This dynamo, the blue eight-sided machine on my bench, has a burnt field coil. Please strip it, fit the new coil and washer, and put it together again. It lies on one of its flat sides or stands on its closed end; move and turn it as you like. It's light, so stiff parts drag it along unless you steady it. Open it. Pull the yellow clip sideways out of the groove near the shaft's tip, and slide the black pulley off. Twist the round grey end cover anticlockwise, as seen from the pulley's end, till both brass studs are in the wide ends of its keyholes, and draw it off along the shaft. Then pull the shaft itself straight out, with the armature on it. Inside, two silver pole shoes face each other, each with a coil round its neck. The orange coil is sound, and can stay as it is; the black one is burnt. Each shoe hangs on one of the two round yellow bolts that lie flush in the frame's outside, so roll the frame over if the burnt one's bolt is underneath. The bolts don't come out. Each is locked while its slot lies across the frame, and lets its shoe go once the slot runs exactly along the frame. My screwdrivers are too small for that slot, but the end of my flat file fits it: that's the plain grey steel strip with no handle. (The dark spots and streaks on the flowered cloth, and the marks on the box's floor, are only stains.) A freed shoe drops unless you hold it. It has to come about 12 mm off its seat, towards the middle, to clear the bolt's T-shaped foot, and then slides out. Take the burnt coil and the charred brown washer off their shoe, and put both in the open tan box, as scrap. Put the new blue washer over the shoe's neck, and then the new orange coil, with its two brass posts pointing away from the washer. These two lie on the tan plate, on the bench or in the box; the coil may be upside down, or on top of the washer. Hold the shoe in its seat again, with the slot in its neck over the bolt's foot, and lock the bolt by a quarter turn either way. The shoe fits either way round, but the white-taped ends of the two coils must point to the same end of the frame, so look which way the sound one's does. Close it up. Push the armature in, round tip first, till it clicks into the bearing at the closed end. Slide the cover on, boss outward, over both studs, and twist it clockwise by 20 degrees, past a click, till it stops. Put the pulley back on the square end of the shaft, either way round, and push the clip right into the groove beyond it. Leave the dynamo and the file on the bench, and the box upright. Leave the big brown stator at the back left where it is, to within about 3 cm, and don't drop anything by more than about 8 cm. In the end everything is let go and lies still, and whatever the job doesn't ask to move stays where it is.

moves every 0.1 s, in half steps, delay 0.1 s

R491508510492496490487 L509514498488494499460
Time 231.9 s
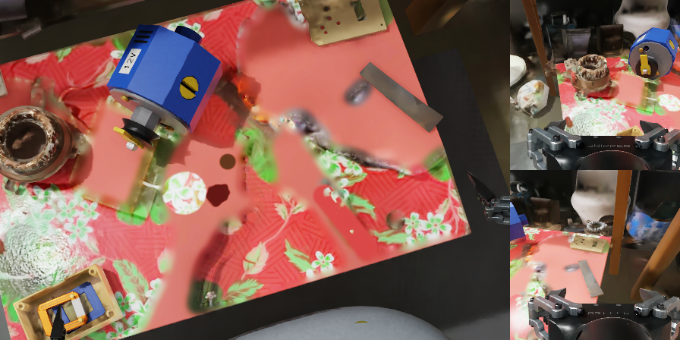C578 R583777317458557570586501550104e624700181 L426779268501560580600499499104e460697132

R482518520484494481487 L518528494474488495460
R471508532485490479478 L528524503473486493460
R469510531485490477485 L528522505474486495470
R471510532485490477478 L528522505474488495463
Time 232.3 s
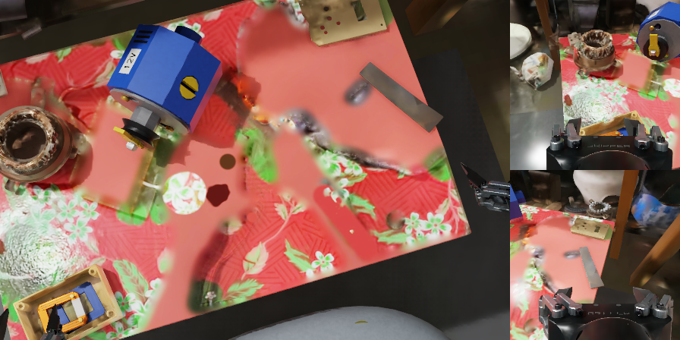C578 R580782320464571561584496554084e629703190 L429786265496574567600497509058e459700134

R469510529485490479485 L528524505474488495473e453522527
R473512532485492479478 L525524507474486495485e350480534
R471512532485492479484e652392729 L529528501472490495500
R491512512500456461490e627364714 L531534494468492496500e325472581
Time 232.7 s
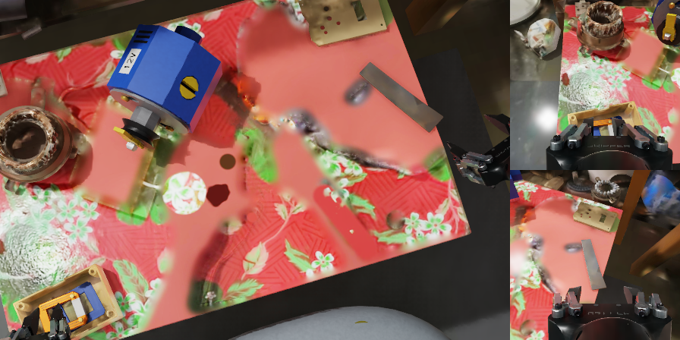C578 R574784326472581551581491559059e640701211 L433792265493586551597495522027e446702141

R502510499516424448500e576372663 L528532497469492498500e372494592
R503508495522416450500 L523530500471490499500
R499504496521418454500 L522530502472490497500
R501502498521420454500 L512518507486496498500e454506562
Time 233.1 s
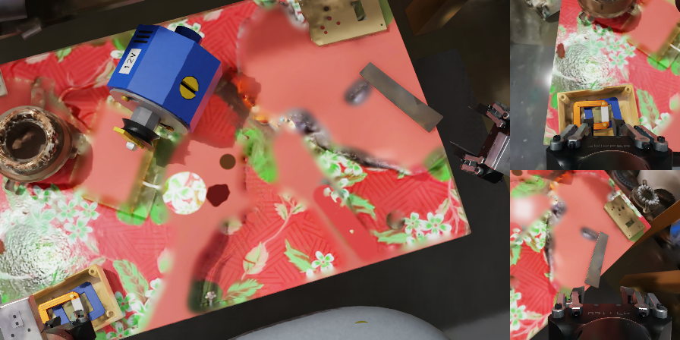C578 R573785327476585548533461586053e656679244 L439798262492595529595498532026e422701156

R501502498523420454500 L497504510e460484535
R501502498522420456500
R501500498523420454500
R503500503523420454500 Le467478522
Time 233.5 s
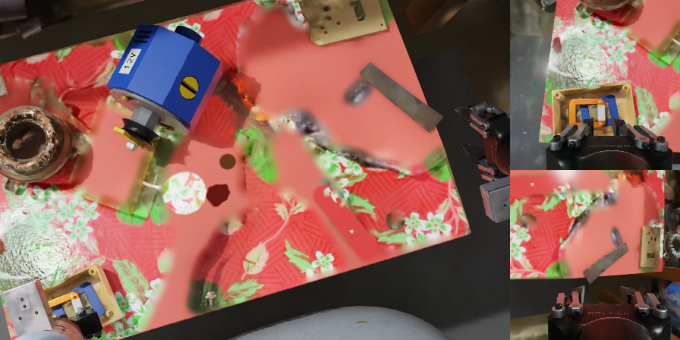C578 R573785327476584548464446576053e657671253 L439800263492596526595499532026e415700164

R500500500520420456500 Le459470530
R504500501523420454500 L496500501
R504500501523422454500
R502502499523422454500 Le473478522
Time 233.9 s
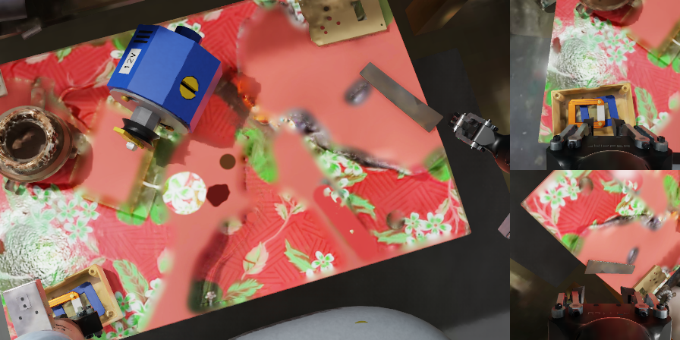C578 R573785327476584548413459528053e657669256 L440800263492596526595499532026e410696168

R499500502523420454500 Le466472528
R501500498523420454500 L496500501
R501498502523422454500
R489510510501450467500
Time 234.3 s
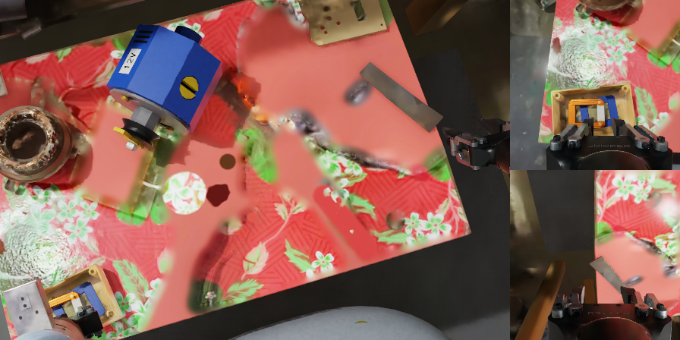C578 R573786327476584548406493466053e656670258 L440800263492596526595499532026e406693171

R477518523481480476500 Le480482520
R470514542480488480500e463584531 Le475478522
R472514544480488480500
R474516543479490480500
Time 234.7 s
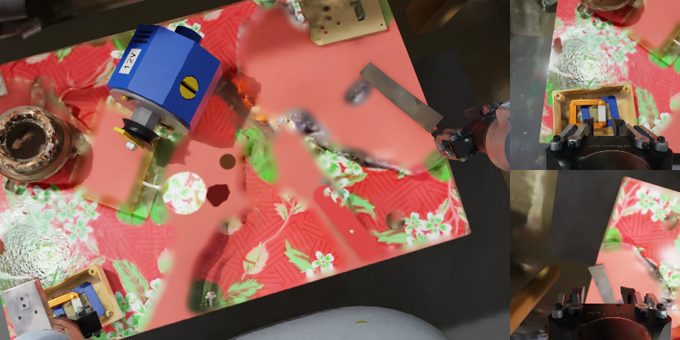C578 R569790329485593533415505447053e650679265 L439800263492596525595499532026e403691174

R474516543479490480500
R477516546479486478500 Le489488511
R485516548478484475500e399400669 Le486486515
R488516551478484475500e372386662
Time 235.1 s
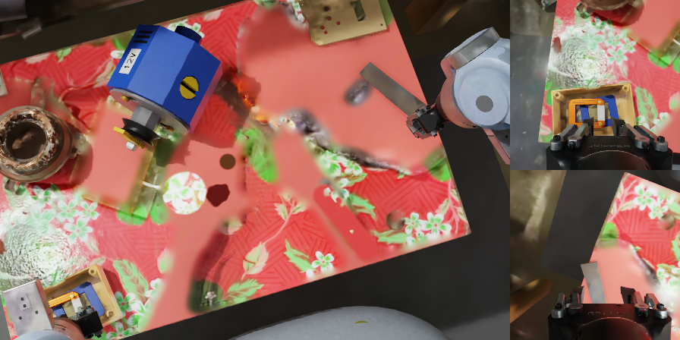C578 R562795333495599514421505439053e636677287 L439800263492596525595499533026e402690175

R492512562478486475500e342382648
R506502553490492483500e392418585
R511502551493494486500
R501514521485492488500 Le491490510
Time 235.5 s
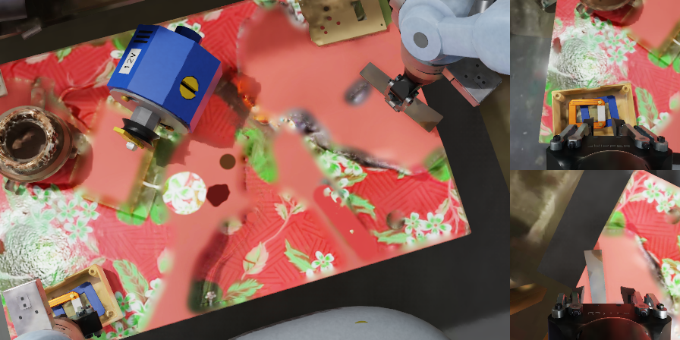C578 R558797340506600500427504432053e611659311 L439800263492596525595499532026e401689176

R487508532487490488500 Le491490512
R500502529494496490500e406462526
R507502527498498491500
R500506516493496494500
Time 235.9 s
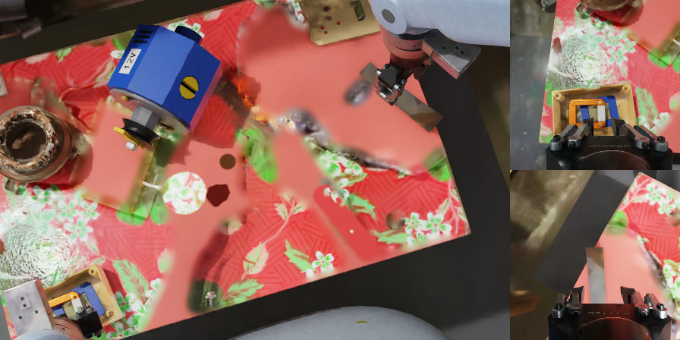C578 R556799343513599491430503428053e590653319 L439800263492596525595499532026e400688177

R494506515491496494500e411486509
R497504520494496492500e407488506
R500502525496494493500
R498504522495496495500 Le494492509
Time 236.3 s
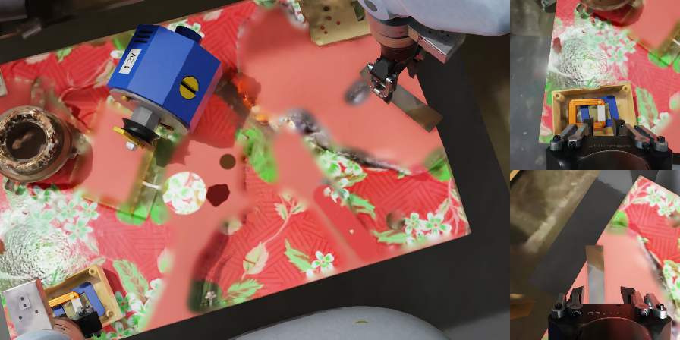C578 R555801344517597485433500426053e575651320 L439800263492596525595499532026e400688177

R500504516 Le491490510
R504502507e471502499
R504502501e484498498
hold
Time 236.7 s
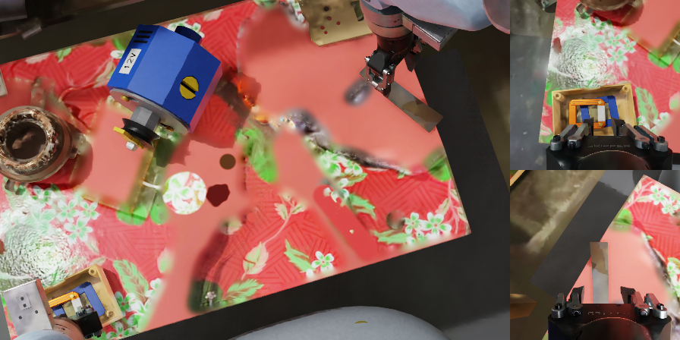C578 R555801346519597483433500425053e567652320 L439800263492596525595499532026e399687178

hold
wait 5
R505518497500498500500 L499520504501496498500
R510540494 L496542507501494498500
R514552487 L495550509
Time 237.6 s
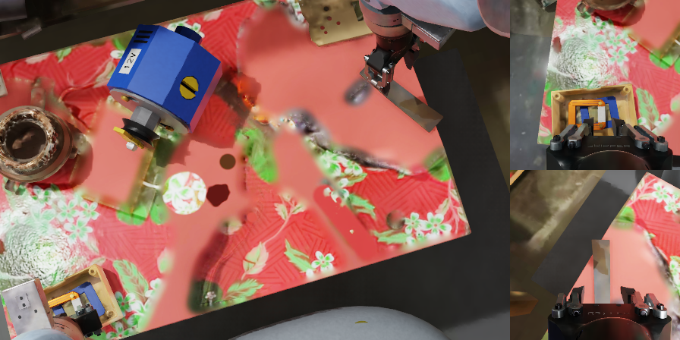C578 R555803347519597484434501425053e566653320 L439802264492596526594498534026e400688179

R514550487499498498500 L495546509
R508532494 L496530507
R503520495 L498518501
R502512499 L501508502500500500474
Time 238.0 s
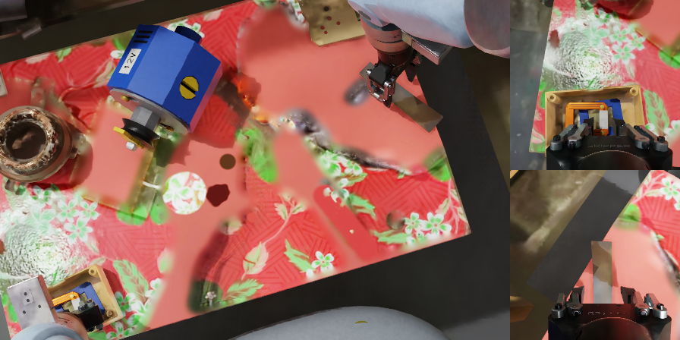C578 R557811345520597484435501424053e565660319 L438810265492596526594498535026e402693180

R503512497 L504504501498500499474
R503510497500500500460e488506499 L502500501500500500484
R503506497500500500460e488502499 L502500501500500500488
R508504502501498498460 L502500499500500500488
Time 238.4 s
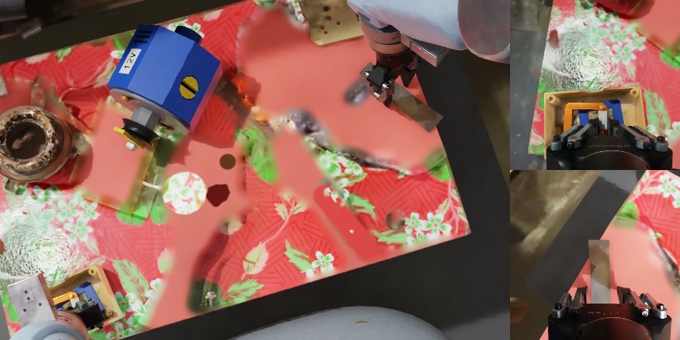C578 R556812345519597483434500425034e564661319 L438810266492596525594499535013e403694180

R512504503501498498476 L502500499500500500488
R510504501500500500476
R507504498500500500476
R507504498
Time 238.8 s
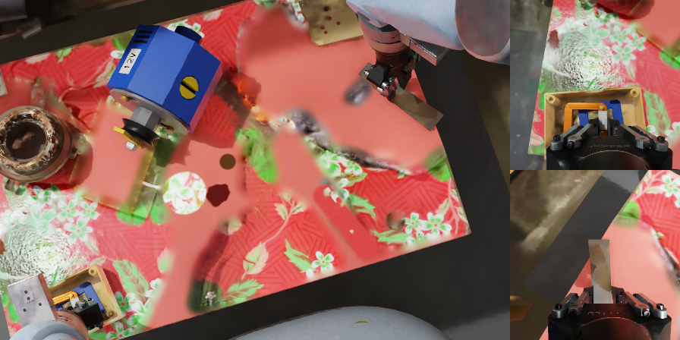C578 R556812345519597483435500424026e563661319 L438810266492596525594499535013e402694180

R507504498
R507504498 L502482501
R507504498 L502464501
R507488498 L499454502
R507474498 L499452502
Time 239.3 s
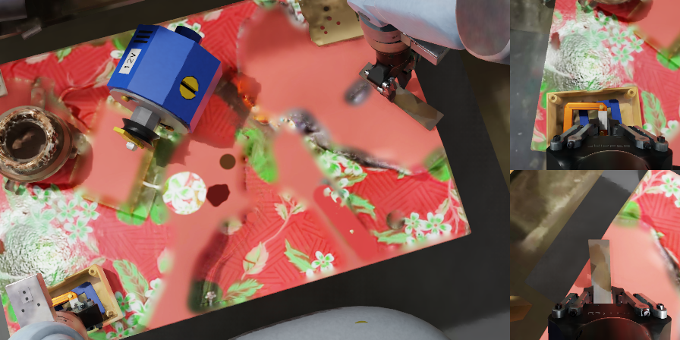C578 R556812345519597483435500424026e564660319 L438806266492596525594499535013e401692180

R504464499 L501452502
R502464499 L499452504
R505480497 L499472502
R505494497 L499490502
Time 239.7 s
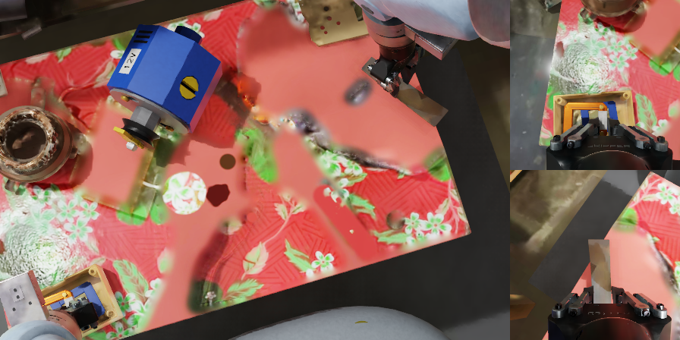C578 R556806346519597484435500424026e564655320 L438798266492596525594498535013e399687179

R505500495e492496500
R505500495
hold
hold
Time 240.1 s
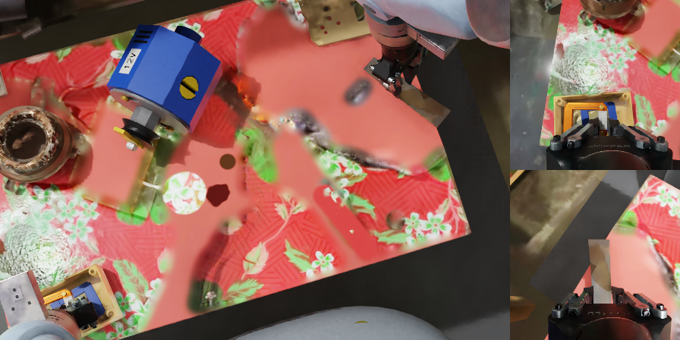C578 R557806345520597483435500424026e564654320 L438797266492596525594498535013e399687179

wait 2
R491500487500512500490 L520492518500492500490
R481500476500524500490 L544484537500484500490
R483500473500524500490 L559480551502484499490
R484498473500524500490 L548482559502484499490
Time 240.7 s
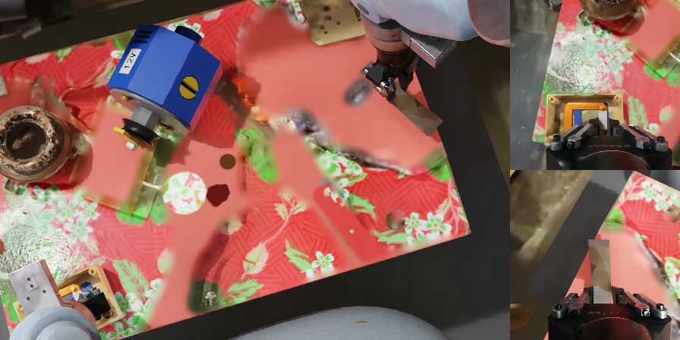C578 R554806342518597482427500432026e564653320 L443796269489597523591500542013e403695182

R483498473498526499490 L545488564502484499490
R484500475498524499490 L540492560502484501490
R484500475500524500490 L535498561500482500490
R481500470500528500490 L534502567500482500490e540552569
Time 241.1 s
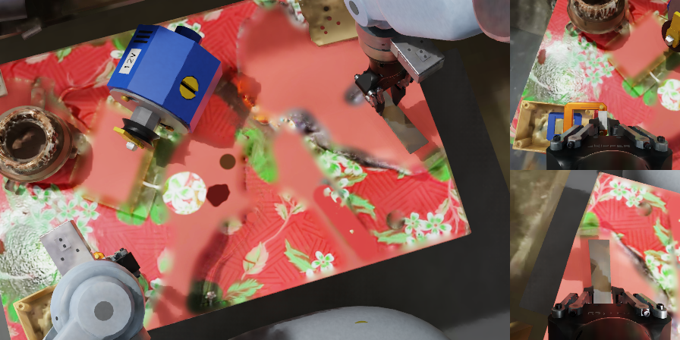C578 R551806337514597478415500447026e565653320 L452793280486597522585500552013e412709190

R482500474500524500490 L525504561502484501490e528536565
R481500470500528500490e529502501 L515516558502484501490
R476498465500534500490e539502502 L509530558500482500490
R474500460498536501490 L500546554500480500490
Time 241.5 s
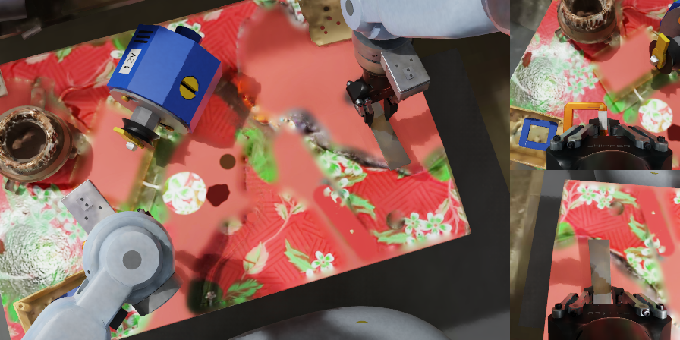C578 R547805332509597477406501466026e568652320 L456795292484596521578500563013e419718202

R474502460498532501490 L488556544499480502490
R485502471498522499490 L488546528498486501490e512506534
R481500470498526499490e535508501 L493544517500494500490e503500526
R476500467500534500490e546510500 L494550515500496500490
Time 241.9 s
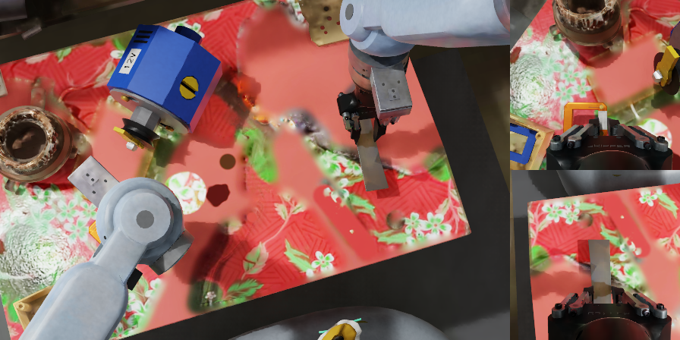C578 R542806326504597475401501488026e572652320 L455805300481596519570500571013e425722209

R471502453498538501490 L495544505
R470502449498538501490 L499526504
R473500453498536499490 L499508504501500502518
R475500454498536499490 L503502503502500501518
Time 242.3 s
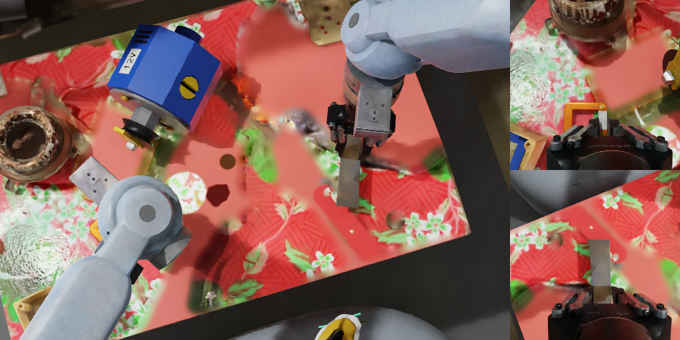C578 R536806319496597475401500516026e579653320 L454812300480596518569501572013e426722210

R471500455498538501490e538516496 L506500502500500500514e489492511
R474502452498538501490e543520495 L505500503e486490513
R472502449498538501490 L498498506
R468500450498536501490
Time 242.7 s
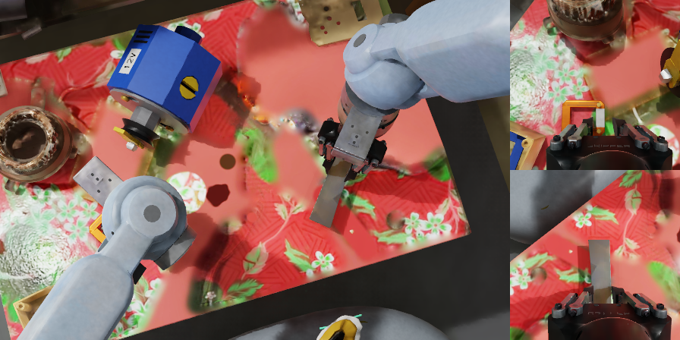C578 R530806311489597478410500544026e586655319 L455812301480596518569501572029e424721212

R470500450498536501490 L502474494
R469500452498538501490 L507448489501502498500
R472500451498536499490 L497438479499508496500
R471500453498534499490 L482442466495514495500e445456483
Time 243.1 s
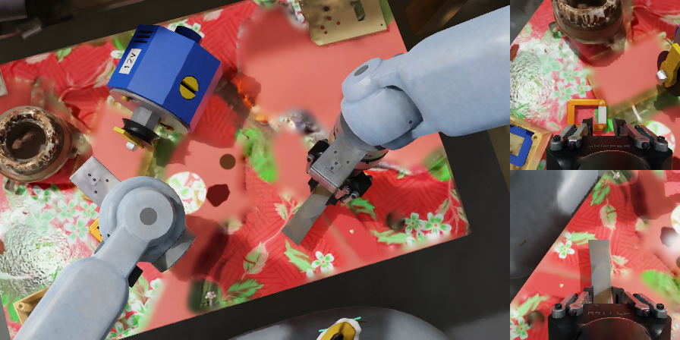C578 R524806304483597482426500567026e590658318 L455805298481597518570501571029e422719211

R482500466498522501490e527528491 L483464477497508497500e452460493
R487500472498518501490e530528489 L479468478497510497500
R483500473498524501490 L475464462493516494500
R478500465498524501490 L463460461493514494500
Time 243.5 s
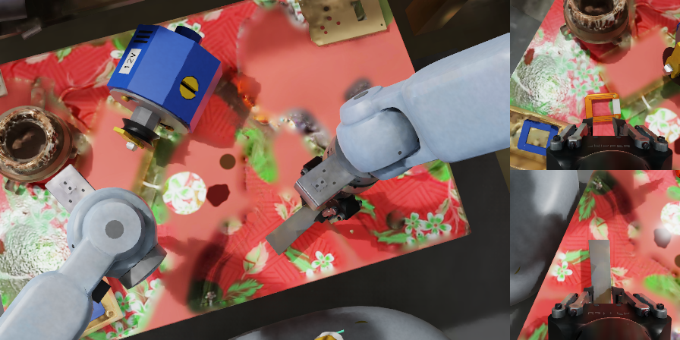C578 R520806298480597485440500580026e595663317 L451797291486598514576501565029e412711207

R480500466498526501490 L466474456493514494500e447436473
R477500463499528502490 L462486448493516494500e446428469
R480500466499524502490 L463490453493514496500
R481500464498522501490e492516498 L465504453493514494500
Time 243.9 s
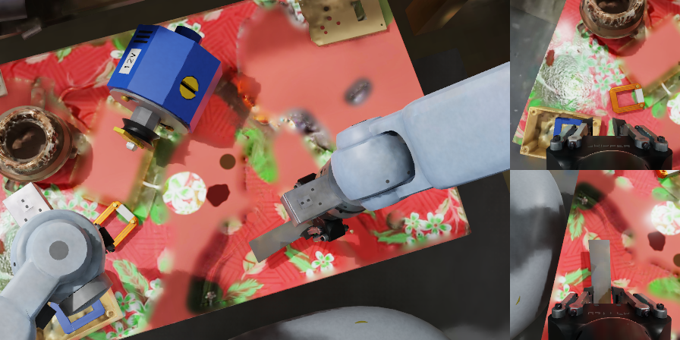C578 R516806293477597490457499590026e598669315 L443793281492599510582501557029e402699200

R481500470498526499490e487512501 L466518448492516492500
R481500470498522499490 L459522443491512495500
R485508477498514501490 L465526453493510496500
R494514484498508501490e478502506 L473528462493510496500e485466494
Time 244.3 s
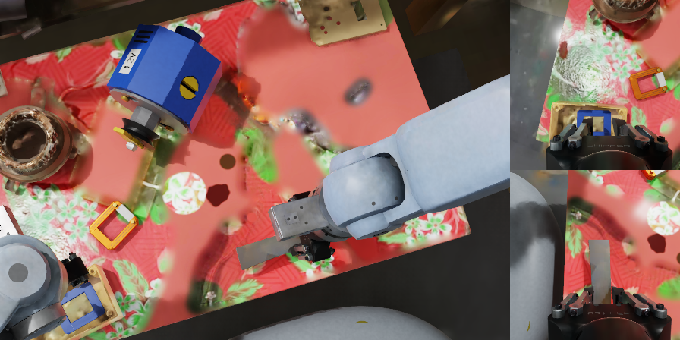C578 R513806289476597493472500596026e597673314 L438795273497600507587499548029e397690195

R498514493e466490512 L478526467492508498500e487472501
R498512499502502499490 L479518480496506499500
R498510501 L483514485499504498500
R499508496e475490508 L486512484496504499500
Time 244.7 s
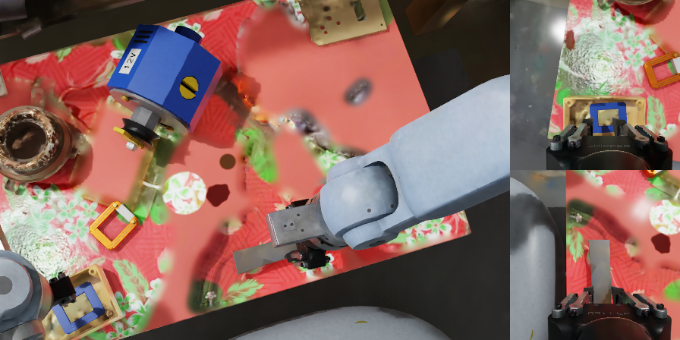C578 R512808287475597494476500597026e592673315 L433799266501600503591498542029e395685193

R499506496500502500490e468482512 L490512483
R499504504 L494510490e494486509
R499508502 L495506495e491484510
R498512501 L494500500
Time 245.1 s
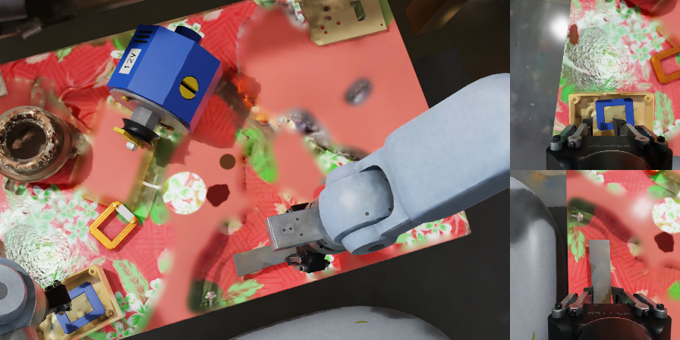C578 R512809286476597494477500597026e588671317 L432801264501600501591499541029e394683193

R499516498e471494507 L497500503
R501514496e467488508
R501506502500500500532
R500502506500502500532 Le496492507
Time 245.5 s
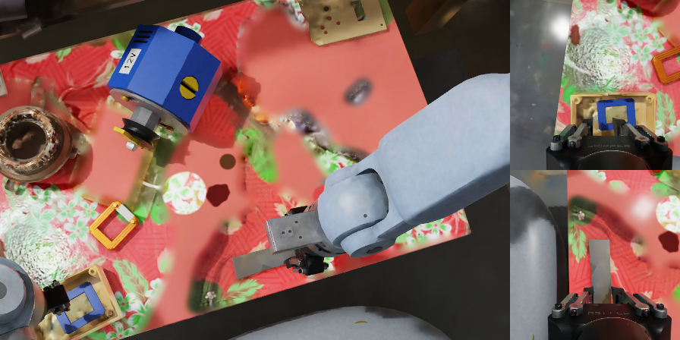C578 R512812285475597494477500597026e584670317 L431801264501600501591499541029e393682194

R498500501499500502527 Le497492505
R498500501499500502509
hold
hold
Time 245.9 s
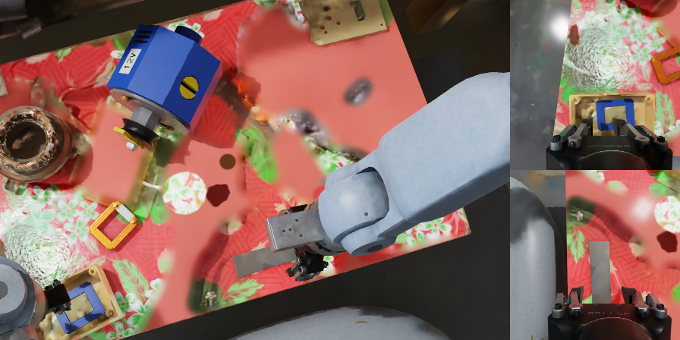C578 R512812286475597494477500597056e585670317 L432801264501600501591499541029e393682195

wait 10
R509470505499500502500 L502520494500492500500
R516442509501502504500 L505542489500484500500
R511456507 L508536486499490498500
R510470509500506516492 L507534489
R517468523499510529492e578476486 L503542495500496500500
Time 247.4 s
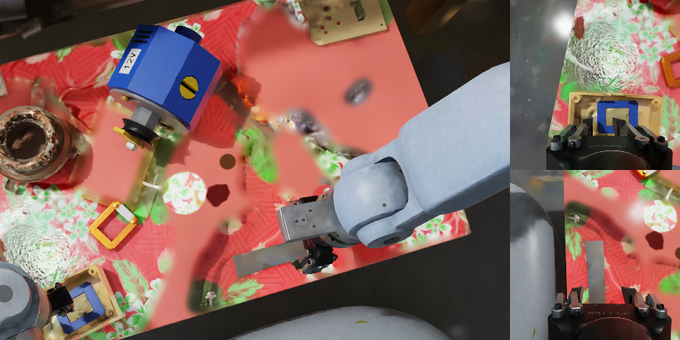C578 R513804288470595495479499598055e592664317 L431807263501600502588498547029e394684195

R529468533500514531490e594478475 L506536491
R521468529499514533494 L505522491
R524470527499514533492 L502514499
R524472527499514533495 L505514497
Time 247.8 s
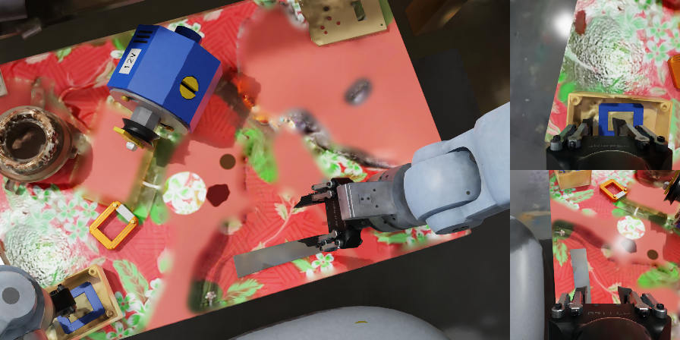C578 R517797295447585499489495599044e609661312 L432812263501600502587498549029e395686196

R523474529497514532494 L505512497500500500471e499500510
R525476531498514531500 L505512497500500500471e499498512
R526476534500514531500e562518455 L502512494498500499480
R525476531499514533500e556524455 L503508488498502501487
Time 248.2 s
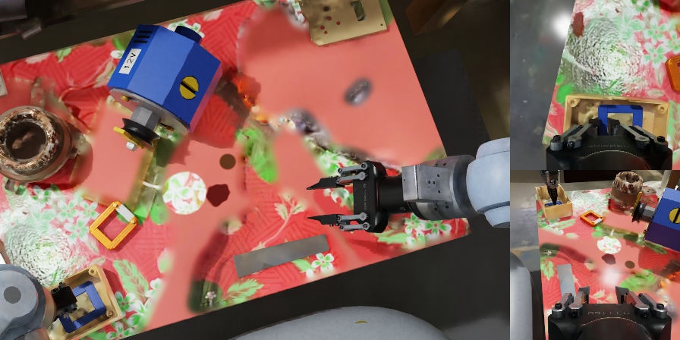C578 R520790300430571503499494600038e622661305 L432812264501600503587498549013e395686197

R524476535499516533500 L501506490498502501487
R524476535499516533500 L503506490498500499487
R526478534499514533500 L503488490e493484502
R526478534500514531500e529542460 L501468490e488474499
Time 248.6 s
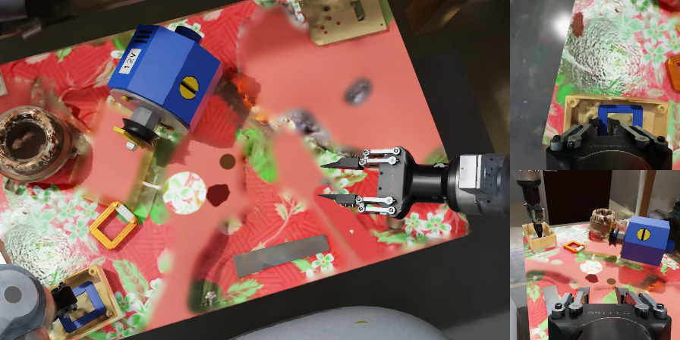C578 R524783308413547512512496599038e632667296 L432812263501600502587498549013e395686196

R526478536500516531500e535550447 L501454498
R526476536499516533500 L505450505
R515492521499510518500 L505460505
R515500514500506506500e523528454 L505472505
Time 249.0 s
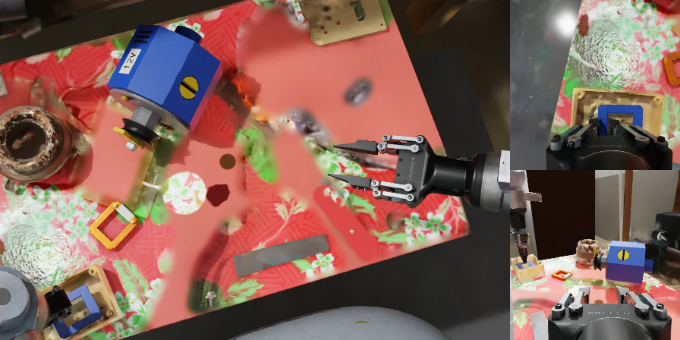C578 R527777314406528520521500598038e639677286 L432804262501600501587499549013e393681195

R503500503 L504480501
L503482503
L501484502
Re509510482 L503484503
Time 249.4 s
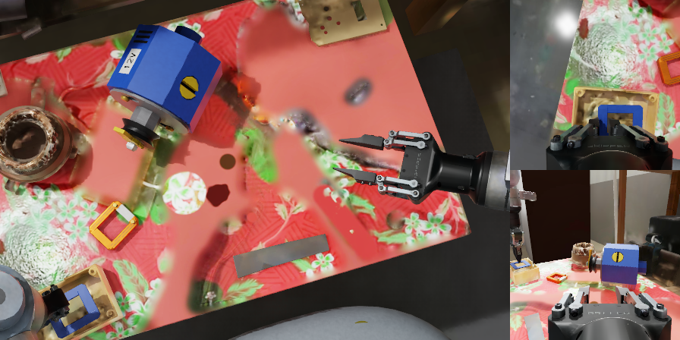C578 R529777315406526521522500598038e642680281 L432800262501600501587498549013e392678195

Re511512476 L503486503
L503492503
L501496502
hold
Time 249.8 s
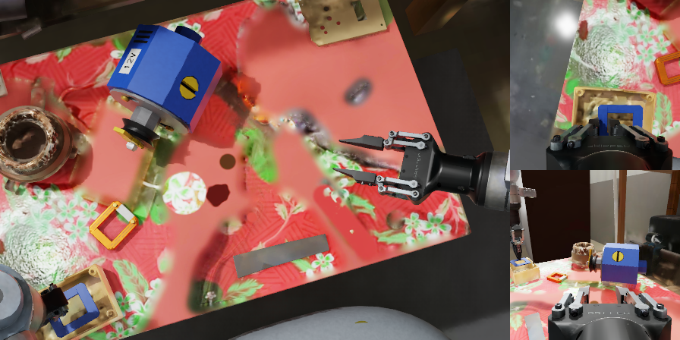C578 R529777315406526521522500598038e643681278 L432799262501600501587498549013e392678195

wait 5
L527490509502508501490
L553480520502514501490
L570478525502516499490
L570486525502516499490
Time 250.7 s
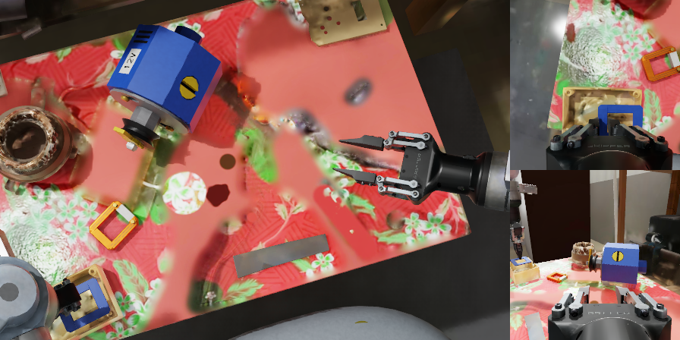C578 R529777315406526521522500598038e643681278 L438796264500600502590499544013e393680197

L572494526502518499490
L567496522502516499490
L561514520501516498490
L561530520501518498490
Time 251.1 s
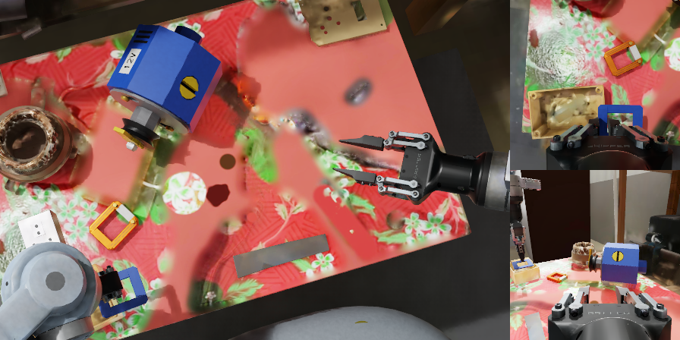C578 R529777315406526521522500598038e643681278 L451795269501600504594498533013e395688203

L544528514500512500490
L537536510500512500490
L540550515502516501490e518526540
L541550509500514500490e518522542
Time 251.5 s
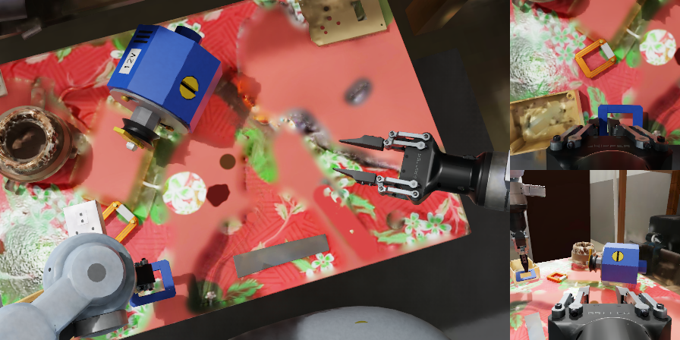C578 R529777315406526521522500598038e643681278 L460801273502600505597497522013e399695209

L521548506500508500490
L511552505
L502542499
L504528493
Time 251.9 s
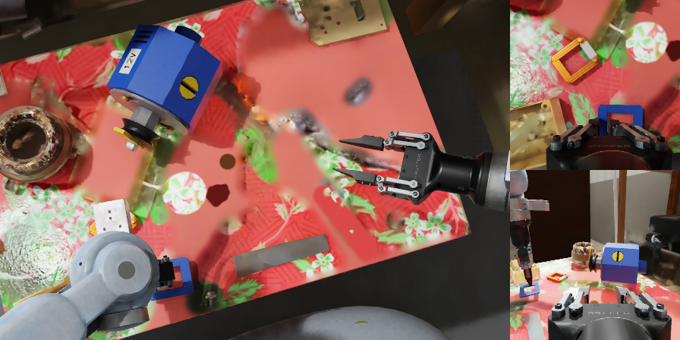C578 R529777315406526521522500598038e643681278 L464810275502600506598497517013e402699214

L501514496500502500518e501496513
L503508495500502500518e499494512
L499504498499500502515
L499502498499500502505
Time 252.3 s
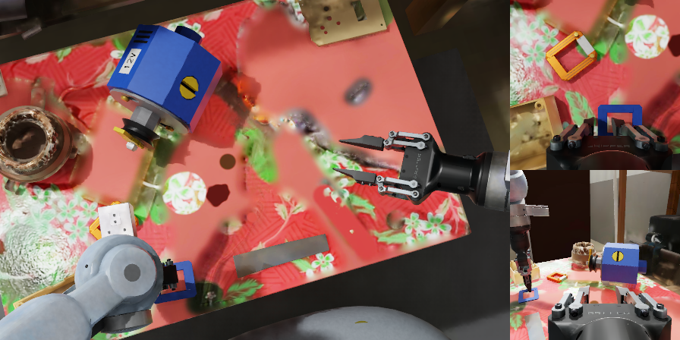C578 R529777315406526521522500598038e643681278 L465812275502600506599497516028e403699216

hold
hold
hold
L502478501499500498505
L502452501499500498505
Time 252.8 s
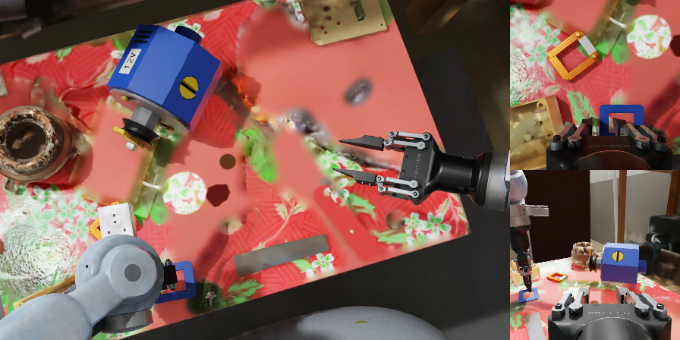C578 R529777315406526521522500598038e643681278 L465812274502600505599497517031e403699216

L493448525503508497516
L494458544504514493514
L486468560505516489529
L481472570505520489523e482456537
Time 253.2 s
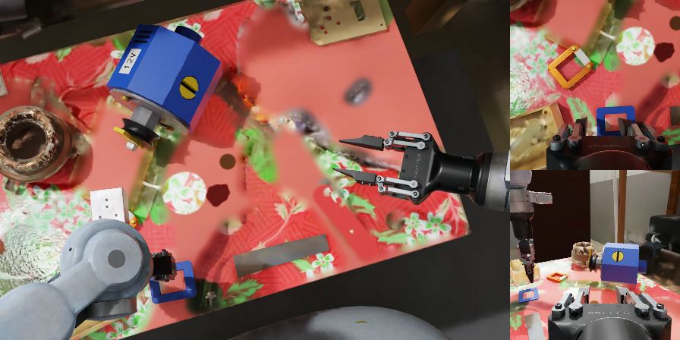C578 R529777315406526521522500598038e643681278 L465803279507600505599492509049e400694217

L475476564504516493515e483454541
L475476564504518493519
L478476565503520488516
L475478562504518493510e487408577
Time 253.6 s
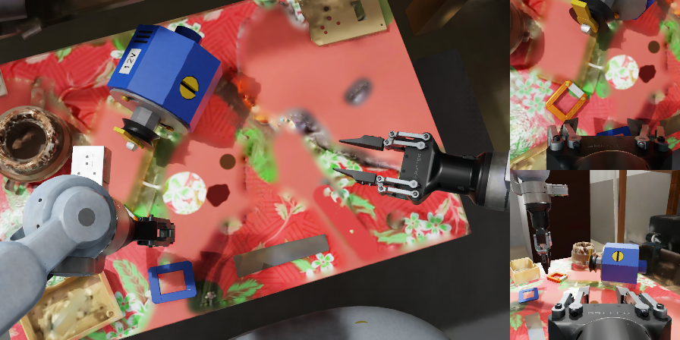C578 R529777315406526521522500598038e643681278 L463798291518598506598483494076e397685226

L468478564503518495506
L474476567503520490500
L470478564504518493500
L471478563503518495500
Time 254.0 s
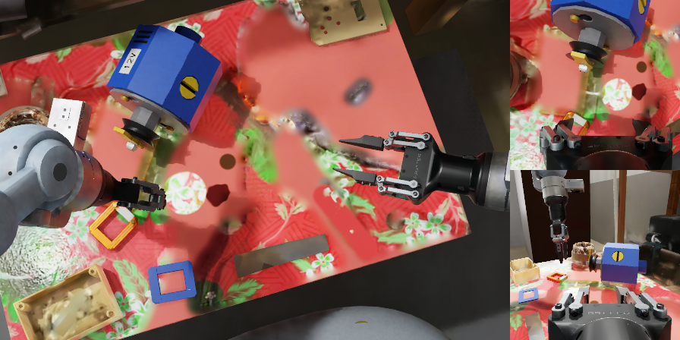C578 R529777315406526521522500598038e643681278 L461793303527596505595475480085e397668241

L478478560502520492500e523442560
L474478559504516493500
L475488539502508499500
L484492529502506499500e516472531
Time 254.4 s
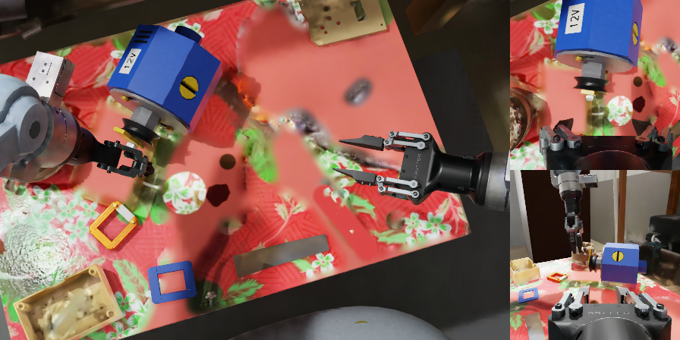C578 R529777315406526521522500598038e643681278 L457789314533594503590470468085e401659251

L495490528502510494500e523468537
L485488531501508496500
L484492527502506499500
L490494520502506499500
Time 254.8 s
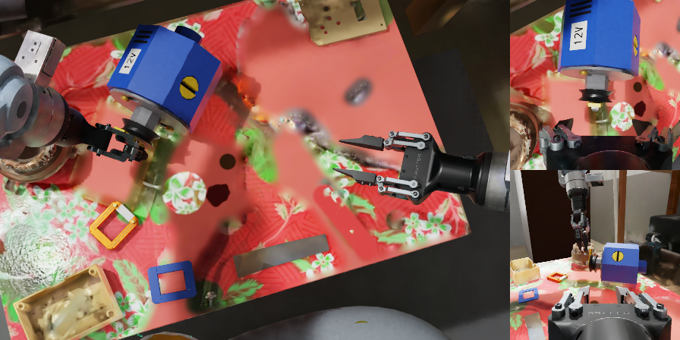C578 R529777315406526521522500598038e643681278 L456787319536593502586467462085e404654256

L493494517e525472531
L495494517501504498500e529466537
L488496515500506500500
L488496515500504500500
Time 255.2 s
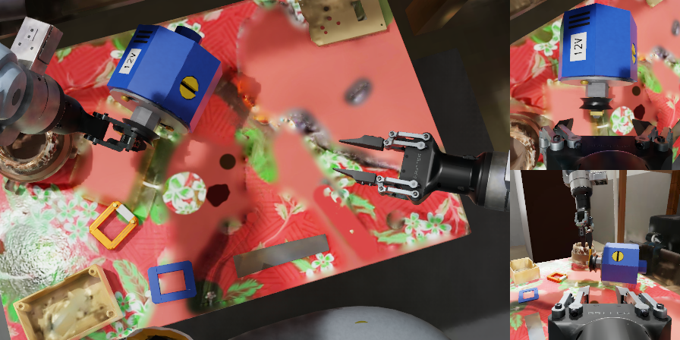C578 R529777315406526521522500598038e643681278 L456786322538592501584465459085e408650261

L493496512e521480522
L498498508e518482519
L493500502
hold
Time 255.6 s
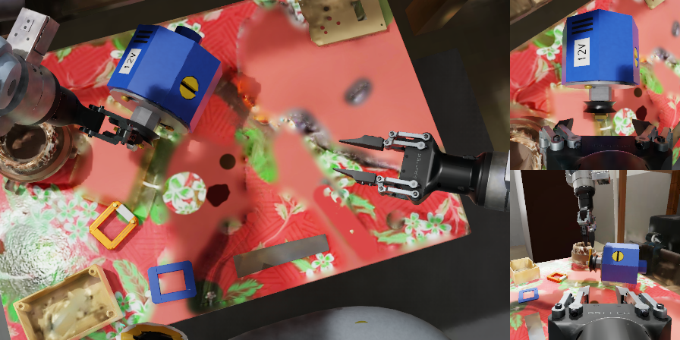C578 R529777315406526521522500598038e643681278 L455785324539592500584465458085e411648264

hold
hold
L508524502501500498500
L520548503
L528562497
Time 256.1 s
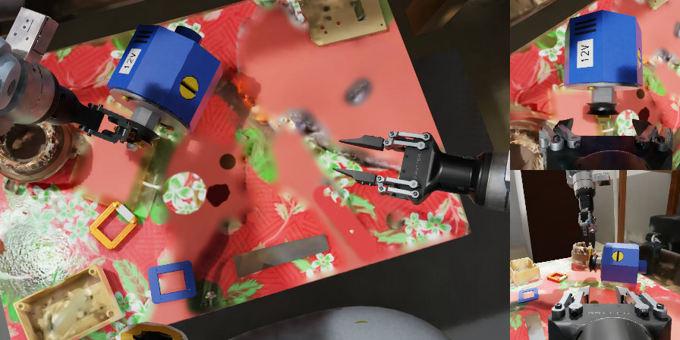C578 R529777315406526521522500598038e643681278 L455788325539592501584465458085e412650265

L529562500
L518544501e529522524
L513528499e523506521
L501512498500500500460
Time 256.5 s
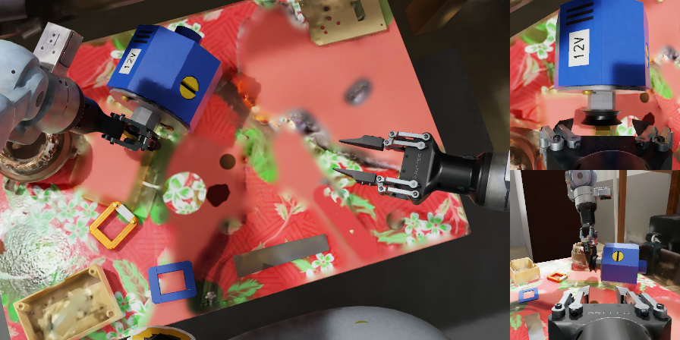C578 R529777315406526521522500598038e643681278 L460798325540592501583464458085e416657269

L500504500502500501460
L502502499500500500460
L501502496500500500460
L501502496500500500460
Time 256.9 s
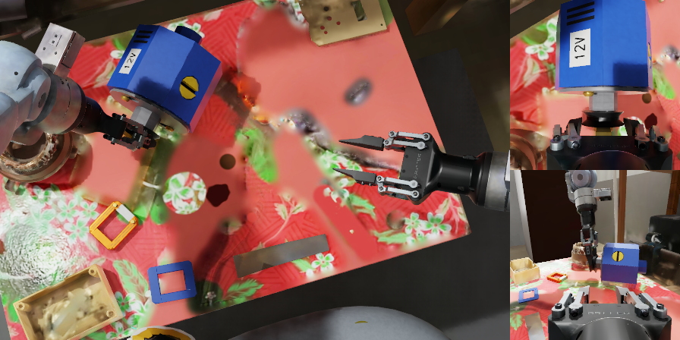C578 R529777315406526521522500598038e643681278 L460799325539592502583465457061e418657270

L501502496498500499460
L511502489502488507490
L522502481505474514490
L533500471505472514490
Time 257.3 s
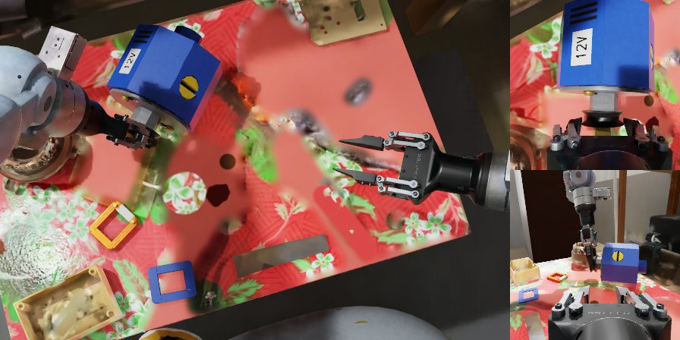C578 R529777315406526521522500598038e643681278 L460799325535593506588469463061e416656269

L538502467503474513490
L542502466501474513490e503492503
L545502464501474513490e508498508
L544502466498476514490
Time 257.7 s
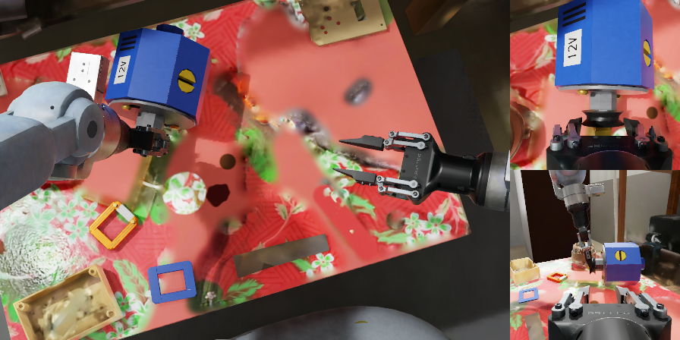C578 R529777315406526521522500598038e643681278 L464799323521596517597482483061e414654268

L546502469497476512490
L547504471499474512490
L544504475498474514490
L548504474495474509490
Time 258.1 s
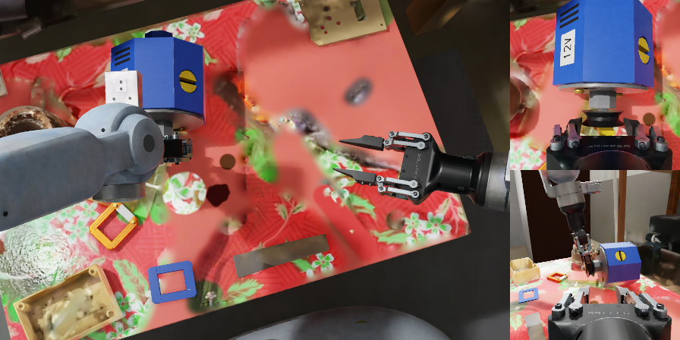C578 R529777315406526521522500598038e643681278 L469799320505598520600494505061e418656270

L547504478497472505490e515544506
L546504481498470501490e505554495
L550504482497468497490
L548504484497468495490
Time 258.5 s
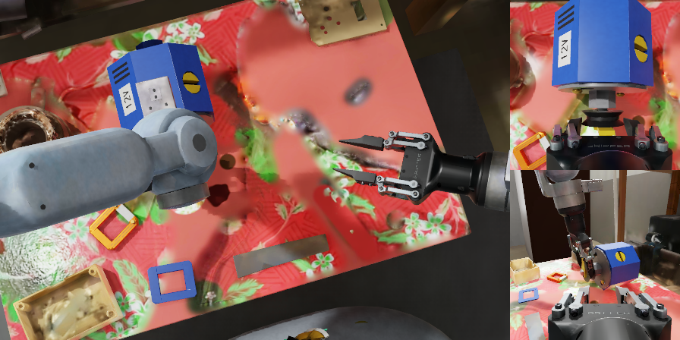C578 R529777315406526521522500598038e643681278 L476799318495598519596500527061e421664272

L545504487499468498490e504562486
L542504491499468498490e501574480
L546504492498466493490
L539504494497466495490
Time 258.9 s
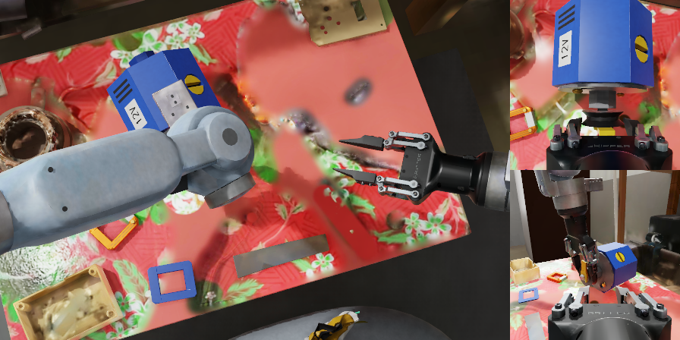C578 R529777315406526521522500598038e643681278 L482799317491598518587499550061e423674270

L538504498499468498490e517564484
L537504500499468498490e516574477
L540504498497466495490
L537502502499466496490
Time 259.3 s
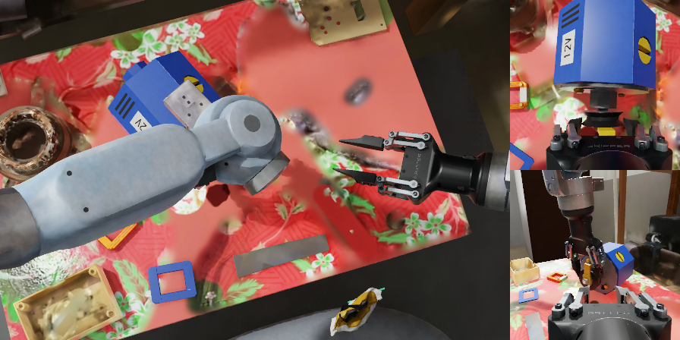C578 R529777315406526521522500598038e643681278 L487799318487598515572499569061e426685268

L532502503499466498490e528550489
L528504503499468498490e529554485
L531504506499468496490
L520502501499480498490
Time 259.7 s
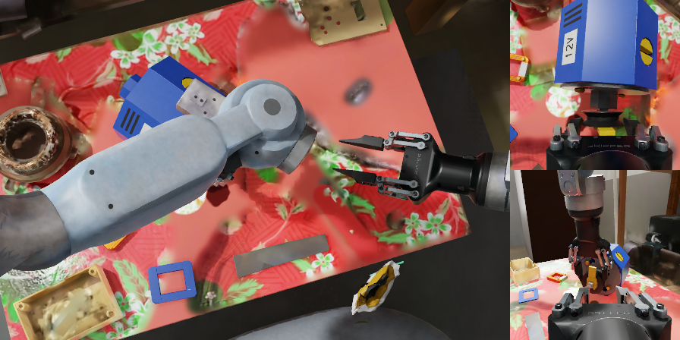C578 R529777315406526521522500598038e643681278 L491799319485598512555498583061e431692267

L518502503499482498490
L516502502499478498490e521530491
L518502503499480498490e522534489
L518504503499476498490
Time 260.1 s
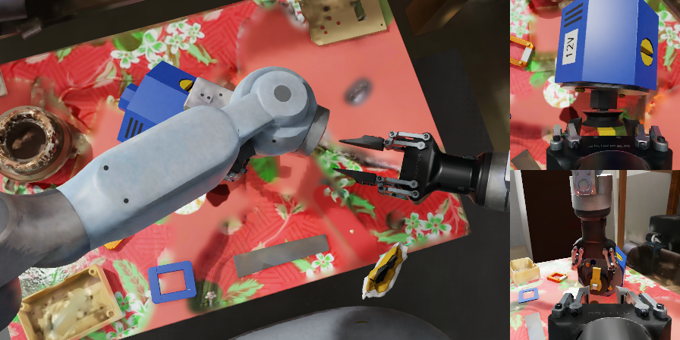C578 R529777315406526521522500598038e643681278 L494799321483598509540498592061e435696267

L517502507499474498490
L515502504499478498490
L510502501498490499490
L507502496
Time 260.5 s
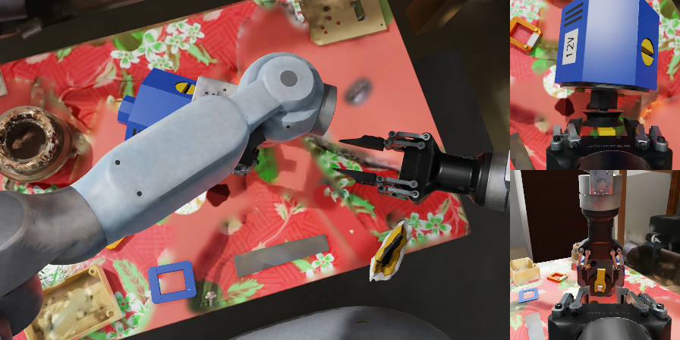C578 R529777315406526521522500598038e643681278 L496799323483598507525498597061e439699267

L505502495e502510494
L505502495e502510494
L507502496
L505502495
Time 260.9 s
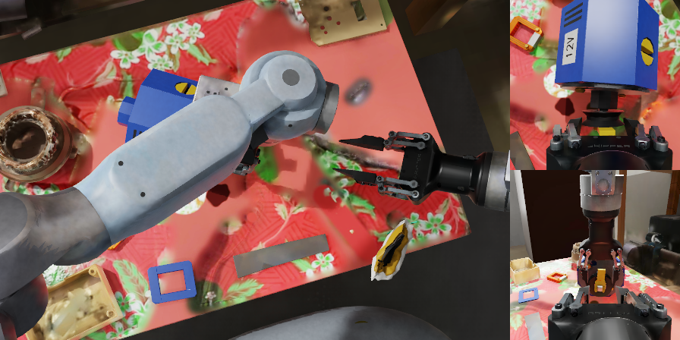C578 R529777315406526521522500598038e643681278 L496799323482598506525498597061e440700267

L505502495
L507502496
L505502495
L505502495
L505502495
L505502495
L505502495
L505502495501500498518
L505502495501500498518
L503502495498500499515
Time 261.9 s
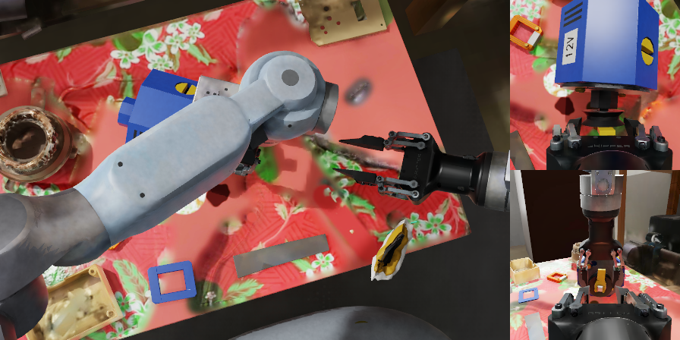C578 R529777315406526521522500598038e643681278 L496799323483598506525498597062e440700267

L499498504500500500505
L497498505
L497498503
L497498503
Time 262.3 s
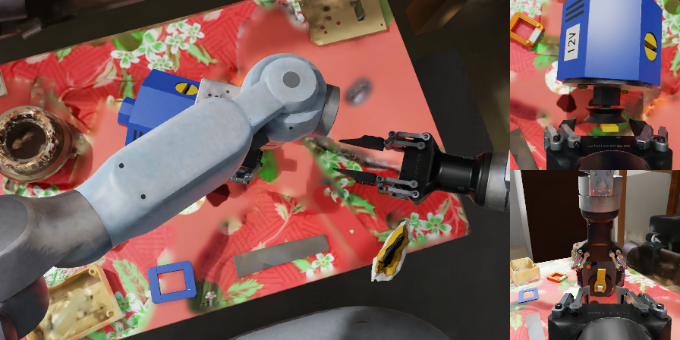C578 R529777315406526521522500598038e642682278 L497799322483598506525499597077e440700267

L497498503
L497498503
R471508507498504499500 L497498503
R444516514494506500500 L497498503
R448508509493502504500 L499498504
R453510512495502503500e484538491 L499468502
R445518520494506500500e480548488 L499438502
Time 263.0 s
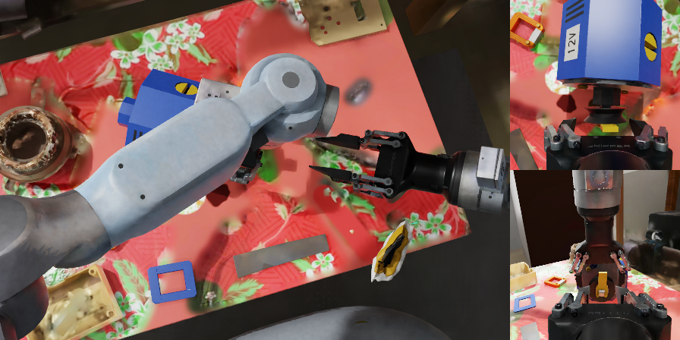C578 R520780317406526523525504597037e639686280 L497799322483598505525499597077e439700267

R450510509495504503500 L500446506
R452512510495504503500 L500448506
R445520518493506502500 L498438501
R452510510493504502500e477538492 L498450506
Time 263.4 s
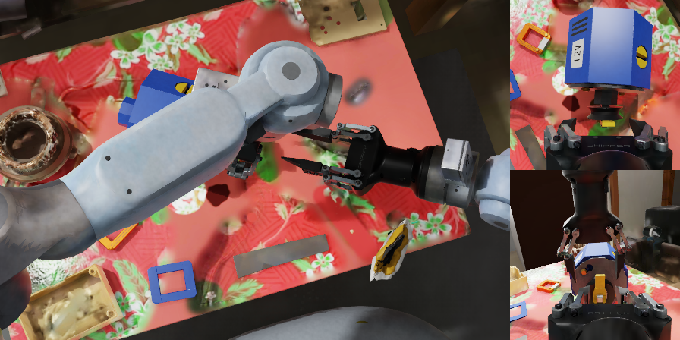C578 R510783320407526525528509596037e635693279 L496788322483598505525499597077e436695268

R484506506e496522482 L483456510500502492491
L466456510496502484491
L444460522496500482489
L437474525496502482493
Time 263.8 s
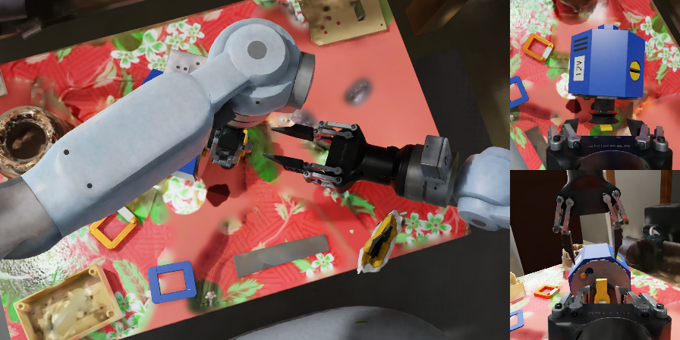C578 R506783321407526526529511595037e633697278 L492779323491600504526499597069e429691266

L436486522496500484500
L434494522496500484500
Re504510485 L432500521496500484500
Re505512481 L425502523496498484500e477518463
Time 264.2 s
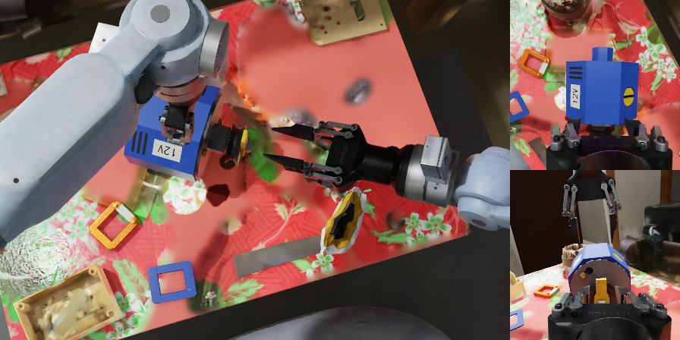C578 R506784321407526525529511595037e633697278 L480775328503600501528498596064e420689260

L453502514496498491500e492522475
L454506510494498490500
L444506516496502484500
L422506522496498484500
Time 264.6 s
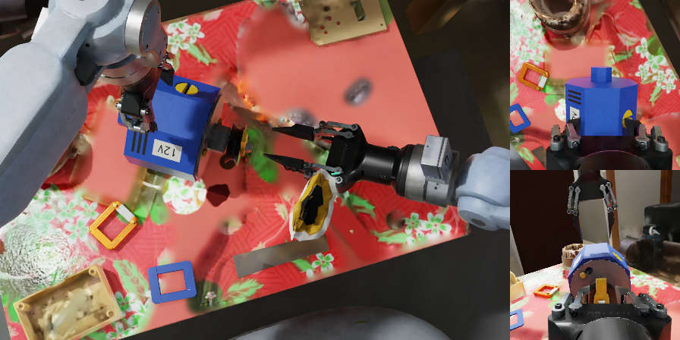C578 R506784321407526526529511595037e633699276 L469775331513599498530498595064e417692255

L447506513496498491500e504520486
Re502508486 L460516512496500491500e517530492
Re502510484 L470524511494502484500
L464524509495498488500
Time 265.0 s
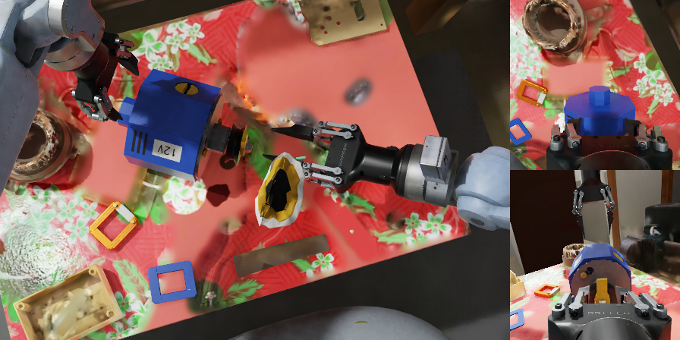C578 R506784321407526525529511595037e633699275 L459777335522598496531497595064e417694253

L478526504496498491500
L495528503496500491500e525530500
L499530498496500493500e529534500
L505526497498498493500
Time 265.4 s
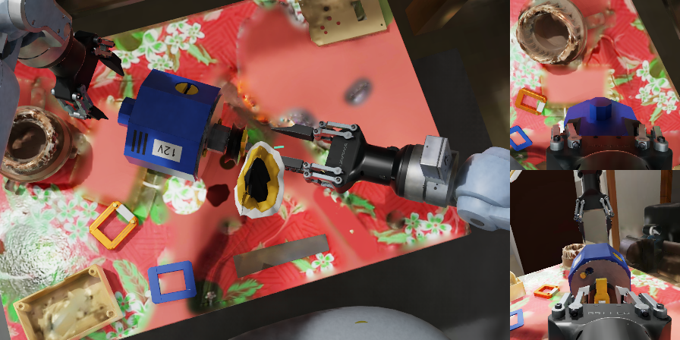C578 R506784321407526526529511595037e634700274 L454782336528596493531498595064e419697254

L501520498
Re501508488 L502516499499500496500
Re502508486 L502516499
L499518498497500495500e522520504
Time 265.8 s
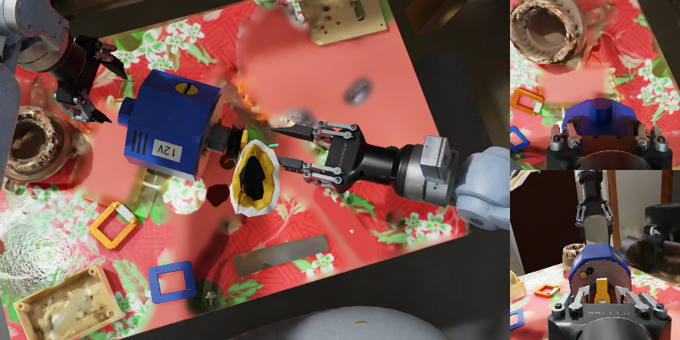C578 R506784321407526525529511595037e634700273 L455785336531595493530497595064e422700254

L501516498e526522505
L506512500
L502506499
hold
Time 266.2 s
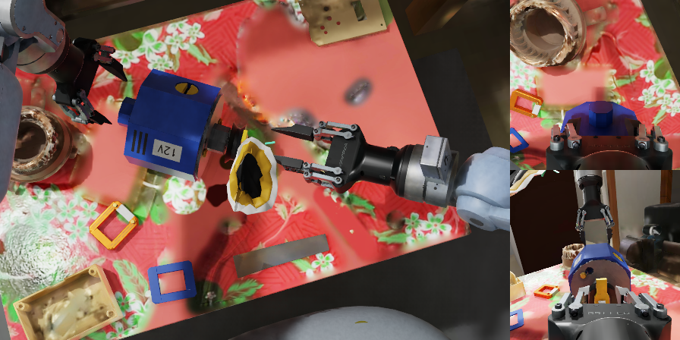C578 R506784321407526526529511595037e634701272 L454787336533594492530497595064e425702254

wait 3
L507518496
L509532496
L510532494
L508526494
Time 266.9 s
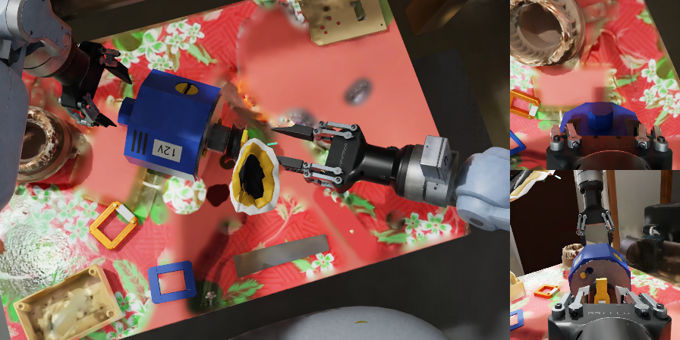C578 R506784321407526526529511595037e634701272 L456791336533594492530497595064e426703254

L507522496
L507520496e516514500
L505516497e516514500
L509514498
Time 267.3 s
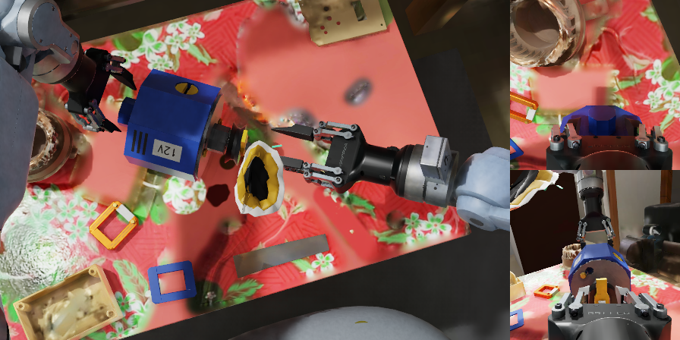C578 R506784321407526526529511595037e634701272 L457795335532594492531498595064e428705254

L504510499
L504510499
L504512499
L502508499500502500460
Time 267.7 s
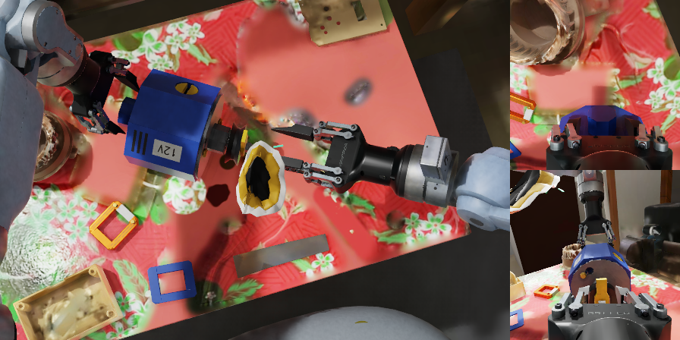C578 R506784321407526526529511595037e634701272 L458797335533594492530497595064e429706254

L501504498499502502460
L500502500499500502460
L500500500500500500461
L500500500500500500460
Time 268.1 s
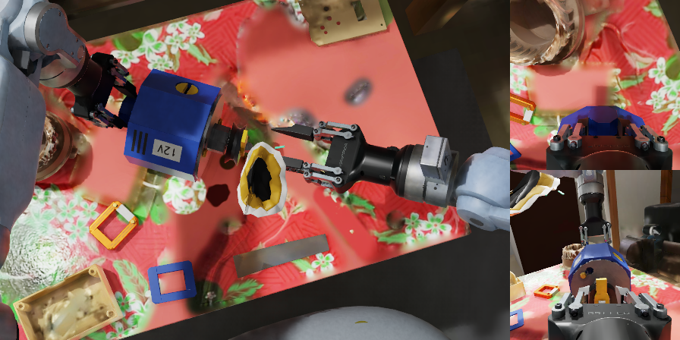C578 R506784321407526526529511595037e634701272 L458798334532594492531498595040e430706254

L500500500500500500460
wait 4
R482506506502500501500
R464514509504498501500
R458512511
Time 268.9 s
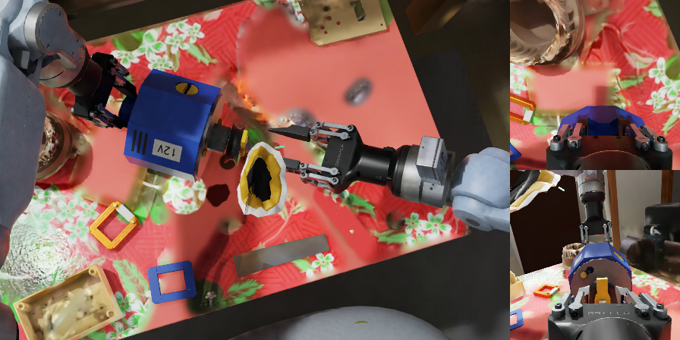C578 R505784321407526525529511595037e633702272 L458798334532594492531498595040e430706254

R464510517
R476508512
R487504509e490514491
R496502507502500499463e497510489
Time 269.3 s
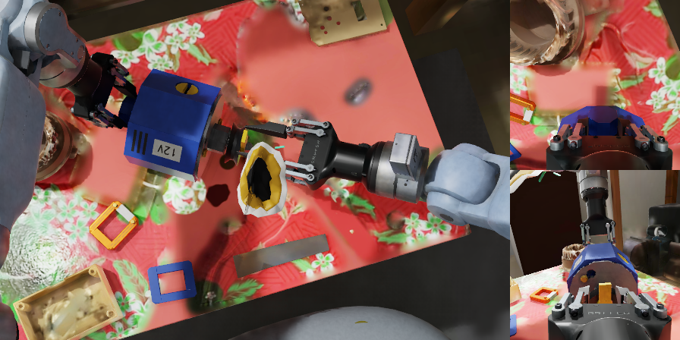C578 R496787323406525525528510596037e627707274 L458798334532594492531498595040e430706254

R499500504502502501463
R502500501500500500476
R502500501500500500484
R501500502500500500484
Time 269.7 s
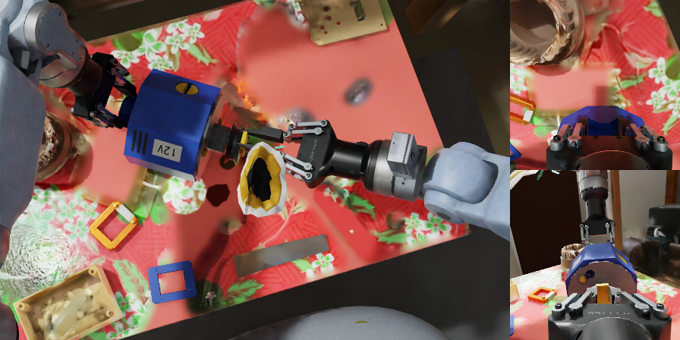C578 R496787323407525525528509596018e627708272 L458798334532594492531498595040e430706254

R501500502500500500484
R501484502
R503470503
R502456507
R500452508
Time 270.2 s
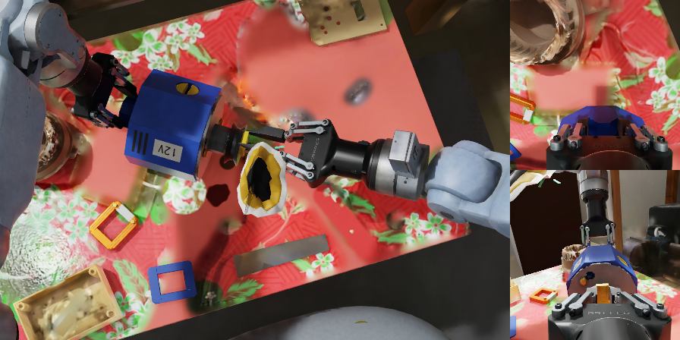C578 R497784323407526525528509596018e628706272 L458798334533594492531498595040e430706254

R496466507
R497486503
R499496502
R501496504
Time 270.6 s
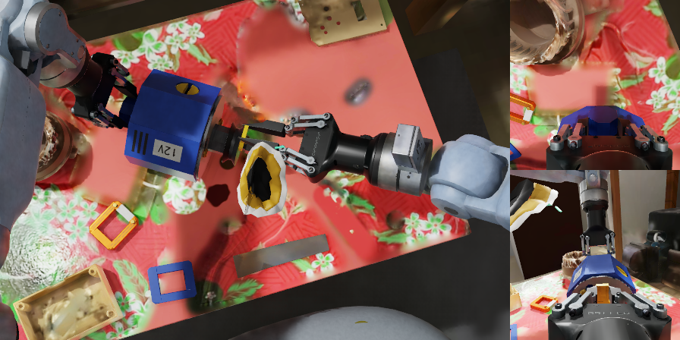C578 R496780323407525525528509596018e630704273 L458798334533594492531498595040e430706254

R501496502
R501496502
R499496502
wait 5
R527496493505494491490
R554492485509488484490
R548492490512482478490
R527494491513478475490
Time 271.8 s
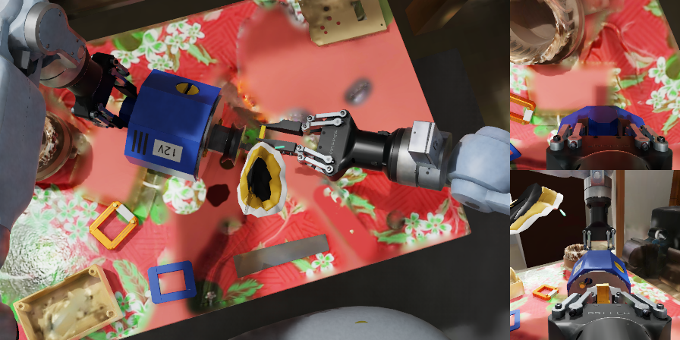C578 R503779322408532521523503597018e635698273 L458798334533594492531498595040e430706254

R518490494515478475490
R519494497515480475490
R518498494513478475490
R516496494514478473490
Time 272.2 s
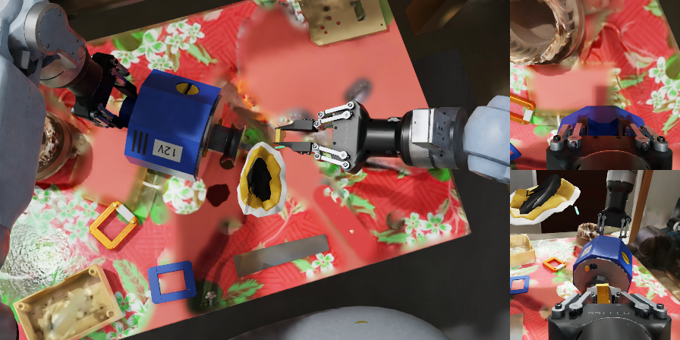C578 R508779321413548511507490599017e639690276 L458798334533594492531498595040e430706254

R517494498516480473490
R514494495515478475490e502486509
R514498495515478475490e499490510
R513496499515480475490
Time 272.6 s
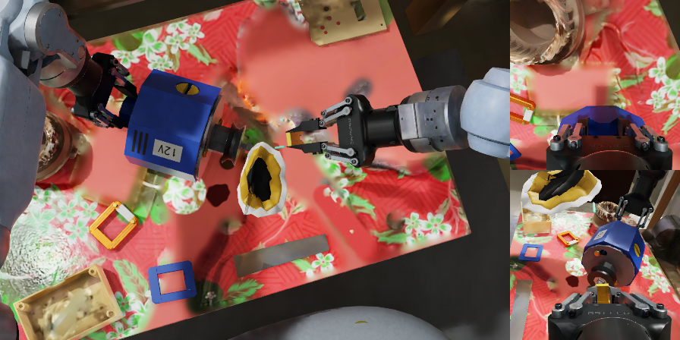C578 R512779320424564504488479597017e640685279 L458798334533594492531498595040e430706254

R511496497513478475490
R512498495513478475490
R511502499515478475490
R510506494513478475490
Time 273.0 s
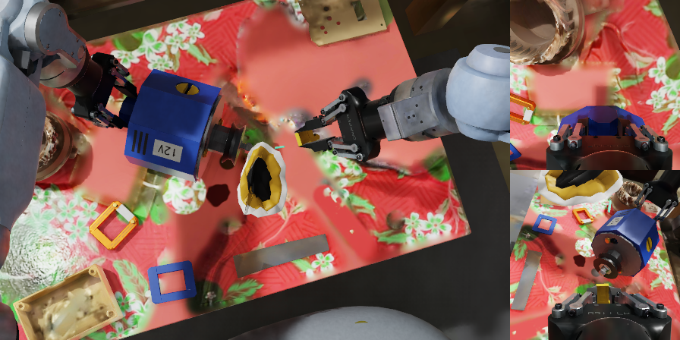C578 R516779320437578501468474591017e638683284 L458798334533594492531498595040e430706254

R509510496513478475490
R509514496515478475490
R509520496514478473490
R508524494514478473490
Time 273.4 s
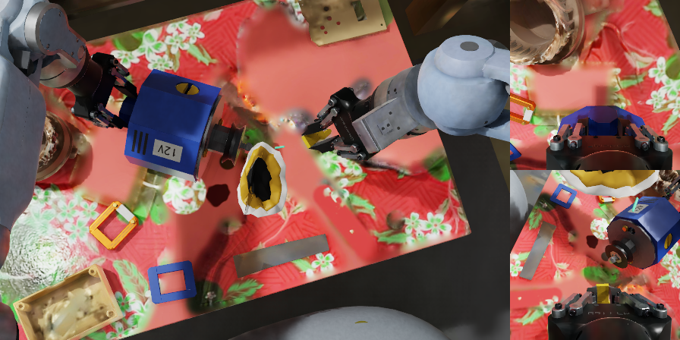C578 R519782320454589501449473582017e633682289 L458798334533594492531498595040e430706254

R507528496515478475490e464514526
R512534495513480475490e463516523
R510538494511480474490
R511540497514478473490
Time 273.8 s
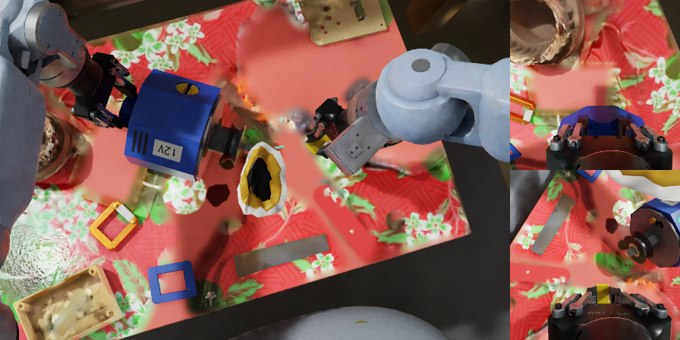C578 R521788319472596505432476570017e625684295 L458798334533594492531498595040e430706254

R513540499514480473490
R513542497514480473490
R515542500514478473490
R513540497514478473490
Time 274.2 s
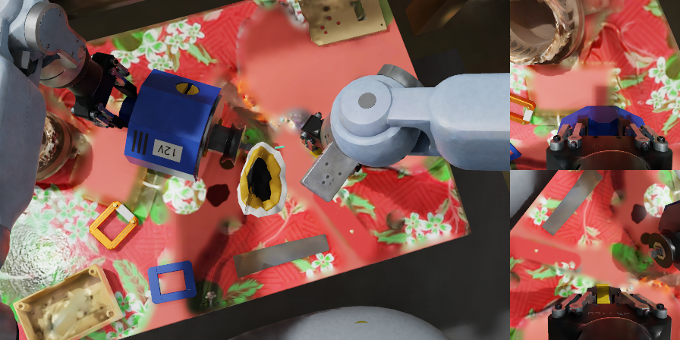C578 R524796319490599512418484556017e615686302 L458798334533594492531498595040e430706254

R515540500514480473490e445528512
R515540500514480473490e445534506
R510542494507488481490
R506538493503492488490
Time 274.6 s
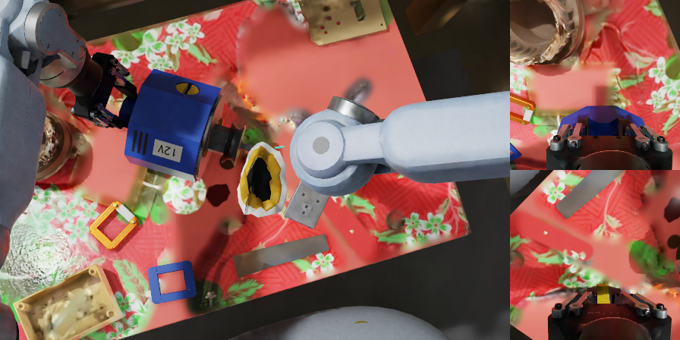C578 R526803320505597522409495542017e604690305 L458798334533594492531498595040e430706254

R511530499505496491490
R507524496502496494490e491526487
R505522495501496496490e498528485
R505520497501498496490
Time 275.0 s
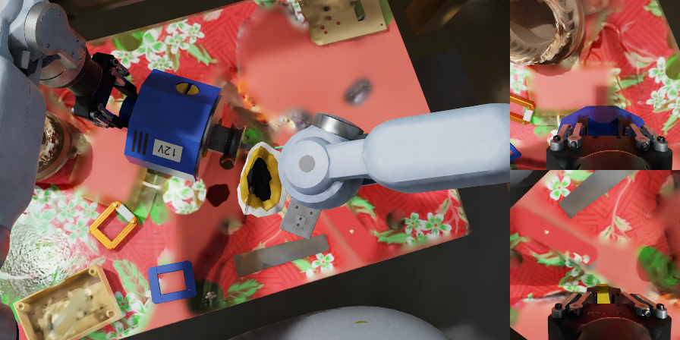C578 R527809320509596525408499538017e600693304 L458798334533594492531498595040e430706254

R503518497
R501518496
R503518495
R503512497499500498520e502518486
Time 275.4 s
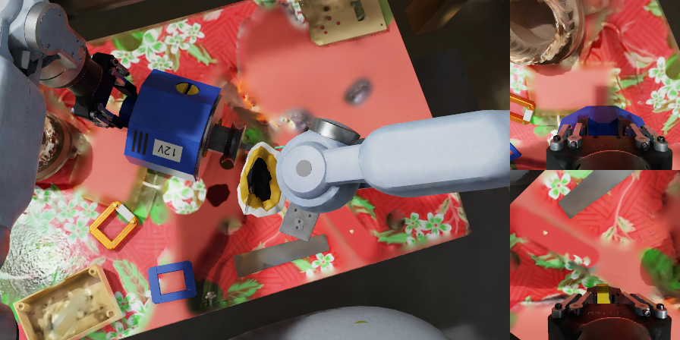C578 R527811320510596526407500538017e599696303 L458798334533594492531498595040e430706254

R501506498498500499520e503516488
R499504496500502500516
R503504497500500500505
R503504495
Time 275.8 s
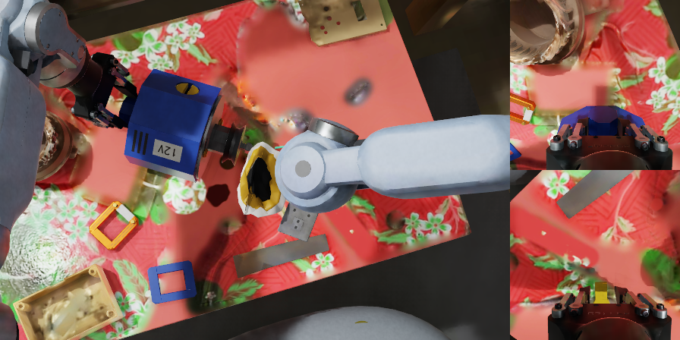C578 R527812320510596526407500538035e600697302 L458798334533594492531498595040e430706254

R502504494
R502504494
R502504494
R502504494
R502504494
R501502496
R501502496
R501502496
R501502496
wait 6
R496474491498502501500
R492446483497506505500
R480450499495514519511
R475470510490518528511
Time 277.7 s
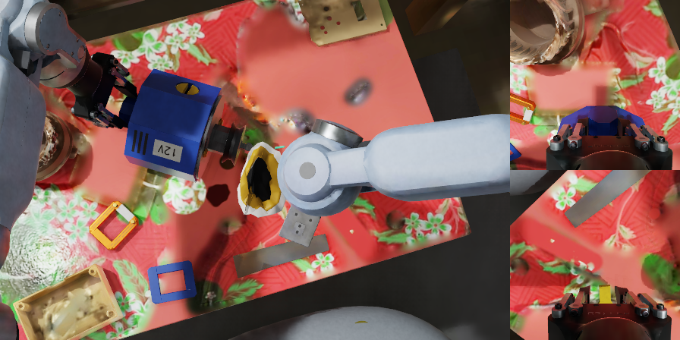C578 R527808316510597523408500539036e601696302 L458798334533594492531498595040e430706254

R485486510488520528517e558514462
R483490508488522528511e555520457
R482492506488524530513
R483490510488522530508
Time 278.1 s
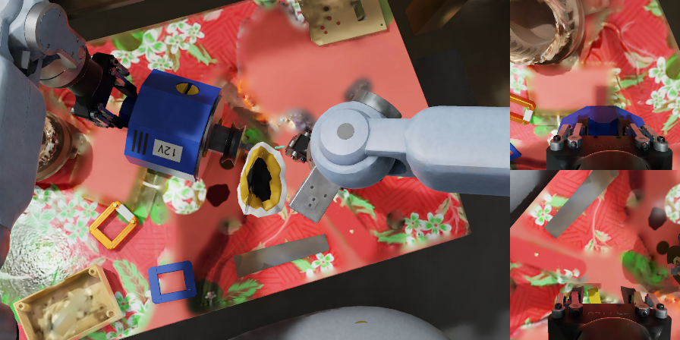C578 R522805317490599513417485554056e613698295 L458798334533594492531498595040e430706254

R485490510488522528509
R486490513488522528506
R486492513488522528508
R490492514488522528506
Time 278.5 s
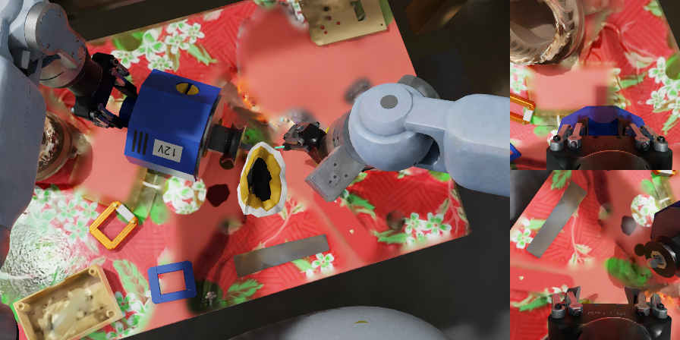C578 R518803316472596506429475566065e621699289 L458798334533594492531498595040e430706254

R489492511488522528508
R490494514489522526506
R488494513486522527506
R490494514486522527500e519516462
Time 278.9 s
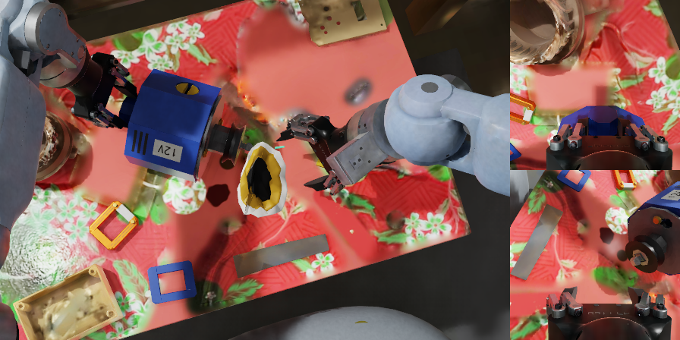C578 R513801317451587502449469580075e627700281 L458798334533594492531498595040e430706254

R494496515489524526500e517518459
R491496512489524526500
R491496510487522525500
R490494514486522527500
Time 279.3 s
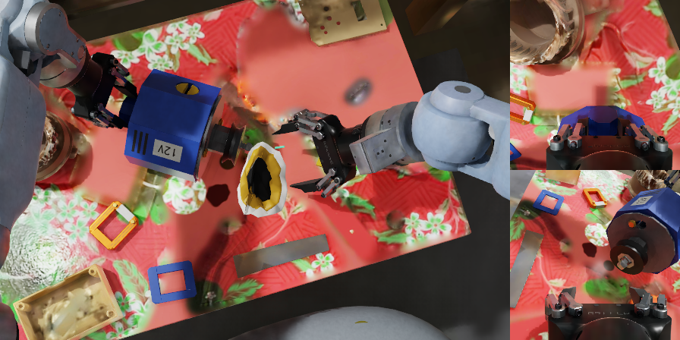C578 R510799318434575503469469590077e630704273 L458798334533594492531498595040e430706254

R490496514488522528500
R491496512487522525500
R489496510487522525500
R488496513488522528500
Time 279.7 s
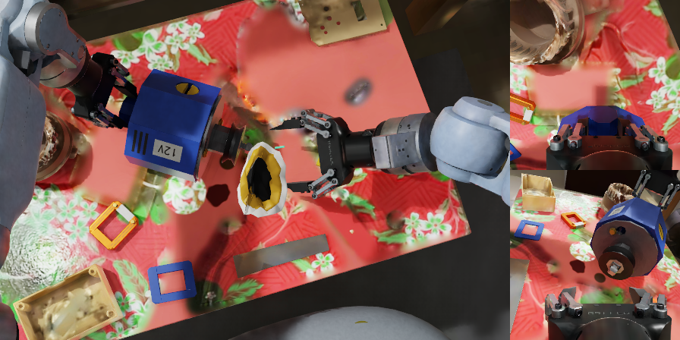C578 R507798318422562506487474596077e631706268 L458798334533594492531498595040e430706254

R489498510486522527500
R489498510487522525500
R489496511486522527500
R489498510486522527500
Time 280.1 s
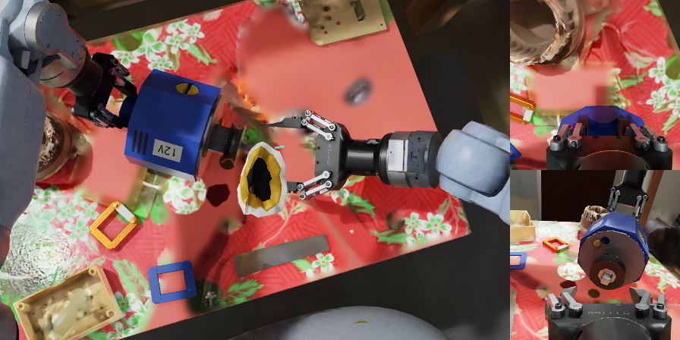C578 R503796320411543515509485598077e629712262 L458798334533594492531498595040e430706254

R489500511487522525500e475536462
R485498510487522525500e469538461
R467504516490516520500
R453514521493510512500
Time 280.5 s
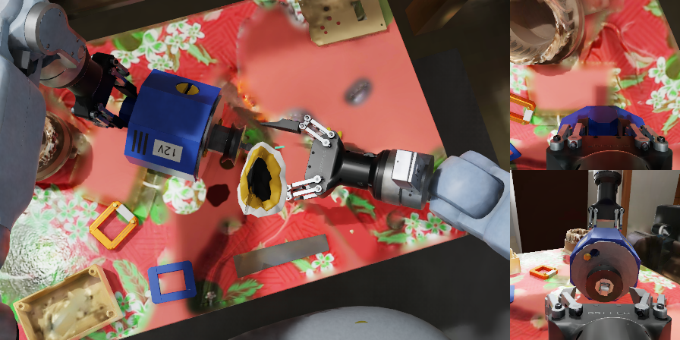C578 R499795320407527525525498597077e624719255 L458798334533594492531498595040e430706254

R458508524498506506500
R476504520
R492502514502500499460
R497498510501500498460
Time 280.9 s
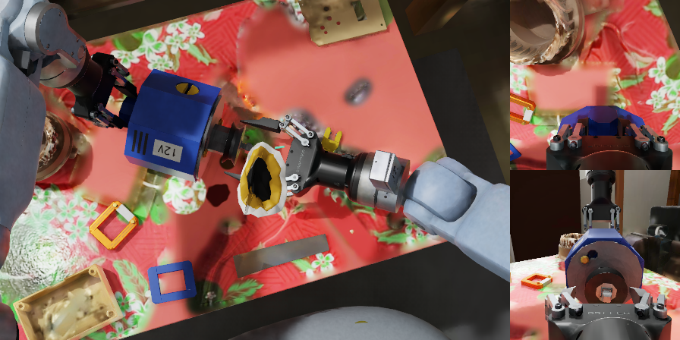C578 R492797323407524528529501596072e617723255 L458798334533594492531498595040e430706254

R499498510501500498460
R497496505500500500460
R498496506502500501460
R498496506502500501460
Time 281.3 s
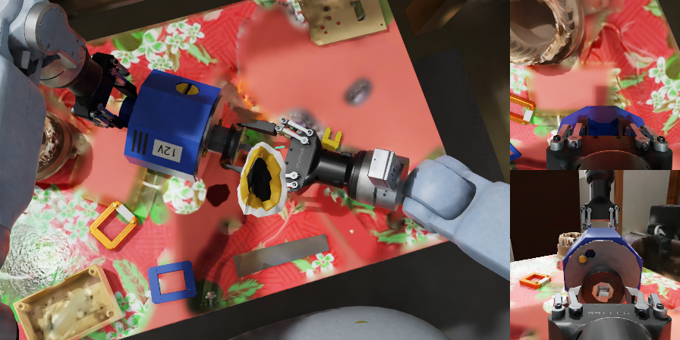C578 R492797323407524528529501596061e617723255 L458798334533594492531498595040e430706254

R515496500
R530496496
R535498495
R519496499
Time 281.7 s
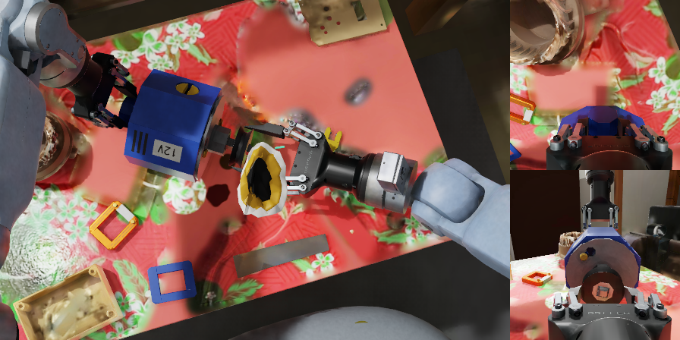C578 R496797322407524528529501596061e619722254 L458798334533594492531498595040e430706254

R513496499
R515496500
R516496500e508500486
R516496500e506500485
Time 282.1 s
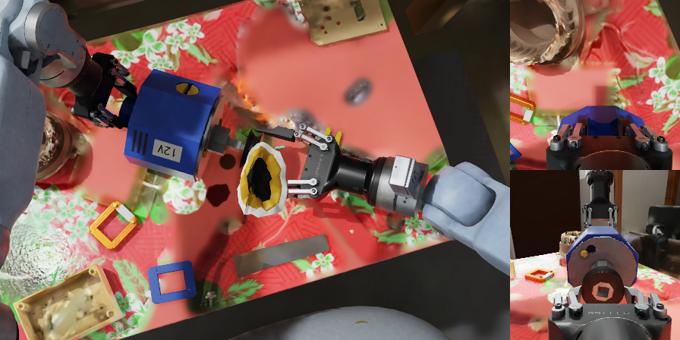C578 R499797321407524528529501596061e621721253 L458798334533594492531498595040e430706254

R514496502
R512496501
R514494504
R509496505
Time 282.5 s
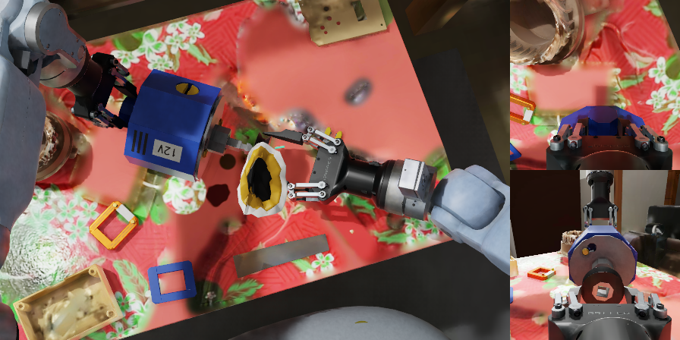C578 R502797320407524528529501596061e622721251 L458798334533594492531498595040e430706254

R504496507
R500496506
R500496508
R502496509
R502496509
R502496509
R502496509
R500496506
R500498506
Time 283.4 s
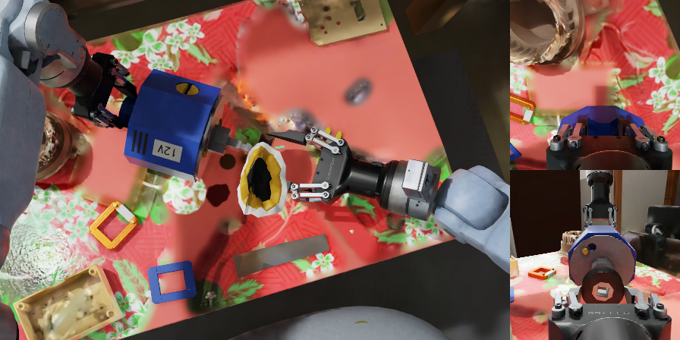C578 R503797320407524528529501596061e623721251 L458798334533594492531498595040e430706254

R499498504
R499498504
R499498504
R499498504
R499498504
R499498504
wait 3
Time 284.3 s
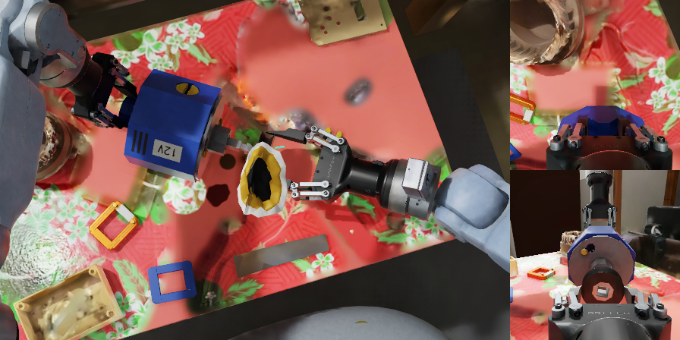C578 R503797320407524528529500596061e624720251 L458798334533594492531498595040e430706254

hold
R514480502499498496490
R529462501500496492490
R534472511503494482490
R527494514501490471490
R525500523503488468490
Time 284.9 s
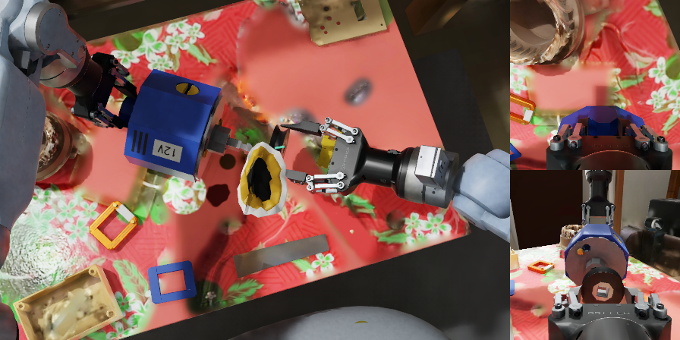C578 R508793322409532526527498596061e630715252 L458798334533594492531498595040e430706254

R524498527503486468490
R524504525503486468490
R526504528503488468490
R526504526503488468490
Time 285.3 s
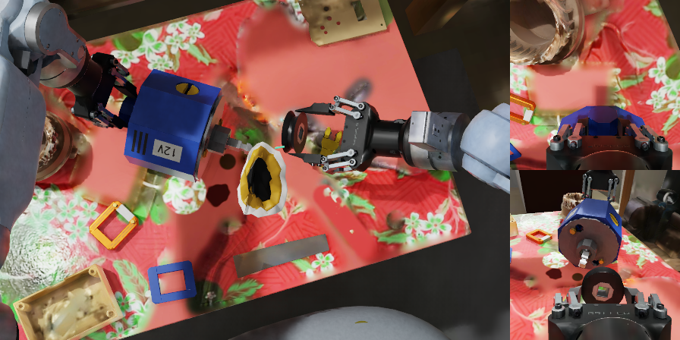C578 R515796328419556518515491598061e634708261 L458798334533594492531498595040e430706254

R524504525503486468490
R526506528503488468490e491490535
R527506530503488468490e486492536
R526506528503488468490
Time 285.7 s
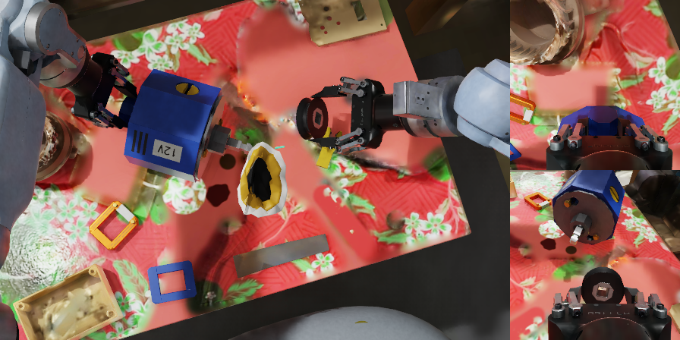C578 R522798333435575512504487599061e633704268 L458798334533594492531498595040e430706254

R523504529503488468490
R524506527501488467490
R525508530503488468490
R527510530503488466490
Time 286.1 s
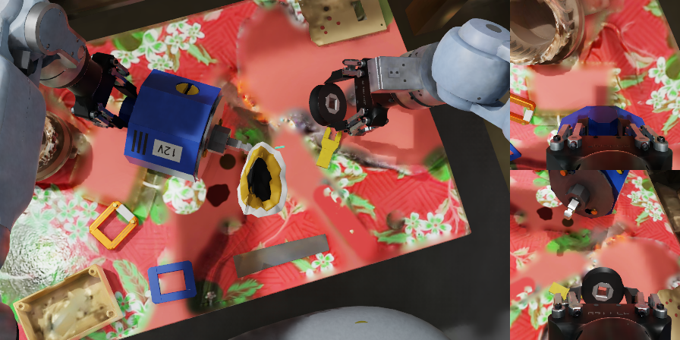C578 R528800339455589509492486599061e628702278 L458798334533594492531498595040e430706254

R528510526501488465490
R528508528501488467490
R531510531501488465490
R531512531501488465490
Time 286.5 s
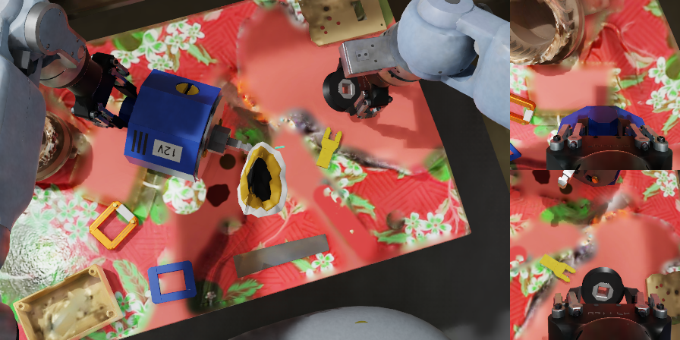C578 R535802345478597507479489597061e621699288 L458798334533594492531498595040e430706254

R529510531503488466490e450494540
R535510530503490466490e447496535
R531512525501490467490
R533512530501490465490
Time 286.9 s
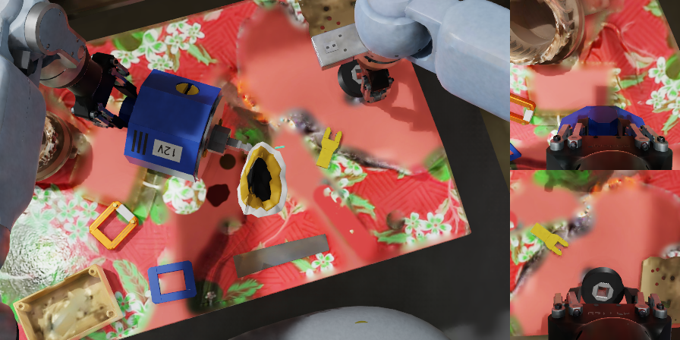C578 R541804351502600508468493595061e610698297 L458798334533594492531498595040e430706254

R530512529503490468490
R522508518501494480490
R514514508499498489490
R511520505500500494490
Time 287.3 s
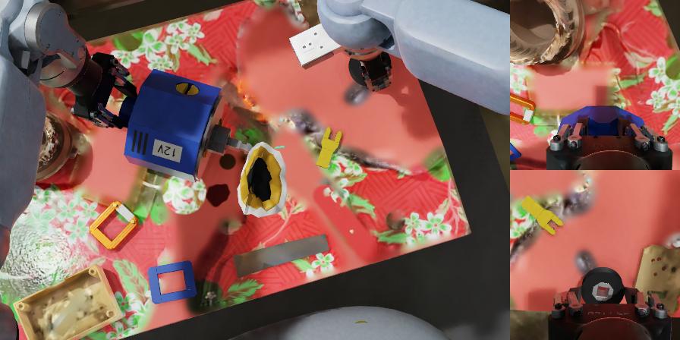C578 R545805355519598510462498593061e601696302 L458798334533594492531498595040e430706254

R506522502500498494490e483518493
R508520500e486518492
R504520493
R503518495
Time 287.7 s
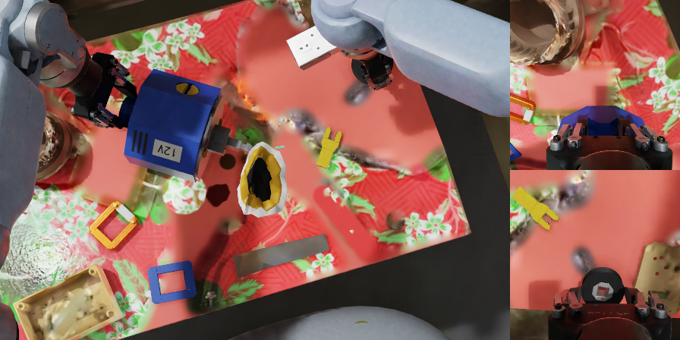C578 R547809357523597510461499592061e598698302 L458798334533594492531498595040e430706254

R501518496
R502518494
R502510494499500498518
R502506494499500498518
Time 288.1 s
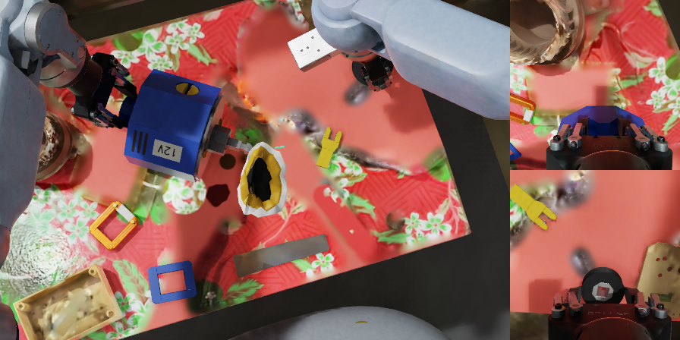C578 R547811357523597510461499592061e597699302 L458798334533594492531498595040e430706254

R501504496498500499516
R503502497500500500505
R501502496
R501502496
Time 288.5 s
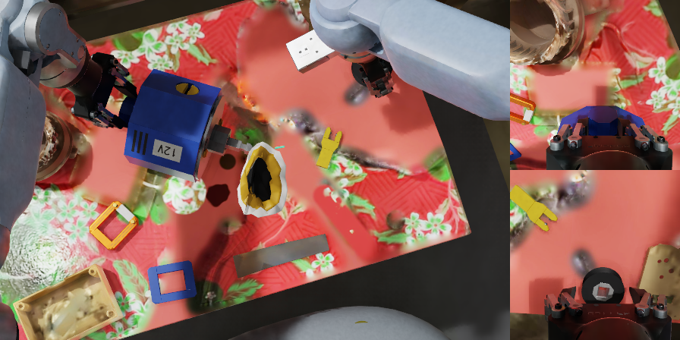C578 R547811357523597510461500592078e596699302 L458798334533594492531498595040e430706254

R503504497
R503504497
R503504497
R503504497
R503504497
R503502497
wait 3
R493474494499502502500
R485448488499502504500
R472450482500504516496
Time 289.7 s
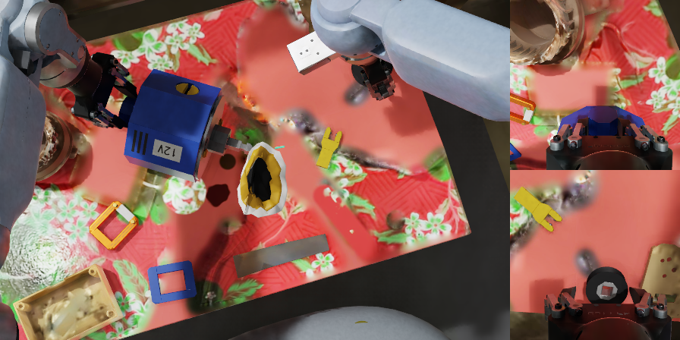C578 R547809355523597509462500593078e599699301 L458798334533594492531498595040e430706254

R466466474500508529500
R472480464497512534492
R468486456496512536494
R465484460499510535493e560530439
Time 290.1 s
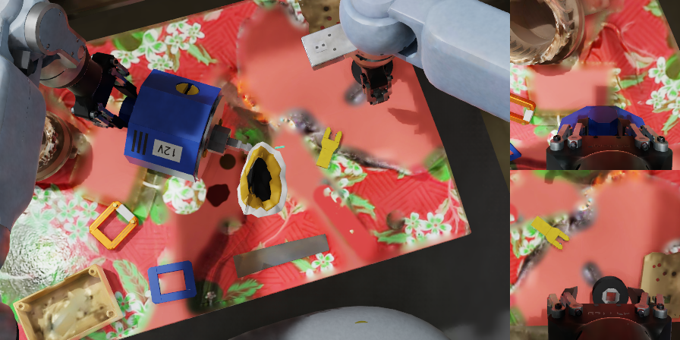C578 R541802350504600508470494595072e610699296 L458798334533594492531498595040e430706254

R466486456499510535500e553532433
R464488457498512537495
R469488461496512536500
R467490462496512536495
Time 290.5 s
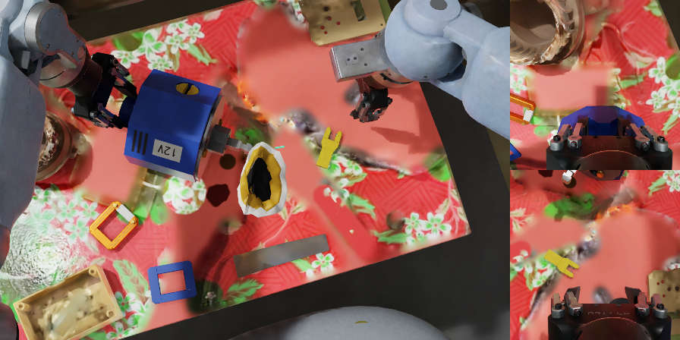C578 R534800342478597507480488597065e621704284 L458798334533594492531498595040e430706254

R466492466499512535500
R464496463497512534495
R464498465497512534500
R465500470497512534500e513528435
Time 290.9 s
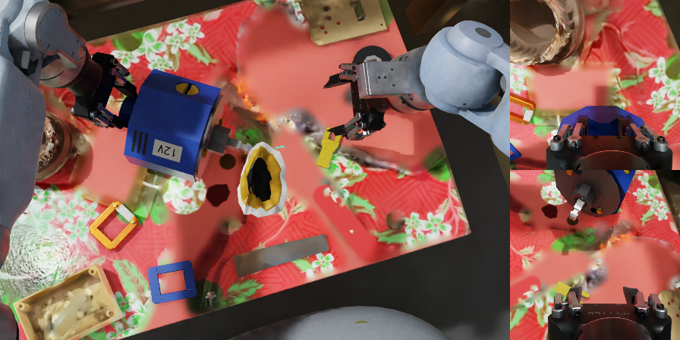C578 R526798336454589509493486599060e627708272 L458798334533594492531498595040e430706254

R463500467497512534500e507530436
R458498470497514534500
R460500473497512534500
R459500476497512534500
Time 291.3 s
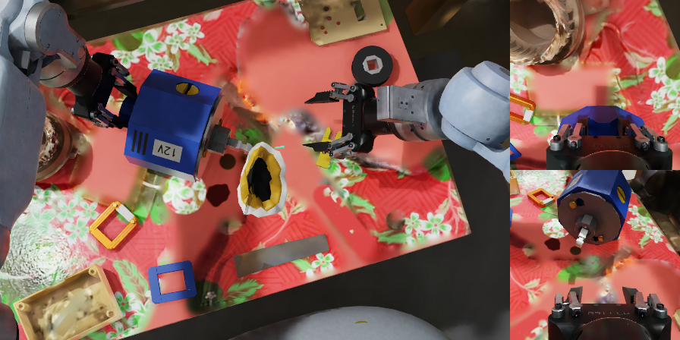C578 R518797330434574513505487599059e629713259 L458798334533594492531498595040e430706254

R463502478497514534500
R458500478497514534500
R460502481495514534500
R459500485497514534500
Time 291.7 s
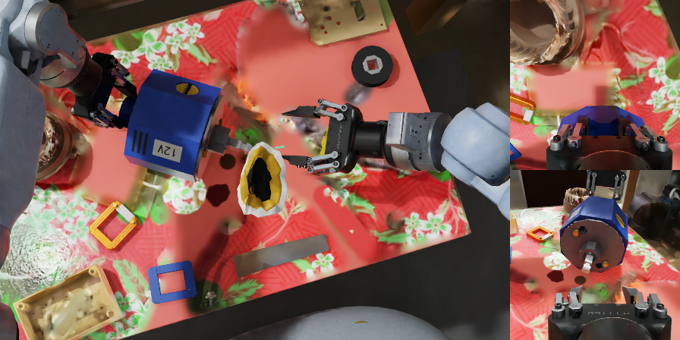C578 R508795326419555519516491598059e626718250 L458798334533594492531498595040e430706254

R460500485497514534500
R450504487496512532500
R442506493496512530500
R439510504497508518500
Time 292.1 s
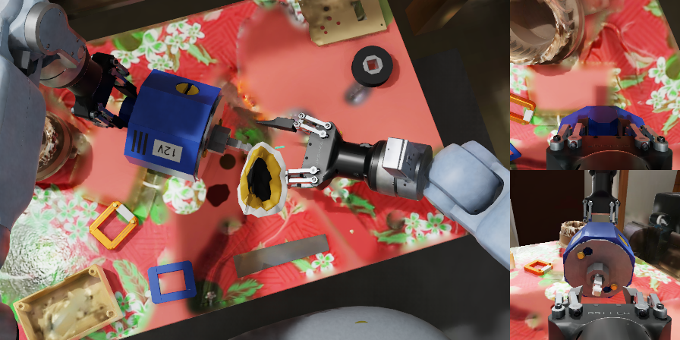C578 R500794323410536525525497597059e620724244 L458798334533594492531498595040e430706254

R443518514
R457506522
R473502516
R490504506500500500460
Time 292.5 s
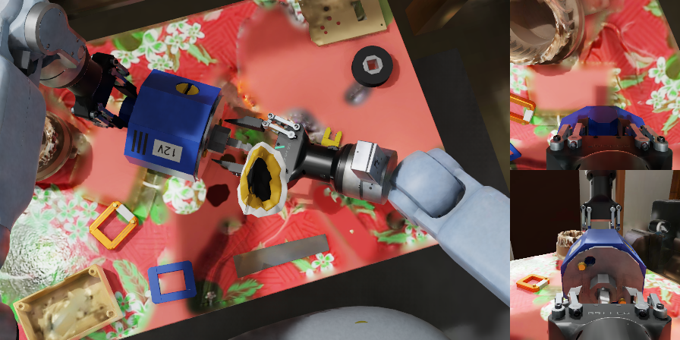C578 R488796325408529527529500596059e609729245 L458798334533594492531498595040e430706254

R495500503500500500460
R498500501500500500460
R498498501500500500463e493504494
R497498503500500500463
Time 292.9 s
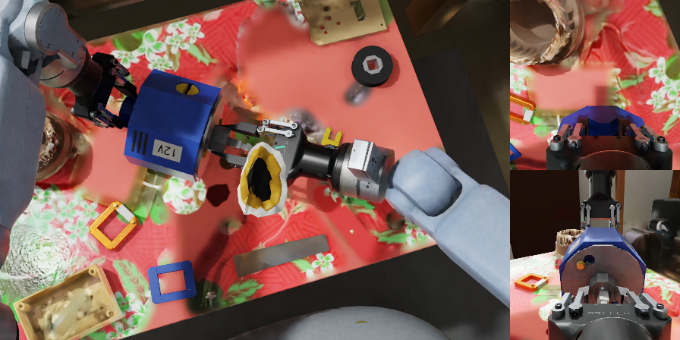C578 R487797325408529527529501596038e609729245 L458798334533594492531498595040e430706254

R498498501499500502463
R498498501513500497490
R498498501524502494490
R498498501527502493490
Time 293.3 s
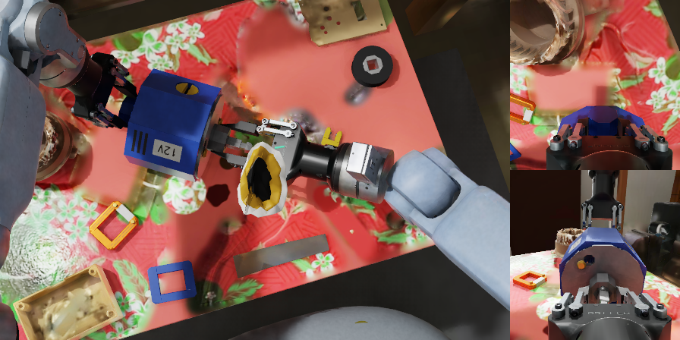C578 R487797325409529529528494596038e608730244 L458798334532594492531498595040e430706254

R498498499525500492490
R498498499527500493490
R498498499527500493490
R505498497518500494490
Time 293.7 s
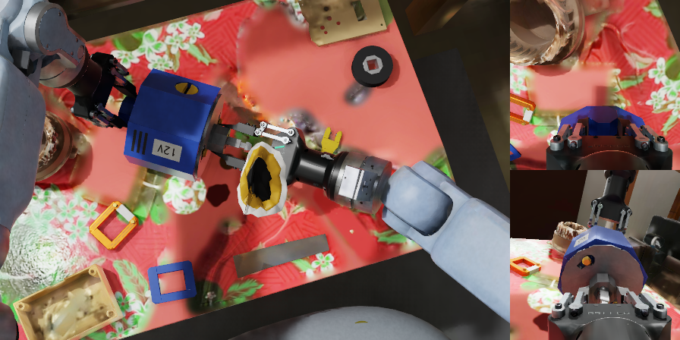C578 R487797326411528535528473592038e609730242 L458798334532594492531498595040e430706254

R511498497511500497490
R518498494
R519498493
R530498489
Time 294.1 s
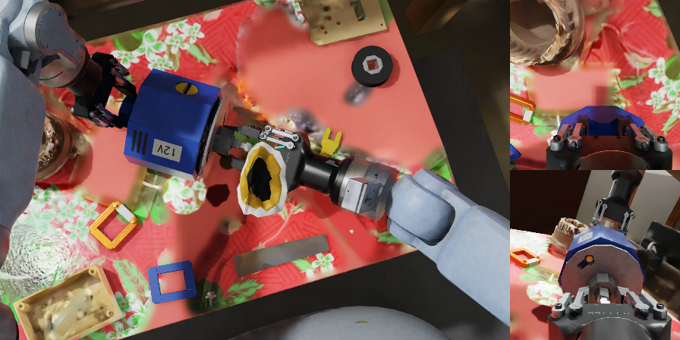C578 R489797325411528537527465590038e611729241 L458798334532594492531498595040e430706254

R541496486
R542494489
R536494491
R529494493
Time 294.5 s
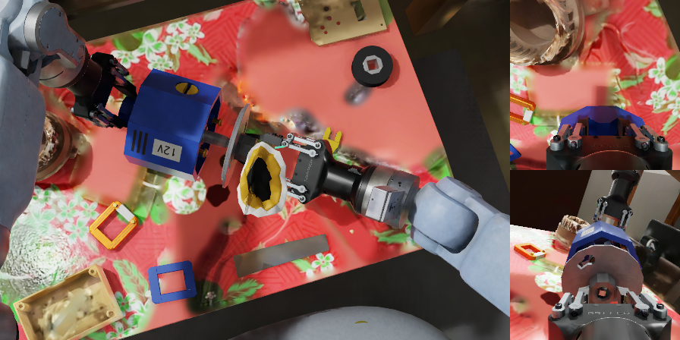C578 R498797322411528537527465590038e616726239 L458798334532594492531498595040e430706254

R516494496
R511494497
R513494497
R515494498
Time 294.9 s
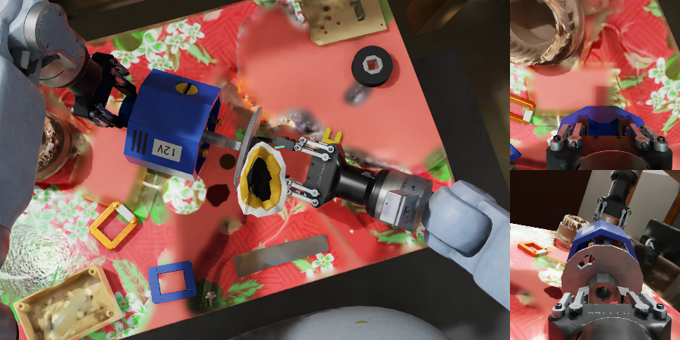C578 R502797321411528537527465590038e619725238 L458798334532594492531498595040e430706254

R511494497
R512494495
R513496497
R511496499
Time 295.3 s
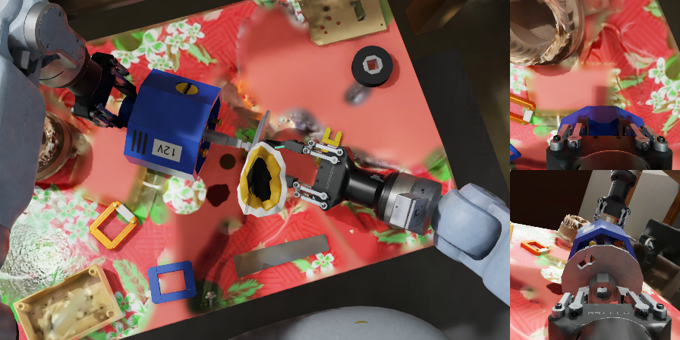C578 R504797320411528537527465590038e621724237 L458798334532594492531498595040e430706254

R504494501
R499494502
R499494502
R499496502
R499496502
R499496504
R499496504
R499496504
R499496502
R499496502
R499496502
R499496504
R499496504
R518474496495502497490
R535454493492504490490
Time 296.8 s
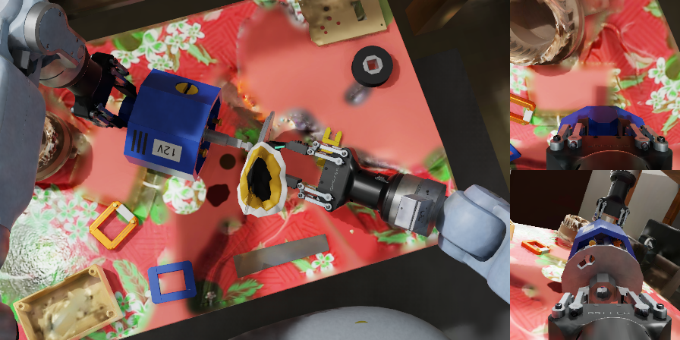C578 R506797319411528537527465590038e622723236 L458798334532594492531498595040e430706254

R538458490491504481490
R529472485486504475490
R529480485483506473490
R528480487483506471490
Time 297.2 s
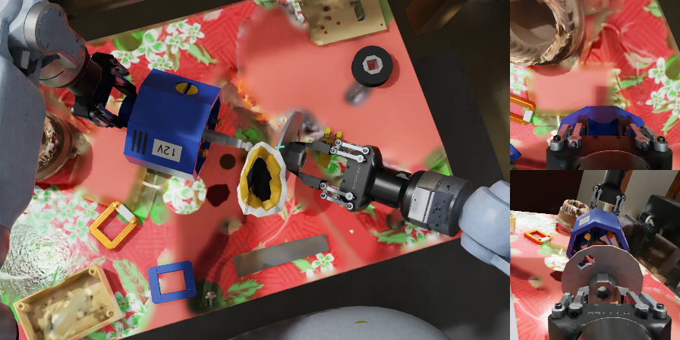C578 R516793318420547537526471592038e634714234 L458798334532594492531498595040e430706254

R528480487485506471490
R528480487485506471490
R530486487485506471490
R530486489484506473490
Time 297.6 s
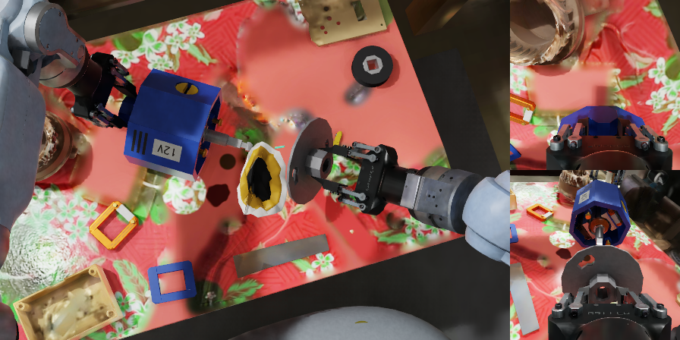C578 R524792315436569534525477594038e639709236 L458798334532594492531498595040e430706254

R531486494484506473490
R530486496485506471490
R541494494485508469490
R511492497492504483490
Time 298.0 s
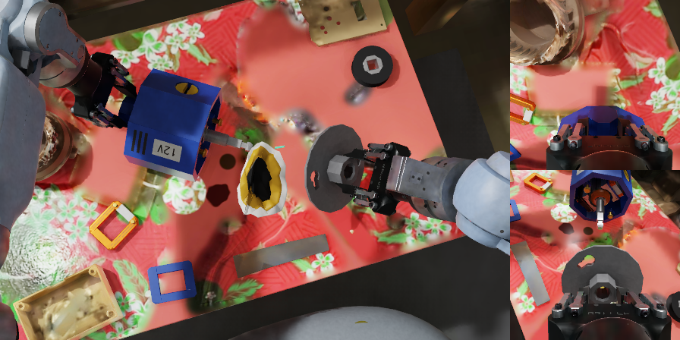C578 R530791312453584527526485595038e640705245 L458798334532594492531498595040e430706254

R542504499489504470490e505340729
R553510496485506463490e462342720
R569512498483508456490e423332716
R586518504481510449490e400340695
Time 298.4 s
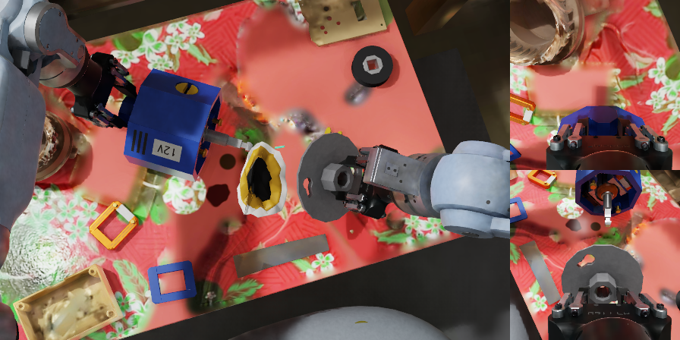C578 R530791309463591519527491596038e639685278 L458798334532594492531498595040e430706254

R593520515482512445490e379350673
R593520525485510446490e367370642
R573518530488506453490e366402605
R547520519487506463490
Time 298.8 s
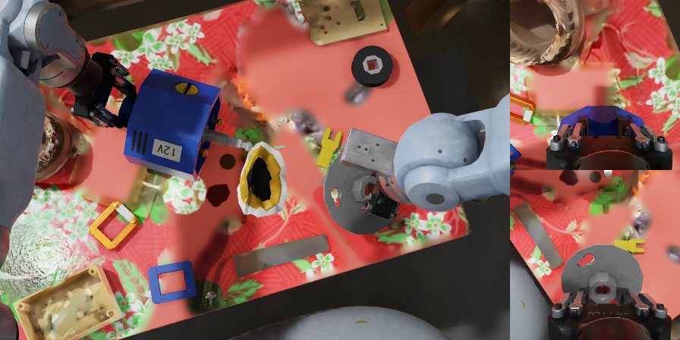C578 R543796306493600506532497595038e618663307 L458798334532594492531498595040e430706254

R537522510487506465490
R535524507486506467490e355454548
R532522511487504470490
R523512516495502480490
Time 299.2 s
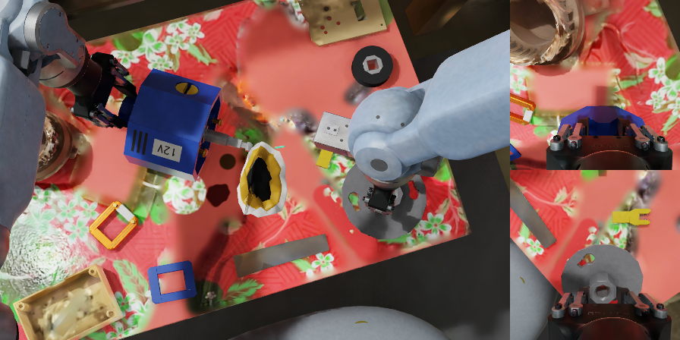C578 R550801305517598493536501593038e592654318 L458798334532594492531498595040e430706254

R513516514499502489490e432488507
R509520505498502493490e437492504
R509520506500500494490
R508516508500500494490
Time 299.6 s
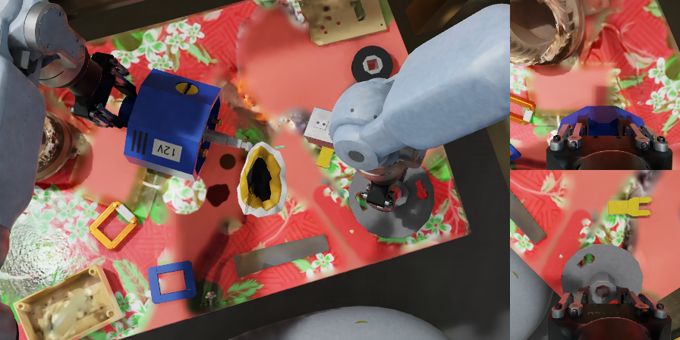C578 R553804306525596490537500593038e576652320 L458798334532594492531498595040e430706254

R506516502497502495490e451498499
R504512499e447490498
R504508509
R502510507
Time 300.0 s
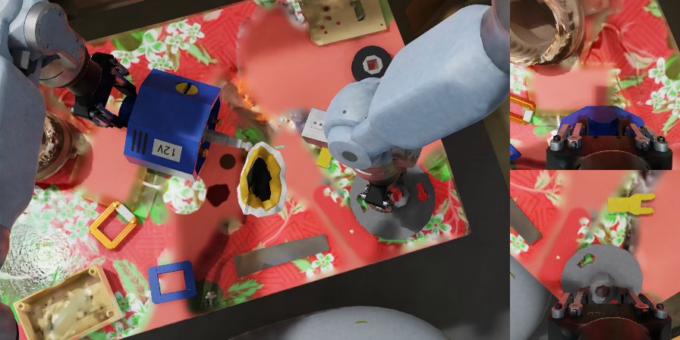C578 R554807306527596488538501592038e569652320 L458798334532594492531498595040e430706254

R499512502
R501508498500500500521e480502499
R500504500500498500521e482496499
R502502501501498498519
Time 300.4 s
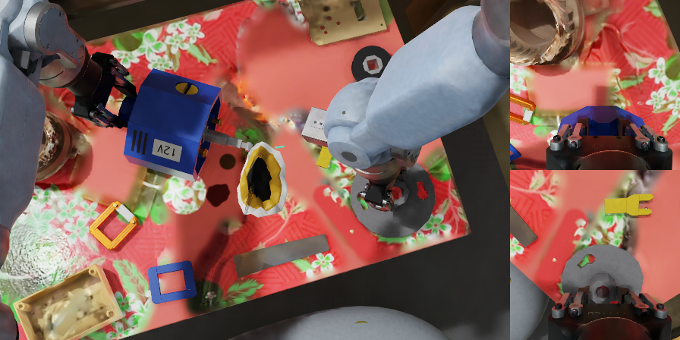C578 R554809306527596488538500592046e567652320 L458798334532594492531498595040e430706254

R501500502501500498506
hold
hold
hold
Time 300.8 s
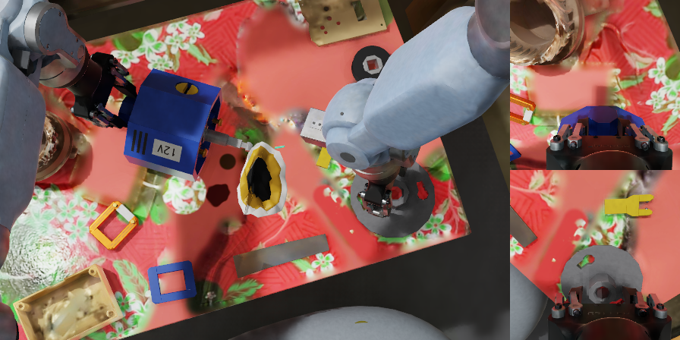C578 R554809307528595489538500593058e566652320 L458798334532594492531498595040e430706254

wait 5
R491474504501500502500
R480448507501500504500
R462454517506498518493
R452476516511498530493
R452488508510500532489
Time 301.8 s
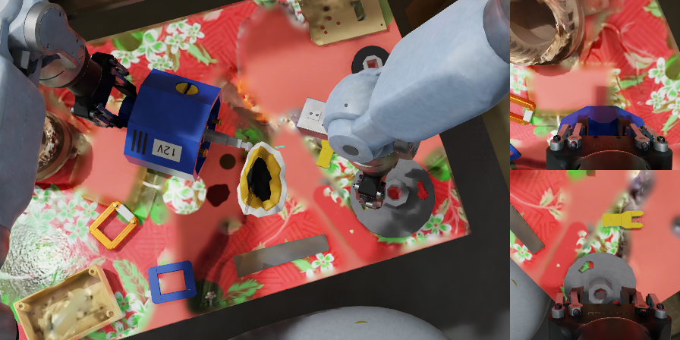C578 R548803309519598492537500593054e570646320 L458798334532594492531498595040e430706254

R448490509512498534492
R447490513513498537491
R447490511511498536495
R449490511512498534493
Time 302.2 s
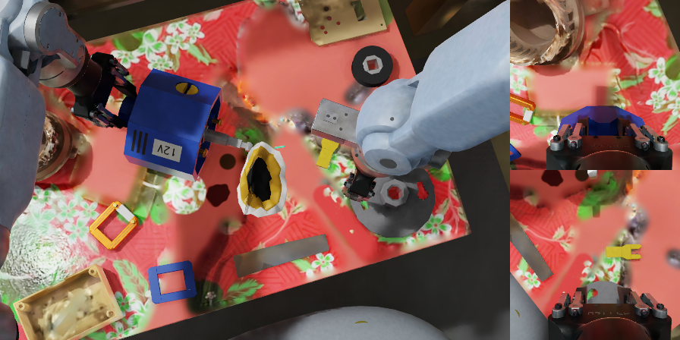C578 R537801312494600501535501594043e580644320 L458798334532594492531498595040e430706254

R450492509512500534495
R453496506511500536494e558530493
R452496508511498536500e556536492
R450494509511498536500
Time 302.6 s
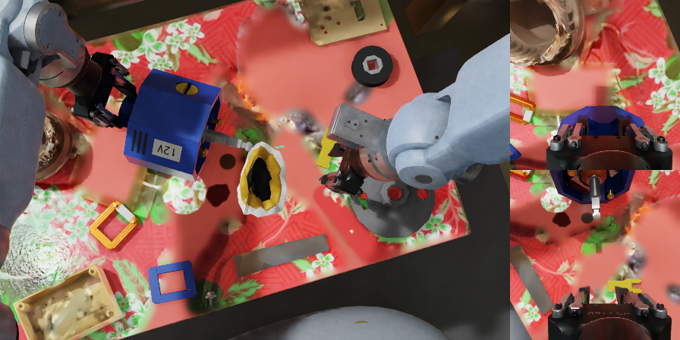C578 R526799315468594510533502594036e590648319 L458798334532594492531498595040e430706254

R447494513513500535500
R452496516513500535500
R451494514511498536500
R452496516512500534500
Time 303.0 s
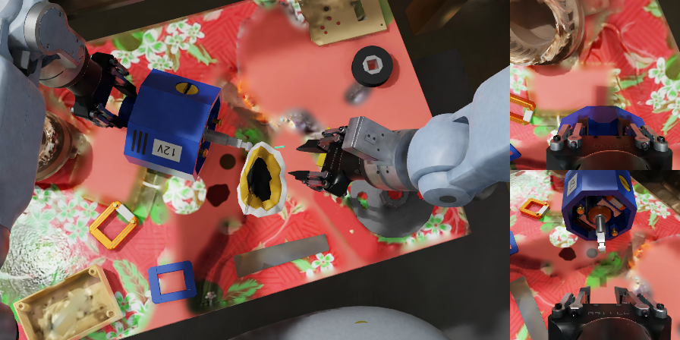C578 R514798317444581517531501595035e596656317 L458798334532594492531498595040e430706254

R452496518513500535500e525564484
R452496518513500535500e526572480
R455498521512500534500
R444502522509500529500
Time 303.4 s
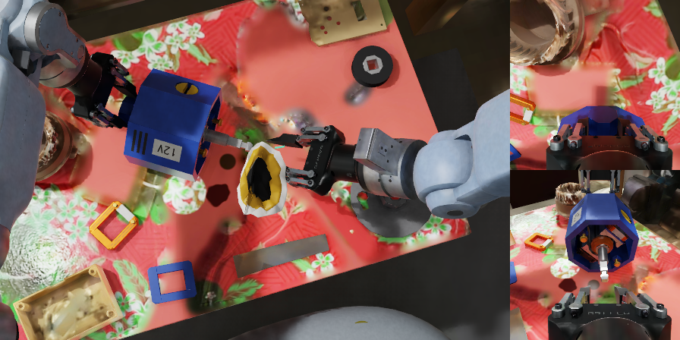C578 R503796320424561523529501596035e600669314 L458798334532594492531498595040e430706254

R440510523508500523500e500574477
R452506518507500512500e510556478
R479510517
R491502512500502500465
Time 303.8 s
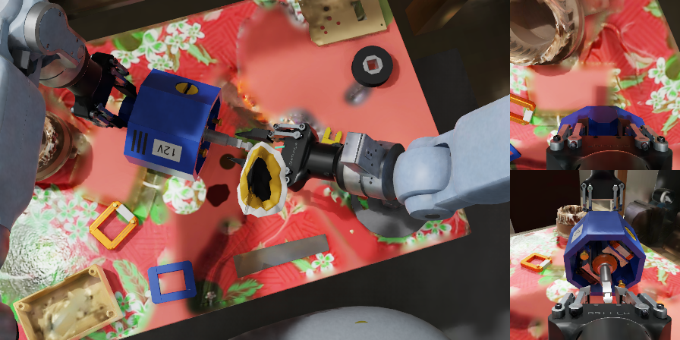C578 R493797323417550525529500596035e600681311 L458798334532594492531498595040e430706254

R495500503500500500465
R498498501500500500478
R498498499500500500488
R498498499500500500488e507504496
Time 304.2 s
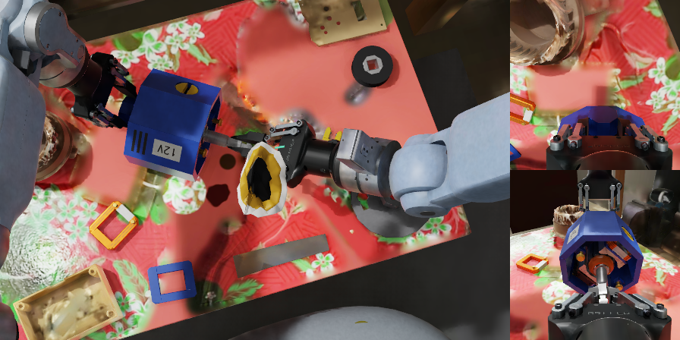C578 R492798324417550526530500596013e599681311 L458798334532594492531498595040e430706254

R498498499500500500488
R511496497
R520496493
R534496490
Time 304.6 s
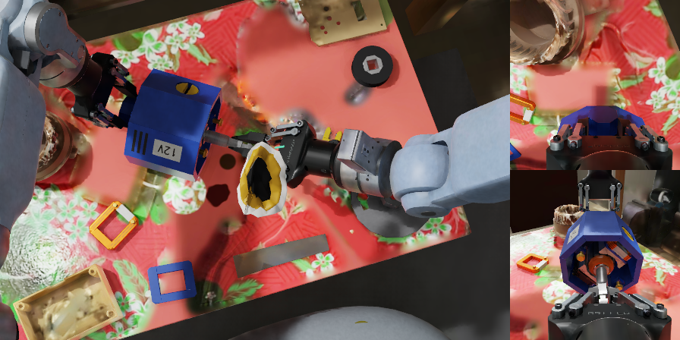C578 R493797324417550526530500596013e602682310 L458798334533594492531498595040e430706254

R542496489e554504477
R550496484e567506468
R557496482
R560494479
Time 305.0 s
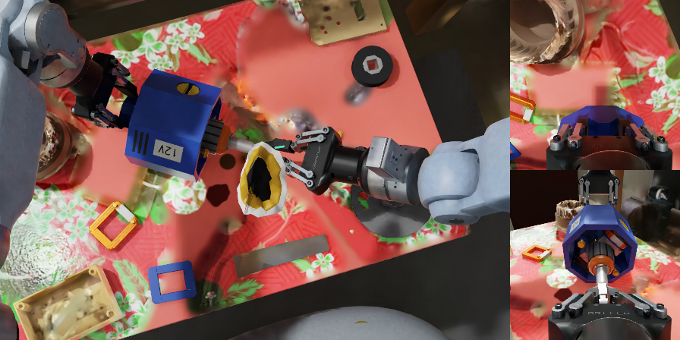C578 R503798321418551526529500596013e611682306 L458798334533594492531498595040e430706254

R561494479
R535494487e548504469
R528494489e549508465
R531490492
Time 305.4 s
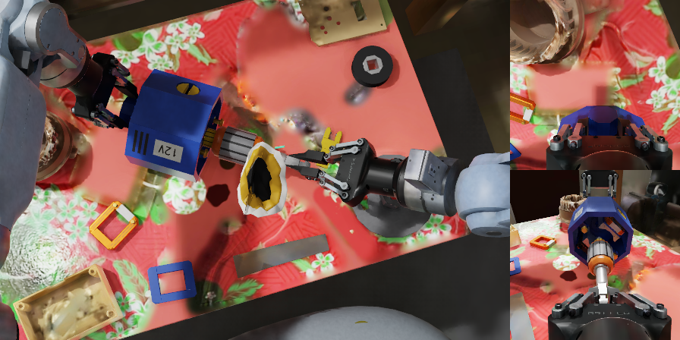C578 R513798317418551525529500596013e620680301 L458798334533594492531498595040e430706254

R538496491
R519494493
R514494493e527504476
R516492494e530506473
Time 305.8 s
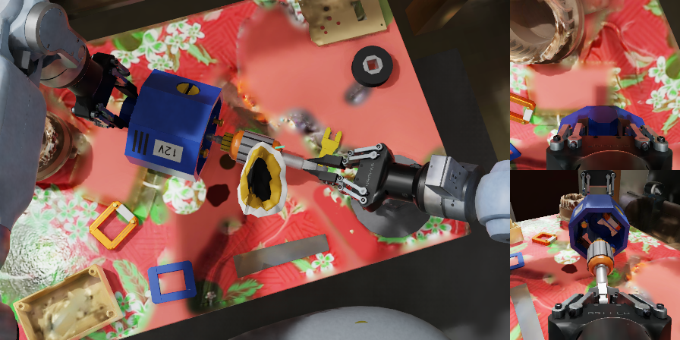C578 R519798315418551525529500596013e625680297 L458798334533594492531498595040e430706254

R519496497
R511494497
R509492498
R511492497e520502480
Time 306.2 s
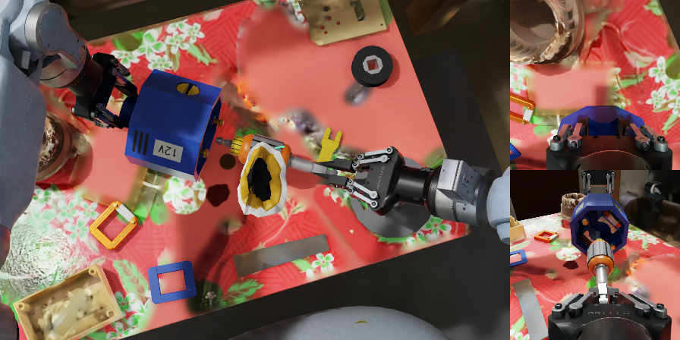C578 R523798314418551525530500596013e629680294 L458798334533594492531498595040e430706254

R512494495e523504477
R511494499
R502494501
R498494501
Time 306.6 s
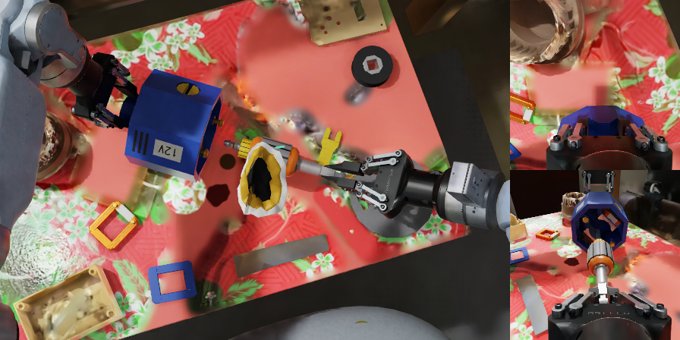C578 R526798313418551525530500596013e632681291 L458798334533594492531498595040e430706254

R496492501
R495492503
R495492503
R497492503
R497492503
R497492503
R495492503
R495492503
R497494503
R497496503
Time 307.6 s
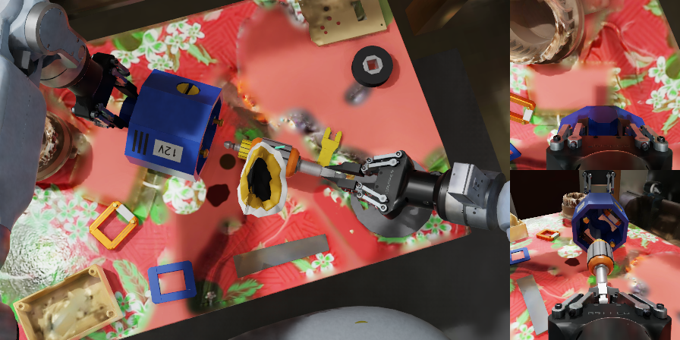C578 R526798313418551525529500596013e633680291 L458798334533594492531498595040e430706254

R497496503
R497494503
R497496503
R497496503
R499496504
R499496504
R497496503
R497496503
R511486507 L500500500500500500522
R525476509 L500500500500500500523
R529486537501504502490 L502500501500500500520
R526500559501506502490 L506498502500500500507
R521506560504506501490e508512486 L504498501
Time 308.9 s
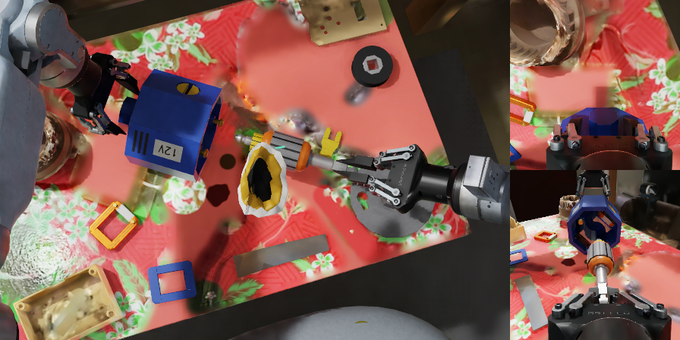C578 R531796316418550526531501595013e635678289 L458798334532594492531498595061e430706254

R520506563504504501490e509516482 L504498499
R526512565499506502490 L506498500
R532514573502508501490 L506498502
R526514571502506501490 L497476503
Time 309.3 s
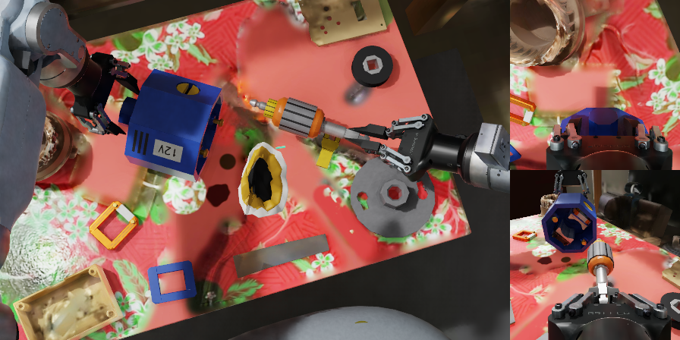C578 R535798329418550530534501594013e635681288 L458798334532594492531498595061e430706254

R527516569502506501490 L489454503
R521510553502506501490e500522485 L489456510
R511522528e499530481 L493460502505498497500
R507534514 L497458489505498495500
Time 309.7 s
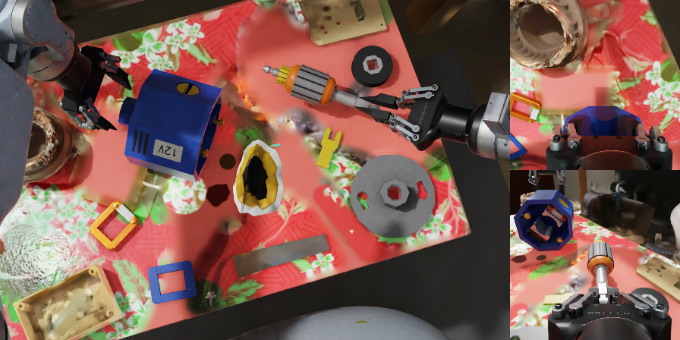C578 R539801340419549532538501593013e633684288 L455792335532595492531498595061e426705252

R504530509 L493456465508496492495
R502518509 L499456450513494491495
R500508506e502516486 L500468454510496492500
R499502504502500501522e507514483 L506466454512496493494
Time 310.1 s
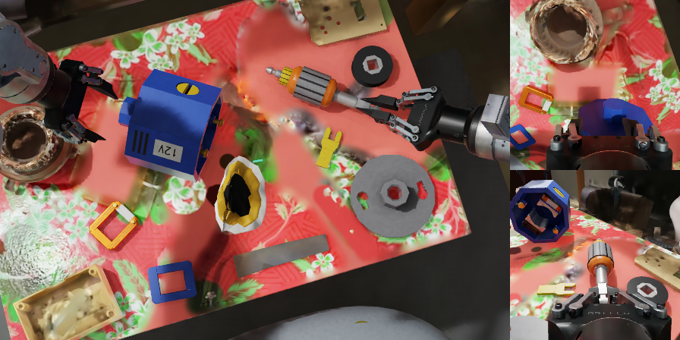C578 R540807341419549533538501593013e631689287 L452784328536593499526491596058e417706240

R501498504502502501522 L504460447515494492494
R505500503500502500518 L499464448513496491500
R504502501500500500506 L505480472518528496500e487502455
L509494490526558503500e495498488
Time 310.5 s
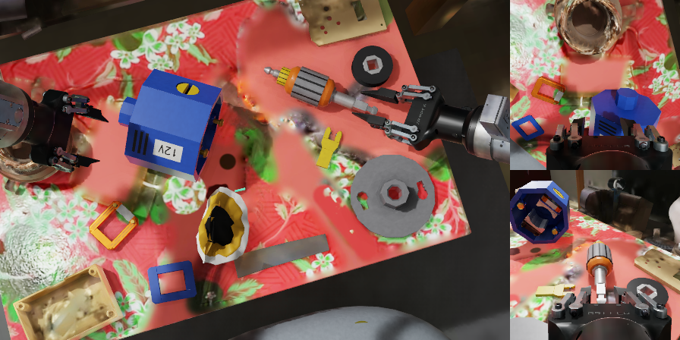C578 R540806341419549533538500592033e632691285 L451777319540591508526480594052e410706225

L511498499530564504500
Re508506486 L507500498530566504500
R517486490e525494476 L504496499528566503500
R540474484 L495496497528564505500e385206596
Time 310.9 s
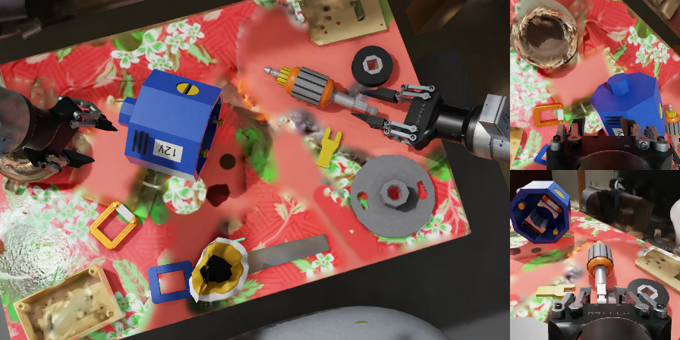C578 R540806341419548533538500593034e633691283 L453777319542590510564463567052e407701225

R530484487 L487502488516546509500e415242591
R495480486508498500500 L471506476522558510500e458208619
R478472482516496500500 L451508468528572512500e498210630
R461470475522494502500e512506478 L441504464532582513500e514266603
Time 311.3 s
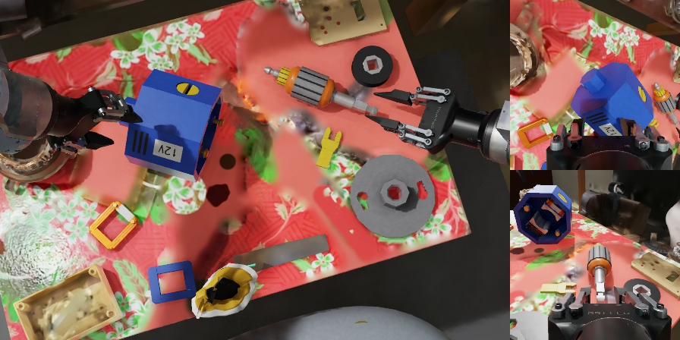C578 R543801339419547535537495593034e637688280 L460777323544589511579456542052e398674237

R444472470524492502500e504518478 L430500460533588515500e518320571
R449478476518496503500 L430496459525574513500e517372544
R446482477518496503500 L453494467520564512500e517420529
R438486475522494502500 L479498486518550509500
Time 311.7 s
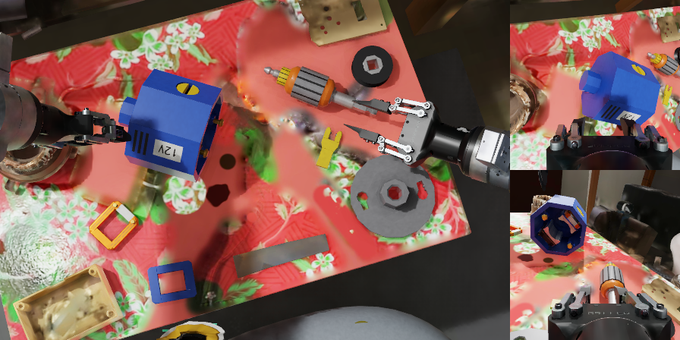C578 R534796335417541539533480592034e638690277 L454777319543590509590458491052e399649249

R436488470520494501500 L502498499518542503500
R441490472518494501500e488534482 L525500476516526500500
R443492474520494501500e487538480 L545500456517512498500e491476481
R440492476520496503500 L560500437514508495500e486478474
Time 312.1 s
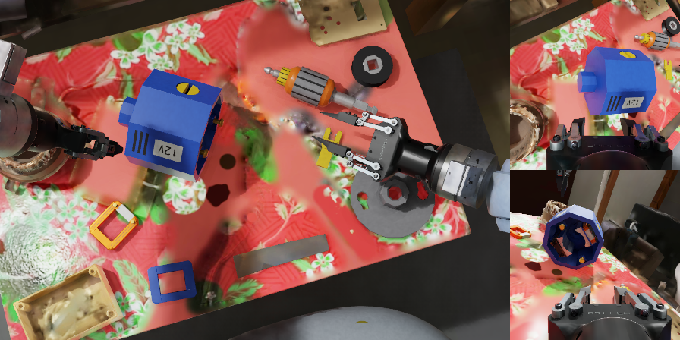C578 R522794329415534541529465589034e635696276 L454777316542590511586464463052e399645249

R459496483512496501500 L542498453507506496500
R461496483512496501500 L541498455509506496500
R453492483520496501500 L548498453515508498500
R439492473520496501500 L560498437516510496500
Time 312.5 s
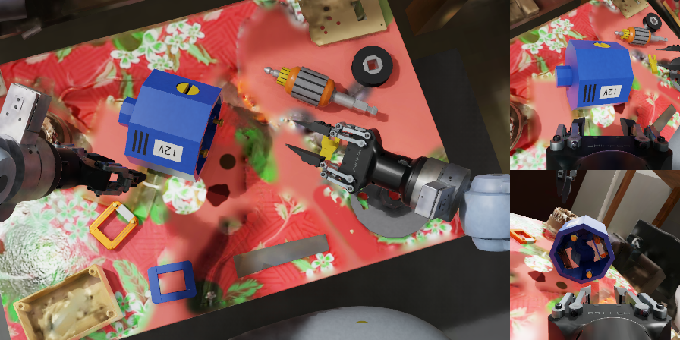C578 R512792326413527542526455585034e631701275 L462777308544588518583467456052e397643244

R463498484513498499500 L543498454510506494500
R463496484514496502500e485526488 L545506454508508494500
R453494481520494501500e477532486 L552512454516512496500
R446494477520496501500 L562516440516516496500
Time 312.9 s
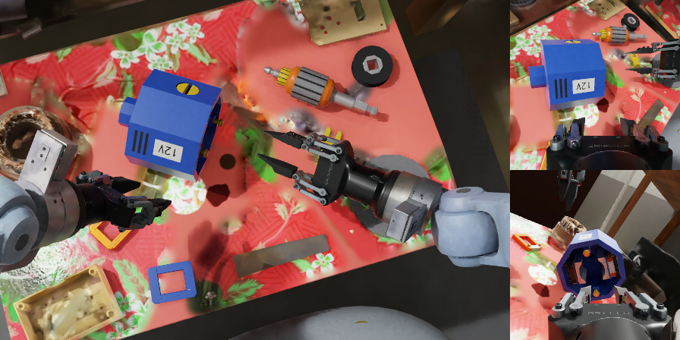C578 R502790321411521541524444579034e627707274 L471777300547585524579471447052e394644239

R449492480525496500500 L561526444516520496500
R447490480529494501500 L562532455516524494500e502544507
R463494484519494499500 L547530463509518496500e503540505
R487502494507498498500 L544534475511520497500
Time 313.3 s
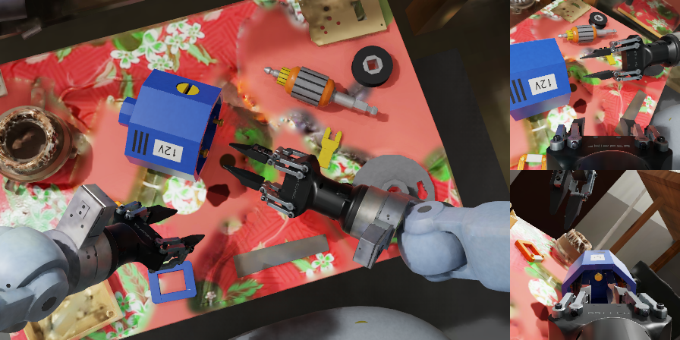C578 R491788317410513541521431569034e620713273 L481783291553580527570477432052e394651239

L550540482518528496500
L534532482509518498500
L530538481509518498500
L543546487517528498500
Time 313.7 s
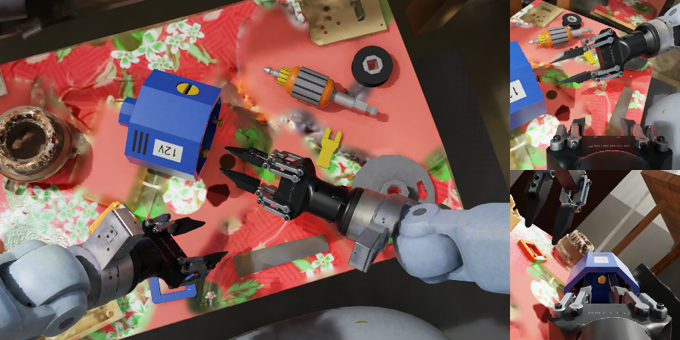C578 R490788316409513540521430568034e619713273 L490789288559576526557483420052e397657244

L529536485508520500500
L524532488506516500500e515532514
L530534489511520499500e517538515
L535534487511520497500
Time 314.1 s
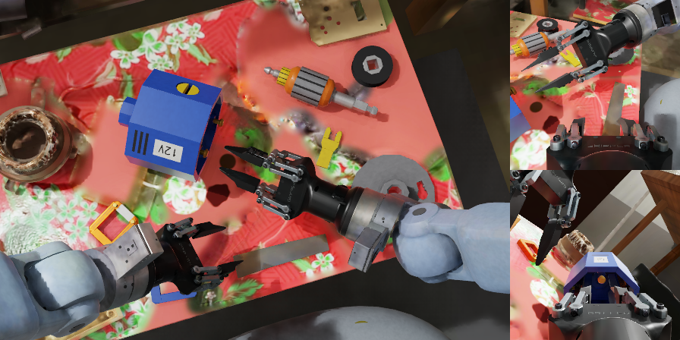C578 R490788316409513541521430568034e619713273 L495795286563574523545490411052e400663249

L520518495507510498500
L513516497504508499500
L518516496504510499500
L519518493504510499500
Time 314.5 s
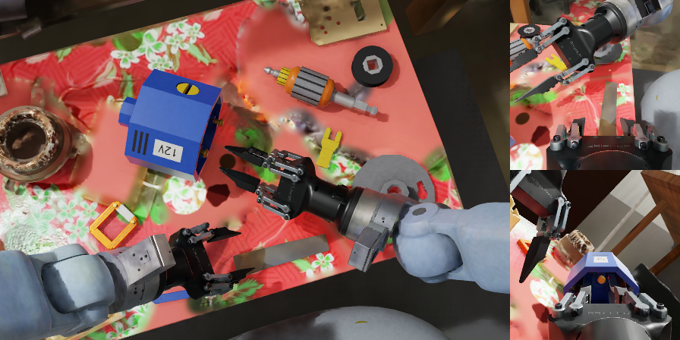C578 R490788316409513541521430568034e619713273 L500800284566572521534496406052e404668252

L516514494504508499500
L514512495502506499500
L512512495502506499500
L512512495504506499500
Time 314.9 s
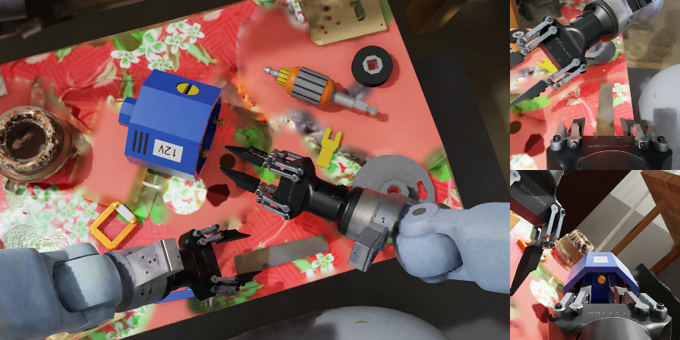C578 R490788316409513541521430568034e619713273 L502802284568571519529498404052e406671254

L512512493504506501500
L510508494
L505504497
hold
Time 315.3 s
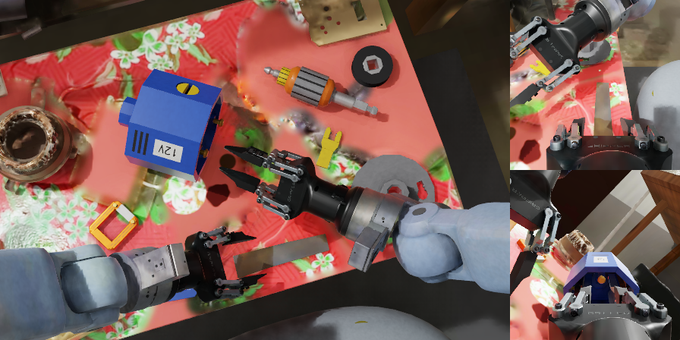C578 R490788316409513541521430568034e619713273 L504804283568571518525501403052e408673256

L503502497
L503502497
L503502497
L503502497
L503500497
L502500499
R477500508 L518516503499502498500
R452502516 L532532504499504498500
R445498518 L537536508
R456500519 L535534509
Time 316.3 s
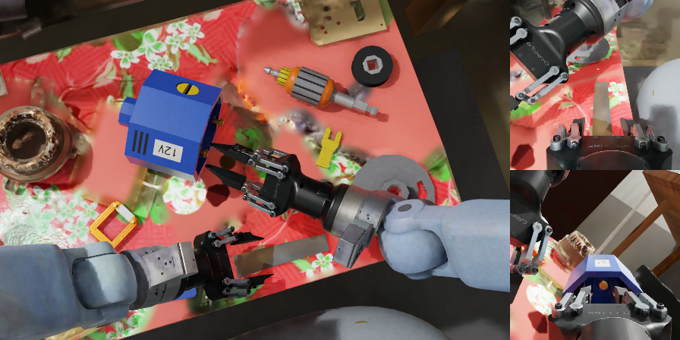C578 R484788318409513540520430568034e615715274 L508808283569570517523500403052e411676258

R474502514 L523524506
R485500508 L510516503
R497502505500500500466 L503512503
R499500502500500500466 L501512502
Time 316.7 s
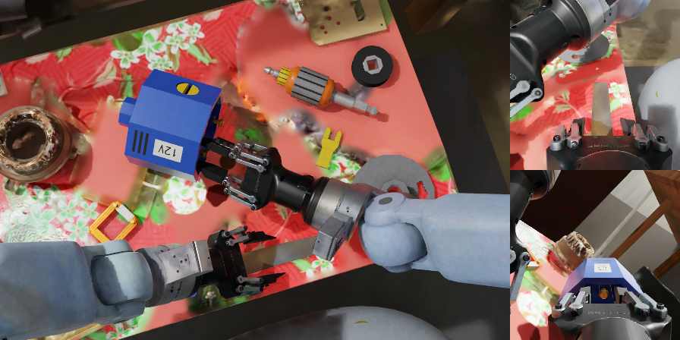C578 R478788320409513540520429568028e611717275 L512812284570570516523500403052e414681260

R499500502500500500478 L498512499499500502460
R500500500500498500488 L494512498499500504460
R500500500500498500488 L491512502501500504460
R500500500500500500488 L488512505501498504475e496506493
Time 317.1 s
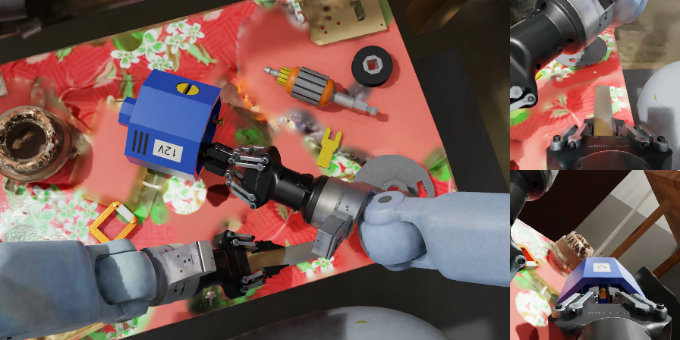C578 R478788320409512540520429568013e611717276 L513812284571569516522500402026e415682260

L486512505501498504475e496506493
L487510503499498504475
L487510503
L487510503
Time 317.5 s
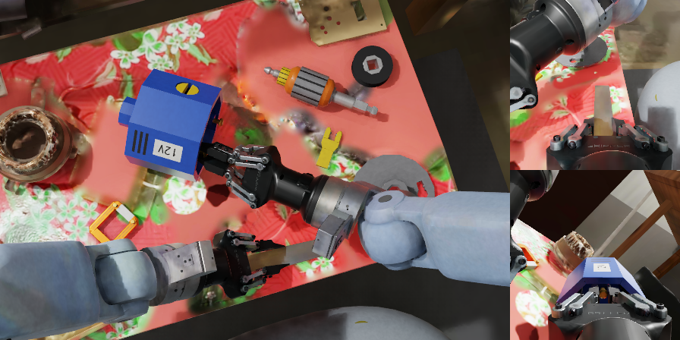C578 R478788320409512540520429568013e611717276 L514812284571569516522500402026e415682259

R501492502484500504490 L487510503
R503482505469498508490 L487510503
R505476505466498512490 L487496503
R501474504466498512490e520490495 L487482503
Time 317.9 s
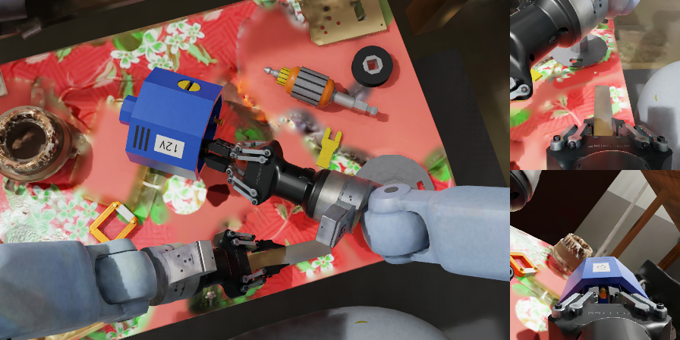C578 R479787321409515538523441577013e613715276 L513812284571569516522500402026e414682259

R497478503466496512490 L491468502
R499482504465496513490 L502460501
R499484504465496513490 L504474501
R500486506466498512490 L502488501e492498492
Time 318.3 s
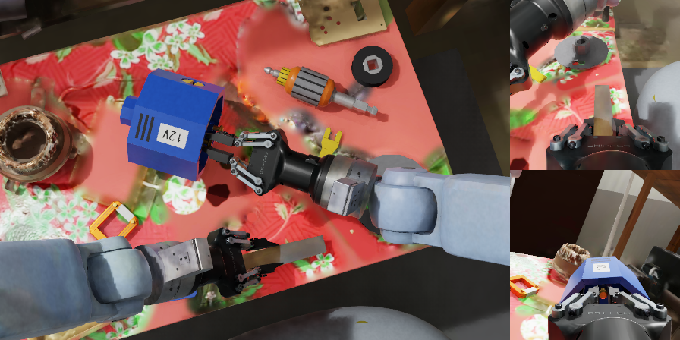C578 R480785323407518533525465590013e616714276 L511808284569570516522500402026e412678259

R500488508468498512490 L502496501e494502492
R500490508468498512490e502504492 L504496501
R499492510466498512490e501508490 L504496499
R501490513466498512490 L504496499
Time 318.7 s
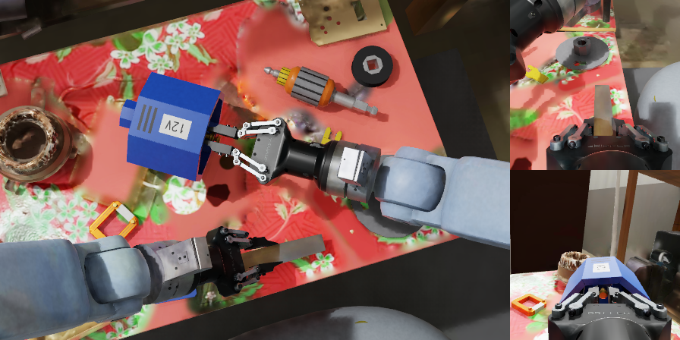C578 R481785325406519527526491596013e616713277 L511807284569571516522500403026e411677258

R499492510468498512490 L504496499
R499490512468498512490 L504498501
R498490516468498512490
R498492516468498512490e489512495
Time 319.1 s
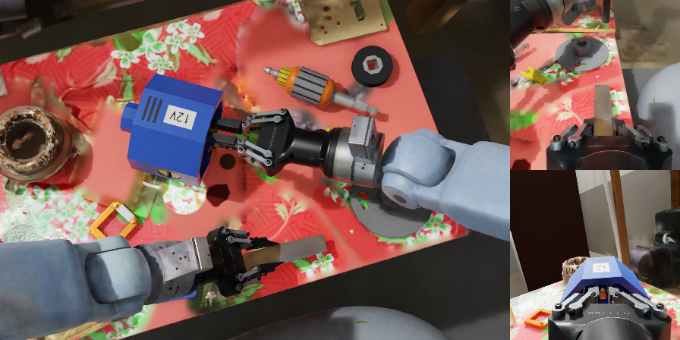C578 R482785327404518522525519595013e615714276 L511807284569570516522500403026e411677258

R498496514466498510490e486514492
R501498513464500511490
R501502511466500512490
R500504508466498510490
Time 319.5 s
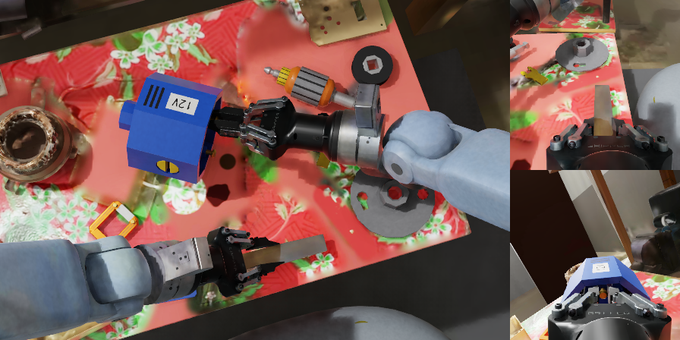C578 R482785330403516516522544587013e613716276 L511807284569570516523500403026e411678258

R500510508464498509490
R502516509466498510490
R504522509466498510490
R504526507465498507490
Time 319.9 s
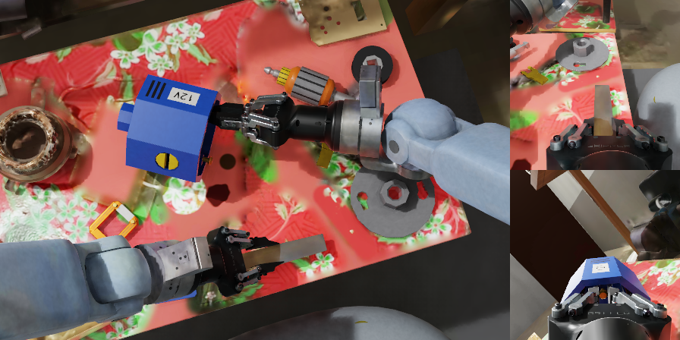C578 R482786332401512511517567573013e608718277 L511807284569570516523500403026e411678258

R503520503481500503523
R504512499496500499523
R501506496498498499519
R501502498500500500505
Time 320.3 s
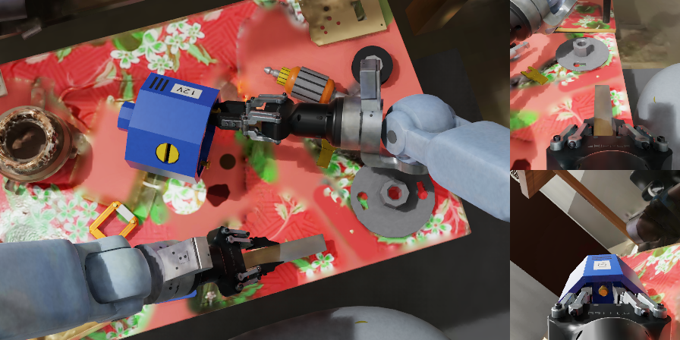C578 R482789332401511509515575564032e604719277 L511807284569570516523500403026e411678258

hold
hold
hold
hold
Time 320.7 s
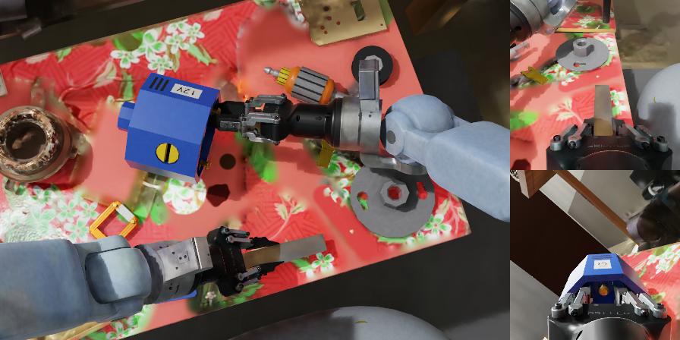C578 R482789332401511509515575564035e604719277 L511807284569570516523500403026e411678258

hold
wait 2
R521498497502500499500
R543496493507500498500
R556498492509500498500
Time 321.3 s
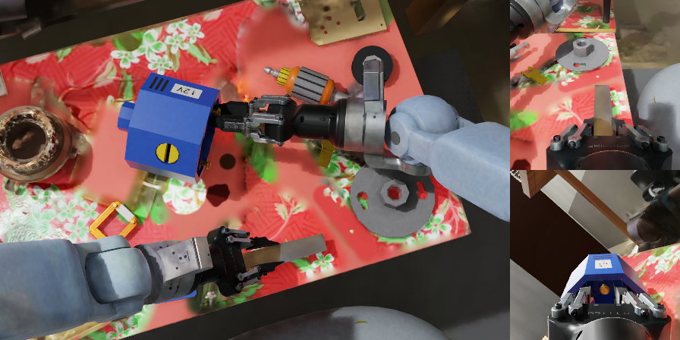C578 R485789332401512510515574565035e606719277 L511807284569570516523500403026e411678258

R551498489509500498500e537494479
R527498493547494494500e519498484
R506496500587490492500
R495492503597488493500
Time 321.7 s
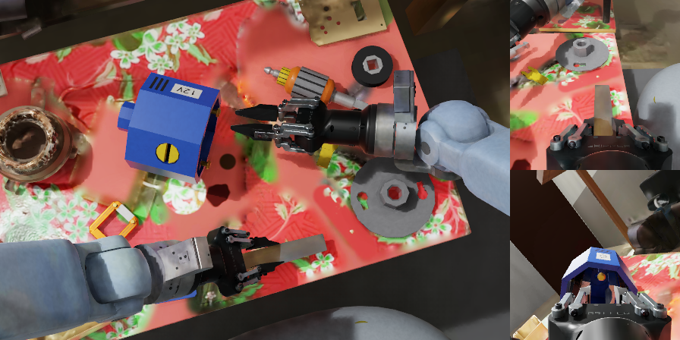C578 R494790330401513510516553584035e612717274 L511807284569570516523500403026e411678258

R498496501596486491500
R499496504596488491500
R500496506598488491500e489536449
R497502495567498491507e498544423
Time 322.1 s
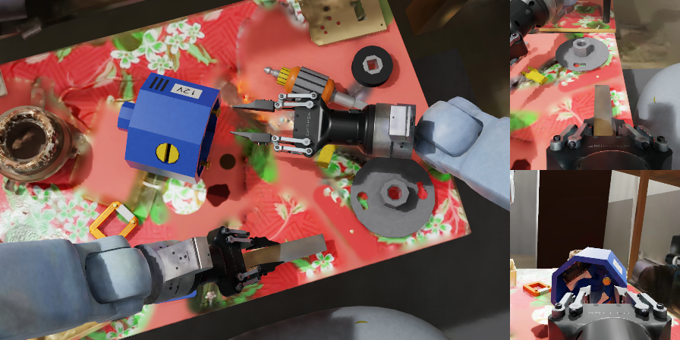C578 R493789330401513509506483598035e612717274 L511807284569570516523500403026e411678258

R500508494547514494507e512532425
R496508476533516494511
R489504472528514495507
R490500477526512497510
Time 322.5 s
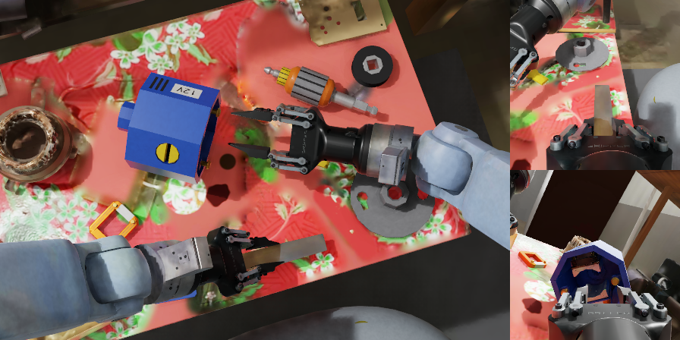C578 R492791327403515520510450586044e614722262 L511807284569570516523500403026e411678258

R493504480519510497507
R492502483515508498505
R494500490509504498500
R494500492509504498507
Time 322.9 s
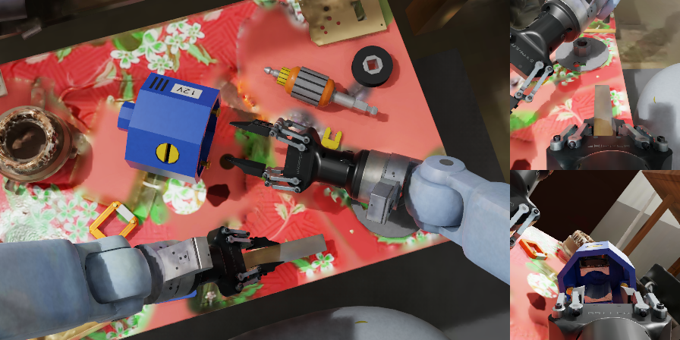C578 R491792323405514528514438578053e615724255 L511807284569570516523500403026e411678258

R495502495513506497507
R493504486513506497500e503500497
R493504486513506497500e502498499
R496502491509502498500
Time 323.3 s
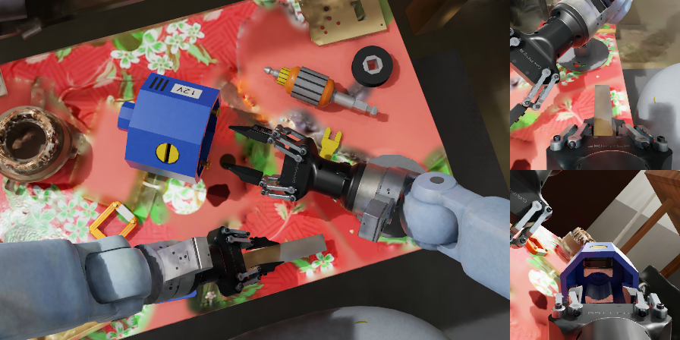C578 R490792321407513533516431571059e615724253 L511807284569570516523500403026e411678258

hold
hold
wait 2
R469502508500504500500
R441502517500508500500
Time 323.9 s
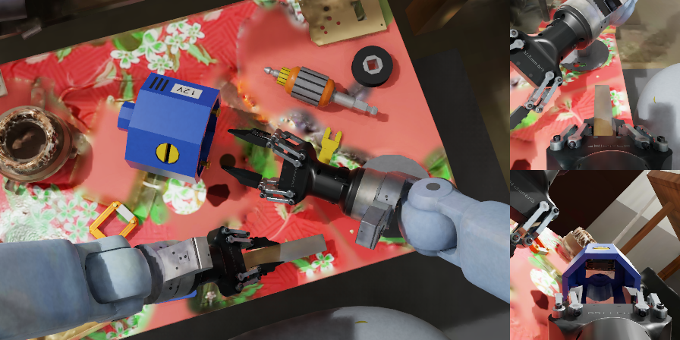C578 R490793321407513535516429569059e615725253 L511807284569570516523500403026e411678258

R451494514499506502500
R460496516
R458502518
R463496515
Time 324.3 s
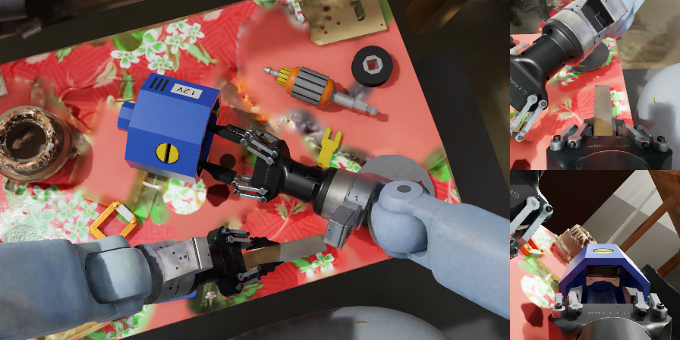C578 R480793323408513538518430569059e608728254 L511807284569570516523500403026e411678258

R481500509
R488504507
R488498505500500500460
R495498505500500500460
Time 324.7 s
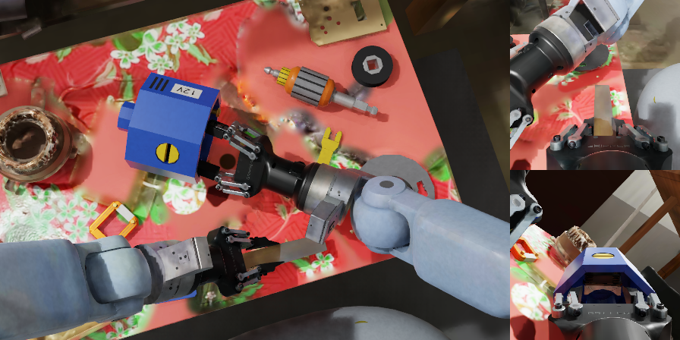C578 R475793324408512538519430569054e604729255 L511807284569570516523500403026e411678258

R501500504500500500460
R501498504502500501460
R501498504502500499460
R500488506485500502490
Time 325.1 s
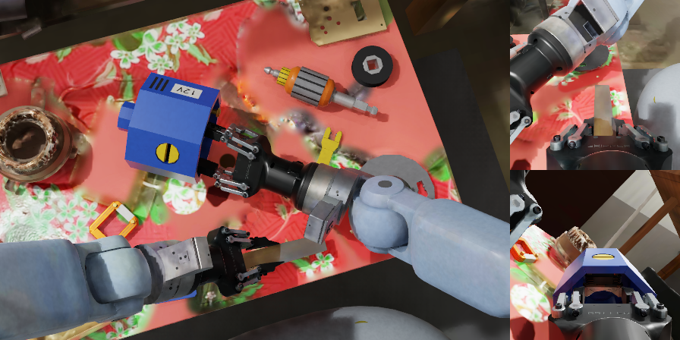C578 R475793324408512538519430568050e604729255 L511807284569570516523500403026e411678258

R500478506469498508490
R500478506464498511490
R499482504464498511490
R497486503466496512490
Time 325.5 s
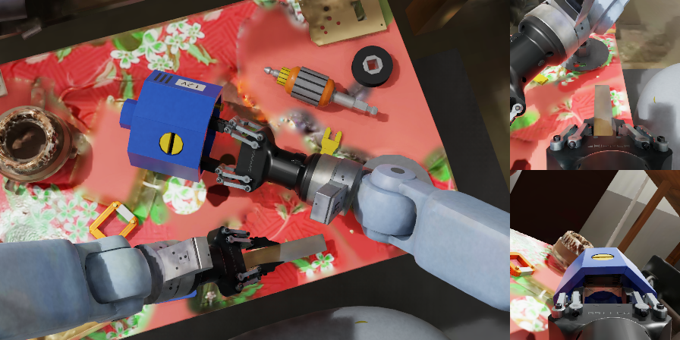C578 R476791326407516534522448583050e606728256 L511807284569570516523500403026e411678258

R497488503466496512490
R498490506466498510490
R500492508466498510490
R498492506464498509490
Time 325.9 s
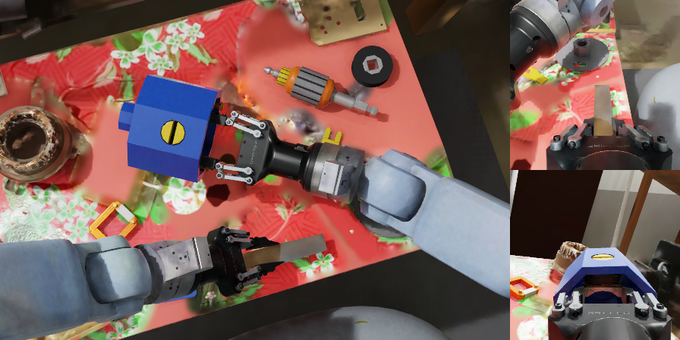C578 R476790326406518528523474594050e606728257 L511807284569570516523500403026e411678258

R498492508464498509490
R498498508471498509490
R497502510477498508490
R496506507478498506490
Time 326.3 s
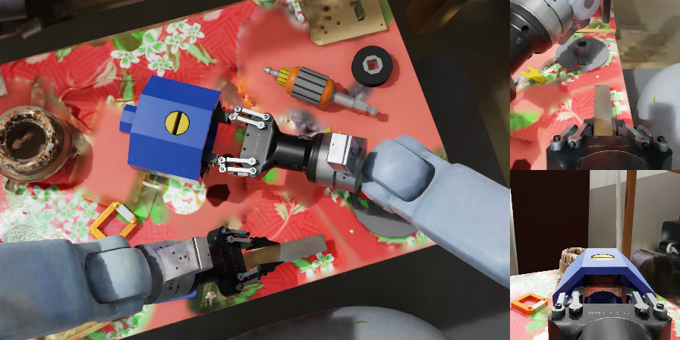C578 R476791326405519523523497597050e606727259 L511807284569570516523500403026e411678258

R497504505486500505490
R498502501504500499490
R499502498516500496490
R499502498509500498490
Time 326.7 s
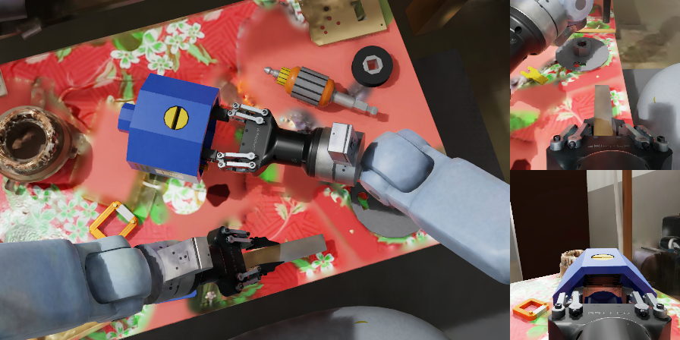C578 R476791327404518522523502597050e604728260 L511807284569570516523500403026e411678258

hold
hold
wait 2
R501500498 L495490505512512503490
R500500500502500499490 L491478510522524504490
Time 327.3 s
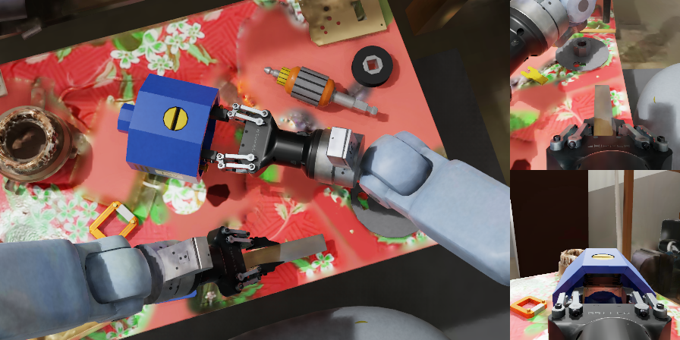C578 R476791327404517522523500597050e604728259 L511807284569570516523500403026e411678258

L488472515524528504490
L488472515524530504490
L488472515526530505490
L486474515526530505490e492474500
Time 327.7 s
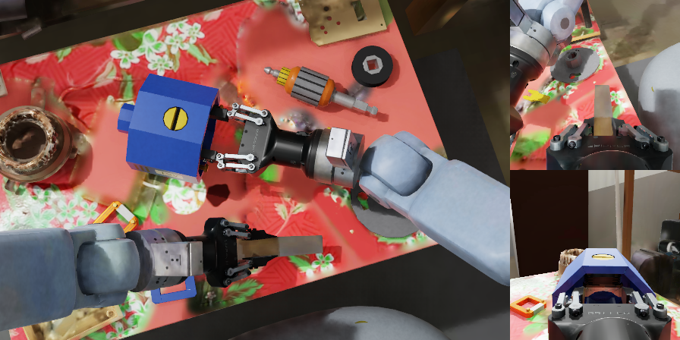C578 R476791328404518523523499597050e604728259 L509802287570570513500519402026e410672260

L486474513524530504490e490476497
L487472517524526504490
L486470521526528505490
L486470515524528504490
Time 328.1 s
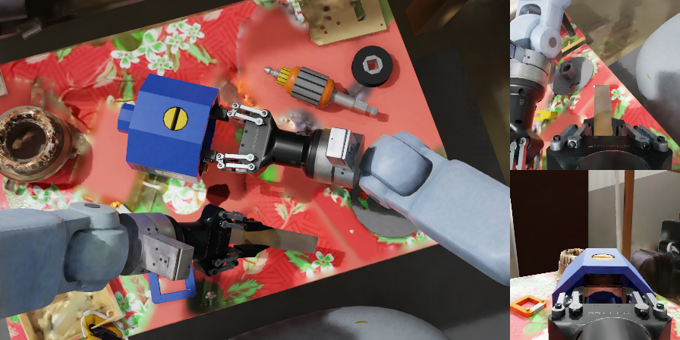C578 R476791328404518523523499597050e604728260 L507796289571570510477536410026e410667261

L485472517524528504490
L488472515526530503490
L488474515526530503490
L485474517524528504490
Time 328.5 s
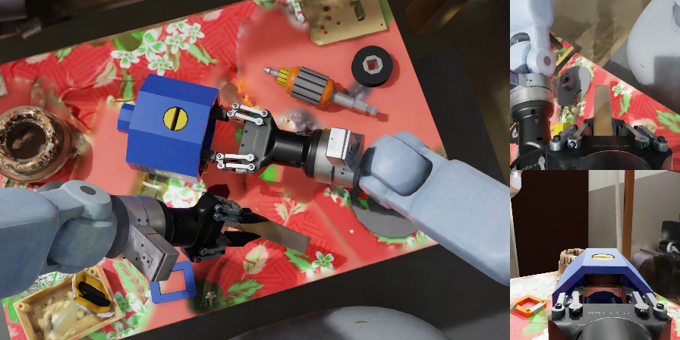C578 R476791328404518523523499597050e604728260 L504791292571570507458551425026e409661262

L485472519526528505490e491478494
L487472519526528505490e490480491
L488470520524526504490
L488468520526528503490
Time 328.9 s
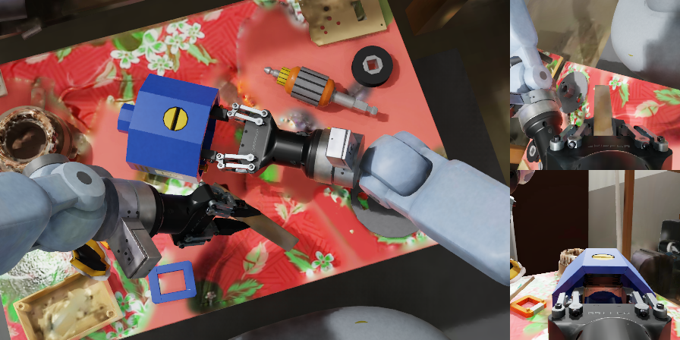C578 R476791328404518523523499597050e604728260 L501786295570572504441560446026e409656261

L486470521526528503490
L482472520524528502490
L479472523524528502490
L476474529524528502490
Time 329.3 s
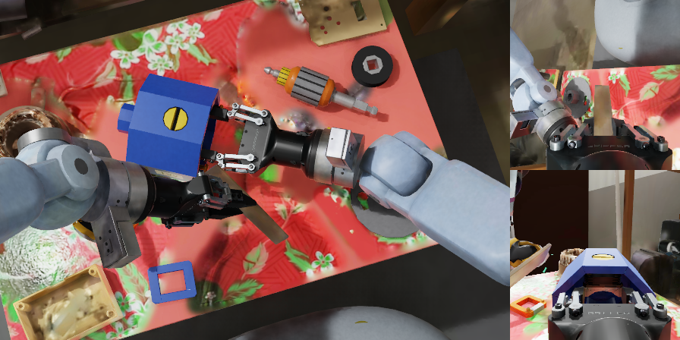C578 R476791328404518523523499597050e604728260 L499781298569572502431567472026e408651262

L475474531525528500490
L474474534527528501490e497486495
L472474536527528501490
L471472540525528498490
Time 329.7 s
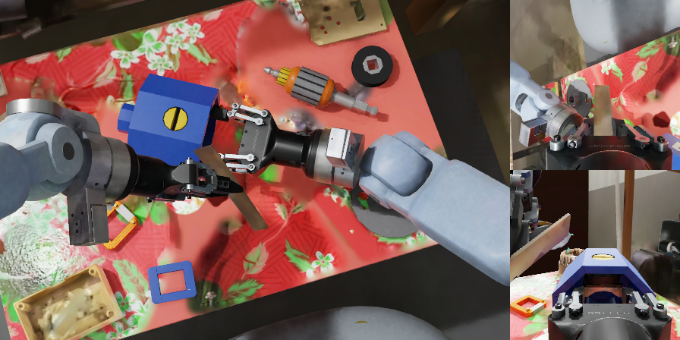C578 R476791328404518523523499597050e604728260 L495776303569572500428569501026e408648262

L468472541525528498490
L470474542525528498490
Re496504491 L473474540525528498490
Re496504491 L470474542527528501490
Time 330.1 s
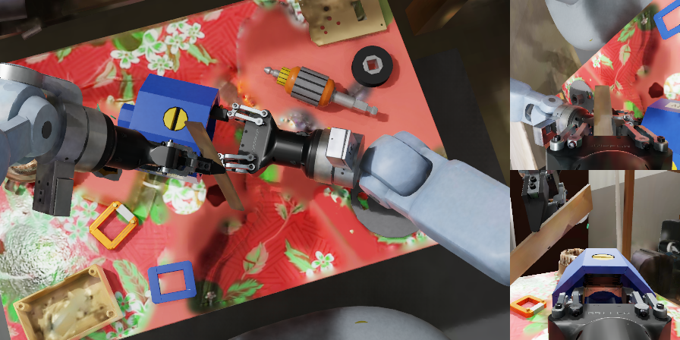C578 R476791328404518523523499597050e604728259 L489771309570571497432568529026e409646262

L471472540527528501490
L469472539525528498490
L469474537525528498490
L467476539525528500490
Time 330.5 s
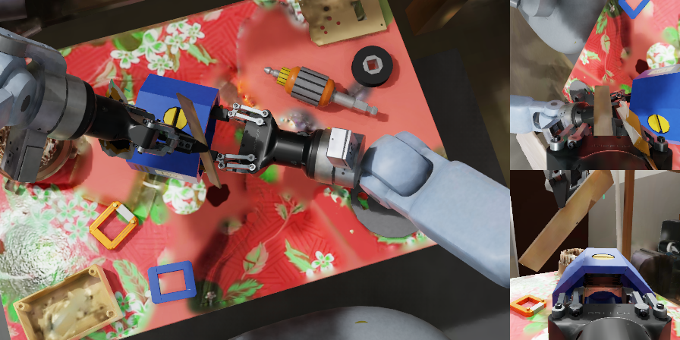C578 R476791328404518523523499597050e604728258 L484765316570572495442560555026e411643264

L469476537525530500490
L469476537527528499490
L473478532525528498490
L474480528525528498490
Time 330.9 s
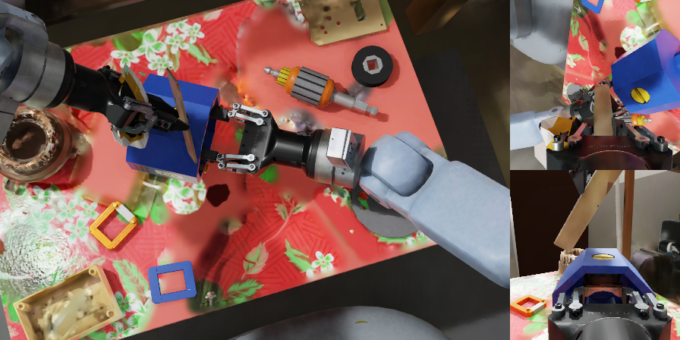C578 R476791328404518523523499597050e604728258 L479760323569572493457549576026e414642267

L481484526525530498490
L482486520525530498490
L490488516526530497490
L491490512524528496490
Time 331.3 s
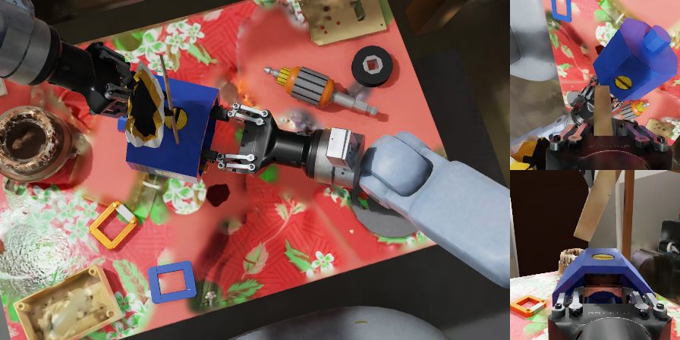C578 R476791328404518523523499597050e604728258 L475757327568572491477533591026e415642268

L496496507524528496490
L499498504524530496490e498514499
L500500500522530496490e498516499
L501498502522530494490
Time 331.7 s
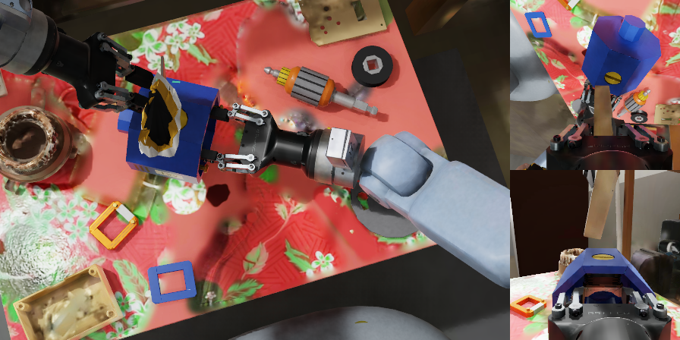C578 R476791328404518523523499597050e604728258 L475757327568573489496519598026e416643269

L498500501524530494490
L500500500524530494490
L500508500513518497490
L501512502504506499490e491524494
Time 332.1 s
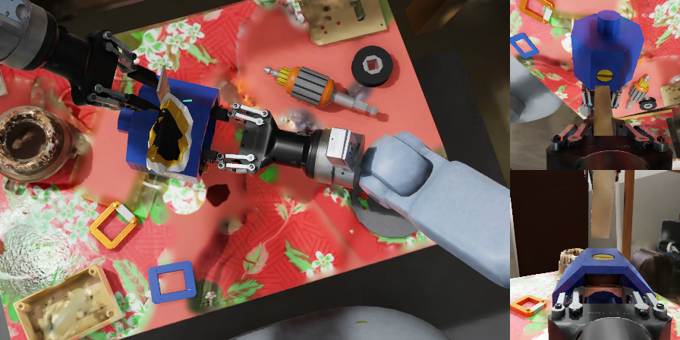C578 R476791328404518523523499597050e604728258 L475757327568572486520501598026e416645269

L500514500e488528491
L500512500503500497490
L498514499502502499490
L498512499
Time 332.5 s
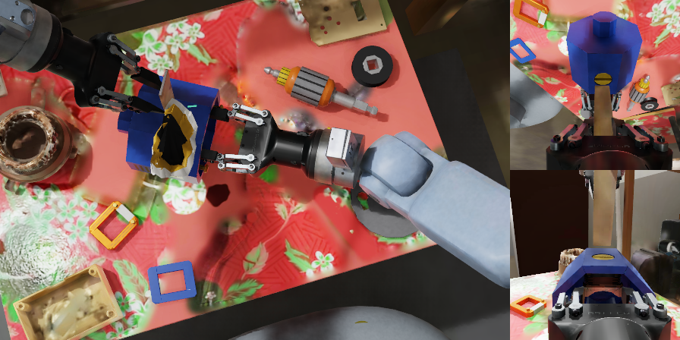C578 R476791328404518523523499597050e604728258 L475759327568572486522498597026e415649269

L498506501e493514494
Le493512494
hold
hold
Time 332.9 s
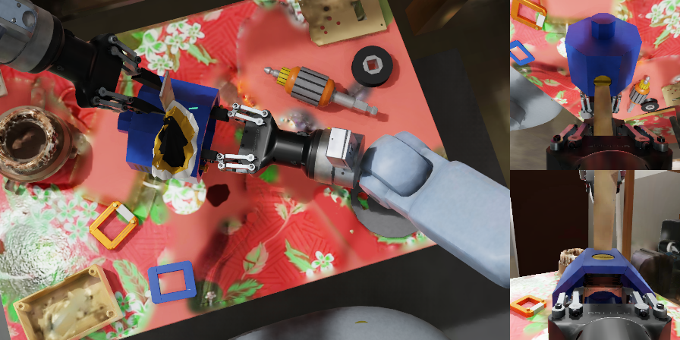C578 R476791328404518523523499597050e604728258 L475761328568572486523498597026e415651268

hold
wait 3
L502502501
L502506501502502501490
L504508501
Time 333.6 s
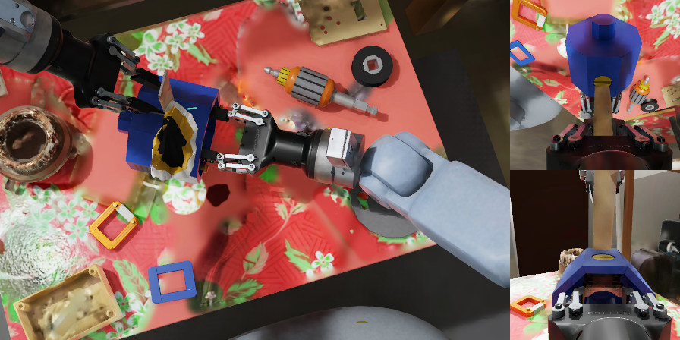C578 R476791328404518523523499597050e604728258 L475761328568572486523498597026e415652268

L506508502501500502490
L504510501e495518495
L505512497e494524492
L506508500
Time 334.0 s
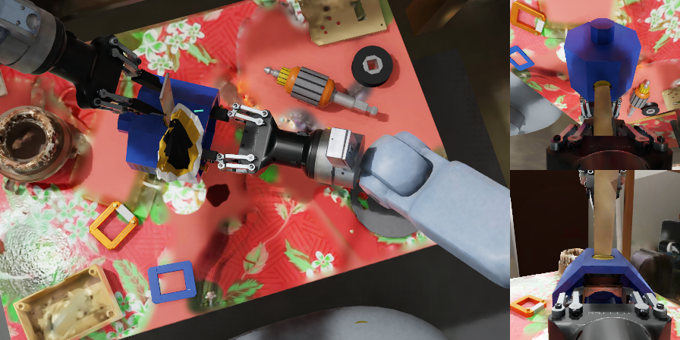C578 R476791328404518523523499597050e603728258 L475763328566573486524497597026e415653268

L504506499
L504506499
L502508501
L500510500
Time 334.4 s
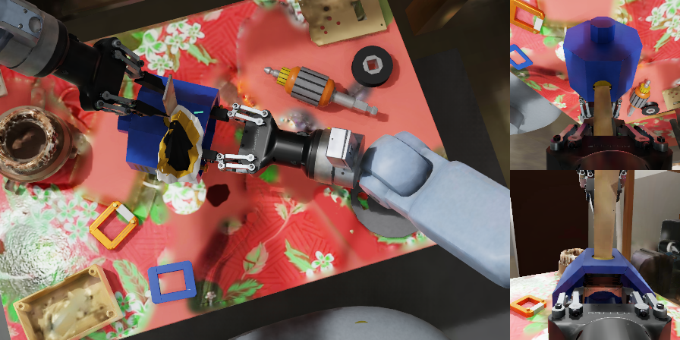C578 R476791328404518523523499597050e603728258 L475764328567573486523497597026e414655267

L500506500e497516495
Le497514495
hold
hold
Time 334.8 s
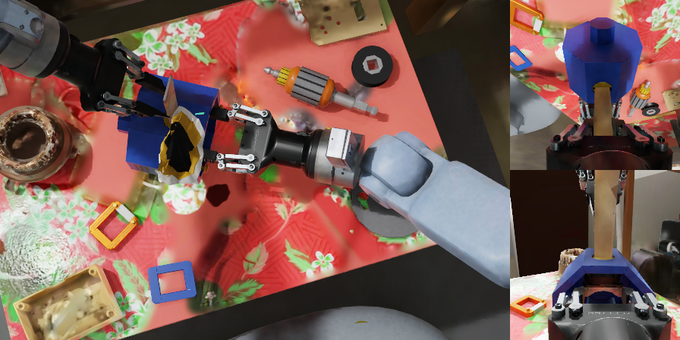C578 R476791328404518523523499597050e603728258 L475765328567573486523497597026e413657266

hold
L500502500498484499490
L500502500500468500490
L500502494500462500490
L500502492500462500490
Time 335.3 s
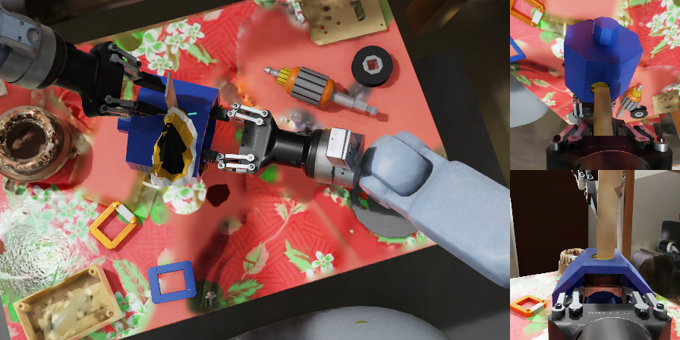C578 R476791328404518523523499597050e603728258 L476765329569573497508497600026e409655262

L500500492500462500490
L502500492498462501490
L502502492498462501490
L502502492500464500490e468504448
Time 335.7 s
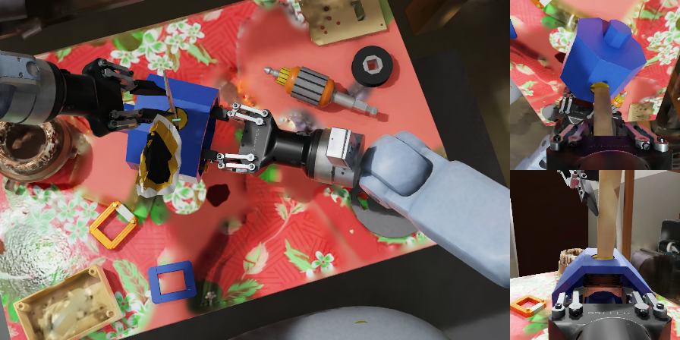C578 R476791328404518523523499597050e603728258 L475765329566573517478497598026e401652251

L502500492500464500490e471508447
L502500492500462500490
L504500493500462500490
L504502493498462499490
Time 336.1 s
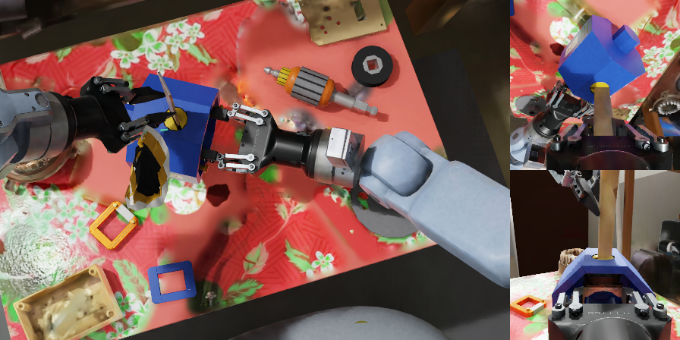C578 R476791328404518523523499597050e603728258 L475765329559573535452497588026e395653242

L504502493498462499490
L504502493500462500490
L506502493500462500490
L506502493500464500490
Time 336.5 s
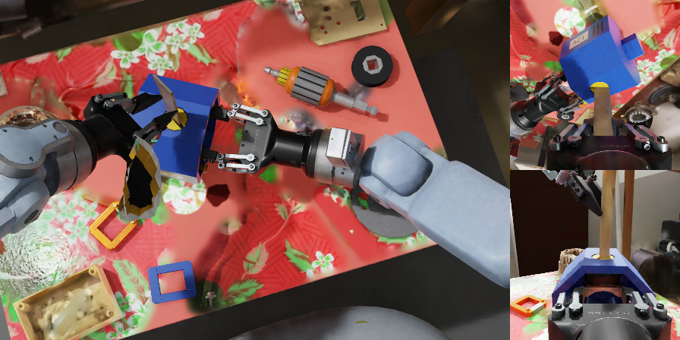C578 R476791328404518523523499597050e603728258 L474765330546573551428497570026e393656235

L506502493500464500490
L504502493501462498490e499534489
L506502493499462498490e503538495
L505502495498462499490
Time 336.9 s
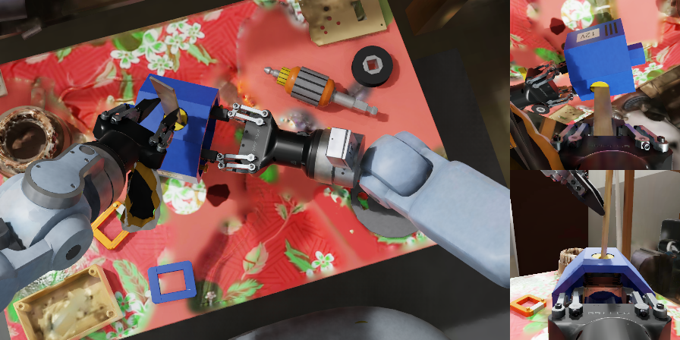C578 R476791328404518523523499597050e603728258 L474765330530573562411497546026e393661234

L507500496500464500490
L507502496500464500490
L507478496500480500490
L507456496
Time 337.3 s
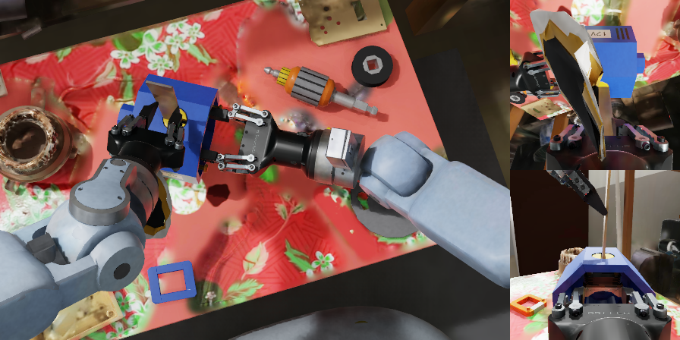C578 R476792327404518522523499597050e603728258 L473764329513573567402497522026e395666236

R499496502 L504462501
R501496504 L505480505e496502491
R501496504 L501494502e500506494
R499496504
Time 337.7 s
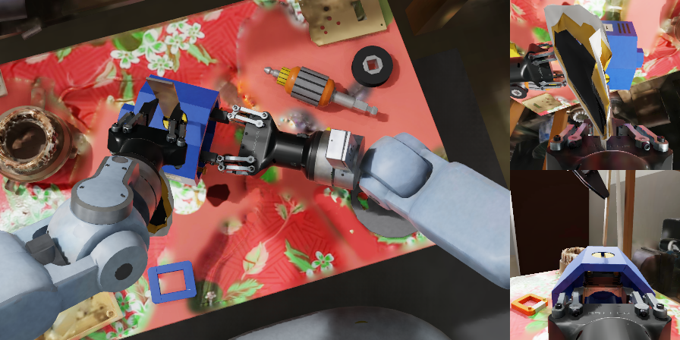C578 R476792327404518522523499597050e604728258 L474760329512573567402497521026e394666235

R499496504
R501496504 L502498499
R501496504 L502498499
R499496504
R499496504
R501496502
R501496502
R499496504
R499496504
R501496504
R499506502499502498490 L488500491490488491490
R499514502498504493490 L475500479482478483490
R500520500496504491490 L468494479480476480490
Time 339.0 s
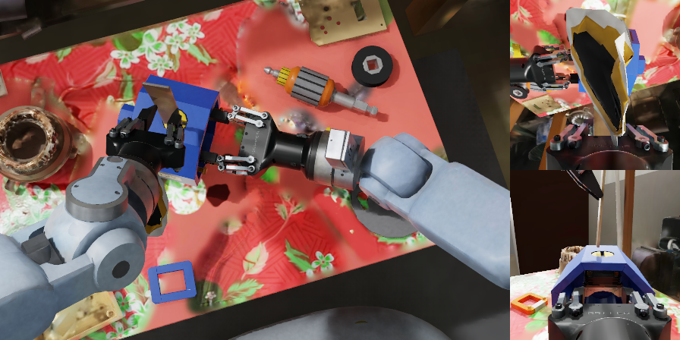C578 R476793327405520523523500597050e604728258 L472760326512576564401502515026e393666233

R499520498498502493490 L471494478480478480490
R504510499 L479496480482478481490
R511504499 L485502479480476480490
R538502490 L496510476480476480490
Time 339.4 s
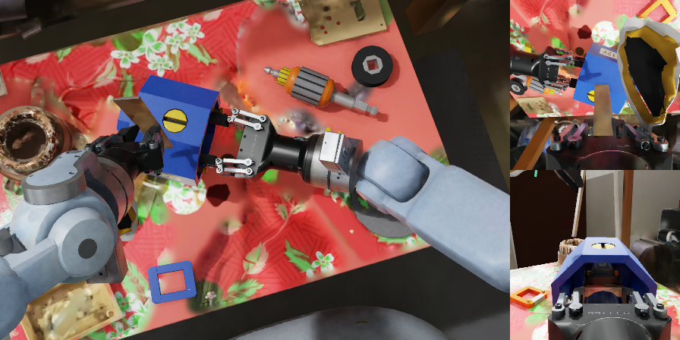C578 R476795327406523524525500597050e604728257 L468761320514583553402518497026e391664227

R564502484 L498514477482478483490
R548502490 L500512485489486489490
R544496491 L504514486489486489490
R555490488 L513522475483480485490
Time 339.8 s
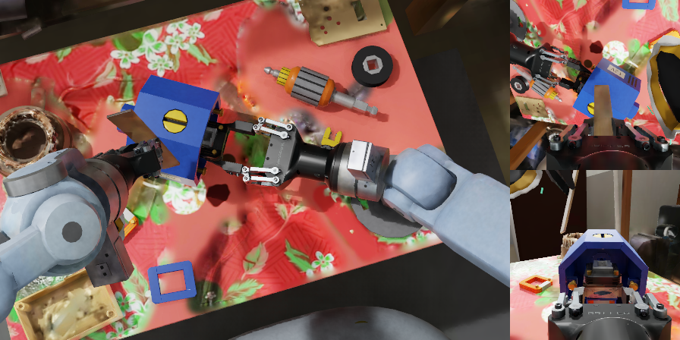C578 R485796324406524524524500597050e611726255 L468764315517587546406528481026e391664226

R552500493 L509516482488486491490
R548498492 L517518482487486488490e504522499
R555490488 L523526475482480483490e504526499
R550500493e527490476 L519522482489486487490
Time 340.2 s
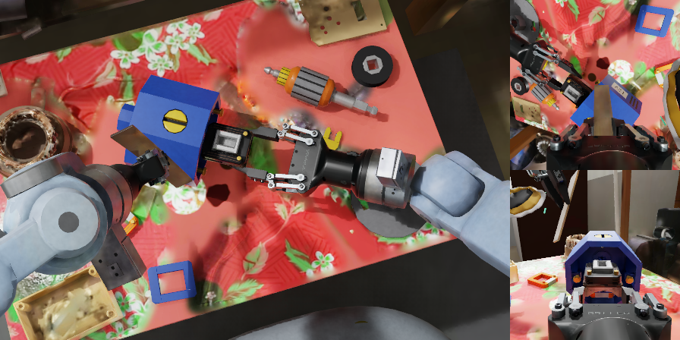C578 R496795321406524524524500597050e618723252 L471768310520590538413534465026e391667225

R517500498e507500483 L519522482489486489490
R497494503 L528528472482480483490
R499496504 L532534465479476480490
R501498504 L530536467479476480490
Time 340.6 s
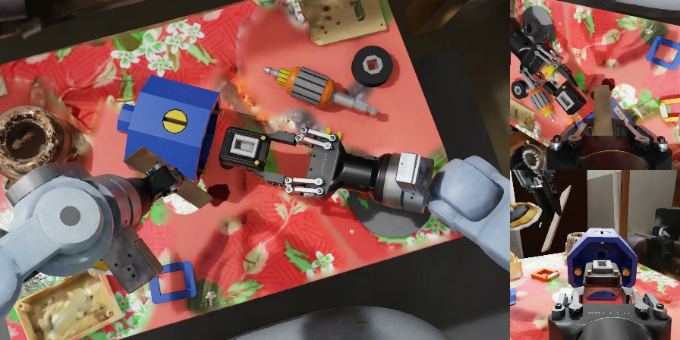C578 R500796320406524524524500597050e621722250 L475772305525592531421538453026e392670226

L532536467479478480490
L531536469479476480490
L533534471479476480490
L533534471480476480490
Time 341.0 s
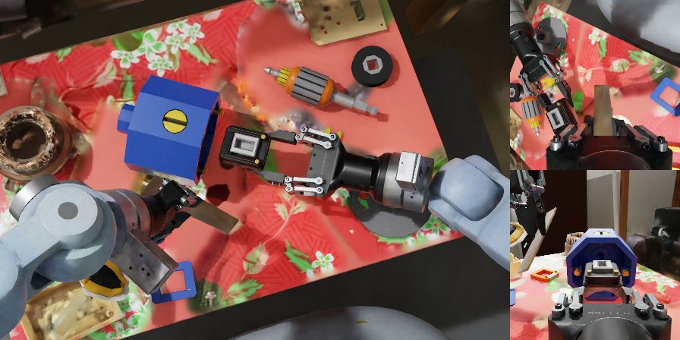C578 R500795320406524524525500597050e621722250 L482781297535591521439539431026e393675225

L533536476480476480490
L533538476479476480490
L534536482479476480490e514542493
L535536485478476482490e517544492
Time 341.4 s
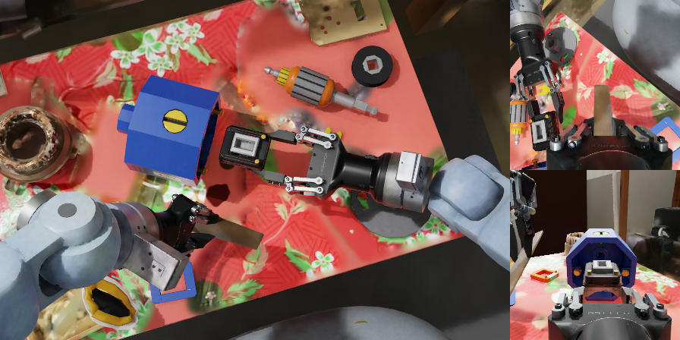C578 R500795320406524524525500597050e621722250 L490787291546588514458535416026e395681224

L539536488479476480490
L540536490479476480490
L538538491479476480490
L539536494479476480490
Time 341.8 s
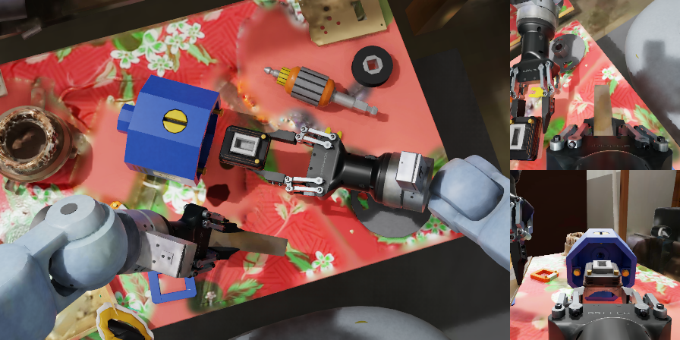C578 R500795320406524524525500597050e621722250 L498794288556582509478525406026e398689224

L537538493479476480490
L538538496480476480490
L537538493480476480490
L535534495480478482490
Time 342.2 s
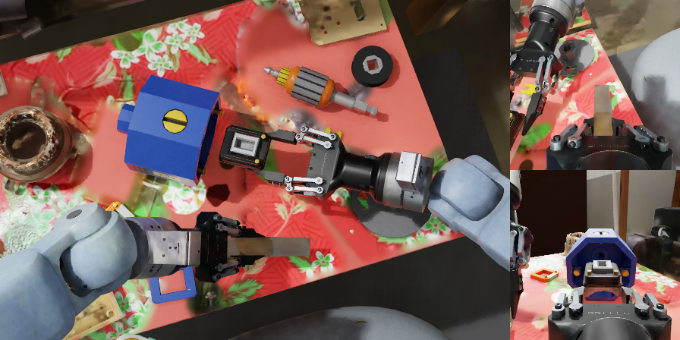C578 R500795320406524524525500597050e620722249 L506801286566575508498512401026e403696223

Re496504491 L521524497487486488490
Re497504489 L514522502493492494490
L510524503497494495490
R499502496 L510522501497496495490
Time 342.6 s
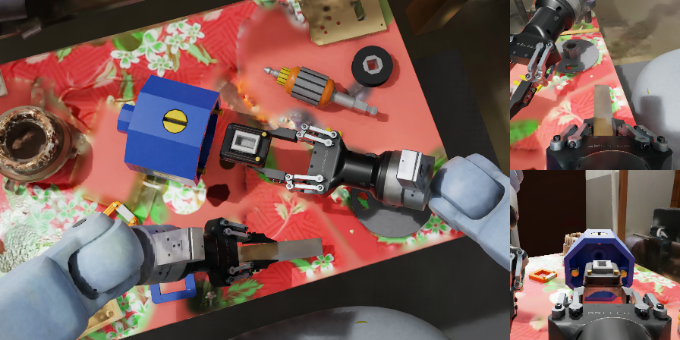C578 R500795321406524524525500597050e620723249 L510807285571570508508503400026e406702223

R499502496 L506518502497496497490
R497502495 L507514504497496497490
R499502496 L508508502e510514492
R499502498 L503510503e510514492
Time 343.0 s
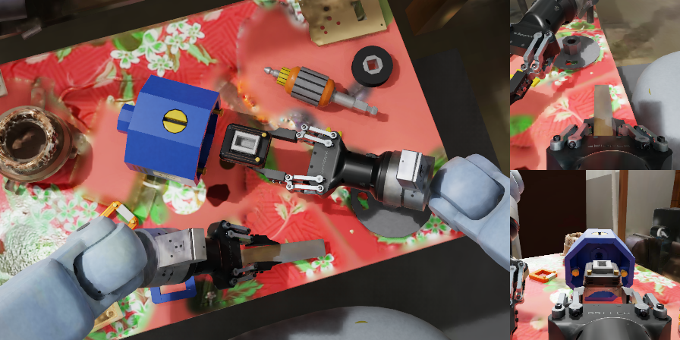C578 R500795321406524524525500597050e620723249 L511810285572569508510501401026e408704223

L503512503
L503514503
L503508503
L502504501500500500521
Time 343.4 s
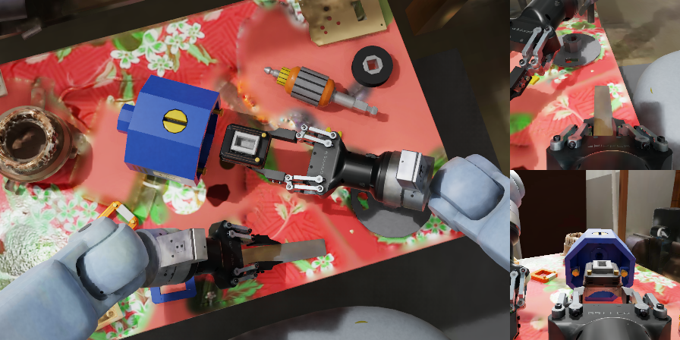C578 R500795321406524524525500597050e620723249 L512812285572569508511501401026e410706222

L500504500500500500521
L500504500500500500517
L500504500500500500505
hold
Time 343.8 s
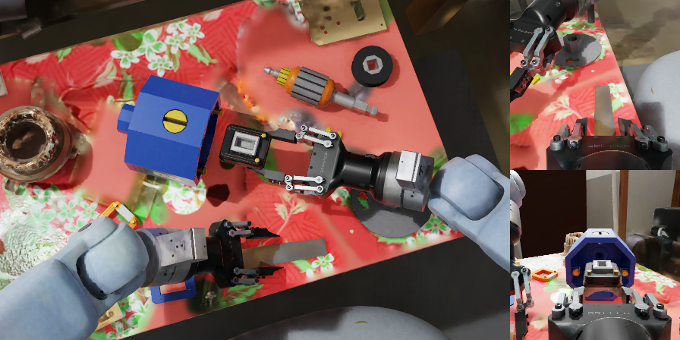C578 R500795321406524524525500597050e620723249 L512812285572569508511501401044e409706222

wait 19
L480482497
L462462496
L464440511500504506507
L482426530503508511507
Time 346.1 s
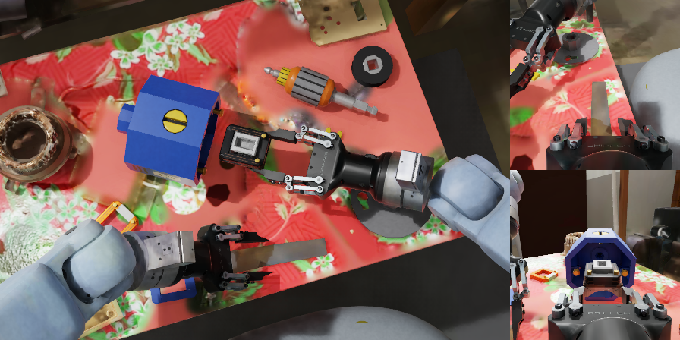C578 R500795321406524524525500597050e620723249 L506809283571570507510500401046e407703221

L494406544505514514512
L491400547504516518509
L490398560507518520511
L490404561506520522507e500470554
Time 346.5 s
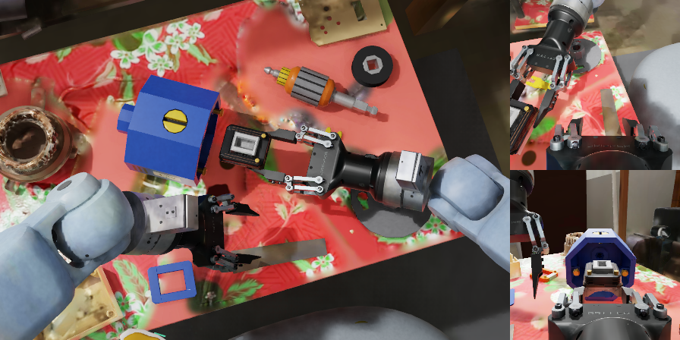C578 R500795321406524524525500597050e620723249 L503793290562579501501500400059e403695227

L491428566504518522510e513480561
L492448568506516518507
L483476572505516520500
L479492571503516521500
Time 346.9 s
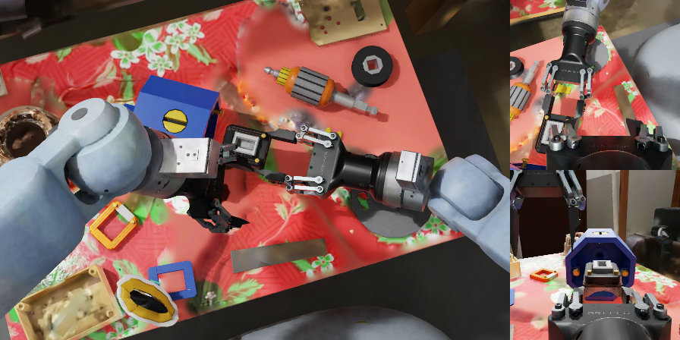C578 R500795321406524524525500597050e620723249 L500782302548587495487502401069e405691240

L481498561502512517500
L484500552503510513500
L485504540501508511500
L491502533500506508500
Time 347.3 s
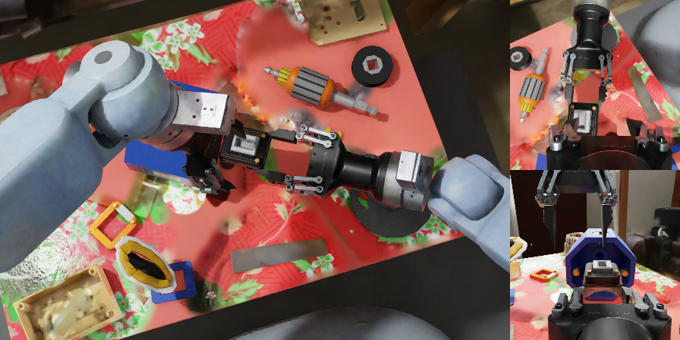C578 R500795321406524524525500597050e620723249 L496782313537592492479500402069e411688251

L491502527500504506500
L494500523501504504500
L495500517501504504500
L495498517
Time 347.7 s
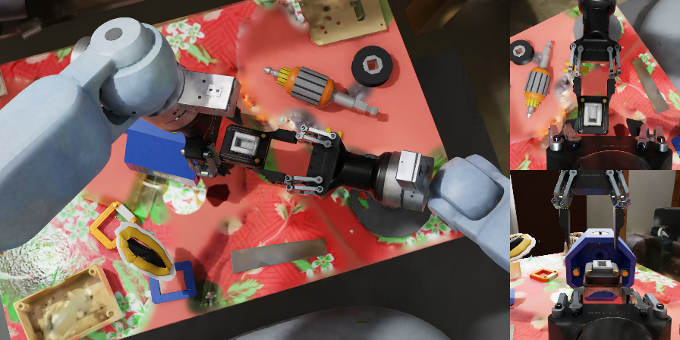C578 R500795321406524524525500597050e620723249 L495783317533594491476499403069e414687256

L496498515501504502500
L495498517501504504500
L498498514
L500496508
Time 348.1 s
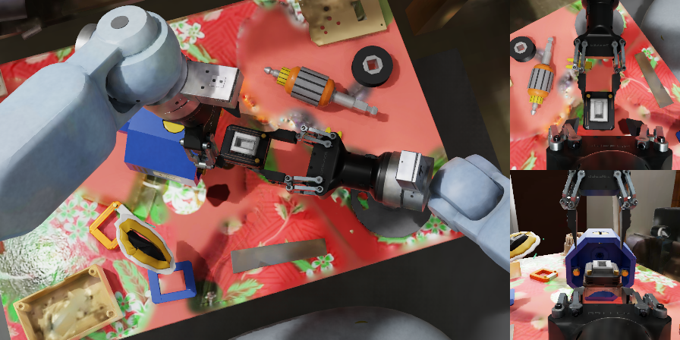C578 R500795321406524524525500597050e620723249 L494783320531595491474499403069e416686259

L497498503
L499496502
L499496502
L501496502
L501496502
L501496502
L499496502
L499496502
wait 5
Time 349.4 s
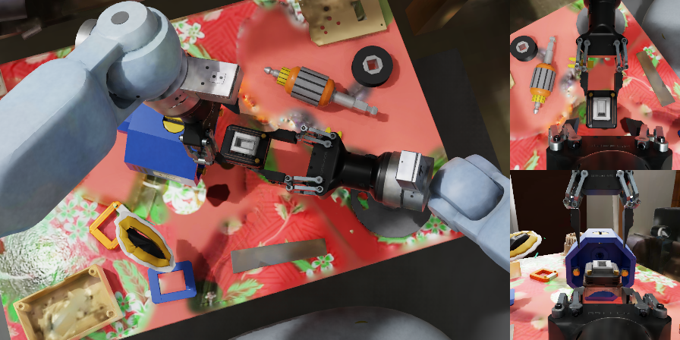C578 R500795321406524524525500597050e620723249 L493783321530595491473499404069e417686260

hold
L511518499
L519538497501500502500
L521548491
L515548490
L507536496
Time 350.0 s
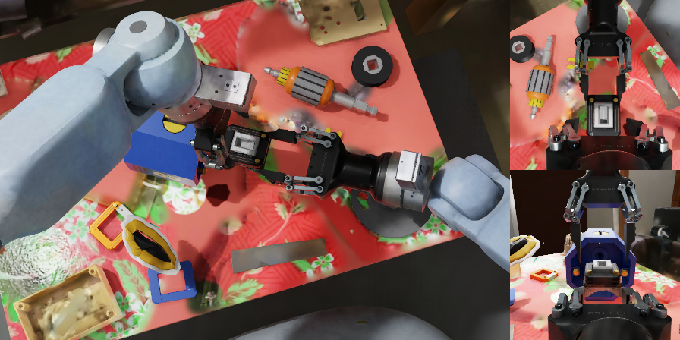C578 R500795321406524524525500597050e620723249 L497789321529595492473500404069e419688260

L505522495
L503510497500500500460
L502506499500500500460
L502504499500500500460
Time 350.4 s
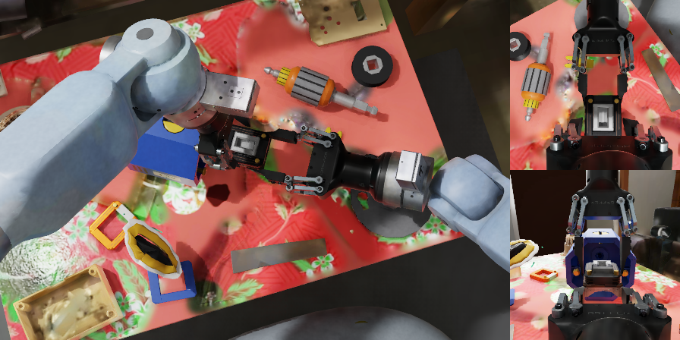C578 R500795321406524524525500597050e620723249 L497793320529595491473500404056e421690261

L502504499500500500460
L502504499500500500460
L502504499500500500460
L501486498
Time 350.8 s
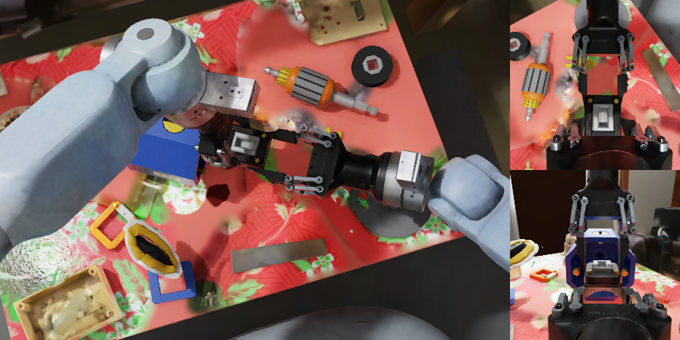C578 R500795321406524524525500597050e620723249 L497793320529595491473500404053e421690261

L500466500
L498452501
L499448504
L501468502
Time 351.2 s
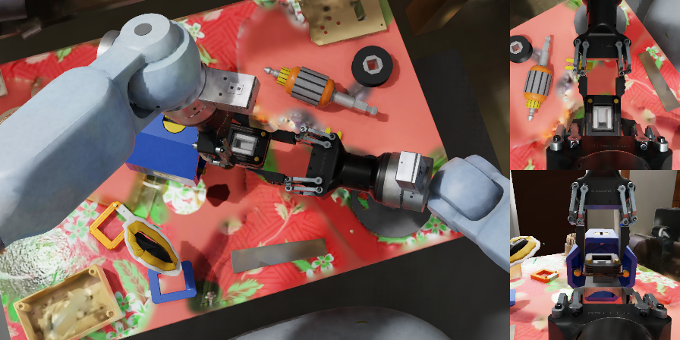C578 R500795320406524524524500597050e620723248 L497789320528595491473499404053e419688261

L501486504
L499494502
L499494502
L499496502
L499496502
L499496502
L499496504
L499496504
L499496502
L499496502
L499496502
L499496502
L507478488500488500490
L516462473500478500490
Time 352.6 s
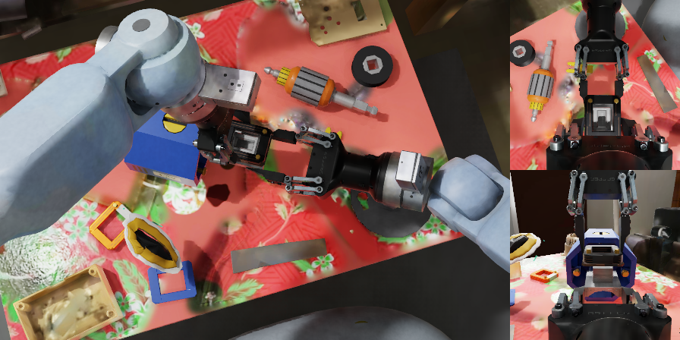C578 R500795320406524524525500597050e620723248 L497784320529595492475499403053e418687260

L502466455500478500490
L479478440500480500490
L480492459500490500490
L477496463501494498490
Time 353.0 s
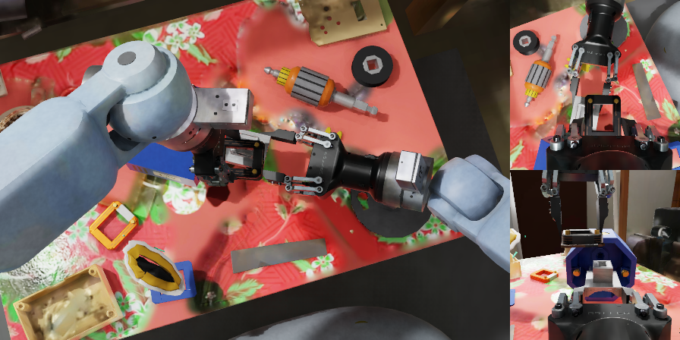C578 R500795320406524524525500597050e620723248 L495779312529596496491499400053e410686252

L462498457501490498490
L446502446498488501490
L450500447498490499490
L451500450500490500490
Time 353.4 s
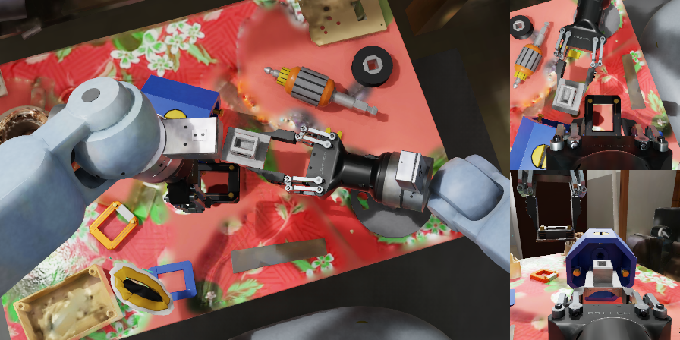C578 R500795320406524524525500597050e620723248 L486778303529596498498499400053e403684241

L448502449500488500490
L474500466
L471500467500494500490
L459500458500492500490
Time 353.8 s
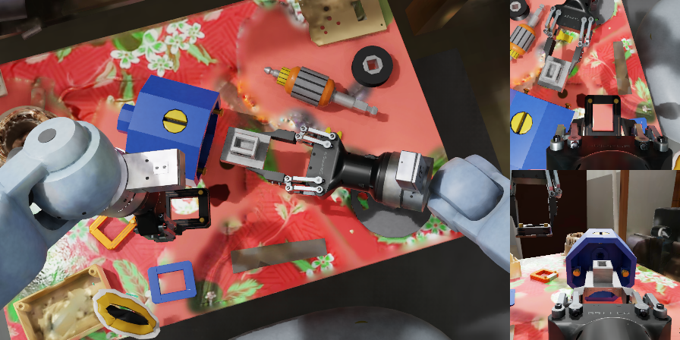C578 R500795320406524524525500597050e620723248 L477778295529596500504499400053e397681229

L446502448499490502490
L449504449500490500490
L451506450500488500490
L447510451498488499490
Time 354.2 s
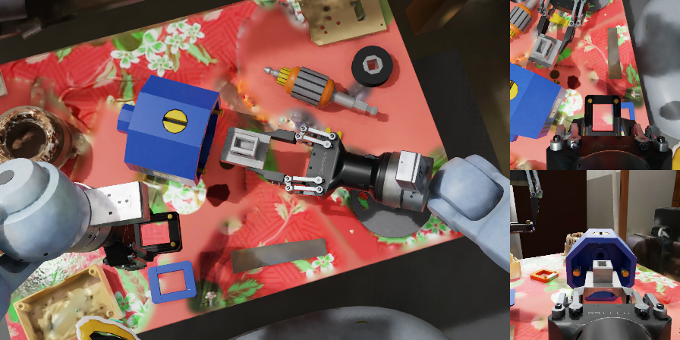C578 R500795320406524524525500597050e620723248 L467778286528596503512500401053e392677217

L448518453498488499490
L445526458499486502490
L445528456500486500490
L447532459498486499490
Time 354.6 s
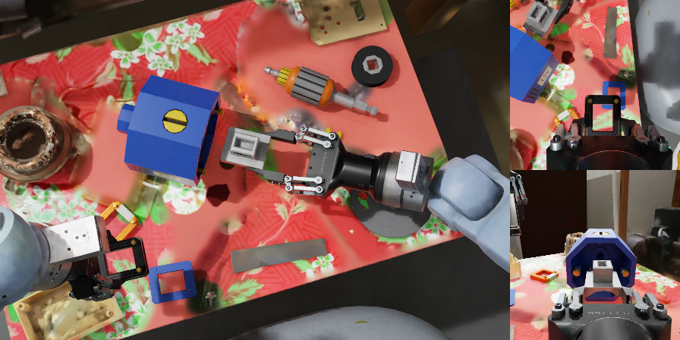C578 R500795320406524524525500597050e620723248 L455782278527596506522500402053e390672205

L446540463498486501490
L445544467499486502490
L444546462498486501490
L444546462498486501490
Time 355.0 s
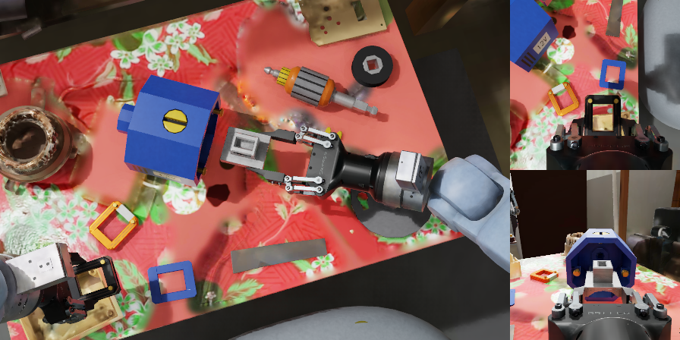C578 R500795320406524524525500597050e620723248 L446788273526596509530500405053e389668198

L447546465498486501490
L466530474498490501490
L477532479498494501490
L479536484500496500490
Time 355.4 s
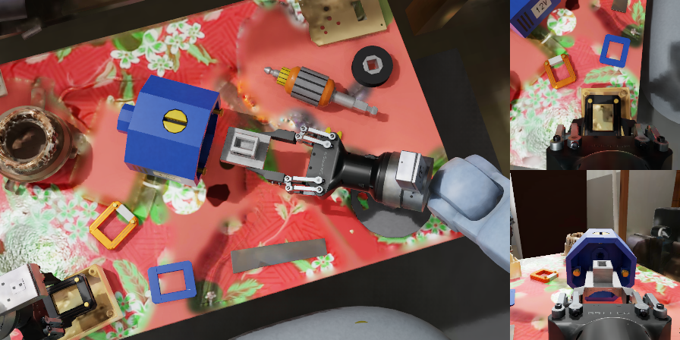C578 R500795320406524524525500597050e620723248 L436796267525596510539500408053e389667194

L482534483498496499490e504514493
L490530489e505520497
L499526498
L501524498
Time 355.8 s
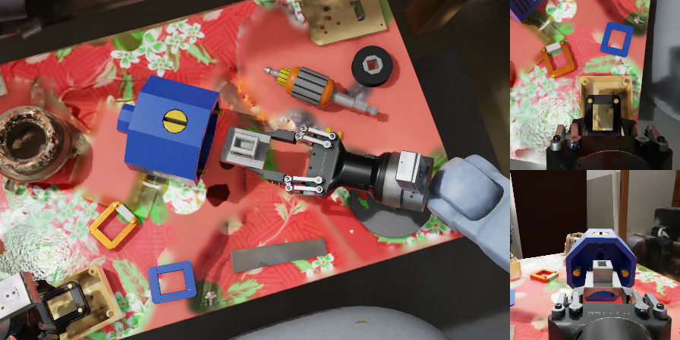C578 R500795320406524524525500597050e620723248 L434802265525596510541499409053e390669193

L501520498
L501520498
L501516496
L501514496
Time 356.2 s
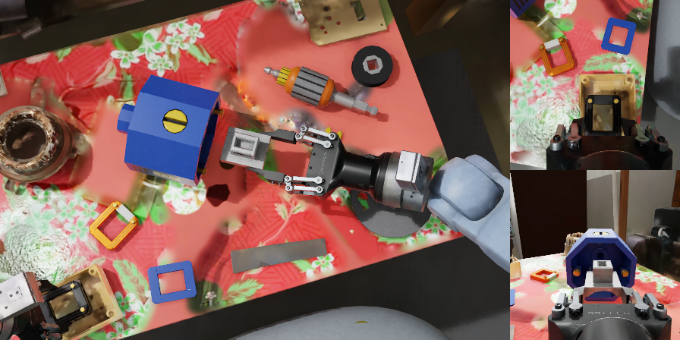C578 R500795320406524524525500597050e620723248 L434805265525596510541499409053e390671194

L501516496
L501516496
L499512496500500500514
L499506496500500500509
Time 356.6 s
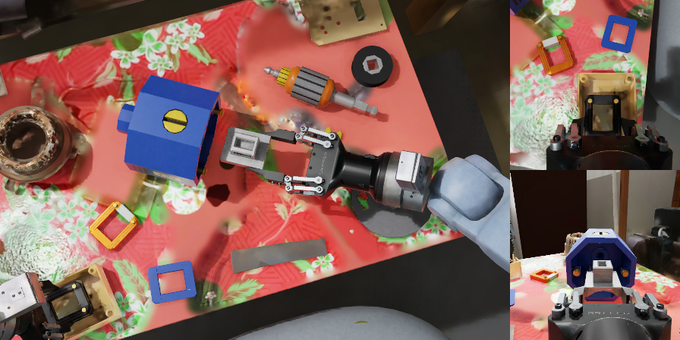C578 R500795320406524524525500597050e620723248 L434807265525596511541499409054e390673195

L501504496499500502506
L501504496
L503504495
L503504495
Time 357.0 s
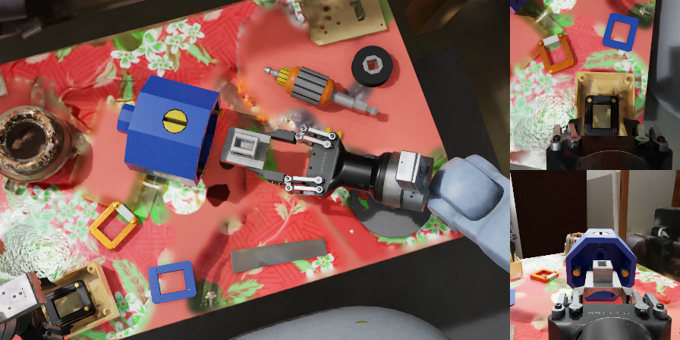C578 R500795320406524524525500597050e620723248 L433808265524596511541500409061e390673195

L503504495
L503502495
L503502495
L503502497
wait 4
L501472498
L502444499
L516438510501506498500
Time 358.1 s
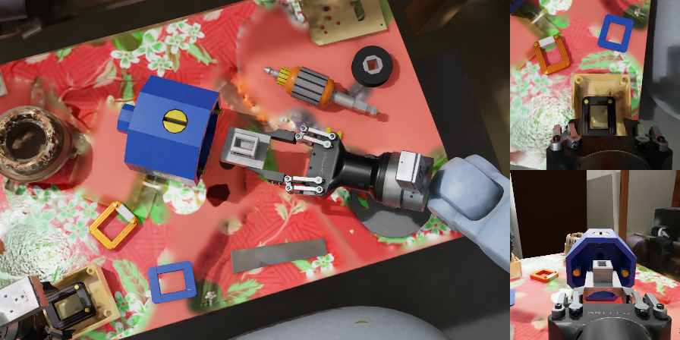C578 R500795320406524524525500597050e620723248 L434805263524597509541499409061e390672194

L532448521502510499500
L549468526502512501500
L563480527502514501500
L567486528502514499500
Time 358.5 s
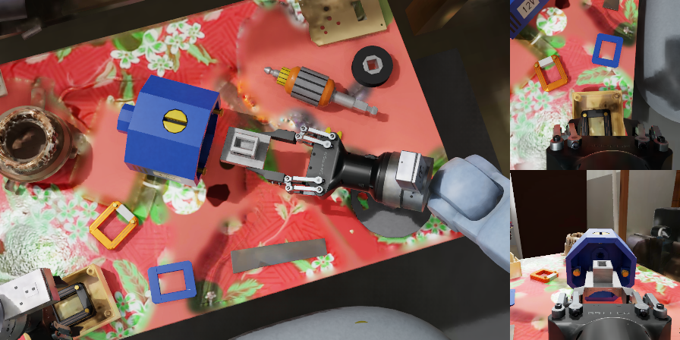C578 R500795320406524524525500597050e620723248 L439798265524597507536498407061e389669194

L564496523502514499500
L564502523502514499500
L563504521501512498500
L537502516502508501500
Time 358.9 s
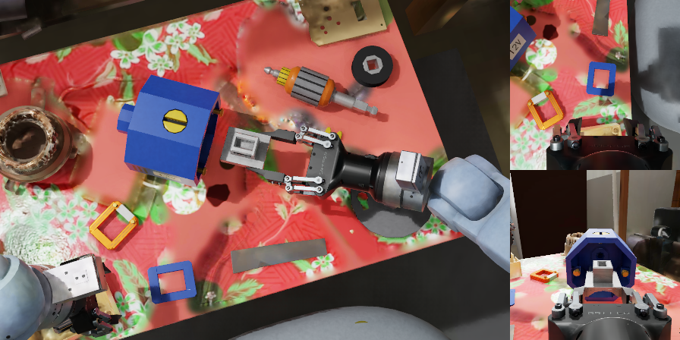C578 R500795320406524524525500597050e620723248 L455797269526596505525499403061e391677201

L527506514502506501500e509526513
L525510513500506500500e511528513
L528512512501506498500
L518510511
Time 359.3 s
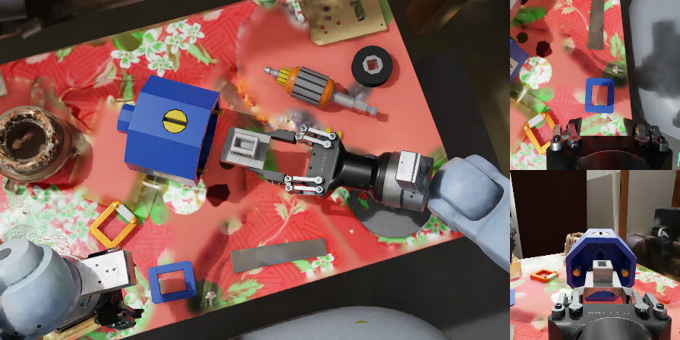C578 R500795320406524524525500597050e620723248 L461799271526596504519499402061e393682205

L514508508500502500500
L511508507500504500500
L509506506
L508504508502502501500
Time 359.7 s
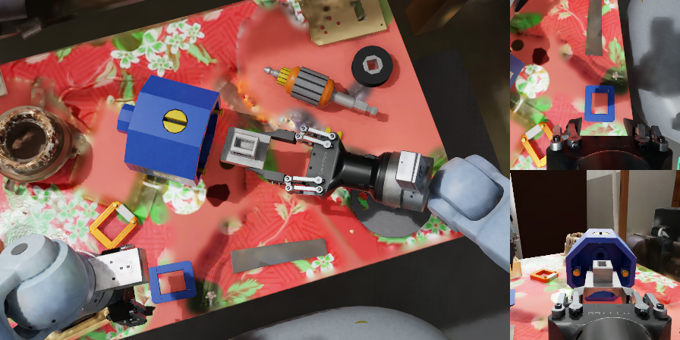C578 R500795320406524524525500597050e620723248 L465801272527596503517499401061e394685207

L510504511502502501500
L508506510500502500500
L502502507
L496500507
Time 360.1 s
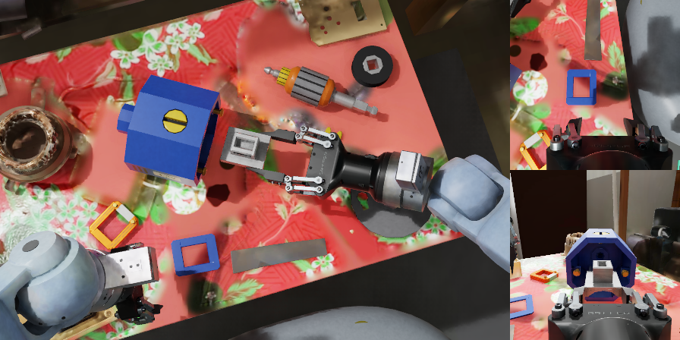C578 R500795320406524524525500597050e620723248 L467802273527596503515499401061e395687209

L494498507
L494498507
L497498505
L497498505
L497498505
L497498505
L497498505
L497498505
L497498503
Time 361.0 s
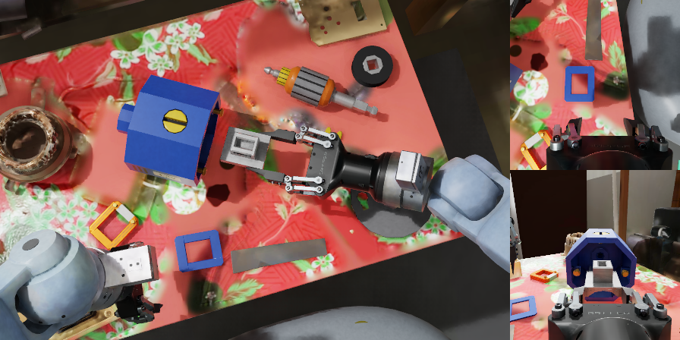C578 R500795320406524524525500597050e620723248 L467802273527596503515499401061e395687209

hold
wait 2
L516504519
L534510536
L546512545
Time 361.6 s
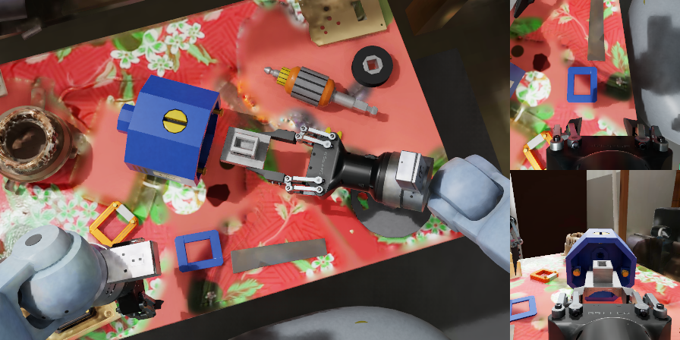C578 R500795320406524524525500597050e620723248 L469803275526596503515499401061e396689211

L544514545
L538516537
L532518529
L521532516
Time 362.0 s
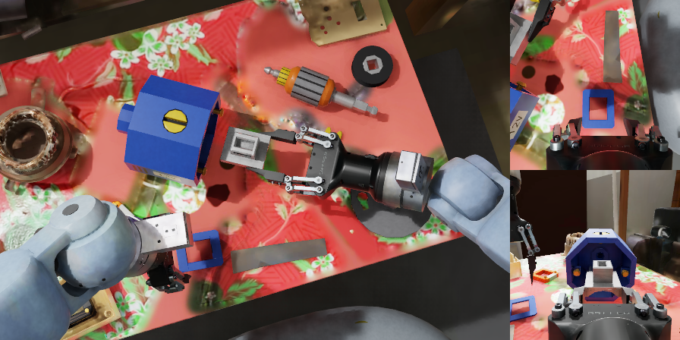C578 R500795320406524524525500597050e620723248 L477805284527596504515499401061e401695220

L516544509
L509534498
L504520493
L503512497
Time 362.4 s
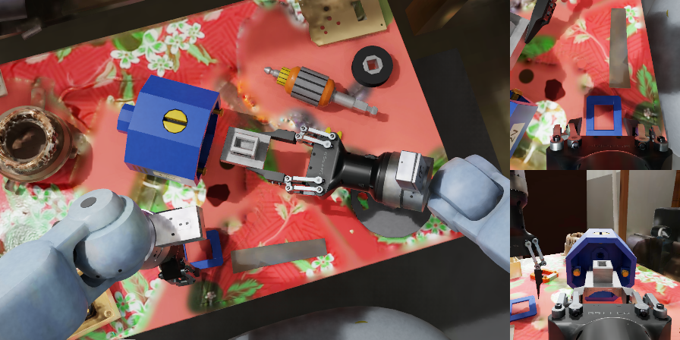C578 R500795320406524524525500597050e620723248 L480811286526596504515499401061e404699223

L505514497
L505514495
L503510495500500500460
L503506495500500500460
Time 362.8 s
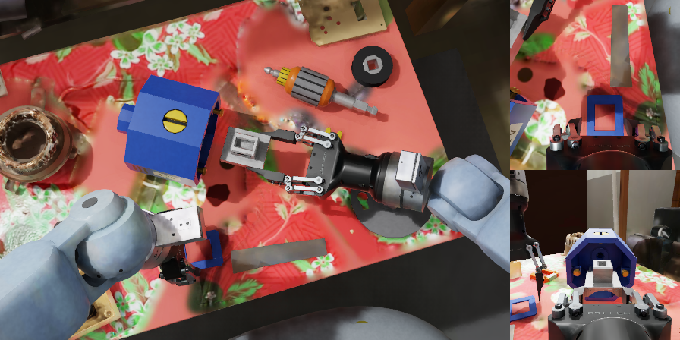C578 R500795320406524524525500597050e620723248 L480813286527596504515499401057e405700223

L501506496500500500460e505510495
L501504496500500500460
L502504494499500502460
L502490494
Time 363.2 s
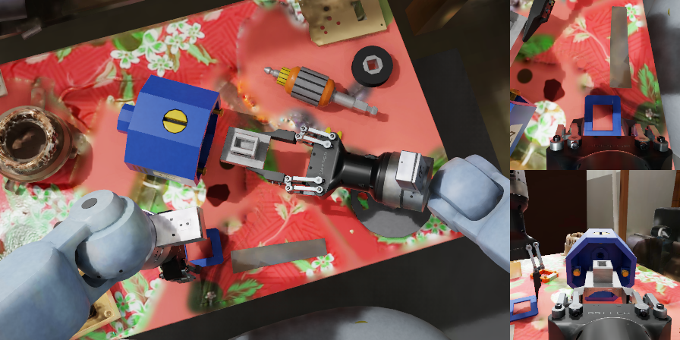C578 R500795320406524524525500597050e620723248 L480813286527596504515500401053e405700222

L502476494
L503464497
L502462501
L503474503
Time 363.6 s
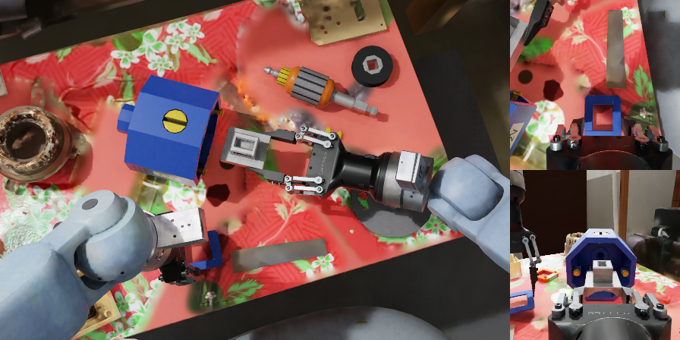C578 R500795320406524524525500597050e620723248 L480808285526597503515499401053e404699222

L503490503
hold
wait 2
L515462512499506498490
L531426525499514496490
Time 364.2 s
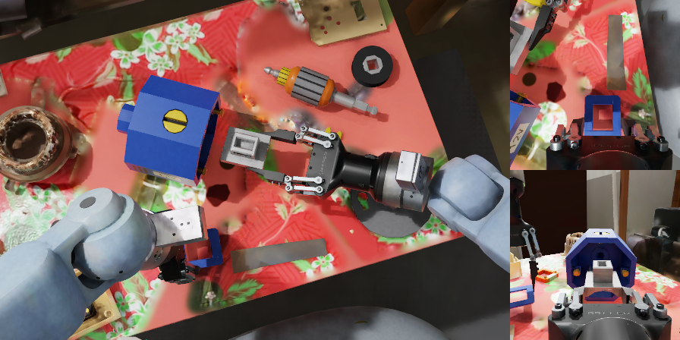C578 R500795320406524524525500597050e620723248 L480805285526597502514498401053e403697223

L539406539503518497490
L540408536503518497490
L541416540503518497490
L539422546501520496490
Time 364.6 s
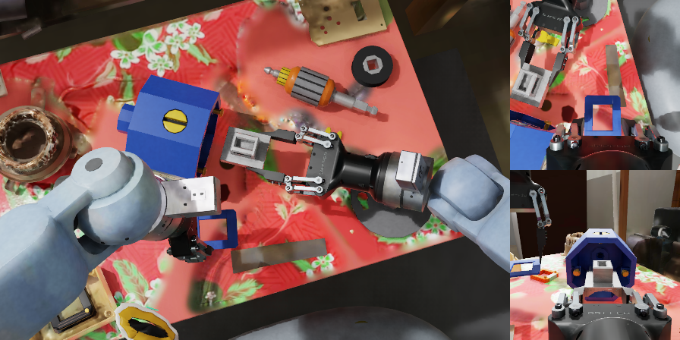C578 R500795320406524524525500597050e620723248 L487788291529596499503498400053e403693231

L539448556501520496490
L530472564501518498490e533502561
L519496567501516498490e538508558
L513504574501514496490
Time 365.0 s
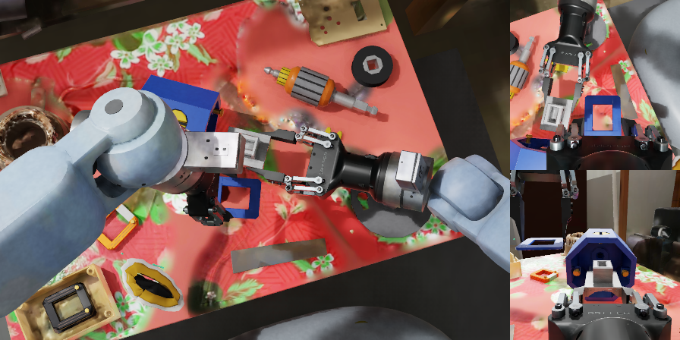C578 R500795320406524524525500597050e620723248 L495779302531595494488498401053e408691243

L507508568500512500490
L502506540500506500490
L498508531500506500490
L496512532498506499490
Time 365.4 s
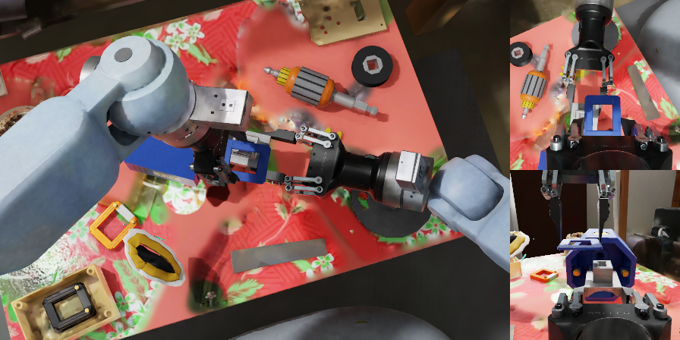C578 R500795320406524524525500597050e620723248 L497779313532595492480499402053e414691252

L499510535500506500490
L497508526
L499508520500504500490
L498506514e506484518
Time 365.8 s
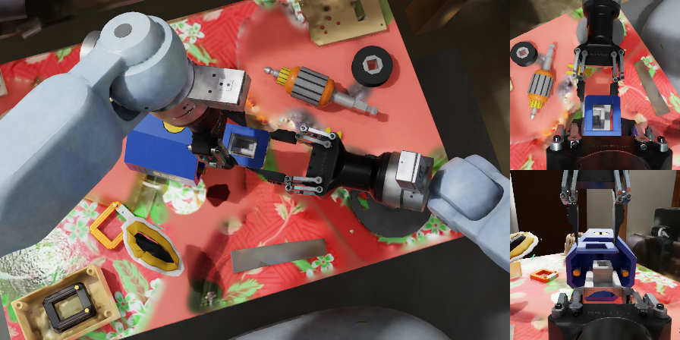C578 R500795320406524524525500597050e620723248 L497781318532594491477499403053e416691256

L498510508e502486515
L497514505
L501516502
L503516503
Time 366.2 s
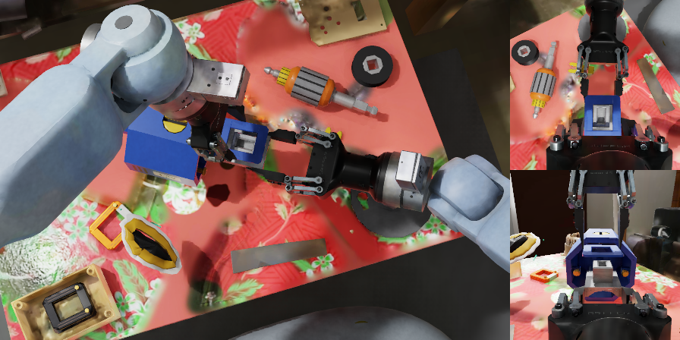C578 R500795320406524524525500597050e620723248 L496782320532594491476499403053e417689258

L502516501
L501512498
L501506496
L503504497
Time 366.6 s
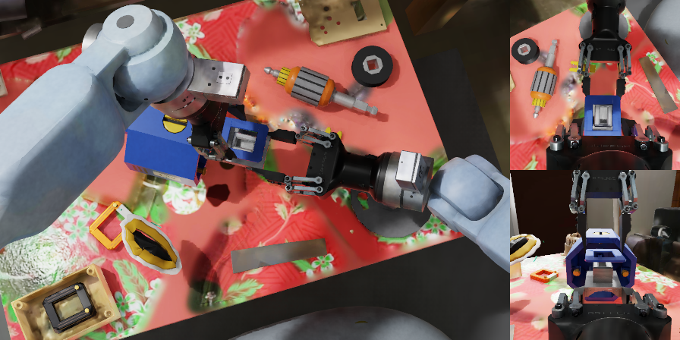C578 R500795320406524524525500597050e620723248 L496784321532594491476499403053e418690258

L503504497
L503504497
L503504497
L503504497
L501504498
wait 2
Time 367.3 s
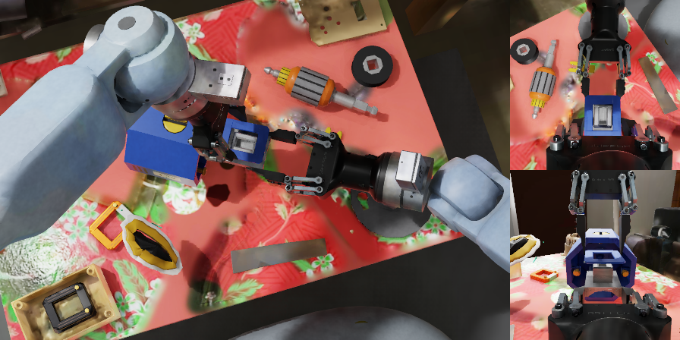C578 R500795320406524524525500597050e620723248 L496785321532594491476499403053e418690258

hold
L502506499500502500490
L506510500500504500490
L502512499
L498512499
L500512500
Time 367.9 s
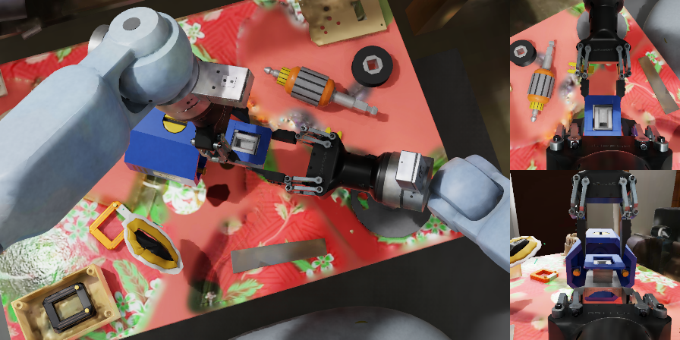C578 R500795320406524524525500597050e620723248 L497786321532594490474499403053e419691259

L505510497
L505512497
L500516500
R498496499 L500520500
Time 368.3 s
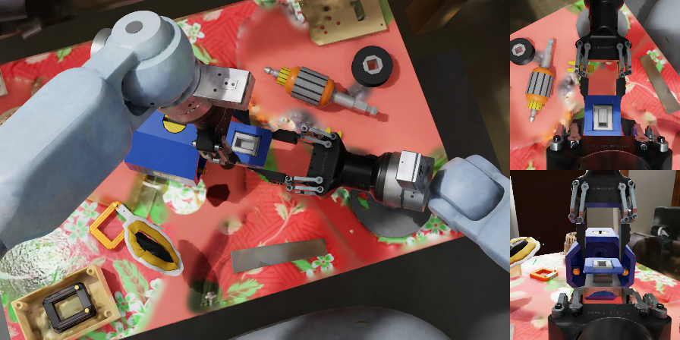C578 R500796320406524524525500597050e620723248 L498789320532594490474499403053e420692259

R498496499 L498520499
L498512499500500500516
L500504500500500500516
L500500500500500500513
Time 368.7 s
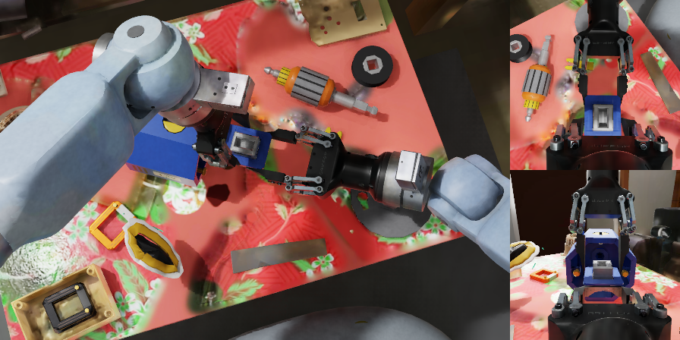C578 R500795320406524524525500597050e620723248 L497792320532594490474499403059e421693259

hold
hold
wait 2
L496480501
L491460504
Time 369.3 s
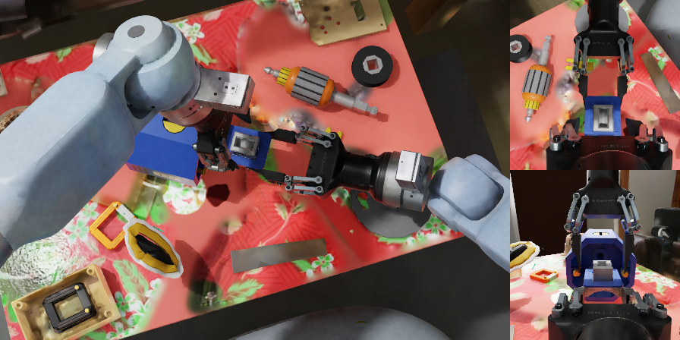C578 R500795320406524524525500597050e620723248 L497791320531594490474498404067e421692259

L488446507
L489442511
L494464507
L498484506
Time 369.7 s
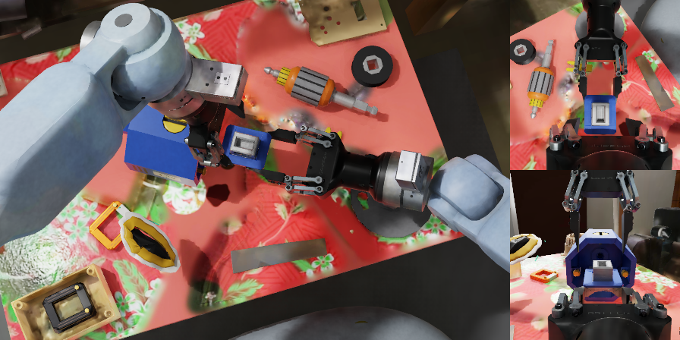C578 R500795320406524524525500597050e620723248 L495783320531594490474498404067e418689258

L499496502
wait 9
L489498472501506504506
L478498444504512507506
L476498427504516507500
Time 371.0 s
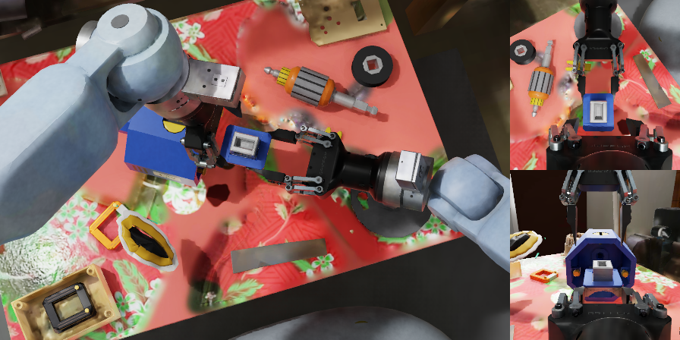C578 R500795320406524524525500597050e620723248 L493781318529595490472499404070e416688257

L490500452503510505500
L485500455503510505500
L474500443504514507500
L464500432504516509500
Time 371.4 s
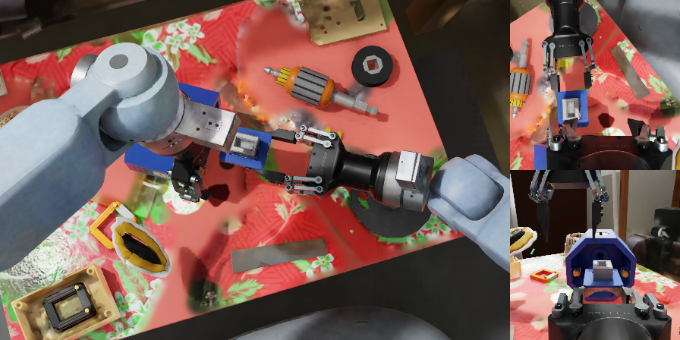C578 R500795320406524524525500597050e620723248 L488781308524597491464500407073e410685251

L484498458503512505500
L474500466503512505505
L452502462504514507505e470470473
L444506456504514507500e468468466
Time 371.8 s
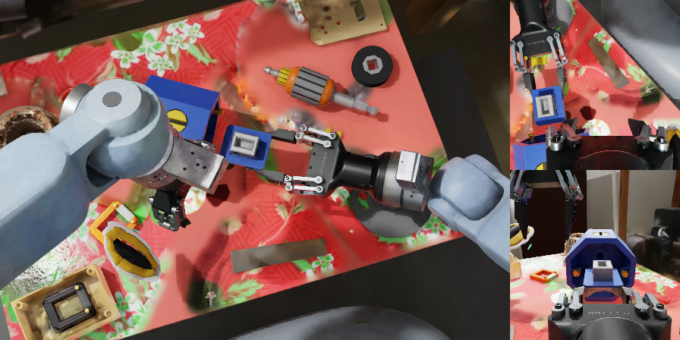C578 R500795320406524524525500597050e620723248 L482781299519598492456501410075e404682245

L444516470506516510500
L441528480504516509500
L446530485504514507500
L446538494504514507500
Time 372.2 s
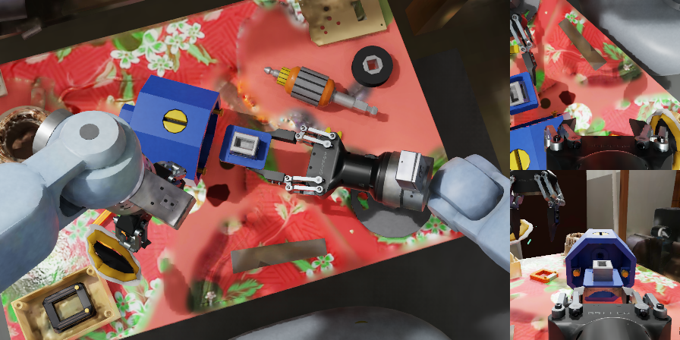C578 R500795320406524524525500597050e620723248 L469784294512599494446501416077e399678240

L447546498504514509500
L447548498502512509500
L466534495500508506500
L472530497501506504500
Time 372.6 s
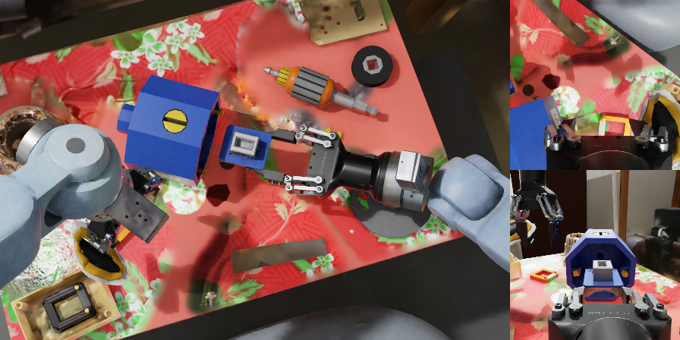C578 R500795320406524524525500597050e620723248 L459792295505600496439500421077e398677238

L475530500501508502500
L474530497501506504500
L478524496501504504500
L485520494499504502500
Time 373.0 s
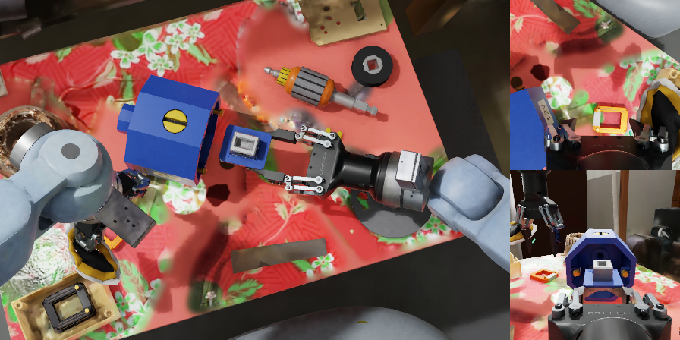C578 R500795320406524524525500597050e620723248 L454796296502600498435500424077e398678237

L486518496499504502500
L486516496
L489514495499504502500e502512492
L491514495e502512492
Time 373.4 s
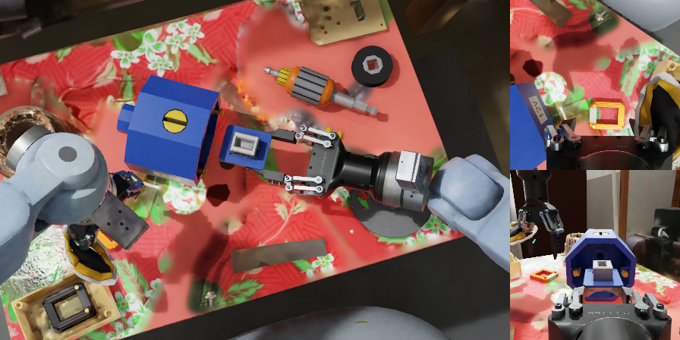C578 R500795320406524524525500597050e620723248 L452799296501600499434500425077e398678237

L490514497499502502500
L492510498
L501506498
L503506495
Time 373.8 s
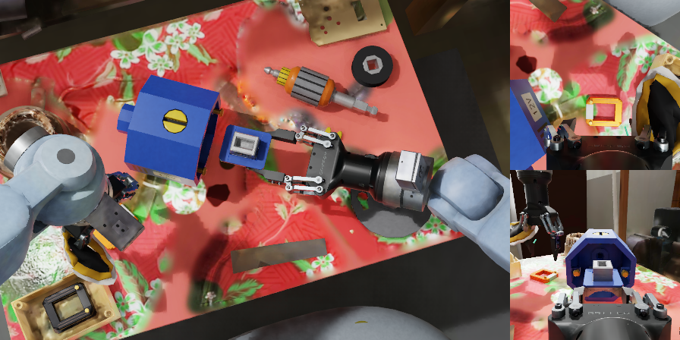C578 R500795320406524524525500597050e620723248 L449800296500600499433499426077e398679236

L503506495
L503504495
L503504497
L503504497
L503504497
L503504497
L503504497
L501504496
L501502496
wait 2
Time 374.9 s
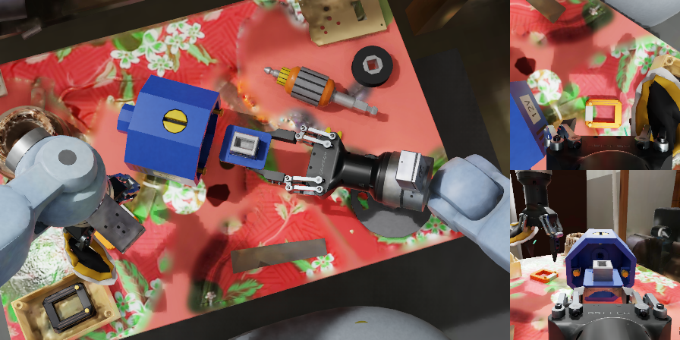C578 R500795320406524524525500597050e620723248 L450801295500600498432499426077e399680236

hold
L501522496
L500544494502502501500
L498554491
L498546493
L499528498
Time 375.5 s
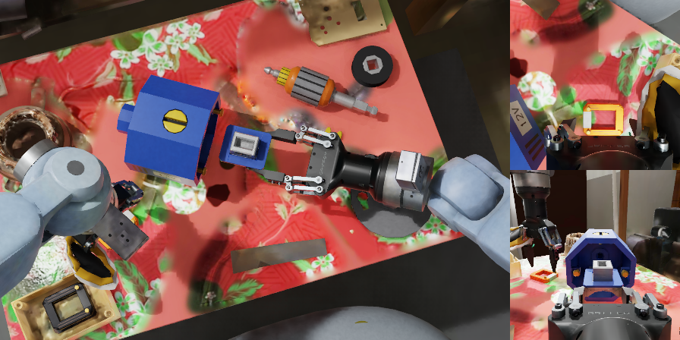C578 R500795320406524524525500597050e620723248 L450809295500600500432499427077e400683237

L498516499
L499512502
L500508500500500500460
L498504499500500500460
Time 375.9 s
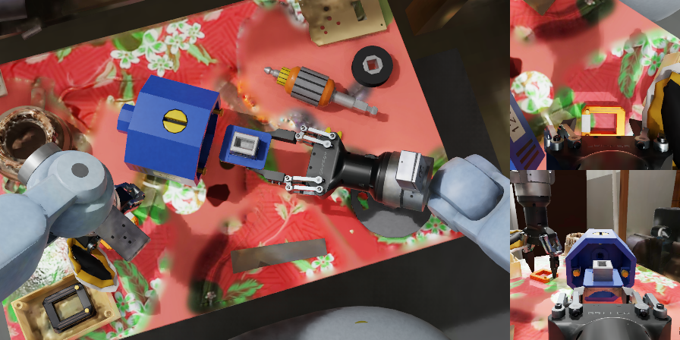C578 R500795320406524524525500597050e620723248 L450812295499600499432499427072e401685238

L500500500500500500460
L499500502500500500460
L499500502500500500460
L499500502500500500460
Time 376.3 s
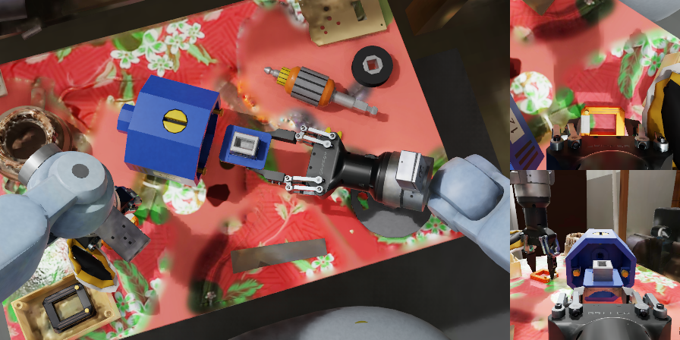C578 R500795320406524524525500597050e620723248 L450812294499600499432499427063e401685238

L498476501
L498450501
L500458506
L504480509e496500493
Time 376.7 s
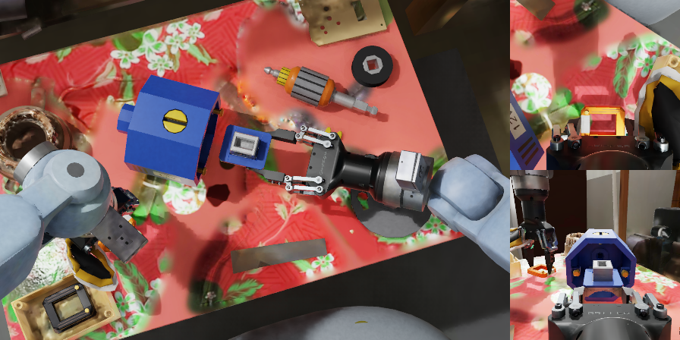C578 R500795320406524524525500597050e620723248 L449808294499600499431498427063e400683237

L501496502e500506494
hold
hold
hold
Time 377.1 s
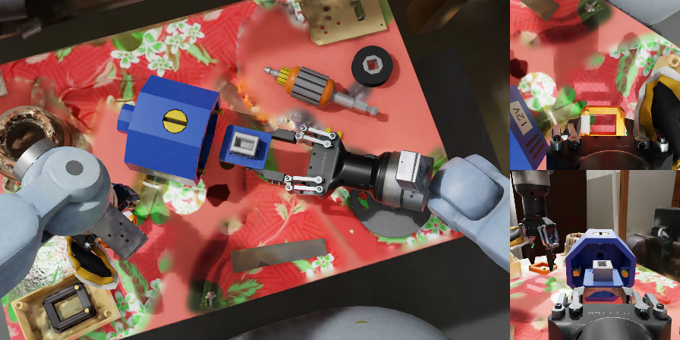C578 R500795320406524524525500597050e620723249 L450806294499600499432499427063e399682236

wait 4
R497496474500492500490 L506470500500506500490
R495492449499482502490 L515440498500512500490
R494490436499478502490 L521426506501514498490
R487488441499478502490 L523426506501514498490
R480484445501478502490 L519426505502514501490
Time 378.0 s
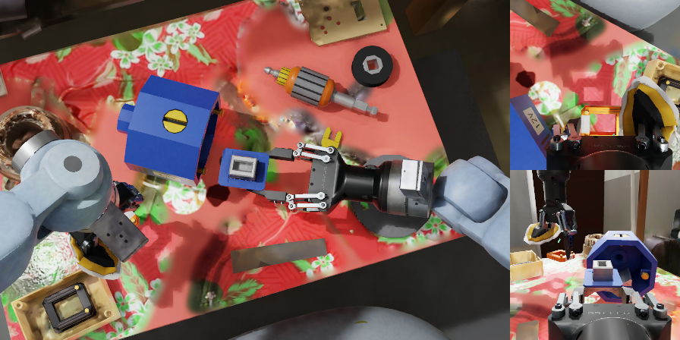C578 R499794311404523512513501599050e622722249 L452796293499600498426498433063e398678235

R475484448501478504490 L520428503502514501490
R469484454501478504490e482510506 L522428504501516498490
R459486460501478502490e475514508 L524426504501516498490
R455486465501480502490 L523428506502516501490
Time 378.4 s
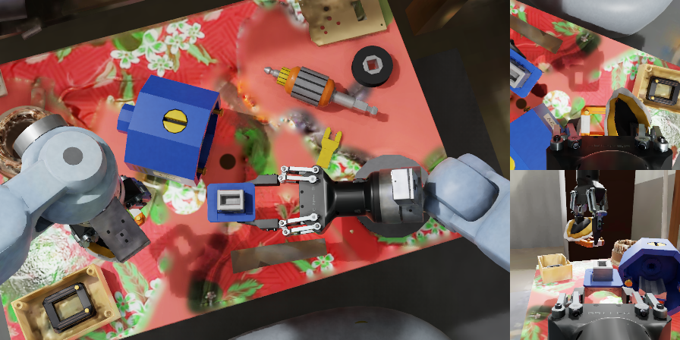C578 R494791299402521496496501600050e620722251 L456782293499600497419498441063e396673235

R448486470501478502490 L531440502502520501490
R440488467499476502490 L535448501502522501490
R448488478501480504490 L531462500500518500490
R475494491501490502490 L546482500501524498490
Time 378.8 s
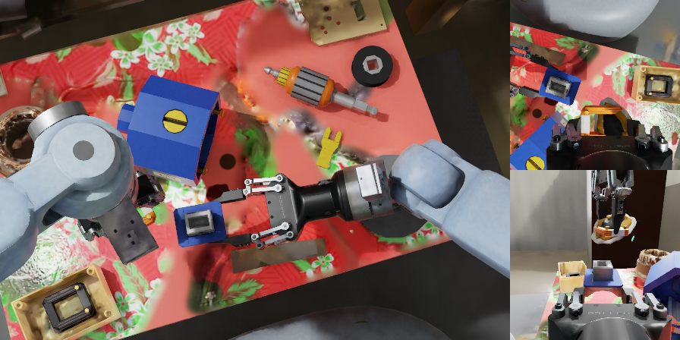C578 R483788292404519481481500598050e613725255 L461771292498600498412497452063e396669238

R496502501 L559496495500530500490
L545500495500520500490e517482544
L535510495500514500490e516478540
L530514498499514502490
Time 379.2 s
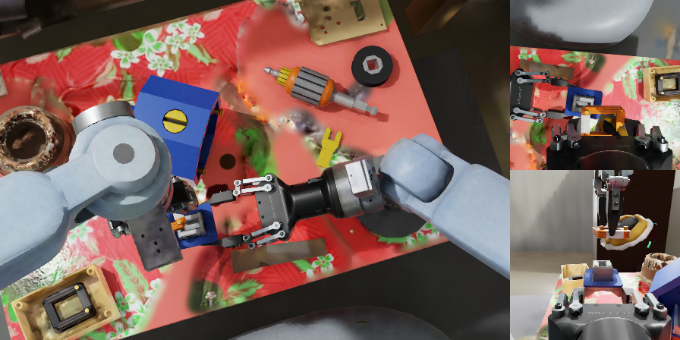C578 R481788292404519479478500598050e611726257 L470769291499600498406498466063e399668244

L536516495498514499490
L527514499500510500490
L521514497500508500490
Re496504491 L516510496e512482524
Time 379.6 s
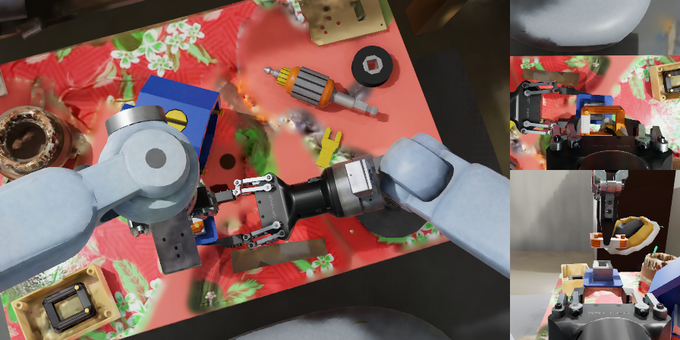C578 R481788292404519478478500598050e611726257 L477772291498600498403498475063e402668250

Re496504491 L509512498e510478523
L499512504499502502490
R499502496 L499514502
L503514503
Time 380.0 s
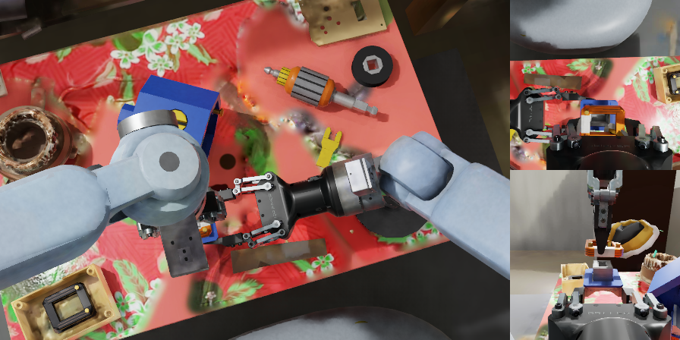C578 R481788292404519478478499597050e610726256 L478774291498600497403498477063e404667253

L504516499500502500490
L504512499
L501508498e505490512
L502504501e506488510
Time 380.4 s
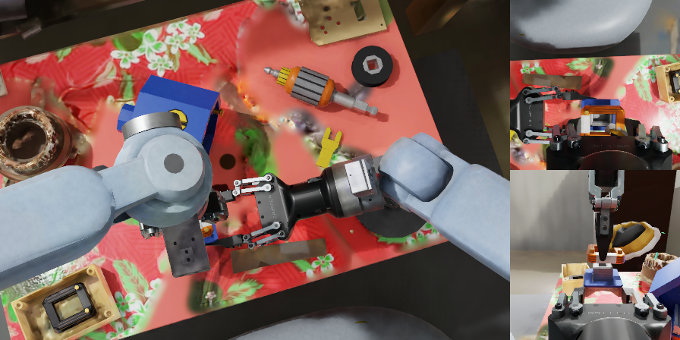C578 R481788292404519478478499597050e610726256 L479776291498600498403498478063e405667254

hold
hold
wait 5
L501500496
L503500495
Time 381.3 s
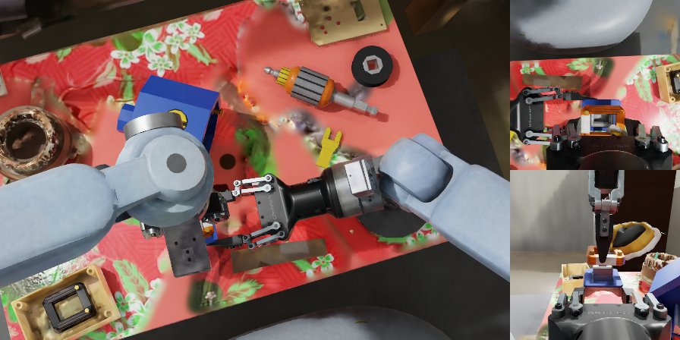C578 R481788292404519478478500597050e610726256 L479777291498600497403498478063e405666255

L503512495
L503522497
L502528494
L499530496
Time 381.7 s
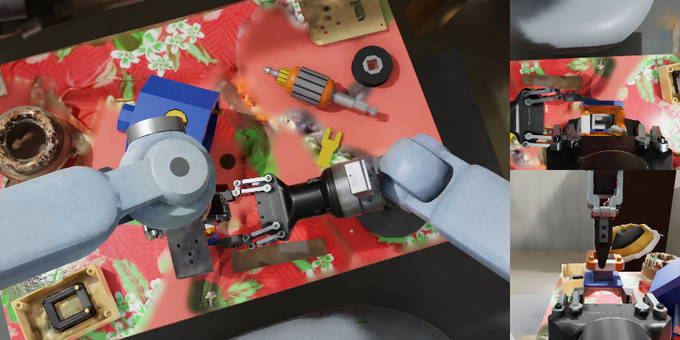C578 R481788292404519478478500598050e610726256 L480779291498600498402498478063e406667256

L499520498499500502516
L499508496499500502516
L501502498500500500514
L499502498500500500505
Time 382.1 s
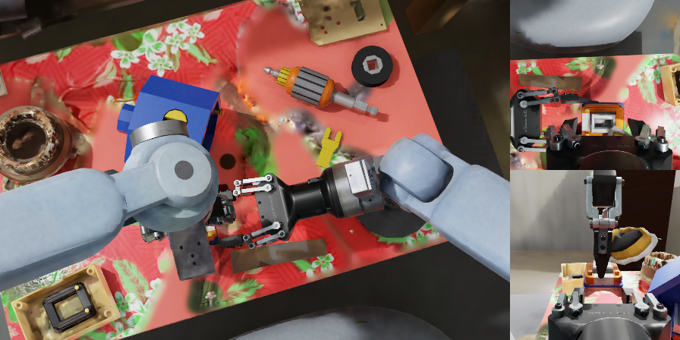C578 R481788292404519478478500598050e610726256 L480782291498600498403497478075e406669256

hold
L499502496
L501502496
L501480496
L501458498
L501446504
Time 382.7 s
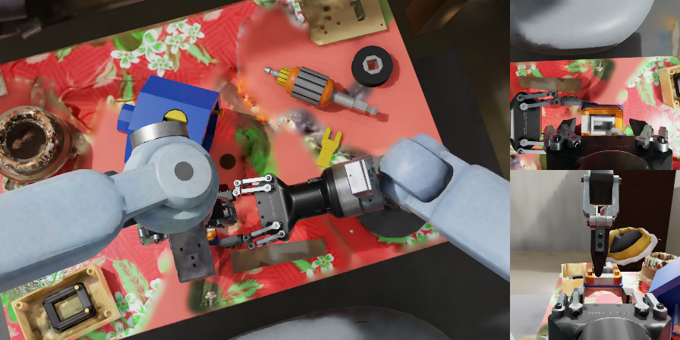C578 R481788292404519478478500598050e610726256 L480780290498600497403497478077e406668256

L501444504
L501466502e497474503
L501488504e501484504
hold
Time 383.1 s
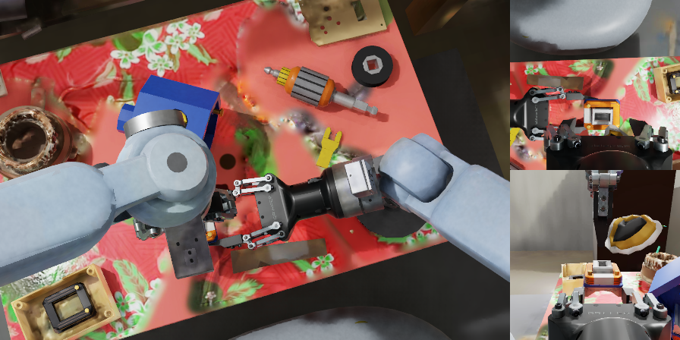C578 R481788292404519478478500598050e610726256 L480772290498600498403497478077e405663255

hold
hold
hold
R527504516501512498490 L502498501497490495489
R552510529499524496490 L502498499492478490489
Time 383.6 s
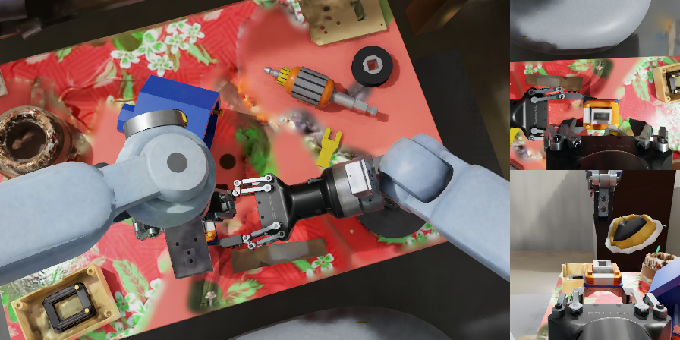C578 R482788292404519480479499598050e611726255 L480772290498600497403498477076e404662255

R558516524499522496490 L497500505494478490492
R548512529499522498490 L497504503494478490492
R548510546499526498490 L502504499491476487493
R543512541501520496490 L499502502494480490495
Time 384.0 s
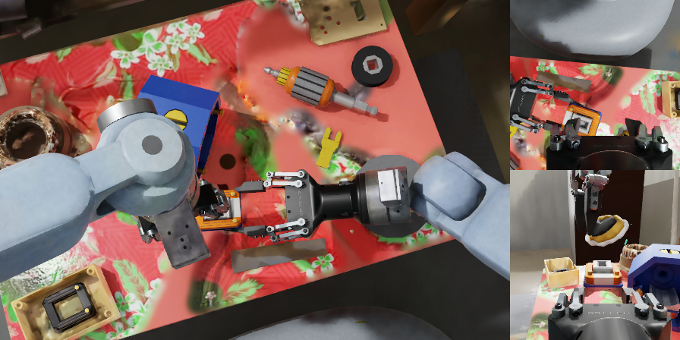C578 R492790299402521496496501600050e618724249 L481772289507599492407504462064e402663252

R533512546501520496490 L504504501494478490494
R527512561501526496490e500504475 L513506497491474487500
R523512554499522496490e496506476 L509508498492480490500
R511512553499522498490 L513508497492478490500
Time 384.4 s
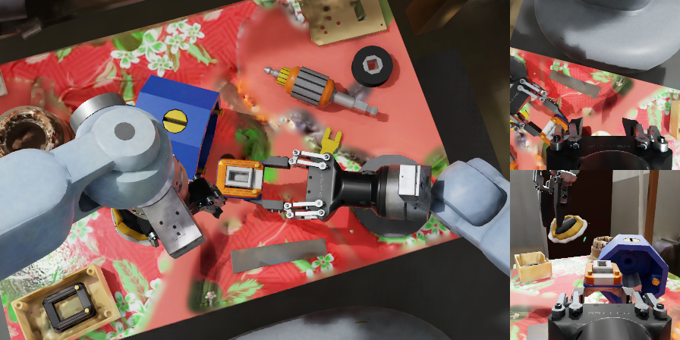C578 R498792309403523511511500599050e621723245 L483772289516598489414508449058e401665249

R505512566499526498490 L520510495491470487500
R505510545499516498490 L511508497494480492500
R492510521501506498490 L514510495494480490495
R478510519 L524512494492472485495
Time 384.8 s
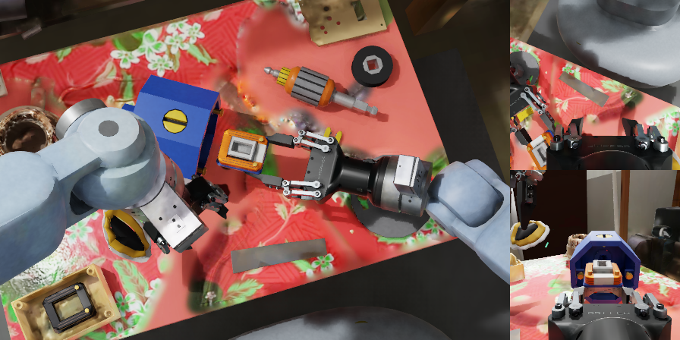C578 R499794319406525524525501597050e618725243 L487774288526596488425512435056e400668246

R483504516 L523520492490468485500
R497502510 L524524494490468485500
R505504503 L521528491488468484500
R503504503 L519532493488468484500
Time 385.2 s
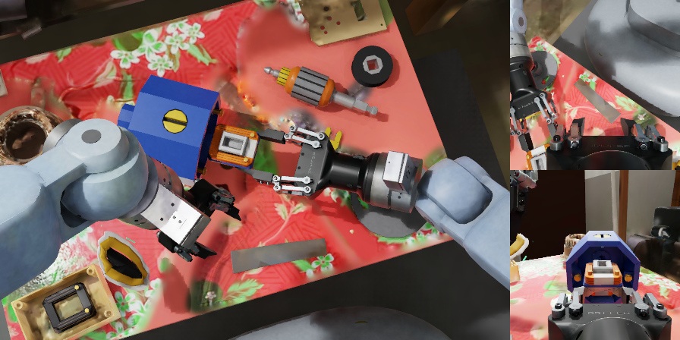C578 R496795320406524525526500597050e616726244 L493777286540591488443515419053e399673241

R503504503 L514538493490468485500e498542462
R503504503 L514542493490468485500e498544460
R503504503 L512546493488468484500
R505504503 L510548494488468484500
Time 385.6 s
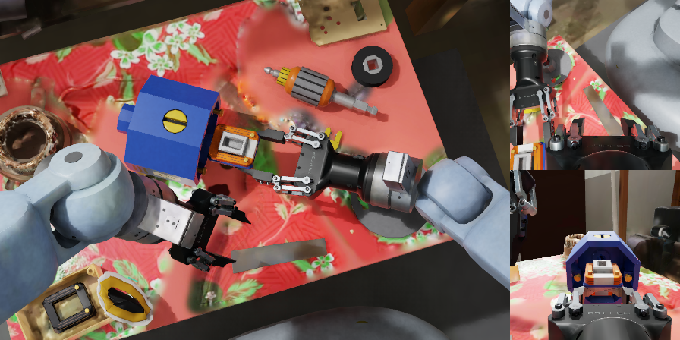C578 R496795320406524525526500597050e616726244 L498784285553585492464514408053e398680235

R503502503 L506552493488466484500
L506554493488468484500
L500536494492482492500
L499532496493484494500
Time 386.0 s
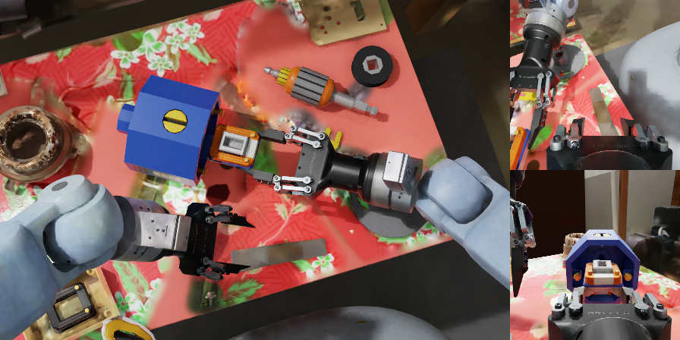C578 R496795320406525525526500597050e616726244 L500793284563578498486509401053e399687230

L506530500494480490500
L504536493492480492500
L502522494495488495500
L502516499497492495500
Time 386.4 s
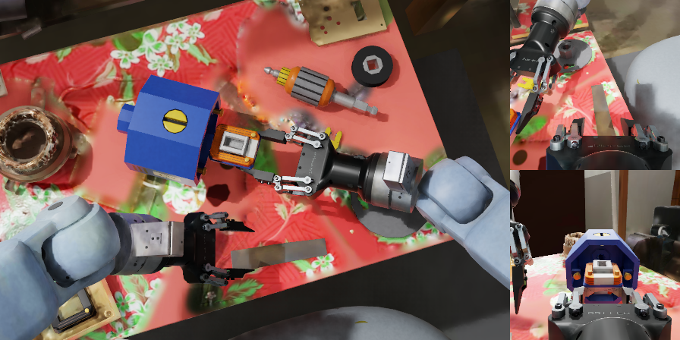C578 R496795321406525525526500597050e616726244 L502799284567574503499505400053e400690227

L504516501495490495500
L502518499495490495500e507520483
L502516499497490495500e505518481
L501516498497490495500
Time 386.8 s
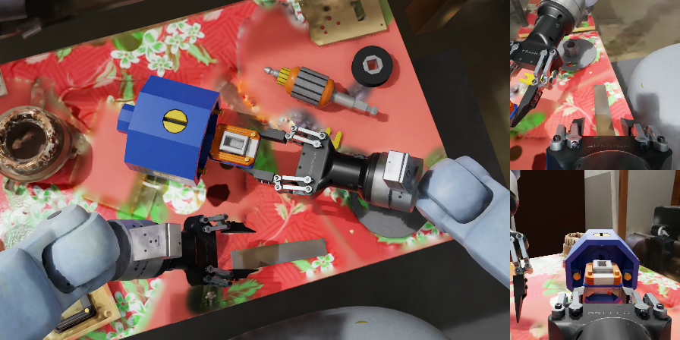C578 R496795321406525525526500597050e616726244 L503801284569572506505503400053e401693225

L501516498497490495500
L501514498497492497500
L501510498
hold
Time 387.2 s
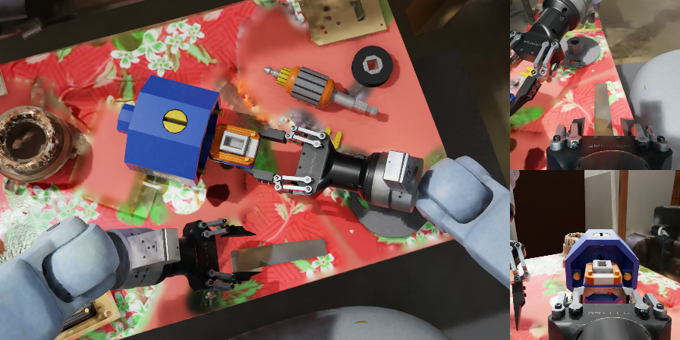C578 R496795321406525525526500597050e616726244 L503804284571570508511501401053e402695223

hold
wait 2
R486502505 L516514500
R472502511 L533528501498496499500
R446500515 L539536500
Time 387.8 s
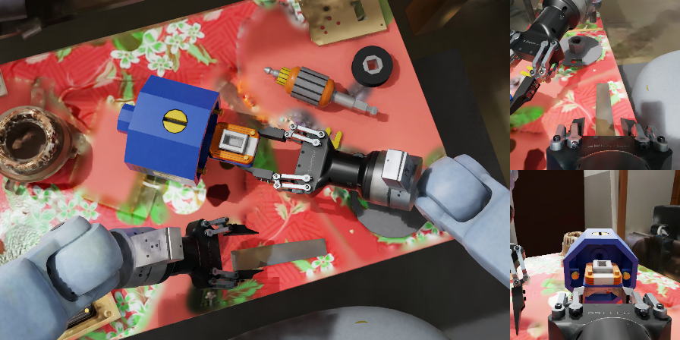C578 R495795322407525525526500597050e614727245 L505806285571570509512501401052e403697224

R432500515 L533536499
R426498515 L517528498
R429498516 L503520495
R458500509 L495512497
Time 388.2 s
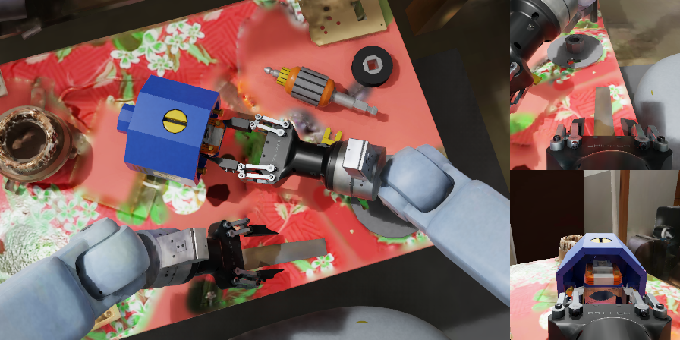C578 R482795325407525525526500597050e606730248 L511811285571570509513500401052e407702227

R476500504 L499510498
R481506503 L501512498
R481490501501500504490 L499510496500500500460
R490478499502500509490 L497508495499500502460
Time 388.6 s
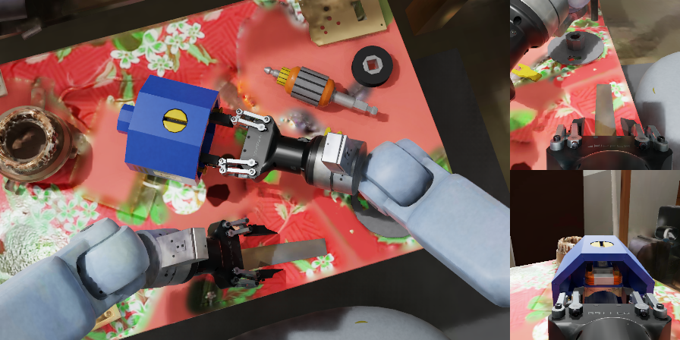C578 R477795327406525525526500597050e602731250 L511812285572569510513500401047e408702227

R497478497501500511490 L495508495499500502460
R497480495501500511490 L493508496499500502475
R499486498500502506490 L493508496499500504475
R499496498 L493508496499500504475
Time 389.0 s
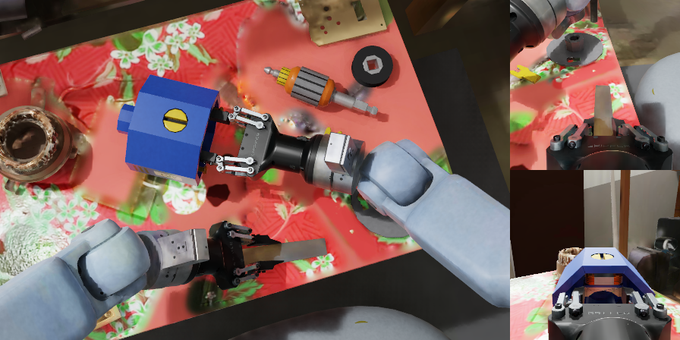C578 R476791327405519526526500597050e601731250 L512812285572569510513500401026e408703227

L493496496
L493488496
L494482498
L500484500
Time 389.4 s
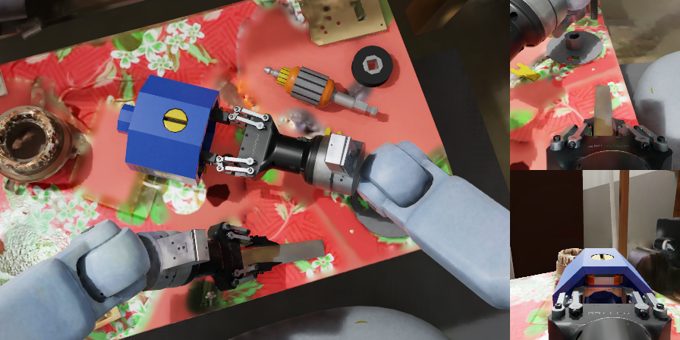C578 R476791327405518526527500596050e601731250 L511811284571570509513500401026e407702226

L500486500e496500491
L498484501e495498488
L499482502
L501484498
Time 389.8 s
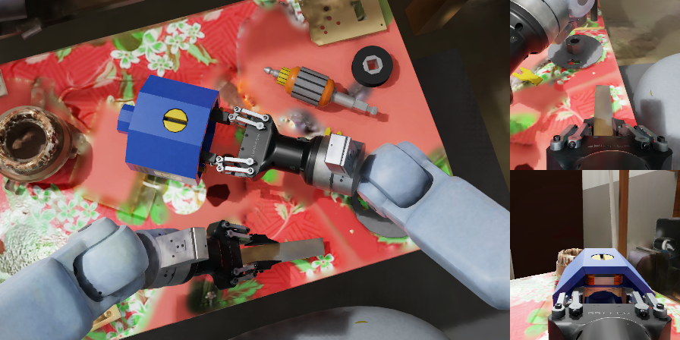C578 R476791327405518526527500596050e601731250 L511809285570570509513500401026e406701225

L500484500
L498488501
L499492504
L499496502
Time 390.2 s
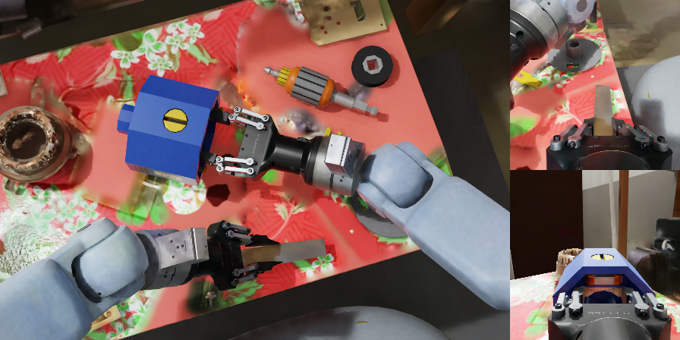C578 R476791327405518526527501596050e601731250 L511807284571570509513500401026e406700224

L499496502
L499496502
L498496501
L497498503
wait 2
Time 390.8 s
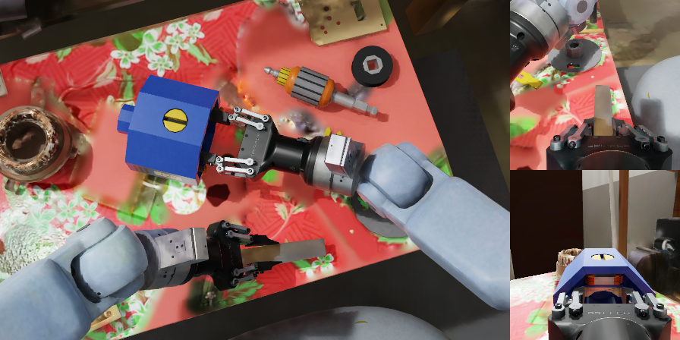C578 R476791327405518526527501596050e601731250 L511806284571570509513500401026e405700225

hold
L492480508511510507490
L486460515519520515490
L487446519522526518490
L491444516522528518490
L490446516522526518490
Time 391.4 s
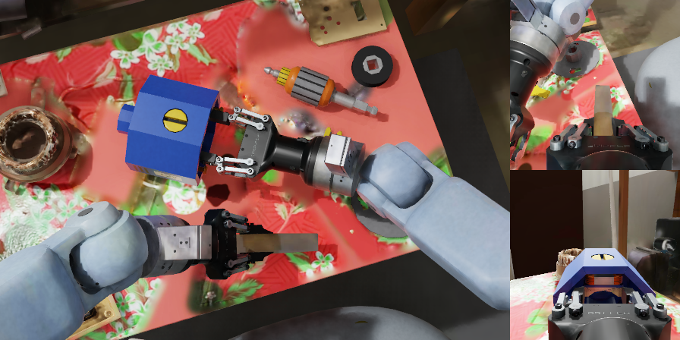C578 R476791327405518526527501596050e601731250 L507799288563577509498513401026e403694227

L488446515524526519490
L488448515524526519490
L488446513522526518490e490474508
L488446513522526518490e490476506
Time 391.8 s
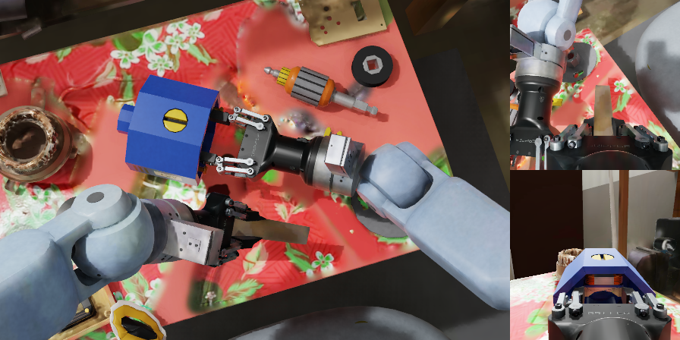C578 R476791327405518526527501596050e601731250 L504789292554584511477528407026e400687230

L489446518522526518490
L488446522524526519490
L487448519524526519490
L483454518522526518490
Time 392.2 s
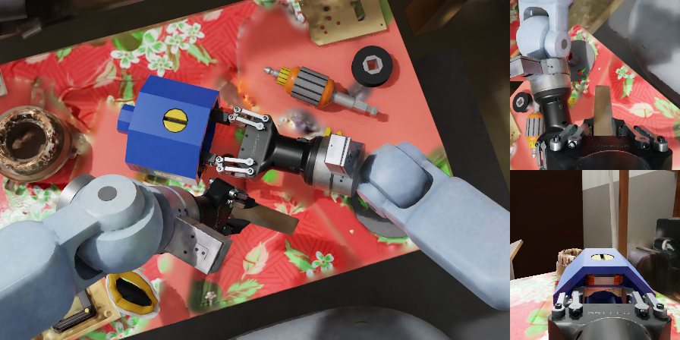C578 R476791327405518526527501596050e601731250 L500779296544588517455537419026e398682233

L480456521522526518490
L476460529522526518490
L475464531522526518490
L468468535521526520490
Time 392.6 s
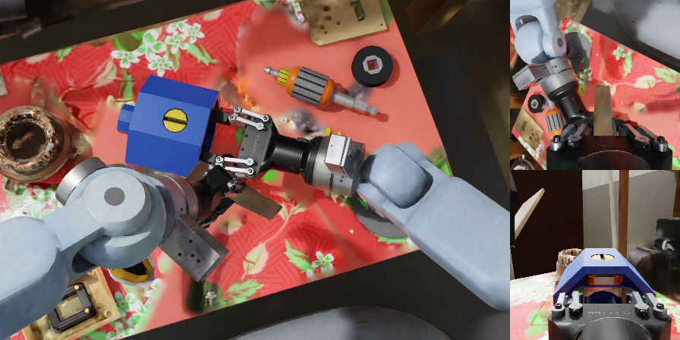C578 R476791327405518526527501596050e601731250 L495770302535591524436542436026e396675235

L465472536521526520490
L462474542524524519490e493486494
L460478541522524518490e494490490
L461480543522524518490
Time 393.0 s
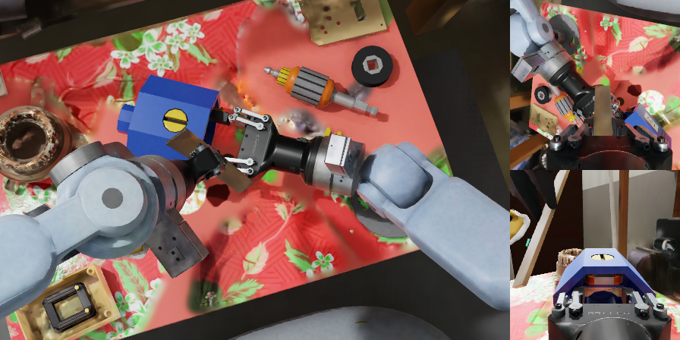C578 R476791327405518526527501596050e601731250 L488765310527590533419540457026e395670236

L460480547521524520490
L459482545521524520490
L459482543522524518490
L475492522511514511490
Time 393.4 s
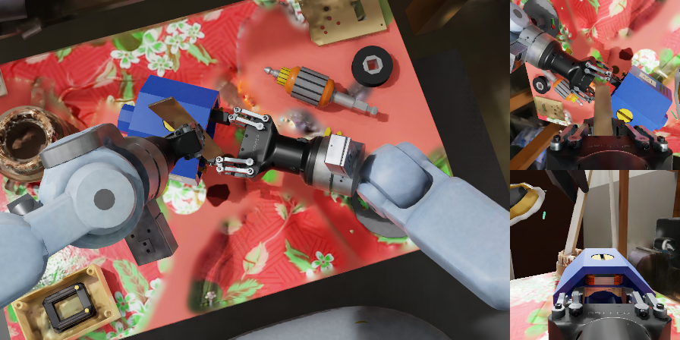C578 R476791327405518526527501596050e601731250 L480760320522587543408533479026e394667235

L479494517513514512490
L477490523519520515490
L484494512511514511490
L489496510513516512490
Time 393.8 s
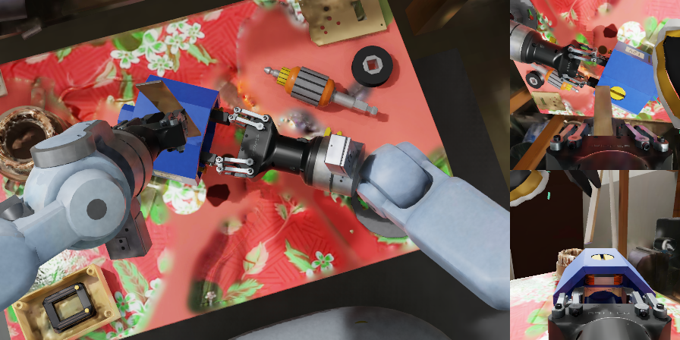C578 R476791327405518526527501596050e601731249 L476758325519584551403525494026e393665233

L488494513518522517490
L491500504510514511490
L498500499512514509490e497508487
L497498503520522518490e496510482
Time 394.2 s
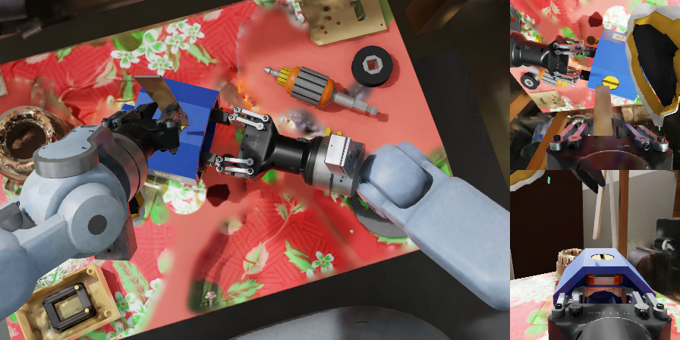C578 R476791327405518526527501596050e601731249 L474756328517580557402516508026e393664232

L502506494520526518490
L505508491518526517490
L501516488510514511490
L505520491503506503490
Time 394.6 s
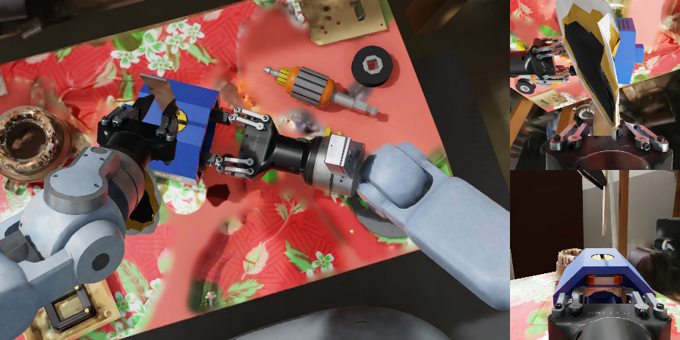C578 R476791327405518526527501596050e601731249 L473756329518573566403501525026e392665229

L503520495
L499520496501502502490
L501520496
L502518494
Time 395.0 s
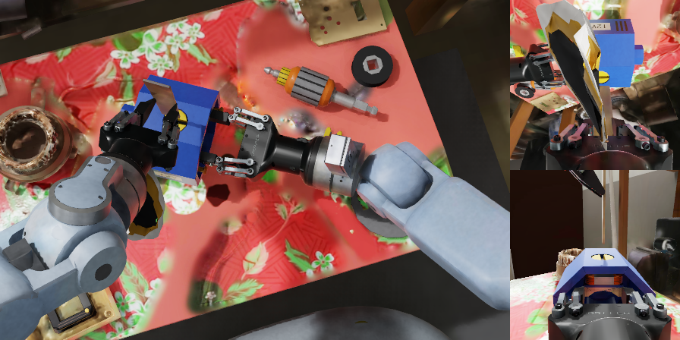C578 R476791327405518526527501596050e601731249 L473759328518572567404499528026e392666229

L501510496
L502504499
L502504499
L502504499
L501504498
L502504499
L501504498
L501504498
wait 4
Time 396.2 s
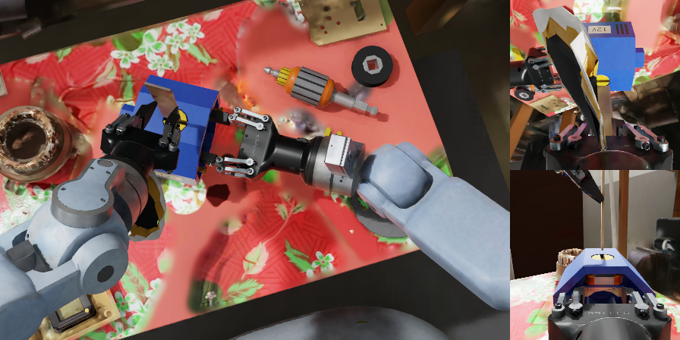C578 R476791327405518526527501596050e601731249 L473760328518572567404498528026e392667230

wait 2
L502502501
L504506501499498502490
L504510501497496503490
L504510501
L501510502
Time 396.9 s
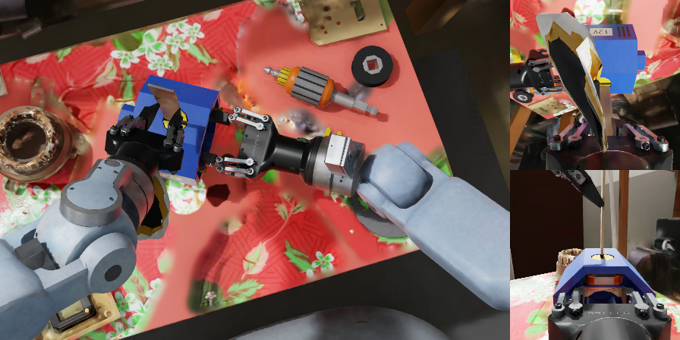C578 R476791327405518526527501596050e601731249 L474762328516573566404498526026e393668231

L498512501
L499508502
L499506502
L501506504
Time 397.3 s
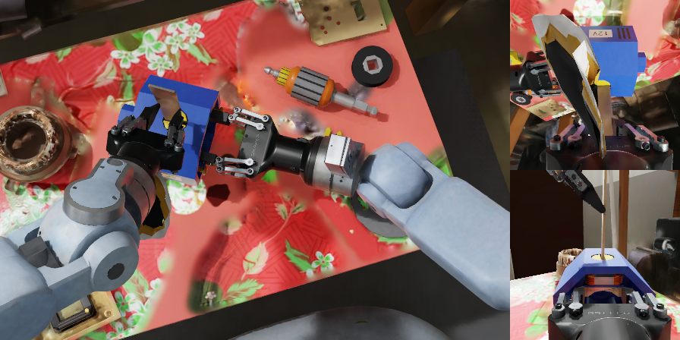C578 R476791327405518526527501596050e601731249 L474764328516573566404497526026e394669232

L499508502
L500506500
hold
hold
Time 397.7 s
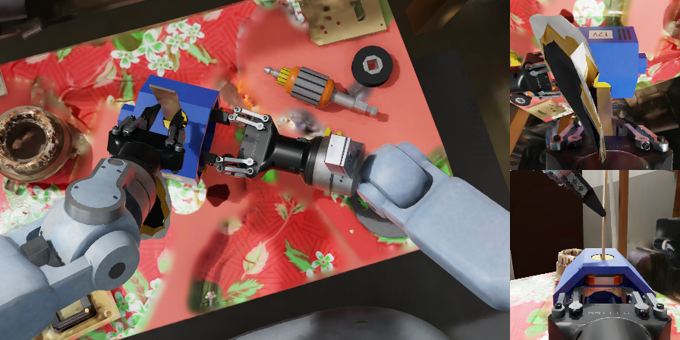C578 R476791327405518526527501596050e601731249 L474765329516573566404497526026e394669233

hold
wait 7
L501502498500516500490
L501502498500532500490
L492502498498538501490
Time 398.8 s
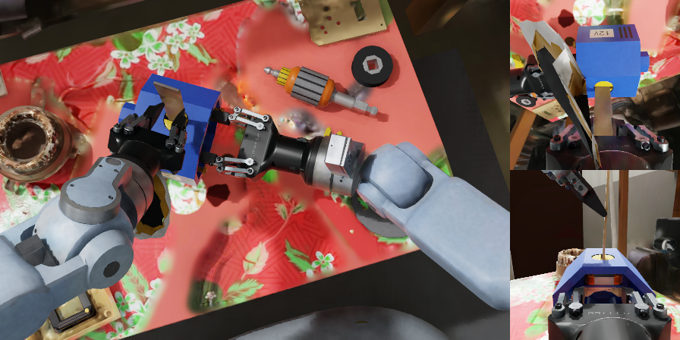C578 R476791327405518526527501596050e601731249 L475765329520573566405498531026e394669232

L490502499498538501490
L490502499498536501490
L490502499499536502490
L490502499499538502490
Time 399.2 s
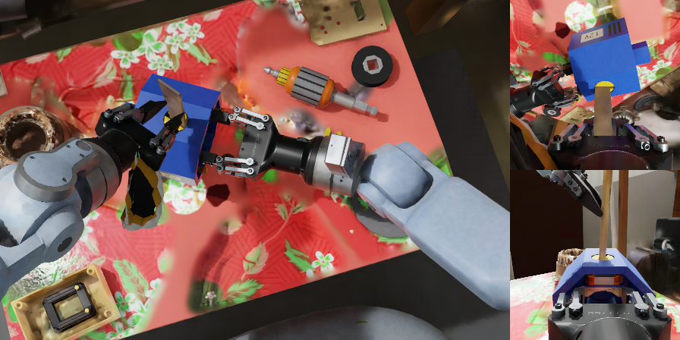C578 R476791327405518526527501596050e601731249 L476765328540573555420498560026e392663230

L489502501499538502490
L491502504499536502490e504496516
L491502504499536502490e507500520
L491502504500536500490
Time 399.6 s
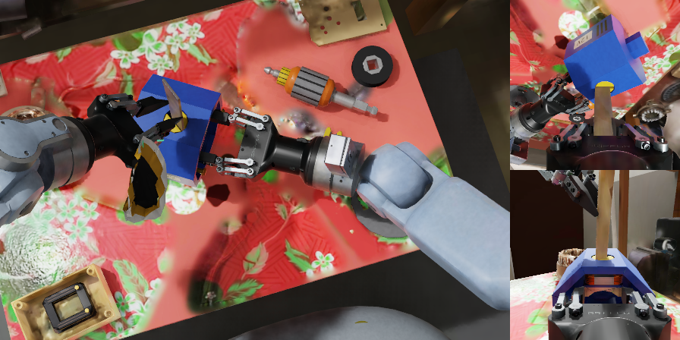C578 R476791327405518526527501596050e601731249 L476765327554573541441498581026e393660234

L490502506499538502490
L492502506499538502490
L492502506499536502490
L490502506499536502490
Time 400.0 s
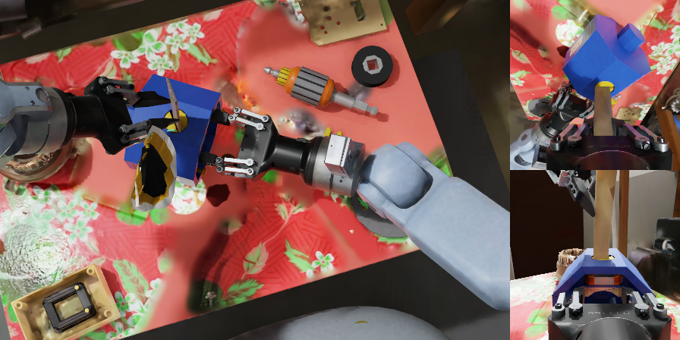C578 R476791327405518526527501596050e601731249 L476765327564573524467499594026e396659241

L493502504499538502490
L493502504499538502490
L492502506501538502490
L492502506502538501490
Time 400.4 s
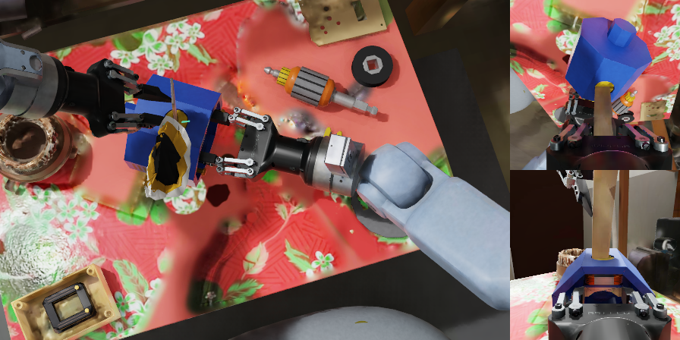C578 R476791327405518526527501596050e601731249 L476765327568573507491499600026e401660251

L494502507500536500490
L494502507499536502490
L495502505499538502490
L497478505500520500490
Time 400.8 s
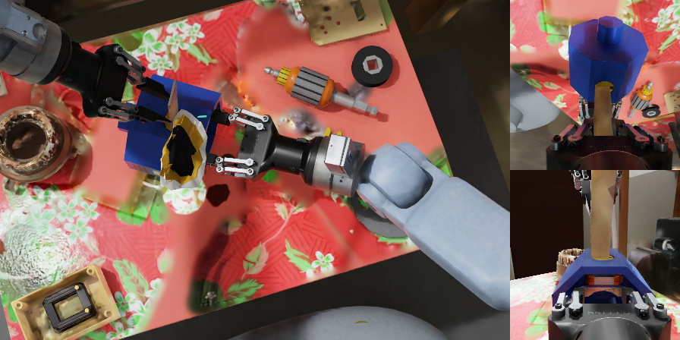C578 R476791327405518526527501596050e601731249 L476765326566573484524499597026e410662262

L496456507
L497460505
L500478506
L503492503
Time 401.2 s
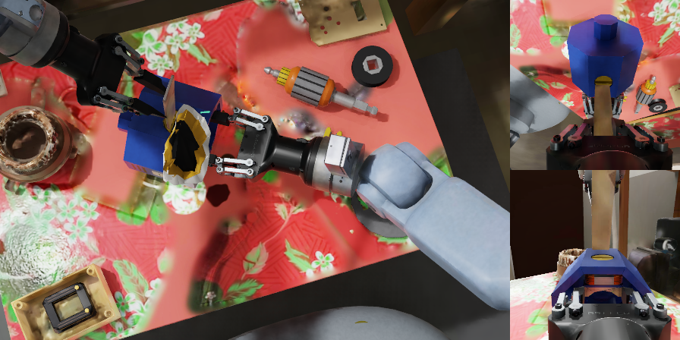C578 R476791327405518526527501596050e601731249 L475761326565573480529500596026e412661265

L501492502
L501492502
L501494502
L501494504
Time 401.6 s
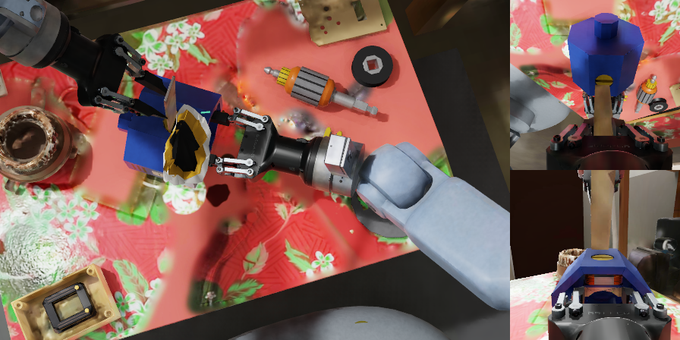C578 R476791327405518526527501596050e601731249 L476760326565573480529500596026e412661265

L501494504
L501494504
L501494504
L501494504
L499494504
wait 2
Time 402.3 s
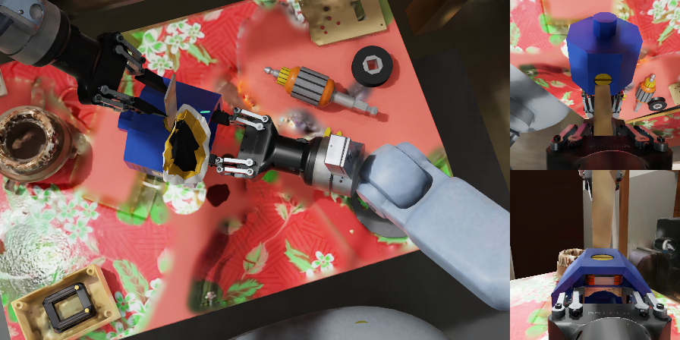C578 R476791327405518526527501596050e601731249 L476760327565573481529499596026e412660265

hold
hold
R500500500500500500514 L500500500491488504490
R500500500500500500510 L500500500482476506490
R500500500500500500508 L501502498478472506490
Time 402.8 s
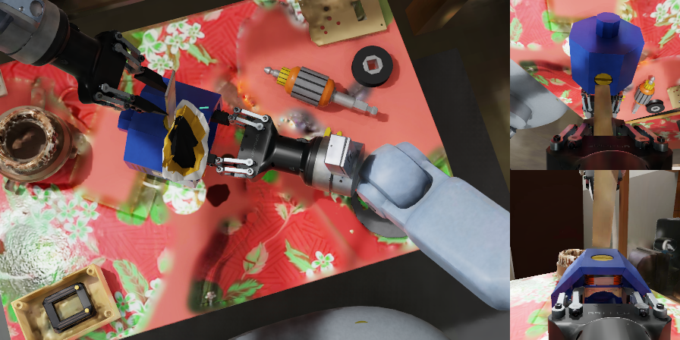C578 R476791327405518526527501596054e601731249 L476759327565573481523504597026e412660264

R501504498 L499504498478470506490
R501504498 L499502498478472506490
L499502496478472506490
R529506491 L501504496478472506490
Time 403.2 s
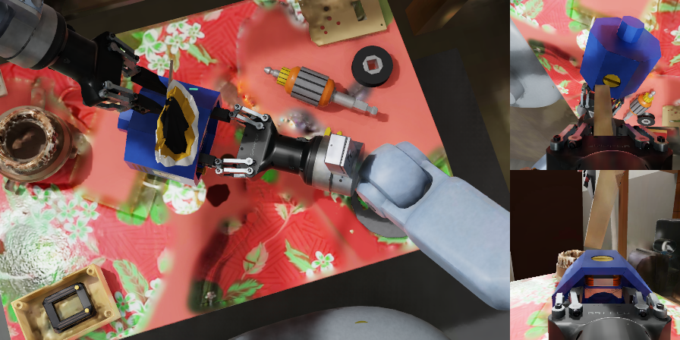C578 R476790327405518526527501596057e602731249 L476759327566573484500521598026e411660263

R558506485 L500506492478472504490
R546504490 L500504494489484503490
R546510483 L501508490487484503490e497488497
R560508477 L504510486480476505490e495490497
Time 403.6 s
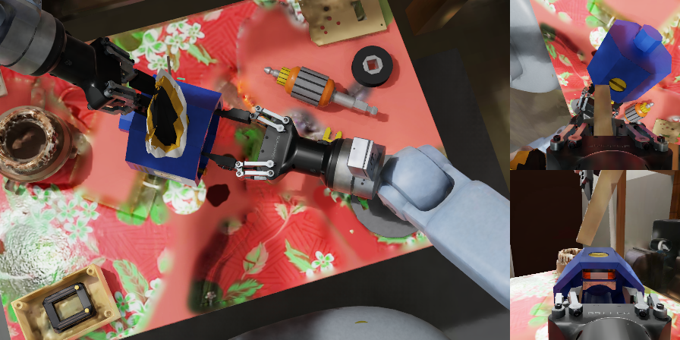C578 R483790326405517527527500596058e607730247 L476760327567573486483533593026e409659262

R552516485 L499510487486484505490
R548514492498500493488 L504508486487486503490
R559510495496502491488 L503514482481478503490
R557516497496502491491 L504512485485484502490
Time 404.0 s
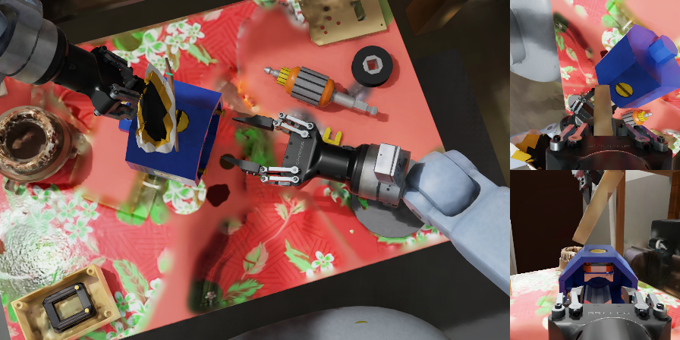C578 R493790324405519527527500596052e613727245 L476761325567573487469543585026e408658261

R551514501496502493489 L503516480487486501490
R561514510494502490491 L506516479485482502490
R573518515495504486494 L505518474483482502490
R569514512495504486494 L509516475485482502490
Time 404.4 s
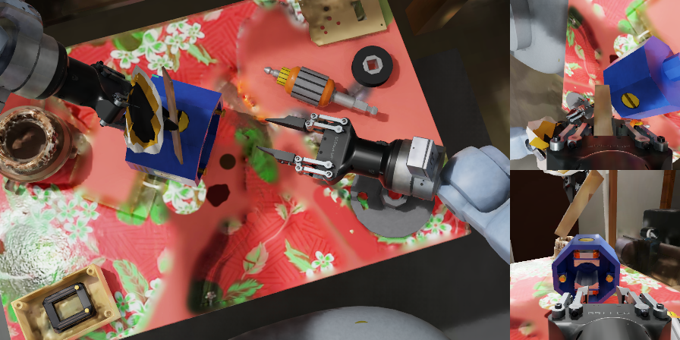C578 R505792327407525528529500596040e621723244 L476763322567573488457551575026e406659258

R570514510495504488495 L509518475483480502490
R571514513495504488500 L509518473484482500490
R572516511495502488500 L509520473485482502490
R572516511495502488500 L509518473483482502490e493494494
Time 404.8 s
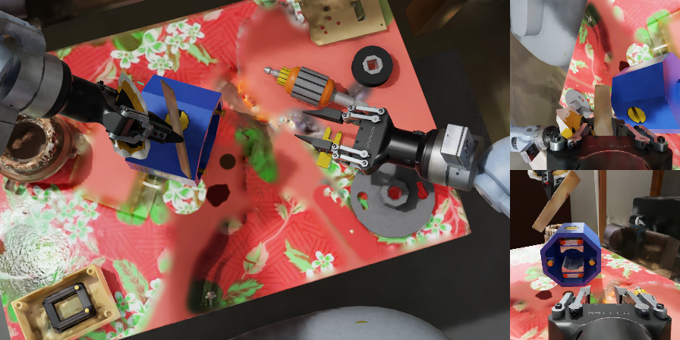C578 R519793330410533530532501595035e628718244 L477767318568573490446558561026e404660255

R571518513495504488500e523482490 L510516472484482500490e498488499
R570522510495504486500e520484489 L503520472482482504490
R572526511495504486500 L505518472482482504490
R571524513495504488500 L507518475485484502490
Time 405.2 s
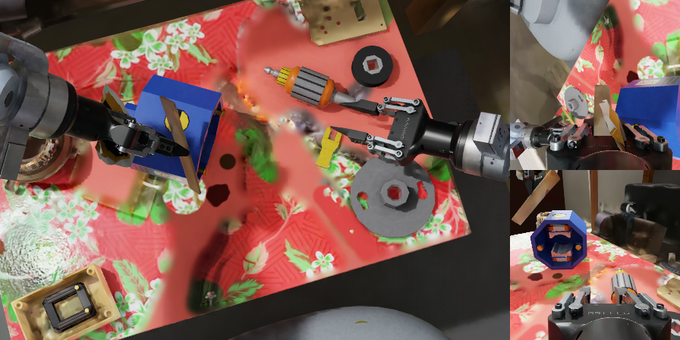C578 R530795333413539531534500594035e632715243 L479769315569572491439564547026e403659254

R571528513493504488500 L508518471484482500490e499488502
R574534511493504486500 L508518471483480502490e500482506
R573534513495504486500 L501522471484484506490
R544522506496502491500 L508518469481480501490
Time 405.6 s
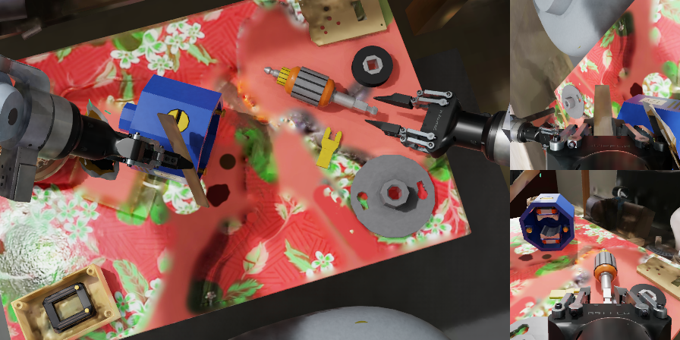C578 R543799337418547532536500593035e636711244 L479773311569572494432567530026e402658253

R518512501 L507524467477474502490
R507506498 L508528461475472502490e502488507
R505506497 L514524464475474500490e508480517
R505506497 L503530466474476503490
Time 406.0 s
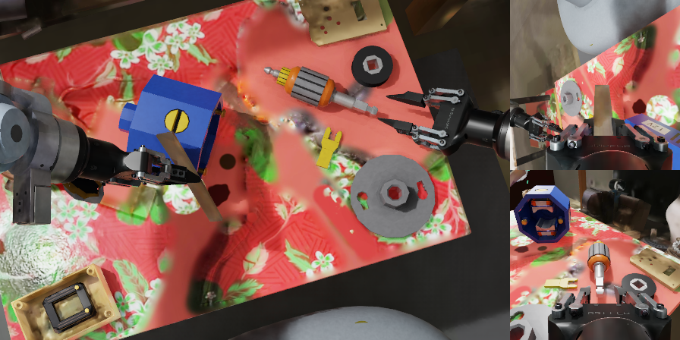C578 R548801338419550532537500593035e637710245 L482777305570571496429570502026e401658251

R505506497 L504528470474474503490
R505506495 L506528471475474502490
R505506495 L506530471473474499490e509498513
R505506497 L503530474473474499490e512498518
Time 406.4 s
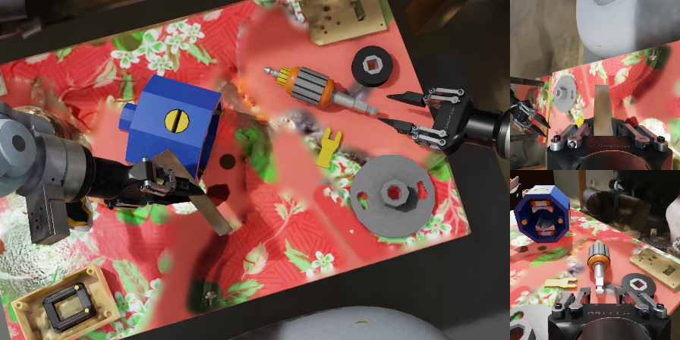C578 R548801338419550532537500593035e637710245 L483781301570571497431568475026e401657252

R505506497 L500532477475476502490
R505506497 L498528483475474500490
R505506497 L501530480473474499490
R505506497 L501532480473474499490
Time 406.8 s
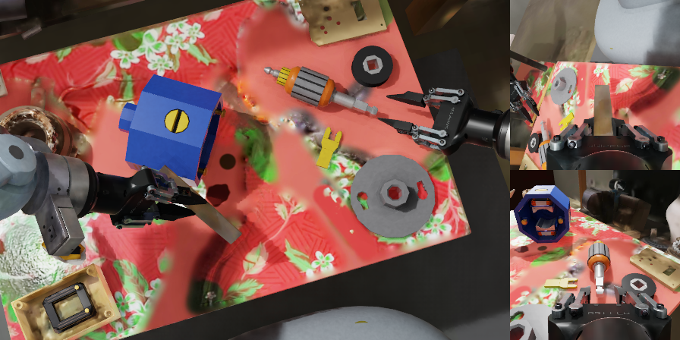C578 R548801338419550532537500593035e637710245 L483786298572570499439561449026e403658254

R505506497 L503532480475474500490
R505506497 L501532480475472500490
R503504497 L502532478473474499490
L504532476473474499490
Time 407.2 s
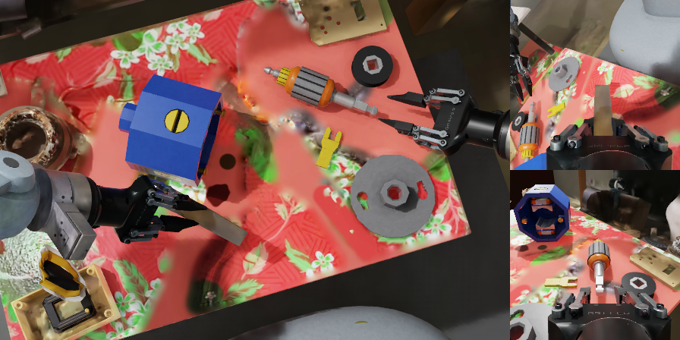C578 R549801338420550532537500593035e637710245 L484791295573569502454551428026e403661254

L503532480475474500490
L504530478474474497490
L504530476474474497490
L502532478475474500490
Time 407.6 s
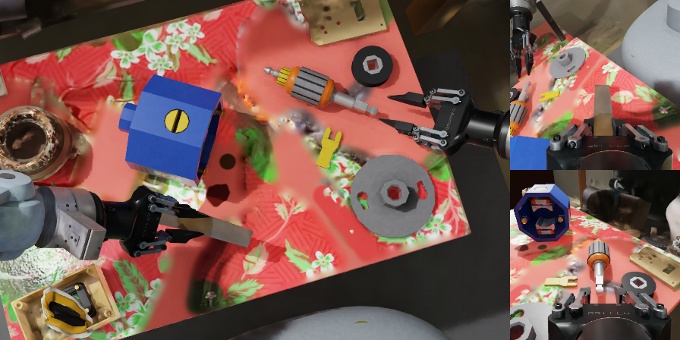C578 R549801338420550532537500593035e637710245 L485796293573568504472537411026e404665254

L502530478473474499490e493530480
L504530478473474499490e492532475
L505528483476472498490
L505526483476474498490
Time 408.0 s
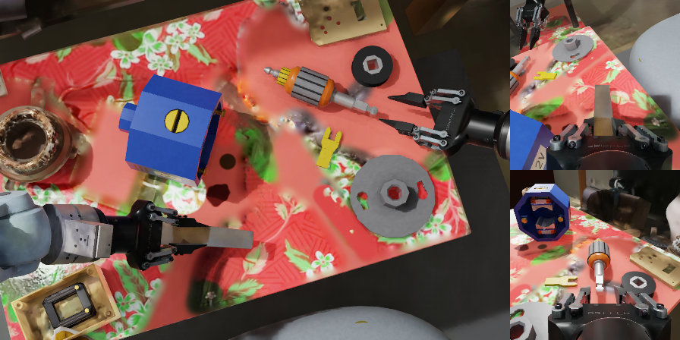C578 R549801338420550532537500593035e637710245 L485801290573568506488521403026e403669251

L503528480474474497490
L502530486482480499490
L501532488490490499490
L503526490492494500490e503528490
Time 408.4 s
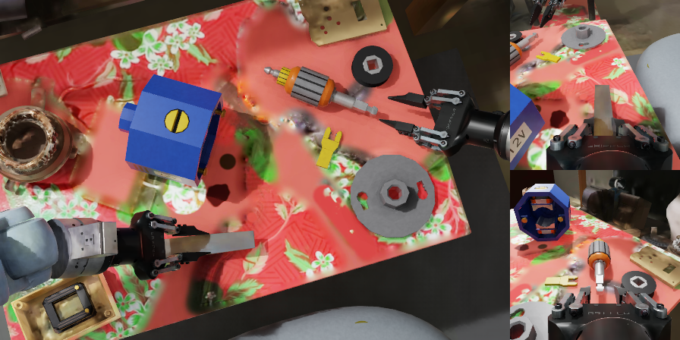C578 R549801338420550532537500593035e637710245 L485807288572568509508505400026e403673249

L504522493494496500490e503524490
L503518495496494499490
L502514494
L502514494
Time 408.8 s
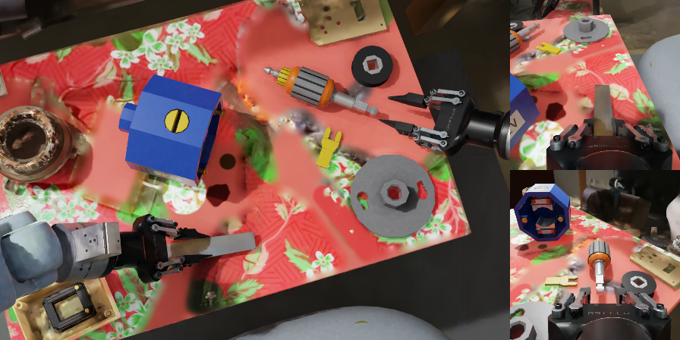C578 R549801338420550532537500593035e637710245 L486810287572568509512501401026e404677248

L503516497
L503518497
L502514494
L500510494498500501521
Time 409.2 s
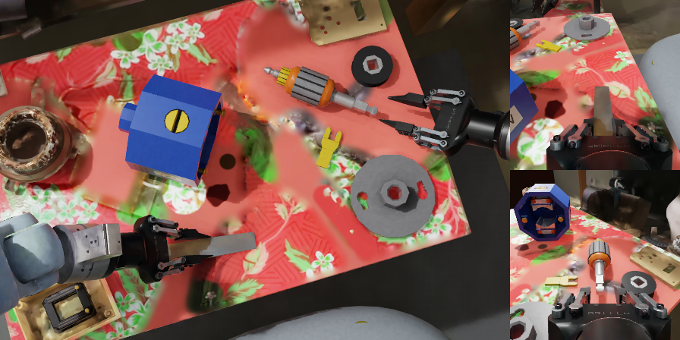C578 R549801338420550532537500593035e637710245 L486812287573568510512501401026e405679248

L500508492498500501521
L500508492498502501517
L501508490498502501505
L501508490
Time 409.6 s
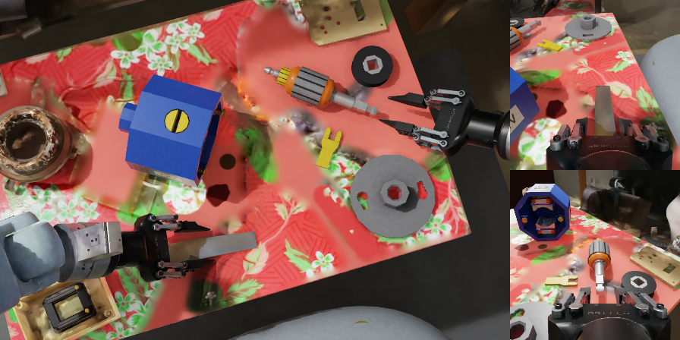C578 R549801338420550532537500593035e637710245 L486812288573568510513501401044e405679248

L501508490
L501508490
L501508490
L500506492
L498506491
L498506491
L500506492
L500506492
L498506491
L498506491
L500506492
L500506492
L498506491
L498506491
L500506492
L500506492
L498506491
L498506491
L500506492
R482510504 L478486490
R466518510 L458464489
R468512510 L462466496499502502500
R478510513 L469460506501506502506
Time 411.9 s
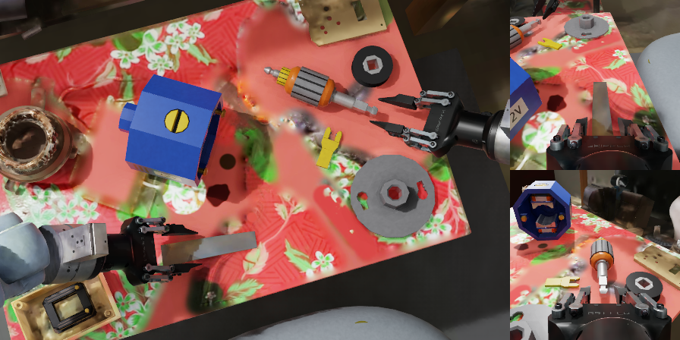C578 R545804338420551532537500593035e634712246 L481809286572569509512500401045e402675246

R478514513 L466450510501510504506
R472514511 L456446517502508507500
R483508510 L460444518502510507506e478458475
R492504508 L458442516500510508505e478460473
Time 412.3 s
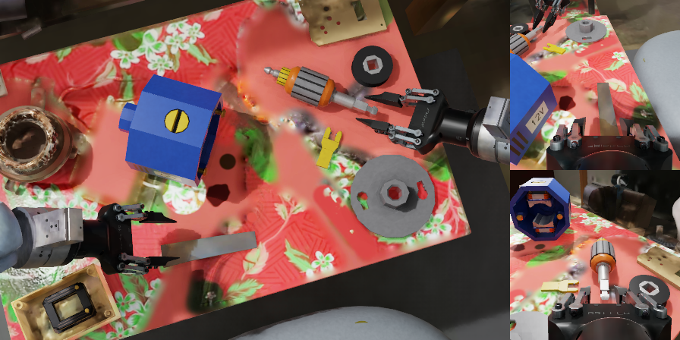C578 R541806339420551532537500593035e631715248 L473799288570572504506501400051e398667244

R494504507 L460440525502508507500
R495502505500502500466 L461442529502510507500
R497500503500502500466 L457448530502510509500
R498498501500500500478 L456452532502510509500
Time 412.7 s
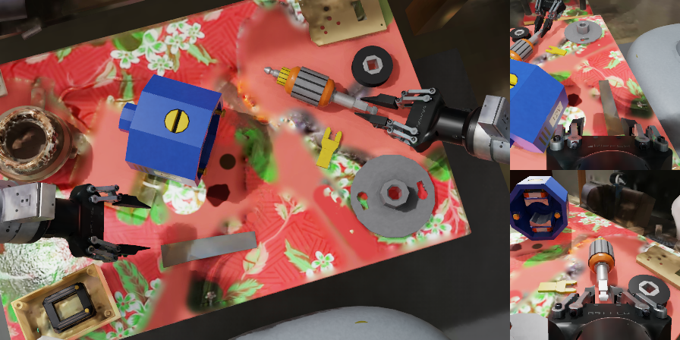C578 R540807340420551532537500593023e630716248 L466790291566575500499500400054e395659241

R498498501500500500489 L452464539502510509507
R498498501500500500489 L451474551502512509507e506492516
R498498501500500500489 L463482544500508506505e508500515
L475494555502508507500
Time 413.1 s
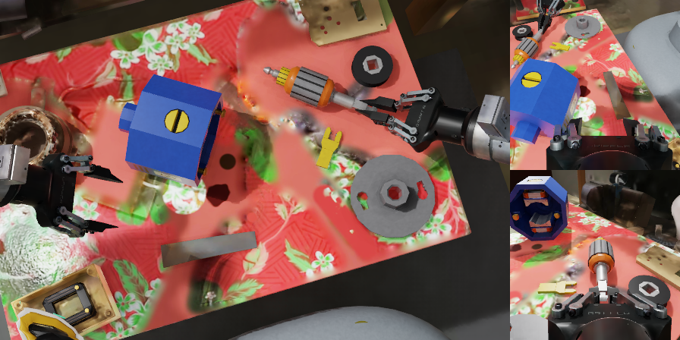C578 R540807340420551532538500593013e630716248 L456782299561579495491500400060e396655243

L476506560500510508500
L477506570502510509500
R498482501 L482516568502510509500
R498466501 L493522566500510508500e540538550
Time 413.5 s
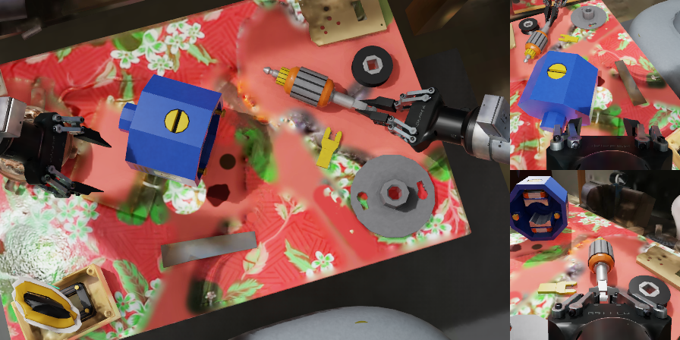C578 R540807340421552532538500593013e630716248 L451782311556582491484500401061e402657252

R497456503 L499522564500508508500e541540546
R497468503 L499514543
R498484501 L499512533501504502500
R498494501 L500514529499506504500
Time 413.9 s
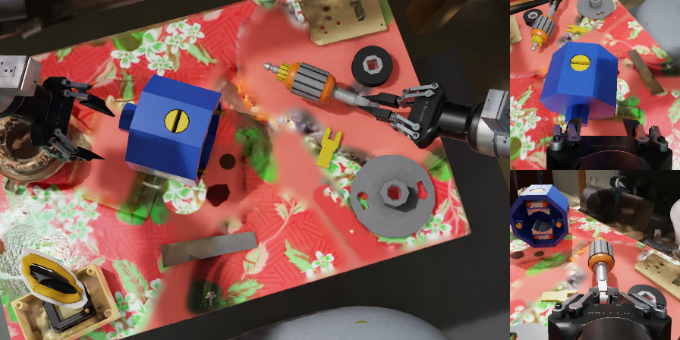C578 R540802340421552532537500593013e633713247 L451785322552585488479500402061e409662261

R499494504 L506512531501506504500
R499494504 L502510525
R499494504 L499510518
R499496504 L500508515499502502500
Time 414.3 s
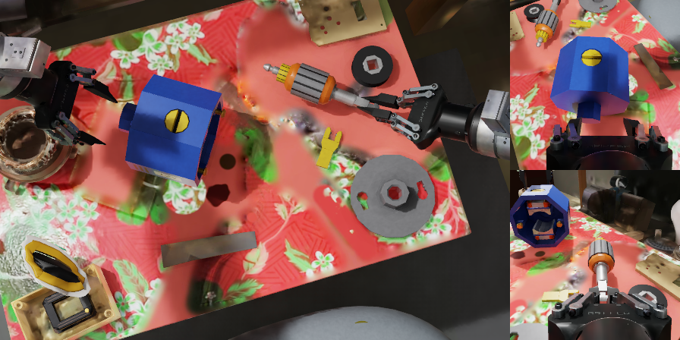C578 R540801340421552532537500593013e633713247 L451787328549586487476499403061e414665266

R499496504 L503506513
L503506513499504502500
L501508513
L503506513e512522503
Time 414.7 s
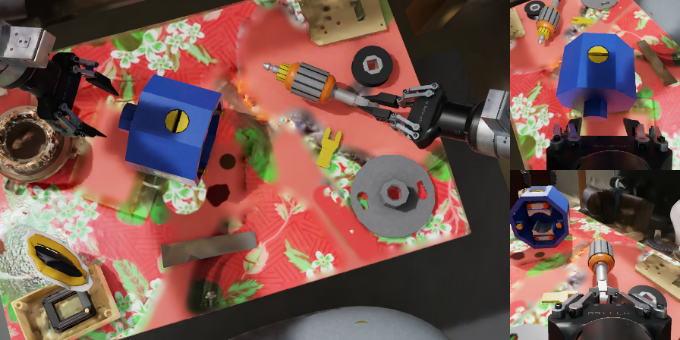C578 R540801340420551532538500593013e633713247 L452788331548587486474499403061e417668268

L500504506e502516499
L503502503
hold
hold
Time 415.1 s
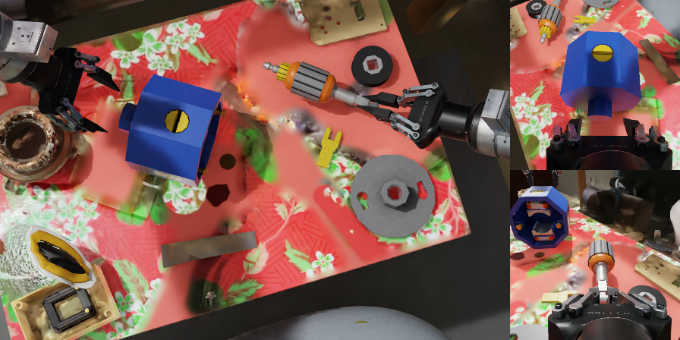C578 R540801340420551532538500593013e634713247 L452789332548587486474499403061e419670269

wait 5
R502496469509498498490 L511512499500504500500
R503492441518494494490 L521524499501506498500
R502498424516492494490 L523528498501506498500
R487494426516492494490 L518530496
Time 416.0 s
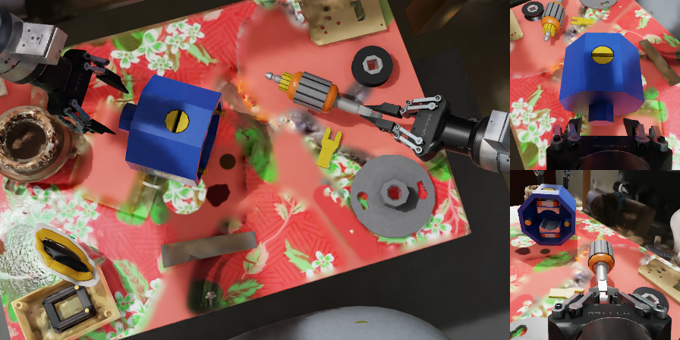C578 R541800334421550535536491593013e637711242 L455792332548586485471499404061e421672270

R478490426519492493490 L516532496
R476490434516494496490 L514528493
R464492441516494496490 L507520496
R452492446518492494490 L502512499e503518495
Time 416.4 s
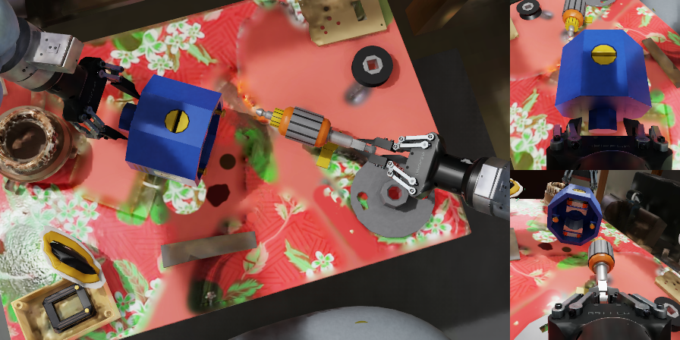C578 R538798324422549538532479592013e641707236 L458797331549586484470499404061e424676271

R451490452514494495490 L501510498e502516494
R447494465511496497490 L502502501501498498460
R440496476511496497490 L496500501500500500460
R457498482507496498490 L496500501500500500460
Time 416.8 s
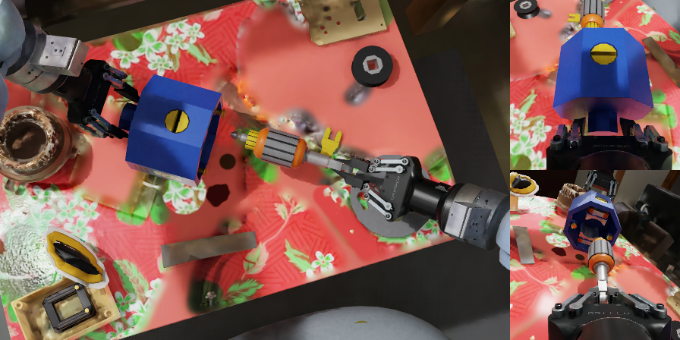C578 R527796315422548541526465590013e639709232 L459798331548586484470499405045e424678270

R463496498e479522492 L496500499499500502461
R464502509e472526495 L496500499499500502461
R460500510 L498500499500500500461
R480502505
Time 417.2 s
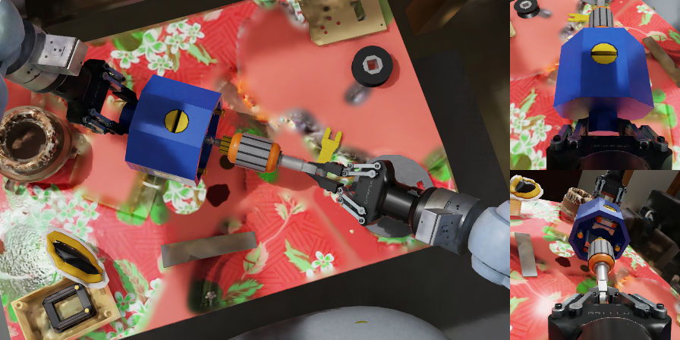C578 R519795315422547541525463590013e635713230 L459798331548586484470499405040e424678270

R483504502
R481506501
R479504503
R485504502 Le496510493
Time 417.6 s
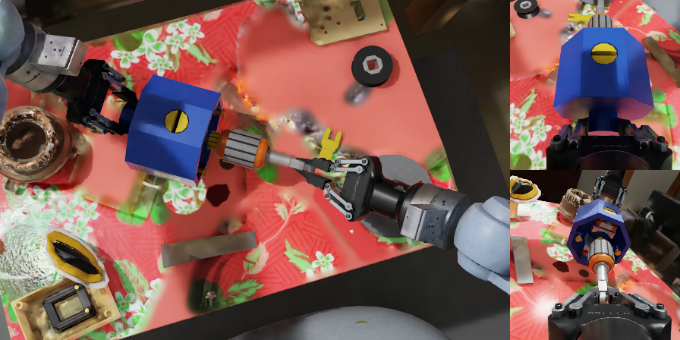C578 R515795316422547541525463590013e632715231 L459798331548586484470499405040e424678270

R485504500 Le496510493
R485504500
R485504500
R489504501
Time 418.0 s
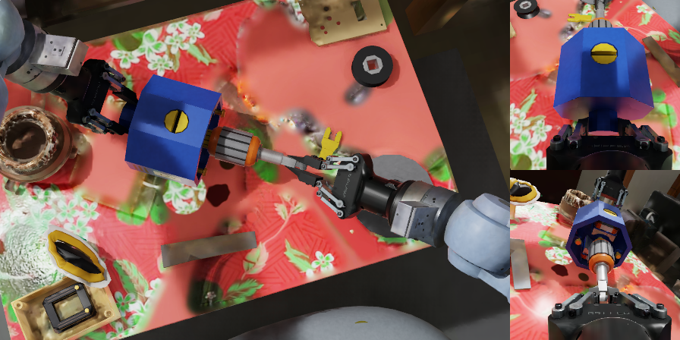C578 R512796317422547541525463590013e631717232 L459798331548586484470499405040e424679269

R494504498
R497504497
R499506498
R499504498
R499504496
R499504496
R499502496
R499502496
R499504496
R499504496
R499502496
R499502496
R499504496
R488506497
R480508497499500502490
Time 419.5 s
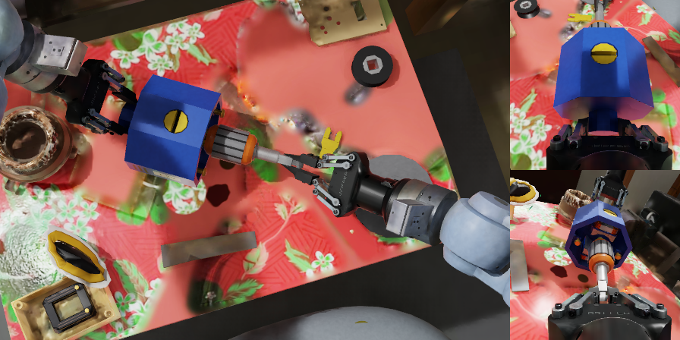C578 R511796318422547541525463589013e629718232 L459798331548586484470499405040e424679269

R471506500
R467506506
R460504510
R458504509
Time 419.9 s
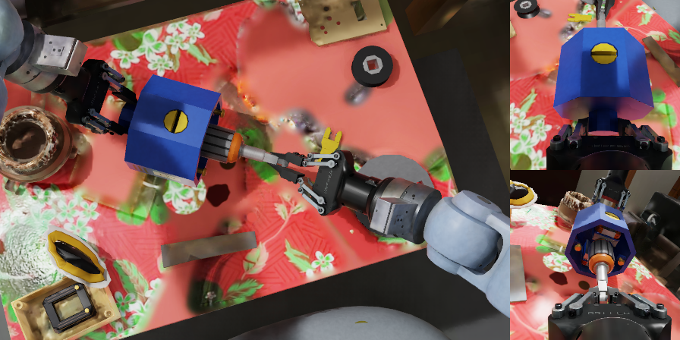C578 R505796319422546541526463589013e625721233 L459798331548586484470499405040e424679269

R459504508
R462504509
R474504505
R479504503
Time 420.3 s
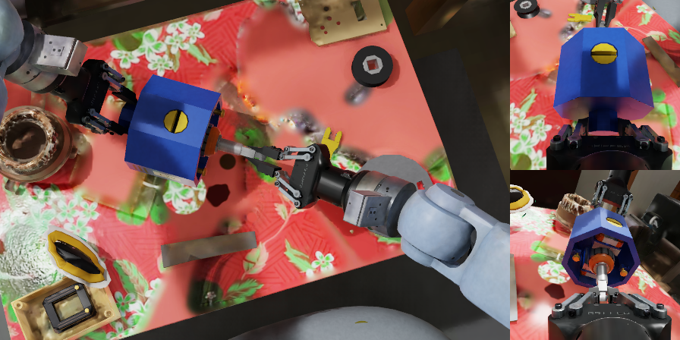C578 R498797321421546541526463589013e620725235 L459798331548586484470499405040e424679269

R479504503
R481502501
R485502500
R483500502
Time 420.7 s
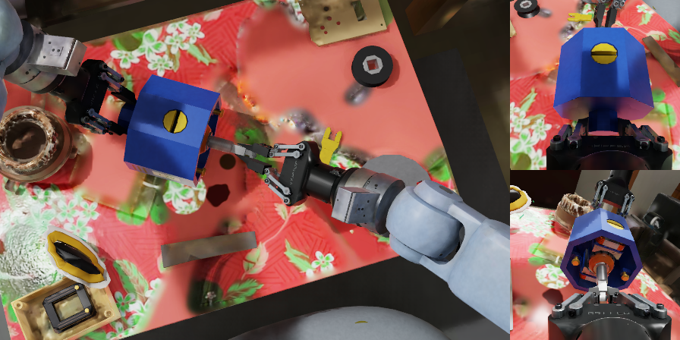C578 R494797322422546541526463590013e617726237 L459798331548586484470499405040e424679269

R481500503
R487500501
R497502497
R501500496
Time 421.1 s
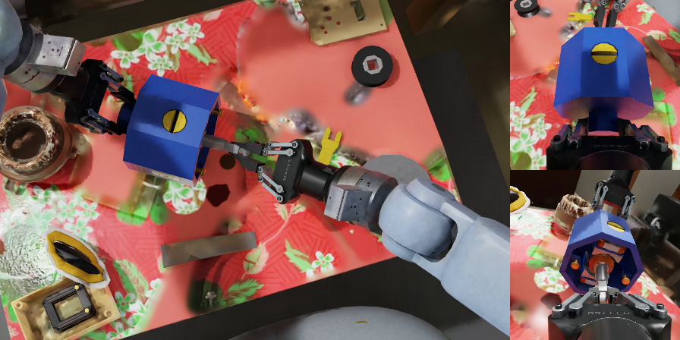C578 R492797322422546541525463590013e616727237 L458798331548586484470499405040e423679269

R501500496
R501502496
R501502496
R501502496
R499502496
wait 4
R501502498500500500523
R501500498500500500523
R501502498500500500518
R501504498500500500505
R502506499
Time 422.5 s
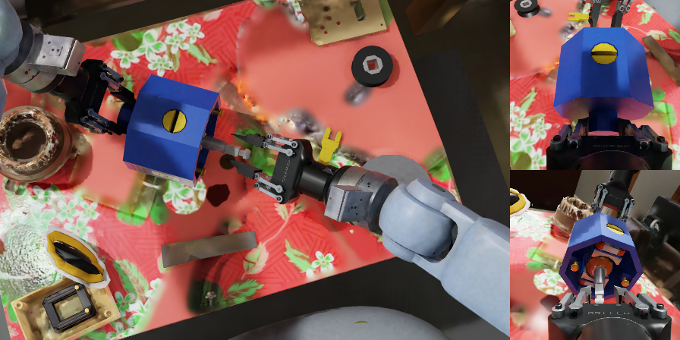C578 R492796322421545541526463589033e616727237 L458798331548586484470499405040e423679269

R503508497
R503508497
R525492490
R547478486499500496500
R560484483500500485508
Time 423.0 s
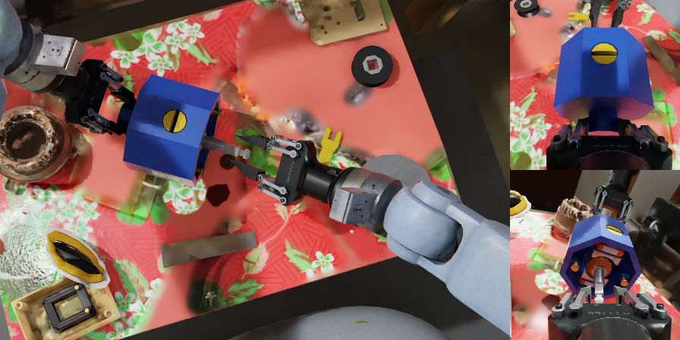C578 R495795321421546542526463589034e619725236 L458798331548586484470499405040e424679269

R557492480500498477508
R558500478501496473514
R559504481502496469510
R560506479503496468515
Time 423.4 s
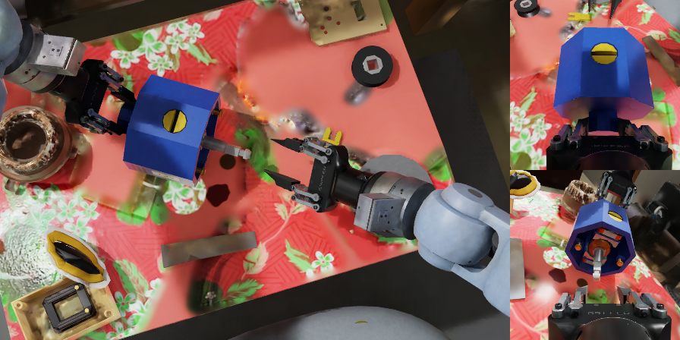C578 R508794318430558541518458589046e629718235 L458798331548586484470499405040e424679269

R556504476502494469510
R532504482518476470506
R508500492537458471500
R499500498541452472500
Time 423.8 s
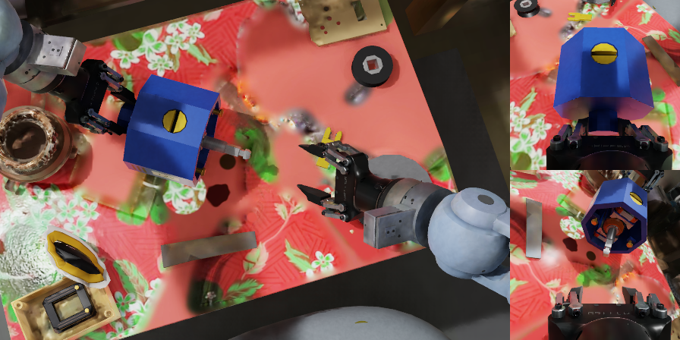C578 R517794315439568541496447584057e635712239 L458798331548586484470499405040e424679269

R500502500541450470500
R502502501543450470500
R502502501543452470500e508482533
R502504499541452470500e506484531
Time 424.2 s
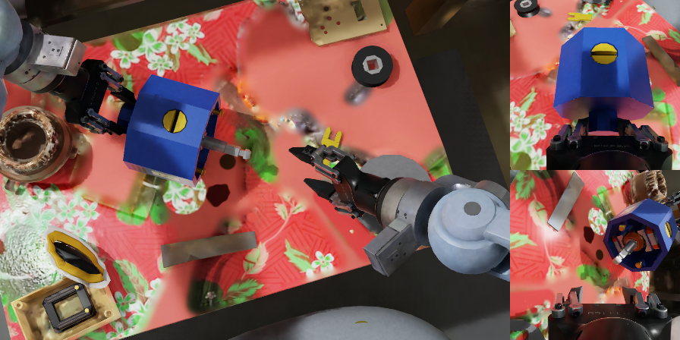C578 R516794315439568540456429554058e638707249 L458798331548586484470499405040e424679269

R502502501541452472500
R505502503543452472500
R504504501543452470500
R504504501543452470500
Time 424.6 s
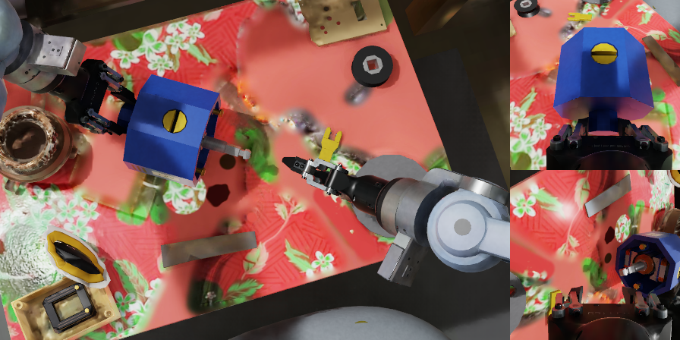C578 R516794314439568540428431509058e640704255 L458798331548586484470499405040e424679269

R503504503543452470500
R535506495523470469500
R564508486503488466500
R541500492499496479500
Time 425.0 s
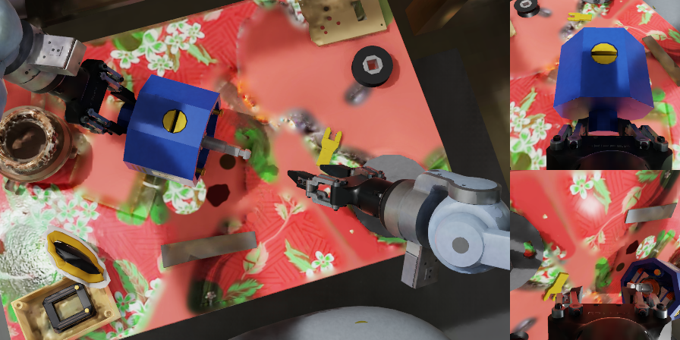C578 R521796313444574539417451474058e641700261 L458798331548586484470499405040e424679269

R536498491501496482500
R560506483498494468500
R541502492499494479500
R535498493499494481500
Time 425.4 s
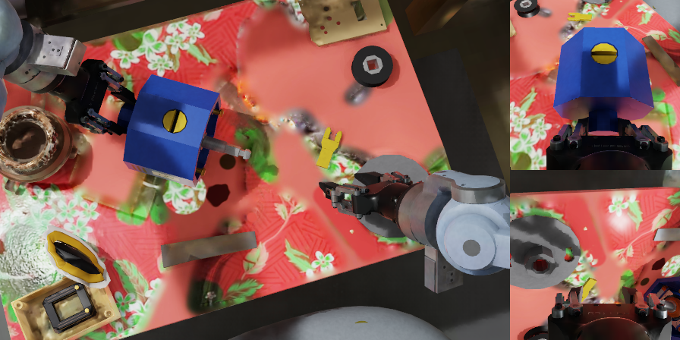C578 R531797310457583536411466471058e643696262 L458798331548586484470499405040e424679269

R562506486498492470500e506490500
R539500492499496481500e505496497
R535500493498496483500
R547506488496494478500
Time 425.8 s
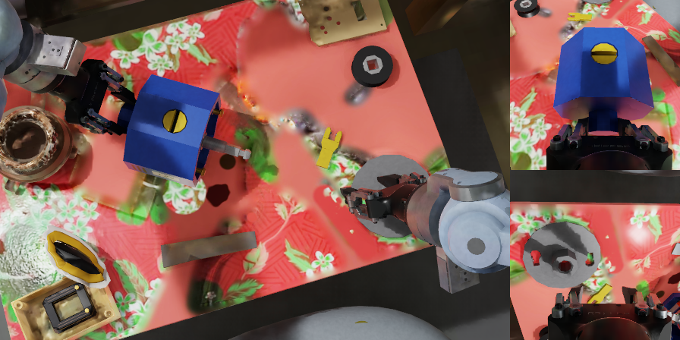C578 R538797308467588533408478468058e644694262 L458798331548586484470499405040e424679269

R543502493497494479500
R525500498501498488500
R519502497500498492500
R524504494499498489500
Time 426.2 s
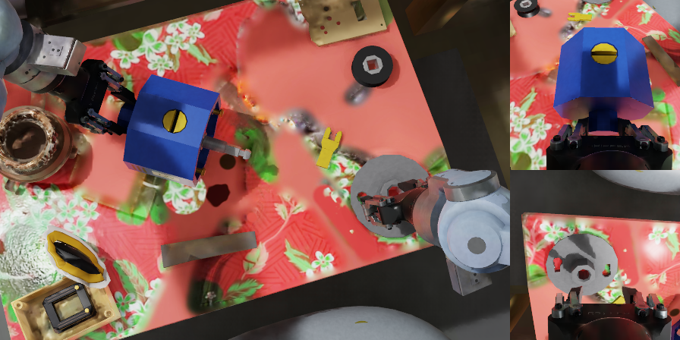C578 R546798305478593530407490464058e644693263 L458798331548586484470499405040e424679269

R526502497499498489500
R519500499498498491500
R518502501498498491500
R516502500500498492500
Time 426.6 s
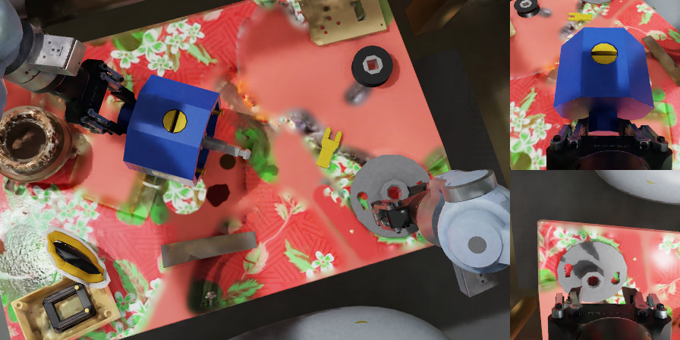C578 R550798304484595528407495462058e644693264 L458798331548586484470499405040e424679269

R515502498500498492500
R513500497500498494500
R508500500
R506500502
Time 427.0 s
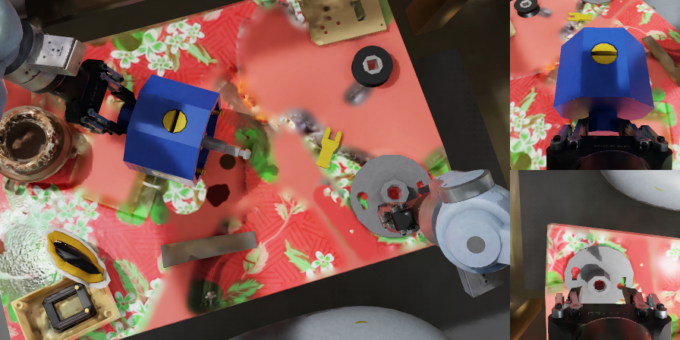C578 R553799303488596527408500460058e644693264 L458798331548586484470499405040e424679269

R503500503
R503500503
R503500503
R503500503
R503500503
R503500503
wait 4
R498522508498502499500
R496542515
R496548515
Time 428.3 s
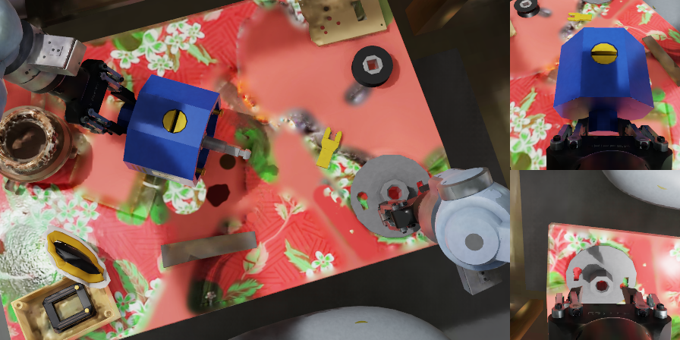C578 R553801304489596527408500461058e643694265 L458798331548586484470499405040e424679269

R501544513
R500526506
R499514504
R495510505
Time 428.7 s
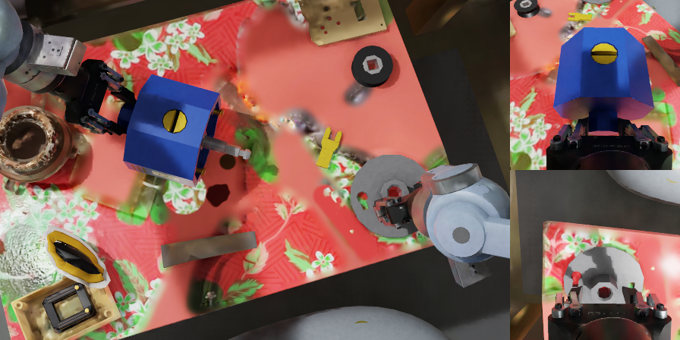C578 R553808306489596527408501462058e641697265 L458798331548586484470499405040e424679269

R496508501500500500460
R498504499500500500460
R498502499500500500460
R498502499500500500464
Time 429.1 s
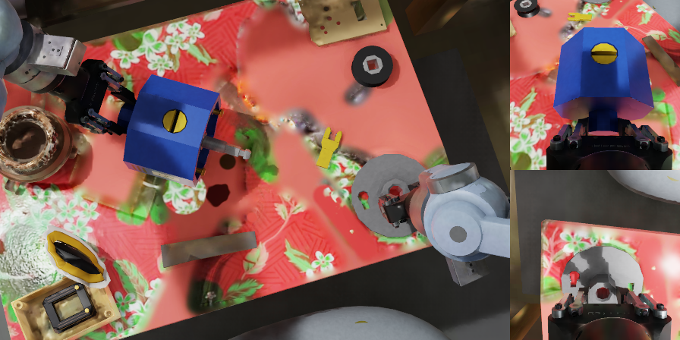C578 R553809307489596527408501462038e640698265 L458798331548586484470499405040e424679269

R498502499500500500463
R498502499500500500463
R498476499
R500452500
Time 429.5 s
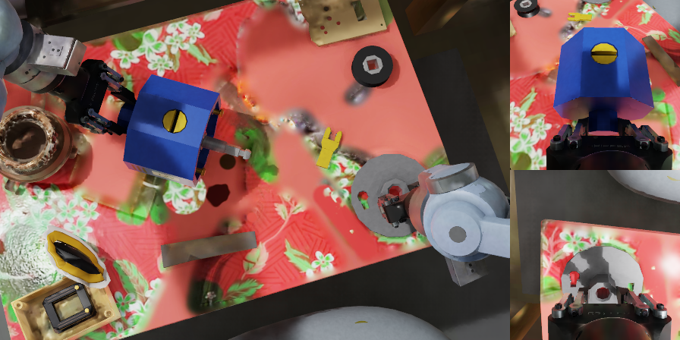C578 R553809306490596526408501462038e640698265 L458798331548586484470499405040e424679269

R495460505
R493482504
R498496499
R498496499
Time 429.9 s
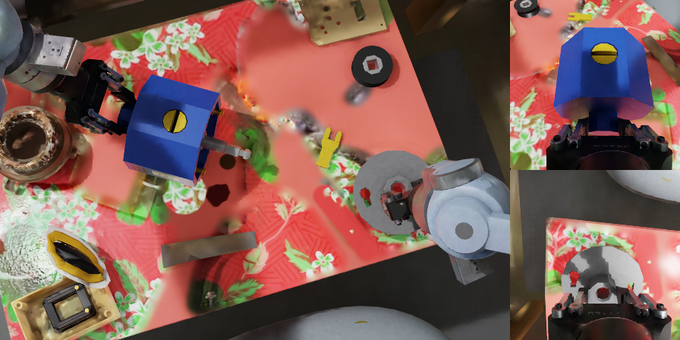C578 R553803307490596527408501462038e642696265 L458798331548586484470499405040e424679269

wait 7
R489492501491512510490
R481484503484522521490
R477478515486524523490
R480480511484526523490
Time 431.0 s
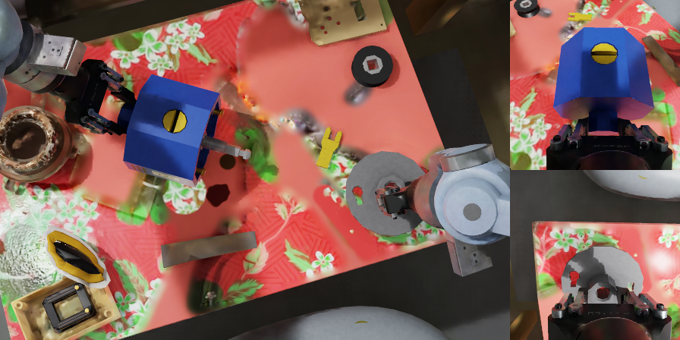C578 R549800307482596520405489471038e643694265 L458798331548586484470499405040e424679269

R480482507481526524490
R481484507482526522490
R483484510482526522490
R480484507484524523490
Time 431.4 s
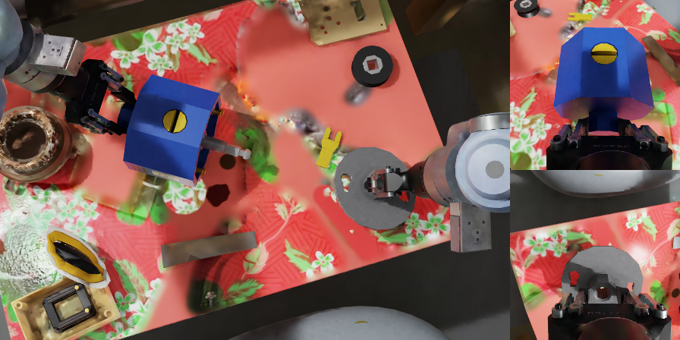C578 R544796308468594511405469492038e645691264 L458798331548586484470499405040e424679269

R483486510484526523490
R480486505482526522490
R483488510482526522490
R479490509482526522490
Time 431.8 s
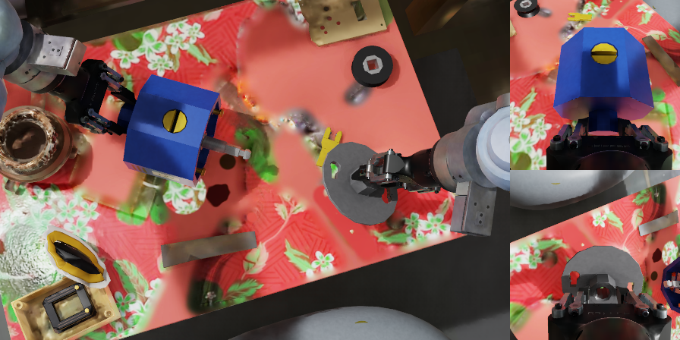C578 R539792309454589506413453514038e646690263 L458798331548586484470499405040e424679269

R479496509482526522490
R477498508481526524490
R476502506482526522490
R476504506482526522490
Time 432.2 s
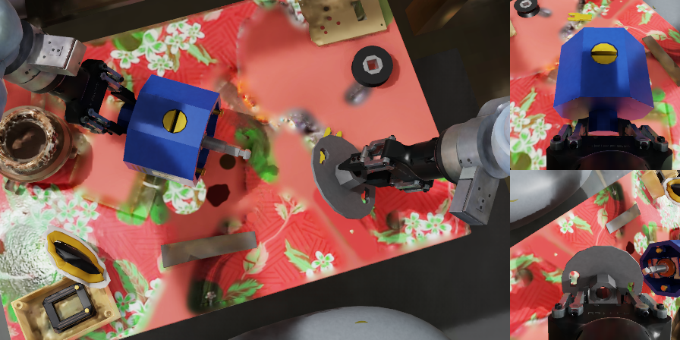C578 R533789311440580504427443537038e647691261 L458798331548586484470499405040e424679269

R471504507481526524490
R473506507482526522490
R474506505481524524490e488534476
R474508505479524523490e486536474
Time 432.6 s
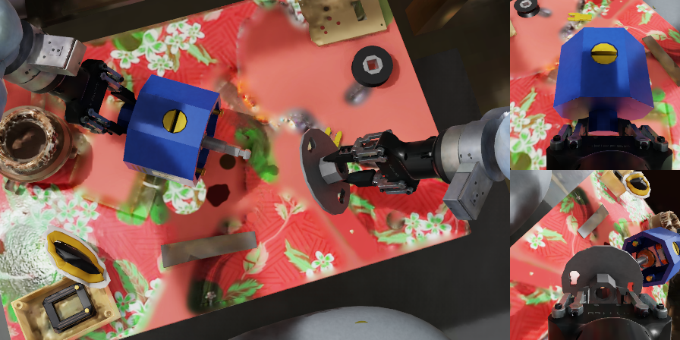C578 R528789312429571506443438554038e645694259 L458798331548586484470499405040e424679269

R476512506480526521490
R473512507482526522490
R474514505481526524490
R476516504479526523490
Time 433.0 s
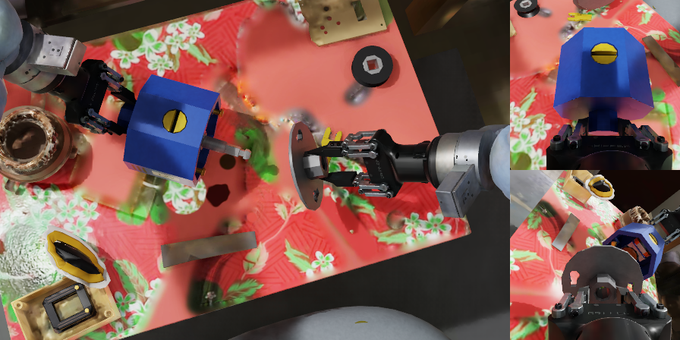C578 R520789314418557512469439573038e642702253 L458798331548586484470499405040e424679269

R478518504479526523490
R476518506481526524490
R476522504482526522490
R477522502480524521490
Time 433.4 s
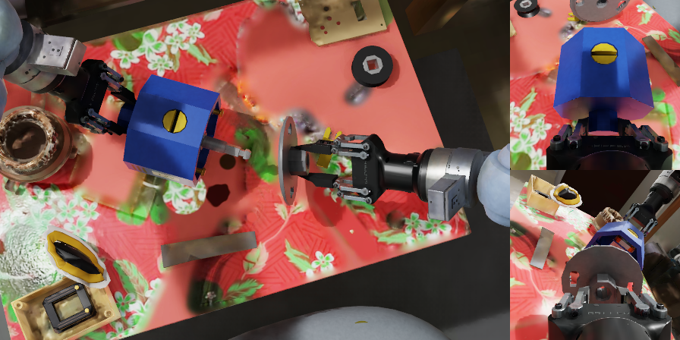C578 R515791316412543521494447585038e637709249 L458798331548586484470499405040e424679269

R476520504479524523490
R478520506482524522490
R489516501488516513490
R492514500494510507490
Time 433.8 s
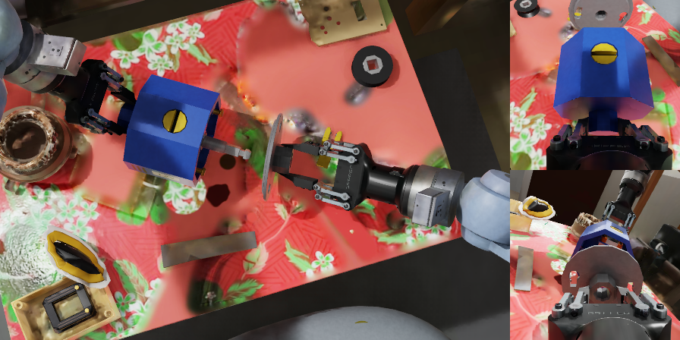C578 R510794317410533530515459590038e631716244 L458798331548586484470499405040e424679269

R488508505495508505490
R484508500494506507490
R485508500495504505490
R487508503495506505490
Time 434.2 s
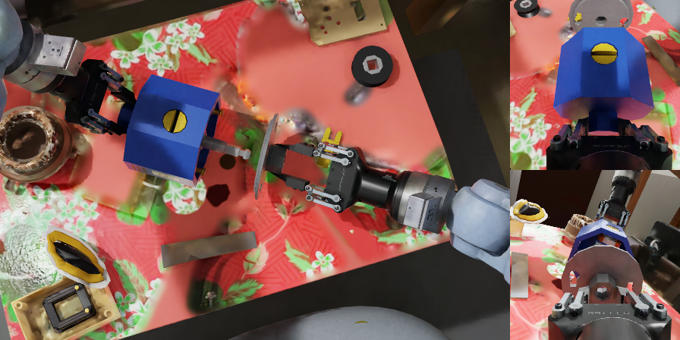C578 R508796318411530533522463591038e628719242 L458798331548586484470499405040e424679269

R484506504497506505490
R487508503497504503490
R494504500
hold
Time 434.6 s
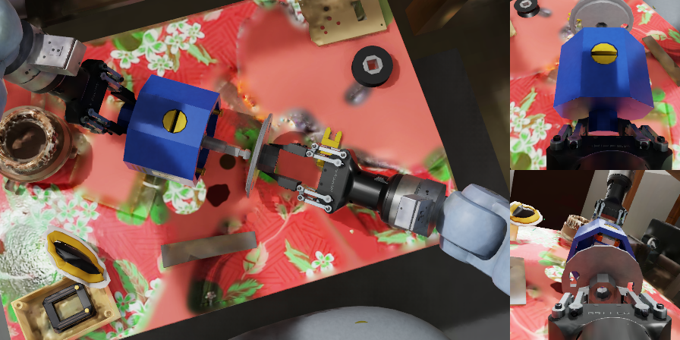C578 R505797318411529535525466591038e625721242 L458798331548586484470499405040e424679269

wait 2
R489502501
R480502505
R466502510
R458502511
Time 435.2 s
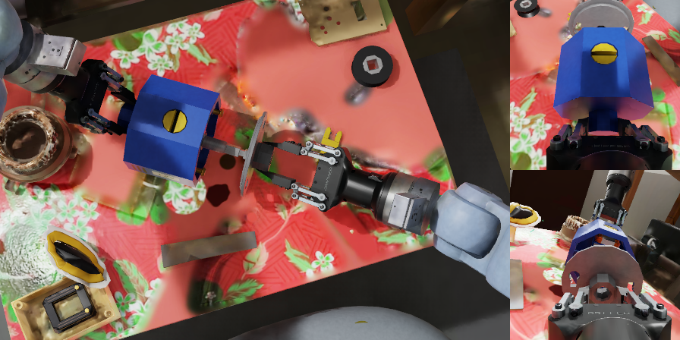C578 R502797319411528536526466591038e623722243 L458798331548586484470499405040e424679269

R455500513
R458500511
R473500507
R480500505
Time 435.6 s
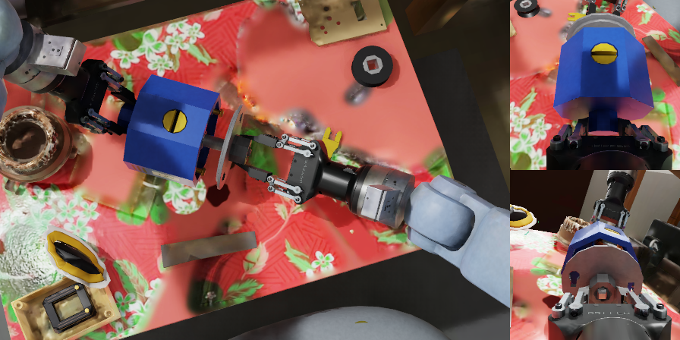C578 R494797322411529536526467591038e618725244 L458798331548586484470499405040e424679269

R482502506
R480500505
R482498506
R482498506
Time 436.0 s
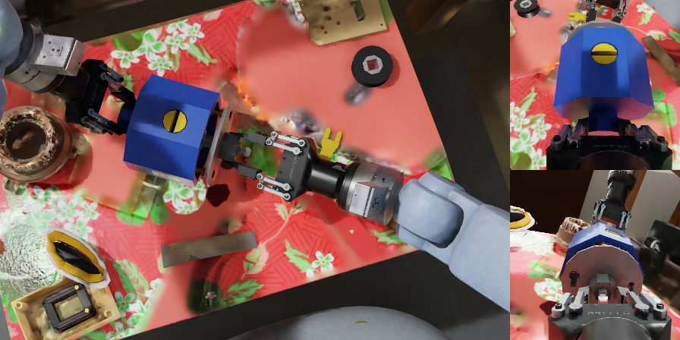C578 R491797323411529536526467591038e615726245 L458798331548586484470499405040e424679269

R482500504
R486500505
R484500504
R482500506
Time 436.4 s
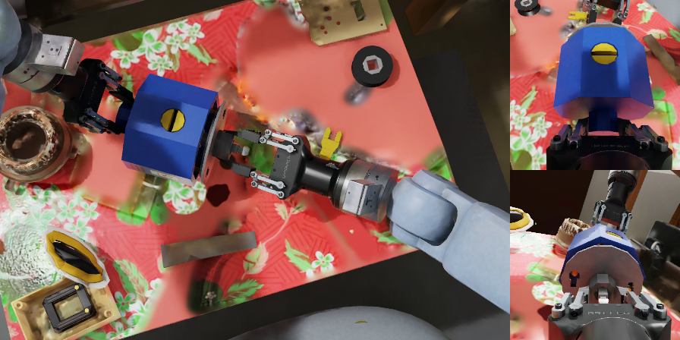C578 R489797323411528535525467591038e614727246 L458798331548586485471499404040e423679269

R482500504 L505500497
R487500503489500503490 L509500496
R498502501478500506490 L507500498
R500502500476500506490
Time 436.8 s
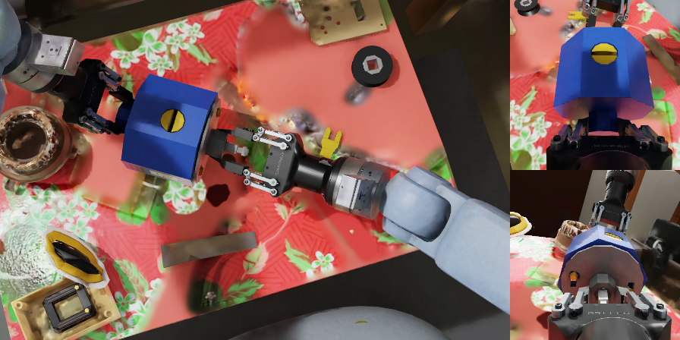C578 R486796324410529534526473593038e612727247 L458798331548586484470499405040e423679269

R500502500476500506490
R502502501475500508490
R502502501475500508490
R502504501476500506490
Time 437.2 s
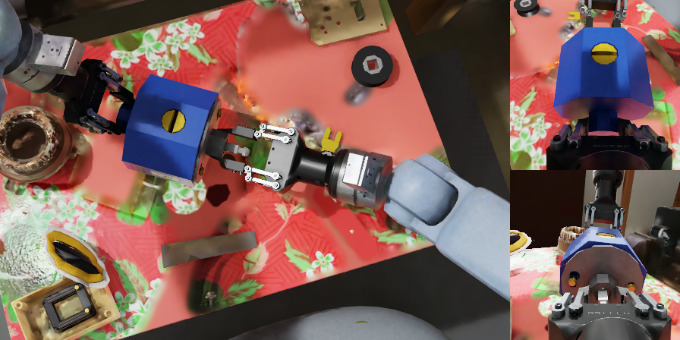C578 R487796324409530528527492596038e612727248 L458798331548586484470499405040e424679269

R499502502474500505490
R501502502489500503490e491506495
R502504501504500499490e494504490
hold
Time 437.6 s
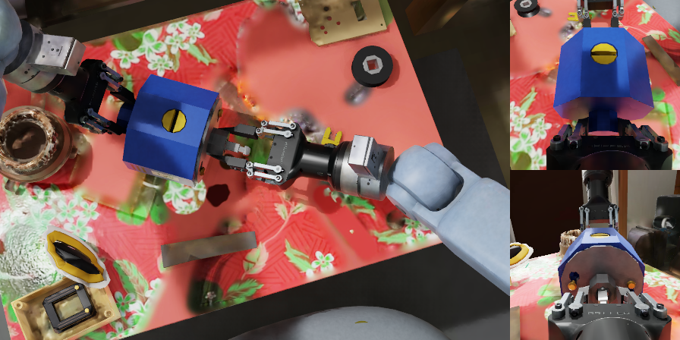C578 R487796324408530524526504596038e611728249 L458798331548586484470499405040e424679269

hold
hold
hold
R502502501500502500521
R502502501500502500521
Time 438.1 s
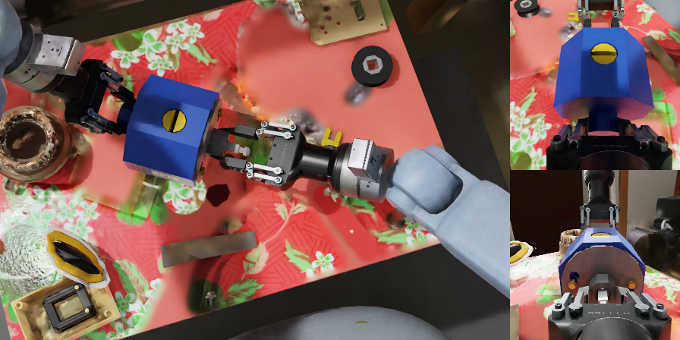C578 R487796324408530525527502596039e611728248 L458798331548586484470499405040e424679269

R500502500500500500519
R499502498498498499506
hold
hold
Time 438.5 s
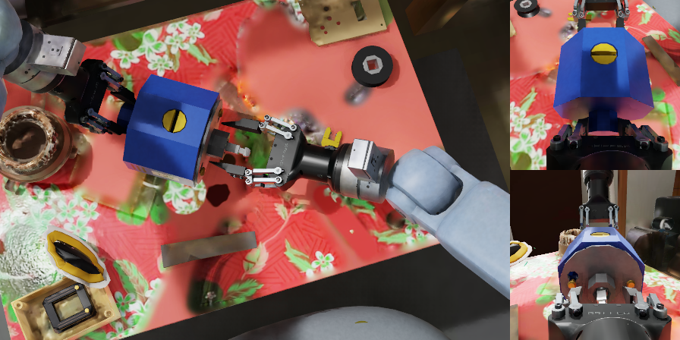C578 R487797324408530525527502596058e611728248 L458798331548586484470499405040e424679269

hold
R527494491
R556486484
R552492485
R543496493500496485505
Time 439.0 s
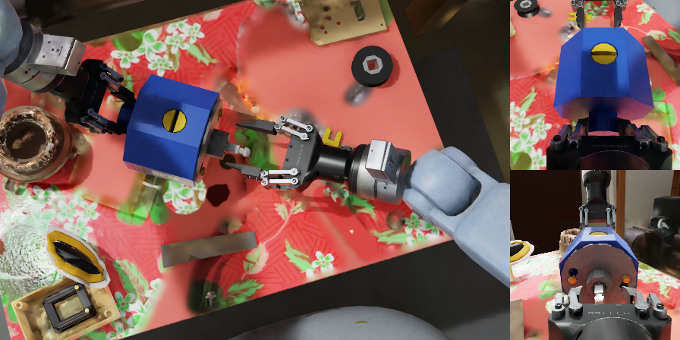C578 R494795323408530525527503596058e616725247 L458798331548586484470499405040e424679269

R549496501501492473505
R555494513503490468509
R546496514501490465507
R542494520501490465507
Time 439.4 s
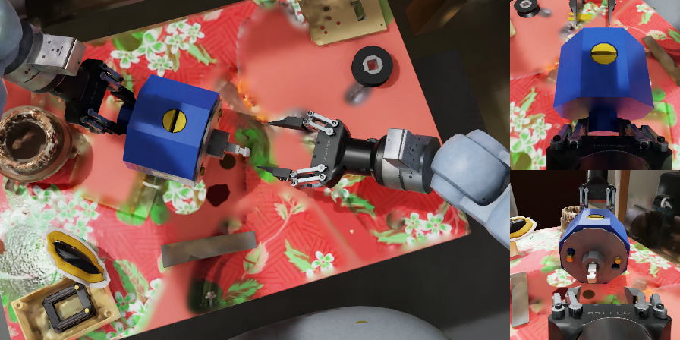C578 R505797323415549521523499597065e625719249 L458798331548586484470499405040e424679269

R543496518499488465500
R542498522500488463505
R541498525502488463500
R539498525501488465505e498484545
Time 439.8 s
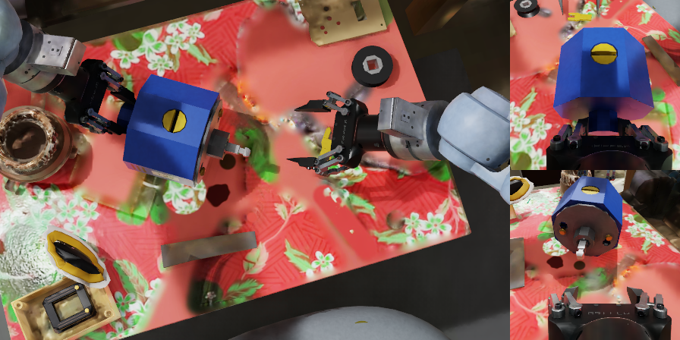C578 R515798328431571514514494599072e629713258 L458798331548586484470499405040e424679269

R540500527501490465500e491484547
R539500531501490465500
R539500533500488463500
R540502538500490463500
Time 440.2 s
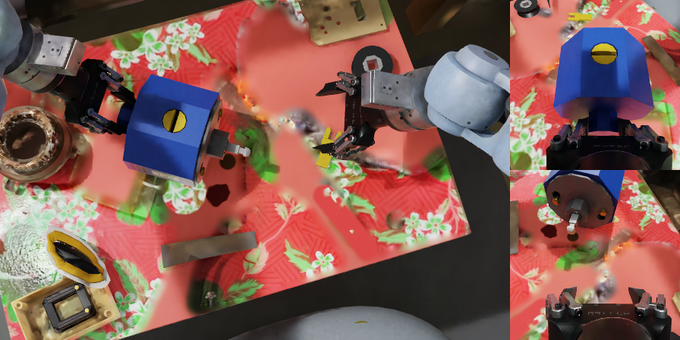C578 R524799333452587509504492600076e627709269 L458798331548586484470499405040e424679269

R537502541500490463500
R535504538500490463500
R532502542500490463500
R532504542500490463500
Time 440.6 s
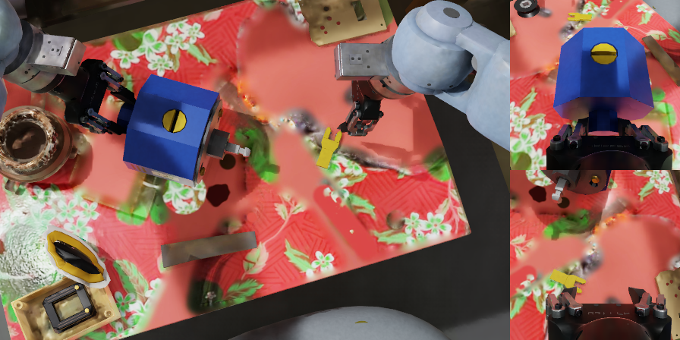C578 R533800341478597506494492600076e620706282 L458798331548586484470499405040e424679269

R529510537497494464500
R528510534496494468500
R525504538500494471500
R521502530500494477500
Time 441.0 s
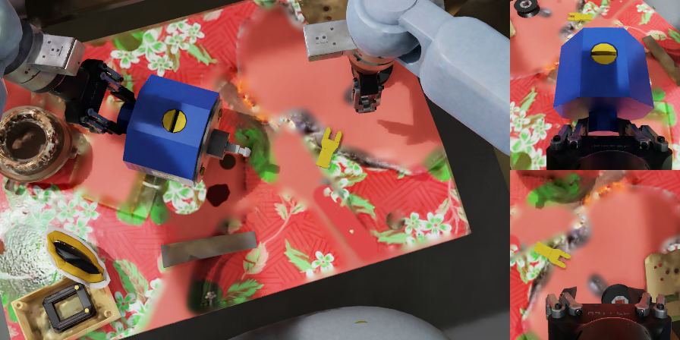C578 R538801347500600505487495599076e607712285 L458798331548586484470499405040e424679269

R511504513499498487500
R513504514499498487500
R511504513499496487500
R508500515499496487500
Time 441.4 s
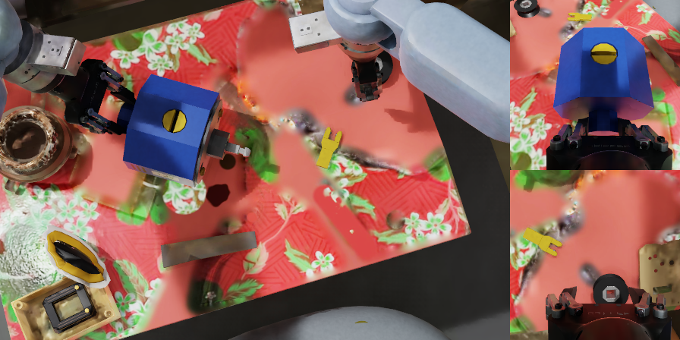C578 R541802352513599505483498599076e600710291 L458798331548586484470499405040e424679269

R511502513499498489500
R509502513499498489500
R511502511499498487500
R508502510501496490500
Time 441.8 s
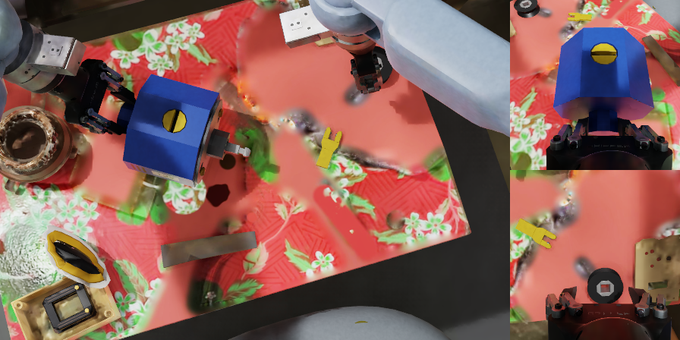C578 R543802355520598504482499598076e596708294 L458798331548586484470499405040e424679269

R505500505
hold
hold
hold
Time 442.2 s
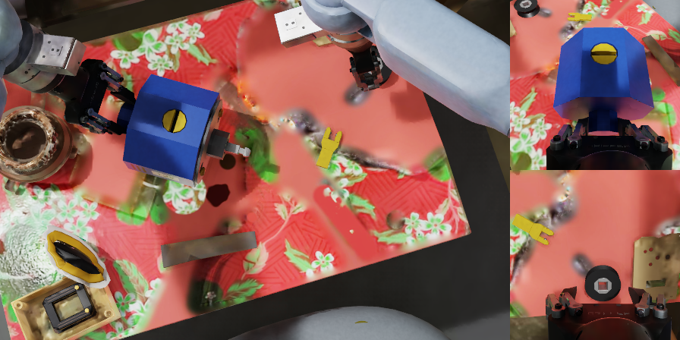C578 R544802356524597505480500598076e593708295 L458798331548586484470499405040e424679269

R507520504498512499500
R513540506498522499500
R515548504498518499500
R514552493498512501500
R512532495
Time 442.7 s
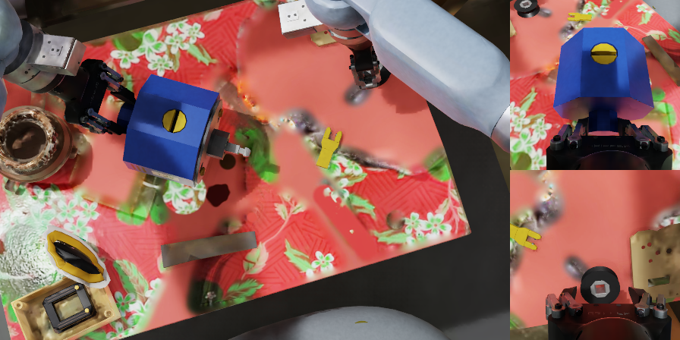C578 R546808358525597502490500600076e589711294 L458798331548586484470499405040e424679269

R506516493
R501510498
R499512496
R502512494
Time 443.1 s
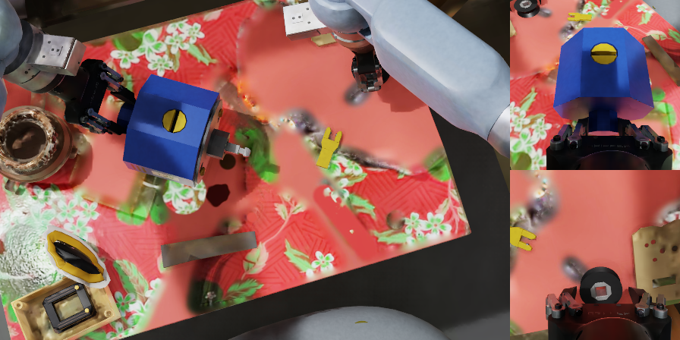C578 R547812358525597502492500600076e588712293 L458798331548586484470499405040e424679269

R501510496498500499460
R499506496498500499460
R499502498500500500460
R499502496500500500460
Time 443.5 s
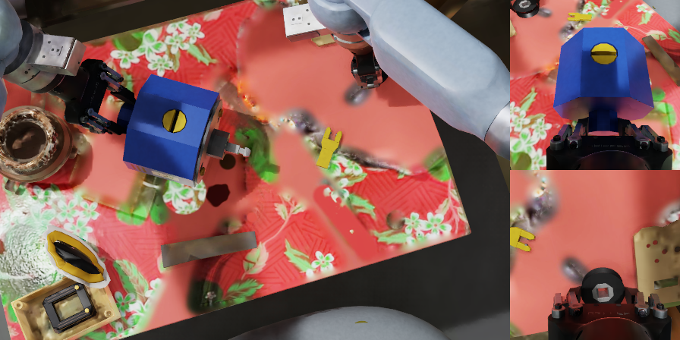C578 R547813357525597501492501600061e587712293 L458798331548586484470499405040e424679269

R499502496500500500460
R501504496500500500460
R503490497
R503476497
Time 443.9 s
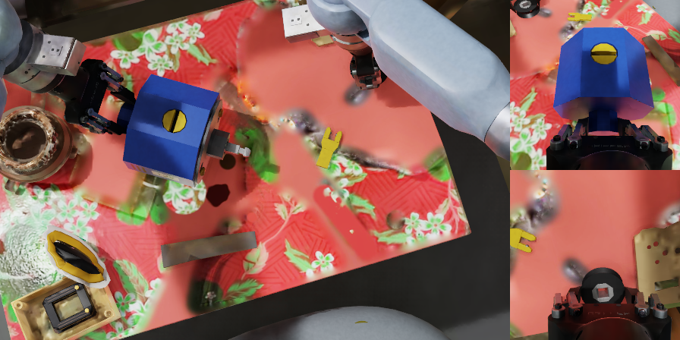C578 R547812357525597501492501600061e588712293 L458798331548586484470499405040e424679269

R500468500
R497464503e508498502
R495478503
R498494501
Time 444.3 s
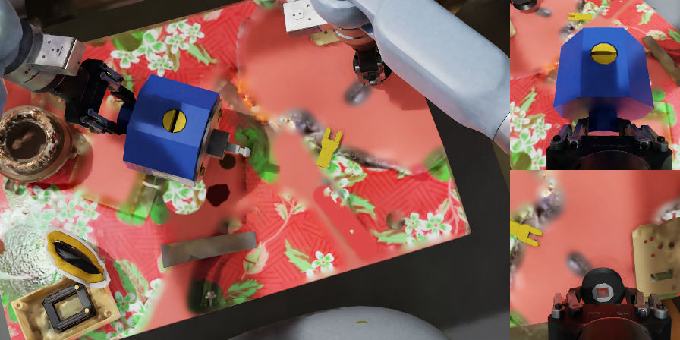C578 R547806357525597502492501600061e590711293 L458798331548586484470499405040e424679269

hold
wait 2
R485498486502502515490
R470496471506502531490
R468496465509502538490
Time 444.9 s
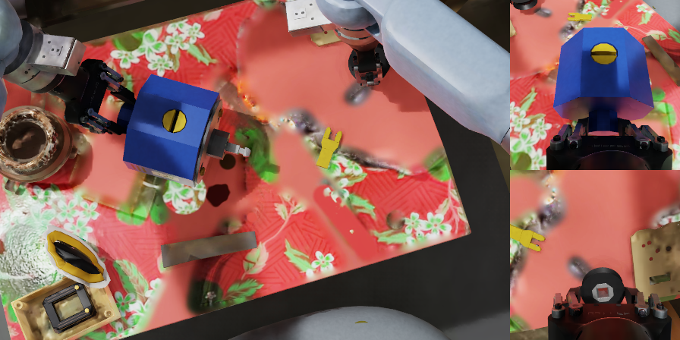C578 R545806356518598503493498600061e594713290 L458798331548586484470499405040e424679269

R462494463509502538490
R462490465509502536490
R462490465509500538490
R462492463507500537490
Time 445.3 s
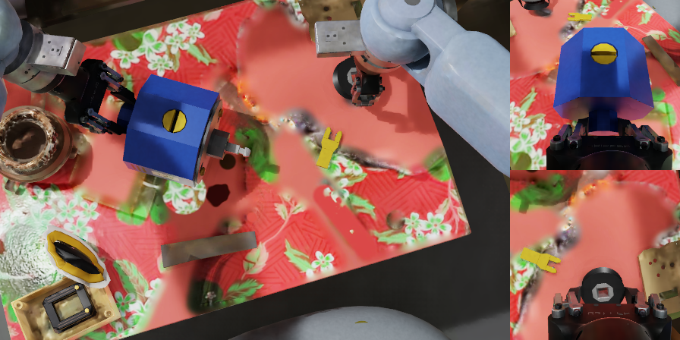C578 R537805349491599509496491599061e605719276 L458798331548586484470499405040e424679269

R466494464507502535490e517538407
R466492464509504536490e508538401
R463492461509504538490
R464492463507502537490
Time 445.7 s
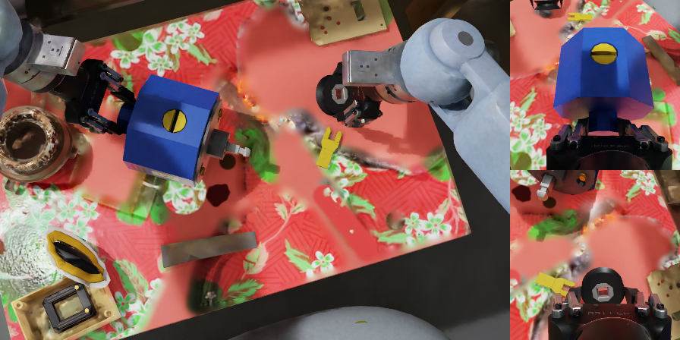C578 R530803342465593515501484599061e610726258 L458798331548586484470499405040e424679269

R466492464507502537490
R468494465507504535490
R469496463507504535490
R466494464507502537490
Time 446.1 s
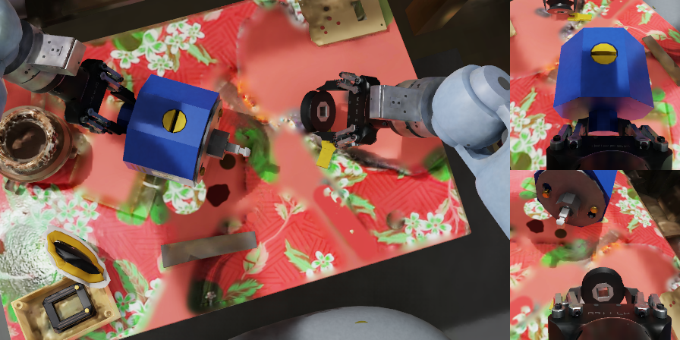C578 R522801336442579521507479598061e612728242 L458798331548586484470499405040e424679269

R468494465507504535490
R470498465507504535490
R469498461507502537490
R472500464505504535490
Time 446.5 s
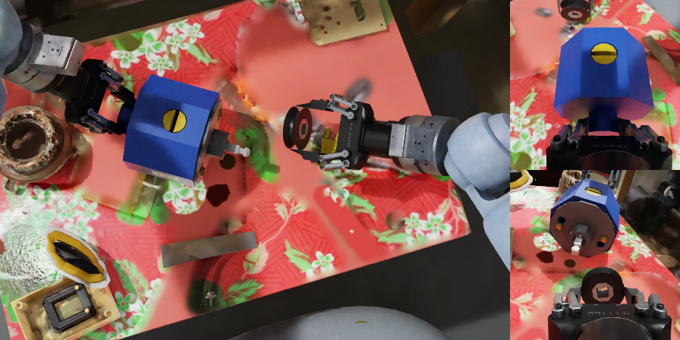C578 R514798329423559526515476596061e610730230 L458798331548586484470499405040e424679269

R472500466505504535490
R483502477503502519490
R491506481500504515490
R481494485504502522490
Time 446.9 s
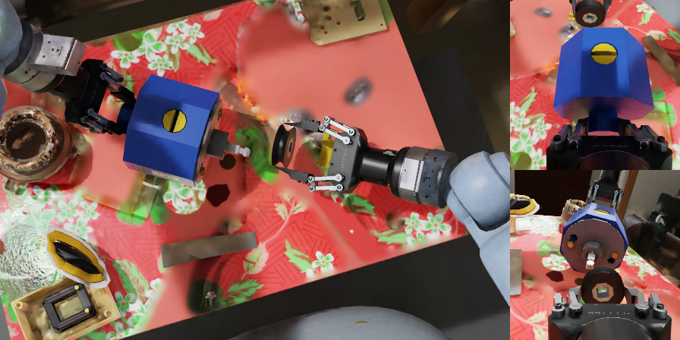C578 R509797323414541530521476595061e607730224 L458798331548586484470499405040e424679269

R481502478503502521490
R490506485501502513490
R488504491500502508490e506498508
R486502496500502506490e509498513
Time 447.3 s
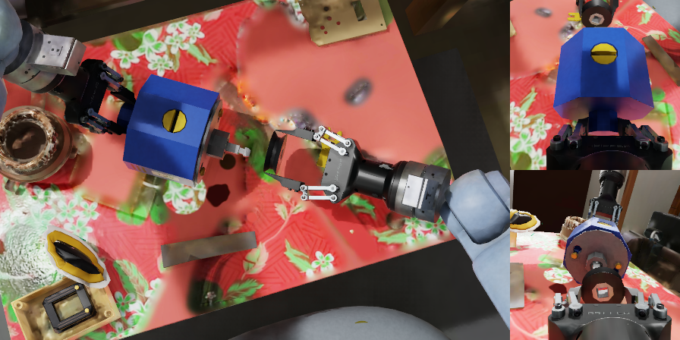C578 R506797320410530532525477594061e605731223 L458798331548586484470499405040e424679269

R485504496503498505490
R484500500502500507490
R484500500500502506490
R484498498500500506490
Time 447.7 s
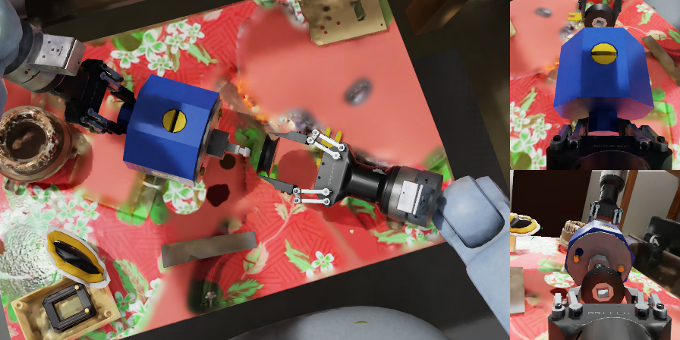C578 R504797320409526532526477594061e605731225 L458798331548586484470499405040e424679269

R492498500e507498512
R497498503e510498511
hold
hold
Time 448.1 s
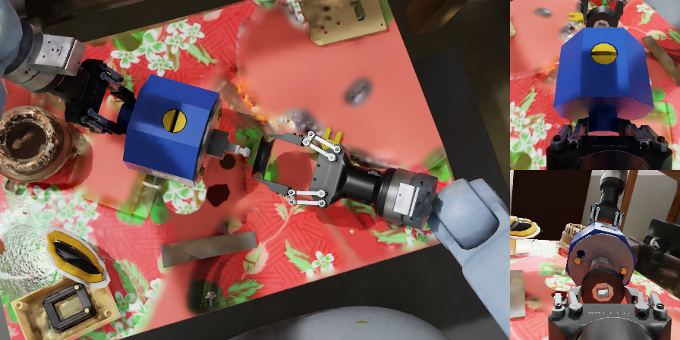C578 R502797319408524532527477594061e605732226 L458798331548586484470499405040e424679269

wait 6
R494500500501500498490
R487500503499500496490
R482498506
R480494507
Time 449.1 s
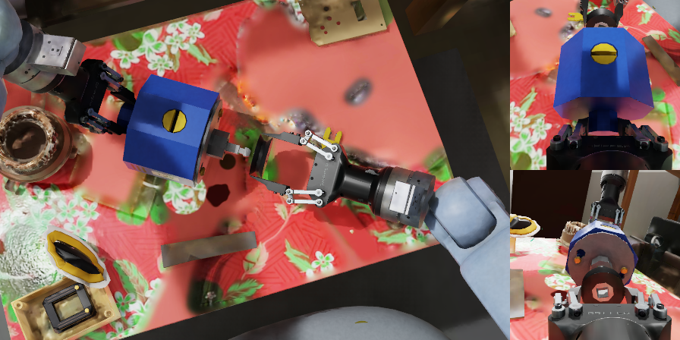C578 R501798320409526532526477594061e605732226 L458798331548586484470499405040e424679269

R489498503e510498511
R491500502e511496513
R489502503
R489500503
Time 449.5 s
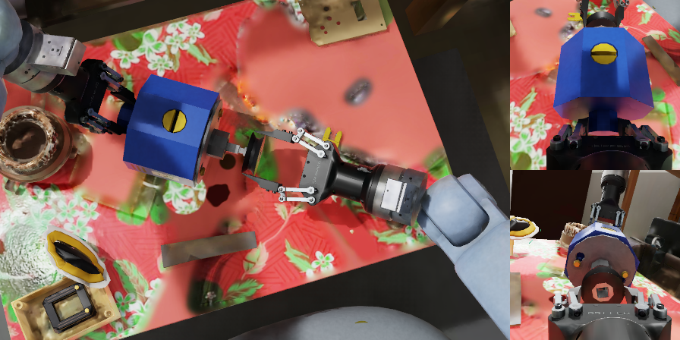C578 R499797320409526532526477594061e605732228 L458798331548586484470499405040e424679269

R491498504487502503490
R489498501473502507490
R489498501469500508490e502500523
R489498501468500510490e501500527
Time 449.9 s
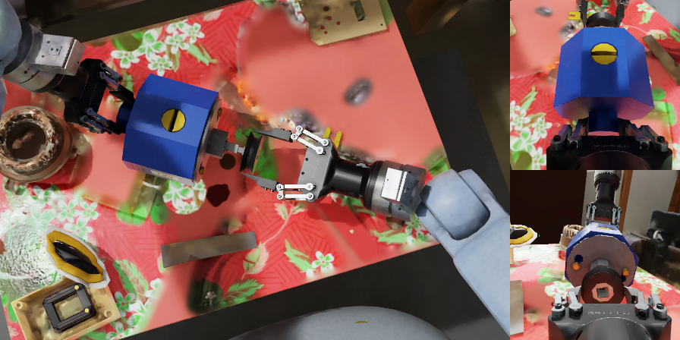C578 R497797321408526529528490596061e605732230 L458798331548586484470499405040e424679269

R496502501471498509490
R498504501469498508490
R497502503469500508490
R497500503469502508490
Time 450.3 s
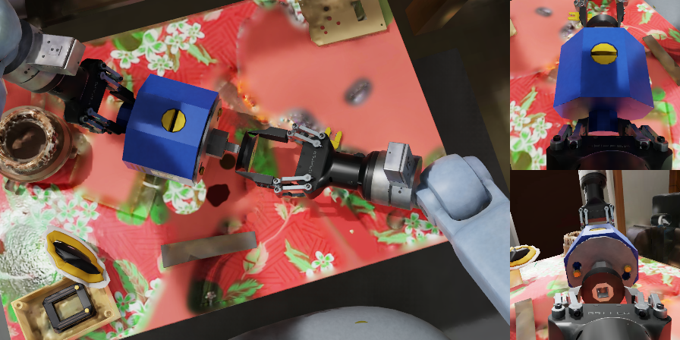C578 R496797321406526522527515595061e604732234 L458798331548586484470499405040e424679269

R498500501482500504490
hold
hold
hold
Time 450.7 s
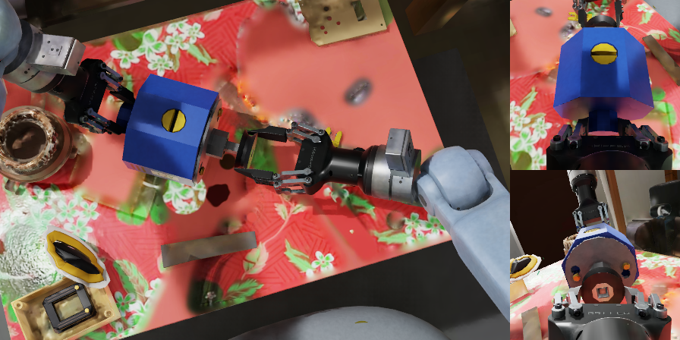C578 R496797321405526520526525593061e603732236 L458798331548586484470499405040e424679269

hold
R491500504
R484500506
R480498505
R489500503
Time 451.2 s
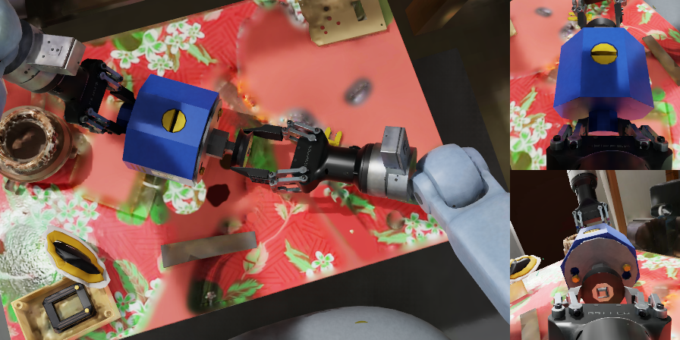C578 R494797321405526519526525593061e602733237 L458798331548586484470499405040e424679269

R489500503
R487500503
R484500504e503498513
R484500504e504498516
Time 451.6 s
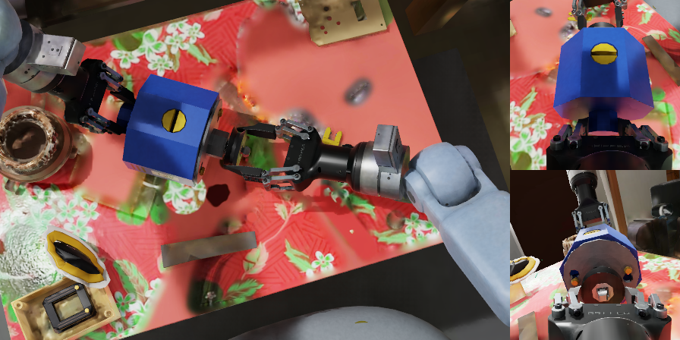C578 R492797322405526519526525593061e601733237 L458798331548586484470499405040e424679269

R493500502
R495498503
R495498503
R495498503
R495498503
R495498503
R495498503
R495498503
R495498503
R495498503
R496498501
R495498503
R495498503
R496498501
R495498503499502502518
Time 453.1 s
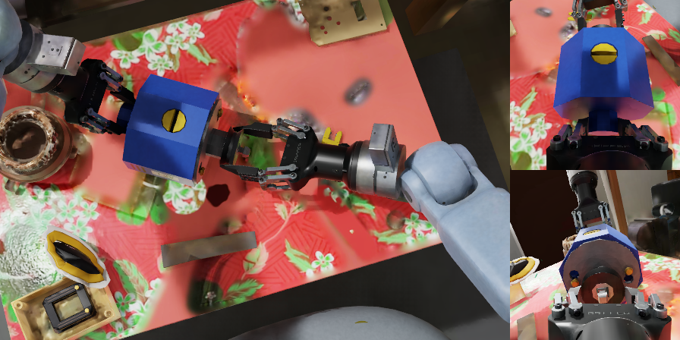C578 R491798322405526519526526593061e601733239 L458798331548586484470499405040e424679269

R495498503500502500518
R496498501502500501515
R499500498502500501505
hold
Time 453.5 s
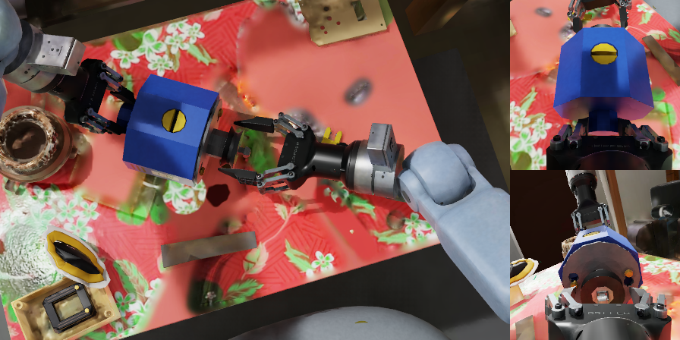C578 R490797323405526520526525593077e601733239 L458798331548586484470499405040e424679269

hold
hold
R527496491501496496500
R557488482504492493500
R546490490503496495500
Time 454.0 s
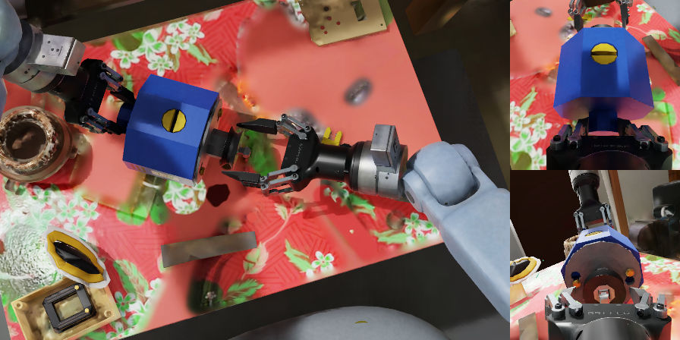C578 R493796321405527518525524594077e603732239 L458798331548586484470499405040e424679269

R522496496509490490490
R512502493513480481490
R518500501519476476485
R514494502518476478490
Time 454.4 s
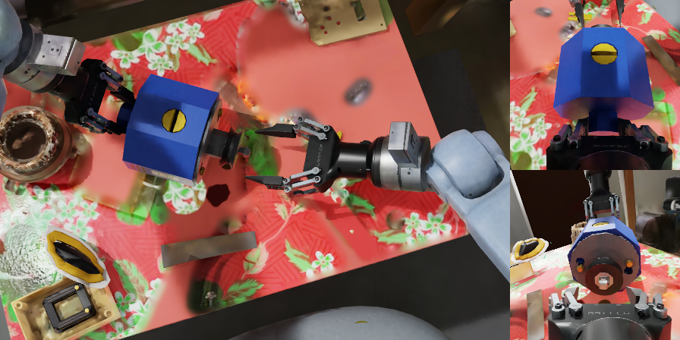C578 R499797319407534513519517597070e610730240 L458798331548586484470499405040e424679269

R513498499518476478487
R515498500518476478491
R515498500518476478491
R515498500518478478495
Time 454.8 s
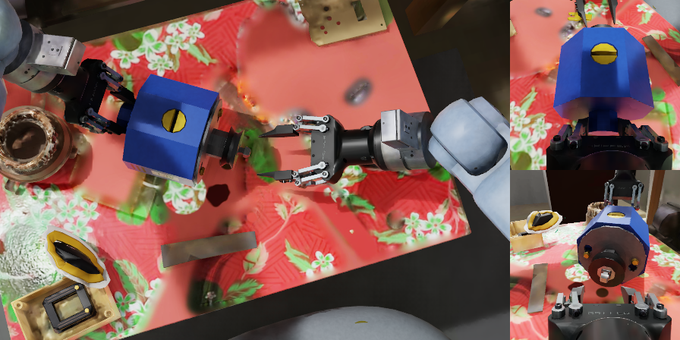C578 R503798319414551501501500600053e615726248 L458798331548586484470499405040e424679269

R515498500516478477493
R515498498517476476495
R514496502519476476493
R513496499518476478495
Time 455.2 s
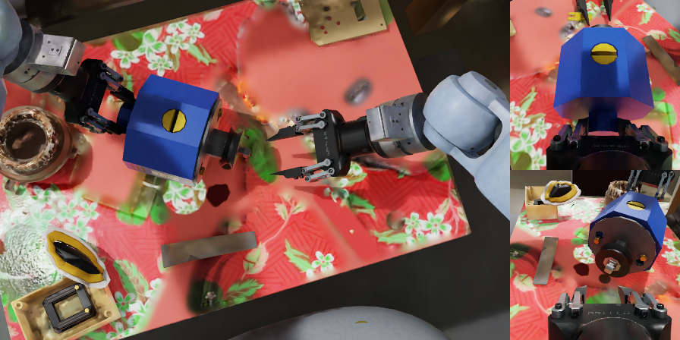C578 R506799318423564495486490598046e618723254 L458798331548586484470499405040e424679269

R513498499518476478493
R515500500518476478495
R515498500518476478500
R516498500516476477500
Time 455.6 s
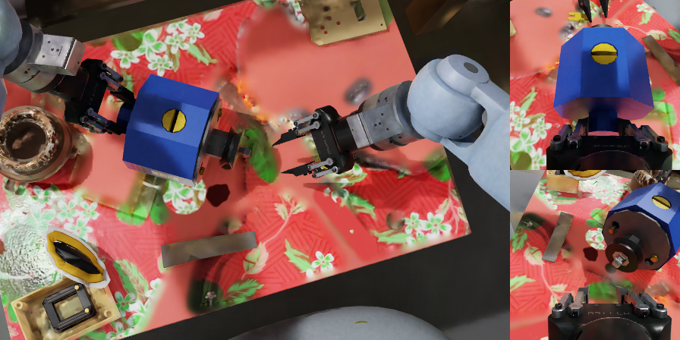C578 R510800318438578492464480591038e620719262 L458798331548586484470499405040e424679269

R515498500516476477500
R515498500518478478500
R515498498518478478500
R515500498516476477500
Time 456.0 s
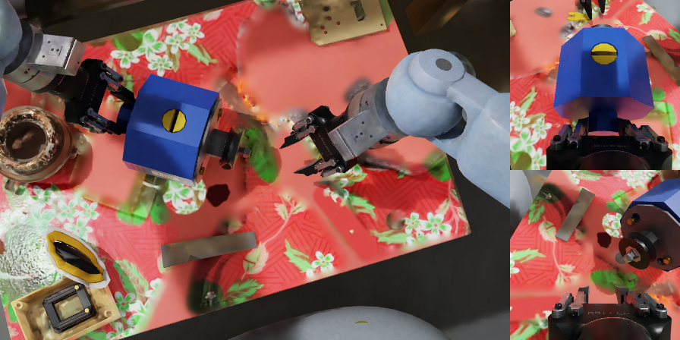C578 R513800318451587493448477582038e620717267 L458798331548586484470499405040e424679269

R515498500516476477500
R515498500518476478500
R511498497518476478500
R511500497516476477500
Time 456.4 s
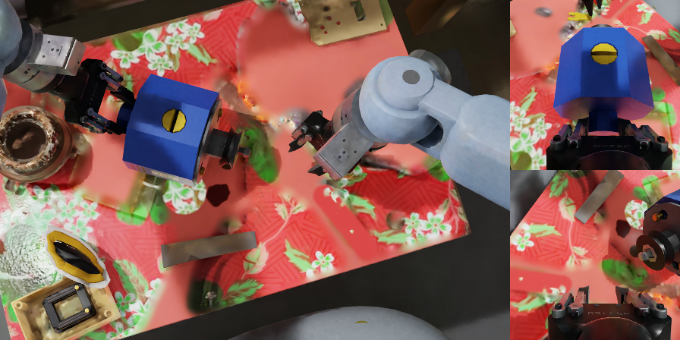C578 R518801318470595499429479567038e618714273 L458798331548586484470499405040e424679269

R511498499516476477500
R513498499518478478500
R511500497518478478500
R512500495516476477500
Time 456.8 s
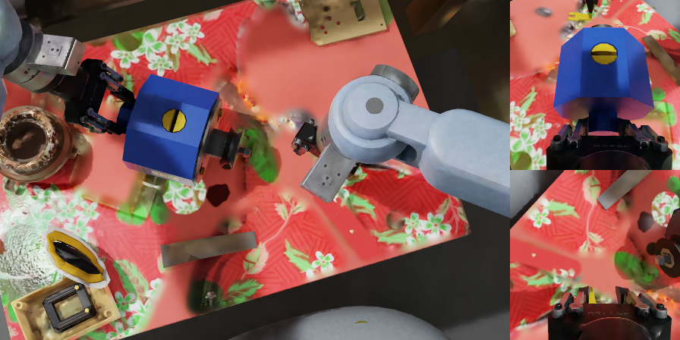C578 R522802318487599508415484551038e615713278 L458798331548586484470499405040e424679269

R505498497509486488500e491484527
R504498499509488490500e492482529
R515500504513482481500
R509500498510486486500
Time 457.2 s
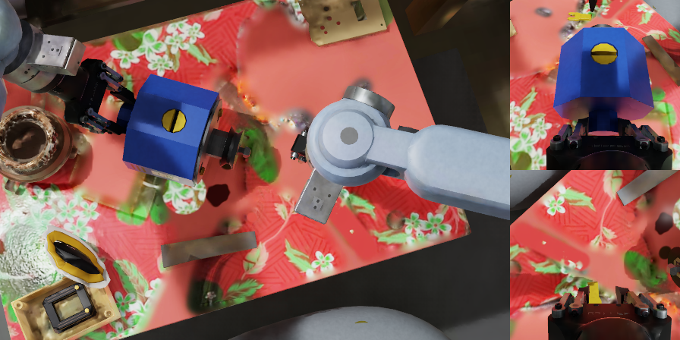C578 R523802317495599515409490541038e613711282 L458798331548586484470499405040e424679269

R505500497510484486500
R514500502513482481500e482484530
R505500495510486486500e485482531
R503498503505494495500
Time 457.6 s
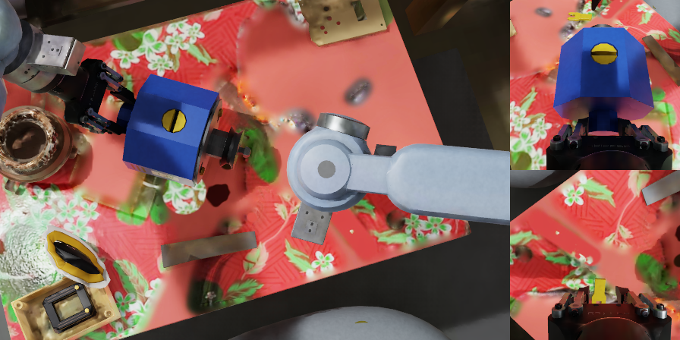C578 R526802317506597524404499528038e609710287 L458798331548586484470499405040e424679269

hold
hold
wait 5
R505520505
R510538511
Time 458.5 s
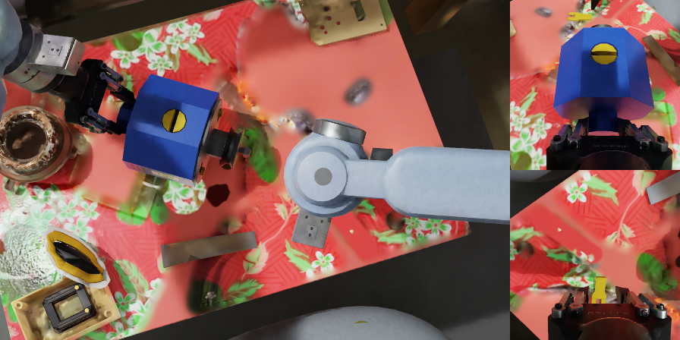C578 R526802317507596526404500526038e609708288 L458798331548586484470499405040e424679269

R514550510
R511548507
R506530502e491496510
R504516499e494490515
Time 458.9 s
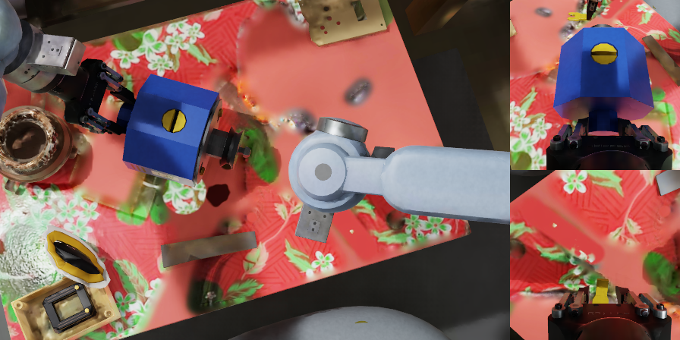C578 R528810319507596525404500527038e608709287 L458798331548586484470499405040e424679269

R501508504
R501510504
R499510502
R500506500498498499462
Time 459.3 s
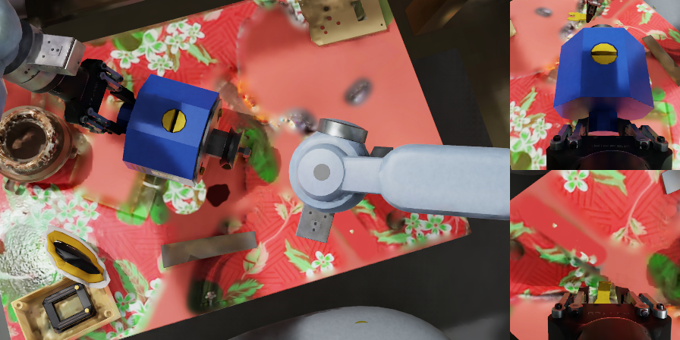C578 R528812320507596526404500527038e607708289 L458798331548586484470499405040e424679269

R501506498498498499463
R503506497501500498474
R505506497501500498484
R503506497499500498484
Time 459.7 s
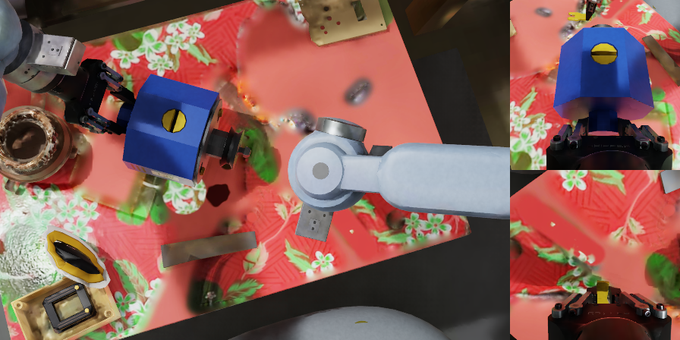C578 R527812320507596526403500526018e607708289 L458798331548586484470499405040e424679269

R503506497498500499484
R503492497
R503478497
R501468498
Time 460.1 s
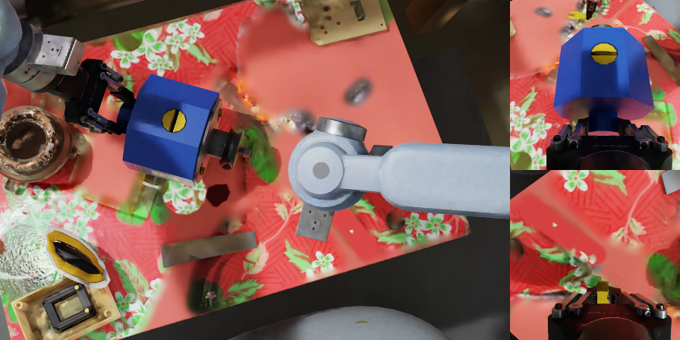C578 R528812320507597525403500526018e607708290 L458798331548586484470499405040e424679269

R498464501e505476520
R498478501e502482517
R499490504
hold
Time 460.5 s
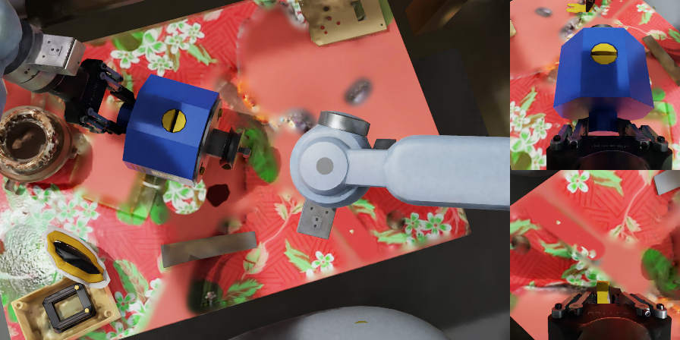C578 R528806320507597525403500526018e608705292 L458798331548586484470499405040e424679269

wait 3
R496490499493510511490
R488478499487520524490
R486470505486524527490
R486470498484522527490
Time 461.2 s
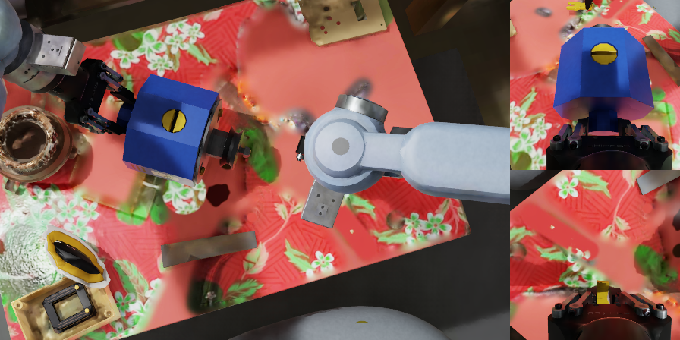C578 R526803320499598519407492535018e613703290 L458798331548586484470499405040e424679269

R485470500484522527490
R485470500484524527490
R485470500484524529490
R485472500484522529490
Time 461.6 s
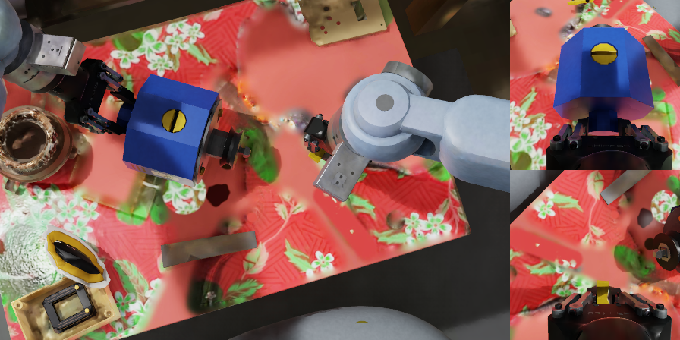C578 R523798320483598510415481550018e620702286 L458798331548586484470499405040e424679269

R489472501484522527490
R487472501484524527490
R487476501486524527490
R486480498484522527490
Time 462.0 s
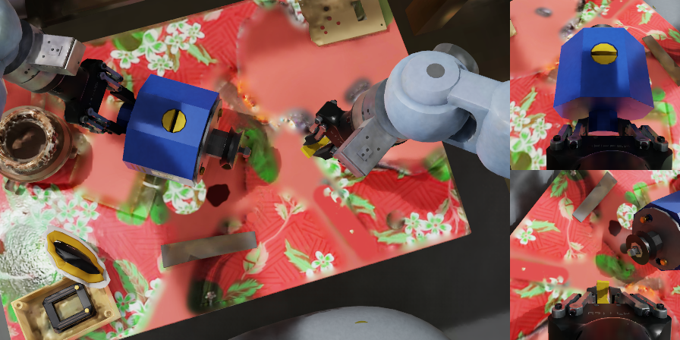C578 R520790320462592503433470568018e628700280 L458798331548586484470499405040e424679269

R486484496484522527490
R487486503484524527490
R489492501483524526490
R487496503485524525490
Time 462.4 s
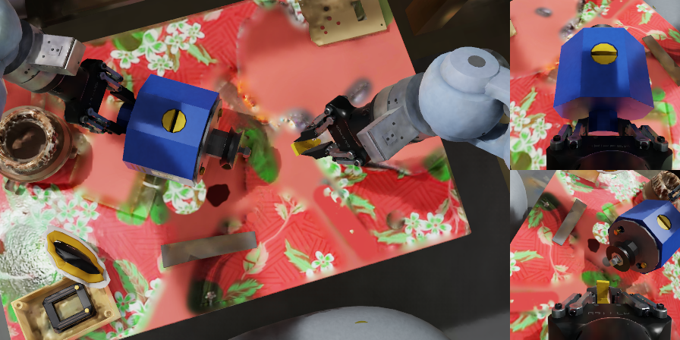C578 R516786320444583500452467581018e633701273 L458798331548586484470499405040e424679269

R487500503485524525490
R485502500483522526490
R487504503483522526490
R485504502484524527490
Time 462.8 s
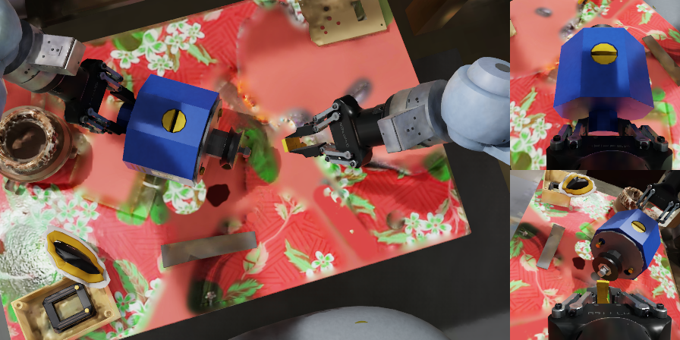C578 R512784320429570502472469591018e635703267 L458798331548586484470499405040e424679269

R484504500484524527490
R482504497483524526490
R481502501483524526490
R481500501483524526490
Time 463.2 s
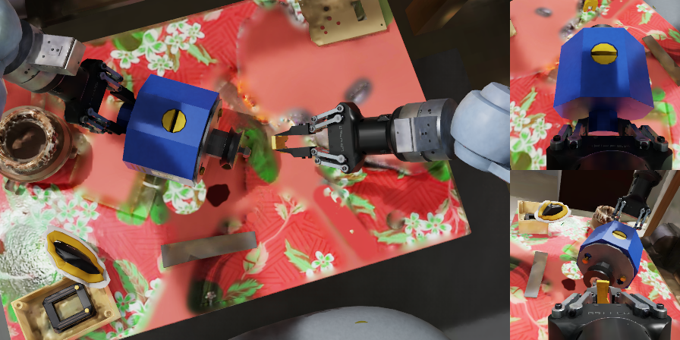C578 R508784321418557507491476597018e635706261 L458798331548586484470499405040e424679269

R481498501483524526490
R479496501484524527490e481534456
R479494501484524527490e478536453
R481494501483522526490
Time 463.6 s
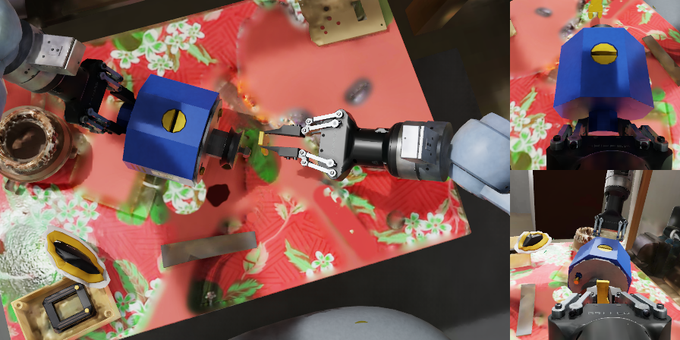C578 R503781321409538517514489598018e632713253 L458798331548586484470499405040e424679269

R489500501490514516490
R491506502494508507490
R488502505497506505490
R486502505497504505490
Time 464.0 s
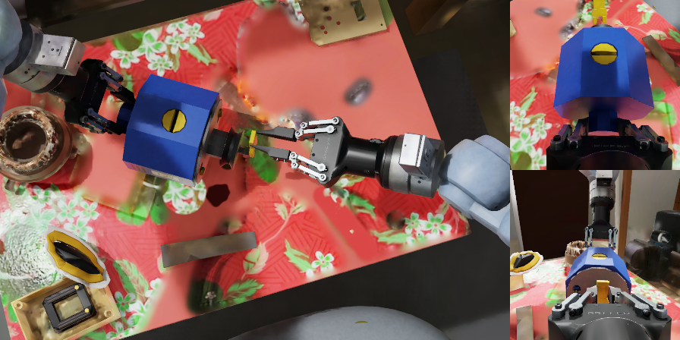C578 R500781321407530523524498597018e629717248 L458798331548586484470499405040e424679269

R487504503497504505490
R486502505497506505490
R486500505497506505490
R491502502
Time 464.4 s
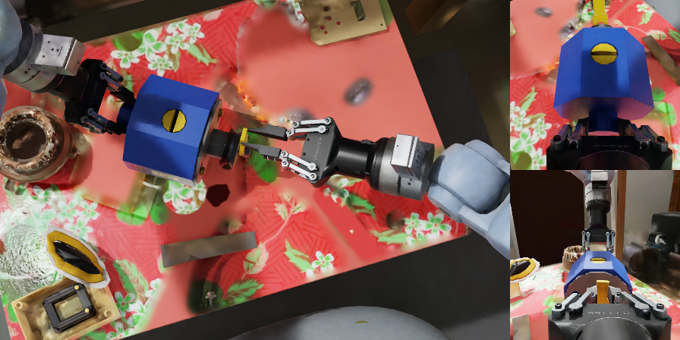C578 R497781322407527525526501596018e626719248 L458798331548586484470499405040e424679269

R498504501
hold
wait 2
R500506500496502501490
R502508499493502502490
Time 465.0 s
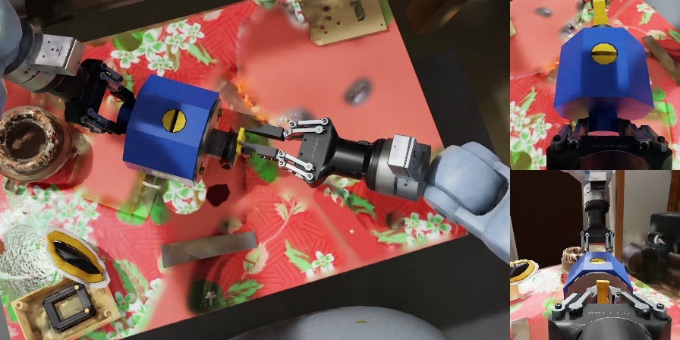C578 R496781322407526526527502596018e625720247 L458798331548586484470499405040e424679269

R503512497494500500490
R503518497494500500490
R501518498
R500518500
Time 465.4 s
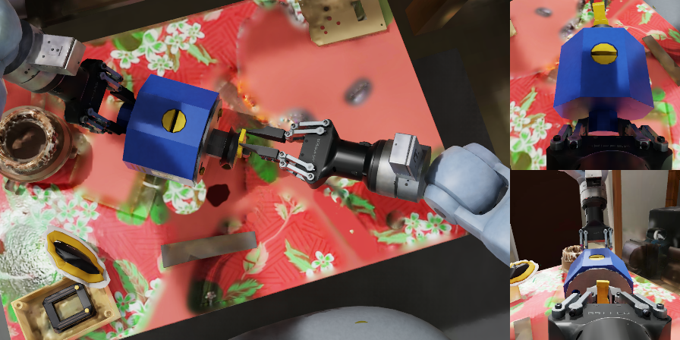C578 R497784322407527526528506596018e624720247 L458798331548586484470499405040e424679269

R500516500
R501518498
R501516498
R501514498
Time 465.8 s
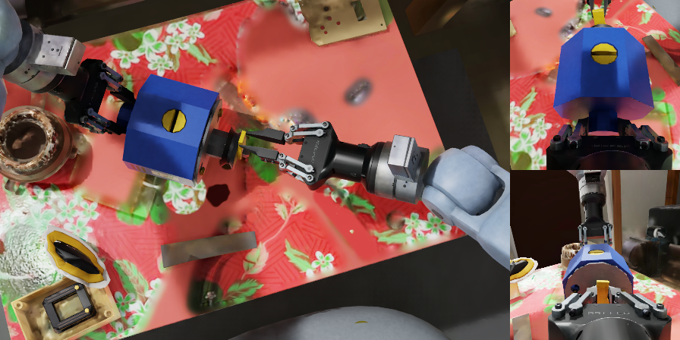C578 R497786322407526526528507596018e623721247 L458798331548586484470499405040e424679269

R500514500
R500512500
R500504500
R500500500
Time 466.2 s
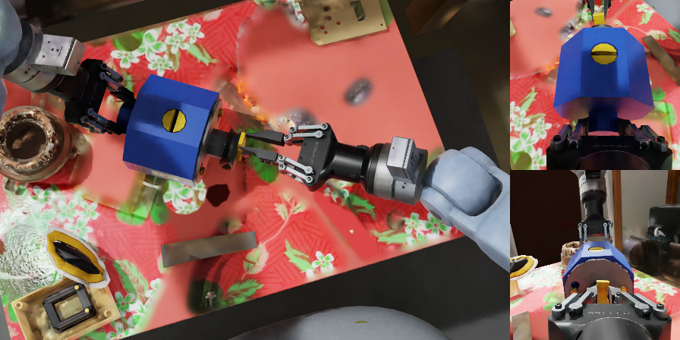C578 R496788322407526525528507596018e622722247 L458798331548586484470499405040e424679269

hold
hold
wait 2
R502500501501498498520 L500500500500500500523
R502500501500498500520 L500500500500500500523
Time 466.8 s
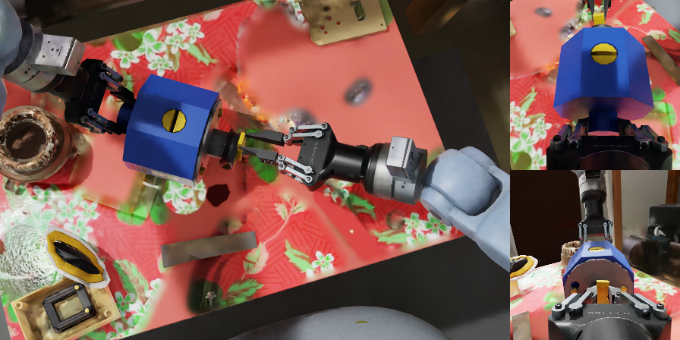C578 R496788322407527525528507596018e622722247 L458798331548586484470499405041e424679269

R502500501500500500516 L500500500500500500520
R500500500500500500505 L496502501499498502506
L496502501
L496500501
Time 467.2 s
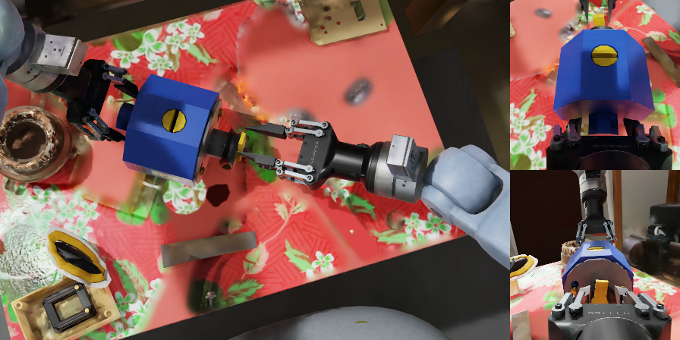C578 R497788322407527525528507596036e622722248 L459798331548586484470499405061e424679269

L496500501
R523494492 L484478506
R545488485 L473458507
R560488483 L470446513
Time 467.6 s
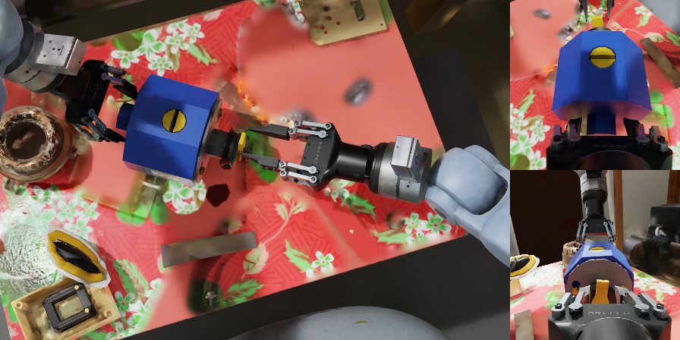C578 R499787321407527525527506596036e624720247 L458796330548586483470498405061e423678269

R553488481 L478450511
R543490485 L487458509
R535492487 L494462507
R529494491 L497466505
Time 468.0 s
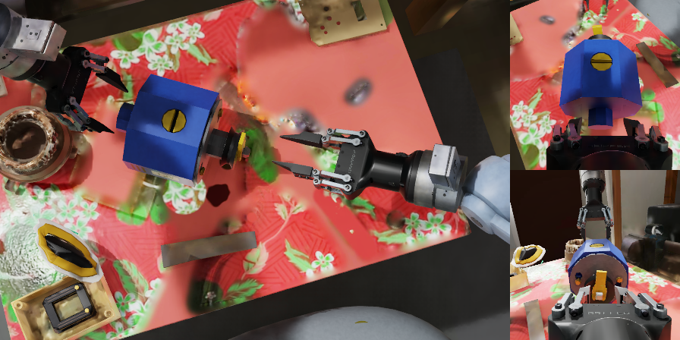C578 R510785318407527525527506596036e632715244 L454787332548586484470498405061e419673268

R525496492 L497470503
R520496493 L497476503
R516496494 L497480503
R514498495 L497482503
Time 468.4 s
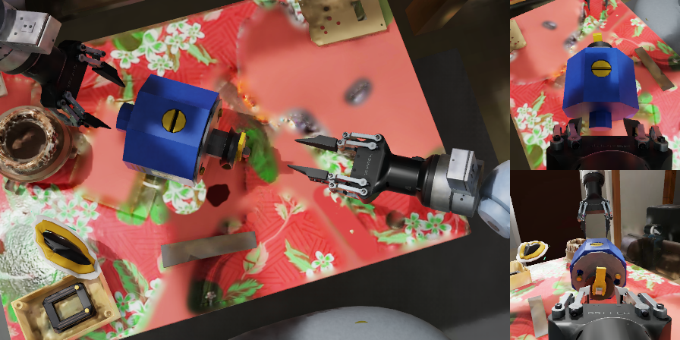C578 R514784317407527525527507596036e635712243 L454783332548586484470499405061e416669267

R514496495 L497482503
R516498496 L497482503
R514498495 L497484503
R507498498 L497490503
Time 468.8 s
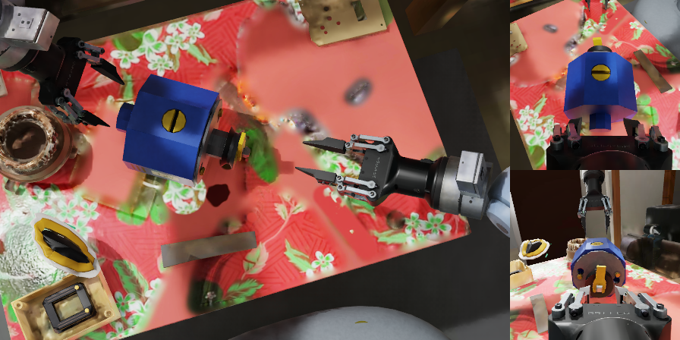C578 R517784316407527525527506596036e636711243 L454780332548586484470499405061e415667266

L497494503
L495496503
L495496503
L497498503
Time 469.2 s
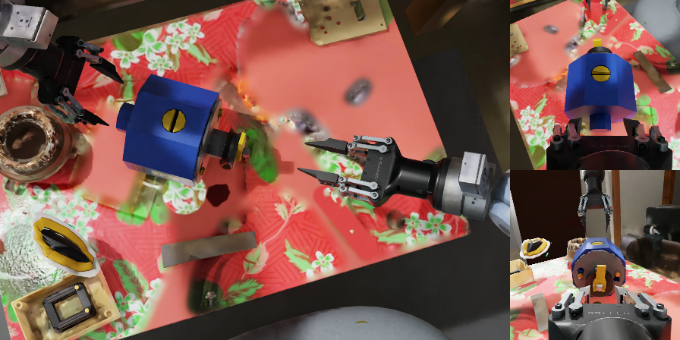C578 R517784316407527525527506596036e637711242 L454779332548586484470499405061e415667266

L497498503
hold
hold
L497500503
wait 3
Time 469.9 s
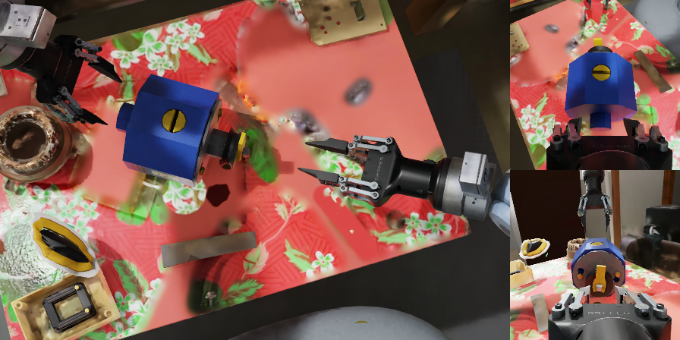C578 R517784316407527525527507596036e637711242 L454779332548586484470499404061e415667266

hold
hold
hold
hold
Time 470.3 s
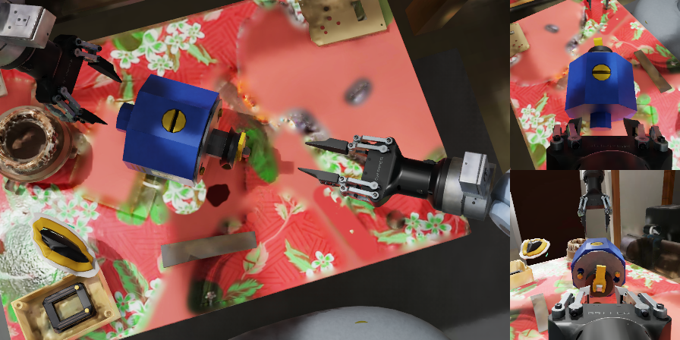C578 R517784316407527525527507596036e637711242 L454779332548586484470499404061e415667266

hold
hold
hold
hold
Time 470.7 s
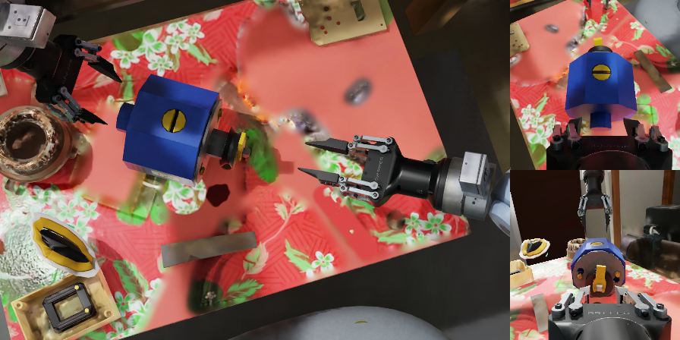C578 R517784316407527525527507596036e637711242 L454779332548586484470499404061e415667266

hold
hold
hold
hold
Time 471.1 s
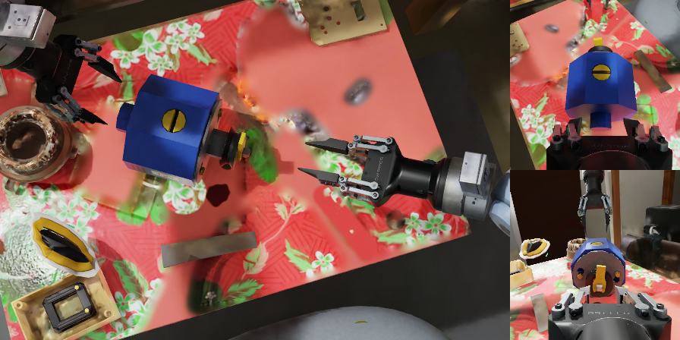C578 R517784316407527525527507596036e637711242 L454779332548586484470499404061e415667266

done
